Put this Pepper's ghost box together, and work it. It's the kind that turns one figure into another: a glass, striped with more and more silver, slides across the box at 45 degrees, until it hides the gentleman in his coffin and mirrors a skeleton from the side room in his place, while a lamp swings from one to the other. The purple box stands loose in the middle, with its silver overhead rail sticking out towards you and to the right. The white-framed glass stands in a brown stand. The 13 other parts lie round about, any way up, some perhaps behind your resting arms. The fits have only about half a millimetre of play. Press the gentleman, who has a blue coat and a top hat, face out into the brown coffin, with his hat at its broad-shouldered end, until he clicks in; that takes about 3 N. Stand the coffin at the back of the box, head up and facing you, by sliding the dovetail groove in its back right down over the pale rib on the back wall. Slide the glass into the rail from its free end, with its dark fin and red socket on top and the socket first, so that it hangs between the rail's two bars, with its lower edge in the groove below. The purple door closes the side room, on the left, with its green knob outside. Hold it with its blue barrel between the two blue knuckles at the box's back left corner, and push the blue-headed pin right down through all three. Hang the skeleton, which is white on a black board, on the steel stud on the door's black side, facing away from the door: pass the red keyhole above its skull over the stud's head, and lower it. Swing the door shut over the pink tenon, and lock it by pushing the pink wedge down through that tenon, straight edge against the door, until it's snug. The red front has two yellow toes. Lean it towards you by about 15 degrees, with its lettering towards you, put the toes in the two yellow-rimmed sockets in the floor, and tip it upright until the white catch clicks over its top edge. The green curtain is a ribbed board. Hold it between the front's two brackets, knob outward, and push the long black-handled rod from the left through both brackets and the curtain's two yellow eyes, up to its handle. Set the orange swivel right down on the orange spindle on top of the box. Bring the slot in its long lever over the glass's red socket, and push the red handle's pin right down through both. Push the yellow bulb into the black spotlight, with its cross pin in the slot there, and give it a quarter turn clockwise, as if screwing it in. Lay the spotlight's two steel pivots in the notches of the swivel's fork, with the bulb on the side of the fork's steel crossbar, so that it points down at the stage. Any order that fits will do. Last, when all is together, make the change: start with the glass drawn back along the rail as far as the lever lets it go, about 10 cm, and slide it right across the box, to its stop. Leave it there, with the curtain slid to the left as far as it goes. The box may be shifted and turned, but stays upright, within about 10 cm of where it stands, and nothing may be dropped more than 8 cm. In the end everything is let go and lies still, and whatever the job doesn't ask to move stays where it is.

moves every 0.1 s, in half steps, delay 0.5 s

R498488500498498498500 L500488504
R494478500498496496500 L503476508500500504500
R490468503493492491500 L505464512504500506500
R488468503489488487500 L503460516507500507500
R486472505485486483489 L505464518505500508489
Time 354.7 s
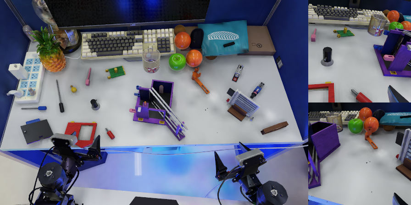C563 R560684302466519592594504534088 L442685314524523594596478481088

R487478507485486483489 L507462517505502508489
R485480511484484481486 L509464517505504510485
R485478515482482481492 L511466517505504510490
R486470527480480480488 L515470517505504510487
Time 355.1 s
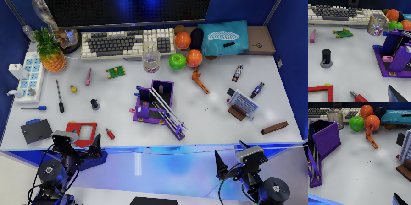C563 R560680302464525590593503536088 L443682315525525594596480480088

R487466535478478476492 L517470517507504511491
R490464547476474474488 L517470517507506511488
R490464553476474474492 L519468514507506511491
R495478531485482485495 L511476509505504508495
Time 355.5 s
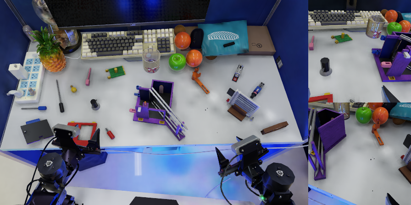C563 R557676304461539583590498544073 L445677318526527593596485478072

R499480532487484487492 L511478507505504508491
R502474548483482485492 L515480507505504508492
R502472554485482483500 L517480507505504508495
R506476552485482485492 L522476502507508511491
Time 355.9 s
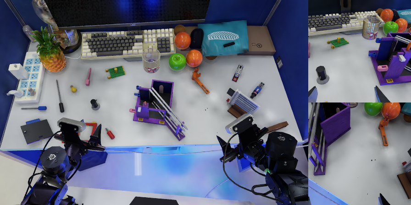C563 R556670313458558570583492556058 L449674320528527592596492473057

R512480553485484485492 L528470498507512515492
R517480561485486483500 L534470495507516517495
R511486537489488489500 L522482498505510514500
R519494537487492489493 L519484490505512514491
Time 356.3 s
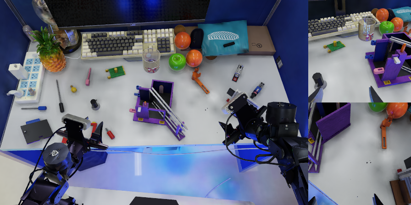C563 R556665323459569559576490564049 L452671321530528591595496469047

R528494548485494487493 L523478482507514515492
R535496559485494483500 L528472476509518517495
R525498534487494489500 L517482485507512513500
R529508530487496489492 L510484479507512513491
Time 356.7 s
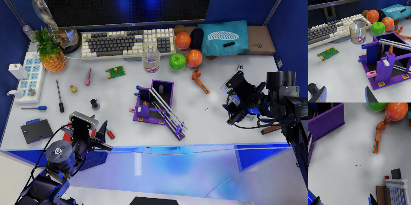C563 R558661335461578549569489571042 L457667321536527589592505461039

R537516539485500487492 L512482471509516515492
R546524550483502485495 L515478465509520517495
R532516527485500491500 L510486475507514513500
R528528518485502491500 L508490473507514513493
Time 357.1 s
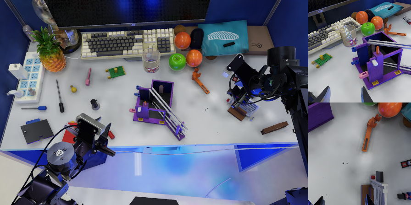C563 R563660346466584542566490575035 L462664317543527586587515452031

R530540522485506491500 L507490465509516515494
R539556529481508490500 L507486459513520517500
R527538516485506493500 L502490474509512511500
R514542505488504495500 L500492474511514515500
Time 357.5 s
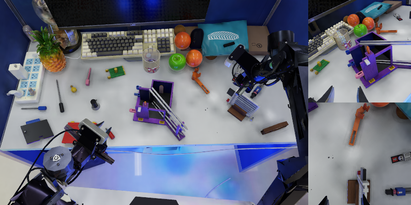C563 R570663355473590534565491575028 L465661312549527583580524445023

R506550501488504497500 L499492468513518517500
R504554504488504497500 L502490470515518517500
R500548502490504499500 L513494493515516517500
R496536500 L523496512515512517500
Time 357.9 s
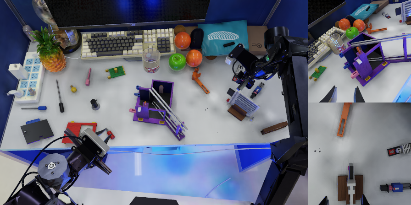C563 R575672360479594526567494574028 L466659306555527579571534439018

R494532500 L526492518515510513500
R496516500 L517490511511506507500
L513494511506504501500
R500492498 L513496515
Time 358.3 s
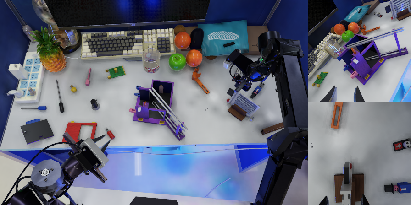C563 R577681361482596520569498573028 L466658301561526575561545435018

R500492496 L513498515
R500492496 L513498513
R500494496 L511498511
R500496496 L511496511
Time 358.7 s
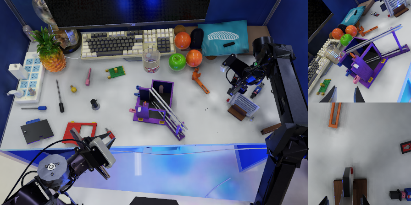C563 R576687362482597518569499572028 L470658303563526573554554435018

L511496511
L509496507
L504496504
L502496502
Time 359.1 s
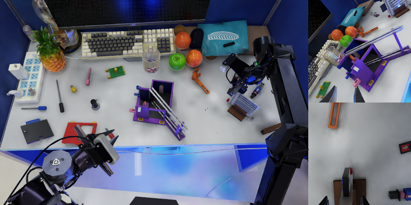C563 R576687362483597519569499572028 L472659305563526573553554435018

L500496502
L500496500
L502496500
L502496500
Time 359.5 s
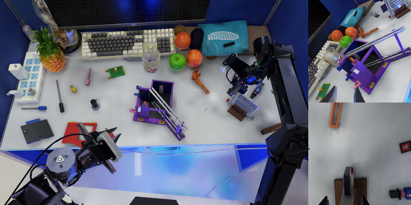C563 R576686361482597518569499572028 L474659307563526573553554435018

hold
hold
hold
R496516504498500502500
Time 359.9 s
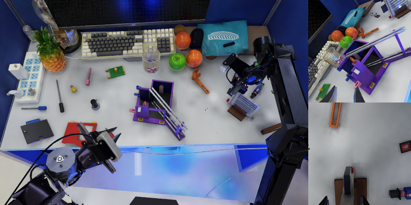C563 R576686361482597518569499572028 L473659307563526573553554435018

R494528504498502502500
R495528506
R495528508
R495524510500500502500
R495526508
R495522506
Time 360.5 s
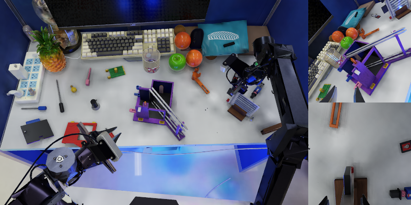C563 R576687361482597518570499572028 L474659307563525573554554435018

R495520506
R493522507500500500500
R494522504
R494518504
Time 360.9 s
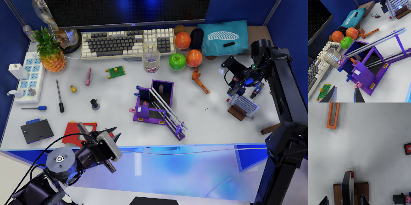C563 R576691362482597518570500571028 L474659307563525573554554435018

R499514506
R499512506
R498512504
R498510502498500500472
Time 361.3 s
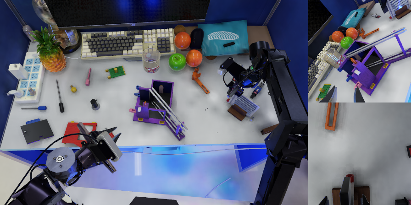C563 R575694362482597518570500571028 L474659307563525573554554435018

R498508502498500500472
R498508502498500500486
R498508502500500500492
R498506502500500500492
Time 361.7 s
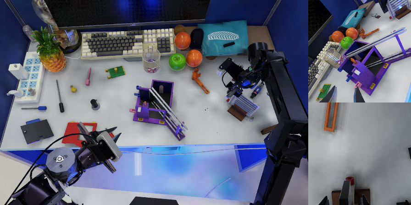C563 R575695363482597518570500571028 L474659307563525573554554435018

R498506502500500500492
R500506502
R500506502
R500506502
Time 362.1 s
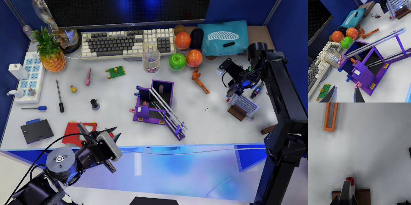C563 R575695363482597518571501571009 L474659307563525573554554435018

R500504502
R500504502
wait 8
R502486498
R502468496
R502454496
R501440494
R498430498502502500492
R494426502504502502492
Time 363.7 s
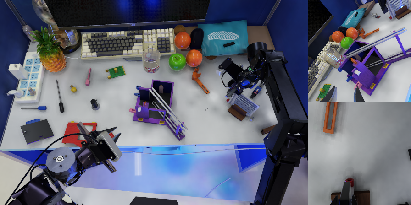C563 R575695363482597518571500571009 L474659307563525573554554435018

R470416498507514509492
R445410492505526516492
R429418486500532522492
R422428482498534526492
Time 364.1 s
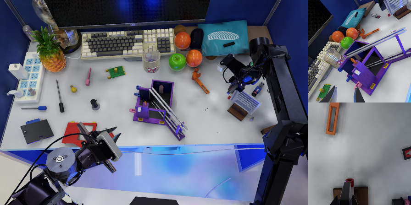C563 R575689364481597518571500571009 L474659307563525573554554435018

R450454482497524518492
R454458482496526518492
R444456479494530523492
R454460482497522518492
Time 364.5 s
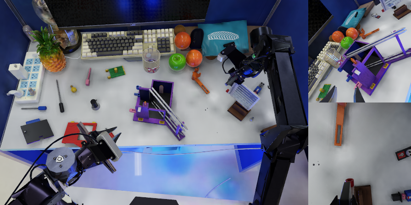C563 R569677366479595523577502564009 L474659307563525573554554435018

R448460480496522518492
R444460479492528521492
R431460472488532527492
R423458468486532529492
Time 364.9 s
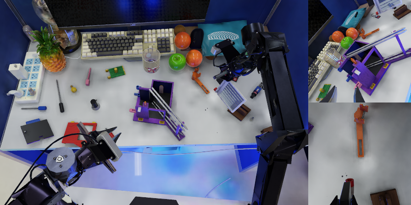C563 R558672364472593523586514549009 L474659307563525573554554435018

R427460470486534529492
R431462468484534527492
R433460467482532528492
R433460465480532528492
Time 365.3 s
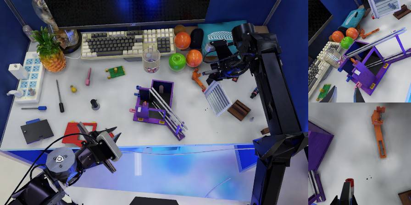C563 R548669361465591523590526534009 L474659307563525573554554435018

R435464461478530528492
R434464459478530526492
R436464457476530526492
R436464457474528526492
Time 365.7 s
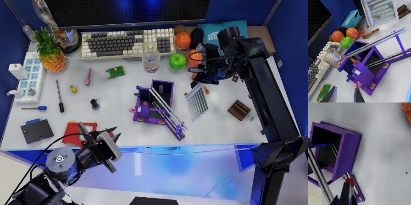C563 R534667355456587520590542513009 L474659307563525573554554435018

R438466455474528526492
R440468455472526524492
R444466452472526522492
R446468452472524522492
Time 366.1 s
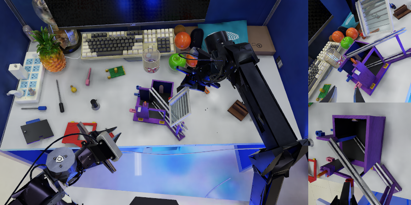C563 R522665349448584516583554489009 L474659307563525573554554435018

R465470467481516518492
R469470470485514515492
R473472470485514513492
R471472468485512513492
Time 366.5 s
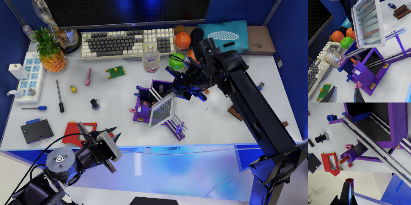C563 R510664341440580511573559465009 L474659307563525573554554435018

R476470474487508513492
R482472479489506511492
R486474481493506511492
R488476481493506509492
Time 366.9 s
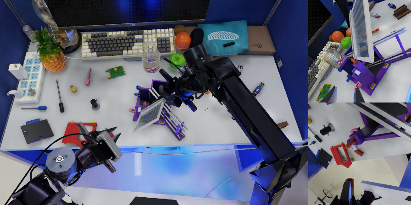C563 R503664335436576507563558449009 L474659307563525573554554435018

R486474481495504508492
R486472481495504510492
R486472481495504510492
R491472485497502508492
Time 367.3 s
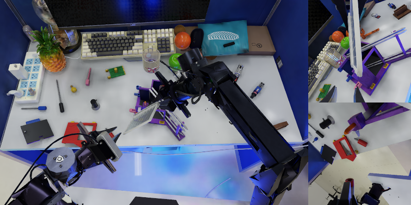C563 R499664331433574504558555440009 L474659307563525573554554435018

R493472489499500508492
R497474492500500506492
R497474492
R500474494
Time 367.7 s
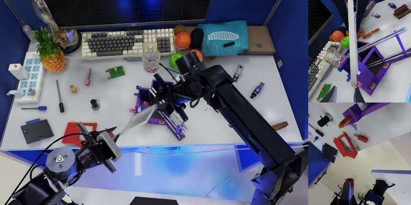C563 R497664329432573503554553435009 L473659307563525574554554436018

R500474494
R500478494
R500486496
R500494498
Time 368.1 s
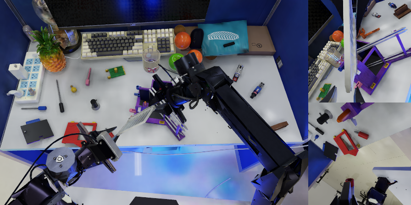C563 R496664328431572502553552434009 L473659307563525574554554436018

hold
hold
hold
hold
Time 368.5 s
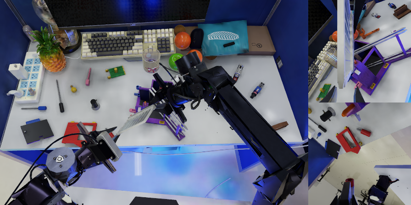C563 R496661328430571502552554434009 L473659307563525574554554435018

L509502511502498502500
L516504519502496504500
L516502523502494504500
L510500519502494504500
L507498515
L507500513
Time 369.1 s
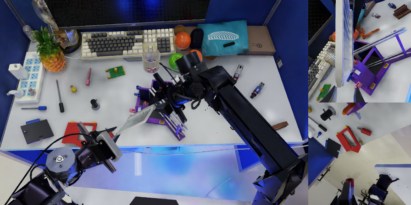C563 R496661327429571502552554434009 L474659307563525573554554435018

L507500513
L507502513
L505500510
L503498508
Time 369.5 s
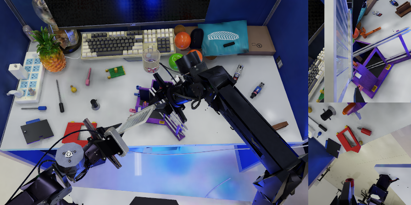C563 R496660327429571502552554434009 L477660311561527575553556436018

L501500508
L500500506
hold
L498498500500500500482
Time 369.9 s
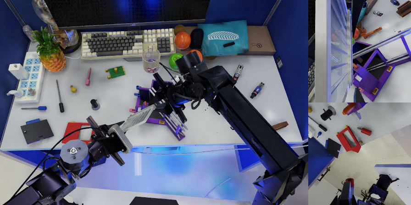C563 R496660327429571502552554434009 L479661313561527575553556437018

L498498500500500500482
L498500500500500500494
hold
hold
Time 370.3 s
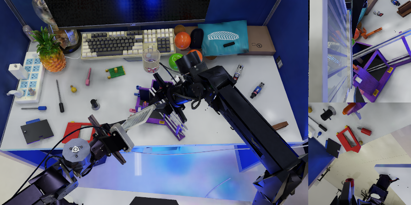C563 R496660327429571502552554434009 L480661314561527575553556437018

hold
hold
hold
hold
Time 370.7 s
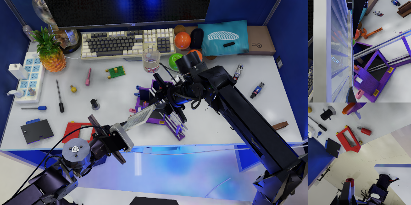C563 R496660327429571502552554434009 L479661314561526575553556437005

hold
R500500500500500500514
R500502500500500500507
hold
R502504502
R502504502
R502506502
R502504502
R512496501 L503468508506500496496
R522486500 L503438516511502491496
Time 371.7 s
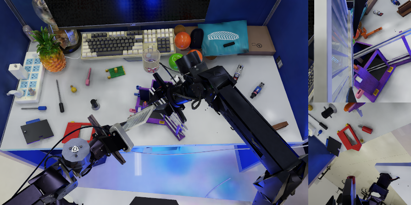C563 R495660327428570502552555434016 L479661314561527575553556437005

R522482500 L503438516511502491496
R522486496 L497426514515502489496
R524494494496498496500 L493412515519502486496
R528496496496500494500 L491392517523502482496
R526508496495502490500 L491408517521498484496
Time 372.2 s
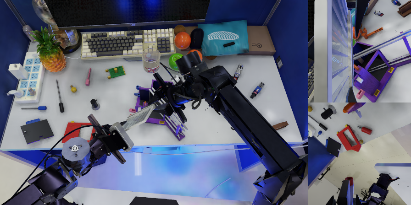C563 R496659327429570502552555434016 L480659314561526575553556437005

R532510495493502491500 L489398509524500480495
R538508495491502493500 L484382505530504477495
R542504495491502493500 L482368503534506475495
R545492490489498507500 L483368489536512475495
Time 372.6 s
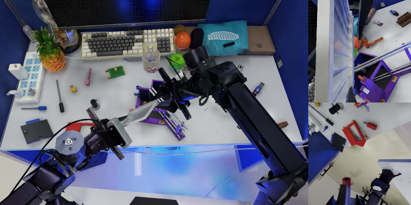C563 R498653327426567503550558436016 L481652315567522571550557435005

R542466493492492527500 L499416466525528486495
R543452490495492539504 L507446459523536490495
R541448489495492541500 L509460459523536490495
R503472490498494526500 L518504474520538494495
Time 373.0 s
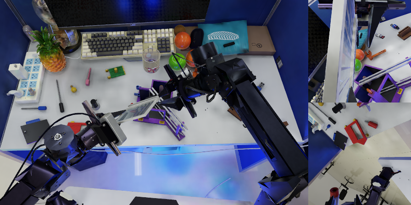C563 R503651328426567502550557435016 L479638316571510570553559439005

R469500491499494514500 L523540490514538499495
R465508493500496506500 L523560508506528500495
R486500499 L520560518502518500495
R500494500 L516556525502510498495
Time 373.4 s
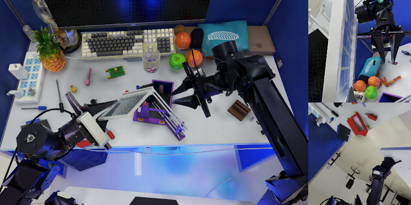C563 R512646327417556499542561433018 L478622312581490558550564442005

L514558529500504498495
L512556529498500498495
L508534519
L505528518498496498495
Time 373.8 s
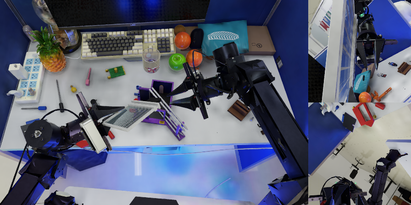C563 R509645326413549497539564433019 L482631311591486540538568437005

L506530520498494498495
L503526518496494498495
L503520516
L503520514498496498495
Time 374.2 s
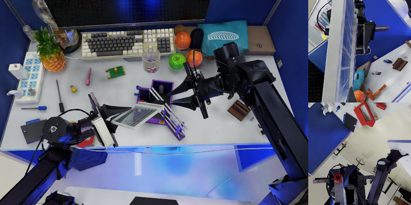C563 R509645326413549497538564433019 L485643316592486537536567435005

L503524514496494498495
L501512510
L501510510
L503512510
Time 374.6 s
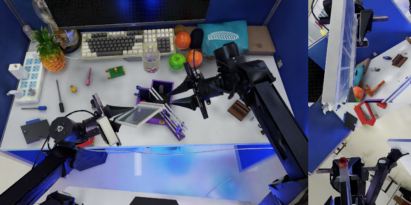C563 R509645326413548497538564433019 L486648319591486539537567436005

L503516510496496500495
L501514510496496500495
L501514510496494500495
L501512510
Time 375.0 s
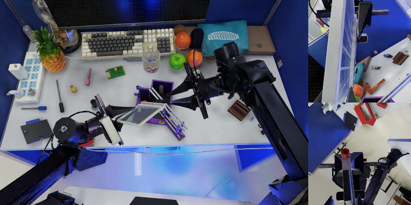C563 R509645326413548497538564433019 L486651321591486540539566436005

L500506506
L500504504
hold
hold
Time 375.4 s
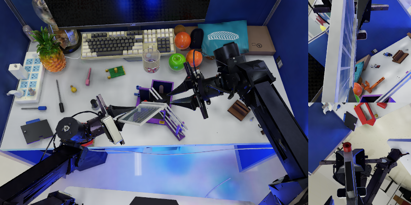C563 R509645326413548497538564433019 L487654322590487541539565435005

hold
hold
hold
hold
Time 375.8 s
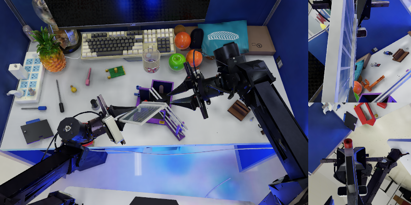C563 R509645326413548497538564433019 L487655323590487542540565435005

hold
hold
R494512504505496508500
R491522507507494517500
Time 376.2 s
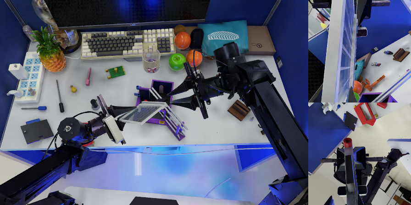C563 R509645326413548497538564433019 L487655323590487543540565436005

R481522510507494517500
R477514508509496511500
R480506504507498507500
R482504501
R482502501
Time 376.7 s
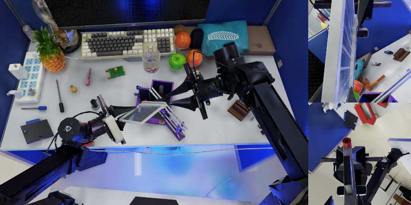C563 R509646326411546496537565434019 L487655323589487543540565436005

R484504501
R484508501
R484508503
R488508503
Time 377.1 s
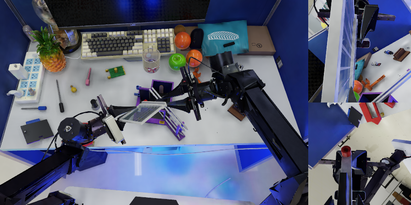C563 R506650327408540495534570437019 L487655323589487543540565436005

R490508505
R494508504
R499506506
R500506506500502496481
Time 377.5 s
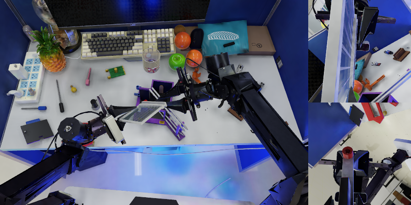C563 R503650327408538495533571437019 L487655323589487543540565435005

R499504506500502496481
R498504504502502496492
R499504506502502498493
R499506506502502498492
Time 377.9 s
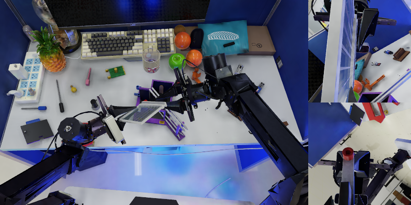C563 R501651326408538495533571437019 L487655323589487543540565435005

R499504506
R500504506
R500504506
R500504504
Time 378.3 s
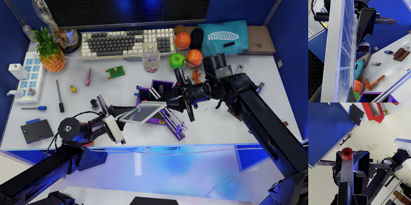C563 R501651326408539495533570437008 L487655323589487543540565436005

R500502504
R500502504
R500502504
R500502504
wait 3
L500498498502502500514
L500498498500502500509
L502498498502502500506
R497486482495494506492
R497486482495492508492 L498500504
R499488486495494506492 L496500504
R523476486501504494492 L482502497
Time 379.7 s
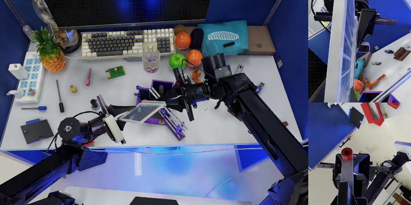C563 R501652328409542498534571438008 L487655323589487543540565435011

R549468484508514481492 L469504489
R558464473518518470492 L462508479
R555472465521516464492 L464508477
R549486458523510464492 L464508479
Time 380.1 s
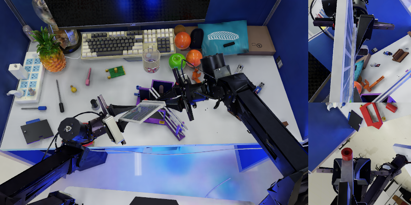C563 R501652328409541497534570437008 L487655322590487542539565435014

R544490452525504464492 L464508481496502500500
R538496451527500466492 L457510490490498503500
R534500453529498467492 L450514498484496503500
R531504459532494469492 L448514520472490504500
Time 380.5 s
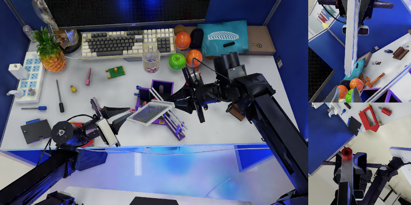C563 R509645324414550506537571440008 L482655321589487543540566436014

R529508463534492471492 L451508538464486505500
R528514470536490473492 L456502548462484503500
R526512474536488475492 L458504546460482503500
R523514482536488479492 L457502536460482503500
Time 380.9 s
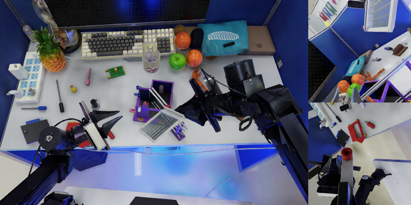C563 R516641314425564517550572452008 L473655319588488545541565436014

R521516486538486479492 L456500528460482503500
R521520490539486481492 L457500516460482501500
R521520492541486481492 L456500506460482499500
R520524496541486481492 L455496492460482499500
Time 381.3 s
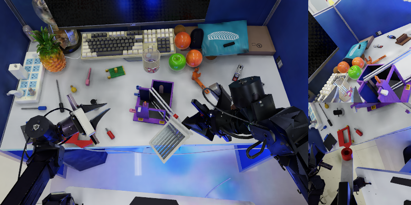C563 R521641305434570526564571471008 L464655326584499555547553429014

R520526500541486483492 L456494482460482497500
R520532502541486483492 L461492467459484495500
R520534504541486483492 L464490457459484491500
R523538508541486483492 L471486444461484489500
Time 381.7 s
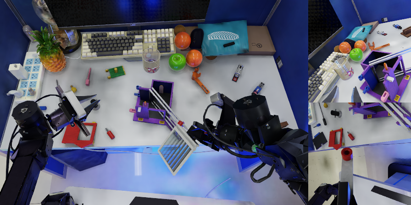C563 R524644300438570534573568494008 L456652331576514563556537425014

R523540510543486482492 L477484438463484487500
R525546512543488480492 L492492456475492490500
R525550514543490480492 L504500478487500493500
R527556516543490480492 L505504492496504496500
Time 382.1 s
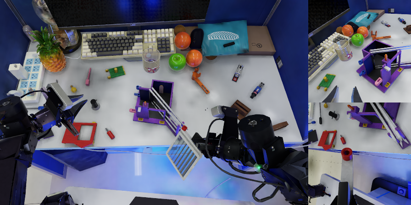C563 R528649297440567543579559518008 L447649328568528568566518427014

R530558518542490478492 L504500496
R530560518540492479492 L506498496
R532562517540494479492 L508498495
R523540516529498484492 L506498498
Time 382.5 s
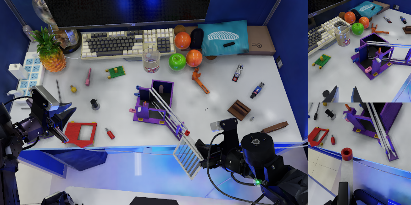C563 R531658295441562551580545539008 L442646321562538569574502433014

R522532518525500486492
R522534518525500488492
R517530515517500489492
R513522513515500491492
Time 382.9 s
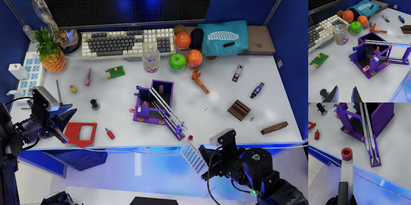C563 R536671296443556559580525554008 L442646320563538568573501432014

R511520513515500493492
R511518511511502493492
R503508518510504495492
R500504524508504495492
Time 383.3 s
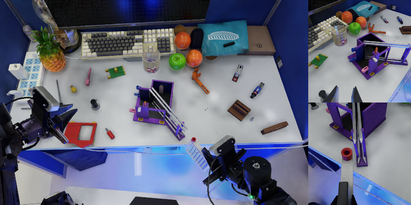C563 R540680297445553565580511559008 L443646320564538567573500431014

R502506524508506495492
R500502522506506498492
R498498522506506498492
R498496522504506500492
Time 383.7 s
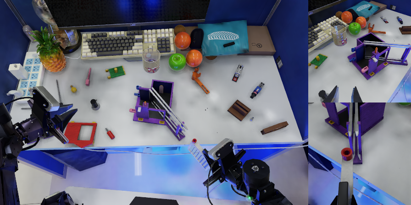C563 R541684297446551567579504561008 L443646320564538567573500431014

R498494524504506500492
R498492522504506500492
R501490518506506500492
R505490514506506500492
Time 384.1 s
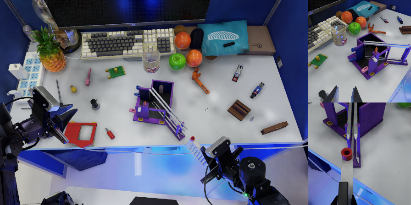C563 R540685300447551568579502561008 L443646320564538567573500431014

R505492512504506500492
R505494512504506500492
R507494511504506500492
R505494508504506500492
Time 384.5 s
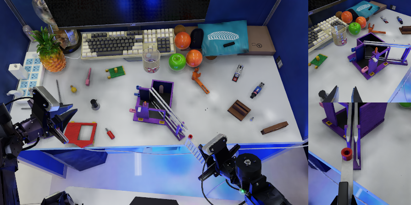C563 R538686302447551567579502561008 L443646320564538567573500431014

R502498504
hold
hold
hold
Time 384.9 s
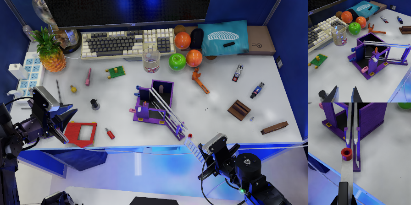C563 R538685302447551568579501561008 L443646320564538567573500431014

hold
R500500502498500500506
R496500502
R495496506
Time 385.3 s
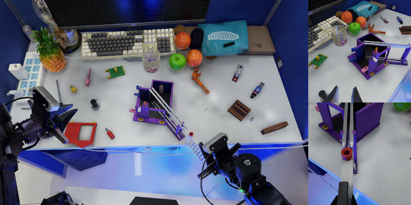C563 R539685303448550570581500559008 L443646320564538567573500431014

R491494509
R491494513
R491496513
R491496515
R489494515
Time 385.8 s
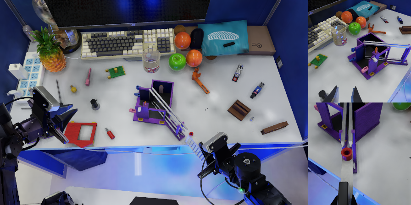C563 R539685303449551569581501559008 L443646320564538567573500431014

R487494517
R488494519
R491496513
R493498511
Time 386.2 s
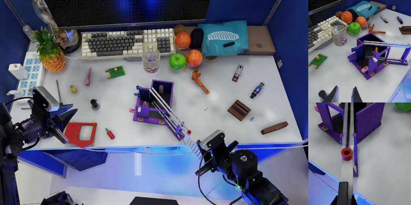C563 R537685305449551569581501559008 L443646320564538567573500431014

R491498511
R491498511
R493498511
R491500513
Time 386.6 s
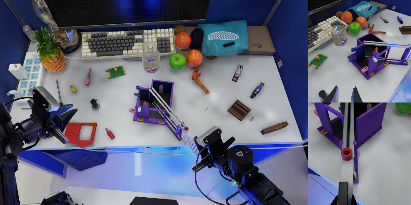C563 R535685308448550569580501559008 L443646320564538567573500431014

R491500513
R495500508
hold
hold
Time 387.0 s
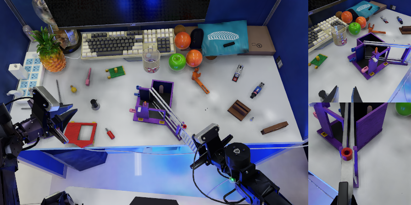C563 R533685310448550569580501559008 L443646320564538567573500431014

hold
R497500506500500500508
R493500511
R482500524
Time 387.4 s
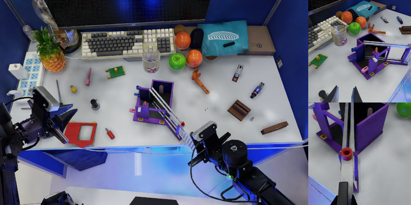C563 R532685312448550569580501559008 L443646320564538567573500431014

R475500534
R471500539
R471500539
R475502534
R480502530
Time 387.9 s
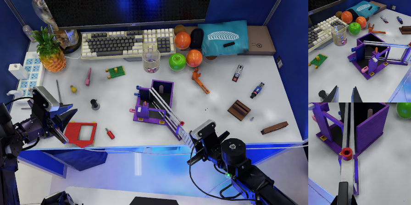C563 R531685314448550569580501560008 L443646320564538567573500431014

R484502523
R491502513
R493502511
R493502511
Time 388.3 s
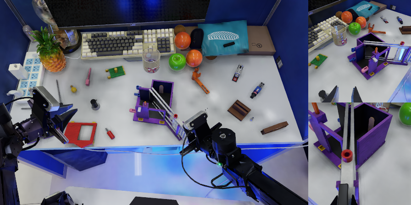C563 R525684321448550569580501560008 L443646320564538567573500431014

R493502513
R493502513
R491502513
R491502511
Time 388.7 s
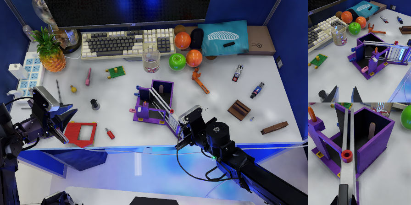C563 R522684325448550569580501559008 L443646320564538567573500431014

R497502506
hold
hold
hold
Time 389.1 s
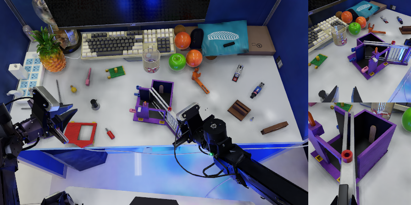C563 R521684328448550569580501560008 L443646320564538567573500431014

hold
R500502500500500500514
R500502500500500500507
hold
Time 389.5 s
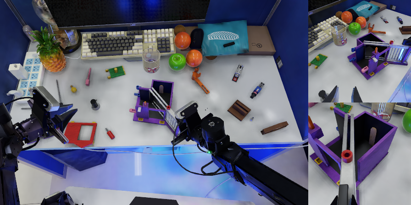C563 R520684329448550569580501559008 L443646320564538567573500431014

hold
hold
hold
hold
R509494487 L512516521492498501500
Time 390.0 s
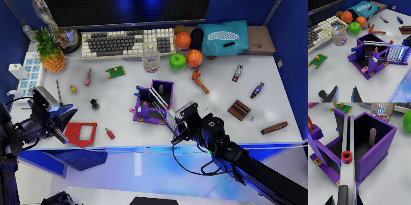C563 R520684329448550570580501559017 L443646320564538567573500431014

R518486476 L522534544482494501500
R514488479 L513530541484492501500
R514494481 L519528541486488501508
R514494481 L536528543488488501508
R516490479 L542534553484486499505
R511496485 L521520536492488501500
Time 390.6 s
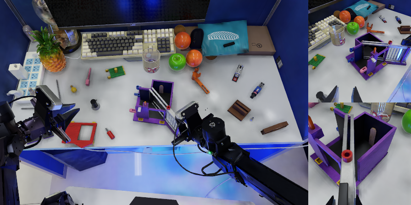C563 R520683328448549570580501559016 L445648322564540565572498430014

R513498487498498496500 L527516530494486499509
R517496485498498494500 L545516532494486497509
R519494482498496494500 L559522537492484495505
R511498487 L532512527496484496500
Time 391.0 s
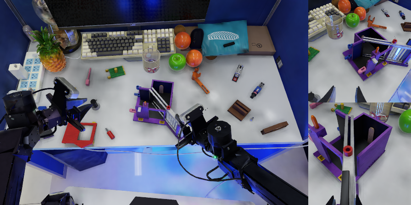C563 R523680324448549570581501559016 L452654329562547563574491434021

R519500492499496488500 L534506521498484494508
R530500498500496480500 L552506518497484492508
R538498501502496476500 L568512518497482490505
R526500500501496484500 L538504517500484494500
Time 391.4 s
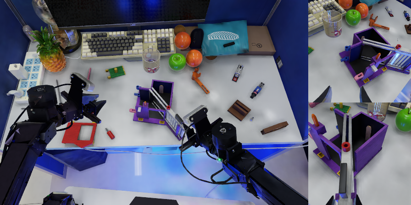C563 R526679322449550570581500559016 L460659335559550563577485438029

R525504508500494480500 L537500509501484490509
R529506516500492476500 L552498502501482486509
R534508519500492472500 L570502498499482482505
R521508508498494480500 L541496505501484488500
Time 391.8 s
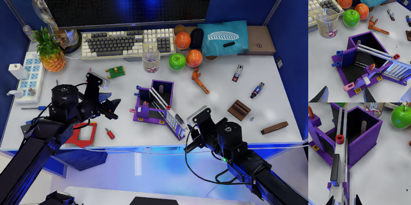C563 R530678322453554569580494560016 L470662337557551564581480444036

R521508510496492480505 L538494499501484486508
R530510518496492476505 L551492490503484482508
R536512523496490472500 L567496480500484478505
R521510510497492482500 L538492493501484484500
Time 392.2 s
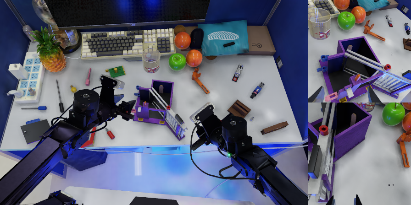C563 R536679324459560569577483561016 L481664337556549567583474450044

R523508510497490482500 L536490493501484482506
R532508517494490478500 L549490486500484476506
R538512521494488472500 L562492477500484472500
R546516522491484469500 L562494499500484474500
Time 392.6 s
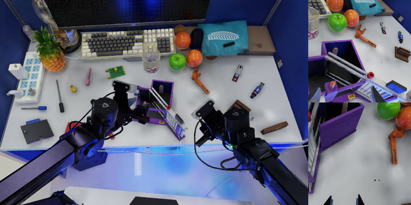C563 R541680328465566567573474564020 L492665334556545570583466456052

R558518525489482465500 L564498519500484478500
R543512514490486475500 L542492523503488486500
R545514510488482475506 L529490530505492490500
R558514517486480471506 L523494540505494494500
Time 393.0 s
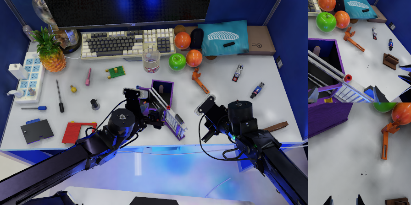C563 R547681332472572564566466567020 L503665330556540572581456462057

R545512512488484479500 L515496531504496496500
R545514504486482479500 L503490516
R559512507484478477500 L499484508
R548512504486482481500 L500488506
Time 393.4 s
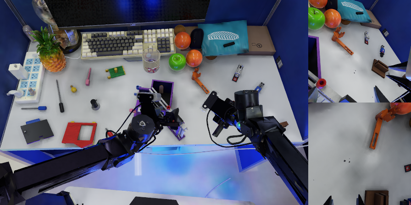C563 R556683337480579558553459574021 L514667331556536575578447466057

R548510498483480483505 L500488504
R558510499480476482505 L498488504
R552510496483480485500 L498490504
R551510490481476488500 L498494504
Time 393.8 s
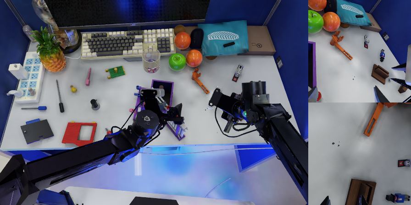C563 R566685341487586550540458582025 L516668335556535576578446467057

R561508489479472486500 L498496502
R555508487481478490500
R551506480479476492505
R560504477477472492505
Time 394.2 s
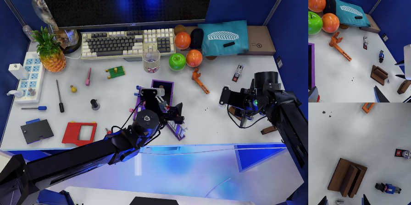C563 R577687343493591541526462589029 L516667335556534576577446467057

R554504475479476494500
R552504468478474498500
R557502465476470500500
R549502466480474502500
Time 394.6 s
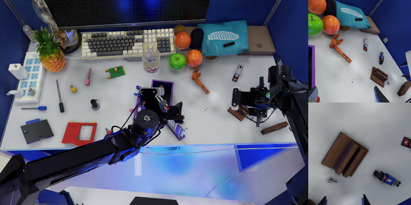C563 R588688343496595531511469595030 L516667336555533577578446467057

R545506458478472506500
R546504454477468508500
R541506457481474508500
R522520456483478509500
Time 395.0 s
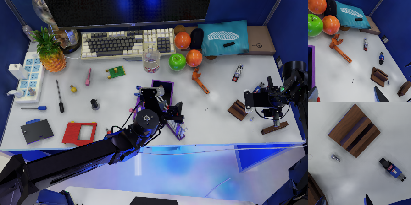C563 R600688340497598520496480598034 L516667336555533577578446467057

R511530461485482509500
R505534465485486511500
R505528469487488509500
R498514478491492509500
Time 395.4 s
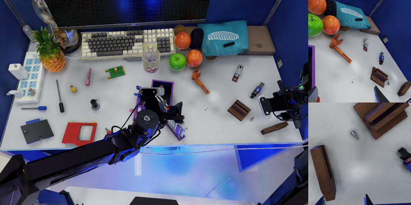C563 R611689335494600508482491598034 L516667336555533577578446467057

R491514483493496507500
R489516485495498506500
R489518487497498506500
R489516489496498504500
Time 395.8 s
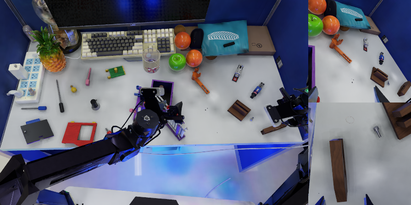C563 R616694330491600500472497596034 L516667336555533577578446467057

R489516489496500504500
R489514489496500504500
R489512489496500504500
R489506491
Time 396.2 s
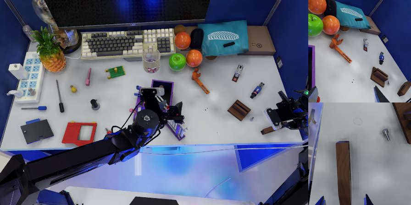C563 R616697329489599498470499596034 L516667336555533577578446467057

R491502491
R491500491496500504500
R491500489496500504500
R491500489496500504500
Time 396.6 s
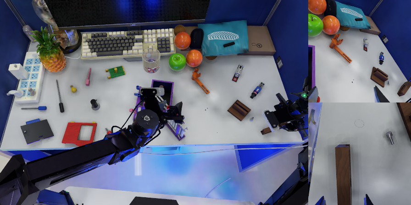C563 R615700328489599497470499595034 L516667336555533577578446467057

R491498491496500504500
R493498493
R496498494
hold
hold
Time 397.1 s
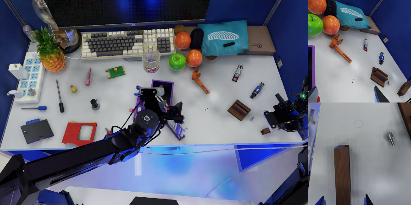C563 R615701328489599497470499595034 L516667336555533577578446467057

hold
hold
R498514498498500498500
R496526496494502497500
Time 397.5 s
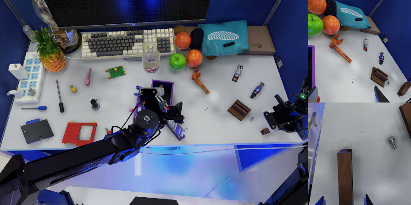C563 R614701327488599496470500595034 L516667336555533577578446467057

R496530500494502495500
R500528500496502494500
R502524500
R504522500
R502522500
R502522500
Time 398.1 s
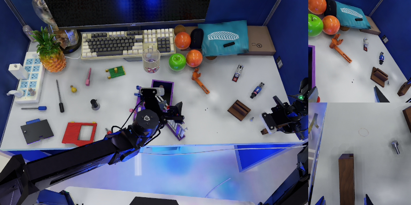C563 R613703327488599494470502595034 L516667336555533577578446467057

R502516500
R502514500
R502514500
R502512500
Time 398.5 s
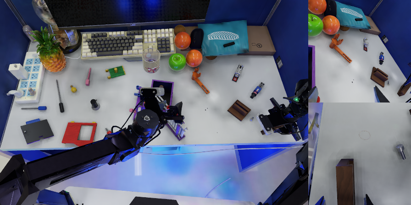C563 R613706326489599494471503596034 L516667336555533577578446467057

R504510500
R504508500498500496466
R504506500498500496466
R502506500498500498480
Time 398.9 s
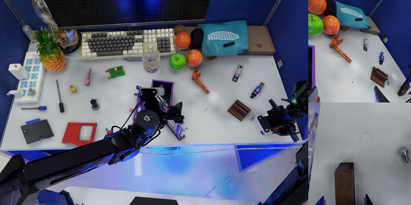C563 R613708326489599494471503596034 L516667336555533577578446467057

R502506500498500498485
R502506500498500498485
R502506500498500498485
R502504500
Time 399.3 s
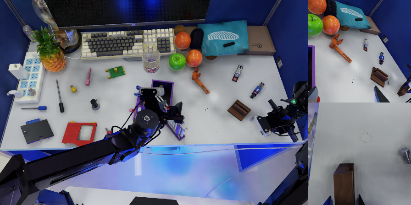C563 R613709326489599494471503596018 L516667336555533577578446467057

R502504500
R502504500
R502504500
hold
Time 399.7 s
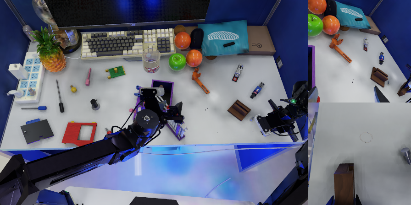C563 R613709326490599493471504596016 L516667336555533577578446467057

R502504500
hold
R502504500
hold
R502504500
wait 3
R502486500
R502468498
R498442500502502500490
R490422503504506502490
R475416516510520501490
R460422527514532501490
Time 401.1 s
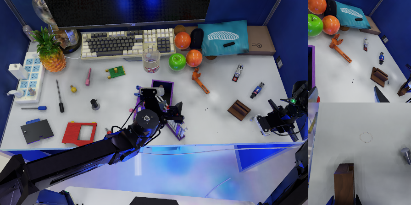C563 R613709326490599493471504596016 L516667336555533577578446467057

R453438536518540503490
R453452540518542504490
R455462542521544508490
R453466544521544508490
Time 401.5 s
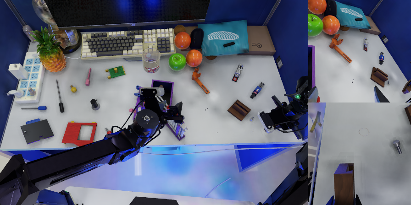C563 R613701327491599493474504596016 L516667336555533577578446467057

R449468544521544512490
R449470542521542514490
R447470541521542516490
R445468541520540518490
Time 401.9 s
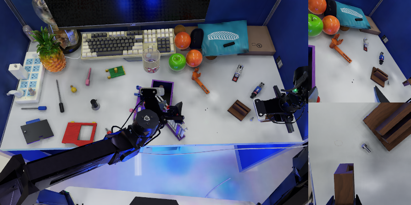C563 R605693333491600503496496600016 L516667336555533577578446467057

R443468541520540522490
R443468539520540522490
R441466537518538525490
R439464537518538529490
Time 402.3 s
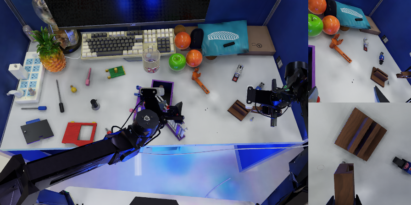C563 R597690340489598516523487596016 L516667336555533577578446467057

R439464535517536531490
R439464533517536531490
R436462529515534533490
R434460528515532535490
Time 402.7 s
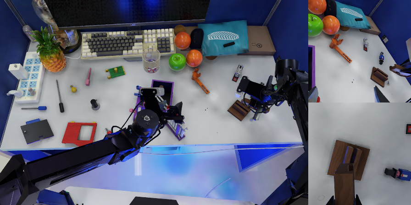C563 R587687346485595528547482586016 L516667336555533577578446467057

R434458526513530537490
R434456524511530539490
R434456522509528541490
R431454518509526541490
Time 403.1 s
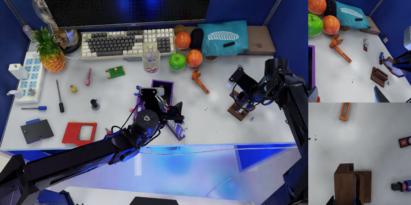C563 R577685351478590538568486572016 L516667336555533577578446467057

R431454514507524542490
R431452512507524542490
R431452510506522544490
R432450508504520546490
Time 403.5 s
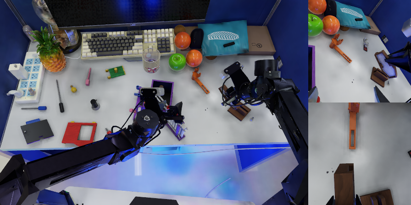C563 R565682354469583547583499556016 L516667336555533577578446467057

R434450503502518546490
R432448500500516546490
R433448495498514546490
R433448493498512546490
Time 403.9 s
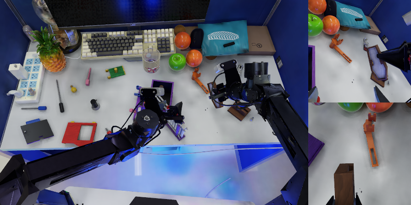C563 R553679355460575553589519541016 L516667336555533577578446467057

R455456496501506532490
R461458495500504528490
R463458493500504528490
R459458491500504528490
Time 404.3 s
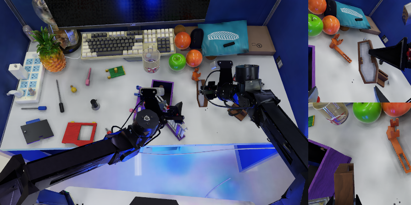C563 R542675355449565556586543528016 L516667336555533577578446467057

R471460494504502520490
R478462496503500518490
R478464496503500518490
R475466494503498518490
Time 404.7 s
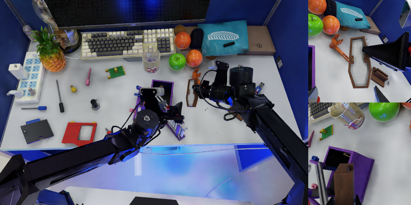C563 R534673353442558557578559519016 L516667336555533577578446467057

R477466494503498516490
R479464494503498516490
R482464496505498514490
R480464496505498514490
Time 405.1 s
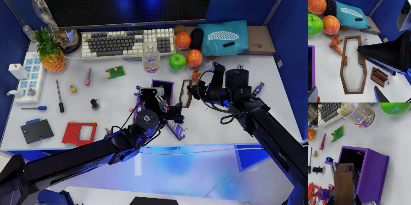C563 R530671352438554557572568514016 L516667336555533577578446467057

R486468497507498511490
R490470499507498507490
R492470499508496505490
R494470500508496505490
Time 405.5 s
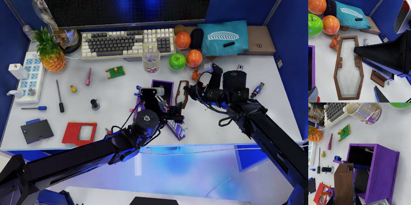C563 R526670350435551556567574511016 L516667336555533577578446467057

R496470500508496503490
R494468500510496503490
R496474502508498503490
R498484502506498501490
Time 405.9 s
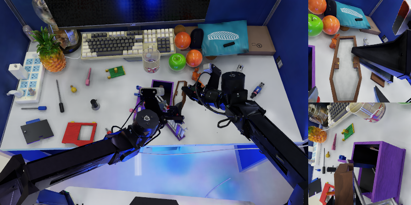C563 R525670350433549556564576509016 L516667336555533577578446467057

R498492500
R500496500
hold
hold
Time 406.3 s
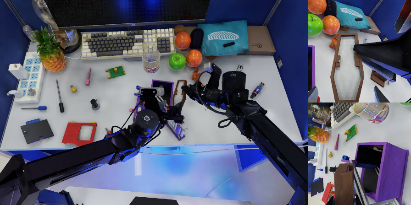C563 R524667350432547556563577511016 L516667336555533577578446467057

hold
L509506509
L516510519502502502500
L518510523
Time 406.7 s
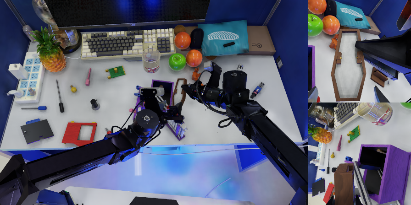C563 R524666350431546556562577513016 L516667336555533577578446467057

L515506517502504500500
L513502515
L513502515
L511502515
L511504513
L509502509
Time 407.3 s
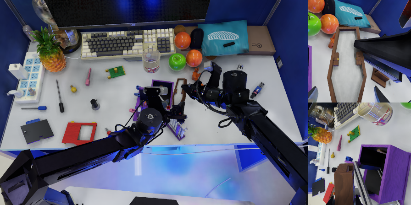C563 R524666350431546556562577513016 L519669338556533576578447466057

L509500507
L507498507
L504500506
L504500506
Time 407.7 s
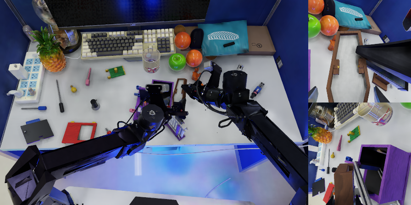C563 R524666350431546556562577513016 L520670341556533576578447466057

L504500504502502500460
L502498504502502500460
L500500502500500500460
L500500502500500500460
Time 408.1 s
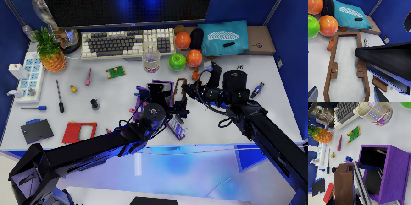C563 R524666350431546556562577513016 L521670342556533576578447466057

L500502502500500500460
hold
hold
hold
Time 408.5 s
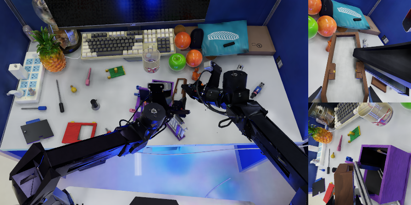C563 R524666350431546556562577514016 L521670342557532576577447465046

hold
R500500500498500500514
R500500500498500500507
R500502500500500500505
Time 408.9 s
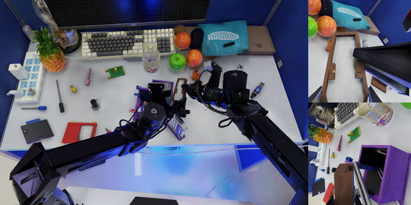C563 R524666350431546557563577514016 L521670342557532576577447465046

R500506498
R500504500
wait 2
R513494489
R526486480
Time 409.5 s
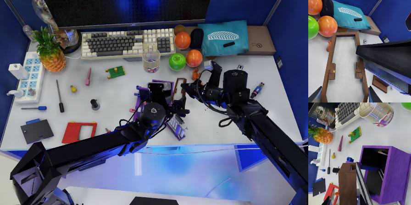C563 R524665350431546557562577514023 L521670343556532576577447465046

R534480473
R534482469
R543480460502498498500
R553478456504498498500
R549478458506496498500
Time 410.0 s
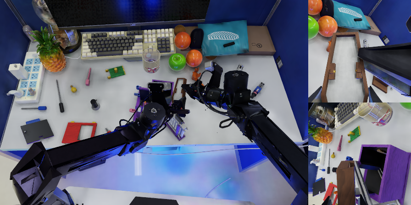C563 R526665349431545557562577513023 L521670343556532576577447465046

R551484458515494493500
R557488457525492490500
R547490466525494490500
R544492468531494487500
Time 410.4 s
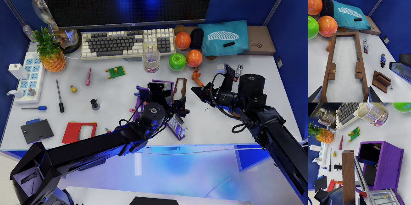C563 R534660343432545558562577514023 L521670343556532576577447465046

R547494464537492485500
R547494464541494483500 L526482498496508496490
R539494465539494481500 L552466496490518495490
R526496474529494486500 L550470496489518493490
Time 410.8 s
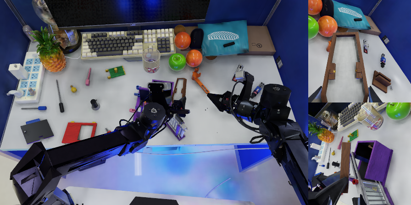C563 R544656336433541562565572523023 L521670343556532576577447465046

R522500476525494486500 L550486502486514503490
R522504474525496484500 L559488513485514511490
R524502472525496484500 L565482515485516513490
R527504466530496479500 L560506519486514525490
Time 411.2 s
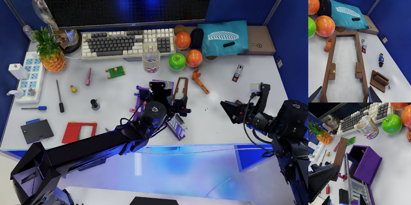C563 R553655329435533568570560539023 L524668342559532574576446464046

R529508457534496477500 L554530526489510539490
R526512454536498473500 L544560522492506547490
R522512454536498473500 L532576517496502548490
R519516458534498473500 L523584510500500544490
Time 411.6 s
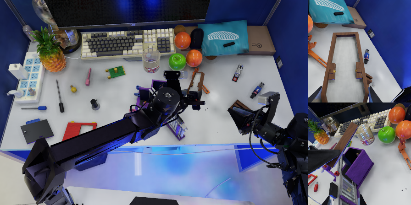C563 R559655324436527572575546549023 L535661344566538565572443460046

R515516461530498473500 L519584506501500540490
R510512471522498480500 L514564505503500532490
R503508486511496489500 L514562497504500528490
R500506496 L515566493506500526490
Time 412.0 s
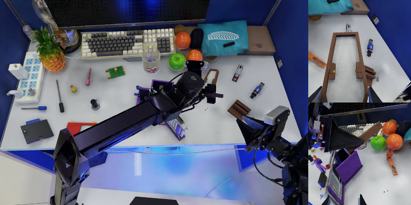C563 R564656316440520577580523556023 L547665349560554558580457458046

R500504498 L519576490506500528490
L510552495503498518490
L507546493505498516490
L513550491509498513490
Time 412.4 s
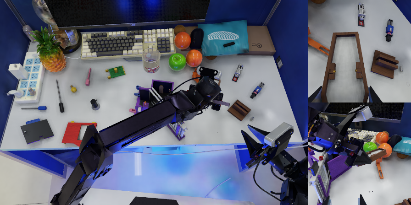C563 R567658309442515580581502558023 L551679349548567557587476456046

L515550489507500511490
L513546485505500510490
L509536491505498508490
L507536493507496507490
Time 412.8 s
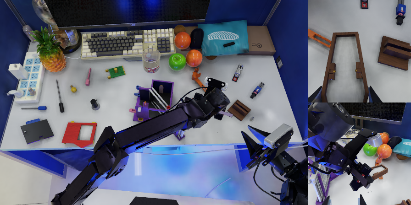C563 R567658309442515580581500559023 L555691346539571558588489454046

L507534491504498506490
L505526494
L504528496
L502532496
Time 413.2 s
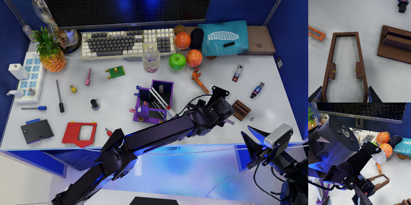C563 R567659309442515580581500559023 L558699343536572560588495453046

L500530498502498504490
L498518502
L496516504
L496518504
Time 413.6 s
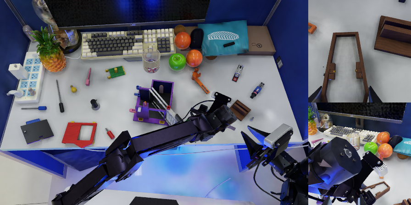C563 R567659309442515580581501559023 L560704341535572561588498452046

L494520504
L494522504
L496520504
L496520504
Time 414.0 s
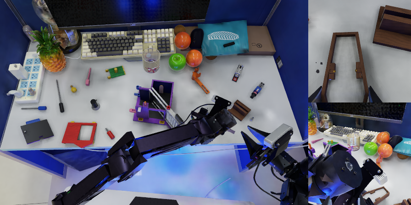C563 R567659309442515580581501559023 L561709340534572560588499452046

L494514504
L494508504
L494506504502496500514
L494504504502496502509
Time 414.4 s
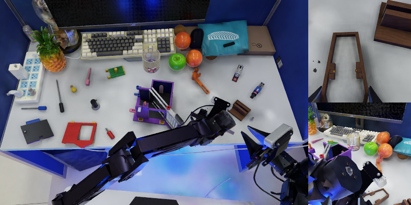C563 R567659309442515580581501559023 L561711340534572561588499452046

L497502506502496502507
L496502504
L496506500
L496506500
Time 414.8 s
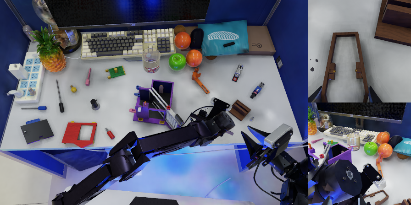C563 R567659309442515580581501559023 L561713340534572561588499452046

hold
hold
hold
hold
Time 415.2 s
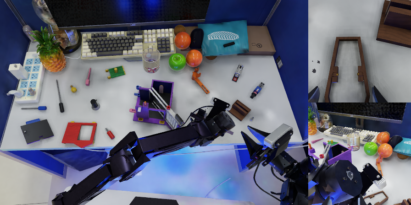C563 R567659309442515580581501559023 L560713340533571562588500453054

hold
R511492517492506505500
R523486534483512509500
R534480551475520512500
R539480557471522514500
R543484561469524515500 L495486488
R545488562467526515500 L488474477
R545494564467526513504 L488454473502502500500
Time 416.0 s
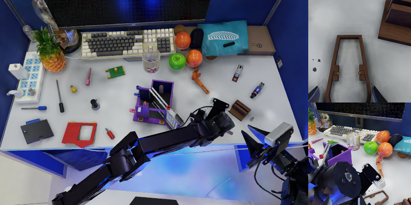C563 R568658311442516580581504558023 L560713340533571562588500453054

R545498564467526513500 L492438477504504498500
R545504562467526511505 L486432495502510502500
R545506560465528511500 L481428512503516508500
R539510553469526509500 L478424520503520512500
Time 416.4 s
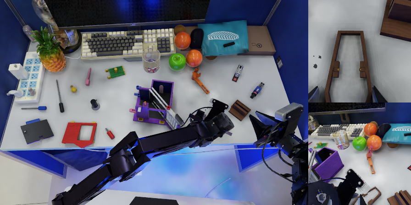C563 R575655321450527583587521545023 L559714339531573561588501453054

R534512547470522506500 L476420524503522512500
R527510538476518504500 L478430520501520510500
R527512534480518504505 L475432516501520508500
R525512532480518504505 L475428510501520508500
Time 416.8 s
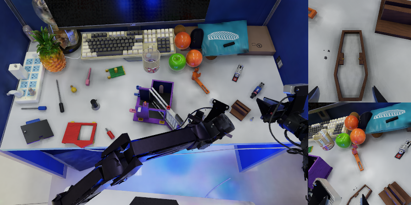C563 R583655334460541582590535526027 L556705336532572561587503450054

R527512534478518502500 L471420514502520506500
R518508523486514501500 L481440512502516504500
R518512521486514499500 L479444508502516504500
R520512526482514499500 L472440504502518504500
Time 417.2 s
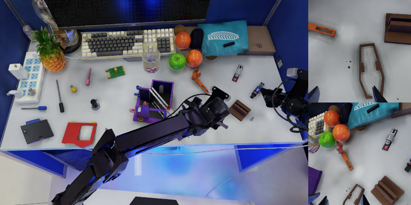C563 R589657343468554578590542508029 L551693341533574559581510442054

R523516532480518500500 L465422509504520502500
R518512521484514499500 L477436508504514500500
R516514519484514499500 L474442504502514500500
R520516522484516499500 L468442501502516502500
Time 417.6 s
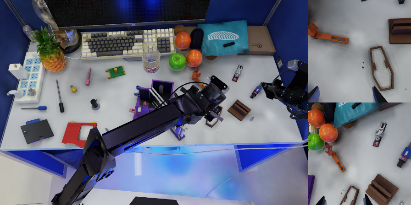C563 R593660348474562574590544495032 L546682344535575556575514435054

R522522526480518498500 L460426503504518500500
R517514517486514497500 L474438504504514498500
R515516515486512497506 L472446498502514498500
R518518519482514496506 L465444493502516498500
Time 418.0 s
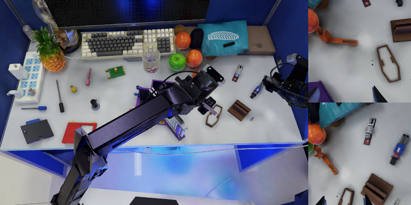C563 R596663353479571568589543483032 L540672346537575555569516430054

R520526522480518496500 L455428494504516496500
R513518513484514495500 L470444496504512496500
R515518511486514495500 L469450495504512498500
R515522515483516493500 L461446489504514496500
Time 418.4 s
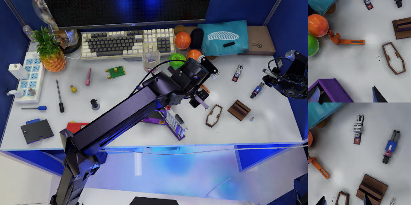C563 R599667357485578561587540471034 L533663348540575553564518426054

R519530516479518492500 L453430488505516494500
R513520509483512493500 L469446491503512494500
R515520507485512493500 L469456487503512494500
R517524509483516491500 L460454481503514492500
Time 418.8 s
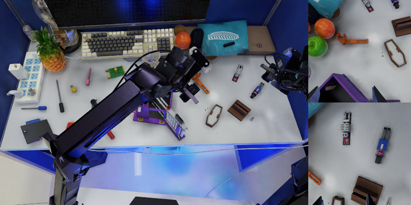C563 R601672361490584553585535460038 L526653348544574552560519422054

R517536511479518490500 L450436478505516490500
R512526503483512491500 L469450485503512492500
R514528503485512489500 L468460481503510490500
R519534508485514487500 L460458473503512486500
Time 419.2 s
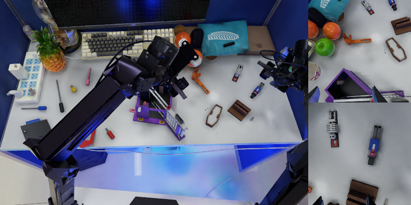C563 R603677364497590544583527451038 L518644347548572551556519420054

R519548510481516486500 L449440470506514481500
R512534503485512489500 L468452483507510485500
R514530503489510491500 L470468474505512484500
R517534509493508491500 L459476463504514480500
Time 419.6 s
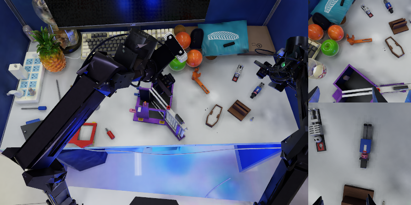C563 R605683366503594534580518442038 L509636345553569549553518417054

R519550510493508491500 L444462458506514473500
R513532507495506492500 L470462472508512479500
R513522509500504494500 L477490468506514479500
R513522509501502494500 L470516458504516476500
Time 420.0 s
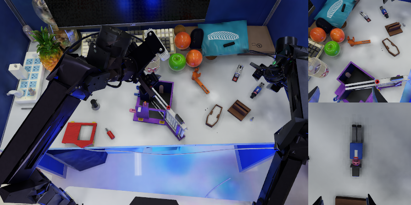C563 R607692368510597524577508436038 L500629341560564548551516416054

R513528509501502494500 L460514451504516470500
R510518505 L470518452508518471500
R510504503 L480530455506518475500
R508496501 L487534461506516479500
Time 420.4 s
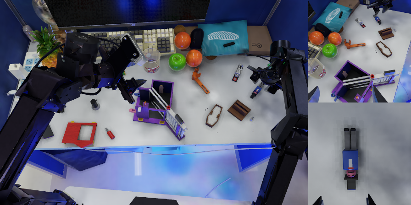C563 R609700369513597519575503434038 L491626335569556546549511414054

R508494499 L491520469506514481500
R508494499 L494512474507512485500
R506496500 L496512478507512489500
R504496500 L498512480507512491500
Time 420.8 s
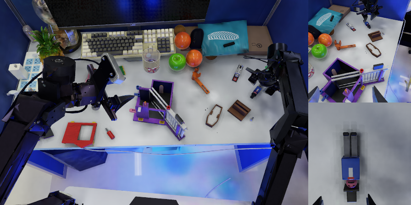C563 R610704371514597520575503434038 L483634327579546542545503411054

R502496500 L501508482505510492500
R502496500 L501502484505510492500
L501500486505508494500
L503502486505508494500
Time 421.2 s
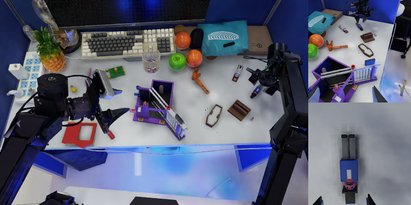C563 R610704371515597519574502433038 L480641322584538538541500409054

L503502486505508494500
L501502488505508494500
L501496490503508494500
L503492492504508496500
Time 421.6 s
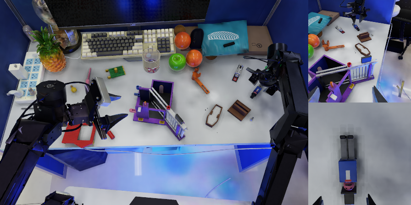C563 R611704371516597519574501433038 L478644320586536536539499408054

L505490492504506496500
L505492494504506498500
L505492494504506498500
L504492496504506498500
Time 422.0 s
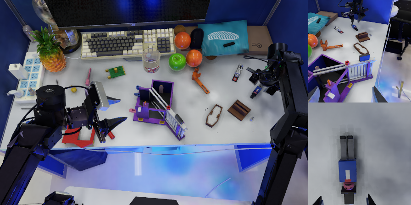C563 R611704371516597520574501433038 L478646318587534536538499408054

L504492496
L504494498
L502494500
hold
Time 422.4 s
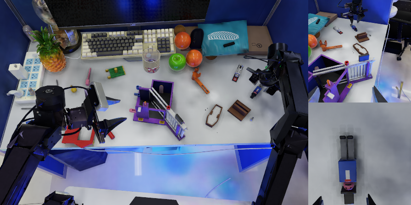C563 R611704371516597520574501433038 L478646318587533535538499407054

hold
hold
hold
R502514504498500498500
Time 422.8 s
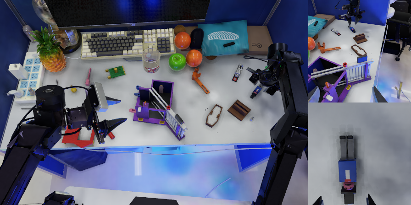C563 R611704371516597520574501433038 L478646318588532534536500407054

R502528506
R502536506496500496500
R500534504
R500528502
R502524504
R502524504
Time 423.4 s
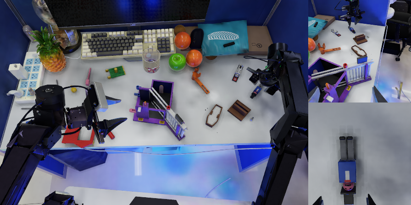C563 R611704371517597520574501433038 L478645318589532533535500406054

R502528502
R502524502
R502522502
R502520500
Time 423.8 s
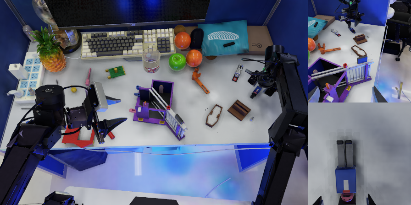C563 R612708372518597519574499433038 L478645318589532533535500406054

R502516500
R500514500
R500512498498500500462
R500510498498500500462
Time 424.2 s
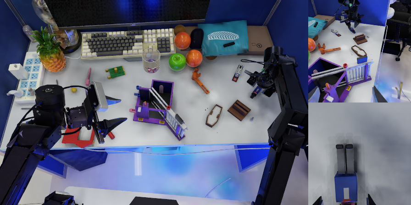C563 R612711372518597519574499433038 L478645318589532533535500406054

R498510498498500500476
R498510498498500500479
R500508498498500500479
R498508500498500500479
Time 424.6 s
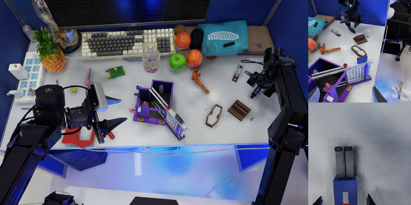C563 R612712372518597519574499433031 L478645318589532533535500406054

R498508500
R498508498
R500506498
R500506498
R500506498
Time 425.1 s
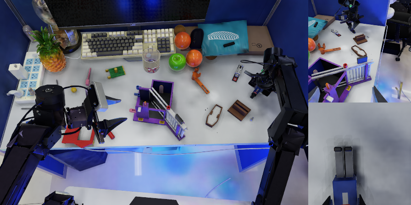C563 R612712372518597519574499433022 L478645318589532533535500406054

R500506498
R500506498
R498504500
R500504500
R500506498
R500506498
R498504498
R498504498
R498488498
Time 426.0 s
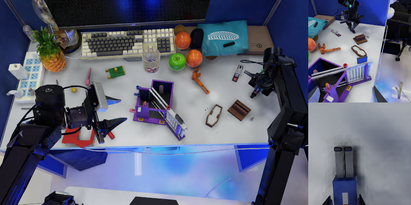C563 R612712373519597519574499433022 L478645318589532533535500406054

R498470496
R494444495
R490420495
R467422491502496502490
R444436481500492504490
R434442479500492504490
R428452482502492506490
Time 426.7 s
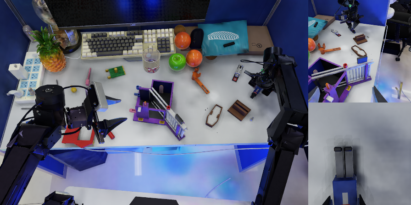C563 R612711372518597517574498432022 L478645318589532533535500406054

R426466478500492506490
R426474476500492506490
R449474486504494504490
R450470482504494506490
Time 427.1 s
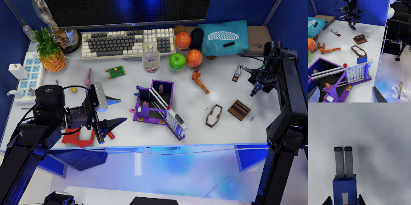C563 R606702370517597515575497434022 L478645318589532533535500406054

R448468474504494506490
R433466467502492506490
R448470482504494504490
R454468476502496504490
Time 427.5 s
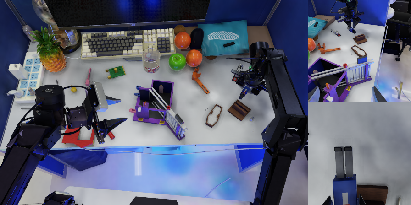C563 R592700365513598513579497439022 L478645318589532533535500406054

R453466464500496504490
R442460455500492506490
R455466468502494506490
R457472463500494506490
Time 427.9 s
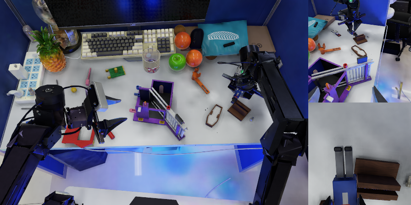C563 R582698360511599512582498442022 L478645318589532533535500406054

R456476455500494504490
R444472448500492506490
R461474471502494506490
R477498486
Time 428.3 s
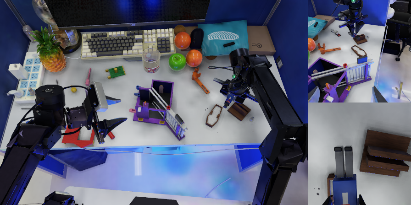C563 R573696353508599511584499446022 L478645318589532533535500406054

R487520489
R483522489502498502490
R488502499506498501490
R494498502506498501490
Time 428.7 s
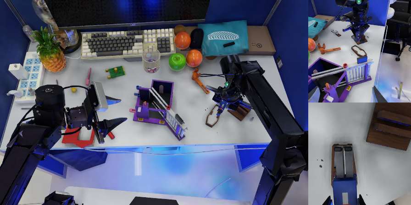C563 R565694345506599509586499449022 L478645318589532533535500406054

R498500504
R498502504
R498498504
R498498504
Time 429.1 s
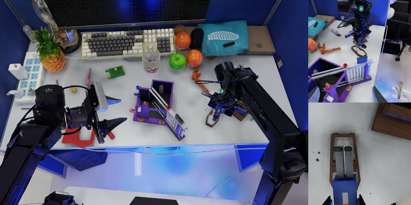C563 R562700341506600507587499450022 L478645318589532533535500406054

R498500504
R498502504
R498504504
R498500504
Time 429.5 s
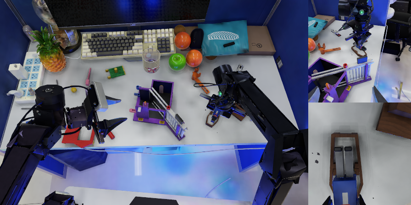C563 R562703341505600508587500450022 L478645318589532533535500406054

R498494504
R498490502
R498488502
R498488502
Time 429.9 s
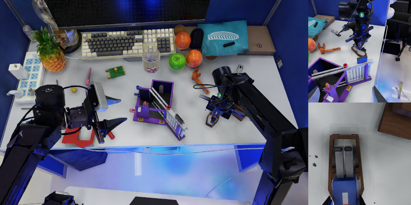C563 R562705342505599509587500450022 L478645318589532533535500406054

R498486502
R498486502
R500488502
R500488502
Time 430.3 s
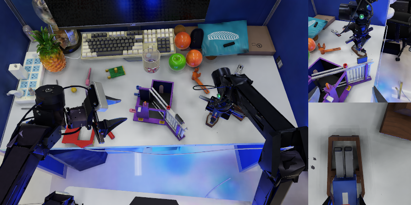C563 R562707342505599509587500450022 L478645318589532533535500406054

R500492502
R500496502
hold
hold
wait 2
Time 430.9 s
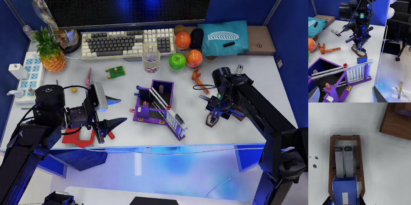C563 R561706342505599510587500450022 L478645318589532533535500406054

R500502500500504500490
R500504502502508500490
R500506502502506500490
R500510502
R500510500
R500510500
R502512500
R500512500
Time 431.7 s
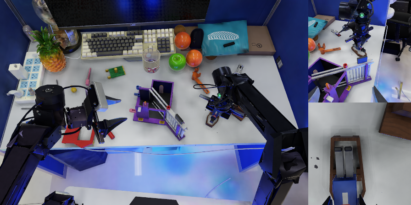C563 R561705342505599510586501449022 L478645318589532533535500406054

R502510500
R502510502
R502510502
R504510504500502496490
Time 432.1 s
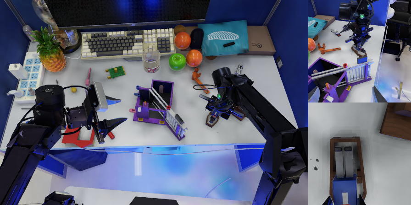C563 R561706342505599511586501448022 L478645318589532533535500406054

R504508506
R504506506502500496490
R502506504508500495490
R502508502511502493490
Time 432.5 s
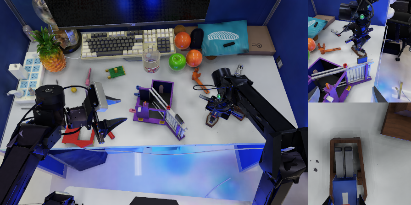C563 R561707342505599511586502448022 L478645318589532533535500406054

R502506502515502491490
R502504504515502489490
R500504504513502491490
R500504502513502491490
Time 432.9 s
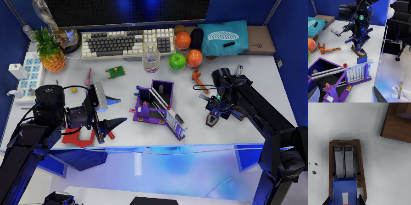C563 R562708343506599511585501448022 L478645318589532533535500406054

R500502502510502495490
R502502500506502498490
R500504498
R500506498
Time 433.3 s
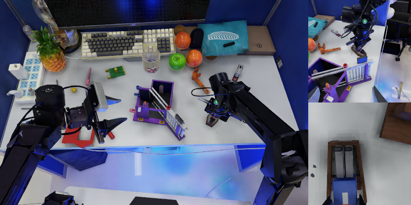C563 R562709342510598519586501448022 L478645318589532533535500406054

R500508500
R502512500
R502514500
R500518500
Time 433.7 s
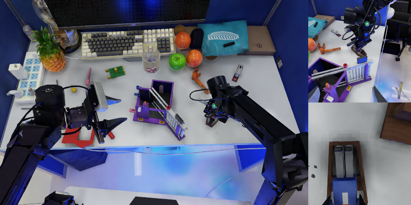C563 R561709342513596523586501448022 L478645318589532533535500406054

R500514500
R500510500
R500510500
R500510500
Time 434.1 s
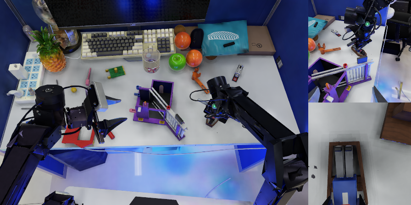C563 R562709342513596524586502448022 L478645318589532533535500406054

R500510500
R500510500
R500510500
R500508500
R500508500
R500508500
R500508500
R500508500
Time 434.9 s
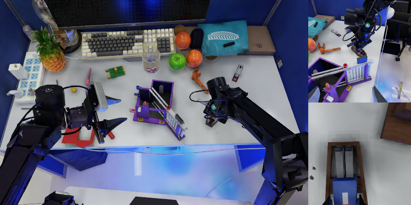C563 R562710342513596524585502448022 L478645318589532533535500406054

R500508500
R500508500
R500508500
R500508500
R500500500
R500494500
R500496500498500500514
R500496498498500500507
R500496498498500500505
R500496498
R500496498
R500496498
R500496500
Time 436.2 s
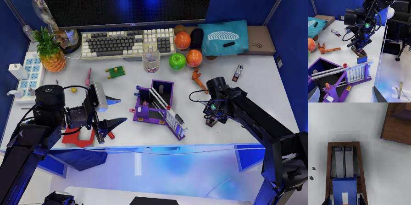C563 R562710342513596524585501448026 L478645318589532533535500406054

R498484496
R497474492
R495466490
R493464493504500500500
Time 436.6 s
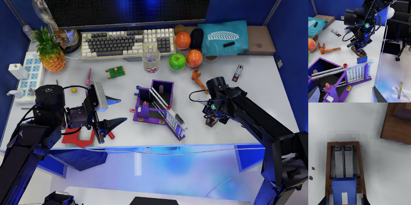C563 R562710342514596524585501448029 L478645318589532533535500406054

R498480498502500500532
R504494506498500500533
R509504511496500500520
R507510509
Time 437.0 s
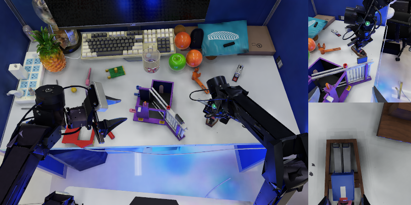C563 R562707341514596523585500448029 L478645318589532533535500406054

R502508506
hold
hold
hold
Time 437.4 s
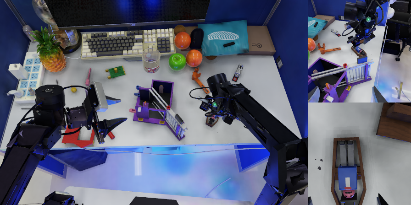C563 R561704342513596524585501447059 L478645318589532533535500406054

hold
R502514504
R505526508
R505530510502500498500
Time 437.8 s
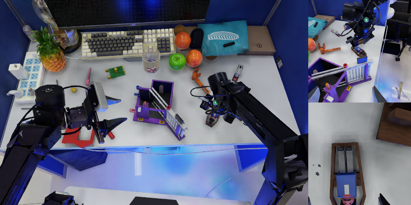C563 R562705343513597522585500447060 L478645318589532533535500406054

R503524508
R502518506
R504516504
R504516504
R504516504
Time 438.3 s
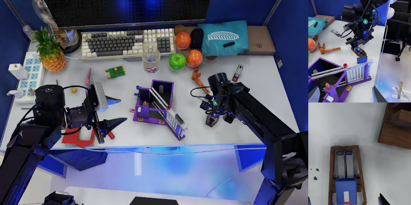C563 R562708344513597522585500448060 L478645318589532533535500406054

R504512504
R504510502
R504508502
R504506502
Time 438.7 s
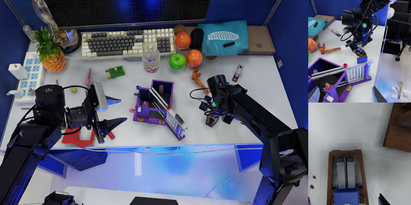C563 R562711345513597523585501448060 L478645318589532533535500406054

R506504500
R504502500500500498460
R504502500500500498460
R504502500500500498460
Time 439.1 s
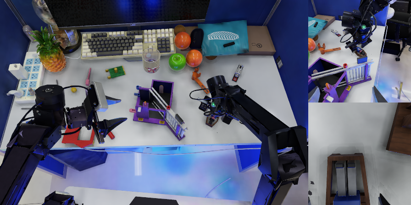C563 R562713345513596523585501448060 L478645318589532533535500406054

R502502500500500500460
R502502500500500500460
R502502500500500500460
hold
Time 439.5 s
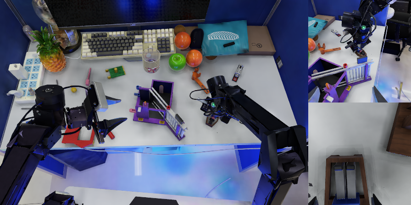C563 R563714345513596523585501448044 L478645318589532533535500406054

hold
hold
hold
R502484500 L514508525496494500500
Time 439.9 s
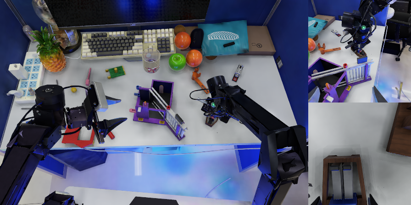C563 R563714345513596523585500448041 L478645318589532533535500406054

R502468498 L528514550492488501500
R502468498 L524510548494486500500
R496456500 L526506548496484498495
R494450500502502502490 L537508555496482496495
R494442500504504504490 L545514564494480497500
R490446503507512509490 L549512562494478495500
R488452503507518513490 L553510558495476492500
R484454503507522517490 L555512554495476490500
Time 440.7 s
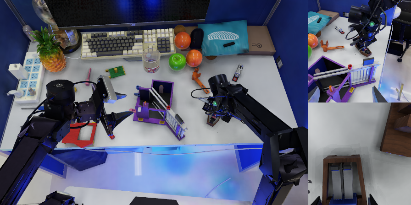C563 R564711345514597522585500448041 L482648324587534536540496408053

R483464507510524521490 L558512549495474486493
R481472510510524523490 L562510543495474482493
R481480512510522521490 L559508537494474480500
R479482512510524523490 L561510529494474476495
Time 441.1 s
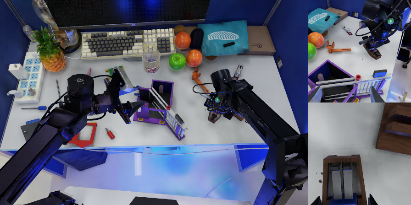C563 R563703346512596524583503445041 L492652334583535543549491413050

R477484514510526525490 L564510523492472475495
R481484512510522521490 L547506516494478478500
R481484512508522523490 L547504516494478476500
R479482514508524525490 L560504517494478474500
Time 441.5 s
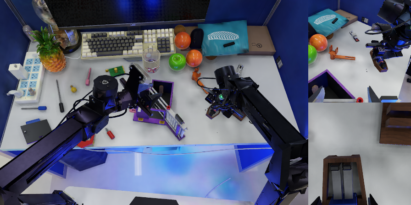C563 R562699347506596527574514434041 L504656342579532552559483421044

R481482514508520523490 L555504513494480476500
R479482514508522525490 L550494526498484480500
R477480514508526527490 L552492542501488484500
R481480512508520521490 L539496533501492490500
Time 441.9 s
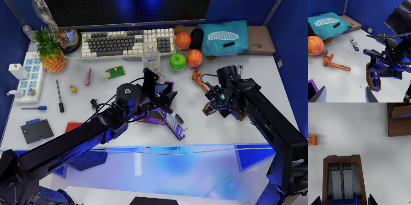C563 R560698349499595531562525425041 L516660345575526560566471431039

R479478514508520525490 L528498528500494494500
R479478516509524531490 L531494534502496496500
R475474518507528536490 L520496524
R473470518507528536490 L505500510
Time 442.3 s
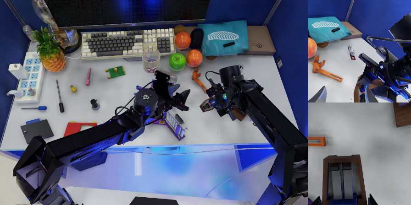C563 R558698351492593535547535419041 L527663348572521566568461438039

R473468518507528538490 L498496502
R475466516505528540490 L496494502
R475464516505528540490 L498496502
R475460516505526540490 L498496502
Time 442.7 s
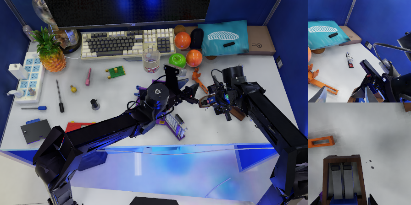C563 R556697353484590540529543415041 L534663354572519567568459439039

R475458514503524540490 L500496500
R475456514501524542490 L500496500
R475454512501524542490
R475452510501522542490
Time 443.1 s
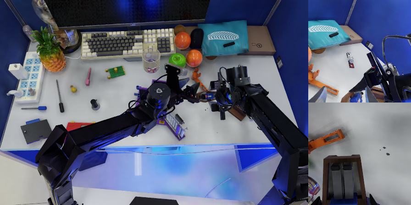C563 R553694355475585546504549413041 L534664354571519568568459440039

R477452508499520542490
R479454508499516538490
R480460506501512532490
R482462503500508526490
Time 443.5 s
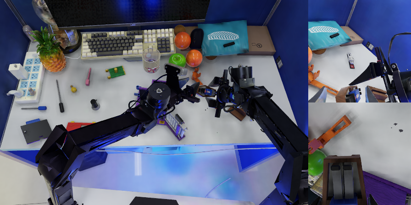C563 R551690357465578552478547414041 L534664355571519568569459440039

R484464503500506522490
R484464501502504522490
R482460503502504522490
R482462501502504522490
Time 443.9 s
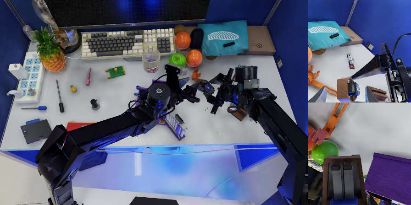C563 R549685359457571556458539418041 L534663355571518568568459440039

R484470501501502516490
R486474501503500510490
R488480499502498506490
R488480499504496506490
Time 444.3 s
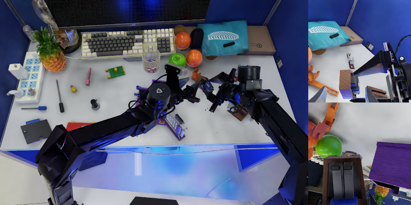C563 R548682359453567558449533420041 L534663355571518568568459440039

R490480499504496506490
R488480499504496506490
R492486501
R494492500
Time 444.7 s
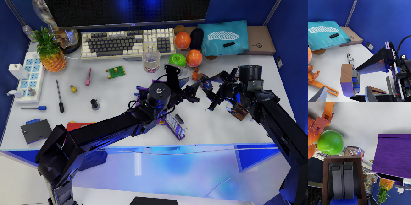C563 R547680359451564559445529422041 L534663355571518568568459440039

R496494500
R498494500
R498496502
hold
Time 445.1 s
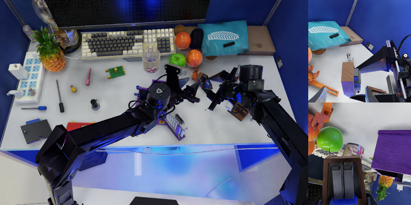C563 R547678359449563559445529422041 L534663355571518568568459440039

hold
hold
hold
L511500509
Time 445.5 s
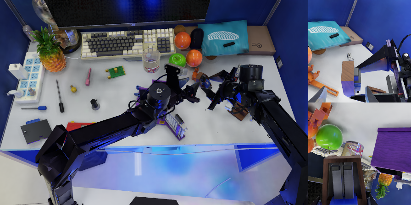C563 R546678359448562559446529421041 L534663355571518568568459440039

L519500516502498500500
L524506520
L519514514500500504500
L515512513
L513512511
L513516511
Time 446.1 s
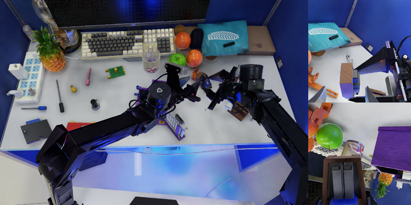C563 R546677359448562559446529421041 L535662355571517568568459440039

L513516511
L511514509
L509512507
L506512505
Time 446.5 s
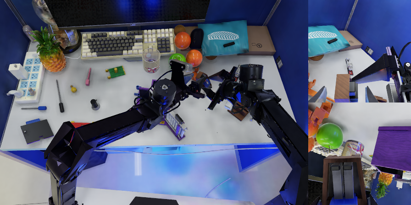C563 R546677359448562559446529421041 L538662358571516569568459440039

L504512504
L502512502
L502512502500500504460
L502512502500500504460
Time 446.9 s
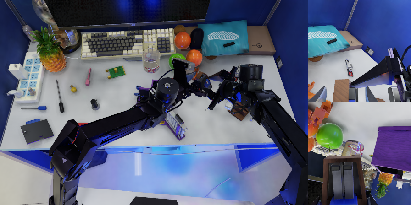C563 R546677359448562559446529421041 L540663360571516569568459440039

L502512502498502504475
L504510500498502502479
L502510498498502502479
L505508494498504502485
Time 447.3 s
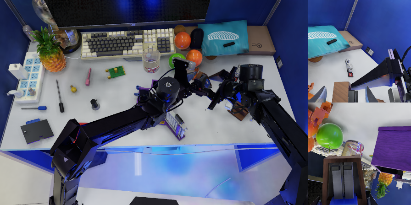C563 R546677359448562559446529421041 L541663360570516569569459440032

L506508496500504502485
L506506496500502502485
L504506496
L504504496
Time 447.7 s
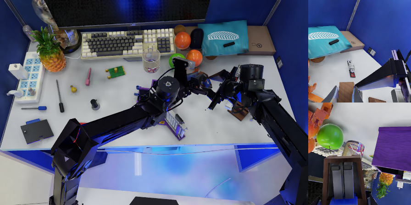C563 R546678359448562559445529422041 L540663361570517570569460440015

L504504496
L504504496
L504504496
L502504496
L502504496
L502504496
L502504496
L502504498
L502502498
L502502498
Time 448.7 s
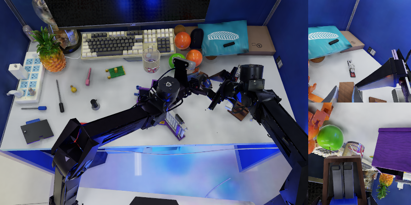C563 R547678359449562559445529422041 L541663361570517570570461440015

L502502498
L502502498
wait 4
R500498500500500500514
R500498500500500500507
R500498500500500500505
R508502501 L493490511
R514504503498506498500 L489486513502494496490
R514504503498506498500 L489486513502496496490
R521494490 L492476525505502512490
R530484479 L493464537510510525490
R534480469 L489464539513514533490
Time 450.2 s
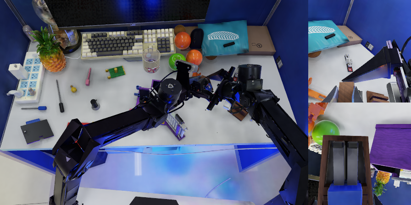C563 R544677359446561558447529420049 L542666359572519567568461439015

R525490460492498497500 L481476540511516537490
R520488446496490494500 L482484528509520537490
R521478434501484492500 L482480520509524533490
R508488449500486496500 L487486511508516521490
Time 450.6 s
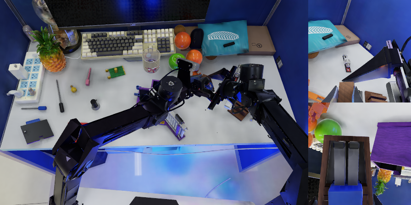C563 R546675359447560560446530422048 L543663360574521564567463436015

R498498456505482492500 L481490510508516521490
R496502450513474485500 L477488510508522525490
R496494450520470480500 L467486509508530527490
R492496456522470478500 L458490505506530528490
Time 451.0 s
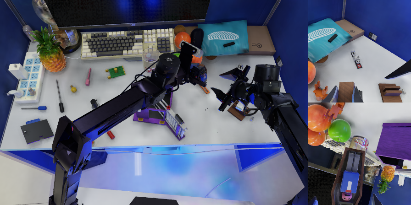C563 R554667354450560563446535424048 L540659367575534557565480426015

R489504461522470478500 L454500498504532526490
R489502465524470478500 L451502492504536524490
R487502467524470478500 L452504482503540518490
R487504467524470478500 L448506478501540516490
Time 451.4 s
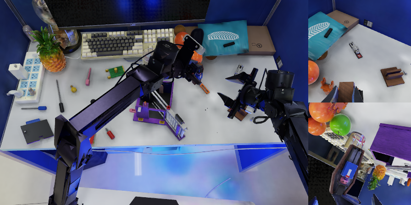C563 R557662347449557564456547423048 L538657367577544546555491417015

R487506469524470478500 L446508474499542510490
R487506469526472476500 L443510471499542506490
R485506469526472476500 L441514469498544500490
R485506469526472476500 L441514471498544494490
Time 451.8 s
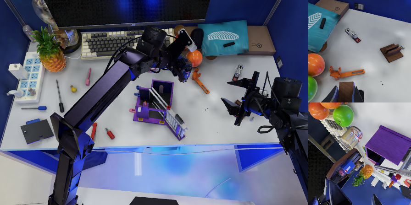C563 R557660341448553566476566428048 L529657367578555531538498407015

R487508469526472476500 L446520480501540486490
R487510469526474476500 L451526488504536480490
R487510469526474476500 L473522508512524481490
R487510469526474476500 L490520519517514485490
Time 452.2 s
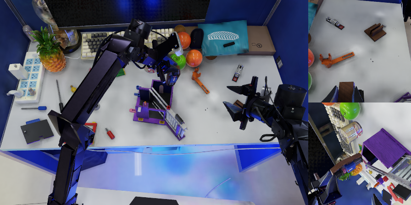C563 R557658337446549568497580440048 L518659363580560509514497401015

R487510469526474476500 L501520518515508491490
R485512469526474474500 L503520514509504493490
R486512471526476474500 L503522512504502496490
R488512471526476474500 L501524510
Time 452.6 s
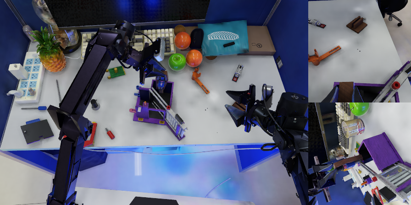C563 R556657333445545570518589458048 L508664361584553491492497400015

R487512469526476474500 L501512508
R487514469528476474500 L498502504
R487514469528476474500 L500492502
R488514471528478474500 L500492500
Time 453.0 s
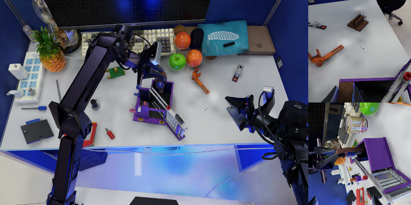C563 R556656328443540572537590478048 L508670364586550490487503401015

R488514471526478474500 L498490502
R488516471526478474500 L498490500
R488518471526478474500 L500492500
R488518471528478474500 L500496500
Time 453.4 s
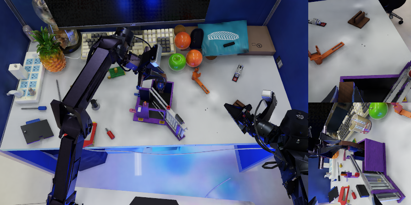C563 R555655324442536573554584501048 L508673365586550490487503401015

R488518471528480472500 L500494500
R488518471528480472500 L500496500
R490520471526480472500
R490520471526480474500
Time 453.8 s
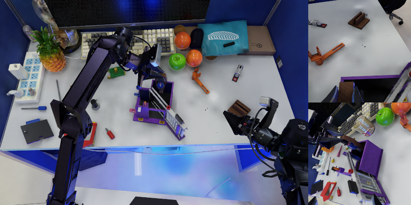C563 R555655320440532574566572523048 L508673365586550490487503401015

R488520471526482474500
R488522473528482474500
R488520481517486483500
R489520483513488485500
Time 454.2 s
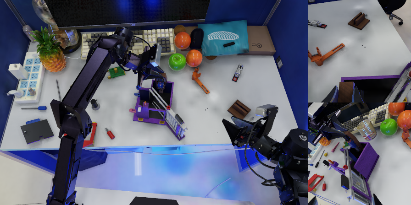C563 R554656316439528574575552542048 L508672365586549490487504401015

R490520481513488483500
R490522481513486483500
R488522481513486483500
R488524481515486483500
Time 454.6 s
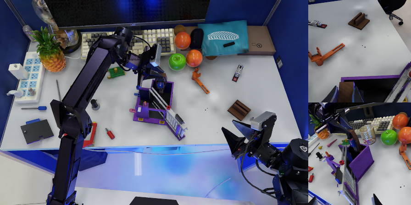C563 R554656311438523575578529555048 L508672365586549490487504401015

R488522481515488483500
R491520487507490489500
R491518491500492496500
R491518493494494500500
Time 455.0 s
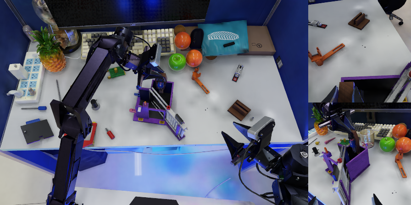C563 R554657309437521575578513561048 L508672365586549490487504401015

R491518493494494502500
R492518495492494503500
R492518495492494503500
R494514495494496500500
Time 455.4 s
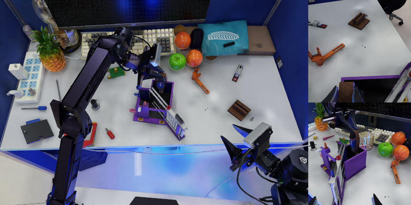C563 R553657307437519575576499565048 L508672365586549490487504401015

R496510496
R498506498
hold
hold
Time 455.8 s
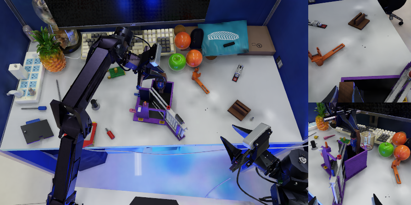C563 R553658307436520574576499565048 L508672365586549490487504401015

hold
hold
L500500502
L500500504500502498490
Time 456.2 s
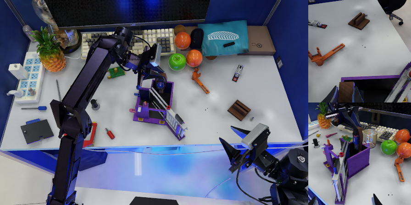C563 R552660307435521573575500566048 L508672365586549490487504401015

L500500506
L502510504494504499490
L500516504494502500490
L500516504
L500514504
L500516504
L500520504
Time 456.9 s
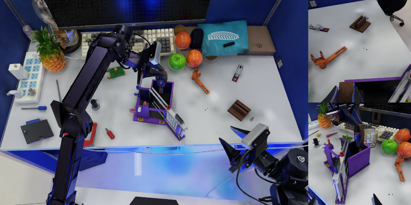C563 R552660306435521573575500567048 L508670366587548490486506401015

L500524504
L500522504498500500490
L500518504
L500516504
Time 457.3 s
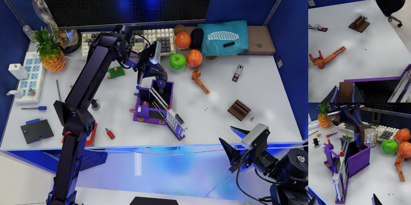C563 R552660306435521573575500567048 L508671366587547489485504401015

L498518504
L500516504
L502516504
L502514504
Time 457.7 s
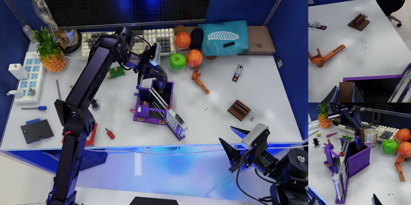C563 R552660306435521573575500567048 L508674366587547488485503401015

L502514504
L502514504
L502514504
L502514504
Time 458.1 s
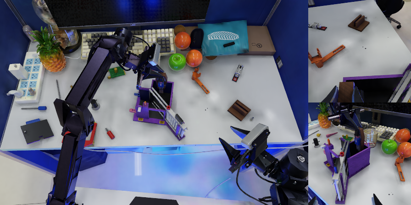C563 R552660306435521573575500567048 L508674366588546488485503401015

L502514502
L502512502
L500512502
L498510502
L498508502
hold
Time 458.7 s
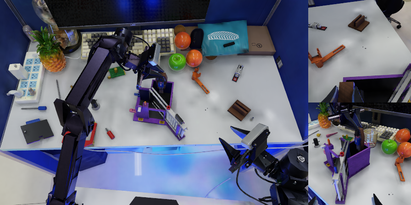C563 R552660306435521573575500567048 L508674366588546488485503401015

L496488500
L496488500
L498488498
L500490498
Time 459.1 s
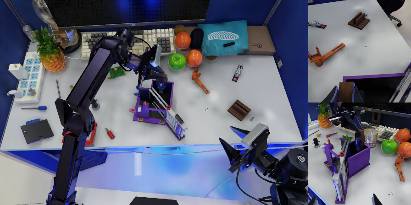C563 R552660306435521573575500567048 L509677367587548488485503401015

L502490498
L502490498
L502492496
L502494498
L500496498
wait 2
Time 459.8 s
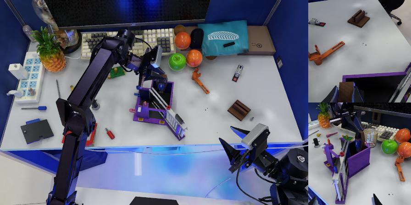C563 R552660306435521573575500567048 L509677367587548488485503401015

hold
hold
L500510502498500500505
L498518504496500498500
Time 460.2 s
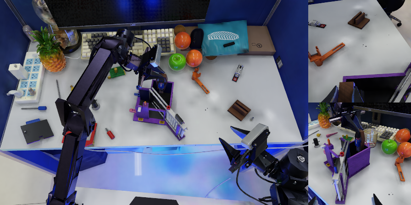C563 R552660306435521573575500567048 L509676367587547488485503401015

L498526504
L500536502
L500540504
L500534504
L500524504
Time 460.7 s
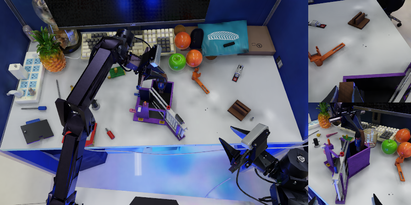C563 R552660306435521573575500567048 L509676367588547488485503401015

L500524504
L498524504
L498524504
L498518504
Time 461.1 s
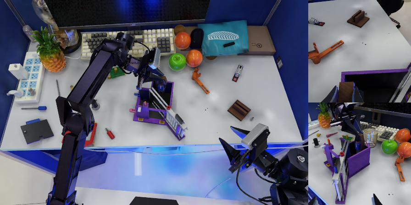C563 R552660306435521573575500567048 L508681367588545487485501401015

L498520504
L498524504
L499524506
L499524506
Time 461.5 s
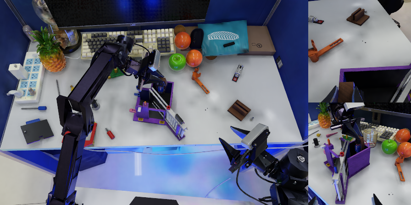C563 R552660306435521573575500567048 L508684367589544487485501401015

L498522504
L498524504
L498524504
L498522504
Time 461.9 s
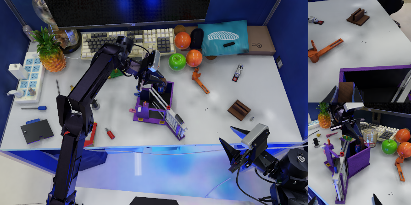C563 R552660306435521573575500567048 L508684367589543487485502401015

L498518504
L496512504
L496512504
L498510504
L498508504
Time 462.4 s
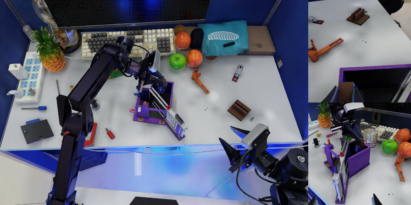C563 R552660306435521573575500567048 L508685367589544487485502401015

L498508502
L498508502
L498508504
L498508504
L498508502
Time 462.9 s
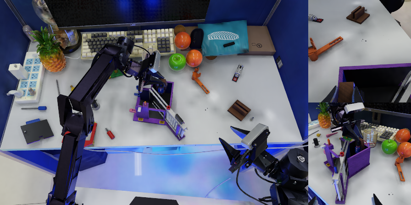C563 R552660306435521573575500567048 L509686367589545487485501401015

L498506502
L498506502
L498506504
L498506502
L498506502
L498506502
L498506502
L498506502
L498502502500500502490
L500496500
L500496498500500502514
L500498500500500502507
L502494498
L505480490497502492500
L505480492497502492500
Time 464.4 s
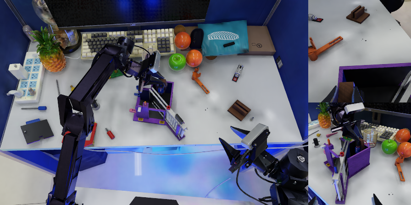C563 R552660306435521573575500567048 L509686367588545487484501401015

L505480492497502492500
L505482492495502492500
L505482492497502492500
L505482492497502492500
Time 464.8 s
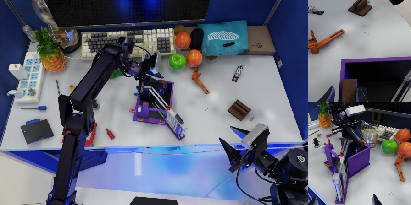C563 R552660306435521573575500567048 L508688368586549489486502401023

L503484494498502494500
L504486496
L502490498
L502496498
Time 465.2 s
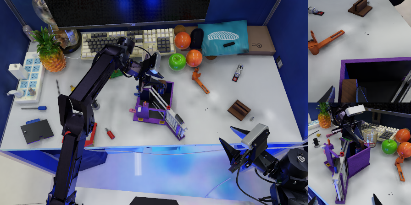C563 R552660306435521573575500567048 L508688368587549489486502401022

hold
hold
hold
R475508516504494496500 L486494501
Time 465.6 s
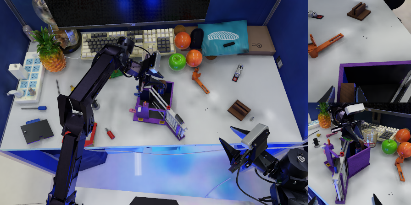C563 R552660306435521573575500567048 L508687367588547488485501401022

R450516532509488491500 L472488504500502498500
R458512532511490489500 L472488504
R456508524515492489492 L470498506
R441512517515490491492 L470506506
R433516518517488491500 L470502504
R457508516513494493500 L478502502
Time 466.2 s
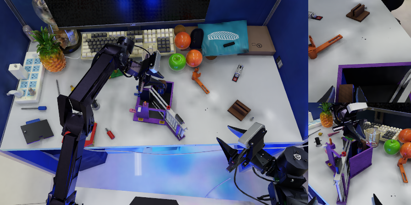C563 R549661308432522570572500569048 L508685367588546487485501401022

R456506504516494495495 L464500505506500503500
R443512491516490495495 L449496510511498507500
R433516486518488495500 L437490511515498511500
R455506494514494497500 L449492510513498511500
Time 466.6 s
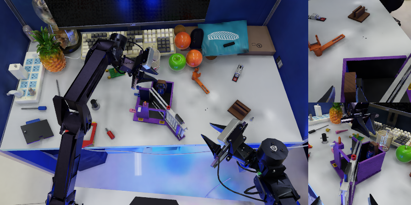C563 R537666311428523565565491576041 L502682368588545487485502401022

R457504492514494497494 L450498506513500515500
R446506482516492497494 L448506504516502521500
R436512473516488497500 L438506503518502525500
R457504486514494499500 L452504504514502519500
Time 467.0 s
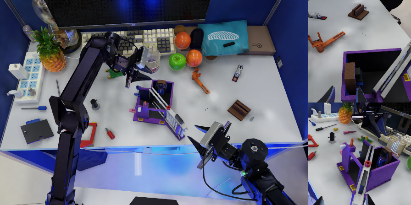C563 R527670310424522561558484580036 L496680369588546489485505401022

R454498504512498501500 L444510505516502521506
R441498517510500501500 L434518501518504529506
R447492516508498503500 L442520501514504527500
R458486524508502505500 L436518499514504529500
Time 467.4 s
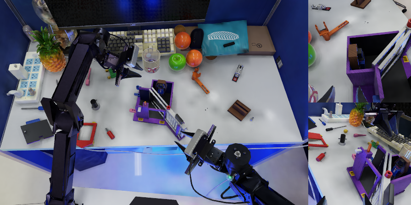C563 R516673307420521556551476582031 L487678370584554493484512402022

R460492529504502504500 L426524498517506533500
R472492524 L440520497512506527500
R489490513 L436522497512506529507
R499490506 L425526494511508533507
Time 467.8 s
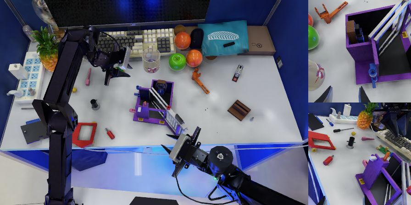C563 R505676306418520553547472584031 L476679371577564499482520404027

R500490504 L438520497510508529500
R500490504 L437522493508510529505
R500492504 L425526490509510533500
R500490504 L433522491506510530500
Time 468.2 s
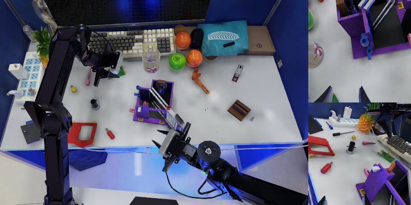C563 R499676310417519553547471583031 L466681371566575503475525406029

R500492502 L429518492506510530500
R500494502 L422522484505512532500
L431520486504512530500
L429518486502514530507
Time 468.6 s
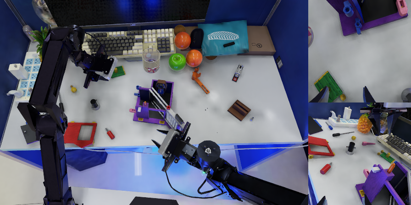C563 R499676310417519553547471583031 L455684370553585505466526410036

L420520483501516534507
L428518480498514530500
L428516478496514530500
L422514474497516532500
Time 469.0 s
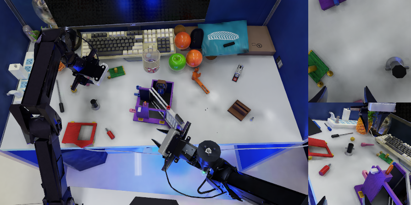C563 R499675310418518554548471583031 L443686367539592506457524413037

L430512474496514530500
L426510474495516531507
L421512470493518531507
L429512472490516529505
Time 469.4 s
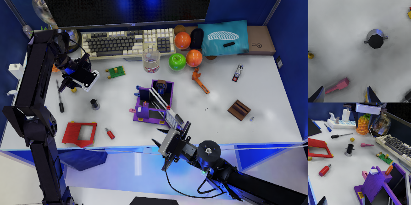C563 R499675310418517554548471583031 L431689365524597505447517417043

L427508468490516529505
L423508464486518529500
L431506468488518527500
L429506464484518527500
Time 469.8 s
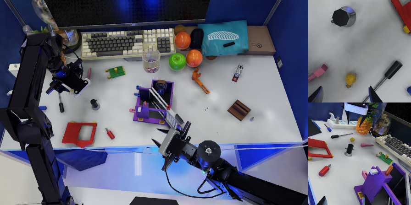C563 R499675310418517554548471583031 L419690360509600502438507422048

L426504460482520528500
L433504463484518525500
L430508460482516526500
L428512456480518526500
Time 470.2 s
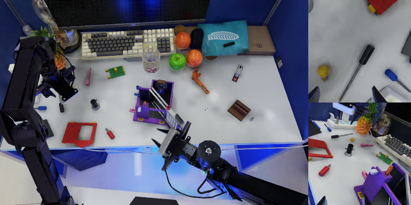C563 R499675310418517554548471583031 L408691355494600497430493428053

L432510457480518524500
L439516463481514518500
L449524466483512513500
L457526469485510513500
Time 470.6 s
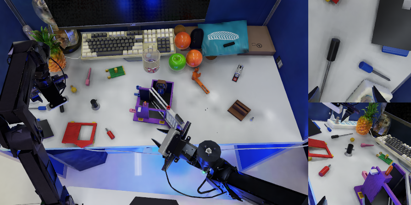C563 R499675310418517554548471583031 L397692349481598490426479437054

L462520475489508513500
L471510484491506511500
L477510486493504509500
L481514486493504507500
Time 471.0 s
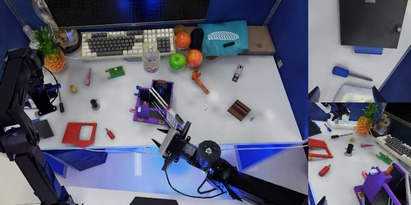C563 R499675310418517554548471583031 L387695342471594483423467445054

L481516488493502507500
L479514490495502506500
L481514488493502507500
L481516486493502507500
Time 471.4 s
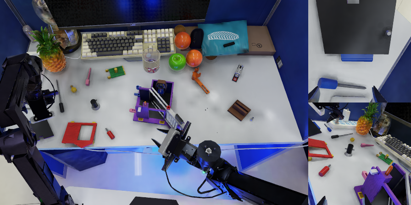C563 R499675310418517554548471583031 L383698339468593481423462449054

L483514487493504507500
L483508489493502507500
L485502491495502506500
L487502491495502506500
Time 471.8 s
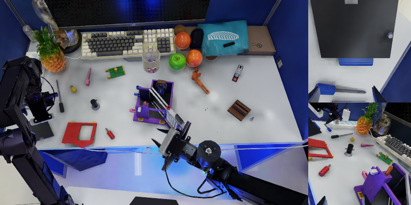C563 R499675310418517554548471583031 L382701338468593480422462449054

L487502491493502507500
L487500491493502507500
L491502493494502504500
L496502494
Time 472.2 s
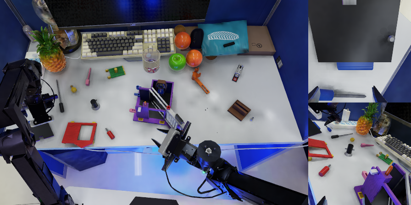C563 R499675310418517554548471583031 L381703337468592480422462450054

L498502496
hold
hold
hold
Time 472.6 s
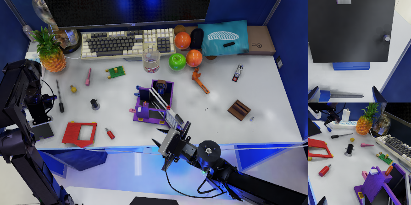C563 R499675310418517554548471583031 L380703337465591479423460451054

hold
hold
L494516495
L489526491
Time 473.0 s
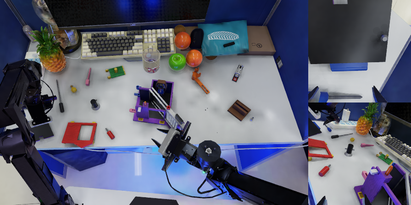C563 R499675310418517554548471583031 L380703336465591478423458452054

L490522495
L490518501
L492518499
L492516499
L494512500
L494510502
L494512500
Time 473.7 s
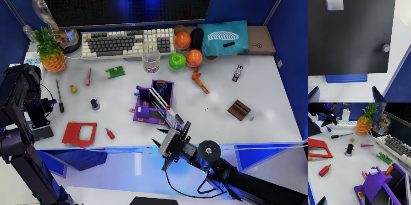C563 R499675310418517554548471583031 L378707334465591477423458452054

L492516499
L492518499
L492520499
L492518499
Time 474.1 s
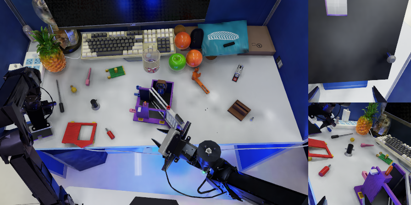C563 R499675310418517554548471583031 L377709333465591477423458452054

L492518499
L492518499500496500460
L492518499500496500460
L494514497498496500460
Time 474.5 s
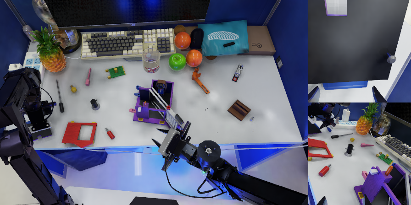C563 R499675310418517554548471583031 L377709334465591478422458453054

L498508498500498500479
L500502500500498502495
hold
hold
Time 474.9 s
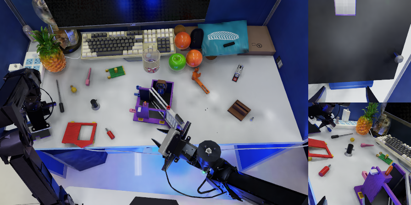C563 R499675310418517554548471583031 L376710334465591478423458452031

hold
hold
hold
hold
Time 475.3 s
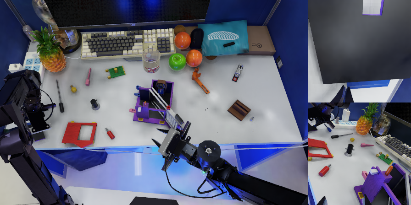C563 R499675310418517554548471583031 L376712333464590477423457452000

hold
L504492504
L508484505502500498500
L496484498497500492520
L485488493495500488520
L487492493495502490514
L487496489495502490539
L487494493495502490538
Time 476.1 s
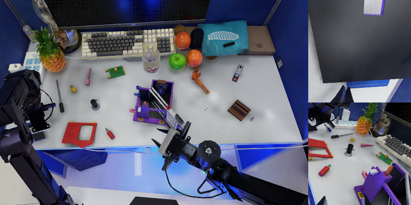C563 R499675310418517554548471583031 L376712333464590477424457451000

L489494493495502488524
L493496493495502492506
L494496495495502492510
L492494495495502492510
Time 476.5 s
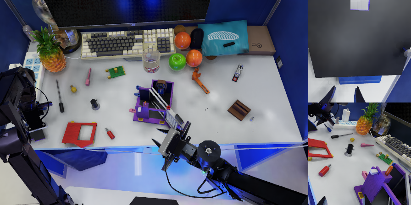C563 R499675310418517554548471583031 L374710333469592475422460451025

L489494493495502490506
L491494493495502492500
L496496494498502494500
L500496496
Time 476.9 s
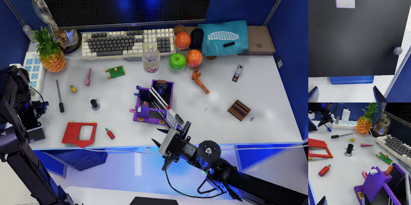C563 R499675310418517554548471583031 L371709332473593473421463452057

L502496498
L502496500
L502496500
hold
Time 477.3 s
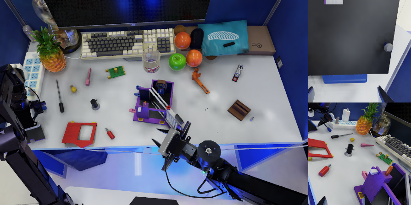C563 R499675310418517554548471583031 L369709331476593472419465453065

hold
hold
hold
L498506498
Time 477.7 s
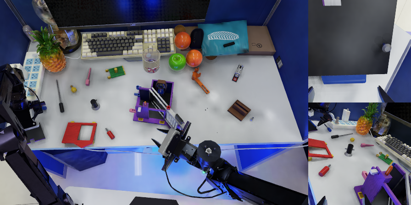C563 R499675310418517554548471583031 L369709331477593472419466453065

L494514495
L494518495
L494518497
L496512498
L496510498
L496510498
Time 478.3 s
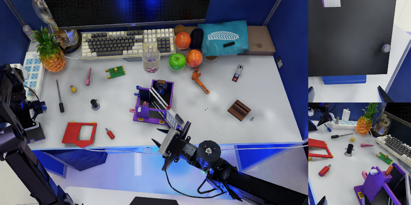C563 R499675310418517554548471583031 L370709331478593471418466454065

L500510500500500502492
L504510502500500502492
L504508504500500502490
L500506502500498502493
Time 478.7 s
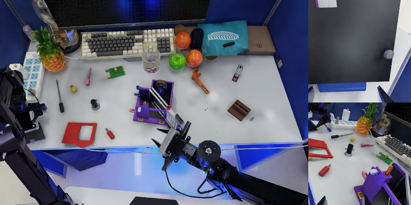C563 R499675310418517554548471583031 L369711330478593471418466453065

L498506500
L498504500
L500502500500500502460
L500502500500500502460
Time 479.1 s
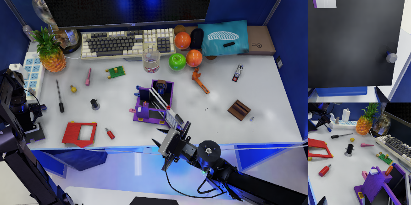C563 R499675310418517554548471583031 L369712330478593471418466453057

L500504500500500500460
L498502500500498500460
L500502500500500500460
hold
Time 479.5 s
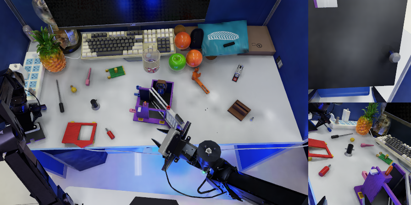C563 R499675310418517554548471583031 L369713330478593471418466453051

hold
hold
hold
L500492500
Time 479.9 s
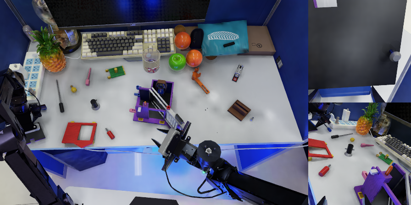C563 R499675310418517554548471583031 L369713330477593471418466453050

L500484498
L500476498
L500468498
L500464500
L502464500
L502472498
L502480498
L500486500
L500486500
L500486500
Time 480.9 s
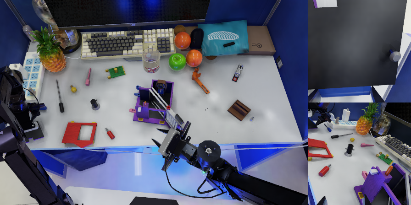C563 R499675310418517554548471583031 L369710330478593471418466453050

L500490500
L500494500
hold
hold
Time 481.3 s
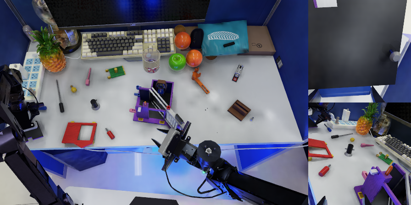C563 R499675310418517554548471583031 L369708330478593471418466454050

hold
hold
L504478502
L506456505502498502490
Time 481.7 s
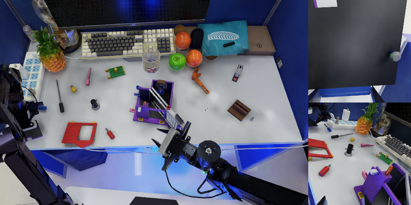C563 R499675310418517554548471583031 L369707330478593471418466453050

L529444516510496499490
L554444526516492499490
L571464532518490495490
L573482534518490495490
L571494532517488493490
L571496530519488492490
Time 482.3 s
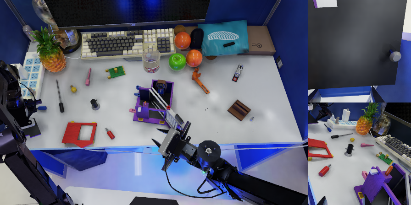C563 R499675310418517554548471583031 L369701331477593473419466453050

L573498530519488490490
L575500530519488490490
L577502528517488489490
L578502524515488487490
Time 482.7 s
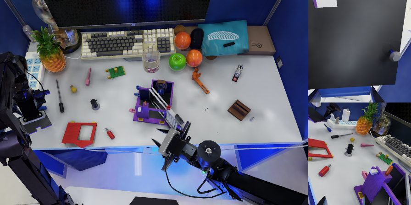C563 R499675310418517554548471583031 L382694337480596482420473446050

L578500522515488487490
L580500517515488487490
L580498515515488485490
L582498515513488483490
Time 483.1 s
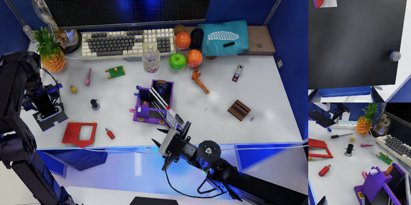C563 R499675310418517554548471583031 L396693341486599491422483439050

L551500512509492487490
L553500508507492487490
L565498505509490485490
L581494505510490481490
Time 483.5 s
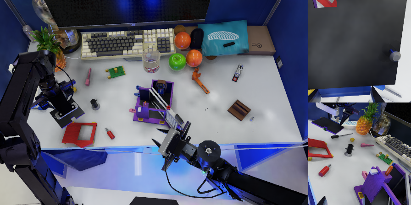C563 R499675310418517554548471583031 L411693344493600499425494434050

L587492503508490479490
L582492499506490479490
L584494495506490479490
L554496500505492486490
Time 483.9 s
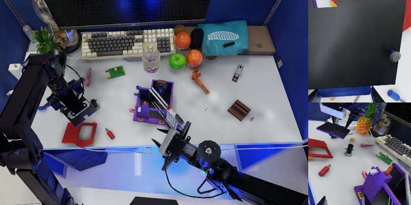C563 R499675310418517554548471583031 L421692345500600503428502430050

L554494498503492484490
L565492491503492482490
L581488485502492478490
L585486481502492474490
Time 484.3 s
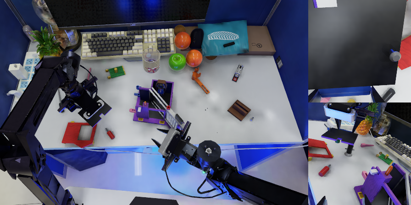C563 R499675310418517554548471583031 L436691344509599508432512428050

L581484479500492474490
L580484477500492476490
L580482475498492476490
L578482471496492476490
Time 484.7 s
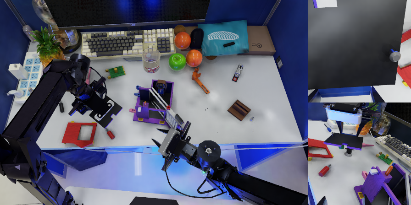C563 R499675310418517554548471583031 L447689342517598510436518425050

L578480467494494474490
L571480466492494477490
L562482471492496479490
L550486476494496480490
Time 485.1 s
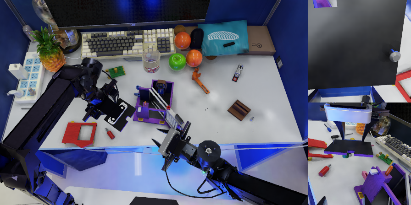C563 R499675310418517554548471583031 L461686336528595510441526423050

L541488483495496484490
L537488485497498486490
L531490487497498486490
L527490490497498488490
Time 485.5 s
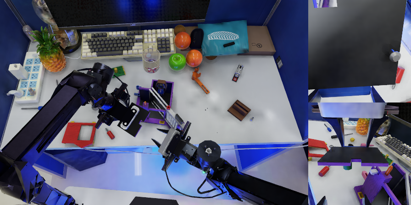C563 R499675310418517554548471583031 L473683330538592508447529420050

L525492492497500488490
L525494492497500490490
L523492492497500490490
L523492492497500490490
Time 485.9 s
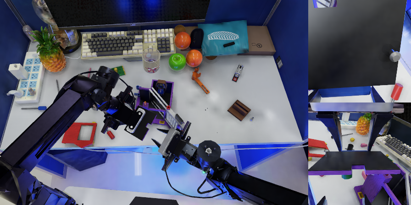C563 R499675310418517554548471583031 L479681325544590506450530419050

L522494494497500490490
L518496497497500490490
L514496501499500492490
L512496503499500492490
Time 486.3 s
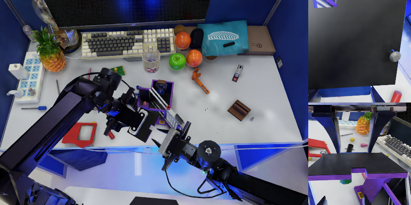C563 R499675310418517554548471583031 L481680323546589505451530418050

L512498503500500494490
L512498503500500494490
L510498503500500494490
L508498501
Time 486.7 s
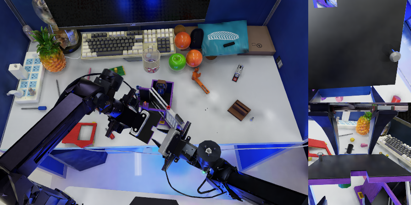C563 R499675310418517554548471583031 L483679322548588504452529418050

L506500501
hold
hold
hold
hold
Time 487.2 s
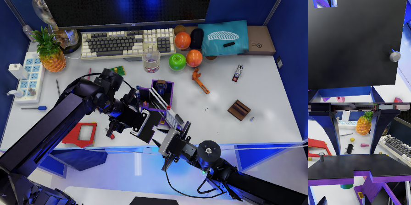C563 R499675310418517554548471583031 L484679322549587504452531418050

R489502507498498500500
R479502514496494500500
R483504511496494500500
R483506507
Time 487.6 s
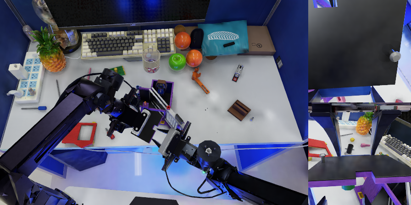C563 R499675310418517554548471583031 L484679322550587503453531417050

R483506507
R488502505
R490502505
R489502507
R487502507
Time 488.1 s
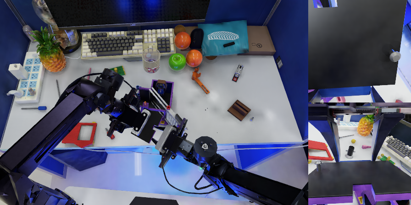C563 R496675313417518552547472584031 L484679322550587503453530417050

R489502507
R491502507
R492500505
R492498505
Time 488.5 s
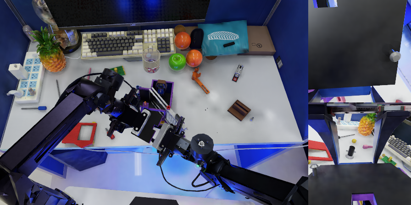C563 R494676314416518552546472584031 L484679322550587503453531417050

R496500502
hold
R500500502500502502469
R500500502500502502469
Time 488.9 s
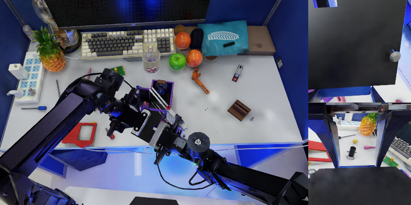C563 R492676315416518551545472585031 L484679322550587503453531417050

R500502500500502502483
R500502500500502502485
R500500500500500500485
R500500502500500500485
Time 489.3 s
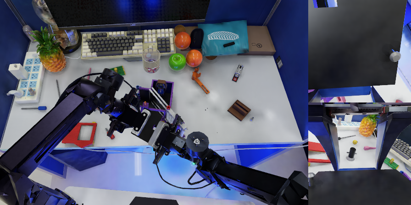C563 R491676315416518551546472585024 L484679322550587503453531417050

hold
hold
hold
hold
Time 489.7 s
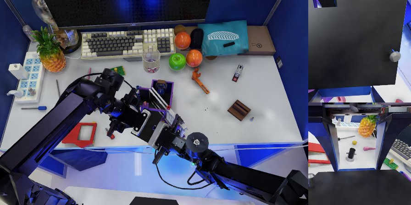C563 R491676315416517552546472584016 L484679322550587504452531418050

L500498500500500498514
L500500500500500498508
L500500498500500500506
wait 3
L490486497
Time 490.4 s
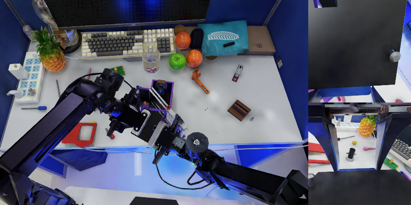C563 R491676315416517552546472584016 L484679322550586503453531417054

L480470498
L474458498
L472458496
L466450501494490500500
L462440507490480497500
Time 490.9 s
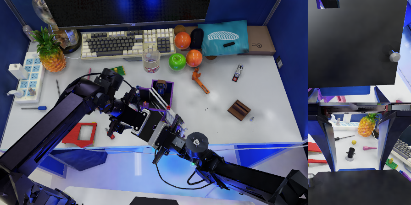C563 R491676315416517552546472584016 L484678322550586504453531417058

L473450514486470495500
L485468515481464494500
L496482522479460494500
L500488526479458492500
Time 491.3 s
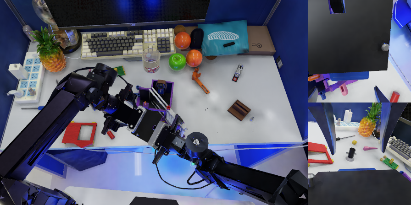C563 R491676315416518552546472584016 L481670322551586504453531417058

L502490530479456492493
L505490532479456490493
L505490534479458490493
L505492534479458490500
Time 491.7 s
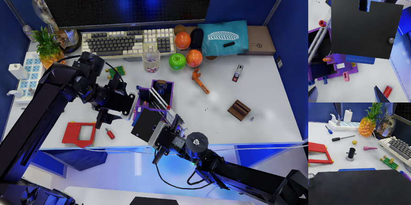C563 R491676315416518552546472584016 L477661325554584507470527408058

L503492532479458490494
L503490532479458488500
L503490534479460488495
L503490534479460488500
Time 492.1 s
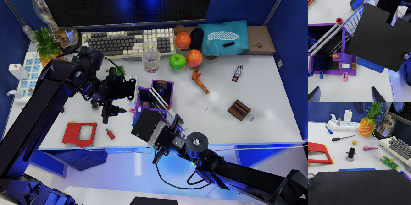C563 R491676315416518552546472584016 L479659329556582510495516401051

R498480522505508508490 L503490532479460488495
R496458545507516513490 L501488532481462486500
R497462542507516511490 L500492524487474491500
R500464550503520514490 L498494522487476491500
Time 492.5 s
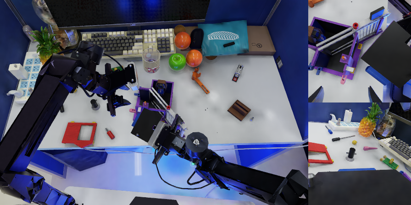C563 R491676315416518552546472584016 L480656334559580514520502402045

R501468560499524516490 L498492524485472491500
R503466560499524516490 L498492524485474491500
R505466564497526518490 L498490524485474489493
R506470572496528520490 L498490526483470487493
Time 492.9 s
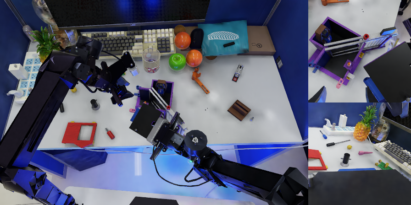C563 R490672319418512556551472581016 L482654339562577518541488409040

R507476558495524516490 L498492524487476491500
R511480559494524519490 L496490524485474489500
R510480569490528521490 L494486529481468488500
R510488551491522515490 L494490523485476491500
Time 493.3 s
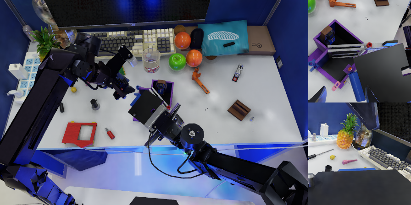C563 R490666329425505566563476574016 L482653342563575520552477418038

R514492547491522517490 L496490522485476489493
R513494557490526521490 L494488527481470488493
R520494569486532525490 L493482531479466484493
R522492566486532527490 L493482531476464482500
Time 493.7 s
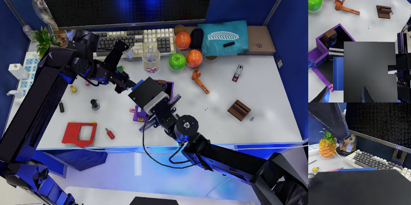C563 R490662341435500576575485564016 L482650345566572522562465430034

R521498560486530529490 L493482531476464482494
R521500556488530529490 L491482531474466482500
R522500548489530531490 L491480531474466482495
R522498542491528533490 L488482529474466482500
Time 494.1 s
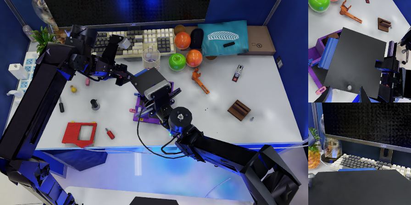C563 R492660351448497585585498552016 L482648349567570525569453445027

R519496535493526535490 L490484527474466480500
R516494529495524535490 L490482529474466480500
R515488517497524536490 L493482535474466480500
R511486509501522538490 L495486537474468480500
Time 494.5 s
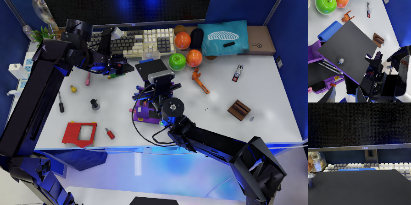C563 R495659362465496594592516535016 L482644353570566528571438468020

R506480498505516538490 L509500539478472482500
R505478490507512532490 L517508539483476487500
R503476488506508528490 L517512539487480491500
R501484492503506518490 L508510529494486497500
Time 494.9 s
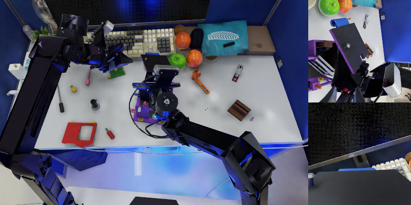C563 R498659368482494598591536519016 L481640357572562531567426493019

R504492498501504508490 L504508524498490500500
L504508522502494502500
L506512520
L504512520502494502500
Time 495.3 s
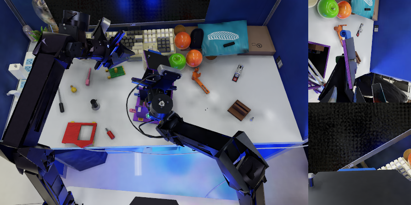C563 R499656368493489599583554512016 L483640363574559534558420514019

L503514518502494502500
L504516520502494504500
L504514520502494504500
L499510516502496504500
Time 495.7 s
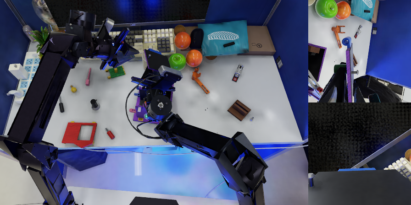C563 R499654367495487599581558511016 L486641365574558534555419518019

L495506512
L493504513502496504500
L493502513502496504500
L491504511502496504500
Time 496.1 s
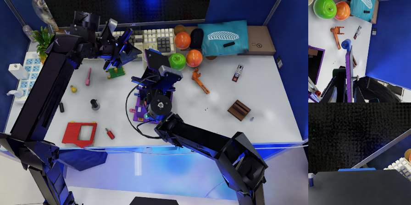C563 R499654367496487599581558511016 L488643366574558534555419518019

L491506509502496504500
L493504509
L497500506
L498498504
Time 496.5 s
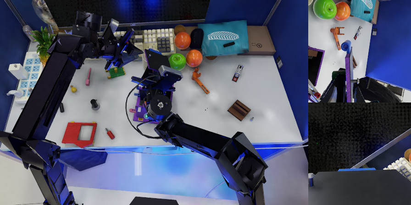C563 R499654367496488599581558511016 L489643367574558534555419518019

hold
hold
hold
L510506505
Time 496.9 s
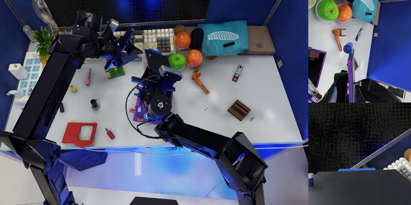C563 R499654367496488599581558511016 L488644368573559535556419519019

L523512510
L519512508
L519510506
L517508509
L515510507
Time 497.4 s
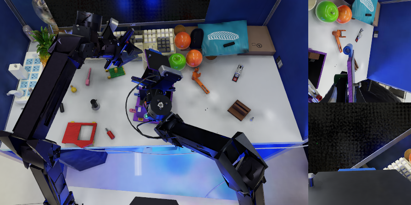C563 R499654367496488599581558511016 L488644368573559536556419518019

L512508503
L510506505
L512510505
L512510503
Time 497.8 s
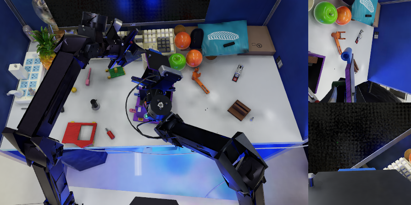C563 R499654367496488599581558511016 L491646370572559536556419517019

L512506503
L510506503
L508506503
L506502501
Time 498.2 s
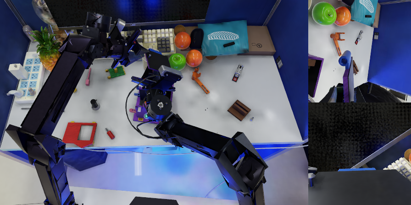C563 R499654367496488599581558511016 L493648371572559536556419517019

L504500500
L502500498500500498481
L502500498500500498481
L502500498498500500493
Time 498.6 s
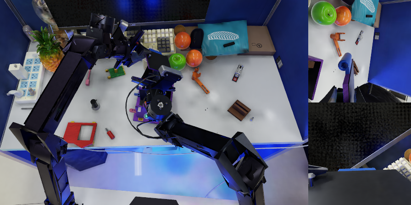C563 R499654367496488599581558511016 L495649372572559536557419518019

L500500496500500500495
L502500496500500500495
L502500498500502500495
hold
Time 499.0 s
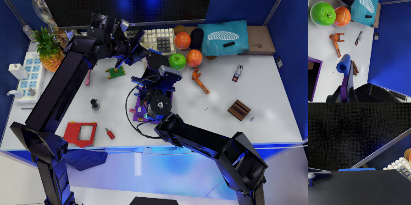C563 R499654367496488599581558511016 L495649372573558536556419517006

hold
hold
hold
R498500500500500500514
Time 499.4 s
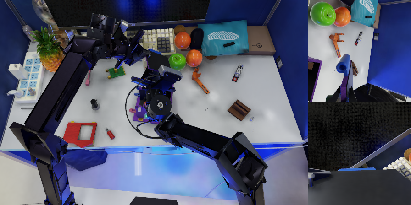C563 R499654367496488599581558511016 L495649372573558537556419518006

R498500500500500500508
R498500500500498500506
hold
hold
hold
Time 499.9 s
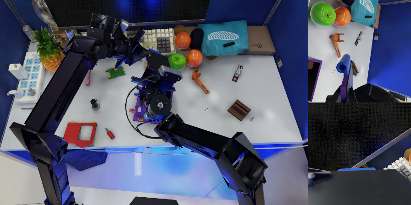C563 R499654367496488599581558511017 L495649372572558537556419518006

R501506482
R501508466
R502508456
R504508453
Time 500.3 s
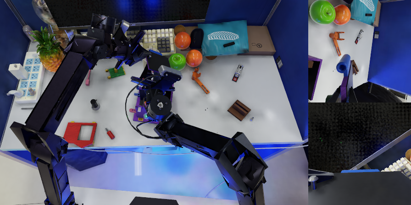C563 R498654367495487599580558511024 L496649372573558535556419517006

R511506443500504496500
R518504432497504492500
R534482447496498480500 L486490497507504511495
R550464468496494470500 L473482494514508525495
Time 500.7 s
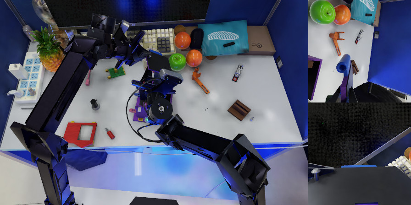C563 R499654363494487599580558512024 L496649372573558535556419517006

R539474487496496474500 L475488492512508523495
R536482501494492472500 L473502490510510523495
R541484511491488467500 L469510493510512527495
R545474514493488468500 L469508493512512525495
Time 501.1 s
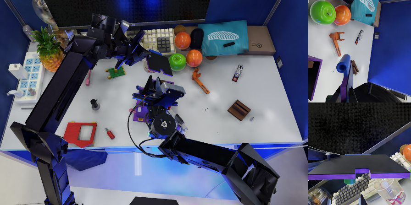C563 R501654351494488599582556512024 L495649372572559536557420517006

R547480506493486468500 L467512493510512525495
R550488502491484467500 L465516493510514527495
R554486502492484471500 L467516493510514527495
R555492491492482473500 L467524495508516527495
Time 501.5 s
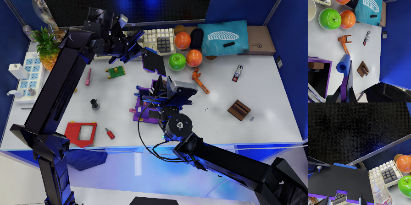C563 R509646349488491599588545515024 L492646371566565537568427507006

R557500481492480471500 L464530497506516528495
R556502477492480473500 L464532497506516528495
R553510465492480475500 L464538499504518526495
R551520456492478477500 L466542501504518526495
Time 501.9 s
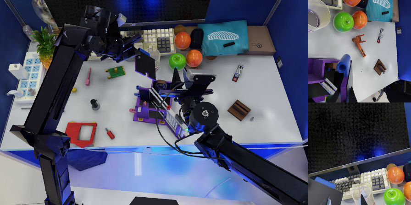C563 R520638350479495598593530522024 L486647370558572538578438497006

R550522452492478477500 L466548499502518526495
R530518469493484485500 L476532498501514518495
R523528464493484487500 L476536500499514518495
R528538452493482487500 L472548500498516520495
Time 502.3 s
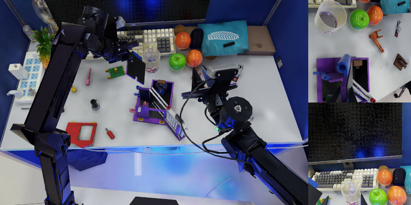C563 R533634347468501595593517531024 L480652370550578537586451486006

R535536441493482485500 L466560501498520524495
R519528462495486488500 L476544498497514518495
R513538461493486491500 L478550496497514516495
R516550451493484491500 L475562494496518518495
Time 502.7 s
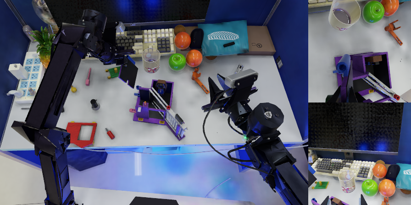C563 R542635339458507590591508541024 L475658371543584534590463477006

R519552438493482489500 L472572496496520520495
R511538459493486493500 L482548499499516514495
R505544461494488495500 L491550493497514512495
R508556455494486495500 L497560486495514512495
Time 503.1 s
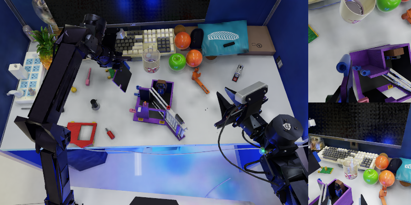C563 R547638329450511586587503550024 L470667371536588530591473470006

R509564445492484495500 L497570482493516515495
R503544464494488497500 L501546486497512510495
R500544470494490497500 L513530485499508506495
R504550470494492499500 L521522482498506504495
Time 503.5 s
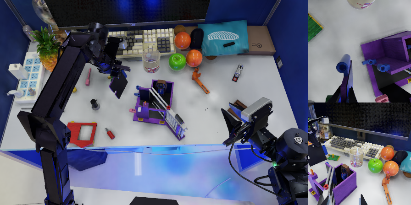C563 R550644320443515581582500557024 L467678371530592524590481461006

R503554468492492499500 L522518478498506504495
R500542476492492499500 L517510483
R499526488494494499500 L517502485
R500516496 L517498485
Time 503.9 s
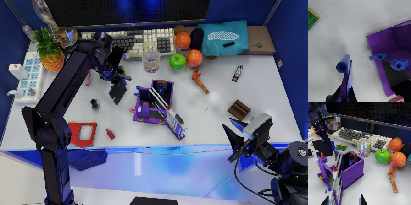C563 R552652311438518576578499563024 L466689368525595519588486456006

R500510500 L519496484
R500510500 L509496489
R500510500 L507498489
R500510500 L507498489
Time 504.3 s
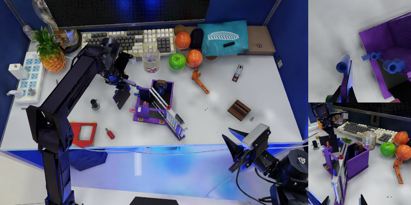C563 R552659306435520574575499566024 L470693365524595518587487453006

R500508500 L511498487
R500506500 L511496487
L509496487
L505496492
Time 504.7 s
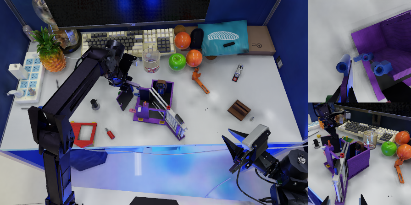C563 R552659306435520573574499567024 L473693364524595518587487453006

L500496494
L498498494
L498496494
L498496494
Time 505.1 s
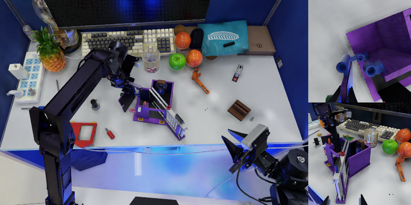C563 R552660306434521573574500567024 L476693363524595518587487453006

L498496494
L498498494
L498500496
hold
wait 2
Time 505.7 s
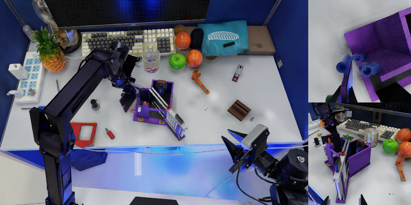C563 R552660306434521572574500567024 L476693362524595519587487453006

hold
L502498500
L506498500
L508498499
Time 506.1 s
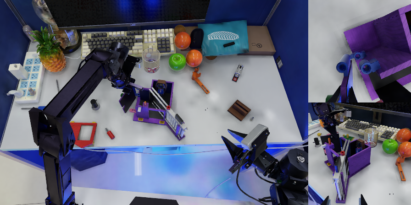C563 R552660306434521572574500567024 L476693362524596518587487453006

L508498497
L510500497
L512500495
L510502495
L504506498
L502508500502498502495
L504506500504498506495
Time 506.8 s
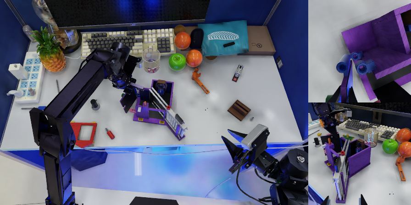C563 R552660306434521572574500567024 L477692361524595518587487453006

L508502499507500509495
L510500499507500511495
L508500499507498513495
L506500500509498513495
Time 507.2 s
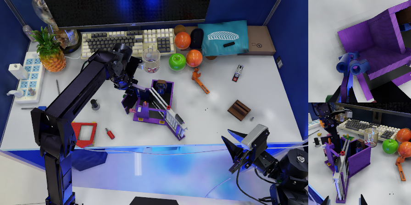C563 R552660306434521572574500567024 L478693360523596518587488453006

L508502497507496509495
L510502495502492504495
L510500497500486502495
L510500497500484500495
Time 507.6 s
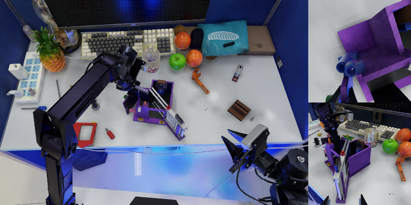C563 R552660306434521572574500567024 L480693360517596521588495453006

L506500500500482500495
L506500500500480500495
L508500501500478500495
L508500501500476498495
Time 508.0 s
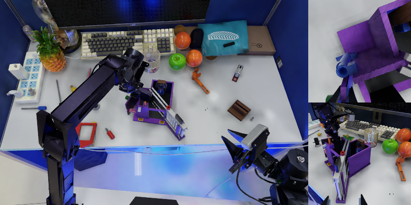C563 R552660306434521572574500567024 L481693359512596524589500455006

L508500501502478498495
L508500501502478498495
L506500501500480498495
L506500501500480498495
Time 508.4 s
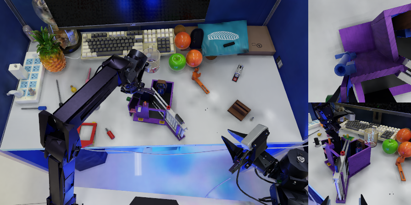C563 R552660306434521572574500567024 L482693358508597525594501466006

L506500501500486500495
L504500502500494500495
L504500502
L504500502
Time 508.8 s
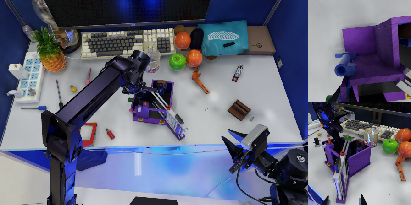C563 R552660306434521572574500567024 L483693358505596526598501479006

L504500502
L504500502
L504500502
L504500502
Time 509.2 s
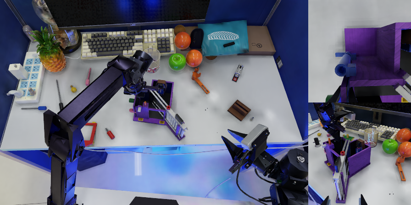C563 R552660306434521572574500567024 L483693358503596526599501486006

hold
hold
hold
hold
L500500500
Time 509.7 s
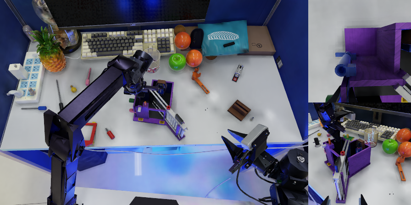C563 R552660306434521572574500567024 L483693358503597526599501486006

L498498498
L498500500502500500514
L496500498
L496500498
L494502495498500502492
L492502495498500502491
L494502495498500502495
L494502497
L494500499
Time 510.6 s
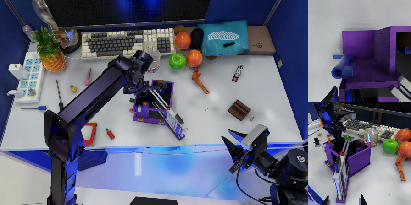C563 R552660306434521572574500567024 L484693359504596528599500485017

L496500498
hold
hold
hold
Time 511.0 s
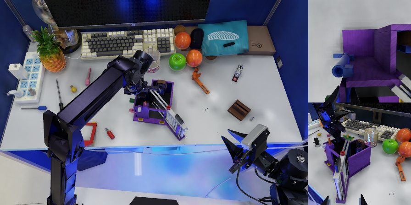C563 R552660306434521572574500567024 L484693359504596527599500485010

hold
L500500500500500500508
L500500500500500500508
L500500500500500500505
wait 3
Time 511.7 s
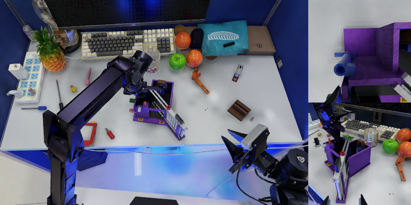C563 R552660306434521572574500567024 L483693358504596527599500486011

L498484496
L497466490498500502500
L497452488
L499452484
L477456490500486504500
L457458495500474506500
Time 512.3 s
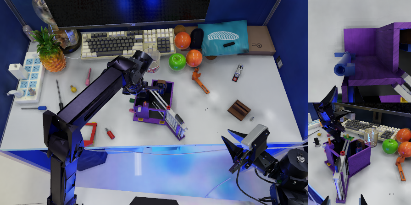C563 R552660306434521572574500567024 L483693358503596527599501486017

L439482509503464508500
L431508518503458510500
L430526522505456512500
L432534522505456512500
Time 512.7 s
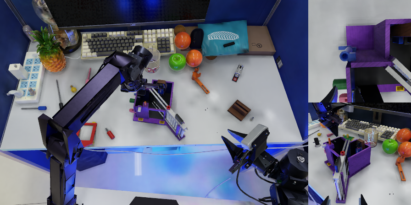C563 R552660306434521572574500567024 L482684356502596526599502486017

L434536522507456511506
L434534522507456511506
L431538518507456511505
L431538514509458511500
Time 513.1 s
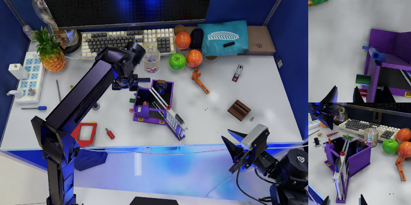C563 R552660306434521572574500567024 L472681358491596528600507506017

L431536510509458513500
L430532508511458513500
L430530504511456515500
L430528502511458515500
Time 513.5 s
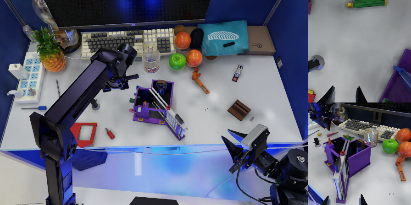C563 R552660306434521572574500567024 L459687361477594527594514532022

L430526498513458515506
L431526494513458515506
L431522492513458517505
L431520490515460517500
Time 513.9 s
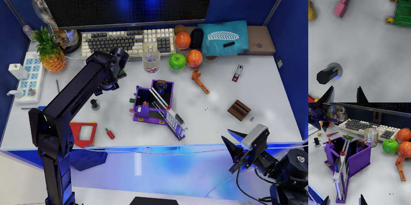C563 R552660306434521572574500567024 L446693362463590524581519555023

L431518486516460519500
L432514484516460519500
L434510481518462521500
L434512479518464521500
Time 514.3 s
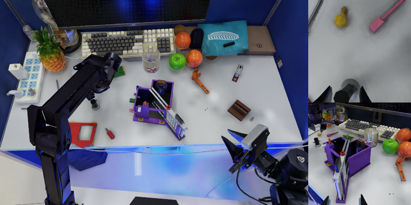C563 R552660306434521572574500567024 L434697361450584519563520575029

L432508480520464522505
L430506480520464522505
L426508478520466524500
L424512476520468524500
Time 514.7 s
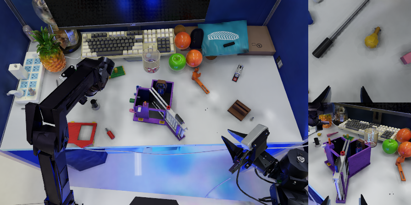C563 R552660306434521572574500567024 L421699358438577513541518589030

L449510486513478517500
L457514494509486511500
L457520495507490509500
L455522494505492510500
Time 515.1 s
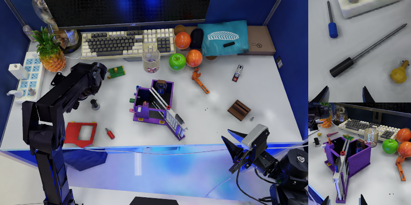C563 R552660306434521572574500567024 L409700354427568506519511598034

L459518495503494508500
L474512498500496506500
L480512500
L482514497
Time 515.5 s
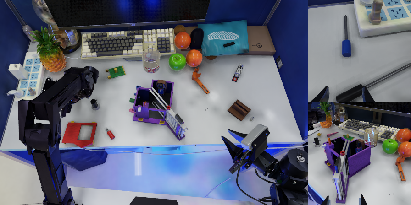C563 R552660306434521572574500567024 L399702352421561502505503600034

L482514497
L482514497
L482514497
L484514497
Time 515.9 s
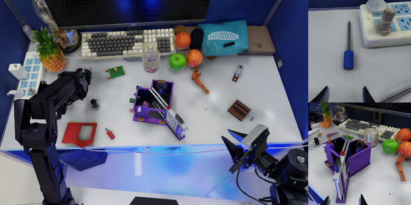C563 R552660306434521572574500567024 L393705351419559500500500600034

L484512497
L488508497
L494504497
L496504496
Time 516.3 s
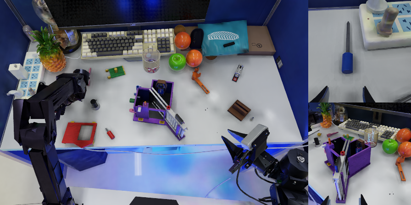C563 R552660306434521572574500567024 L391707351419559501501500600034

L496504496
L496504496
L496504496
L498504498
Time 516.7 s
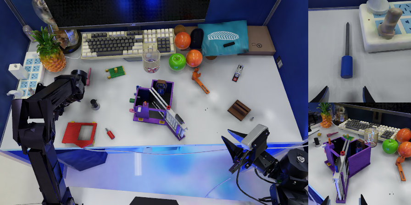C563 R552660306434521572574500567024 L389708351419559501501500600034

hold
hold
hold
hold
L486506499498500502500
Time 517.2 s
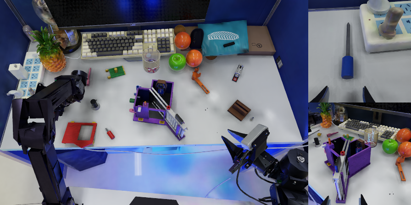C563 R552660306434521572574500567024 L389708351419558500501501600034

L476514500496498502500
L478512500
L484512499
L484510501498500498500
L488510501
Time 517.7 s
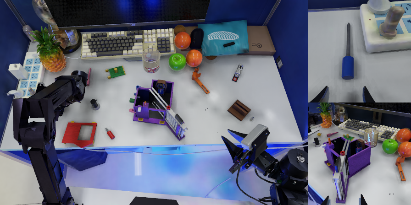C563 R552660306434521572574500567024 L388709351418558500501502600034

L490510501
L490510503
L490512503
L490512501
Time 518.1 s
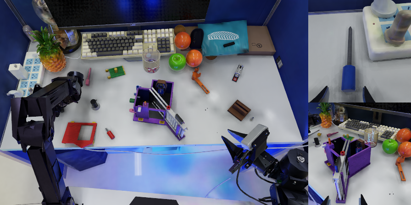C563 R552660306434521572574500567024 L384711351418557498499503600034

L490512501
L494510500
L496510500
L500508500
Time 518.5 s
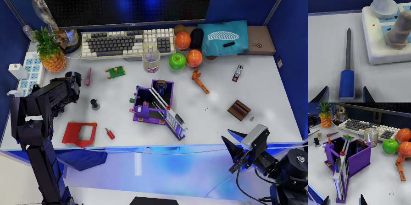C563 R552660306434521572574500567024 L382712351418557497499504600034

L500508500
L502506500502500498465
L502506500502500498465
L502504500500500498479
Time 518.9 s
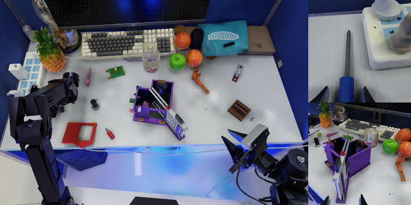C563 R552660306434521572574500567024 L380713351418557497499504600034

L502504502500500498485
L502504500500500498485
L502504500500500498485
L502504500
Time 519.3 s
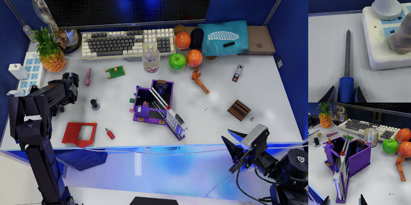C563 R552660306434521572574500567024 L380714351418557497499504600018

hold
L502504500
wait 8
L502484500
L502466500
L502446500
L500430502504500504490
L500416506508500505490
L505414508510500505490
L521398514516500501490
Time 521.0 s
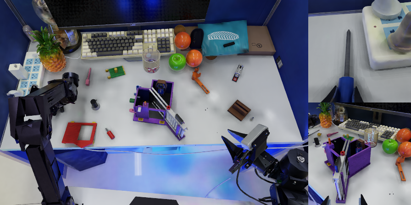C563 R552660306434521572574500567024 L380713351418558497500505600016

L536384519522500496490
L552378522527498490490
L562382521531498483490
L572400518530496477490
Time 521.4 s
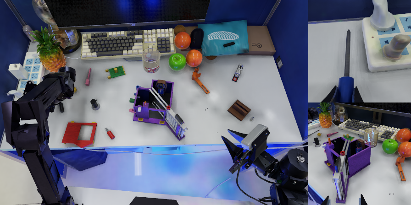C563 R552660306434521572574500567024 L381704351421561498500504600016

L574410518530496475490
L569430514524494476490
L563442513522494476490
L547456508517494483490
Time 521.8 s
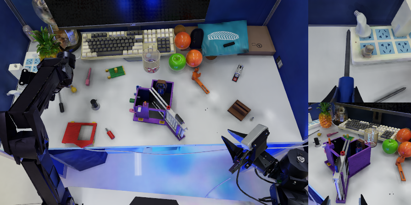C563 R552660306434521572574500567024 L390686356427568507500490599016

L549466510514494481490
L557468513514494477490
L549472512512496481490
L549478510510496479490
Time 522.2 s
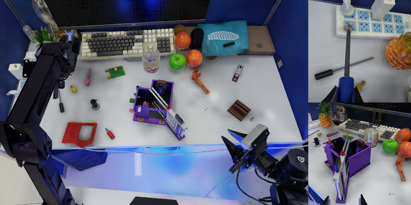C563 R552660306434521572574500567024 L406673361441579519495474596016

L557480513510494475490
L551480512510494479490
L553486510508494477490
L559488511508494475490
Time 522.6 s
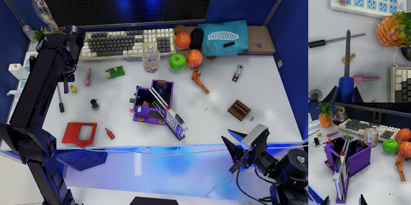C563 R552660306434521572574500567024 L418668363455586524488467594016

L553490510506494477490
L555492509504494478490
L559494511502494474490
L553494510502494478490
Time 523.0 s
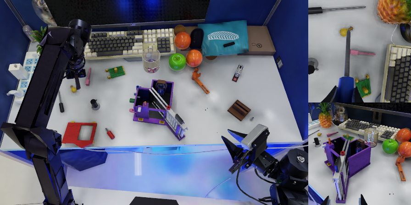C563 R552660306434521572574500567024 L429666365471592527480466592016

L559496505500494476490
L563498507500494474490
L557498505500494476490
L558500503498494476490
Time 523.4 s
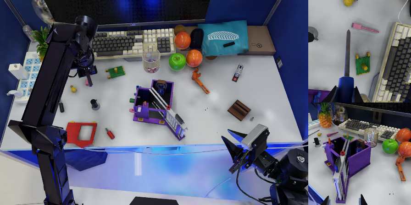C563 R552660306434521572574500567024 L441666367488595528471470591016

L565498505498494474490
L558498503498496476490
L560496499496496476490
L564490499496494472490
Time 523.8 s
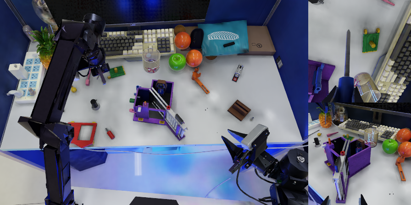C563 R552660306434521572574500567024 L454667368505597525464478591016

L560492497496494476490
L552482494498496478490
L542478495503496482490
L536476493503496484490
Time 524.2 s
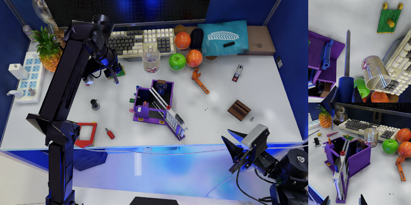C563 R552660306434521572574500567024 L467669368521595521460489591016

L524474498505496490490
L512468497509498491490
L505466494513498493490
L502474500514498495490
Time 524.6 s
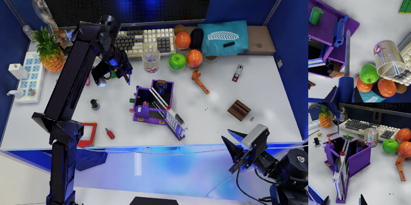C563 R552660306434521572574500567024 L478669366536592516457501590016

L500486506512498497490
L499500508508498499490
L497500508506498501490
L497494508508498501490
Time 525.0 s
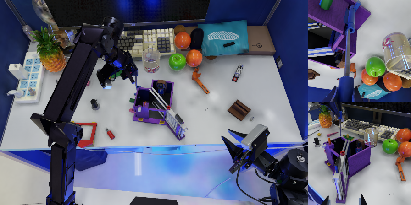C563 R552660306434521572574500567024 L482667364543589515457505590016

L495490506508498501490
L495488506508498501490
L495482506508498501490
L495484506508498501490
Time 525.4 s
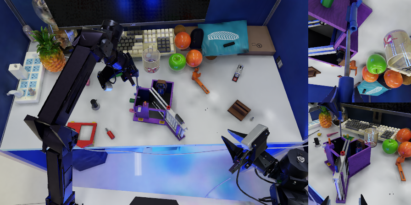C563 R552660306434521572574500567024 L483668364545588517457504590016

L495484506508498501490
L495484506508498501490
L495488506506498501490
L496494504
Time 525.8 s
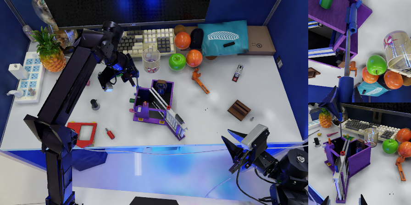C563 R552660306434521572574500567024 L483669364545588517457504590016

L498498502
hold
hold
hold
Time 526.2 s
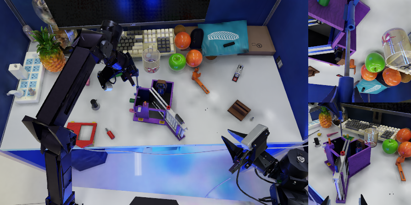C563 R552660306434521572574500567024 L483668364545587520456502590016

hold
hold
L500502500500500498490
L500504500502500496490
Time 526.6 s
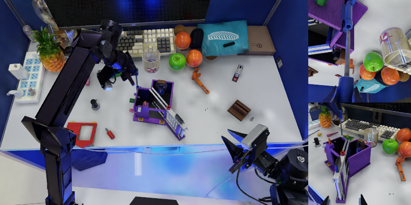C563 R552660306434521572574500567024 L483667364544587521456501590016

L500506500
L504506500
L504508500
L502510500
L502514500
L504516500
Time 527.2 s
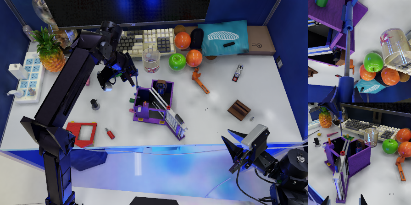C563 R552660306434521572574500567024 L483668364544587521456501590016

L504518500
L502520500
L502526500
L502530500
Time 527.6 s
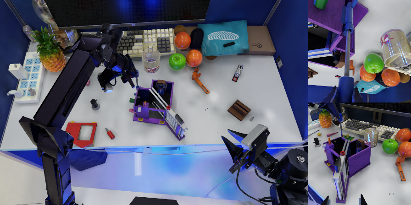C563 R552660306434521572574500567024 L483670364545587521456500590016

L504530500
L502532500
L502532500
L502530500
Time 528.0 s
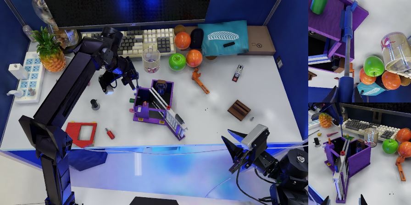C563 R552660306434521572574500567024 L483674364545587522456500590016

L502520500
L502516500
L502518500
L502514500
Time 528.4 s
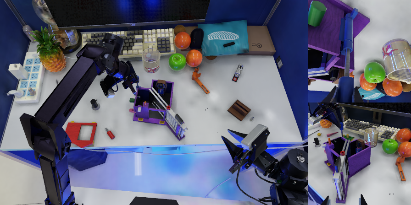C563 R552660306434521572574500567024 L483680364545587522456501590016

L502512500
L500512500
L500516500
L502516500
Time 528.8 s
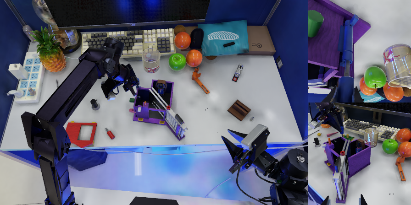C563 R552660306434521572574500567024 L483684364545587522456501590016

L502518500
L500512500
L500508500
L500508500
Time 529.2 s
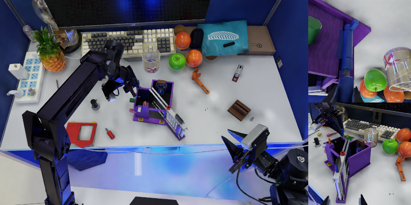C563 R552660306434521572574500567024 L483687364545586522456501590016

L500508500
L500508500
L500508500
L500508500
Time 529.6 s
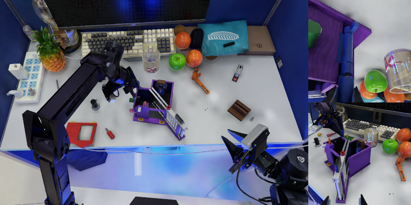C563 R552660306434521572574500567024 L483688364546586522455501590016

L500508500
L500506500
L500506500
L500506500
L500506500
L500506500
L500506500
L500506500
L500506500
L500506500
L500500500
L498494498
L498496498498500500514
L498496498498500500507
L498496498498500500505
L500498494
L499498492
L499498492
L500498494
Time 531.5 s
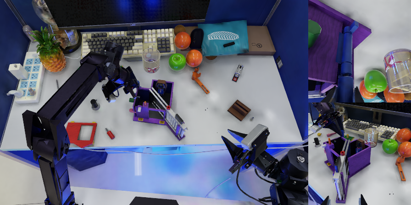C563 R552660306434521572574500567024 L482688365546586522455501589020

L500498494
L502498496
hold
hold
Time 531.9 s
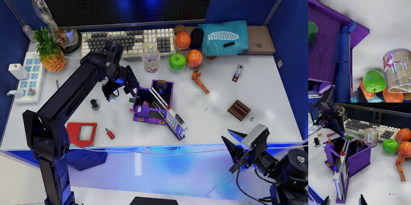C563 R552660306434521572574500567024 L482688365546586523455500589023

hold
L494484497
L485470493
L475454490504500500500
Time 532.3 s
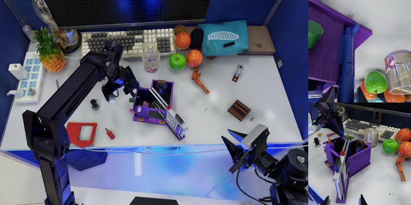C563 R552660306434521572574500567024 L482688364546586521455502590023

L473444488506502498500
L461450495514510503500
L454460500521520508500
L455480512527526514500
L461500517530530518500
L466512525532530519500
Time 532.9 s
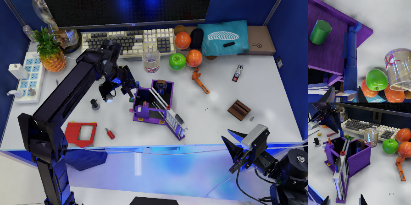C563 R552660306434521572574500567024 L480683362546587521456502590023

L470512529532530519500
L470512529534530519500
L468514529534530521500
L466512529532530523500
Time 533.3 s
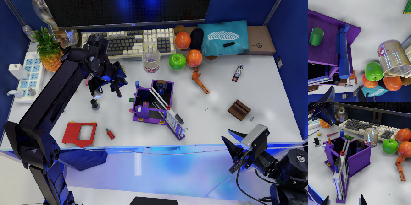C563 R552660306434521572574500567024 L472678362544586525467490594023

L466510529532530523500
L468512525532530523500
L466512525532528523500
L466510523530528526505
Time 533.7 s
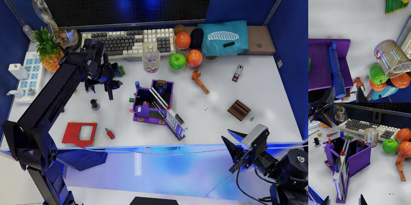C563 R552660306434521572574500567024 L467682366540586531488472595023

L466506523530528528505
L466506521530528528500
L463506519530528528500
L461506519529528530500
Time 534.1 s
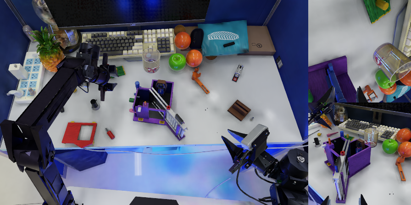C563 R552660306434521572574500567024 L462687369536586537510457590023

L461504517529528530500
L463502515529528532500
L461500513527528532500
L461498513527528532500
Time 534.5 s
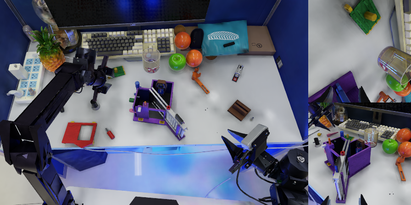C563 R552660306434521572574500567024 L457690371531584544533447578027

L459500511525526534500
L459498509525526534505
L460496507525526534505
L458496507525526536500
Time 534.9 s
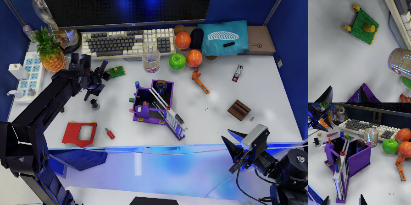C563 R552660306434521572574500567024 L450693371525583550555445563027

L458496507523524536500
L458496505521524536500
L458494505521524538500
L458494505521524538500
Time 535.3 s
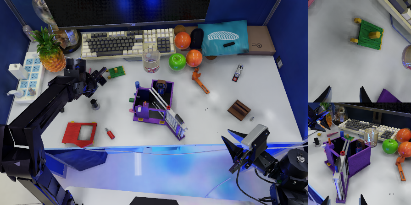C563 R552660306434521572574500567024 L444696371520581556574451545030

L458494505519522539500
L459498509517522539500
L459500511517522541500
L462508523515520535500
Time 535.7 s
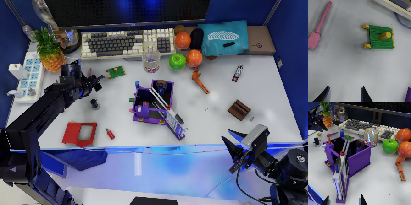C563 R552660306434521572574500567024 L437698370513578561589464527031

L469514533512514529500
L477516534512510521500
L482506528511506515500
L488500525509502509500
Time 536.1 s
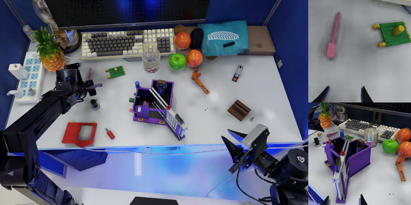C563 R552660306434521572574500567024 L431700369506575566598483510031

L492502525506500505500
L494502523506498503500
L494500523506498503500
L494498523506498503500
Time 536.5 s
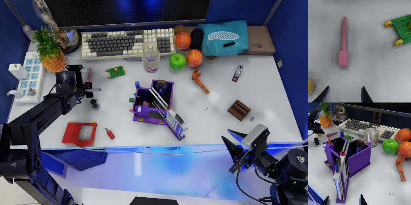C563 R552660306434521572574500567024 L427704373502573568600498500031

L494500521506498501500
L494500519506498501500
L493496517506498501500
L493490513506498501500
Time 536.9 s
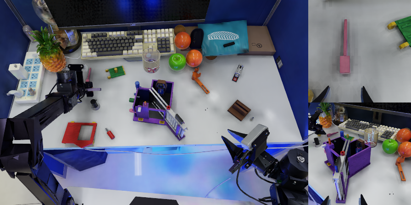C563 R552660306434521572574500567024 L426707375501573569600500499031

L495488510506498501500
L495490510506498501500
L495490510506498501500
L495488510506498501500
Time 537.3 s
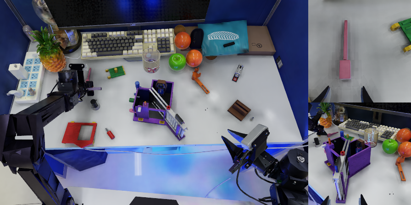C563 R552660306434521572574500567024 L426708377501573569600500499031

L497492506
L496496504
L498498502
hold
hold
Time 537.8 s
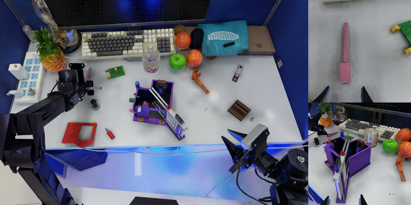C563 R552660306434521572574500567024 L426708378500572570600500499031

hold
L497510508500502502500
L495520516
L497518514
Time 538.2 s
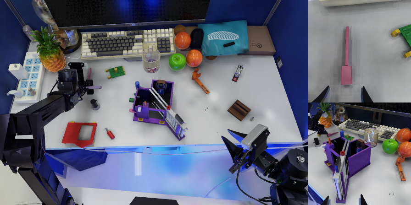C563 R552660306434521572574500567024 L426707379500571571600501500031

L499514512
L499510516
L499510510
L501510508
L501510510
L501510512
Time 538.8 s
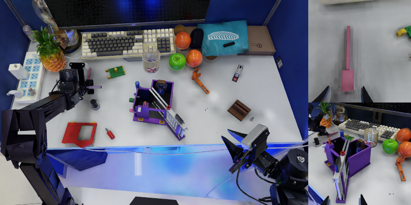C563 R552660306434521572574500567024 L425710381499571571600501499031

L503508510
L503508508
L500508506
L500506506
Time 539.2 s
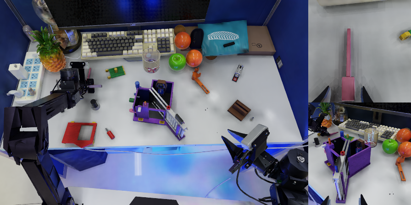C563 R552660306434521572574500567024 L425712383499571571600502499031

L502502504
hold
L502500500500502500469
L500500500500502500469
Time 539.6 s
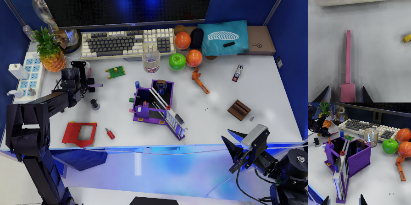C563 R552660306434521572574500567024 L425714385499571571600502499031

L502500500500502500482
L502500500500502500487
L502500500500500500487
L502500500500500500487
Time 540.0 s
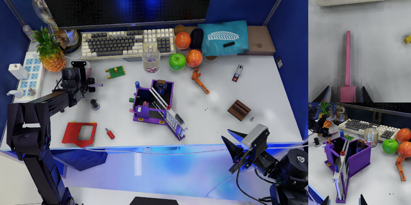C563 R552660306434521572574500567024 L425714385499571571600502499024

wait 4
L500482500
L498464500
L502440498500500496490
L508424495498500494490
L525426486490496481490
L538432479483490469490
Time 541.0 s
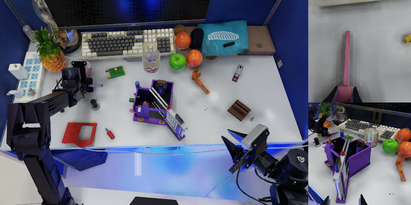C563 R552660306434521572574500567024 L425714385500571571600502499014

L546452472479488462490
L552468470477488460490
L550482468475486460490
L548482470475484462490
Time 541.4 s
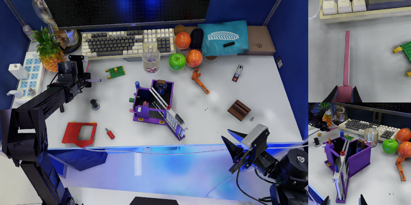C563 R552660306434521572574500567024 L425703386501571571600499499014

L546480470475484462490
L546478470473484464490
L544480468471482464490
L543482466469482466490
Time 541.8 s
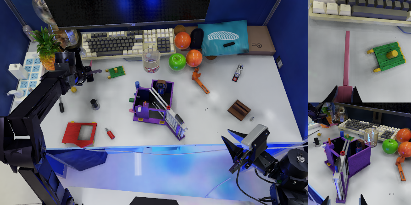C563 R552660306434521572574500567024 L433694382512577563597478508014

L543486462467482467490
L541486462467482469490
L541484462467480469490
L539482463465480471490
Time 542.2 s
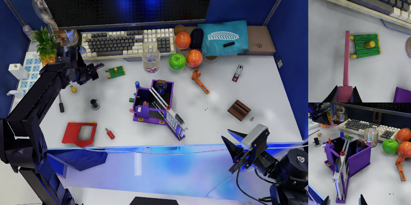C563 R552660306434521572574500567024 L441690378524581553589459522013

L539478461463480471490
L537478459463480471490
L535478457462480473490
L535476457462480473490
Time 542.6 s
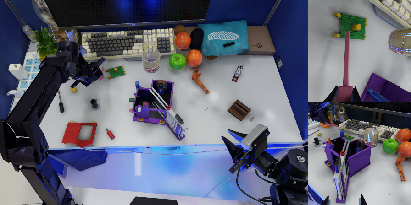C563 R552660306434521572574500567024 L448686373535584542576449540013

L535474457462480475490
L534472455460480475490
L532472455460480477490
L532474453458478477490
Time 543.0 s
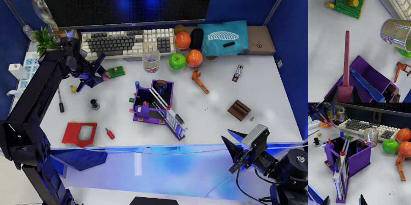C563 R552660306434521572574500567024 L454681368545584531561446559013

L532474453456478480490
L532474453456480480490
L532478453456480482490
L532480453454480484490
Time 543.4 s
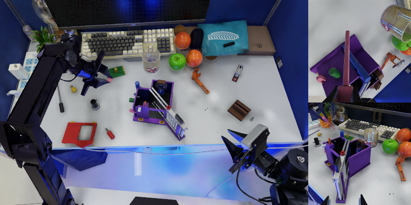C563 R552660306434521572574500567024 L460676362554582520545453576013

L536492451453482486490
L538504449453482486490
L536520451459488491490
L529528459467492495490
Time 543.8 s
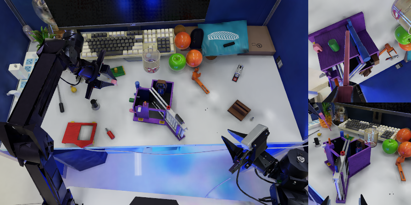C563 R552660306434521572574500567024 L465671356561579509529467590013

L523522468478496496490
L518520478486496497490
L517516485492498497490
L513512487
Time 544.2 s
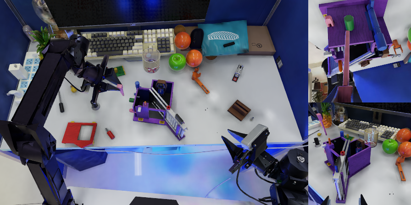C563 R552660306434521572574500567024 L471671349566575497517489598013

L509504489
L509502489
L511502489
L511506489
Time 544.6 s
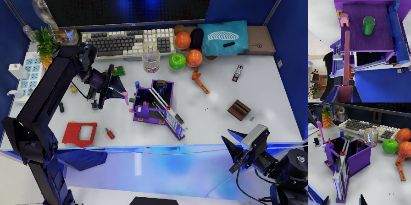C563 R552660306434521572574500567024 L474677345567574490515500599013

L511506489
L509504489
L507500489
L505496490
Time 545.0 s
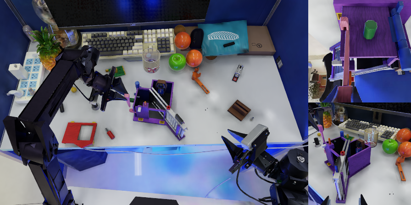C563 R552660306434521572574500567024 L475679345567574490514500599013

L503494490
L503492490
L503492490
L503494490
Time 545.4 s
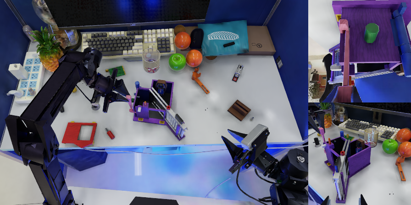C563 R552660306434521572574500567024 L477681344567573490514500599013

L501496494
L502498496
hold
hold
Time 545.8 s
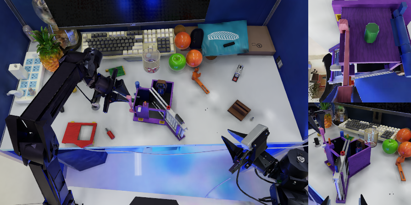C563 R552660306434521572574500567024 L477681344567573490514500599013

hold
L500500500500500496490
L500498498499502492490
L500498500501502492490
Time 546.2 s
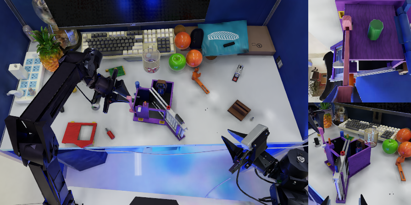C563 R552660306434521572574500567024 L477681343568572489514502599013

hold
hold
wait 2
L498502504
L498504504
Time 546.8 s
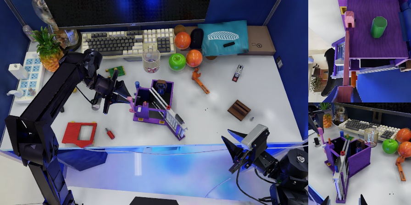C563 R552660306434521572574500567024 L478680342570570488515502599013

L500506502
L500510502
L502512500
L502514500
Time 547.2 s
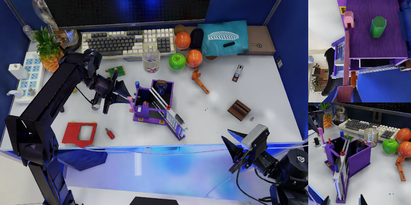C563 R552660306434521572574500567024 L478680343571570488516502599014

L502514502
L502514502
L500512502
L500508502
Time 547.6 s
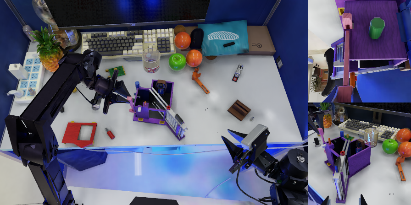C563 R552660306434521572574500567024 L478681343571570488516501599014

L500506500
L500506500
L498506502
L498504502
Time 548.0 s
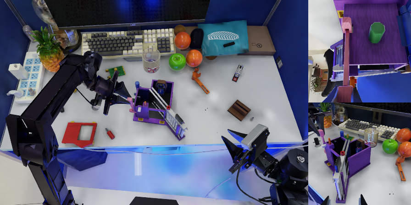C563 R552660306434521572574500567024 L478683343571569489516500599014

L500504500
hold
hold
L500510502498498502507
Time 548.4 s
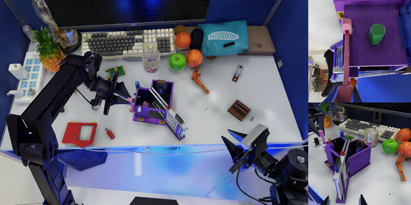C563 R552660306434521572574500567024 L478683343571569489516500599014

L500520500
L500526500
L500526502
L500524502
L500522500
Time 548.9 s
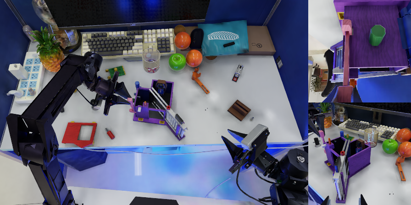C563 R552660306434521572574500567024 L478683343571569488515501599014

L500518500
L500518500
L500518500
L500514500
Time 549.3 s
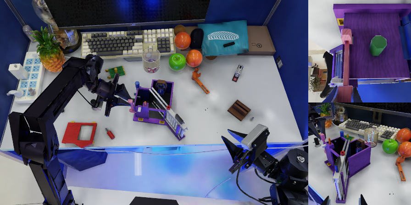C563 R552660306434521572574500567024 L478687343571569488515502599014

L498512500
L498514500
L498514500
L498512502
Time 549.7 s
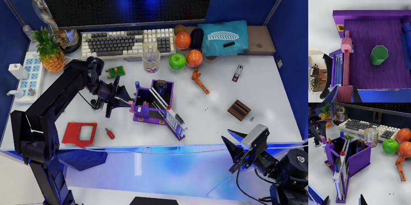C563 R552660306434521572574500567024 L478690343571569488514502599014

L498512502
L498512500
L496512500
L496510500
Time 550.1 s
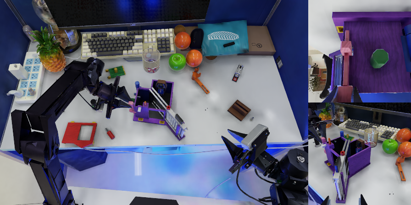C563 R552660306434521572574500567024 L478691343572569489514502599014

L496510500
L496510500
L496508500
L496506502
L496506500
L496504500
L496504500
L496504500
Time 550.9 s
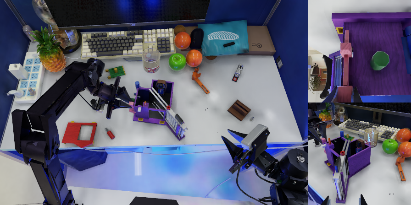C563 R552660306434521572574500567024 L478692343572569488514501599014

L496504500
L496504500
L496504500
L498504500
hold
L498502500
L496502500
L498500500502500502490
L502498500
L502498500500500502514
L500500500500500502508
L504494500
L520474496499500484500
L522470496499500482500
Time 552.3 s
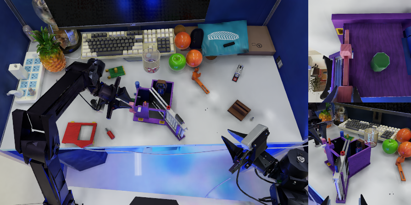C563 R552660306434521572574500567024 L479692343571569489515501599014

L522472496499502482500
R512492527492510503500 L504464498499502484500
R525486554484520503500 L486458499497502488500
R524486546486518503500 L486470499497502492500
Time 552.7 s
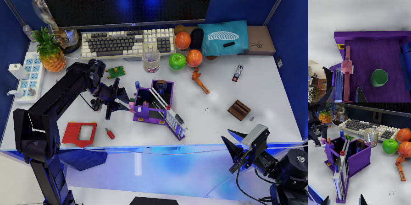C563 R552660306434521572574500567024 L476696343565575490514501599022

R524490546486520503500 L484476497
R529492558482522503500 L482474497
R529492560484522501500 L484474499
R531498560484524501500 L482466501502502500500
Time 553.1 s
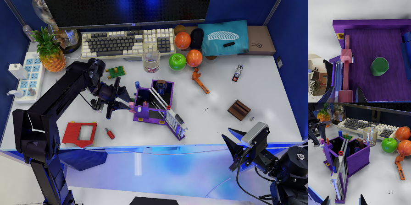C563 R553660309436523574576503565024 L477692343569571489515502599022

R531500564482524503500 L480458502504502502500
R531502560484524503500 L480460502506502503500
R531504560484524501507 L500466504513504509500
R531508564484526501507 L519466510519504516500
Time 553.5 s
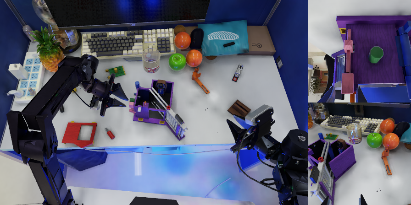C563 R558658320446530578584510554024 L473687344570570488515502599022

R531510560484524501500 L525470514521504516500
R531514560484524501500 L538478519525500514500
R531518564484526499500 L544488524527498514500
R529518558486524499500 L544490526525498512500
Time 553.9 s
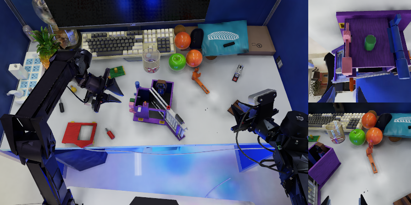C563 R564659331457539582590516540025 L470681345568572490515499599022

R531522556486526499505 L550490528527496510505
R531526560486528499505 L555488530531494507505
R529526554488526499500 L556486527531494505500
R528530552488526497500 L556484525530490502500
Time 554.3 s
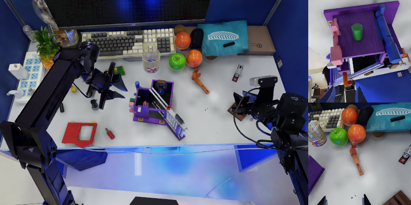C563 R569662343469547582595520524030 L475676347560580500518487597022

R529532556488528497500 L560482525532488499500
R528532550488526497500 L558478523530490498500
R528536548490528495506 L560474521532490493505
R528540550489528493506 L560472517531488491505
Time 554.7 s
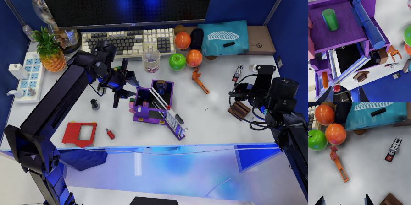C563 R574667354483556581598520507034 L485675351554583514519472594026

R528540546489528493500 L557468515529488490500
R526542544491526493500 L555464511529488486500
R528544546493528493500 L553462508529486484500
R526546544493528493500 L553460506529488484500
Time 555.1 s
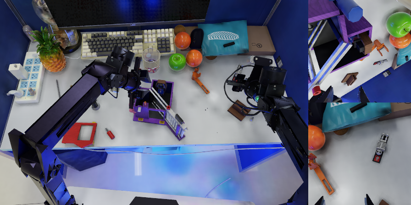C563 R579674364496563578598518490036 L496673354552580531515456589027

R526546542493526491500 L550458504527488482500
R526548542495524490500 L548460504524486480500
R528552542495524490500 L548458502524486478500
R518532527497518492500 L532466503519490482500
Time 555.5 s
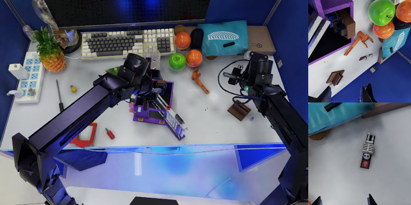C563 R583683374511568572596512474040 L506670355553571546507442581030

R518524523500512494500 L533474515515492485500
R518520527502510496500 L538482525513494487500
R520526528500508496500 L542488525511494487500
R518520523500508496500 L536488521509496489500
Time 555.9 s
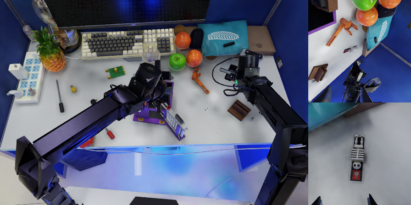C563 R587694382525571566592505460040 L516665354556558559496431572030

R513506515502506498500 L523484516509496491500
R513504511 L517488517507498493500
R513504511 L515494517506498496500
R511506513 L515496517
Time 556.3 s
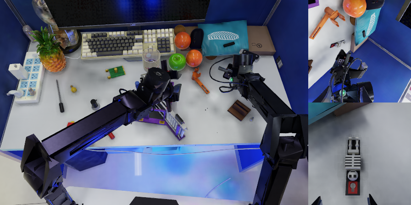C563 R590701387531571563589502455040 L522663356557550566487426566030

R509504513 L513496517
R507502513 L513494517
R509502511 L513494517
R507502511 L511496515
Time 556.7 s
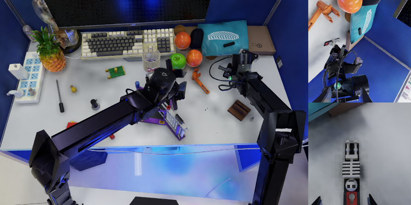C563 R591705390532571562588501453040 L526663358557546568484425564030

R505498508 L507494511
R502494506 L505490508
R502492504 L503488508504500496500
R502492504 L502488506
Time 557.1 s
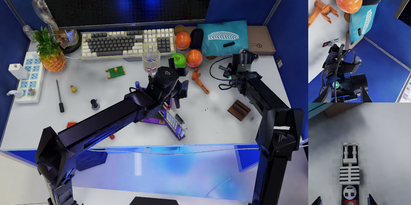C563 R593707392533571562588501452040 L528664360557546568484425564030

R502492504 L504490506
R502492504 L504490504
R502494502 L504492504
R502496502 L502496502
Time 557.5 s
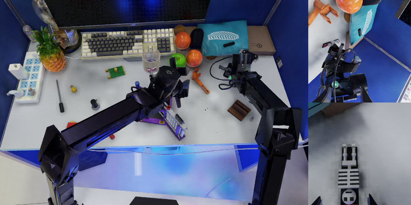C563 R593708393533571562588501452040 L529665361557546568484425564030

hold
hold
hold
hold
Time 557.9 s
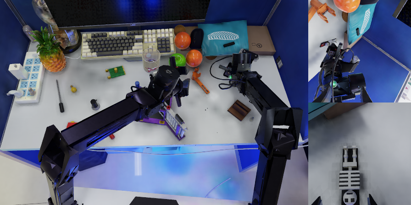C563 R593707393533571562588502452040 L529664362557545569483424563030

R509508507498500498500
R513516515496500498500
R513520509494502499500
R508522503494500499500
R504518506
R504514506
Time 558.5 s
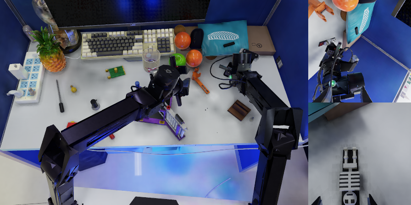C563 R593707394533570563588502452040 L529663362558544569483424563030

R504512506
R505512508
R503514508
R502514506
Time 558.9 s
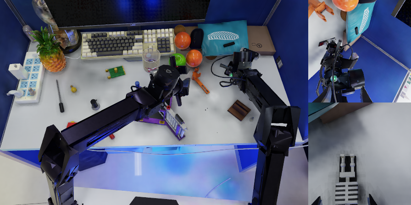C563 R595710396534571562588500452040 L529663362558544569483424563030

R502514504
R502512502
R500510502
R498508502
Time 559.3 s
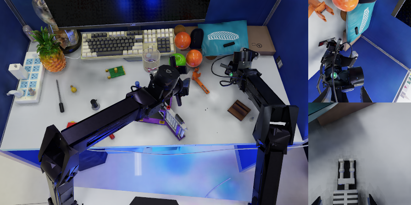C563 R596711398534571562588500452040 L529663362558544569483424563030

R498506500
R498506498498500502460
R496506498498500502460
R496506498498500502474
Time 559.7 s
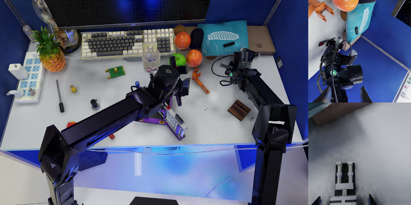C563 R597713399535571561587499451040 L529663362558544569483424563030

R496506498498500502477
R498506498498500502477
R498504498498500502477
R498504498
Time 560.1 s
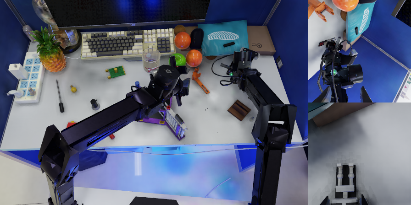C563 R597713399535571561587499451025 L529664362558544569483424563030

R498506498
R498504498
R498504498
R498504498
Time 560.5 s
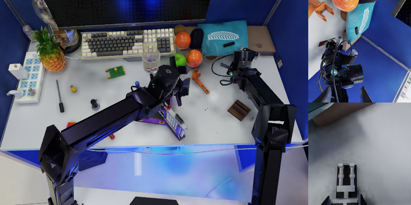C563 R597713399535571561587499451024 L529664362558544569483424563030

R498504498
R498504498
R498504498
R498504498
R498504498
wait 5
R500484498
R500466498
R496440496
R494416499504500502490
R476394504515504513490
R454384506524508526490
R442404505525510534490
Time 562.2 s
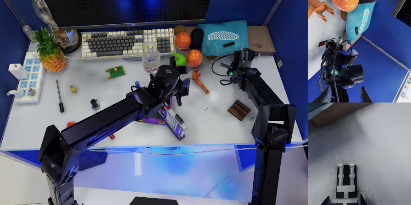C563 R597713399534572560587499451024 L529664362558544569483424563030

R436428501525512538490
R434448497521512540490
R436448499521512540490
R438438501521512540490
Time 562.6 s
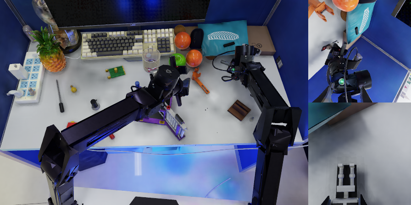C563 R593704396528575559587505451024 L529664362558544569483424563030

R438436499520512543490
R435438495518512543490
R435438491516510543490
R437436489514510543490
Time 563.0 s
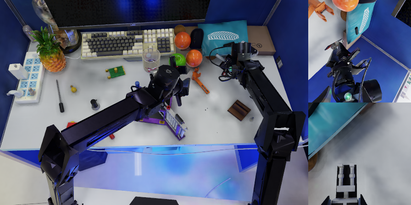C563 R579697394513576563580530448024 L529664362558544569483424563030

R439434487514510543490
R439432485512510543490
R438432483510510543490
R463442493508508527490
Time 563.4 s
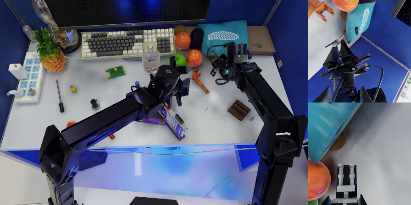C563 R566693390496575566565552445024 L529664362558544569483424563030

R469444495508506523490
R473446490506506524490
R469444487506506526490
R478452496507504517490
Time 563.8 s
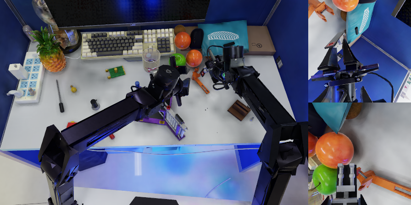C563 R553688385480572566546567441024 L529664362558544569483424563030

R484456499509504513490
R486456499509504511490
R488454501509504511490
R490454503511504509490
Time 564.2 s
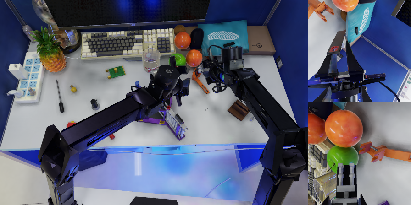C563 R547683381470570565532572438024 L529664362558544569483424563030

R492460503509502509490
R492458505511502509490
R490458503511502507490
R492458505511504507490
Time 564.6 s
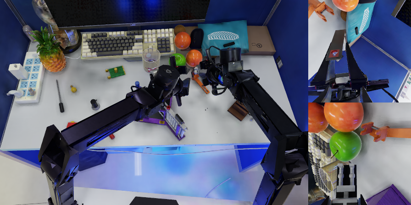C563 R542681378464568564524573436024 L529664362558544569483424563030

R497460508510504505490
R501464510512502503490
R503466512512502501490
R505466514512502499490
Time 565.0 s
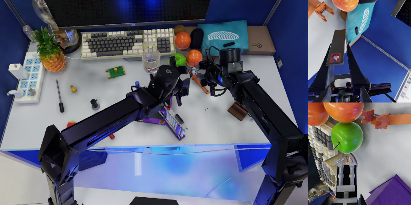C563 R540680376461567563520573434024 L529664362558544569483424563030

R505466514514502499490
R505466514514502499490
R505472512512502499490
R505486508506502500490
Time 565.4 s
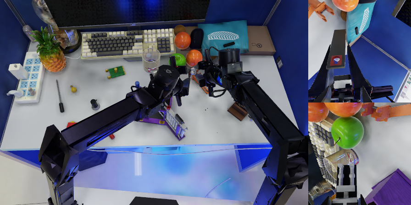C563 R538679375459567562517573433024 L529664362558544569483424563030

R504494504
R502496502
R500496502
hold
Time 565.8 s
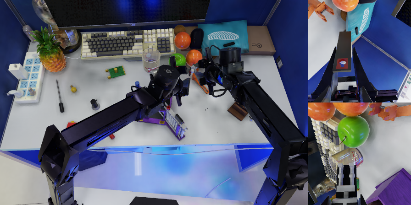C563 R538676376459564565517575436024 L529664362558544569483424563030

hold
hold
L505508510500502500500
L509514517500504498500
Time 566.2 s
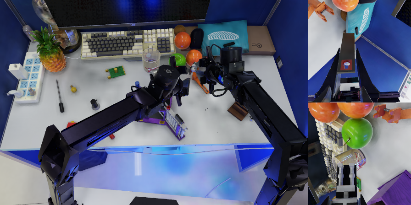C563 R539675376460563566516576437024 L529664362558544569483424563030

L509510515
L511500513
L511496515
L511498509
L509502507
L509500509
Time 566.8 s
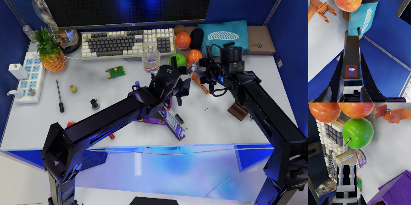C563 R539675376460563566516576437024 L530666363559545568484425564030

L509500509
L509500507
L507498507
L507498507
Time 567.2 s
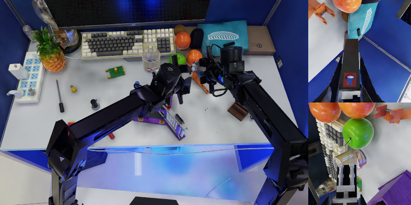C563 R539675376460563566516576437024 L532667366559544568483425564030

L506496505
L504496504
L502496502
L502496500500500500470
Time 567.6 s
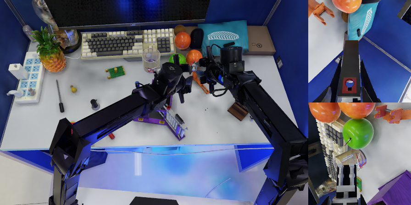C563 R539675376460563566516576437024 L533668367559544568483425564030

L502496500500500500470
L502500498498502500479
L502500498498502500479
L502500498500500500479
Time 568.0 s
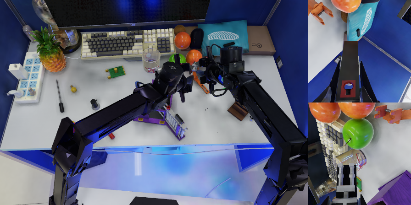C563 R539675376460563566516576437024 L534669368559544568483425564030

hold
hold
hold
hold
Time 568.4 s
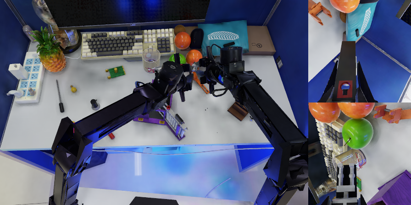C563 R539675376460563566516576437024 L533668368559544568483424563022

R500498500500498498514
R500498500500498498508
R500500500500500500505
R500506498
R500506498
R500504498
R507494487 L476484496491502511490
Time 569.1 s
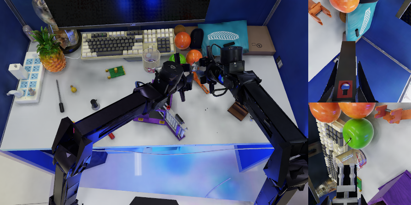C563 R539674376460563567517577438028 L534668368559544568483424563022

R514484477 L449470494484502519490
R514482481 L451472494487502517490
R514484481 L443474491488500519490
R512492473 L432480484484500521490
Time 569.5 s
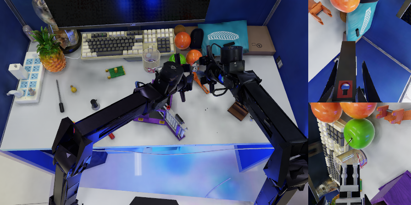C563 R539674377460563567517577438031 L534668368559544568483424563022

R512490473 L432474478484502521490
R517480464500494496500 L432472474484502519490
R520476454501492494500 L427480468482502522490
R524470448503490494500 L427482462480502522490
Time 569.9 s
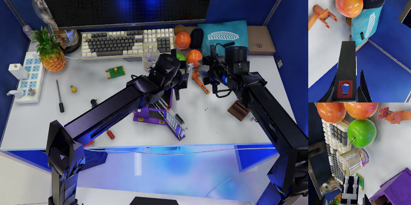C563 R541670374460562568516578439031 L528665367556554563490429570022

R520474450507486491500 L426482458480502520490
R516480453511482489500 L426488454480502520490
R514482453513480487500 L426490450479504518490
R507490469509486491500 L451492468487502513490
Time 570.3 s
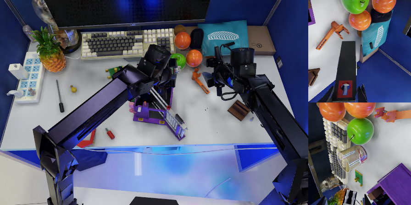C563 R544666369460562568517578440031 L516661362549567555499437578022

R506494473509484489500 L453500468485502511490
R505496469513482487500 L443508461481502514490
R509490465517480487500 L434510451479502516490
R507488461521476484500 L443532471483502515490
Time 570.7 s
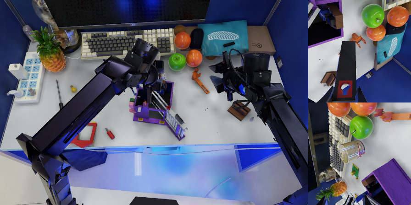C563 R548660360458559569526581447031 L504658354541579545507448585022

R506488457524474480500 L461556489487502511490
R506490453528472478500 L480558504491502507490
R506490453530472477500 L491540513
R504492453530474477500 L495532516494500502490
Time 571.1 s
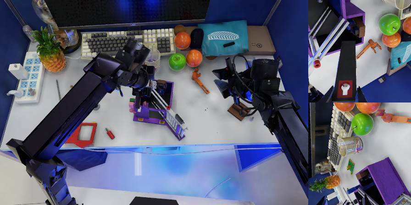C563 R550657355456556570536582457031 L496658347537586535511459590022

R502494456530474477500 L495536514488500503490
R502496456530474477500 L493536511484500503490
R502498454530476475500 L493534509484502505490
R500500454530476475500 L493532509484502505490
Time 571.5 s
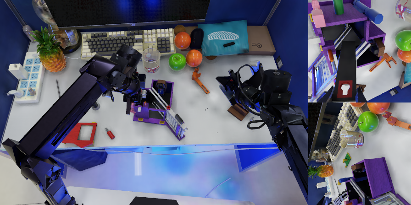C563 R552654347452550572551583477031 L489667345532591527514467593022

R500502454530476475500 L491534507484500505490
R500506454530478475500 L491534507484500503490
R498506454530478475500 L493534507484500503490
R498508456532478475500 L493534507484500503490
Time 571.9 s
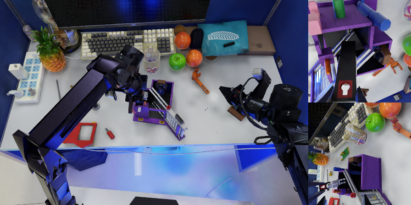C563 R553653338448543573564577501031 L490673347531593521514474595022

R496512456532478475500 L493532507484500505490
R496514456530480475500 L493532507484502505490
R496514456530480475500 L492534505482502503490
R496516456532480475500 L490534505482500503490
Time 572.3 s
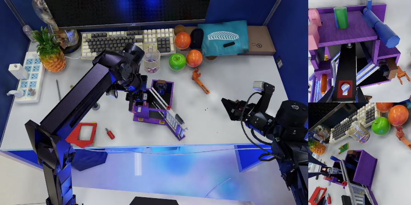C563 R554652329444537574573564523031 L489680349530595512514483597022

R494518456532482475500 L490532505482500503490
R494512474519488484500 L490520501488500503490
R494514478517488485500 L492508495492502503490
R496518476517490485500 L492500495
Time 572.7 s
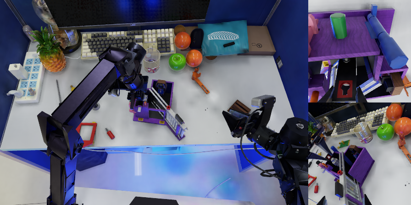C563 R554654320441531575578545543031 L490686351528596504515492599022

R496518474517488485500 L494500495
R497512484511492491500 L494502495
R495512488509492493500 L494502495
R495514486507494493500 L494500497
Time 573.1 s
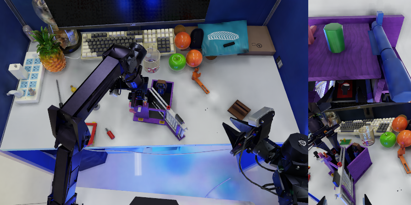C563 R553655314438525575579525556031 L489691353527596496515500599022

R497514486509494491500 L496500498
R497514486509494491500
R497514486507492491500
R497514488505492494500
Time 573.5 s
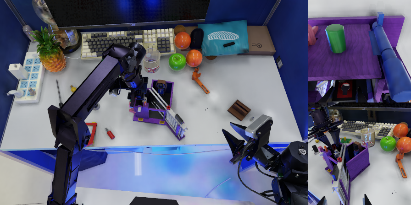C563 R553657310437523574577512562031 L489691352527596495515500599022

R497512492502496496500
R496510494
R498508498
R500510500
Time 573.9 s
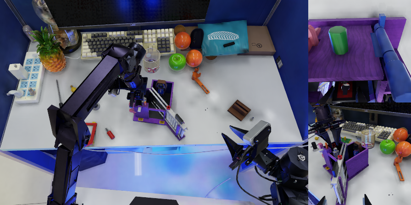C563 R553658308436521574576503565031 L489691352527596495515501599022

R500512500
R500512500
R500508500
R500504500
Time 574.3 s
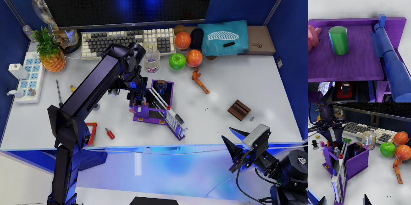C563 R552658306435520574575498566031 L488691352527596495515501599022

hold
hold
hold
L498502502502500502490
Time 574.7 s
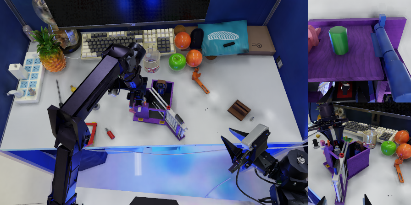C563 R552659306435520573575500566031 L488691352527596495515501599022

L496504502504500504490
L492504503
L490498503
L490492505
L488492505
L488494503
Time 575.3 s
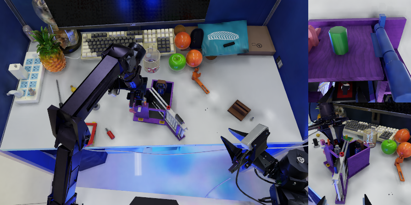C563 R552660306435521573575500566031 L488691352526596495515501599022

L488494503
L488494503
L486494503
L486494503
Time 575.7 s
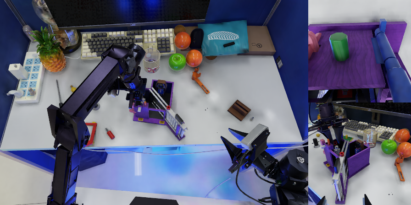C563 R552660306435521573575500566031 L487692352525597495516501599022

L486494503
L486494503
L486494503
L488496501
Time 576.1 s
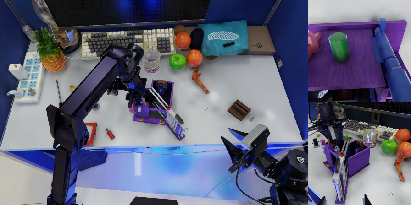C563 R552660306435521573575500566031 L487692352526596495517501599022

hold
hold
hold
hold
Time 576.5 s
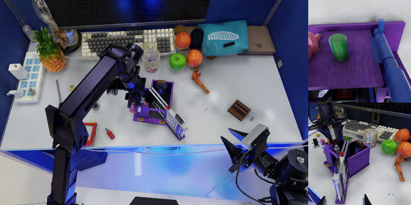C563 R552660306435521573575500566031 L486692352526596496516500599022

L498502500
L500504502
L500506502
L502508500
L502508500
L502508502
L500508500498498502514
L500506500498498502506
L500506500
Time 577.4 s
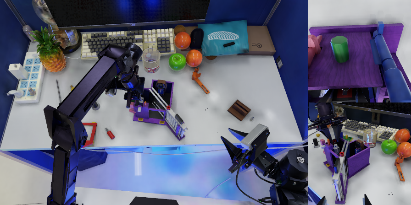C563 R552660306435521573575500566031 L486691352526597496516500599022

L500508498
L500506500
L502506500
L500504500
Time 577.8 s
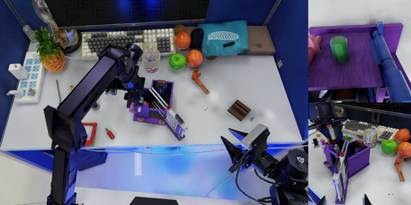C563 R552660306435521573575500566031 L486691352526597497516499599026

hold
hold
hold
hold
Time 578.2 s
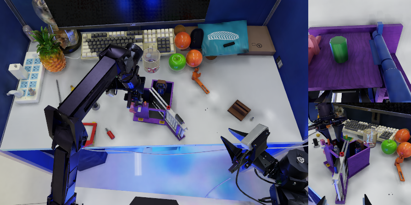C563 R552660306435521573575500566031 L486692352525597497516499599028

R490488525510496495500 L498486500
R478474550517494491500 L496472500
R482468552521496490500 L494468500
R476468550525498490500 L500470500
R466470555525496490500 L504472500502502498500
R459466562527496490500 L510468501503502494500
R474472544524498494500 L514474501503504494500
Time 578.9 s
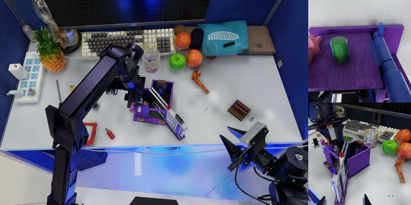C563 R551659309434521572574498568031 L486691352524597496515500599028

R467476539524498496495 L512472505505506492500
R451478542526498496495 L511470511509508491500
R442476549528498496500 L509464515511508489500
R463478535522500498500 L511472511509508491500
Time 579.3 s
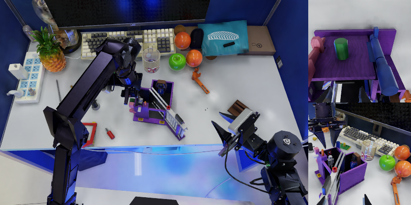C563 R544656319432517572570486570031 L483686354522598497514500599028

R460482527522500500500 L497476508509514493504
R444484525524498502500 L485476509514520495500
R430486528528498502500 L477470510518524495500
R453482520522500502500 L487470509515518493500
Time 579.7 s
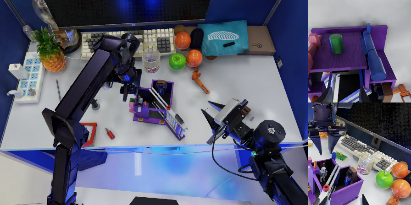C563 R536653327430510571567474569027 L483682355523597501516495599028

R455486512522500504494 L484476503516520495506
R442490507523500506494 L474484498514524499506
R428494504525500508500 L468482499518528499500
R452486502521502506500 L482482499516522497500
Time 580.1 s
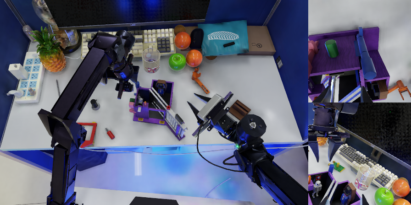C563 R525653333429502570565466567027 L479680357523597504523490597031

R454486500519502508500 L480484498514522499507
R444490497519500510500 L473488492514526499507
R429498492519500510500 L467490487514530501500
R453492496517502509500 L480486496514522499500
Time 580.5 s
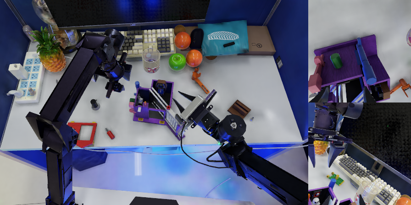C563 R514653335427493568565459564022 L472678358522597508533485593036

R457482510513502509500 L473488490514526501506
R448480522511502509500 L462494479516532503506
R449486518506502505500 L466492481516530503500
R464488521 L462492481516532503506
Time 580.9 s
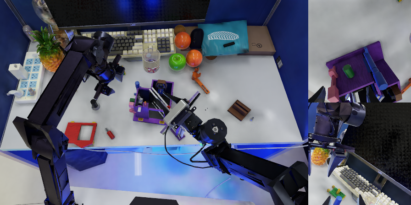C563 R502654334427484566565455561022 L464678356520597510545481587042

R470484529 L458496473516536505506
R478490526 L470496476514532503500
R491498513 L468496477516532505507
L463500469517534507506
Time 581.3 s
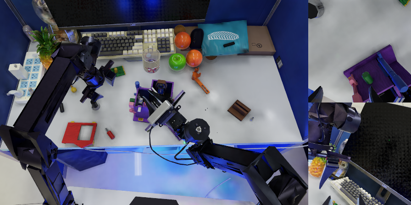C563 R491653336427476564567454558022 L455679352517598513558480579047

L472496472514530505500
L472498472515532507507
L467504465515536509507
L473502470513532507500
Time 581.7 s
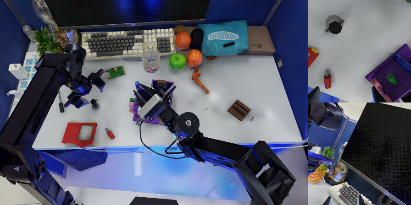C563 R485651340428475565568453557022 L445680346514598515571479567054

L476502472515532507506
L473508462515536509506
L480504472513530507500
L480508472513532509507
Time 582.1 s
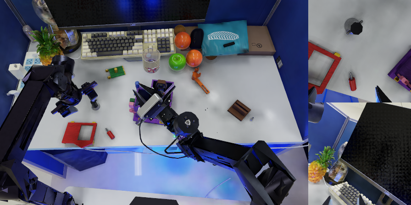C563 R485651341428475565568453557022 L436682338510598518583482552062

L475516464513536511506
L482510473513530507500
L484518479513532509500
L482530473513536511500
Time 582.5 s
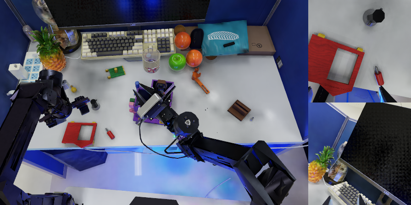C563 R485651341428475565568453557022 L429684329506598520592487536069

L486522481511530509500
L494526500511524507500
L499534512510520503500
L499538512510516503500
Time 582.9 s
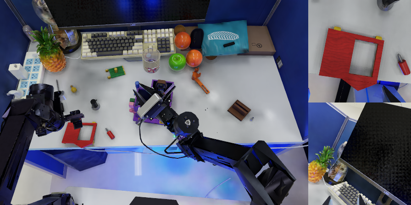C563 R485651341428475565568453557022 L423688321502597522598493520075

L499528514510514501500
L503514516510512499500
L508510519508508497500
L512512521508506495500
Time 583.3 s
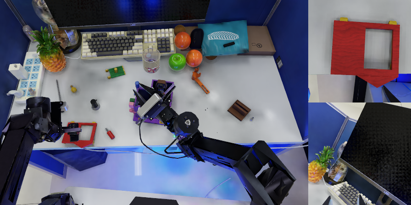C563 R485651341428475565568453557022 L419695315499597524600500505075

L512512519508504495500
L512510519508504495500
L512510519508504495500
L512510519508504495500
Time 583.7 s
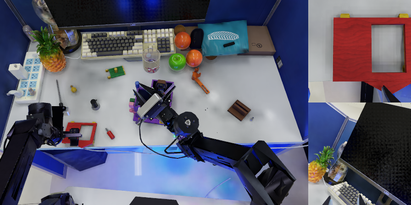C563 R485651341428475565568453557022 L417701315497597525600503500075

L510508519508504495500
L511502517508504495500
L511498515508504495500
L511496513506504496500
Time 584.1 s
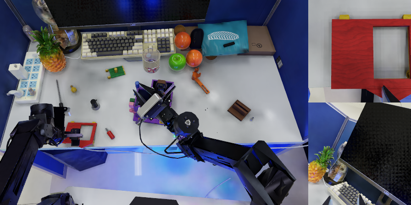C563 R485651341428475565568453557022 L417704316497597525600503500075

L511494513506504496500
L511494513506504496500
L511494513508504495500
L511494513506504496500
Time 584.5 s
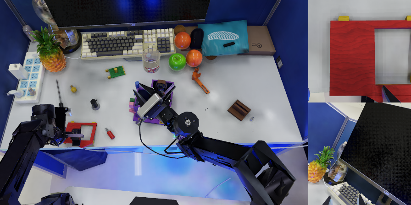C563 R485651341428475565568453557022 L417706316497597526600503500075

L509496509504502498500
L504498504
hold
hold
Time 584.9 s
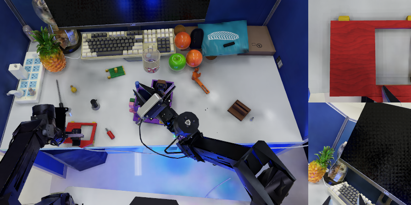C563 R485651341428475565568453557022 L417706317497597526600503500075

hold
L502512506
L503524510
L503522508
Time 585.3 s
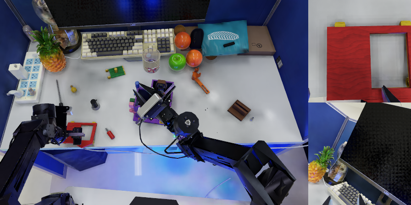C563 R485651341428475565568453557021 L418706318499596528600502498075

L500518506
L499518506
L498514502
L498512502
L500516502
L500518500
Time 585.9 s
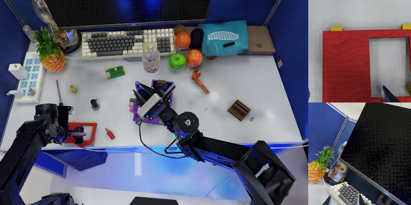C563 R485651341428475565568453557021 L418709320499596528600502498075

L500514502
L498512502
L498510500
L498510498
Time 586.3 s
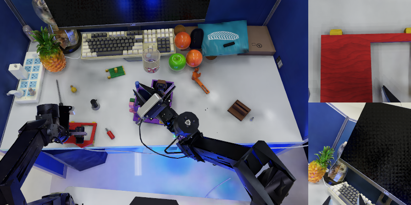C563 R485651341428475565568453557021 L418711321499596529600502498075

L498508498
L500506498
L500504498500500500460
L498502496500500500460
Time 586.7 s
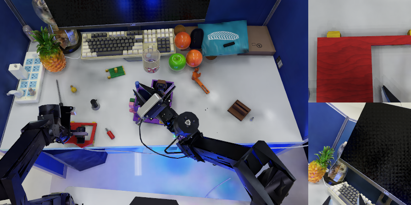C563 R485651341428475565568453557021 L418713321499596529600502498075

L500502496500500500460
L502502498498500500460
L500502498498500500460
L498502496498500500460
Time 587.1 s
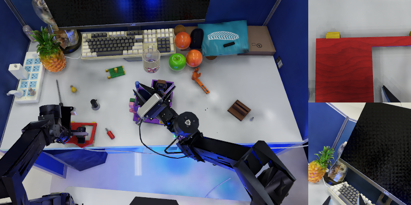C563 R485651341428475565568453557021 L418714322499596529600502498068

hold
hold
hold
hold
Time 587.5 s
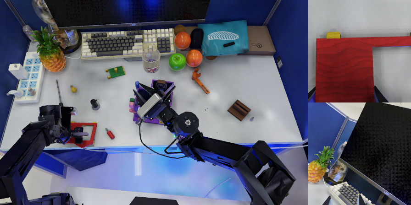C563 R485651341428475565568453557021 L418714322499596529600502498056

L500484498
L502466496
L502446500
L502434504
L517418513503490494490
L530404522505482488490
L547414534506474479490
L558432541506468473490
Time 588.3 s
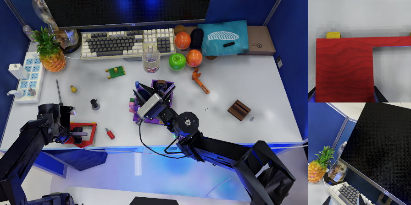C563 R485651341428475565568453557021 L419711321499596527600501498056

L566446545502466470490
L566448547502464470490
L570446542499464468490
L571444538499464468490
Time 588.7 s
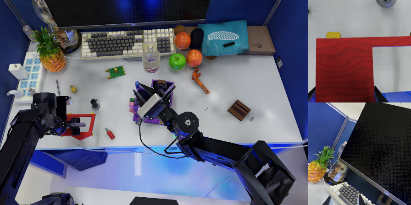C563 R485651341428475565568453557021 L422695324502595530600497503056

L575440532497466468490
L576438526495466468490
L578434518493468468490
L577430510491468469490
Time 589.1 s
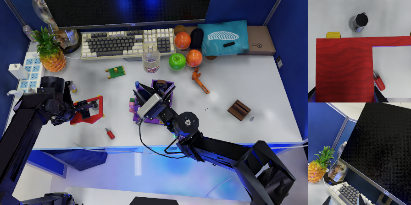C563 R485651341428475565568453557021 L434684333512594532596481522056

L566434503490470471490
L558440497490474473490
L534464497493482485490
L514484499497492492490
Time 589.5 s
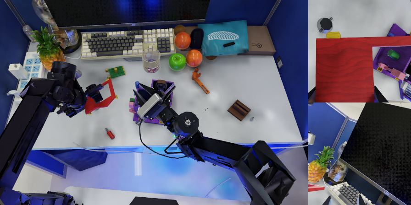C563 R485651341428475565568453557021 L448674338523592533584465540056

L502494502
L502494504
L502494504
L502494504
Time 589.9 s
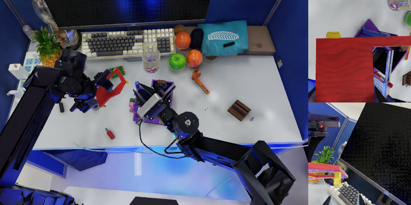C563 R485651341428475565568453557021 L460662339532589532570455555056

L502494504
L502494504
L500496502
hold
hold
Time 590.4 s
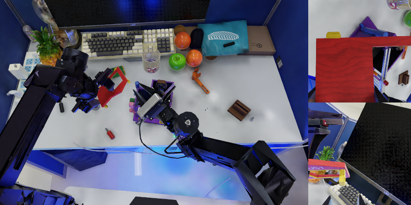C563 R485651341428475565568453557021 L461662339532589531569455557056

hold
hold
hold
R489496507
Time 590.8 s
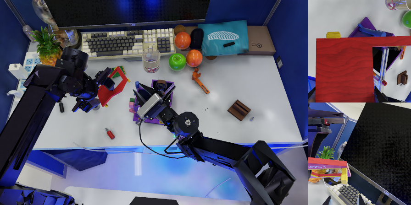C563 R485651341428475565568453557021 L461661339533589532568454557056

R479494514500498498500
R479498514
R483506513
R483504513
R487502509
R487504509
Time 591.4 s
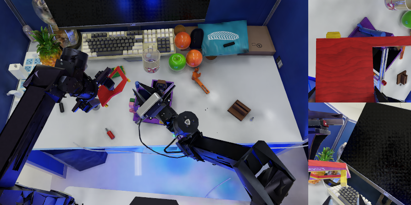C563 R484649341428474565568454556021 L461661339533589532568454557056

R485504509
R485504509
R487504507
R489502509
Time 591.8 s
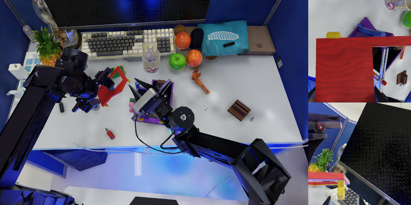C563 R482648344428474565568454557021 L461661339533589532568454557056

R491504509
R491504507
R494506504
R496504502
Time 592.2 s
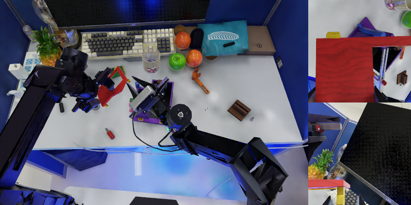C563 R480648345428474565568453557021 L461661339533589532568454557056

R496502500502500498478
R496504500502500498479
R498502502500500500491
R500502502500500500494
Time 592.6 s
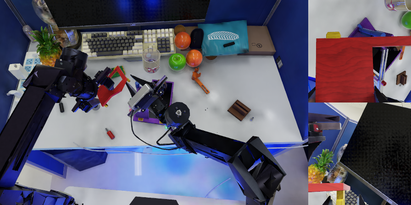C563 R478648346428475565568453557021 L461661339533589532568454557056

R498502502500500500495
R498500502500500500494
hold
hold
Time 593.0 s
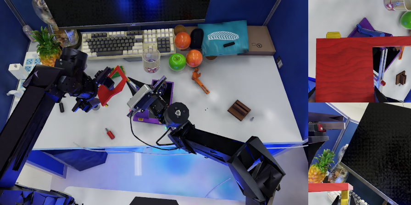C563 R478648346427475564567453558006 L461661339533589532568454557056

hold
hold
L502500498500500500515
L502500498500500500515
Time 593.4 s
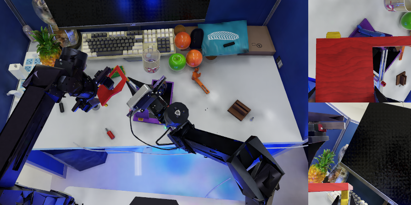C563 R478648346427475564567453558006 L461661339533589533568454557056

L495484492500500500513
L483466493
L481452490
L479452490
L475446486508506499500
L470436480514512497500
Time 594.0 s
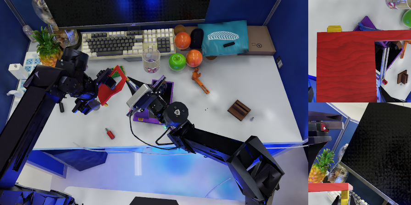C563 R478648347427475564567453557006 L461661338533589531568455557068

L479452488512510497500
R492494497486498497494 L483472493516516499500
R483490493471496494494 L482486496522526500500
R483486489459496493494 L482488497532532499500
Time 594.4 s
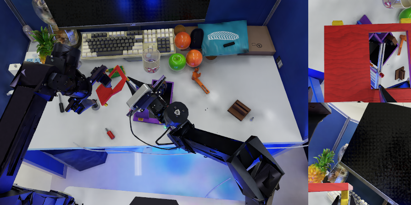C563 R478648347427475564567453557006 L458653335534589532569454556069

R487488485457496495494 L484492503536534499500
R493498483453500494495 L487496507536534501500
R498504480453502494494 L487496507538532503500
R504502474455504496494 L488496503538532503500
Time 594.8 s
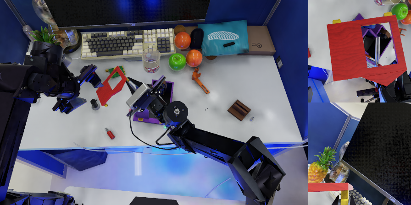C563 R477648347427480565566455560006 L454646332538586535573449546069

R508506471455508496494 L488496503541530505500
R513508469455510496494 L488496503541530505500
R517510466456512498494 L488494503541528507500
R525514466458516497494 L490494501543528508500
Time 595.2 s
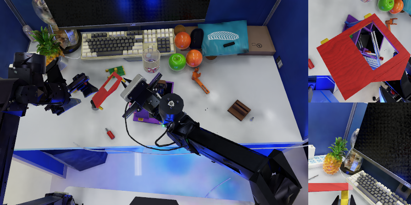C563 R474646344425499567564469571006 L451646330546578541579442520069

R527516464459520495494 L490494499543526508500
R533520465461522495494 L490494499543526510500
R535522465463524495494 L490492499543524510500
R539524467468528497494 L490492497545524512500
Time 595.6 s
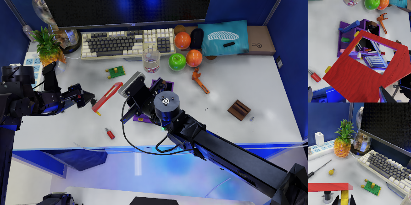C563 R476647338429520567566487574006 L449647328553570548582443493069

R541526466470532496494 L490490497545522512500
R546528470474536496494 L490490495545522514500
R550532472475538494494 L492490495543520514500
R552532476479540494494 L491490493543518514500
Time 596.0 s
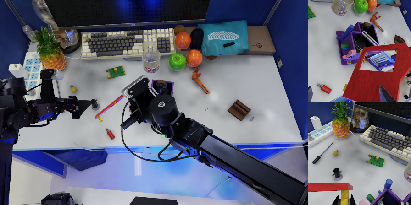C563 R481651332438538568574502567006 L447647326558561555581452468069

R552534480483542493494 L491490493544518516500
R553536484491544493494 L491490491546518518500
R553538486495544492494 L493490491546518518500
R551544490501544492494 L496490496531512511500
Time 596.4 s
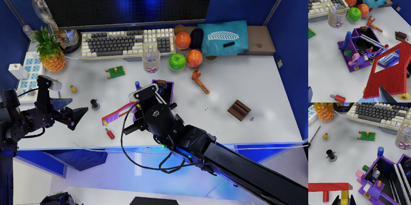C563 R487656326453553571586510550006 L445647323561551561579469447069

R550548494505544492494 L498490502516506505500
R548552502511544491494 L499492506506502501500
R547554506517544491494 L499494506
R539560515519536492494 L497494506
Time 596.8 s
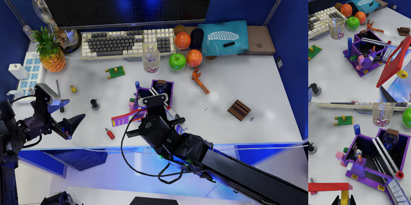C563 R496662322473560575596509527006 L444647320563541566575491434069

R530558520520528494494 L497492506
R522540518516520497494 L498492504
R518530519512514497494 L500494502
R514528519508508497494
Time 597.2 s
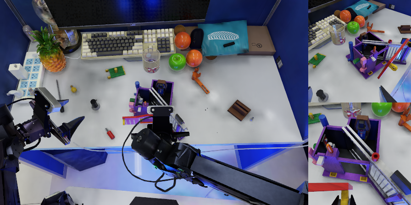C563 R503672320496558581600504502006 L444647319564538567572499431069

R511524515506506498494
R509518513
R509514511
R509516511
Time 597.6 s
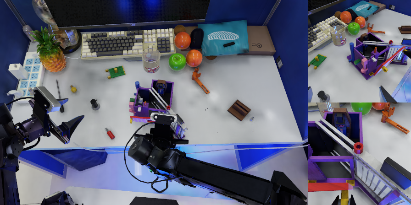C563 R507683323510551585599501488006 L443646320564537567572500431069

R509510507
R508510505
R508512505
R507514507
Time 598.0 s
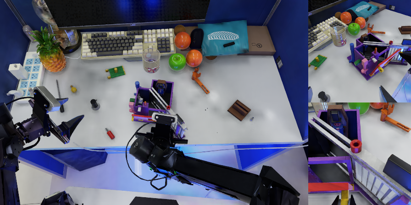C563 R508688325511549586599502486006 L443646320564537567572501431069

R507514507
R506512505
R506508501
R504504500
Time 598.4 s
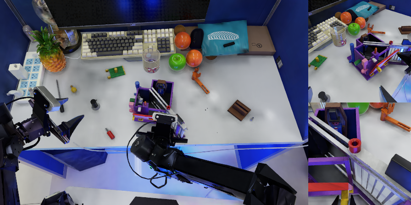C563 R508690327512548587599502485006 L443646320564537567572501431069

R506502500
R506502500
R506502500
R504500500
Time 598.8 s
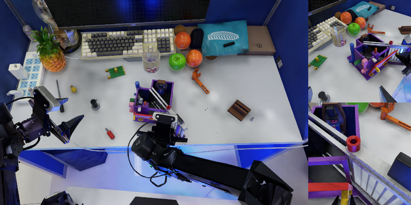C563 R509692328512548587599502485006 L443646320564537567572501431069

hold
hold
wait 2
R498498500498500500494
R496498500
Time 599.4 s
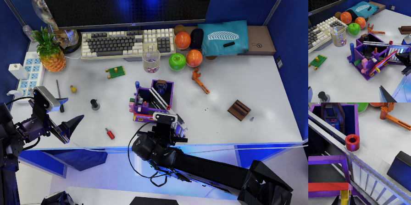C563 R509692328513548587599501485006 L443646320564537567572501431069

R496504500
R496512500
R496514500496500502494
R496512502
R499510508488500505494
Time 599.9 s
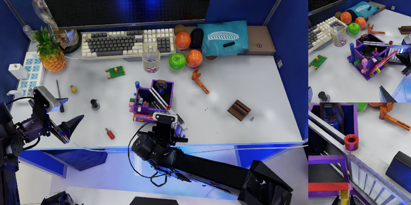C563 R509692328513549586599500485006 L443646320564537567572501431069

R499508514478500506494
R501508516473500508494
R503506514474500506494
R503504508484500503494
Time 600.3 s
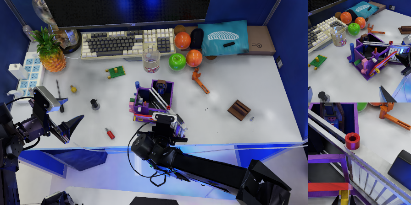C563 R509693328514549586599499484006 L443646320564537567572501431069

R503502510486500503494
R503500512484502503494
R503500510486502503494
R503502510488502505494
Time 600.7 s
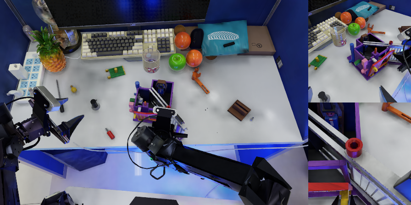C563 R509693330513559580599500485006 L443646320564537567572501431069

R503502510490500503494
R503502508494500502494
hold
hold
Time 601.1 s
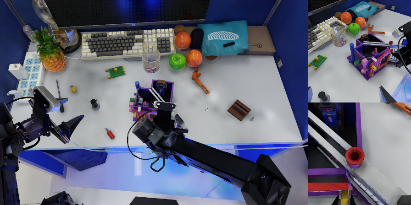C563 R509693332512566574599499485006 L443646320564537567572501431069

hold
R502500500
hold
R502500500500502502514
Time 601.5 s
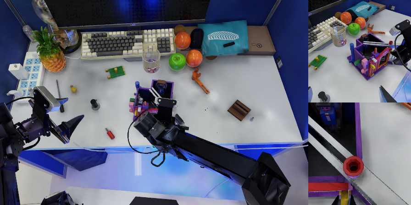C563 R510694334511570571599500485006 L443646320564537567572501431069

R502500500500502502507
hold
hold
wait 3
R497488488 L492510529494496502500
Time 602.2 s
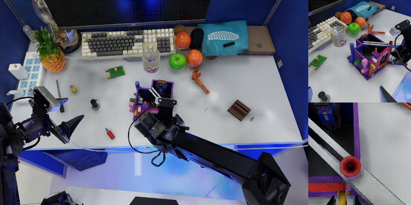C563 R510694334511570570599500484014 L443646320564537567572501431069

R496476476500498498500 L485518555488494505500
R498478478 L484518547490492505500
R496480476 L486520547491490507495
R498478476 L487522559489490507495
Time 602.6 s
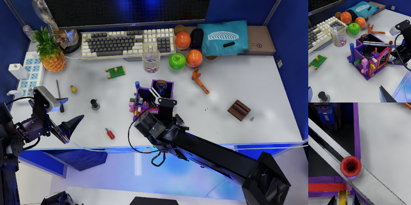C563 R510694334511570570599500484013 L443646320564537567572501431069

R498472474 L482532570487490509500
R504462476496498498500 L486534569489488509493
R512452477494498500500 L490536569489488509493
R516446477492496501500 L492536569489488511500
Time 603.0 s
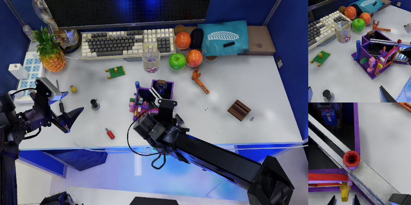C563 R510691331511570571599501484013 L441648328562542566574498433068

R525448482488494503500 L494538569491488511493
R533450487484494501500 L497540566491488511494
R538450493484492501500 L497542564491488511500
R544454492482490503500 L499544562493488511493
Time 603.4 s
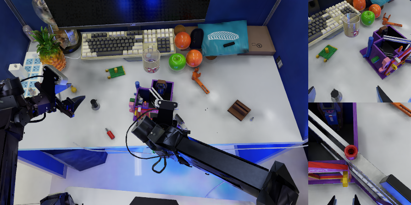C563 R510685328511570570599501484013 L440654340557550565577495436061

R549456492480488506500 L503546560493488511493
R552454494481486508500 L505546560493486511500
R529474492486488503500 L499526540497490506500
R531478489488486505505 L501528538497490508494
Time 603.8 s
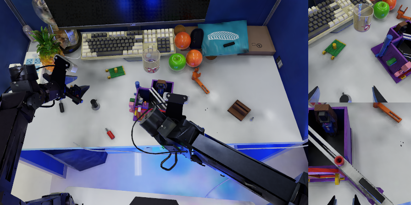C563 R515673326508573567599503485013 L440662353551558564580495441054

R541476487487482509505 L508536546497490510494
R557462489487482513500 L512550553495488510500
R529480488489484507500 L505532534497490508500
R527482484493482509500 L505530534499490508494
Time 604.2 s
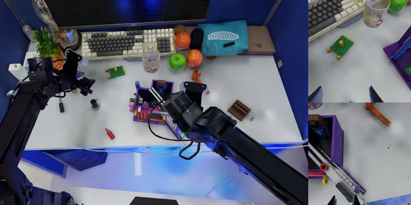C563 R526664328503579561599507487013 L442671363544564563584496445047

R539476481495478514500 L510538543499488510494
R555464481497476518500 L516552549497488510500
R545470480501472518505 L516552549497488510500
R538476477505470516505 L516550551499488510500
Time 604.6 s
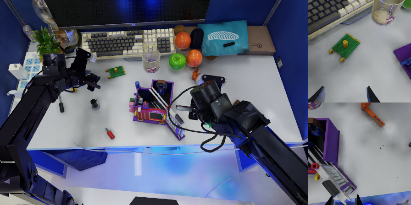C563 R535658327495582558599512492017 L444679370538569562586497449042

R532476477509470515500 L516550547501488508500
R528472478517468517500 L516550547500490506500
R530472475523466516500 L516548551502492506500
R513480483517474513500 L509530535502494504500
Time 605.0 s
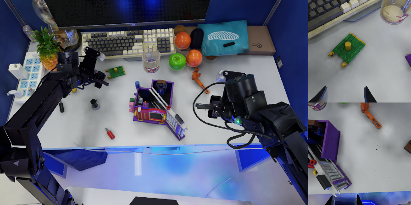C563 R546652326483581557598521500018 L447688378532572562589500454037

R509482483521474508505 L504524530
R514484479529472510505 L505524534
R520480472537472509505 L502520524
R514478473541470507500 L499508508
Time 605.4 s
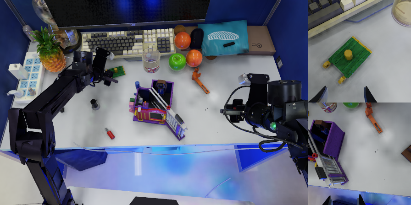C563 R556647322468574560595529514021 L452699386527574562590503457037

R510484473540470503500 L495494506
R508488473542472501500 L494494504
R497490482528478500500 L494494504
R493490483526482498500 L494496502
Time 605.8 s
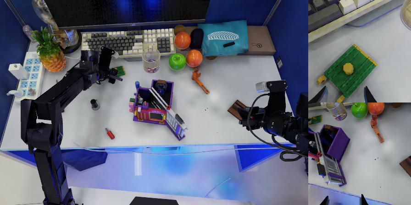C563 R563644318459563566591530529026 L454705392526574562591503458037

R496496480526482498500 L496496502
R498496478526484500500 L498496502
R494496480524484500500
R493496483520484498500
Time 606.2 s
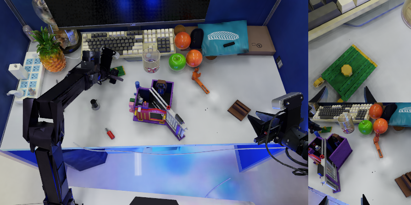C563 R568643314451546574587521544028 L454706392526574562591503458037

R491498485518486499500
R491500483518486499500
R493498483518486499500
R491496489514488501500
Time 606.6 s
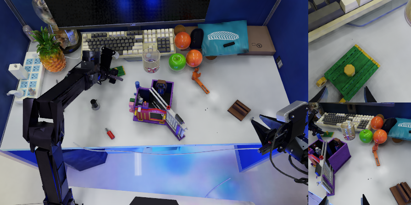C563 R570643311449537577585512551028 L454706393524574563591504459037

R487496493508490503500
R488494495504492504500
R488494495500492504500
R488496495500492506500
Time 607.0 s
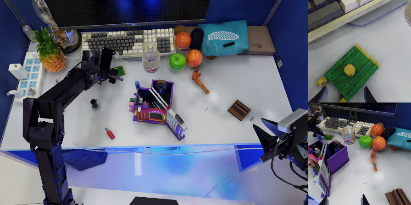C563 R571644308447531579584504554028 L454706393524574563591504459037

R488494495500492504500
R490496497500494504500
R494498499
hold
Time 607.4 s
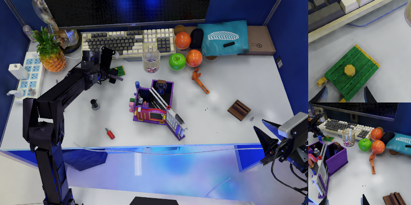C563 R571644308447528580583500556028 L454705393524574563591504459037

hold
hold
hold
L505512508500502502500
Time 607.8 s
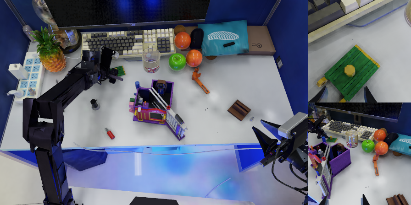C563 R569643307444527578582501558028 L454705393524574563591504460037

L509522515
L507524511
L505530508
L505524512
L505522508
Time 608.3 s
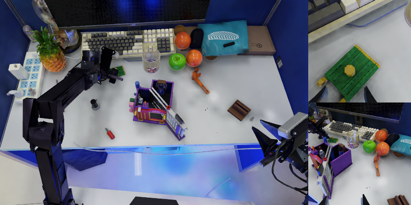C563 R569643307443527578581502558028 L454705393524574563591505460037

L504522506
L503520508
L503522508
L502522506
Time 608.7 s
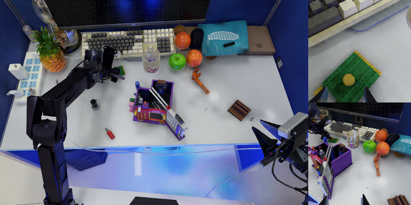C563 R569643307443527578581502558028 L455707396524573564591505459037

L502522506
L502520504
L502518504
L502514502
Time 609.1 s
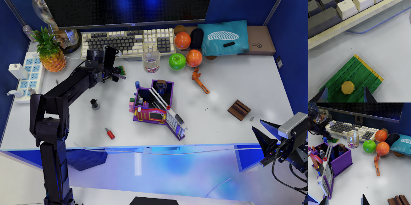C563 R569643307443527578581502558028 L456709398524573563591505459037

L500512500
L500512498500500500463
L500512498500500500463
L500510498498500500478
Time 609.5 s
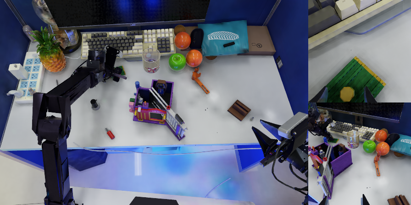C563 R569643307443527578581502558028 L456711399524573563591505459037

L500508496498500500488
L500508496498500500488
L500508496498500500488
L500508496
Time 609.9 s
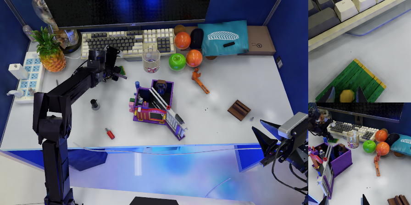C563 R569643307443527578581502558028 L457711399524573564591506459018

L500508496
L500506496
L500506496
L500506496
L500506496
L500506496
L500506496
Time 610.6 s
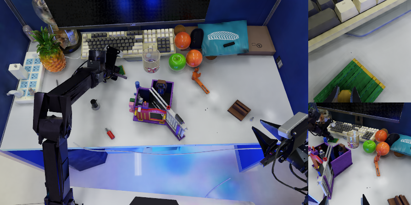C563 R569643307443527578581502558028 L457711400524572564591506459012

L500506496
L500506496
L500506496
L500506496
L500506496
L500488496
L500470494
L501446494
L506422498
L524384502506498496490
L540358501509498493490
L557356489507498491490
L564366479507498491490
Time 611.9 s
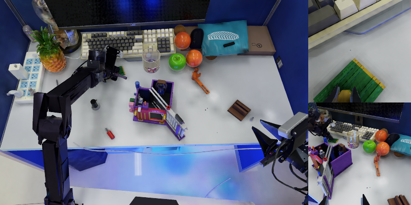C563 R569643307443527578581502558028 L456711398524575562591505459012

L572380468505498492490
L575384466505498492490
L581390461505498492490
L585398457505500492490
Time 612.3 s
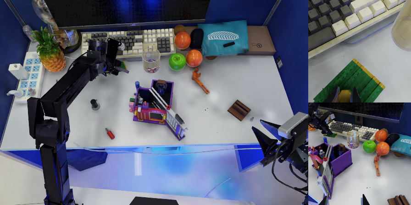C563 R569643307443527578581502558028 L462695396525576560591503459012

L577418460505502494490
L565434464508502495490
L558442471508502495490
L539446485510500495490
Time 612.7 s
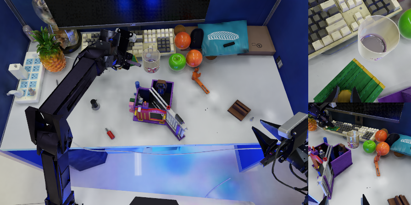C563 R569643307443527578581502558028 L476678389528576559591499459012

L543452484510502495490
L552460478508502495490
L566456470510504495490
L551464480508504495490
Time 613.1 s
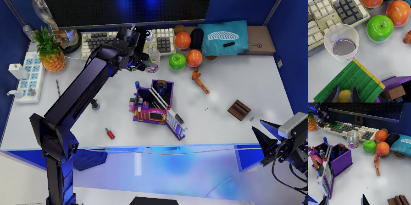C563 R569643307443527578581502558028 L491669380530576557590497456012

L547472484508504497490
L555476481508504497490
L564478477510504497490
L552476480508504495490
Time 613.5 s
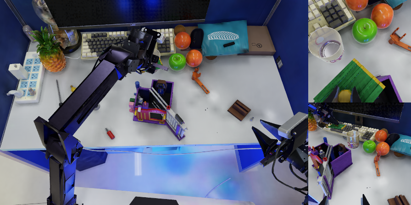C563 R569643307443527578581502558028 L500665375532575557589497454012

L547480484510504495490
L555484483510504495490
L565488481510504495490
L555484483507504493490
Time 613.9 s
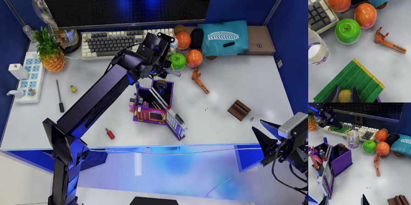C563 R569643307443527578581502558028 L510665370534576556587498450012

L549482486509504493490
L555486485511504493490
L563496481512504495490
L551490484509504493490
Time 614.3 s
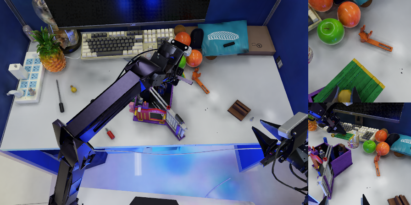C563 R569643307443527578581502558028 L520668364535576555584500446012

L547492486509504493490
L553496486509502493490
L559508481510502495490
L549498480508504495490
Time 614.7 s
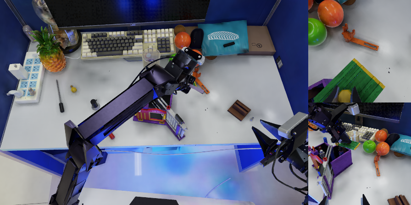C563 R569643307443527578581502558028 L530671359537576554582501443012

L547492484509504493490
L549500486509502493490
L555512483509502493490
L545500484507504491490
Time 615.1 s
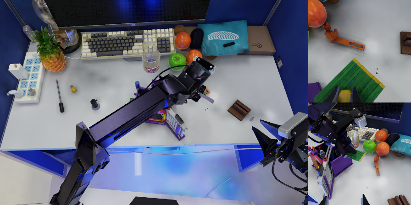C563 R569643307443527578581502558028 L539676353538576553580502440012

L543500484509502491490
L545508484509502491490
L551524480507502493490
L541508485505502494490
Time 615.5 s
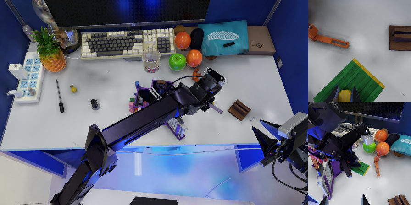C563 R569643307443527578581502558028 L547683348539576552577504437012

L537508489507500491490
L537514491509500489490
L541524485507502491490
L537528485505502492490
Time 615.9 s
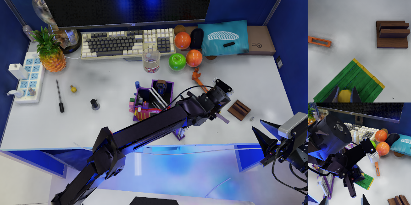C563 R569643307443527578581502558028 L555690342540576552575505434012

L530516496507500491490
L522506504507498491490
L517500509507496491490
L515496509507498489490
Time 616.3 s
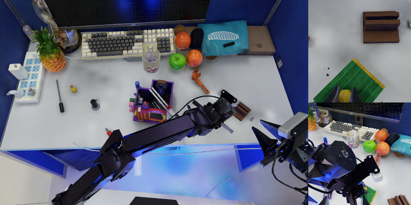C563 R569643307443527578581502558028 L560699337541576551573506432012

L515486509507498489490
L515484511505498492490
L513482511505498492490
L513484511505498492490
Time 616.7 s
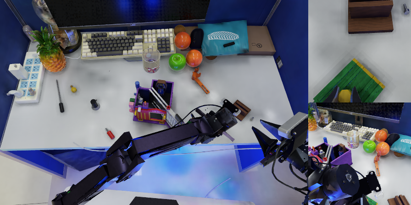C563 R569643307443527578581502558028 L563708334541576550572506431012

L511490509505498492490
L509496507503500494490
L506500505504500496490
L504498506
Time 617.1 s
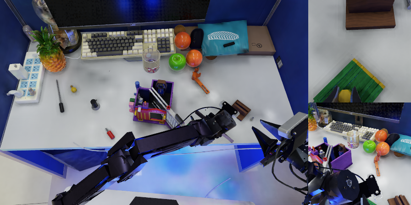C563 R569643307443527578581502558028 L564711334542575551572506431012

L504498504
L502498502502500498514
L500498504500500498509
L502496504500500500506
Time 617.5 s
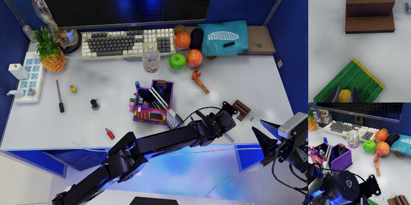C563 R569643307443527578581502558028 L565711335543574552573505432012

L504486506
L504488506
L504488504
L504488504
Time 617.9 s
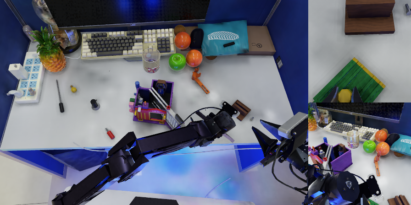C563 R569643307443527578581502558028 L565712335544573552573505432018

L504490502
L504492502
L502492502
L502494500
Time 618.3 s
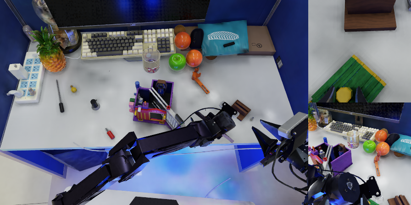C563 R569643307443527578581502558028 L565713335543574552573506432021

L502496500
L502496500
L493484491
L484472481
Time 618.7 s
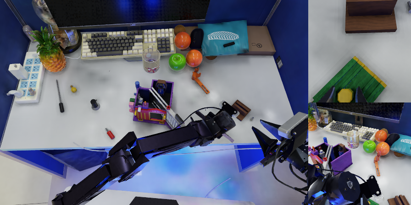C563 R569643307443527578581502558028 L565712335543574552573505432021

L480460478
L478456480
L470448498500494496500
L463442515498490496500
L466448521498490496500
R505514516493500493500 L464452523496490498500
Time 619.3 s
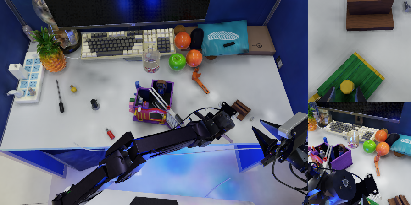C563 R569643307443527578581502558028 L563709333544574552573505431021

R509526533485500485500 L458450528496490498500
R515534539480502482500 L460446525496490496500
R513536535480500480500 L462442525498492494500
R511536533480498478500 L460444525498492494500
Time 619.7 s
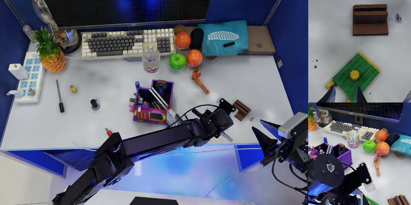C563 R569643307443527578581502558028 L559698333545572553574503433021

R509540531480498478500 L456444528498490494500
R508528519487500483500 L469462519498492496500
R505528516487498483500 L469462517498492496500
R504530520486494479500 L461458517498492494500
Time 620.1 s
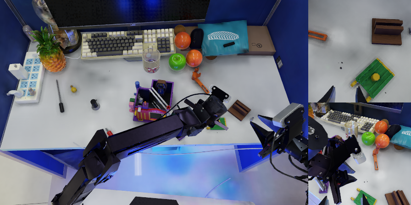C563 R570647313444537574580502559028 L552688339543572555578501437021

R502538524482494477500 L452446524499490492500
R503526514489496483500 L465462519500492494500
R503524510489496483500 L463472515500492498500
R501528514486492481500 L457468514498492498500
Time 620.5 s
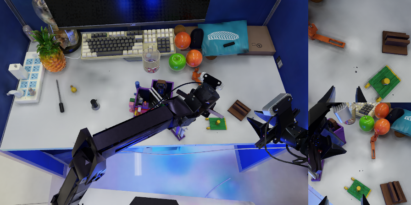C563 R571653318448551568579500561028 L545679344543570557581498441021

R499536516484492477500 L448448520500490494500
R503526508489494483500 L463464515500494494500
R502522506489494483500 L461468513502492496500
R501526510486490481500 L455466514502492496500
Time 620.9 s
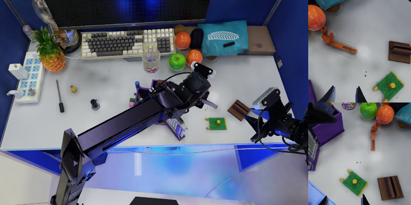C563 R570658322451562561576497565028 L538670348543568560584495446021

R499534510484488477500 L443454517501490494500
R500524504491492483500 L461470511500492494500
R500522502491492483500 L459476511500492496505
R499524506488490479500 L453474510500492496505
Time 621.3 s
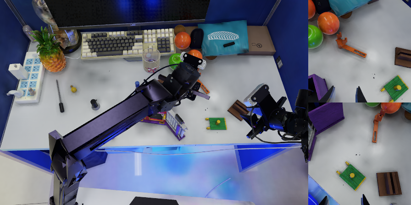C563 R570662325455571553572494569028 L530662351542566563586493450021

R499530508486488477500 L439460513503490494500
R502522502491492483500 L457470510504492496500
R502520500491490483500 L459476509504492496500
R498520502488488481500 L451476508504490496500
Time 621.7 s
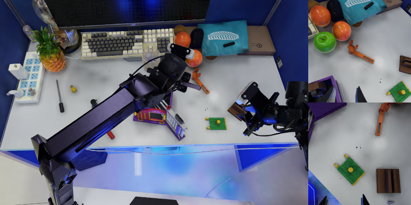C563 R569667327459580545567492574028 L522653354541563566588491454022

R496526502486486477500 L437460511505488494500
R502520498491490483500 L457470512505490494500
R504518498491490483500 L456480508504490496500
R500520500488488481500 L446482506504490496500
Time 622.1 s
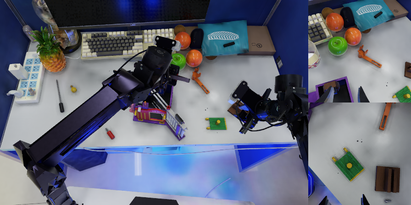C563 R568671329465586537561490579028 L513647356539560570590489459025

R496524502486484477500 L430470508507486493500
R502516498491488483500 L452476508505490494500
R504514496493488483500 L454484508506490496500
R502516498490486481500 L442490505506488498500
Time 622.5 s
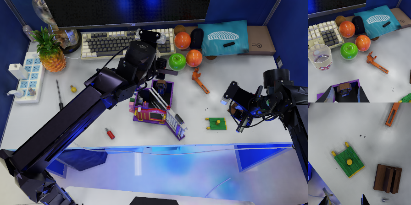C563 R566674330472591529553490584028 L503640358537556575592487464025

R498522498488484477500 L426482506508484495500
R502516496491488483500 L450484506508488497500
R502514496491488483505 L450494504508488497500
R502516498490486481505 L438502503508486499500
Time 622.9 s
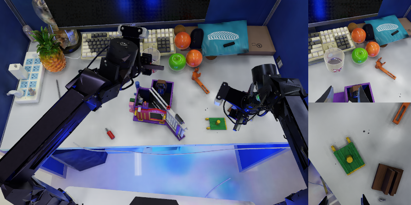C563 R565677331479595522545490589028 L492635359533552579594485470025

R498520498488482477500 L422496504510484497500
R502514496491486483500 L448494504508488499500
R504514496493486483500 L452506502506488500505
R504514498490484481500 L442520501506488501505
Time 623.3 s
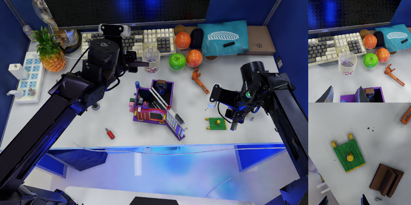C563 R564680332487598515536490593029 L481633360528547584596484477025

R500518498488482477500 L424522502508482501500
R503512494491488483500 L452508504506488500500
R506514496493486483500 L454516502506490500500
R504520500492484481500 L446532498504488502500
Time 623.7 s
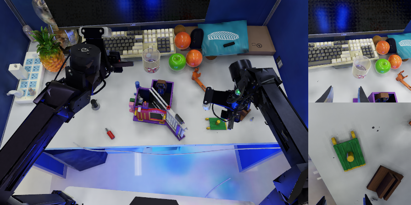C563 R562683333495599509526492596032 L469632360520543588598484485026

R502526500490480477500 L434540497504484504500
R504516496493486483500 L458524501504490502500
R508524497493488485500 L460528499504490502500
R510538501493488485500 L452540498502488504500
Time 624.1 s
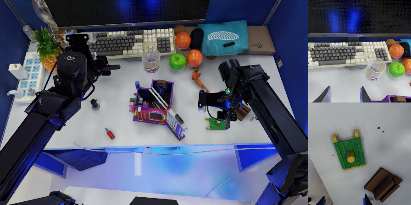C563 R561686333504600505517495598032 L458635359513540591599485493029

R510550503493484483500 L444552497500486504500
R510532501495488486500 L462534499502490504500
R512526499497494490500 L466536497502490504500
R516530497500498494500 L459546493500490504500
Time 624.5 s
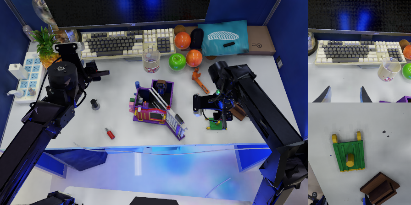C563 R559691334513599501507498600032 L448641358505538592599486500029

R518538495498498494500 L449560492498488504500
R516524497500498494500 L466538497500492502500
R512508497 L471536494500494502505
R510500497 L467548491498492502505
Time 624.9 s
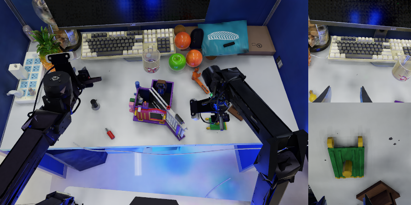C563 R559698335519598499500501600032 L439649357498538593599488508029

R510498495 L459564487494490504500
R510498495 L471542492496494502500
R510498495 L473540492498494502500
R507498493 L469552489496492502500
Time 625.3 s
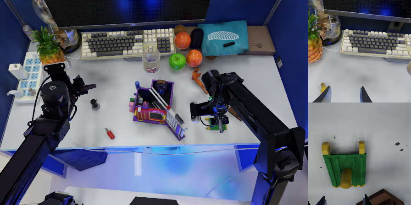C563 R560703335519598500499501600032 L432658355491538592599490514030

R506498496 L462568483494492504500
R504498498 L475546490496494502500
L477544488496494502500
L473554484494494502500
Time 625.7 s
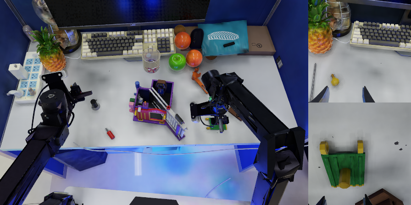C563 R561703335520598500499500600032 L425668353485540590598492519034

L466572477490492503500
L477548486494496500500
L479544488494496500500
L476556482492496501500
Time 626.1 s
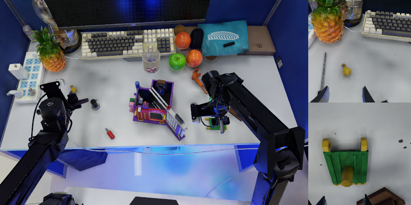C563 R562704334521598499499501600032 L420677350480543588597495524034

L470574474488494501500
L481548484492496501500
L483540493494496500500
L482542497494496500500
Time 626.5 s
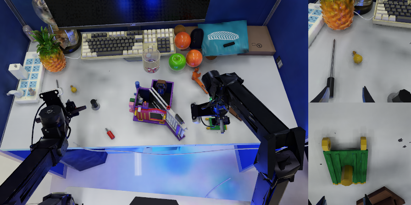C563 R562703334522598499499501600032 L414687346476546585596497529034

L481548494492498499500
L486538495496498500500
L492526497
L494520504498500500500
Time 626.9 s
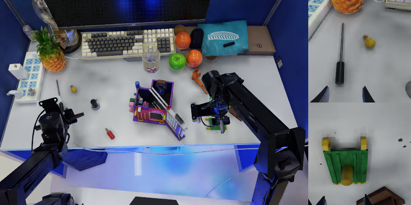C563 R562703334522598499499501600032 L410697343473551582595499532034

L493516511
L495514512
L495512512
L495512510
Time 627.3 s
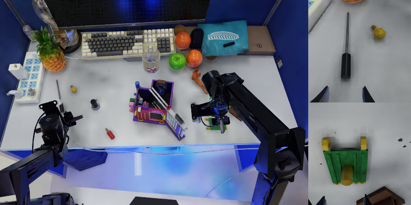C563 R562703334522598499499501600032 L407704342471554579594500534034

L495514510
L495512510
L497508506
L500504502
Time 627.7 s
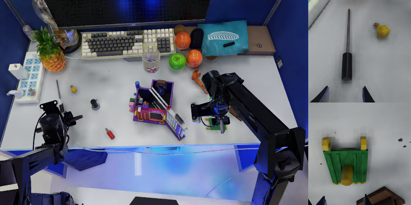C563 R562703334522598499499501600032 L406707344471554579594501534034

L500506500
L500506500
L502506500
L500506500
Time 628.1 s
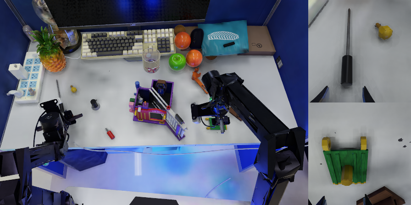C563 R562703334522598499499501600032 L405708345471554579594501534034

L500504500
hold
hold
hold
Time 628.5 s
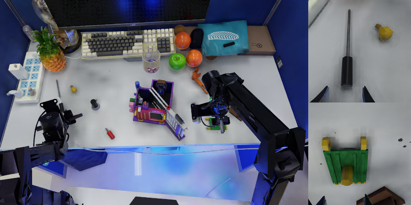C563 R562703334522598499499501600032 L405709346471554579594501534034

R502514500 L495508508498498504500
R504526500 L489516517499498508500
R504522504 L489512513501498508500
R502522506 L489506513
R502524504 L491504517
R502522502 L495506512
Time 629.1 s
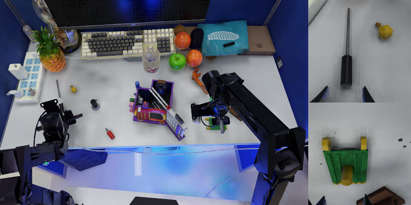C563 R562704334522598499499501600032 L405709346471555579594501534034

R502518502 L495504508
R502518502 L495504508
R502520502 L493504511
R502520502 L495506508
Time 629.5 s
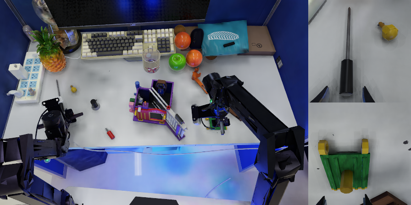C563 R563707334521598500499501600032 L403712349469554579594504534034

R502518502 L495504508
R502516502 L497504506
R500514502 L499504506
R500510502
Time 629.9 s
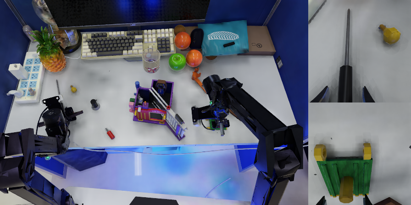C563 R563710334521598500499501600032 L402713351469554579594504534034

R500508502
R500506502500500500468 L500500500500502500466
R500506502500500500468 L500500500500502500466
R500504500500500500481 L500500498500500500480
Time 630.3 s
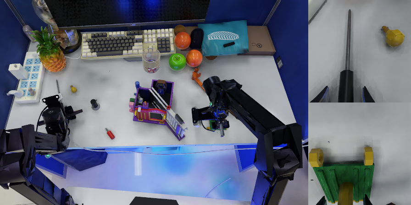C563 R564712334521598500499501600032 L401714353468553578594504535034

R500504500500500500488 L500500498500500500486
R500504500500500500488 L500500498500500500486
R500504500500500502488 L500500498500500500486
hold
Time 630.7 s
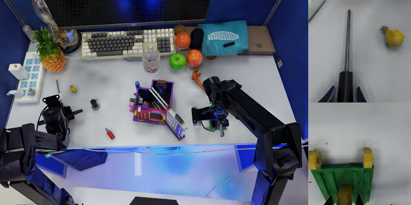C563 R564712334521598500499500600016 L401714353469553579594504534017

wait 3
R500484500 L500482500
R500466500 L500464500
R500442500502500500490 L502444500498502500490
R498424500 L502432500496504502490
R494400502512500495490 L509418493487514507490
R494382504517500489490 L517412487477524512490
R490370503527506484490 L524422478473532516490
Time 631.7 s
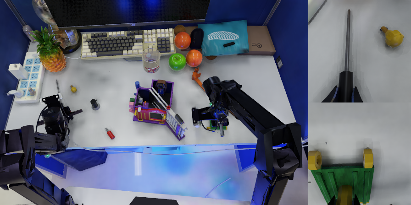C563 R564712334522598500499500600013 L402712353469553579594504534015

R490372497533510483490 L528442470469534517490
R485384491535514485490 L527456466469536517490
R481394490539518489490 L527456466473538514490
R479408488540520493490 L527460464475538514490
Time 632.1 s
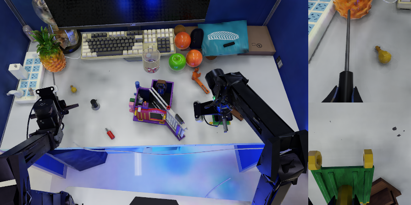C563 R564698336523597504498496600013 L402696353471554579595508529015

R477418488542522495490 L529464463477538514490
R475428490542522499490 L529468463477540514490
R473436490542524503490 L529470463479540512490
R469444491543524508490 L531472463481542510490
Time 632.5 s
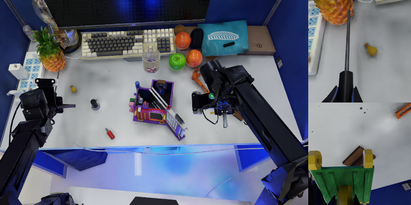C563 R560676336532592522501476597013 L407683348482564575598521506015

R467450493545524510490 L531474465483542509490
R465458493543522514490 L531476467483544507490
R463464493544522516490 L529478467485544507490
R461470493544522518490 L530482469486546505490
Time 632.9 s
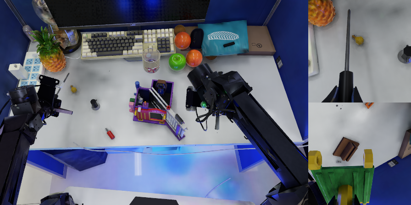C563 R554664334538584539510454588013 L412676342493572569594528480015

R459472493542522521490 L530484471486546503490
R457476495542520525490 L530486477488546503490
R455480494542520527490 L530488479488546501490
R453486494541520529490 L529490482490546499490
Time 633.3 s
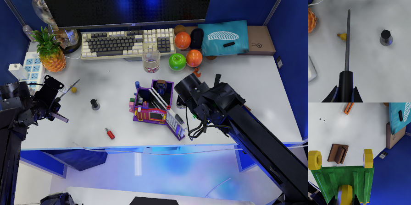C563 R547657332539575554523436573013 L416670336505579562583531454015

R451488494539520531490 L529490484492548497490
R451494494539518533490 L527492490496548494490
R447498492537518533490 L526494494495548492490
R445504492535516535490 L524498498497546490490
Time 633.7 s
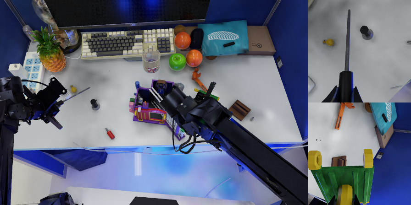C563 R538656330536566566538425554013 L421667332518583553566529431015

R447506490535516537490 L522500500499546488490
R447510490535516537490 L521504506501546484490
R445512491535516539490 L519508510503546482490
R443518489533514539490 L517514517504544480490
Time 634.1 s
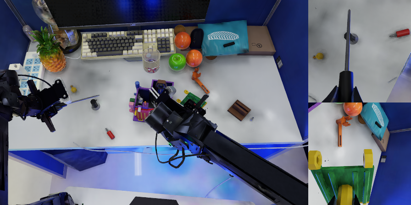C563 R528657327532558575555424535013 L424665330531585542544526414015

R443520487532512542490 L516516519508544477490
R445526487530512542490 L514526525510542475490
R445528487530514544490 L512534527510538473490
R467512493523510530490 L511520515506524479490
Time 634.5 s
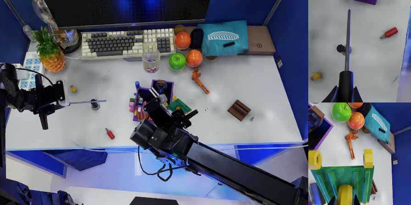C563 R517662325527550582571432518013 L426666332546583531521524405015

R469514495521510530490 L511526515508522477490
R463522493523510534490 L510538523510524471490
R469522493518508529490 L510536519506518473490
R471520492518506527490 L517536511506514475490
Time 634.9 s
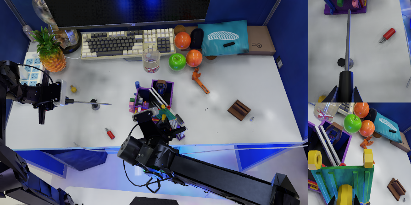C563 R506670321521543588585448505013 L426672337562576521498528404015

R470522496521510530490 L527540512506512471490
R470532496519510531490 L527554512504514470490
R470540498517508531490 L538542503498508474490
R470544506519510533490 L549522492494504476490
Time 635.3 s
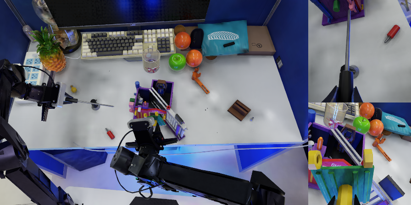C563 R499677319517538591593463498013 L426681342573567514487533407015

R473546508517510533490 L553510490492502479490
R480542522514508529490 L547502490491500483490
R485536531514508523490 L539494491491498489490
R491522531511508517490 L530488494491496491490
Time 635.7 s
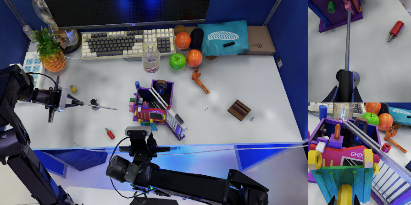C563 R494686318515533593597478493013 L429691344582556510485538409015

R495508531507506511490 L532484493493496493490
R497496532507504507490 L536486493495496492490
R496492524504502506490 L530488496495496492490
R496494522 L516488499495496492490
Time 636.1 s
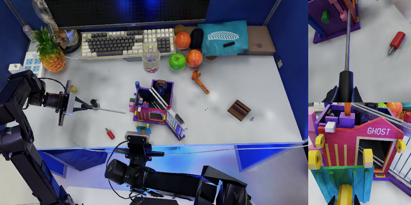C563 R489698320513530595599494488013 L437695342586550506484537408015

R494494523 L508486499496496494490
R494494523 L506486498496496494490
R493490515 L506486498496498494490
R495490512 L508488497495498492490
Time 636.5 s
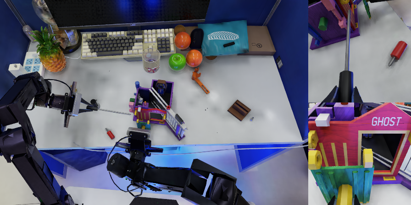C563 R489703325515527595599498485013 L442695341587550505485536408015

R495490514 L506490498496498494490
R495492516 L504494500
R496492518502500506490
R495492514
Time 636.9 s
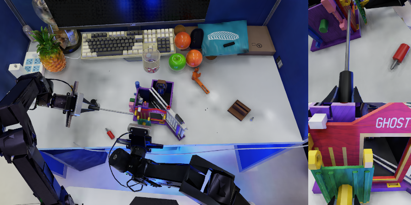C563 R490704329515528595599498485013 L443695341587549505485536408015

R493490509
R492488505
R492488503
R494488502
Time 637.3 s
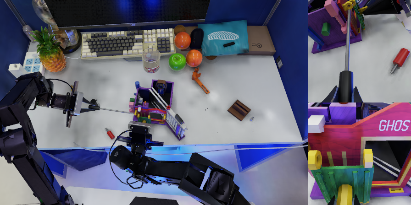C563 R490704331515528595599498485013 L443694341588548505487535407015

R494488502
R496490500
R496492500
R498494500
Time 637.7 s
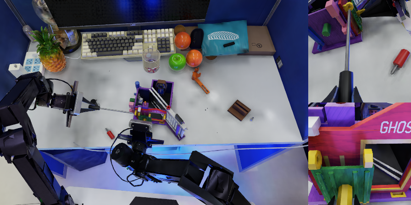C563 R490705333515528595599499485013 L443693341588547505487535407015

R500494500
R500496500
hold
hold
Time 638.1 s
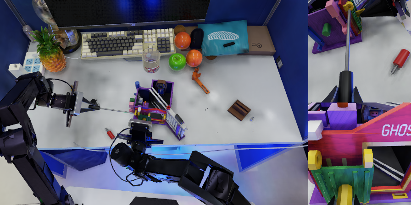C563 R490704333515527595599500485013 L443693341588547505487535407015

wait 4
R500500498 L502500498
R498500496 L502500498500500496490
L506500498
L510500497
L512504497
L512502499
L516500499
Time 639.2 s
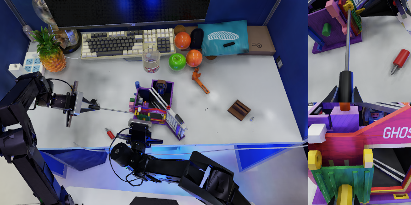C563 R489703333514527595599501485013 L444693341588547505487535407015

L518498499
L520498498
L518498501
L516498501
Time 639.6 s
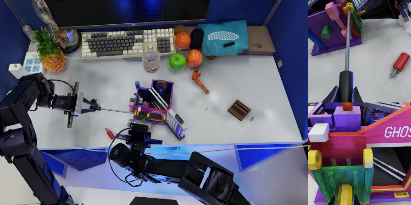C563 R489703333514527595599501485013 L445694340589546505488534407015

L516498499
L516500499
L516500499
L510500499
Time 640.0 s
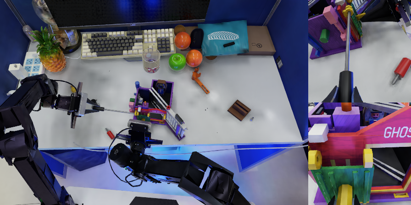C563 R489703333514527595599501485013 L448694340589546505487534407015

hold
hold
hold
R500502502498498500490 L512498499
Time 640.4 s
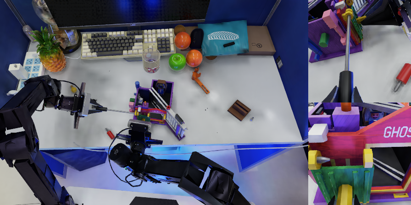C563 R489703333514527595599501485013 L451694340589546505488534407015

L522498498
L528498498500500502490
L530498498
L526498498
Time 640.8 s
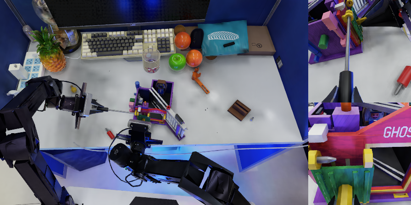C563 R489703333514527595599501485013 L452694340589546505488534407015

L524500498
L524500498
L528500498
L536500497
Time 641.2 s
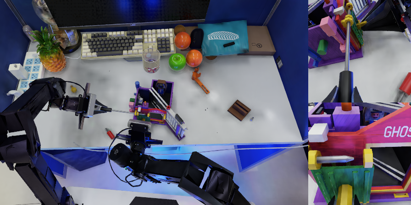C563 R489703333514527595599501485013 L456693339588546505487535407015

R492500501 L542500495
R488500501499494506490 L544498492
R482500501499492508490 L535498491
R476500502497490508490 L535498489496504496490
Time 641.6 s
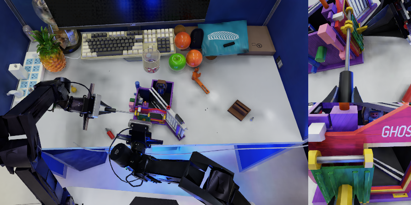C563 R490703333515527595599500485013 L459693338588547506488535407015

R472500500497490508490 L537498489496504496490
R472500500497490508490 L543498486496506494490
R468500501497488510490 L543496484496506494490
R464500499497486512490 L545496482495506492490
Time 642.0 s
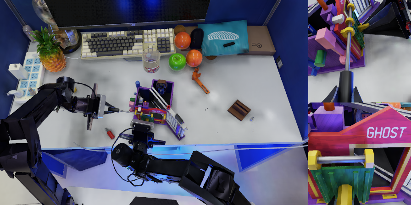C563 R493703333519525595598498481013 L462694339587549508489536407015

R460500499495486512490 L545496482493508493490
R456500500495484512490 L541496483493508491490
R454500498495482514490 L537496481491508491490
R452500498495482514490 L535496481493508491490
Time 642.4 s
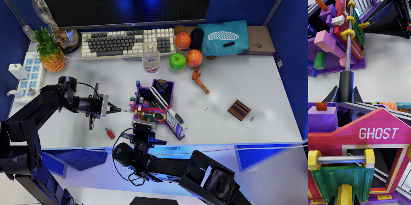C563 R494703333521525595598496479013 L464694339586550510489537408015

R450500498495482514490 L535496481493508491490
R452500498495482514490 L535496481493508491490
R452500498495482514490 L535496483493508491490
R452500498495482516490 L535496481493508491490
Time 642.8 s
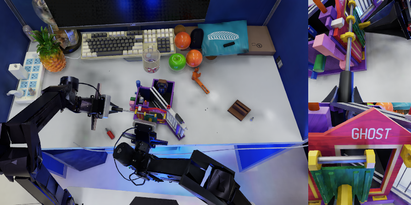C563 R496703333523524594597495477013 L465694339586551511489537408015

R452500498495482516490 L535496481493510491490
R450500498495482516490 L535496483493510491490
R452500498495482516490 L535494481493510491490
R452500498495482516490 L535494481493508491490
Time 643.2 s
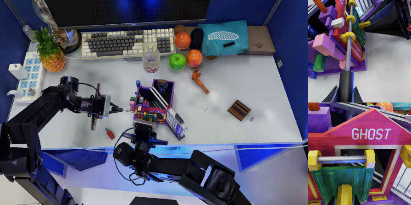C563 R496703333523524594597495478013 L465694339586551511490537408015

R450500498495482516490 L535496481493508491490
R450500498495482516490 L535496481493508491490
R500500500500500500490 L500500500500500500490
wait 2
R496500500 L504500498
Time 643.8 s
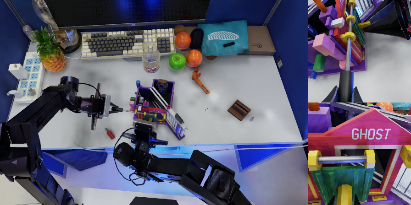C563 R496703333523524594597495478013 L465694339586551511490537408015

R496500500500498502514
R496500500
R498500500500500500496
R504498498502502498489
R506498498502502498494 L496500502
R506498498
R506498500
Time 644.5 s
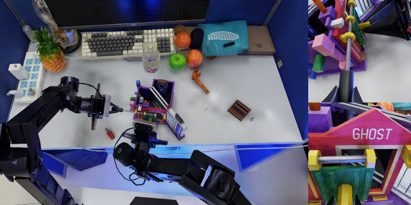C563 R495703333522524595598495479020 L466694339586551510489537408015

R506498500
R500498500
R496498500
R490500501
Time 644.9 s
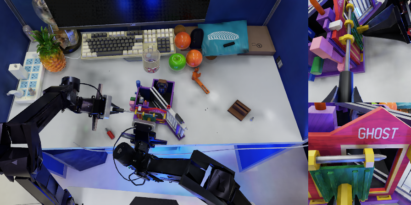C563 R494703333521525595598496480014 L466694339586551510489536407015

R484502503
R482502501
R480502502
R480502502
R486504503
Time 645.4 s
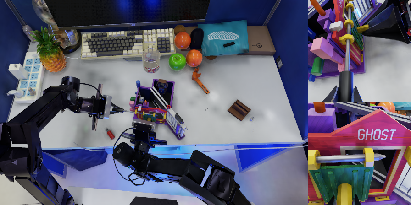C563 R495703333522524595598495478014 L466694339586550510489536407015

R492506503
R494506500
R496508500
R498508500
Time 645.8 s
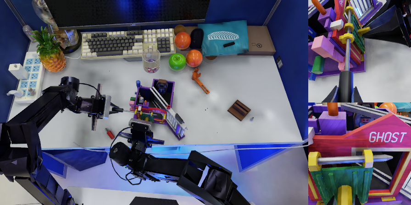C563 R492702333522523595597495478014 L466694339586550510489536407015

R498506500
R498506500
R498504500
R498504500
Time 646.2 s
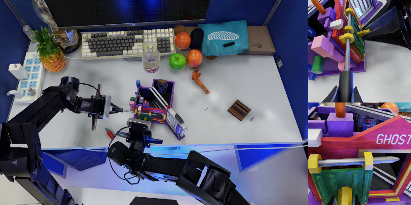C563 R491702334522523595597495478014 L466694339586550510489536407015

hold
hold
hold
hold
L508500499
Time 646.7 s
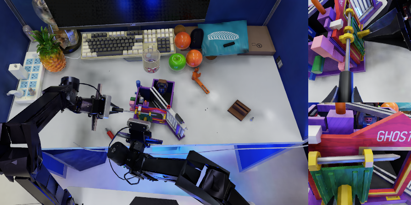C563 R491703334522523595597495478014 L466694339586550510489536407015

L514500499498500504490
L518498499
L516498497498500504490
L510498499
L510498497500500504490
L512498497
L512498497498500504490
L506498498
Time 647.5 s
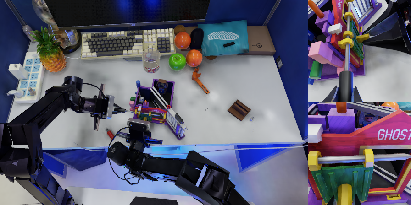C563 R491703334522524595598495478014 L469694339585552509488536407015

hold
hold
hold
hold
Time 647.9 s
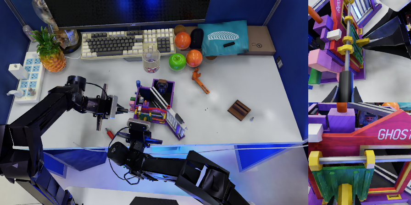C563 R491703334522524595598495479014 L471694338584553509487535407014

hold
hold
hold
L502500500500502500505
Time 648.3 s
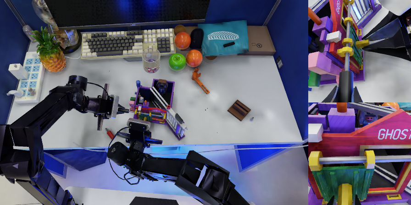C563 R491703334522524595598495479014 L471694338584554508487535407014

L504500500
L506500500
L508502499
L510502499
L512500499
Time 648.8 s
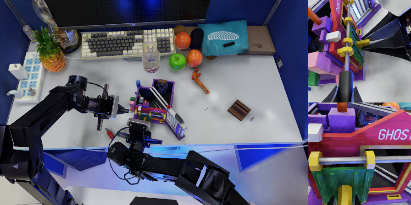C563 R490703334522524595598495479014 L471694338584554508487534407014

L512500499
L514502499
L516502499
L520502498
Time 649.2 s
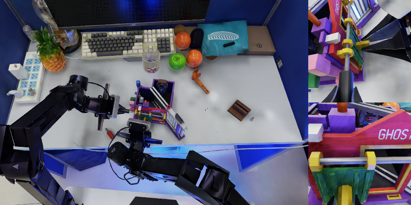C563 R490703334522524595598495479014 L472694338583555508486534407015

L520502498
L520500496
L514500499
R496500500 L506500500
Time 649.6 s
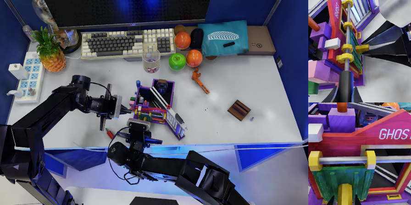C563 R490703334522524595598495479014 L474694338584554507486534407015

R490500501 L504502500
R488500501 L504502500
R488500501 L504502500
R488498501 L504502500
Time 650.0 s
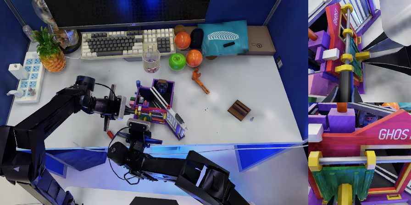C563 R491703334522524595598495479014 L477694337584554507486534407015

R488498501
R488498501
R488498501
R488498501
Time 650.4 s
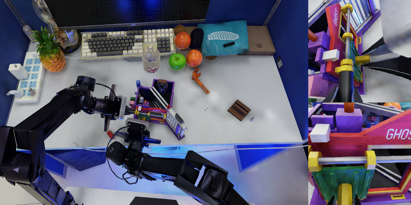C563 R489703334522524595598495479014 L478694337583555508486534407015

R488498499
R488498499
R490498499
R490498499
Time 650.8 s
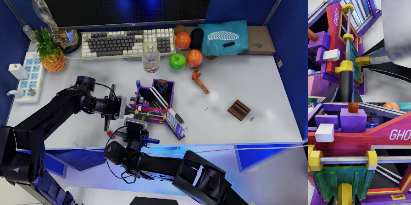C563 R489703334524523594597493477014 L478694337584554508486534407015

R490500499
R492498501
R492498501
R492498499
R492500501
R492500501
R492500501
R492500501
R492500501
R492500501
R492500499
R496500500 L502500498500502500514
L504500498500502500509
R502500500500500500513
R506502500498502498513 L492502503
R512502499500502494508 L494500502
R518502499499504492500
R518502499499504492500
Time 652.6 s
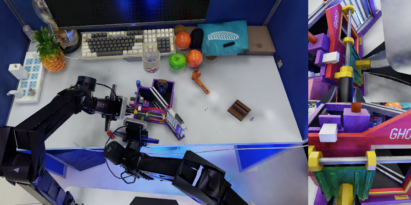C563 R487703334522523595597496478015 L479694337584554507485535407021

R518502501499506492500
R516500501501506494500
R514498503502506496500 L484490499
R512496503504506498500 L470480496
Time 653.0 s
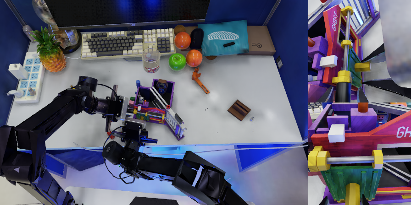C563 R486703334520525595598499480027 L479694337584554507485534407024

R510498501 L461474493
R506498501 L461468491
R499488488 L457462490500498498500
R492478475 L453456488498494498500
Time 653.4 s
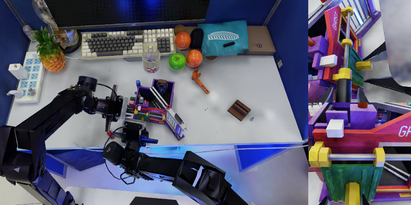C563 R486704334520525595598496480028 L478693337584554507485534407024

R489470467500500498500 L453446488496486496500
R489468467 L455440488492478497500
R496476474 L465446489492478495500
R503454482498500498500 L469448489489472493500
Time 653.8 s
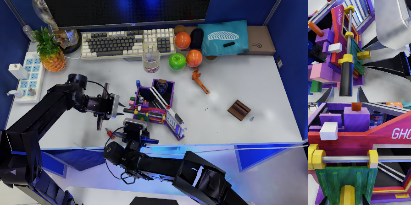C563 R487703334522524595598496478028 L471689336584554508486534407024

R507430483494498497500 L469446489487464491500
R516418499488498497500 L473448490487464491500
R525430510484498495500 L479458494489468491500
R531444515479498494500 L481466494489472491500
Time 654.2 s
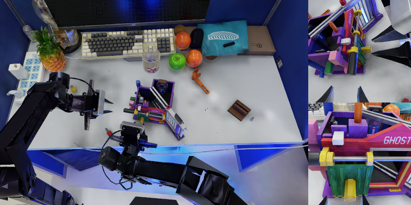C563 R486698329522524595598495479028 L462679335583553515496533406024

R521466512486498495500 L488476495491482493500
R525470514484496495500 L487478493493482493500
R534468519479494494500 L483472489493478491500
R544452526475494494500 L481464490493474491500
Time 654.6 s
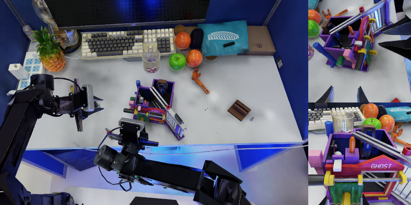C563 R487685327522527594598493479028 L457669333581551529517527405024

R530468520484494495500 L487476493493482493500
R531478515482492496500 L487478491493482493500
R538480519476488496500 L483476487493478491500
R554468528474490496500 L481466484495474488500
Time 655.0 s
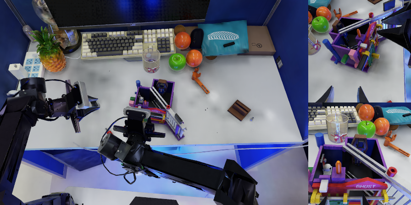C563 R493677330523535591597488480028 L454664332579548537530521407024

R534478519482492497500 L487478491495482490500
R533486515480488498500 L487478489495482490500
R542488519476482498500 L483476483493478489500
R560478527474482498500 L480468478495474486500
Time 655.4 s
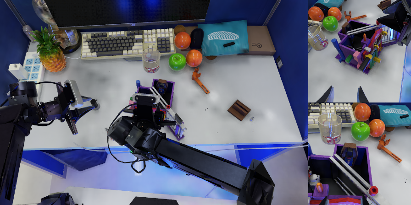C563 R501669335521544587597484484028 L451659329576546545543516411024

R561484529474478500500 L482468473493472485500
R554496528472474502500 L482468471493470483500
R542500525476474504500 L484472475495474484500
R541508529480472504505 L491488489495486490500
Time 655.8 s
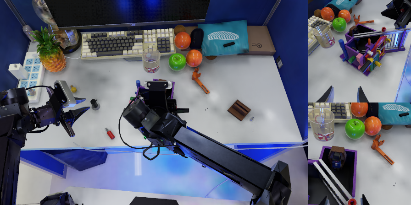C563 R510664340518555582598482490028 L448654327573543554555511417024

R541514533483468507505 L496498498498494496500
R533514529487470507500 L496502502
R529522534491470509500 L496502502
R525534538491468511500 L496502502
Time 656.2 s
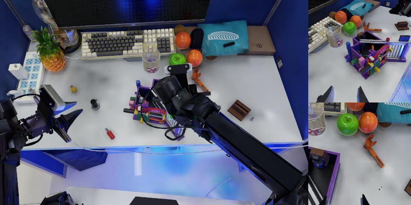C563 R523661346510566574598482502028 L445647321566538564569503427024

R532538544493468513500 L496502502
R526546542495470512500 L498500502
R519552541499470512500
R520554543501472512500
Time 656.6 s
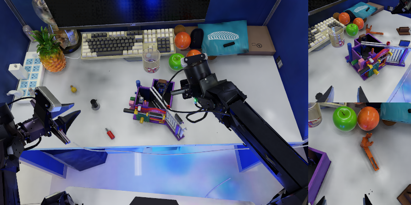C563 R533663352498574567597486518032 L444646320565537566571500430024

R508534529501478510500
R506536526503482510500
R508546527503480510500
R517562535503480512500
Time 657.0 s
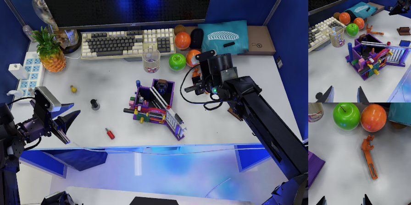C563 R542671360484576563594493532032 L444646320565537567572499430024

R510540523503484508500
R500538522505484508500
R498548528505484510500
R504566530503484512500
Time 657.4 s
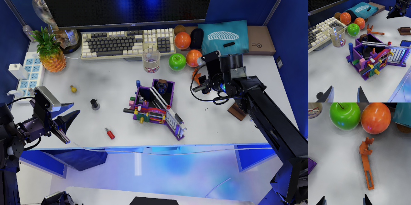C563 R547679366475575561591497542032 L444646320564537567572500431024

R504546520503488508500
R492532519505490508500
R486530521505490508500
R484538521503490508500
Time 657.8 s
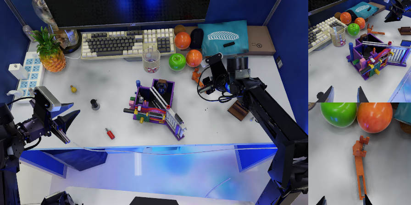C563 R551688371469574559588499547032 L444646320564537567572500431024

R486530519502490506500
R489512515504492506500
R487508513504494506500
R483508513502494506500
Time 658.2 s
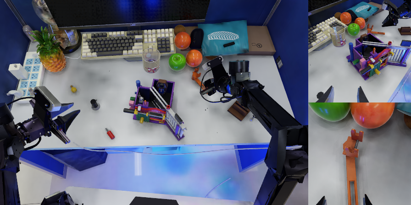C563 R553698375465573559586501550032 L444646320564537567572500431024

R481510512500494506500
R481510510500494506500
R481508510502496506500
R481510510502496506500
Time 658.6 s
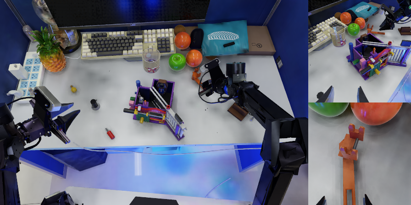C563 R553704377463573558585502552032 L444646320564537567572500431024

R483508509500496504500
R487504507
R490500503
R492502499
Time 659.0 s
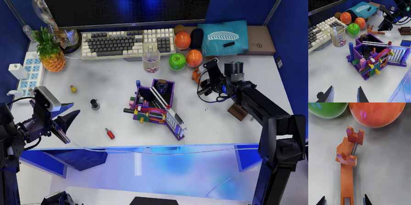C563 R552706379463572558585502553032 L444646320564537567572500431024

R492502499
R492502499
R492502499
R492500499
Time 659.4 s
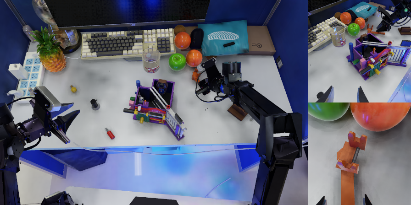C563 R550707381462572559585502553032 L444646320564537567572500431024

R492500499
R494500499
hold
hold
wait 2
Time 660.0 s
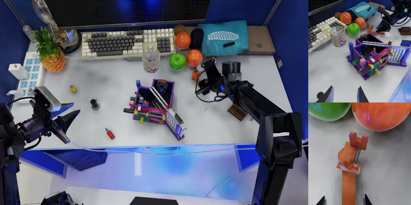C563 R550707381461572558584503553032 L444646320564537567572500431024

R497508510504498500500
R496516518506498498500
R495514516
R495508514
R495506516
R499506512
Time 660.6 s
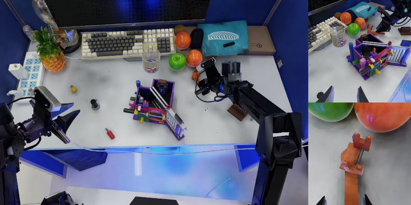C563 R549708381460571558584503554032 L444646320564537567572500431024

R501508510
R501506512
R499508512
R499508510
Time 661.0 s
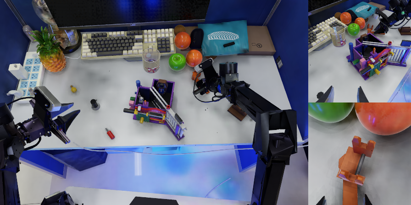C563 R548711383459570558583503555032 L444646320564537567572500431024

R499504510
R501502510
R503502510
R504502506
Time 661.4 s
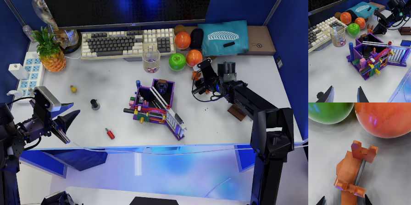C563 R547712385459570558583502555032 L444646320564537567572500431024

R504500504
R504500504502502498468
R504500504502502498468
R504500504500502498482
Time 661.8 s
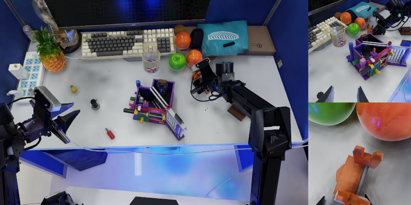C563 R546714386459570558583502556032 L444646320564537567572500431024

R504500502500502498485
R502500500500502498485
R502500500500502500485
hold
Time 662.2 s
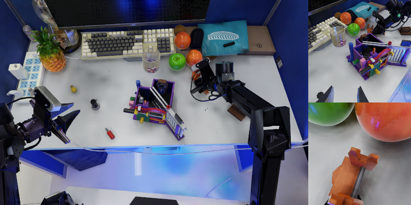C563 R546714386460570558583502555017 L444646320564537567572500431024

hold
hold
hold
R502482498
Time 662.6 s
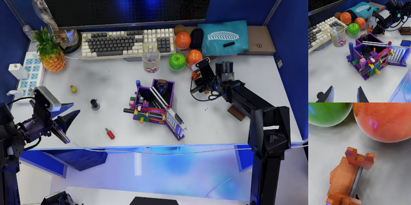C563 R546714386460570559584501555015 L444646320564537567572500431024

R502466498
R498442496
R492424501502496502490
R471404490502488502490
R452394478502482502490
R427400462502472502490
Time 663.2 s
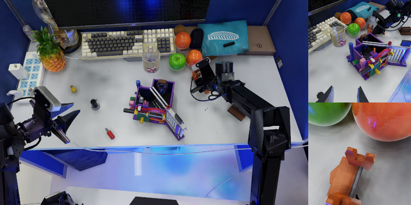C563 R547713386461571559584501554015 L444646320564537567572500431024

R408410453502466502490
R403424444500462502490
R405430440500460502490
R417438443500464502490
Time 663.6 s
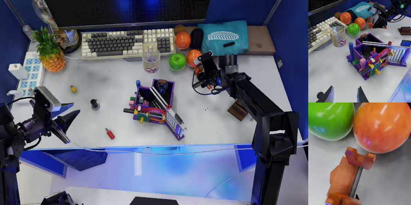C563 R546700385461572558583501555015 L444646320564537567572500431024

R429446448502468502490
R438452451502472502490
R457464467502480504490
R459462465502480504490
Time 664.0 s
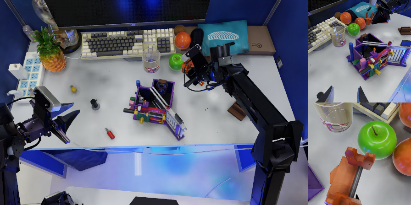C563 R530685377451572550571500570015 L444646320564537567572500431024

R454458458502476504490
R443448446502472504490
R455458460502478506490
R460464457500478504490
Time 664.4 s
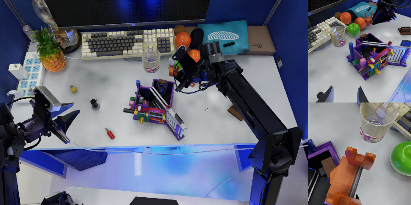C563 R518677368444572541559500581015 L444646320564537567572500431024

R460462451500476504490
R449454440500472504490
R458462453500478506490
R460476451500478506490
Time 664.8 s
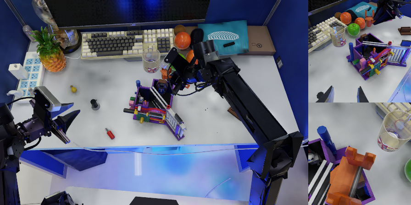C563 R511672362440572534549500587015 L444646320564537567572500431024

R459484443500474506490
R453484436500470506490
R460506451500476506490
R476526474500486504490
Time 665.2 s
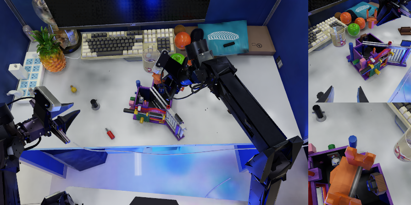C563 R504667354436572526538500593015 L444646320564537567572500431024

R485528489502492504490
R488518495502494506490
R490512499502494506490
R490506499502494506490
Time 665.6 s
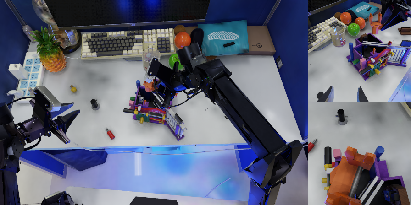C563 R497666345433572518525500597015 L444646320564537567572500431024

R490500497502494506490
R492502495500496506490
R492504495500496506490
R492504495500496506490
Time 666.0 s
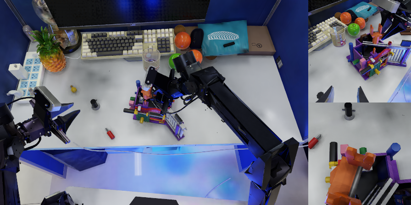C563 R496673343433572515522501597015 L444646320564537567572500431024

R490502497502496506490
R490500497502496506490
R492494497500496506490
R492490497500496506490
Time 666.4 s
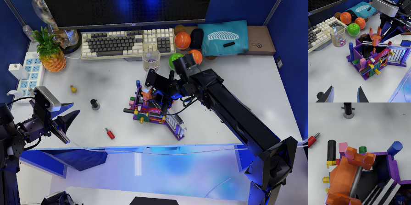C563 R496675343433572515522500598015 L444646320564537567572500431024

R492490495500496506490
R492490495500496506490
R492490495500496506490
R491490493500496504490
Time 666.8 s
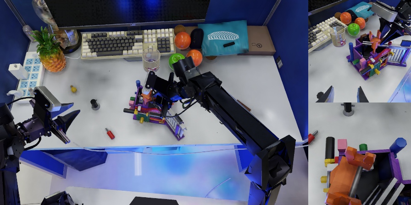C563 R496678343432572515522500598015 L444646320564537567572500431024

R494490495
R496492496
R498494498
R498496500
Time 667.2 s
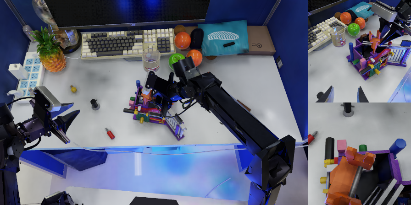C563 R496678343432572516522499598015 L444646320564537567572500431024

hold
hold
hold
hold
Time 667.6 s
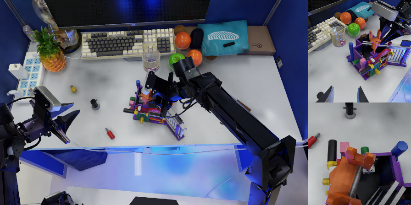C563 R495677343431571515521500598015 L444646320564537567572500431024

R500502498
R500502498500498500490
R500506496
R500508496500496502490
R500510498
R500510500
R500512502
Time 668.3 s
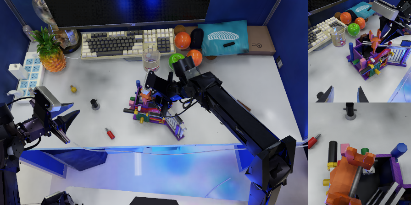C563 R495677343431570515520500598015 L444646320564537567572500431024

R500512502
R500514502
R500518502
R500522500
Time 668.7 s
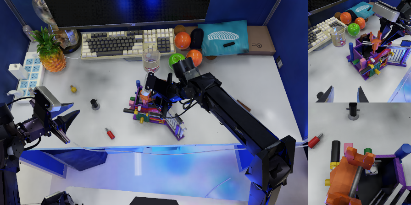C563 R494678342430570513518500598015 L444646320564537567572500431024

R500522500
R500522500
R498522500
R498524500
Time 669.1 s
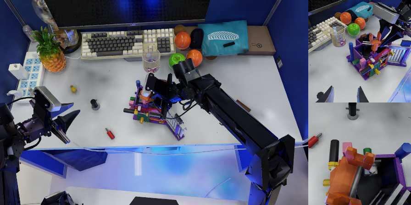C563 R495679342429570514518499598015 L444646320564537567572500431024

R498522500
R498516500
R500512500
R498510500
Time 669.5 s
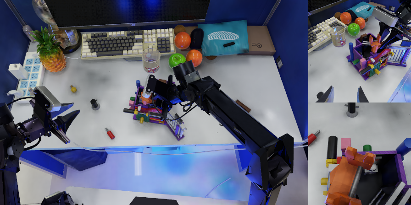C563 R495681342429569514519499598015 L444646320564537567572500431024

R498510500
R498510500
R500510500
R500506500
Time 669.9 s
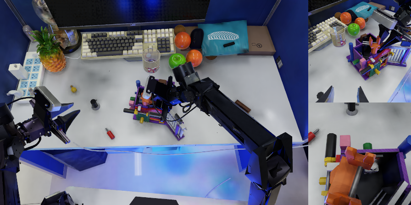C563 R495683342430570514519499598015 L444646320564537567572500431024

hold
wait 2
R498500498500500498514
R498500498500500498513
R512488497500500500510 L486488521501502514500
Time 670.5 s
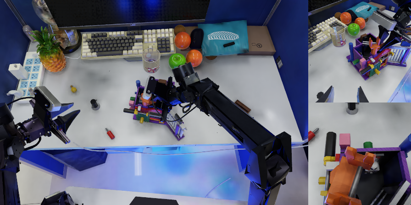C563 R495684342430570514519500598015 L444646320564537567572500431024

R530474498 L471476541504504528500
R540462495 L462480551507506540500
R539456491 L462488547505508542500
R531444487502498504500 L460496547504510544500
R523430488505498508500 L460502545504512544500
R497422490507494513500 L463508537501514538500
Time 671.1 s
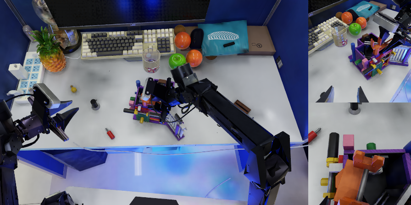C563 R495684342429570513517500598026 L442644323563539567572503431024

R475424490510492519500 L469512533501514534500
R467436491510492519500 L474512524498512528500
R459434489512490523506 L470514529498514530500
R453430488514488529506 L469518533497516532500
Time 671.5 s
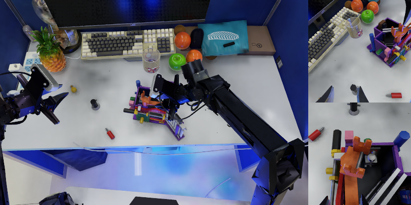C563 R501676340428568513517499598026 L434641333554552566565524428024

R465444491510490523500 L476518522498514524500
R471454484512486523500 L476522522496516526500
R470460476512484527500 L470526529495520531500
R454476478514482527500 L465538535493526535500
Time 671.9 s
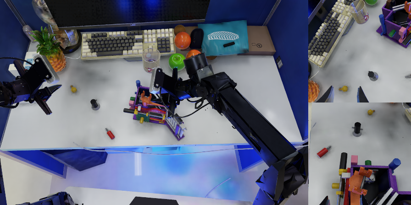C563 R496664339420559513512494599027 L428643340548562562553536423024

R440492481514484523500 L465542533491528535500
R441508493507492513500 L466546531491530533500
R446514504 L468548529491530533500
R471506508 L470552527489532531500
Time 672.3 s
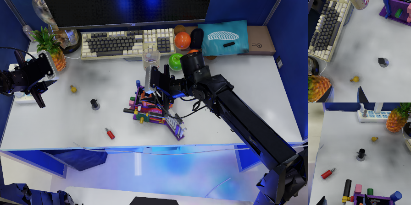C563 R488656336411545509504488599032 L423646346542571557539543419024

R493498513500506498500 L472554526488532529500
R503492512502506498500 L476560524486534527500
R505496512500506498500 L478562524486534525500
R507500509 L482564522484536525500
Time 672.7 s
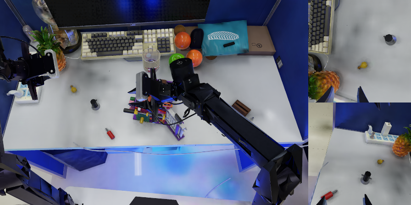C563 R477656332406533502496481598032 L416654354535581547515545412024

R507500509 L482566522484536523500
R504500506 L486568519484536521500
L487570517484536519500
L492544505489524513500
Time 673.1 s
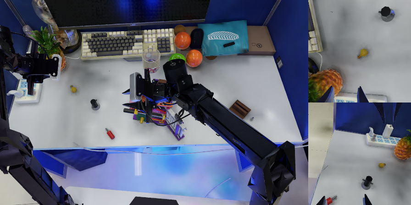C563 R474656332405532502495481598032 L410665361528589535490539408024

L496544504489526513500
L497554510487530515500
L498548504487524511500
L500552500485524511500
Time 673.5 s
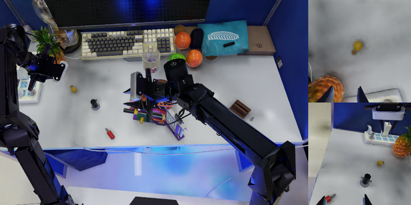C563 R475657333406533503497482598032 L406678367521595522465528410024

L500550504487528513500
L500550502487524511500
L504544500489522509500
L504534500493522509500
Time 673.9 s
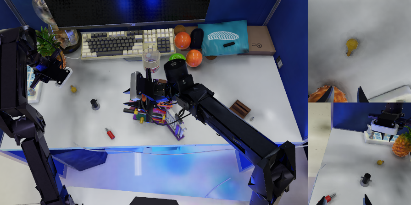C563 R475657334406533504497482598032 L406688370516598513449519416024

L504534500491520509500
L504530502493518507500
L502520496492512505500
L504510498495514506500
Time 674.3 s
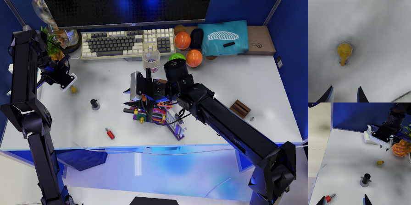C563 R475657334406533504498482598032 L406698372511599505437511423024

L506506500497516508500
L510506501497518508500
L508506503497516508500
L502504500497512508500
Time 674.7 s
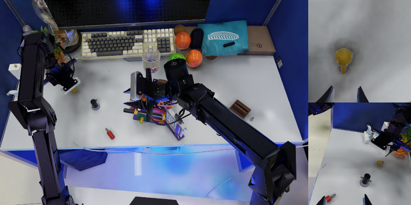C563 R475657333406533504498482598032 L406704374507600501428506431024

L500502498499506506500
L498500502502504504500
L496494502
L498488500
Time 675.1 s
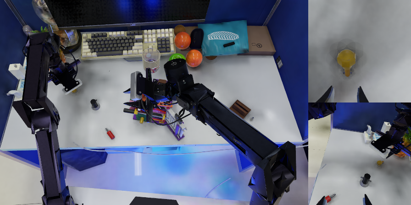C563 R475657333406533504498482598032 L408705376503600501422503437024

L498488494
L498490494
L498490494
L498490494
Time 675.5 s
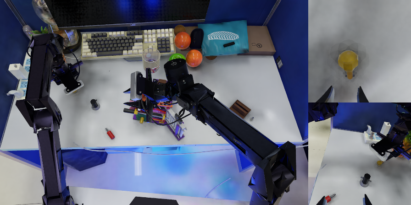C563 R475657333406533504498482598032 L408708377501600501420501440024

L499494492
L500494496
hold
hold
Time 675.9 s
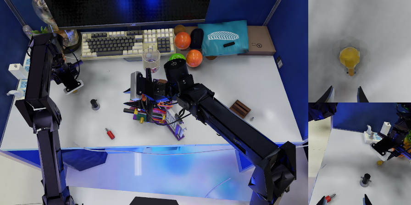C563 R475657333406533504498482598032 L408707377501600502420502441024

L500504498
hold
hold
hold
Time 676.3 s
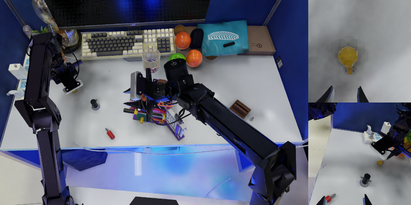C563 R475657333406533504498482598032 L408706377500600502419501441024

hold
L500516500498498498500
L498528502498496496500
L500526502
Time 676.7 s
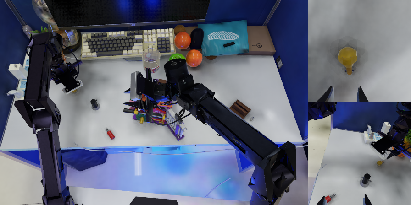C563 R475657333406533504498482598032 L408706376500600502419501441024

L502526502
L502522504
L502512506
L502506506
L504510504
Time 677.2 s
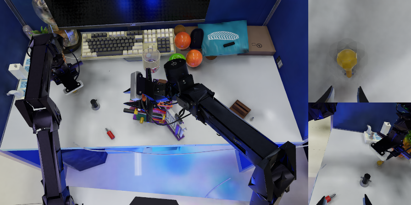C563 R475657333406533504498482598032 L408708376500600501419501441024

L504510504
L502506506
L502504504
L504504504
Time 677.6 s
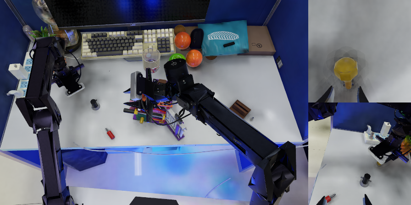C563 R475657333406533504498482598032 L408712376501600499419500441024

L504502504
L502500504
L502500504
L502500504502498498476
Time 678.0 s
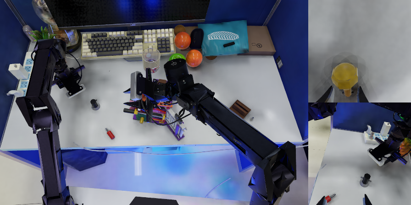C563 R475657333406533504498482598032 L408715376501600499419500441024

L502500504502498498476
L502500504502498498489
L504500504502498498489
L504500504502500498489
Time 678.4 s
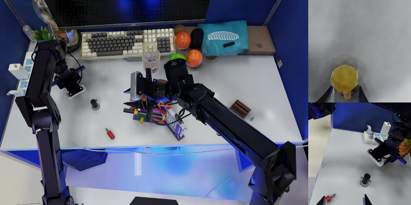C563 R475657333406533504498482598032 L408716376501600500419500441024

hold
hold
hold
hold
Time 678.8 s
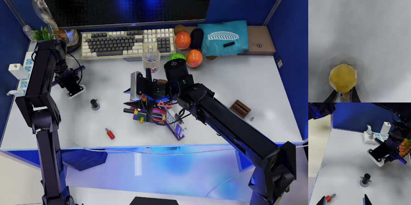C563 R475657333406533504498482598032 L408716376501600500420501440011

L500484498
L500466498
L515456493498494494490
L531462485495486488490
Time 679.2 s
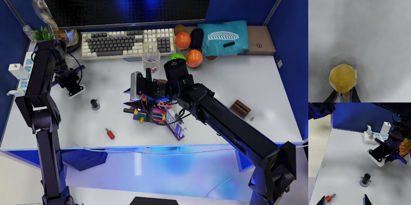C563 R475657333406533504498482598032 L408716377502600501420502440011

L552462480496478480490
L569450482502472476490
L577434482508468473490
L575434482508468473490
L572438478506468471490
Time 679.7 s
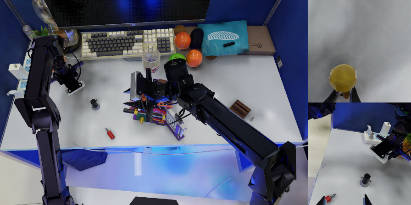C563 R475657333406533504498482598032 L409709377504600503421505438011

L572440474504468470490
L573438466501470468490
L573440462499470468490
L573442456495472466490
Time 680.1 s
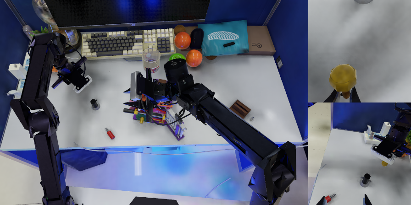C563 R475657333406533504498482598032 L422700373518598506434516426011

L572444454495472464490
L564450453493476466490
L558454453492478471490
L545464462492484477490
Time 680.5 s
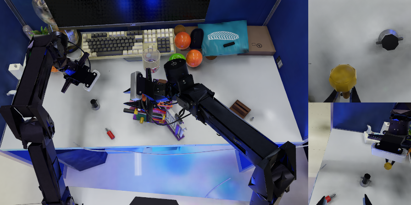C563 R475657333406533504498482598032 L435689367534593512453528416011

L543468460492486475490
L544466454490486473490
L543468458490486475490
L541468457490488475490
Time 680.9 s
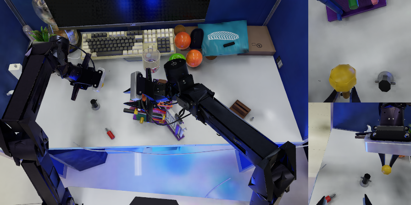C563 R475657333406533504498482598032 L448680358550585516474533409011

L537474459488490477490
L533474461490492479490
L528480470493492483490
L522484476493494487490
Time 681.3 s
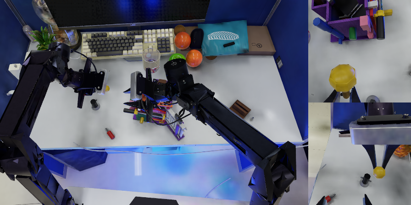C563 R475657333406533504498482598032 L456674349560578517487530406011

L518486480493496489490
L516488481493498489490
L513490485495498490490
L513490487495498490490
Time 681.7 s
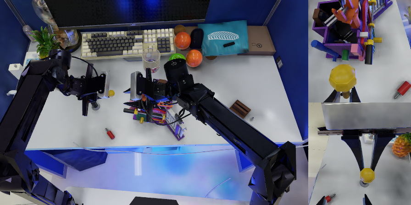C563 R475657333406533504498482598032 L461669341568571516496526403011

L511490487495498492490
L513490487495498492490
L511492487497498492490
L509494493497500492490
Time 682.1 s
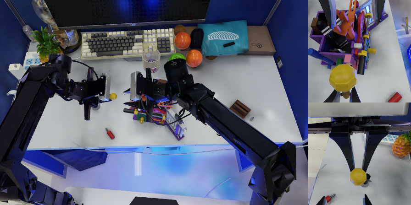C563 R475657333406533504498482598032 L464667337572568516500522402011

L506494500
L504496500
L502496502
L502498502
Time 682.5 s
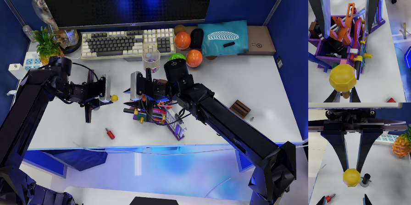C563 R475657333406533504498482598032 L466666335574565515503520402011

L504498500
hold
hold
hold
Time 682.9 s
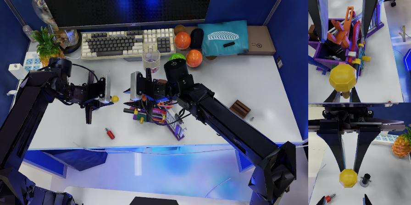C563 R475657333406533504498482598032 L466666334575564515503519402011

R488506501500500504500
R476510502499498508500
R478510504499500506500
R480512502
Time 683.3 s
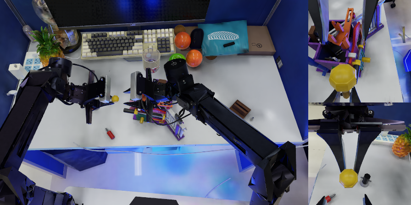C563 R475657333406533504498482598032 L467666334576564515503519402011

R482510501
R484510503
R486508505
R484504505
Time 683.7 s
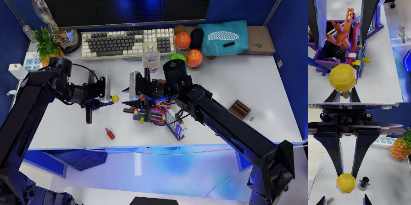C563 R473657334405530504498481598032 L467666334576563514503519402011

R484506503
R486506503
R488506505
R488504505
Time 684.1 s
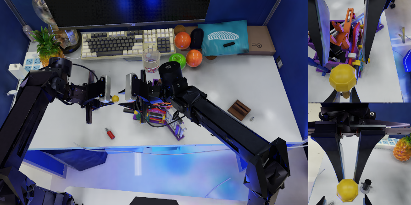C563 R470659334405530504498482598032 L467666334576563514503519402011

R490506503
R494504502
R496504504
R496504504500500500468
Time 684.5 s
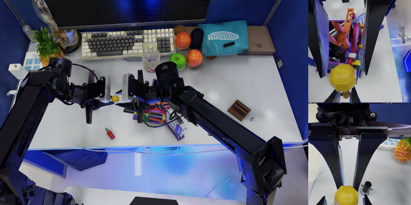C563 R468659334405530504498482598032 L467666334576563514503519402011

R498502504500500500468
R498502502500500500478
R498502502500500500478
R498502502500500500478
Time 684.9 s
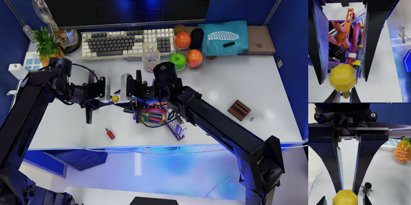C563 R467659334405530504498482598032 L467666334576563514503519402011

hold
hold
hold
hold
L502498500500500500514
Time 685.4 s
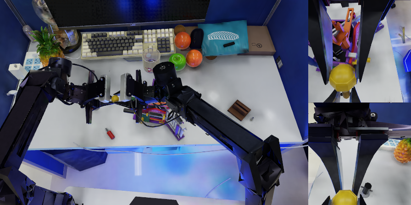C563 R466660334405530503498482598023 L466666334576563515503519402011

L502498500500500500514
L502498500500500500512
L494502502
R500498496 L494502502
R500498496 L496502502
R500498498
R516496501498500502490 L484490497
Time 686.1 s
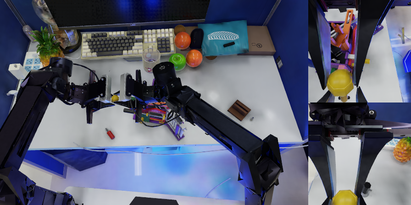C563 R466660335405530504498482598023 L467665334576563514503519402023

R530492502496502504490 L471480494
R543486506495504508490 L463472493
R545478514493504511490 L463470493502502500500
R552468522487506513490 L454474502500498504500
R558464527481508514490 L443478511497492508500
R544470520485506511490 L455486510497492508500
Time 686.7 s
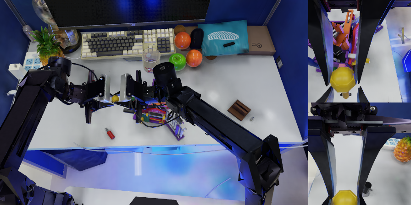C563 R467661335405530504499483598023 L465664334576564515503518402024

R542468523481506514490 L471510508487490511500
R546466526475506514490 L483526509479486514500
R548464528477508514490 L485530509477484514500
R549460532475508516490 L487530511477482514500
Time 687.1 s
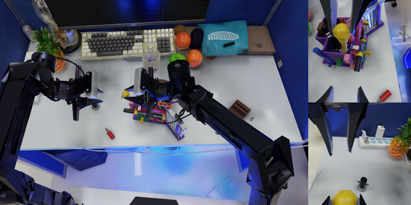C563 R477657339403524507504489599023 L457658335575564517506519402024

R549454534473508518490 L487534513475480514500
R538462525477506514490 L489532511479482512500
R543466533473506514490 L489532511479480514500
R547466536469506517490 L489534515477478516500
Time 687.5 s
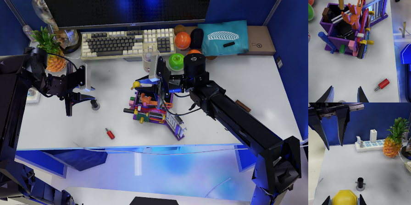C563 R485652345402517510510502599023 L452659337569570517512512401024

R536474527475504512490 L491528513481482514500
R539476533473506512490 L489530513481478516500
R541472539467506517490 L487534515478474520500
R548472546462508521490 L486538519476470522506
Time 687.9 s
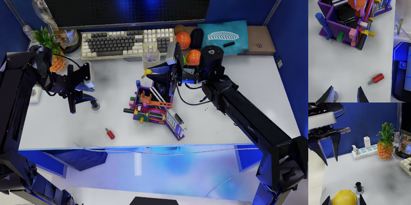C563 R494645351401509514515518597023 L450664339563577514523499403024

R548474548460510521490 L484538519476466522506
R538482545460508523490 L483534517478466524507
R532486544462508523490 L481534518480464524500
R521498538464508527490 L479530518482464526505
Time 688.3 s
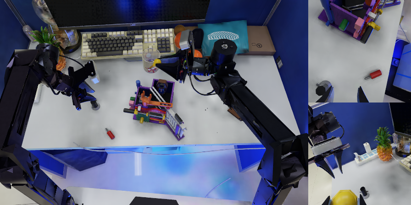C563 R502639357401503516516536592023 L449669341555583511535489407024

R511504537466510531490 L478528520482464526500
R492518525471510537490 L477526518484464525505
R479530514475510540490 L477526514484462527500
R469530495485508535490 L473522516488462527505
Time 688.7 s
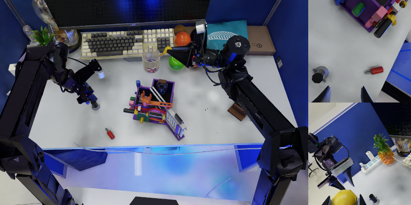C563 R510636366403494522514559580022 L447675345542591507554481418032

R471528484493510531490 L473522518488462527500
R485510491499508518490 L469526519490460529500
R500500502501508510490 L469532517492462529500
R509496509500506504490 L473542512494470525500
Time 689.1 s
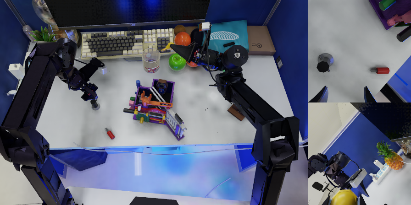C563 R511639371406481528504575566022 L445680348527596504573482434037

R507498507500506502490 L479546510496478518500
R505500508 L485546507497486514500
R505500508 L487538507499490512500
R504500506 L488530505501494508500
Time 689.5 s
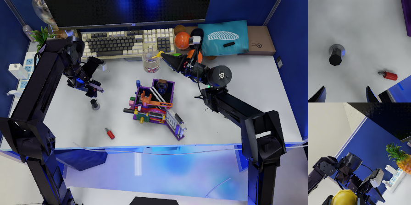C563 R504644367410469531494578562022 L441685352512599502588491454041

R504502504 L490524503500496506500
L492520501500498506500
L490518501500498506500
L490518501
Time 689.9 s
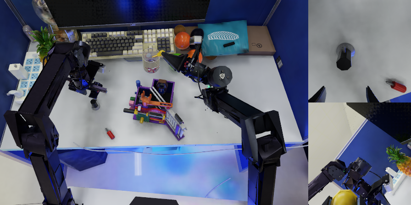C563 R505643368411468532494578562022 L439693353503600499594497466041

L490518501
L490518501
L492512501
L492506503
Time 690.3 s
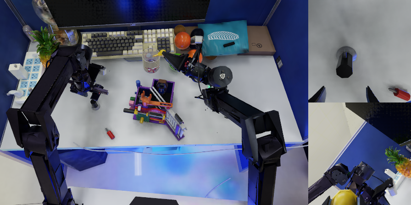C563 R505643368411468533495578562022 L438697353502600499595498468041

L490504501
L490504501
L490502501
L490502501499500506500
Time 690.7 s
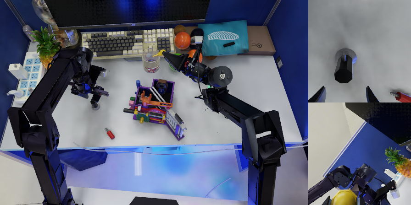C563 R506643368411468533495578562022 L438699353502600499595498468041

L494502500
L496502498
hold
hold
hold
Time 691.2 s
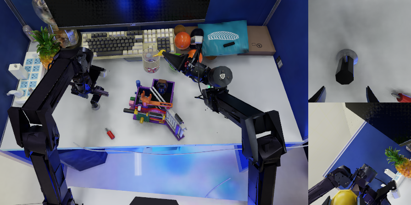C563 R506643368411468533495578562022 L438700353501600499595499468041

L500514500
L500526500500502502500
L500522502
L502520504
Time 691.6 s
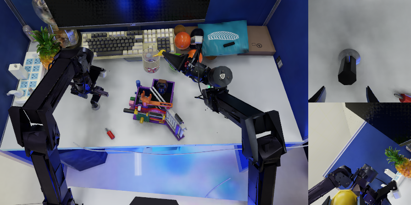C563 R506643368411468533495578562022 L437700353499600499595500468041

L502520504
L500516502
L500514504
L500516504
L500518502
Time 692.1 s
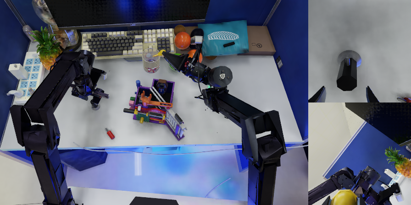C563 R506643368411468533495578562022 L437703353498600498595501468041

L500516502
L500514502
L500512502
L500510502
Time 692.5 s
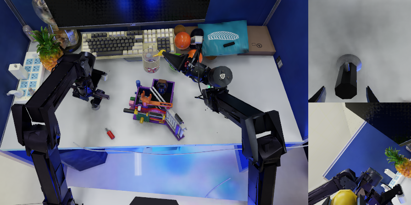C563 R506643368411468533495578562022 L437706353498600498595501468041

L500506502
L500504502
L500504500500502500460
L500504500500502500460
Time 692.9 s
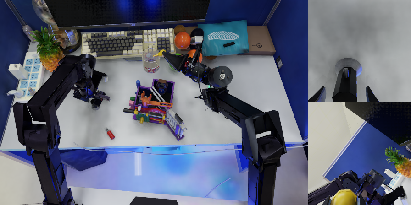C563 R506643368411468533495578562022 L437708353498600498595501468041

L500502500500502500473
L500502502500502500479
L500502500500500500479
L500502500500500500479
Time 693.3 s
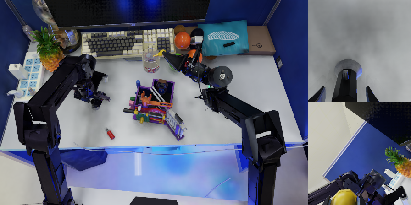C563 R506643368411468533495578562022 L437709353498600499595501468034

hold
hold
hold
hold
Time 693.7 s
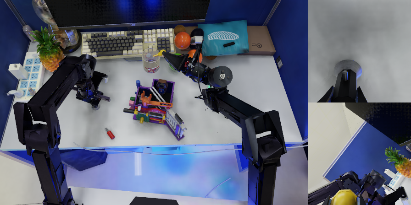C563 R506643368411468533495578562022 L437709353498600499594501467022

L500482500
L500464500
L506440503504498496490
L510424505505494494490
L526432526517486485490
L540450543524480478490
L549470554528478472490
L551474562532478469490
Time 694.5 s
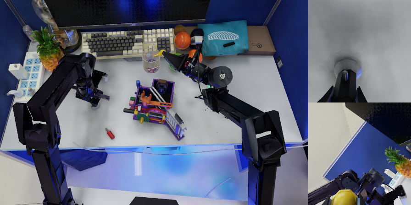C563 R506643368411468533495578562022 L437707354498600499594501467022

L549476562531478467490
L551474562531480465490
L551470562531482463490
L553464562531484461490
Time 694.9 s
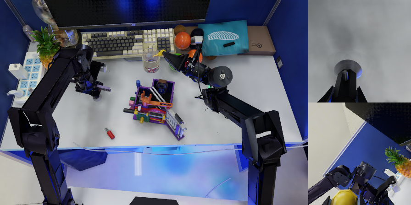C563 R506643368411468533495578562022 L441698359506599509597496474022

L555458558531486459490
L555454556529488459490
L554446550529490457490
L554440546529492457490
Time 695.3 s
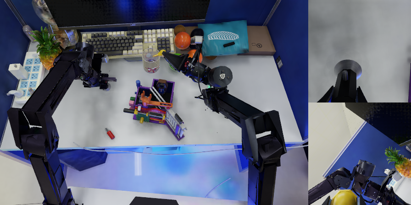C563 R506643368411468533495578562022 L449697370521594527597482485022

L553434540528496456490
L553428536530498455490
L550422528528502456490
L550416522528504456490
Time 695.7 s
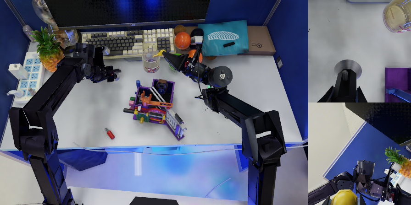C563 R506643368411468533495578562023 L458694380537582544592463490022

L549412512528508454490
L548408504528512456490
L548404492526516456490
L545400484527518458490
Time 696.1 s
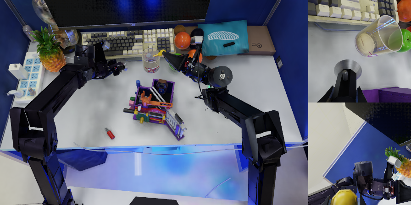C563 R506643368411468533495578562023 L466688386553564556581443488022

L544400470527522460490
L541402460527524460490
L536404451525528464490
L531406443523530468490
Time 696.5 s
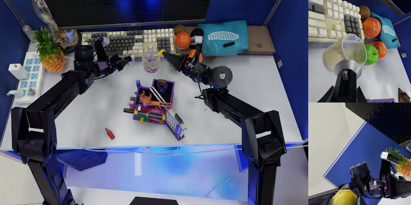C563 R506643368411468533495578562023 L473678388568540561564427477022

L520426456518522478490
L520434450519524482490
L517440442519526482490
L517442440519526484490
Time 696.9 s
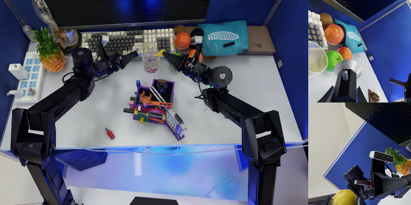C563 R506643368411468533495578562023 L480666383581515556542417462022

R494500500 L514446447517522487490
R490500499 L510456453513518491490
R488500499 L507462459511516493490
R488498499 L505466465512514495490
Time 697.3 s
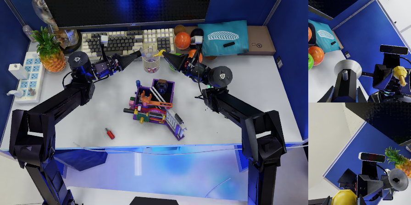C563 R506643368411468533495578562023 L484657375589499545524416451022

R490498499 L505470469510510495490
R492498501 L504472476510508495490
R490500499 L503474484508506497490
R486500499 L501478490506504500490
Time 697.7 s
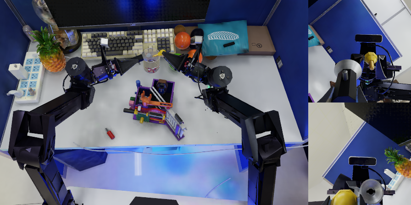C563 R505644369411468534495579562023 L486651367594490533511418443022

R484502497 L501482494
R484502497 L501482494
R490502499 L501482494
R496502500 L501482494506500500490
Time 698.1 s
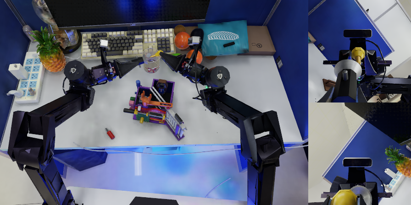C563 R503644368411468534495579562023 L486649363595487528506420440022

L502486496
L500492498
L500496500
hold
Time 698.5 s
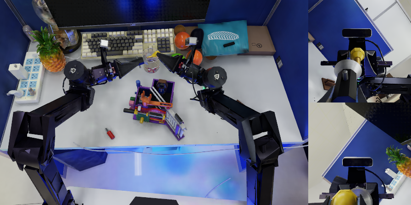C563 R501644367411468533495578562023 L486649362595487527506420440022

hold
hold
hold
hold
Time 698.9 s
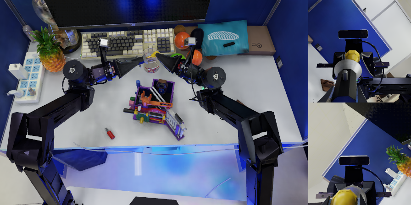C563 R500644367411468533495578562023 L487647362595486527506421439022

R500506502
R502508504496500498490
R502506504
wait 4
R498498496502500502490
R496494494504500502490
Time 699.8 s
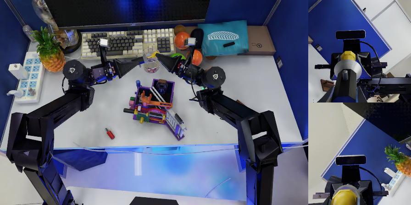C563 R500645368411469534496579561023 L487647361595486527506421439022

R494496495
R494500497
R492502497
R492502499
R492502499
R492504499
R492504499
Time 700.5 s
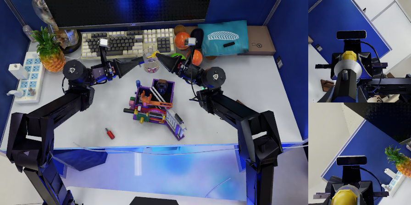C563 R500645368412468534495579562023 L487647362595486527506421439022

R492504499
R494504500
R496504500
R498502500
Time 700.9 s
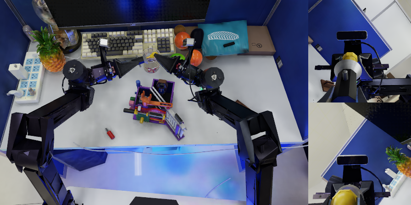C563 R499644367412468534495578562023 L487647362595486527506421439022

R498502500
hold
R494502499
R490504497
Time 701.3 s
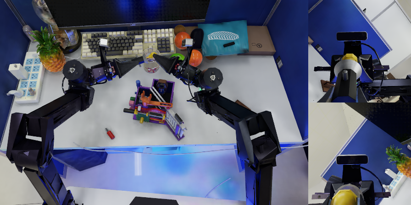C563 R498645367412468534495578562023 L487647362595486527506421439022

R486504495
R486504495
R488504497
R490504497
R494502499
hold
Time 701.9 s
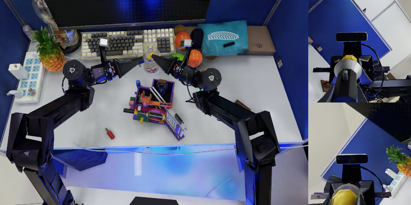C563 R497645367412468534495578562023 L487647362595486527506421439022

hold
hold
hold
R498502500484502495490 L500500502516498505490
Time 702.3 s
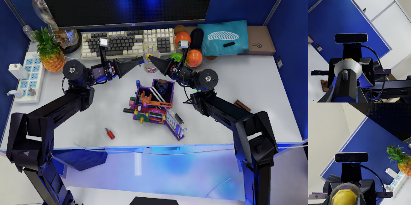C563 R495645366412468534495578562023 L487647362595486527506421438022

R498502500469504491490 L500500502531494507490
R498502500459506487490 L500498500541492511490
R498502498457506488490 L500500500543492512490
R498504498457506488490 L500500502545492512490
R498504496457506488490 L500500500543492512490
R498502496457504488490 L500498500543492512490
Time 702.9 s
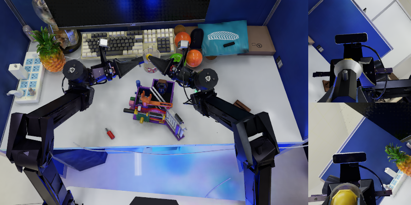C563 R495646366412471537497582558023 L486647362595486527508424435022

R498502496455504488490 L500498500543492512490
R500502494455504490490 L500498500545492512490
R500502494455506490490 L500498500545490512490
R500502494457506490490 L500498500545490512490
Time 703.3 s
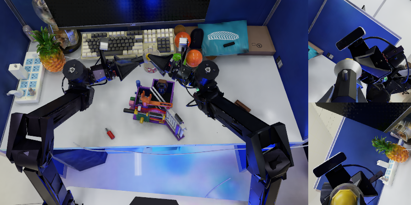C563 R495646366412489547507594534023 L486647362595486528516445418022

R500502494457506488490 L500498500545490512490
R500502494471502492490 L500498500529494508490
R500502494486500497490 L500498500512498503490
R500500494
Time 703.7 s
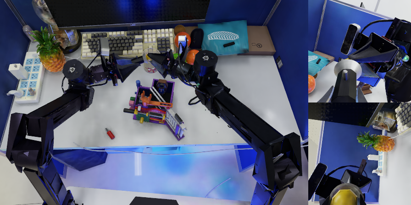C563 R495647367414509551515599507023 L486647362595486528523470407022

R500500496
R498500496
R498500496
R498500496
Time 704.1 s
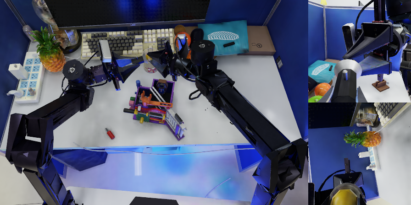C563 R495647366418525551522597487023 L487647362595486529528492404022

R498500496
R498500496
R498500496
hold
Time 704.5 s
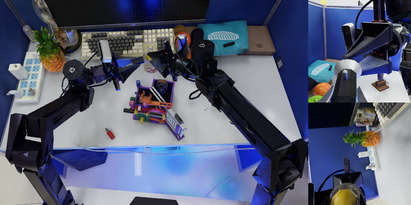C563 R495647366418526551522597486023 L487647362595486528528492404022

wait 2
R500500496498498502514
R500500498498498502511
R500500498500498500508
R505498508506504498500
R505498508506504498500 L502504500
R505498508506504500500 L502504498
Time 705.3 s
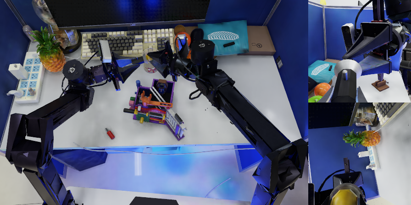C563 R495647366417526550521597485023 L487647362595486528527493404022

R518492497
R533486487
R544480478504502498500
R548480474
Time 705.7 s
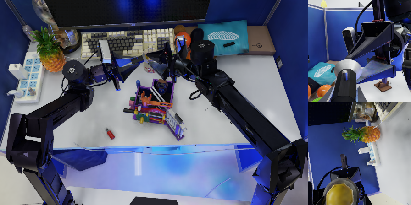C563 R494647365416526548521596483032 L486647362595485529529496404022

R553482465506498496500 L510494505506492503490
R561480461509496491500 L523488510513482507490
R563478461513496491500 L529484514517478509490
R561480459519496486500 L527488514519476512490
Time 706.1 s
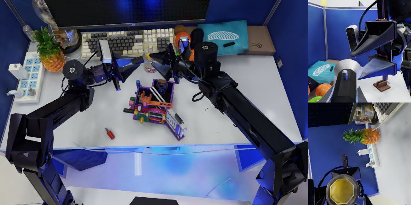C563 R498646364417526550521597485032 L487647362595486529528494404022

R561484459525496482500 L525490514519476516490
R549488464523496482500 L521488510519480516490
R549488464524494480500 L523490508520478520490
R553490458528494476500 L525492506522476524490
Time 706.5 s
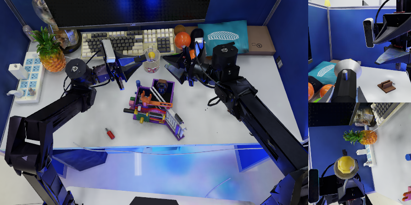C563 R509642358418526551524596489032 L489646363593487534534498406022

R536494469521496482500 L516492503516484519490
R533496467523494482500 L512494501516486523490
R543500460524494476500 L516496499518484529490
R552494452530494471500 L516494495521480534490
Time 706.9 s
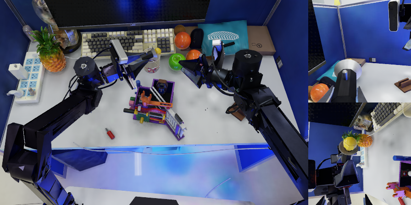C563 R520638351420527554534594503032 L494645365589491545546510412022

R550494448534494471500 L517496491521484536490
R546504446532492471500 L509500491521484538490
R544506444532492469500 L507500487519486539490
R539506443532492469500 L505498484519490541490
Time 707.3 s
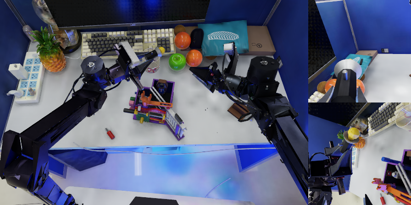C563 R528637345423528557546587518032 L498645365583499555553525419022

R537510443530492469500 L504496482517492541490
R535514441529492467500 L500498478518492543490
R533518441529492467500 L498500476518494543490
R529520439529490467500 L494500476516496543490
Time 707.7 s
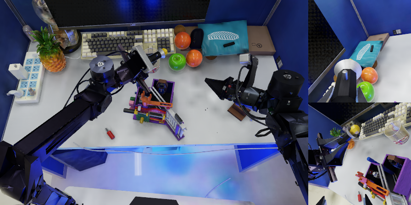C563 R538635335427530561560572536032 L500645364576511564554545429022

R527524440528490470500 L492498475516498543490
R523528440528490470500 L490498473516500543490
R519530440527492468500 L490496471516500543490
R515534441525492468500 L486498471514502543490
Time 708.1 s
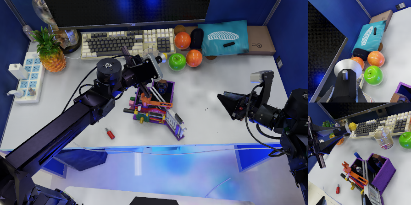C563 R546636325431531566571549551032 L501646360567524570543564437022

R513536441525490468500 L484498471513502541490
R507528463514492481500 L482502471512504543490
R499514486505494492500 L482504471512504543490
R498506498 L482518471512506543490
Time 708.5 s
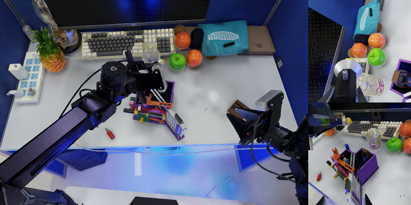C563 R552639313435532569576523561032 L499647355558535574525579444022

R498504498 L480528472512506543490
R498504498 L486542481509506531490
R498504498 L495542490505504518490
R498504498 L502528498505502508490
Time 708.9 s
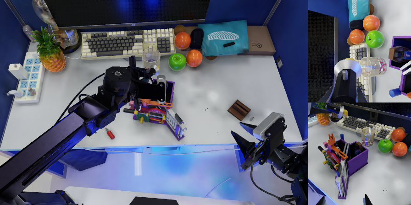C563 R554643304438532572576501565032 L495648350547544576502586449022

L506516501
L506514503
L506516501
L506508503
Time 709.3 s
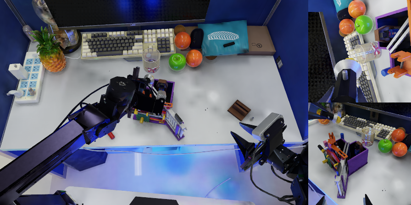C563 R554644304438532572576500566032 L492655345539551577480586453022

L506508503
L506508503
L504514502
L504512502
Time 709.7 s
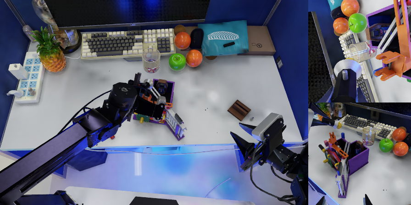C563 R554644304438532571575500566032 L491660344537551578477586454022

L504510502
L506504503
L506500503
L504498504
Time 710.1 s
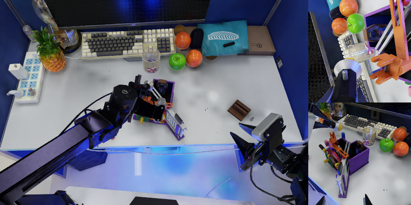C563 R554644304437533571575501566032 L491662345537551578477586455022

L504496502
L504496502
L504498502
hold
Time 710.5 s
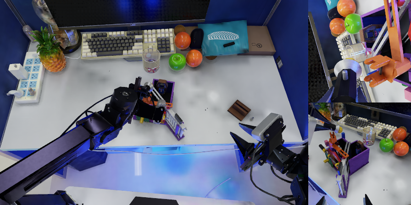C563 R554644304437533571575501566032 L491664344537551578477586455022

hold
hold
hold
L500502500
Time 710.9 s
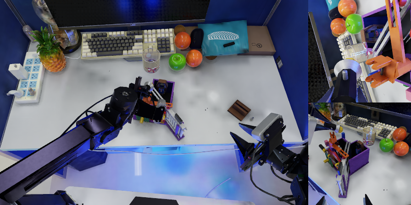C563 R554644304437533571575501566032 L492664345538550578478587455022

L500504500
L500506500
L500508500498500502490
L500510500
L500512500
L498516500
L498520500
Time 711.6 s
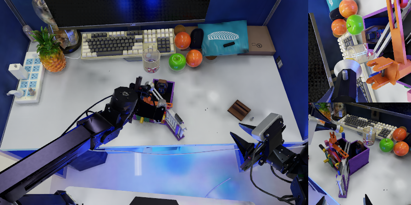C563 R554644304437533571575501566032 L492664345538550578478587456022

L500522500
L500520500
L500518500
L500514500500502500490
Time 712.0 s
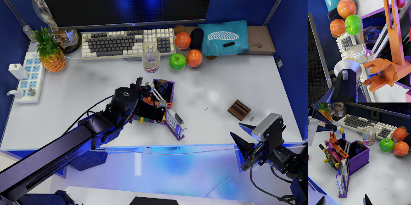C563 R554644304437533571575501566032 L492666345538550578477586455022

L500512500500504500490
L502514498500506500490
L502516498498506502490
L502514498498506502490
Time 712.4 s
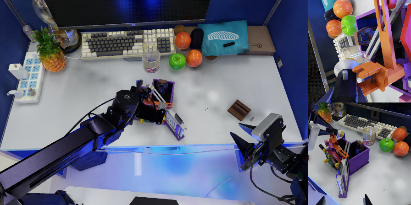C563 R554644304437533571575501566032 L492669345538551578477586455022

L500512498
L500514498500506500490
L500510498
L502506498
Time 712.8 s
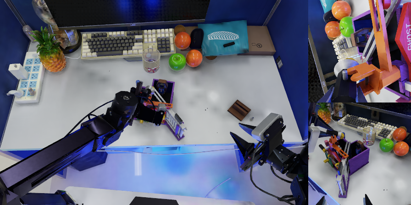C563 R554644304437533571575501566032 L492671345540550577476586456022

hold
hold
hold
L500502500
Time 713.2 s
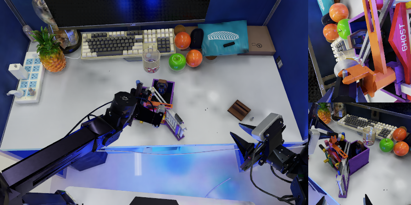C563 R554644304437533571575501566032 L492673345542551575474586456022

L500500500
L500498500500500500514
L502498500500500500509
L500498500500498500507
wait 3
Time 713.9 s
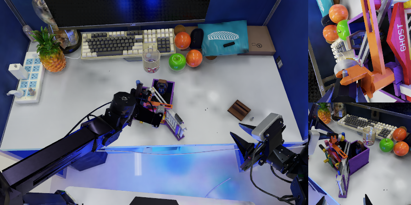C563 R554644304437533571575501566032 L492674345542551575474586457022

hold
hold
hold
hold
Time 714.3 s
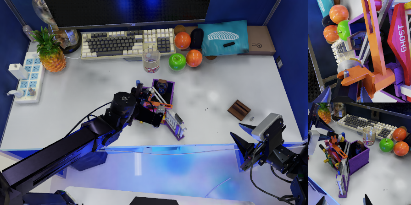C563 R554644304437533571575501566032 L493673345542550575474586457030

hold
hold
L493492487
L486482475
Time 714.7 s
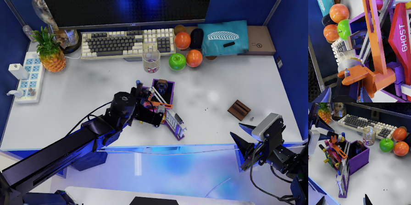C563 R554644304437533571575501566032 L492673345542550576474586457030

L479476466500500500507
L477480464498500500507
L464484459492500497505
L452484458488498495500
R486496527490500501500 L452494474479498488500
R474492554480500500500 L451506492473494484500
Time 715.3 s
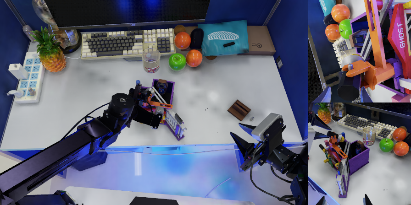C563 R554644304437533571575501566032 L491670342542550576475587457031

R482492554484504497500 L468510499475496486500
R476500550488506495500 L478504502479498486500
R462506551486504495500 L478504504479496484500
R457510560484504495500 L478506506478496482500
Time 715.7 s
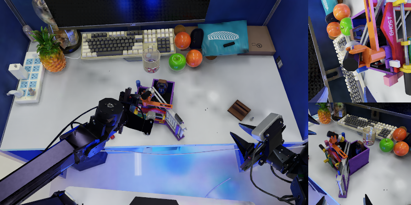C563 R553644305437533570575502567032 L484665335543551574478586453037

R476504544490506497500 L486508503485498487500
R471508539494506495500 L486506501485498487500
R455512540494504495500 L482502503483496485500
R446522545489504493500 L476502506478496482500
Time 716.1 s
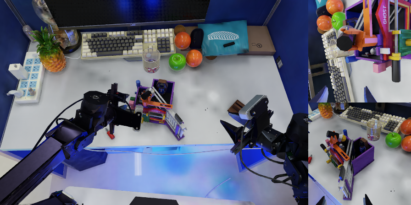C563 R547645314436543564574510567032 L477666336545558568488580441037

R465512533494504495500 L486504501485498485500
R464512527498506494500 L486502499485498485500
R452516526498504494500 L484498499483496483500
R440524529496504494500 L476498502480494482500
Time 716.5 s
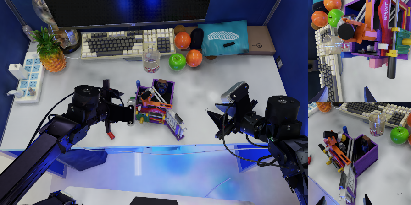C563 R539648321438550560574514566032 L473666337547560564497574433037

R462514523498506496500 L486500497485498485500
R461514519500506496500 L488500495487498485500
R449518516500504494500 L484496495484496481500
R437528515497504492500 L480492498482496477500
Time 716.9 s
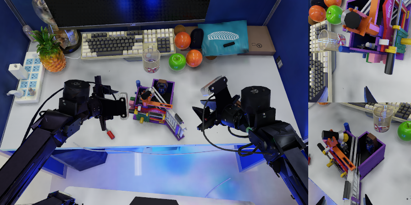C563 R529653326440557556575516565032 L469666338550562560507567426037

R459516515500506494500 L488494497487498483500
R461514511502506496500 L489494493487498483500
R451520508504504496500 L483492493484496481500
R438530503501504494500 L479488494484494477500
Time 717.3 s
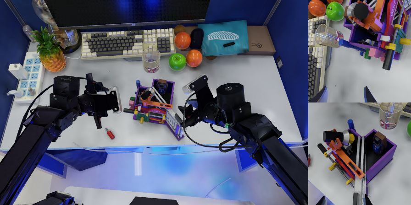C563 R520659329442561554575516564032 L465665339553563557516559421037

R458516505502504496500 L487492493489496483500
R462514503504506496500 L489490491489498483500
R454520500506506496500 L485484489486496479500
R439532493503504494500 L481482490484494475500
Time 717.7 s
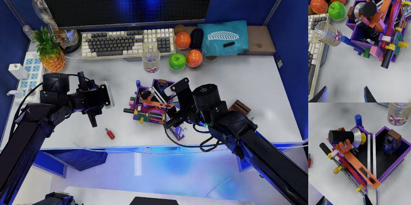C563 R509665330445565552576515563032 L461663339557561555525550417037

R460518499 L489488491488498481500
R464516499506506498500 L489488489488498481500
R455520496506506498500 L487482487488496479500
R443532485506504496500 L483478487486494475500
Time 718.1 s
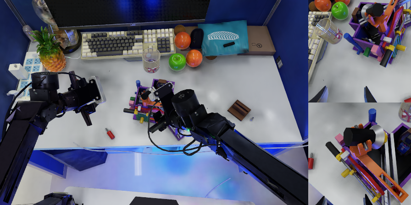C563 R500671328447568551577513563032 L457661339560559553534541416037

R461520493504504498500 L491484489490498481500
R463516495506504498500 L491482487490498481500
R457522492508506497500 L487478485488496477500
R446536478508504495500 L483472485488494473500
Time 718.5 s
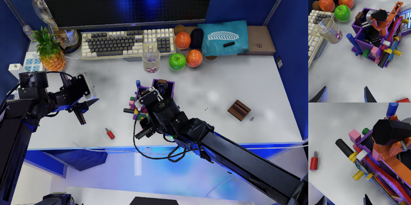C563 R490677325450570550577510563032 L453658338564556552543531415037

R463522487506504498500 L491480487490496479500
R467520495508504499500 L491478487492496479500
R459524495508506499500 L489474483490496477500
R451540486508504497500 L484466481490494473500
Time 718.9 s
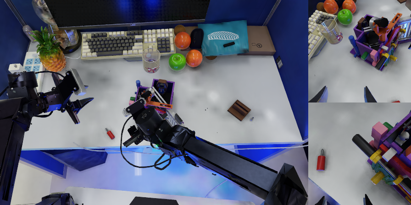C563 R481684321452572550577508563032 L449654337567552552550520416037

R465524489506504500500 L493474485492498479500
R472520504508504501500 L501486490497502488500
R471518514508506501500 L505494494500504494500
R473524514508506499500 L506498496500502494500
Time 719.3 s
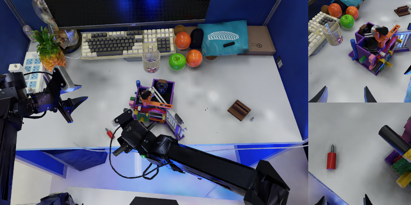C563 R473692317454572551577504563032 L445651335570547553556509418037

R477518510506504500500 L506498496500502494500
R485504511506504501500 L506496496
R489502517506504501500 L504498496
R490500519506504501500
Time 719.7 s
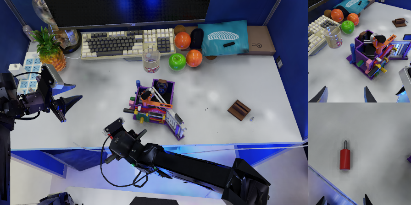C563 R466700314455573552577502564032 L443647334572543554559501419037

R492502519504504502500
R494502519
R494500519
R494502519
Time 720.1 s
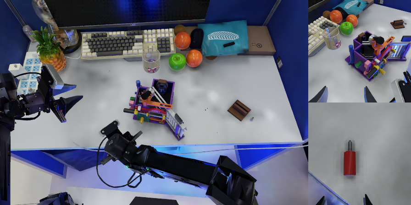C563 R462705314456573552577501564032 L444647333574542553559500419037

R491500517
R493496513
R497492510
R499490508
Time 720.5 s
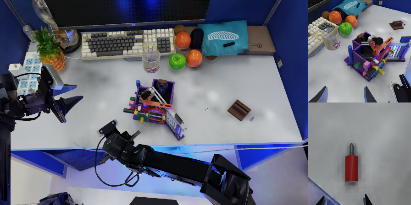C563 R460707315456573553577501563032 L444647333574541553559499419037

R499490508
R499492508
R499492508
R499492506
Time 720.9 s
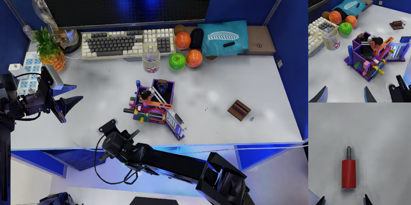C563 R460708317456572553578501563032 L444647333574541553559499419037

R500494506
R502496504
hold
hold
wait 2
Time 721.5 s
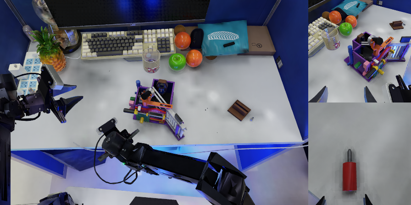C563 R459708317456572554578501562032 L444647333574541553559499419037

R495510508500498500500
R489520517498498498500
R491520513
R491520507
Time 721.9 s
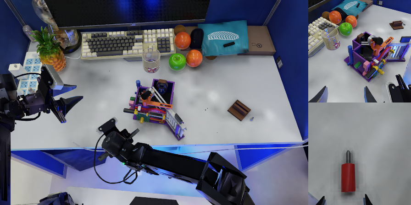C563 R459707318456571555578501562032 L444647333574541553559499419037

R488518505
R490516501
R492514503
R490514505
R490516503
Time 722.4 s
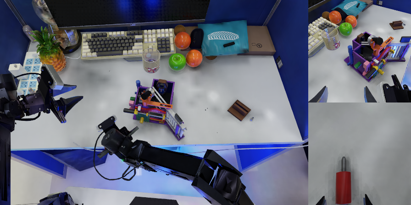C563 R458709321457571555579500562032 L444647333574541553559499419037

R492516503
R492514503
R492512501
R492510499
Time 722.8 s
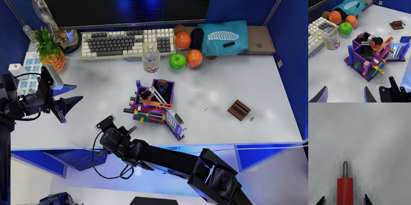C563 R457711322456571555578500562032 L444647333574541553559499419037

R494506499
R496504496
R496504496498496502467
R496504496498496502467
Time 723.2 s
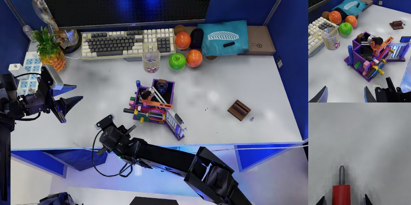C563 R456713324457572555579500562032 L444647333574541553559499419037

R498506496498498502482
R500506496498498500484
R500506496498500500484
R500506496498500500484
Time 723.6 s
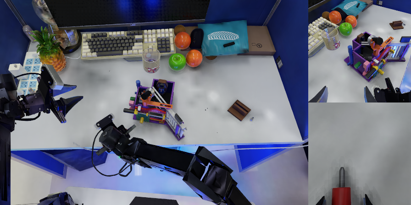C563 R456714324457572555578500562025 L444647333574541553559499419037

R502506496
R500504498
R502504498
R502504498
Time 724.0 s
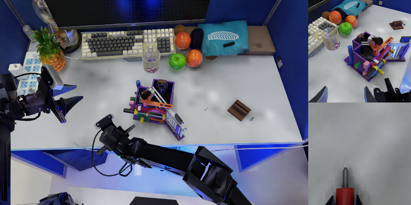C563 R455714324455571554578501563016 L444647333574541553559499419037

R502504498
R502504498
R502504498
R502504498
R502504498
R502504498
R502504498
R502504498
R502504498
hold
R502486498
R502468498
R504444496
R498420500500502504490
R499378510497510514490
R505352514492516523490
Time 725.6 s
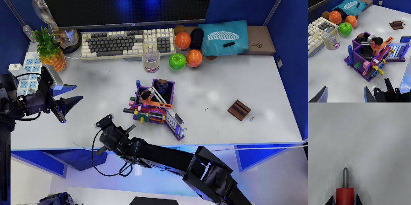C563 R455714324455571554578501563016 L444647333574541553559499419037

R517356515486522527490
R525370516482528528490
R529390514478530528490
R529398514478530528490
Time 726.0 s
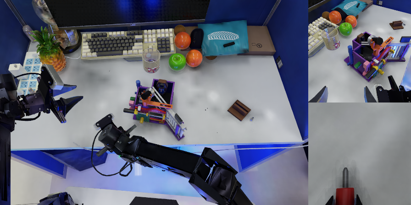C563 R457708321458576550578502563016 L444647333574541553559499419037

R529406514478528528490
R531410513478528528490
R531416513478530526490
R534418517478530526490
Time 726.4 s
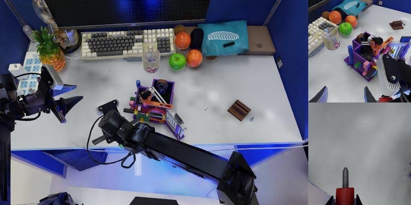C563 R461687322454576546584519551016 L444647333574541553559499419037

R533424515480530526490
R533428515480530526490
R533430515480530526490
R533432515478530524490
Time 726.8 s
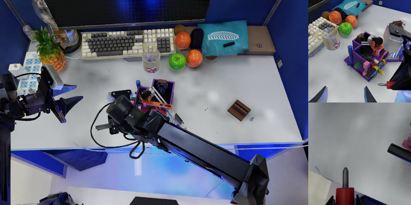C563 R467675323452578541587538531016 L444647333574541553559499419037

R533436515478530524490
R535440515480532524490
R535442513480532522490
R533442513480530522490
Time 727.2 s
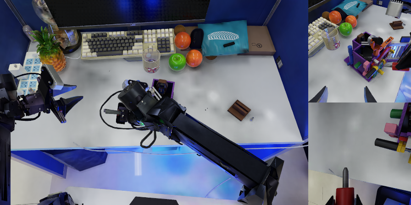C563 R474666324450579536586551506016 L444647333574541553559499419037

R533446513480530522490
R533450513480530522490
R533452513480530522490
R533454513480530520490
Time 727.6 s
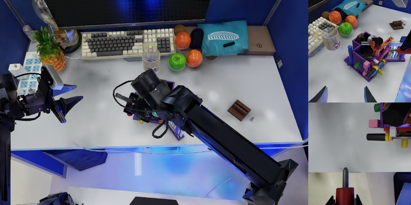C563 R481660326448580531578559480016 L444647333574541553559499419037

R531456513480530520490
R531458513478530520490
R531462513478530520490
R531464515479530518490
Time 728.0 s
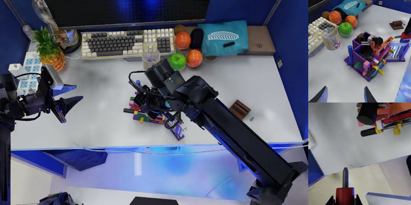C563 R487655327446580527566560456016 L444647333574541553559499419037

R527468514479530518490
R527470514479530518490
R527474516477530518490
R528476518477530518490
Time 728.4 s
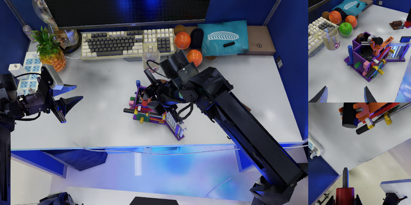C563 R494651328443579523550555434016 L444647333574541553559499419037

R528480518477530516490
R526486518477528516490
R524494520477528516490
R522500524477528516490
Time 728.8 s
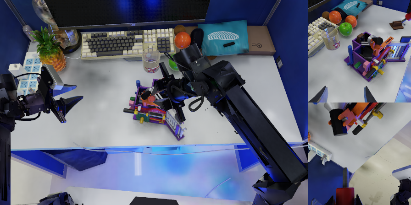C563 R499650330441578519532544416016 L444647333574541553559499419037

R520510526477528516490
R520516528477528516490
R518534529479526514490
R515546531483522511490
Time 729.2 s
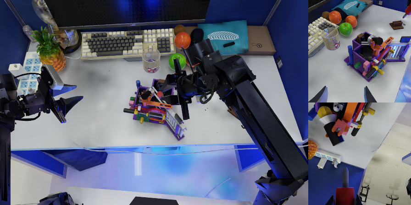C563 R505650332438577516512529405016 L444647333574541553559499419037

R508534525491516509490
R502526522499510508490
R497524518504506506490
R499520516506504505490
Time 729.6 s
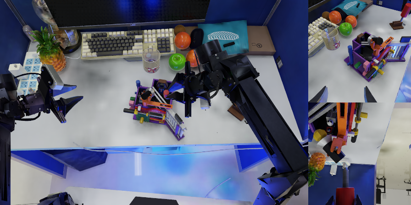C563 R510656334435575512493509401016 L444647333574541553559499419037

R499510516508502505490
R499504516510500505490
R497500514510500503490
R497494512510500503490
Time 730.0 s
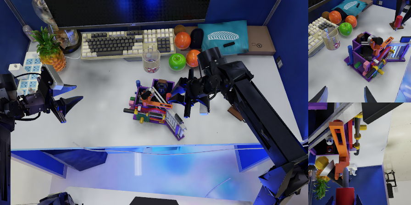C563 R511666336434574509483497401016 L444647333574541553559499419037

R497492512510500503490
R499494512510500503490
R499496512510500503490
R499496512510500503490
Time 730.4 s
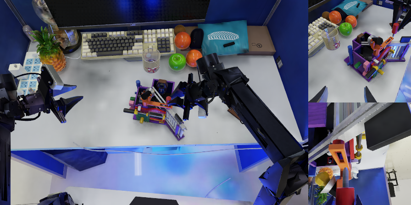C563 R512672337433574509482496402016 L444647333574541553559499419037

R497494512510500503490
R499490512510500501490
R501490512510500499490
R503490512510502499490
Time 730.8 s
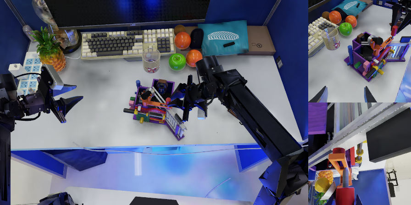C563 R512675337433574509482496402016 L444647333574541553559499419037

R503490512508502499490
R503490512508502497490
R503490510508502497490
R503492510508500499490
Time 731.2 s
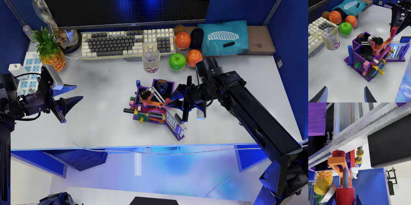C563 R511676337431572509482496402016 L444647333574541553559499419037

R501492508506500500490
R500492504
R498492502
R498494502
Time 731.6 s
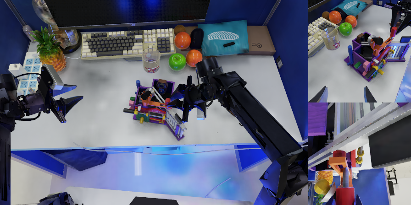C563 R511676337432572510482497402016 L444647333574541553559499419037

R498498500
hold
hold
hold
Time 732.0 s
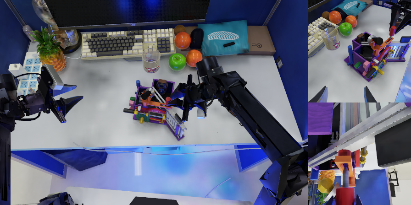C563 R512675338433573512482499402016 L444647333574541553559499419037

R502502498500500502490
R504502498500500504490
R502502498500500506490
R502502500502500506490
R500504500
R500506500
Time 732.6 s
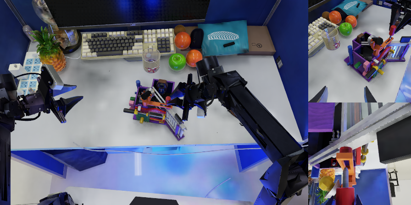C563 R512675339432573512482500402016 L444647333574541553559499419037

R500508500
R498506500
R498506500
R498508498
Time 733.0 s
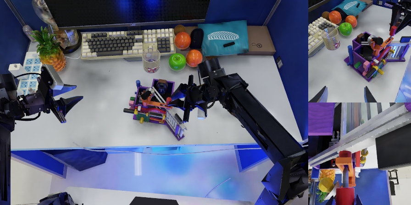C563 R512676338431571513481501402016 L444647333574541553559499419037

R498512498
R498514498
R498516500
R498518500
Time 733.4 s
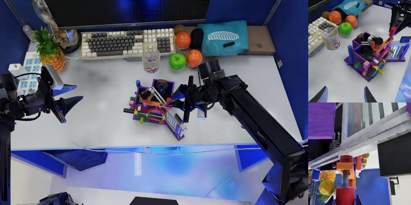C563 R512677339431571514481501402016 L444647333574541553559499419037

R498514500
R498510500
R500506500
R500506500
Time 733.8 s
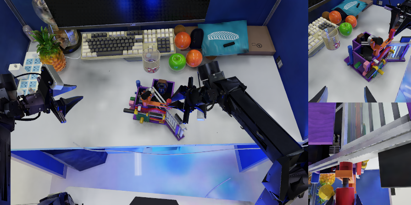C563 R512679338431571514481501402016 L444647333574541553559499419037

R498506500
R498504498
hold
hold
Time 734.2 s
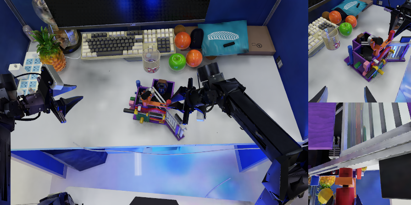C563 R512680338431571514481502402016 L444647333574541553559499419037

hold
R503502494498500500506
R509502489
R509502489
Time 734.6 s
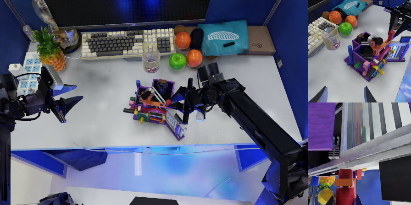C563 R512680339430570514482501402016 L444647333574541553559499419037

R511502485496500498500
R511502483
R509502485
R507502489
R505502494
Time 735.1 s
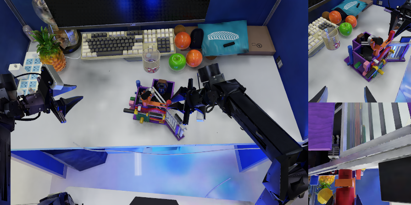C563 R512680338429569514482501402017 L444647333574541553559499419037

R505502494
R505502494
R503502494
R503502494
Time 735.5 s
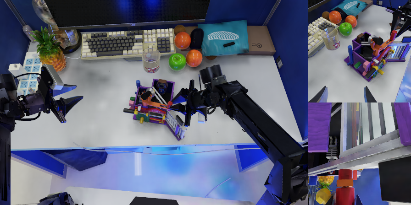C563 R513680337429569513482501402017 L444647333574541553559499419037

R504502496
R504502496
R504502496
R502502498
R502502498
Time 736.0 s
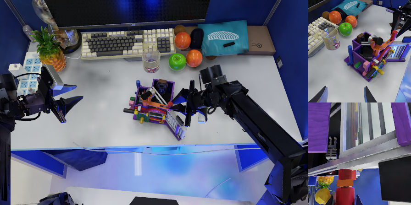C563 R513680336429569513482500402017 L444647333574541553559499419037

R504502498
R502502498
R502502498
R502502498
hold
R502502498
R497502508
R489502517498500498500
R479502532
R468500547
R463500557506500501500
R461500559508500501500
R463500559508500503500
R463500559508500503500
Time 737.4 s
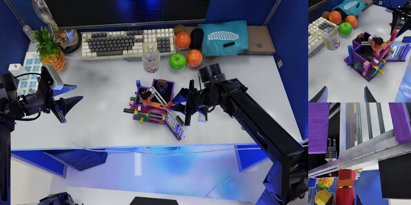C563 R513680337430571511482497402017 L444647333574541553559499419037

R473500542508500503500
R475500538510500501500
R473498542510502501500
R472500544510502503500
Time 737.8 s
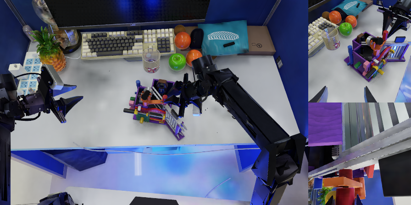C563 R508680344431572509482495402017 L444647333574541553559499419037

R479500536508500503500
R481500532508500503500
R480500530508500503500
R479500532510500503500
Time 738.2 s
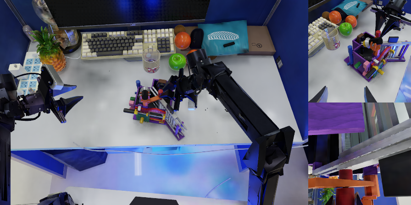C563 R505681349431572509482495402017 L444647333574541553559499419037

R479500532510500503500
R479500532510500501500
R481500532508500501500
R484500527508500503500
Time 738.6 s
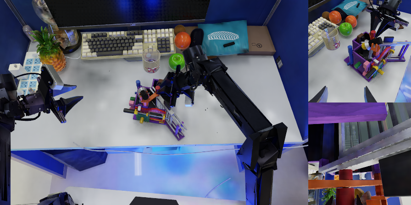C563 R503681353431572509482495402017 L444647333574541553559499419037

R488500521510500503500
R488500519510500503500
R488500521510500503500
R488500521510502503500
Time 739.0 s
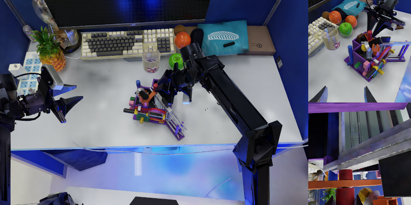C563 R501681355431572509482495402017 L444647333574541553559499419037

R488500521510502503500
R491500517508500503500
R493498513506500501500
R495500510
R497500506
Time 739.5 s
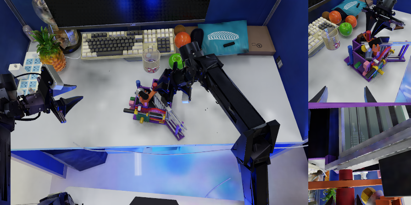C563 R500681356431572509482496402017 L444647333574541553559499419037

R498500504
hold
hold
hold
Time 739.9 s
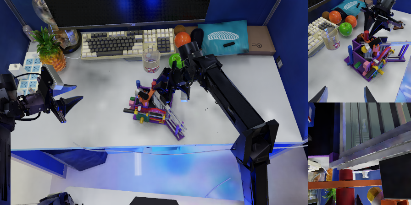C563 R499681357430571511482498402017 L444647333574541553559499419037

R500498502500500500514
R500500502500500500512
R498496498500498502508
R498494494
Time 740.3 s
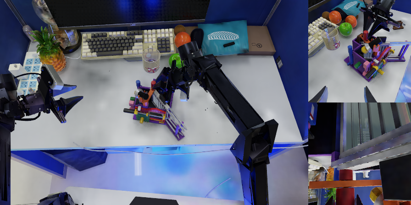C563 R499681358430570512482499402017 L444647333574541553559499419037

R498494494
R498494496
R509482493
R523470492
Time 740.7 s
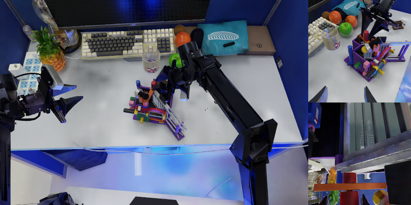C563 R499681359431571513481499402028 L444647333574541553559499419037

R532458493
R536450495
R545442484
R556436473
R569424456
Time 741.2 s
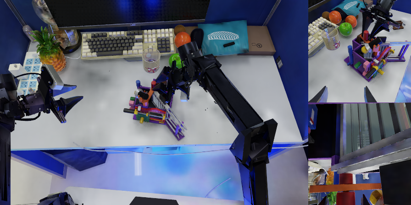C563 R500681358431571511482498402028 L444647333574541553559499419037

R573424442
R565430438
R557438443
R533464463
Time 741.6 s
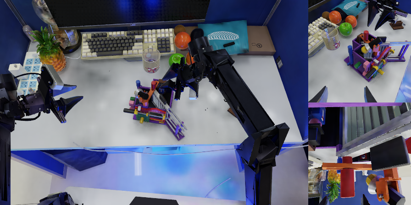C563 R508673356431571511482498402028 L444647333574541553559499419037

R513486483
R500500496
R498498496
R498498498
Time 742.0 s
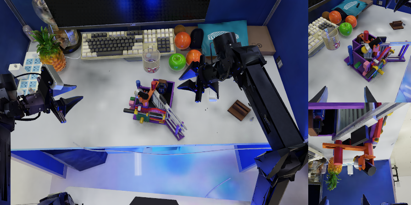C563 R521659347430571512482499402028 L444647333574541553559499419037

hold
hold
hold
hold
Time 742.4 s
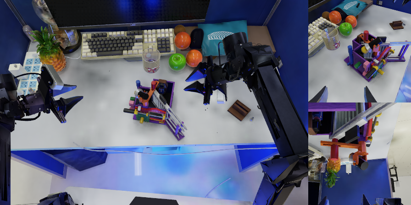C563 R524656344430571512482499402028 L444647333574541553559499419037

hold
hold
hold
hold
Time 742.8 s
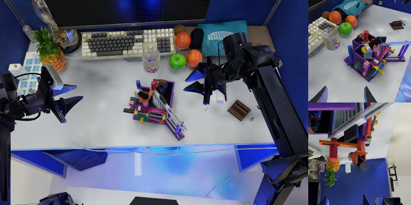C563 R524656343430570512482499402028 L444647333574541553559499419037

hold
hold
hold
hold
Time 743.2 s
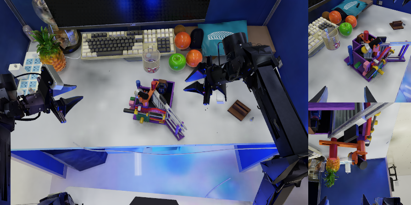C563 R524656343430570512482499402028 L444647333574541553559499419037

hold
hold
hold
hold
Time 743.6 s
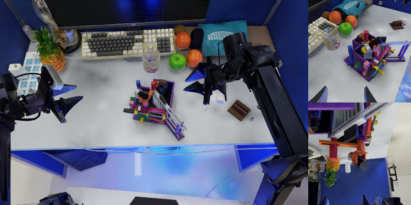C563 R524656343430570512482499402028 L444647333574541553559499419037

done
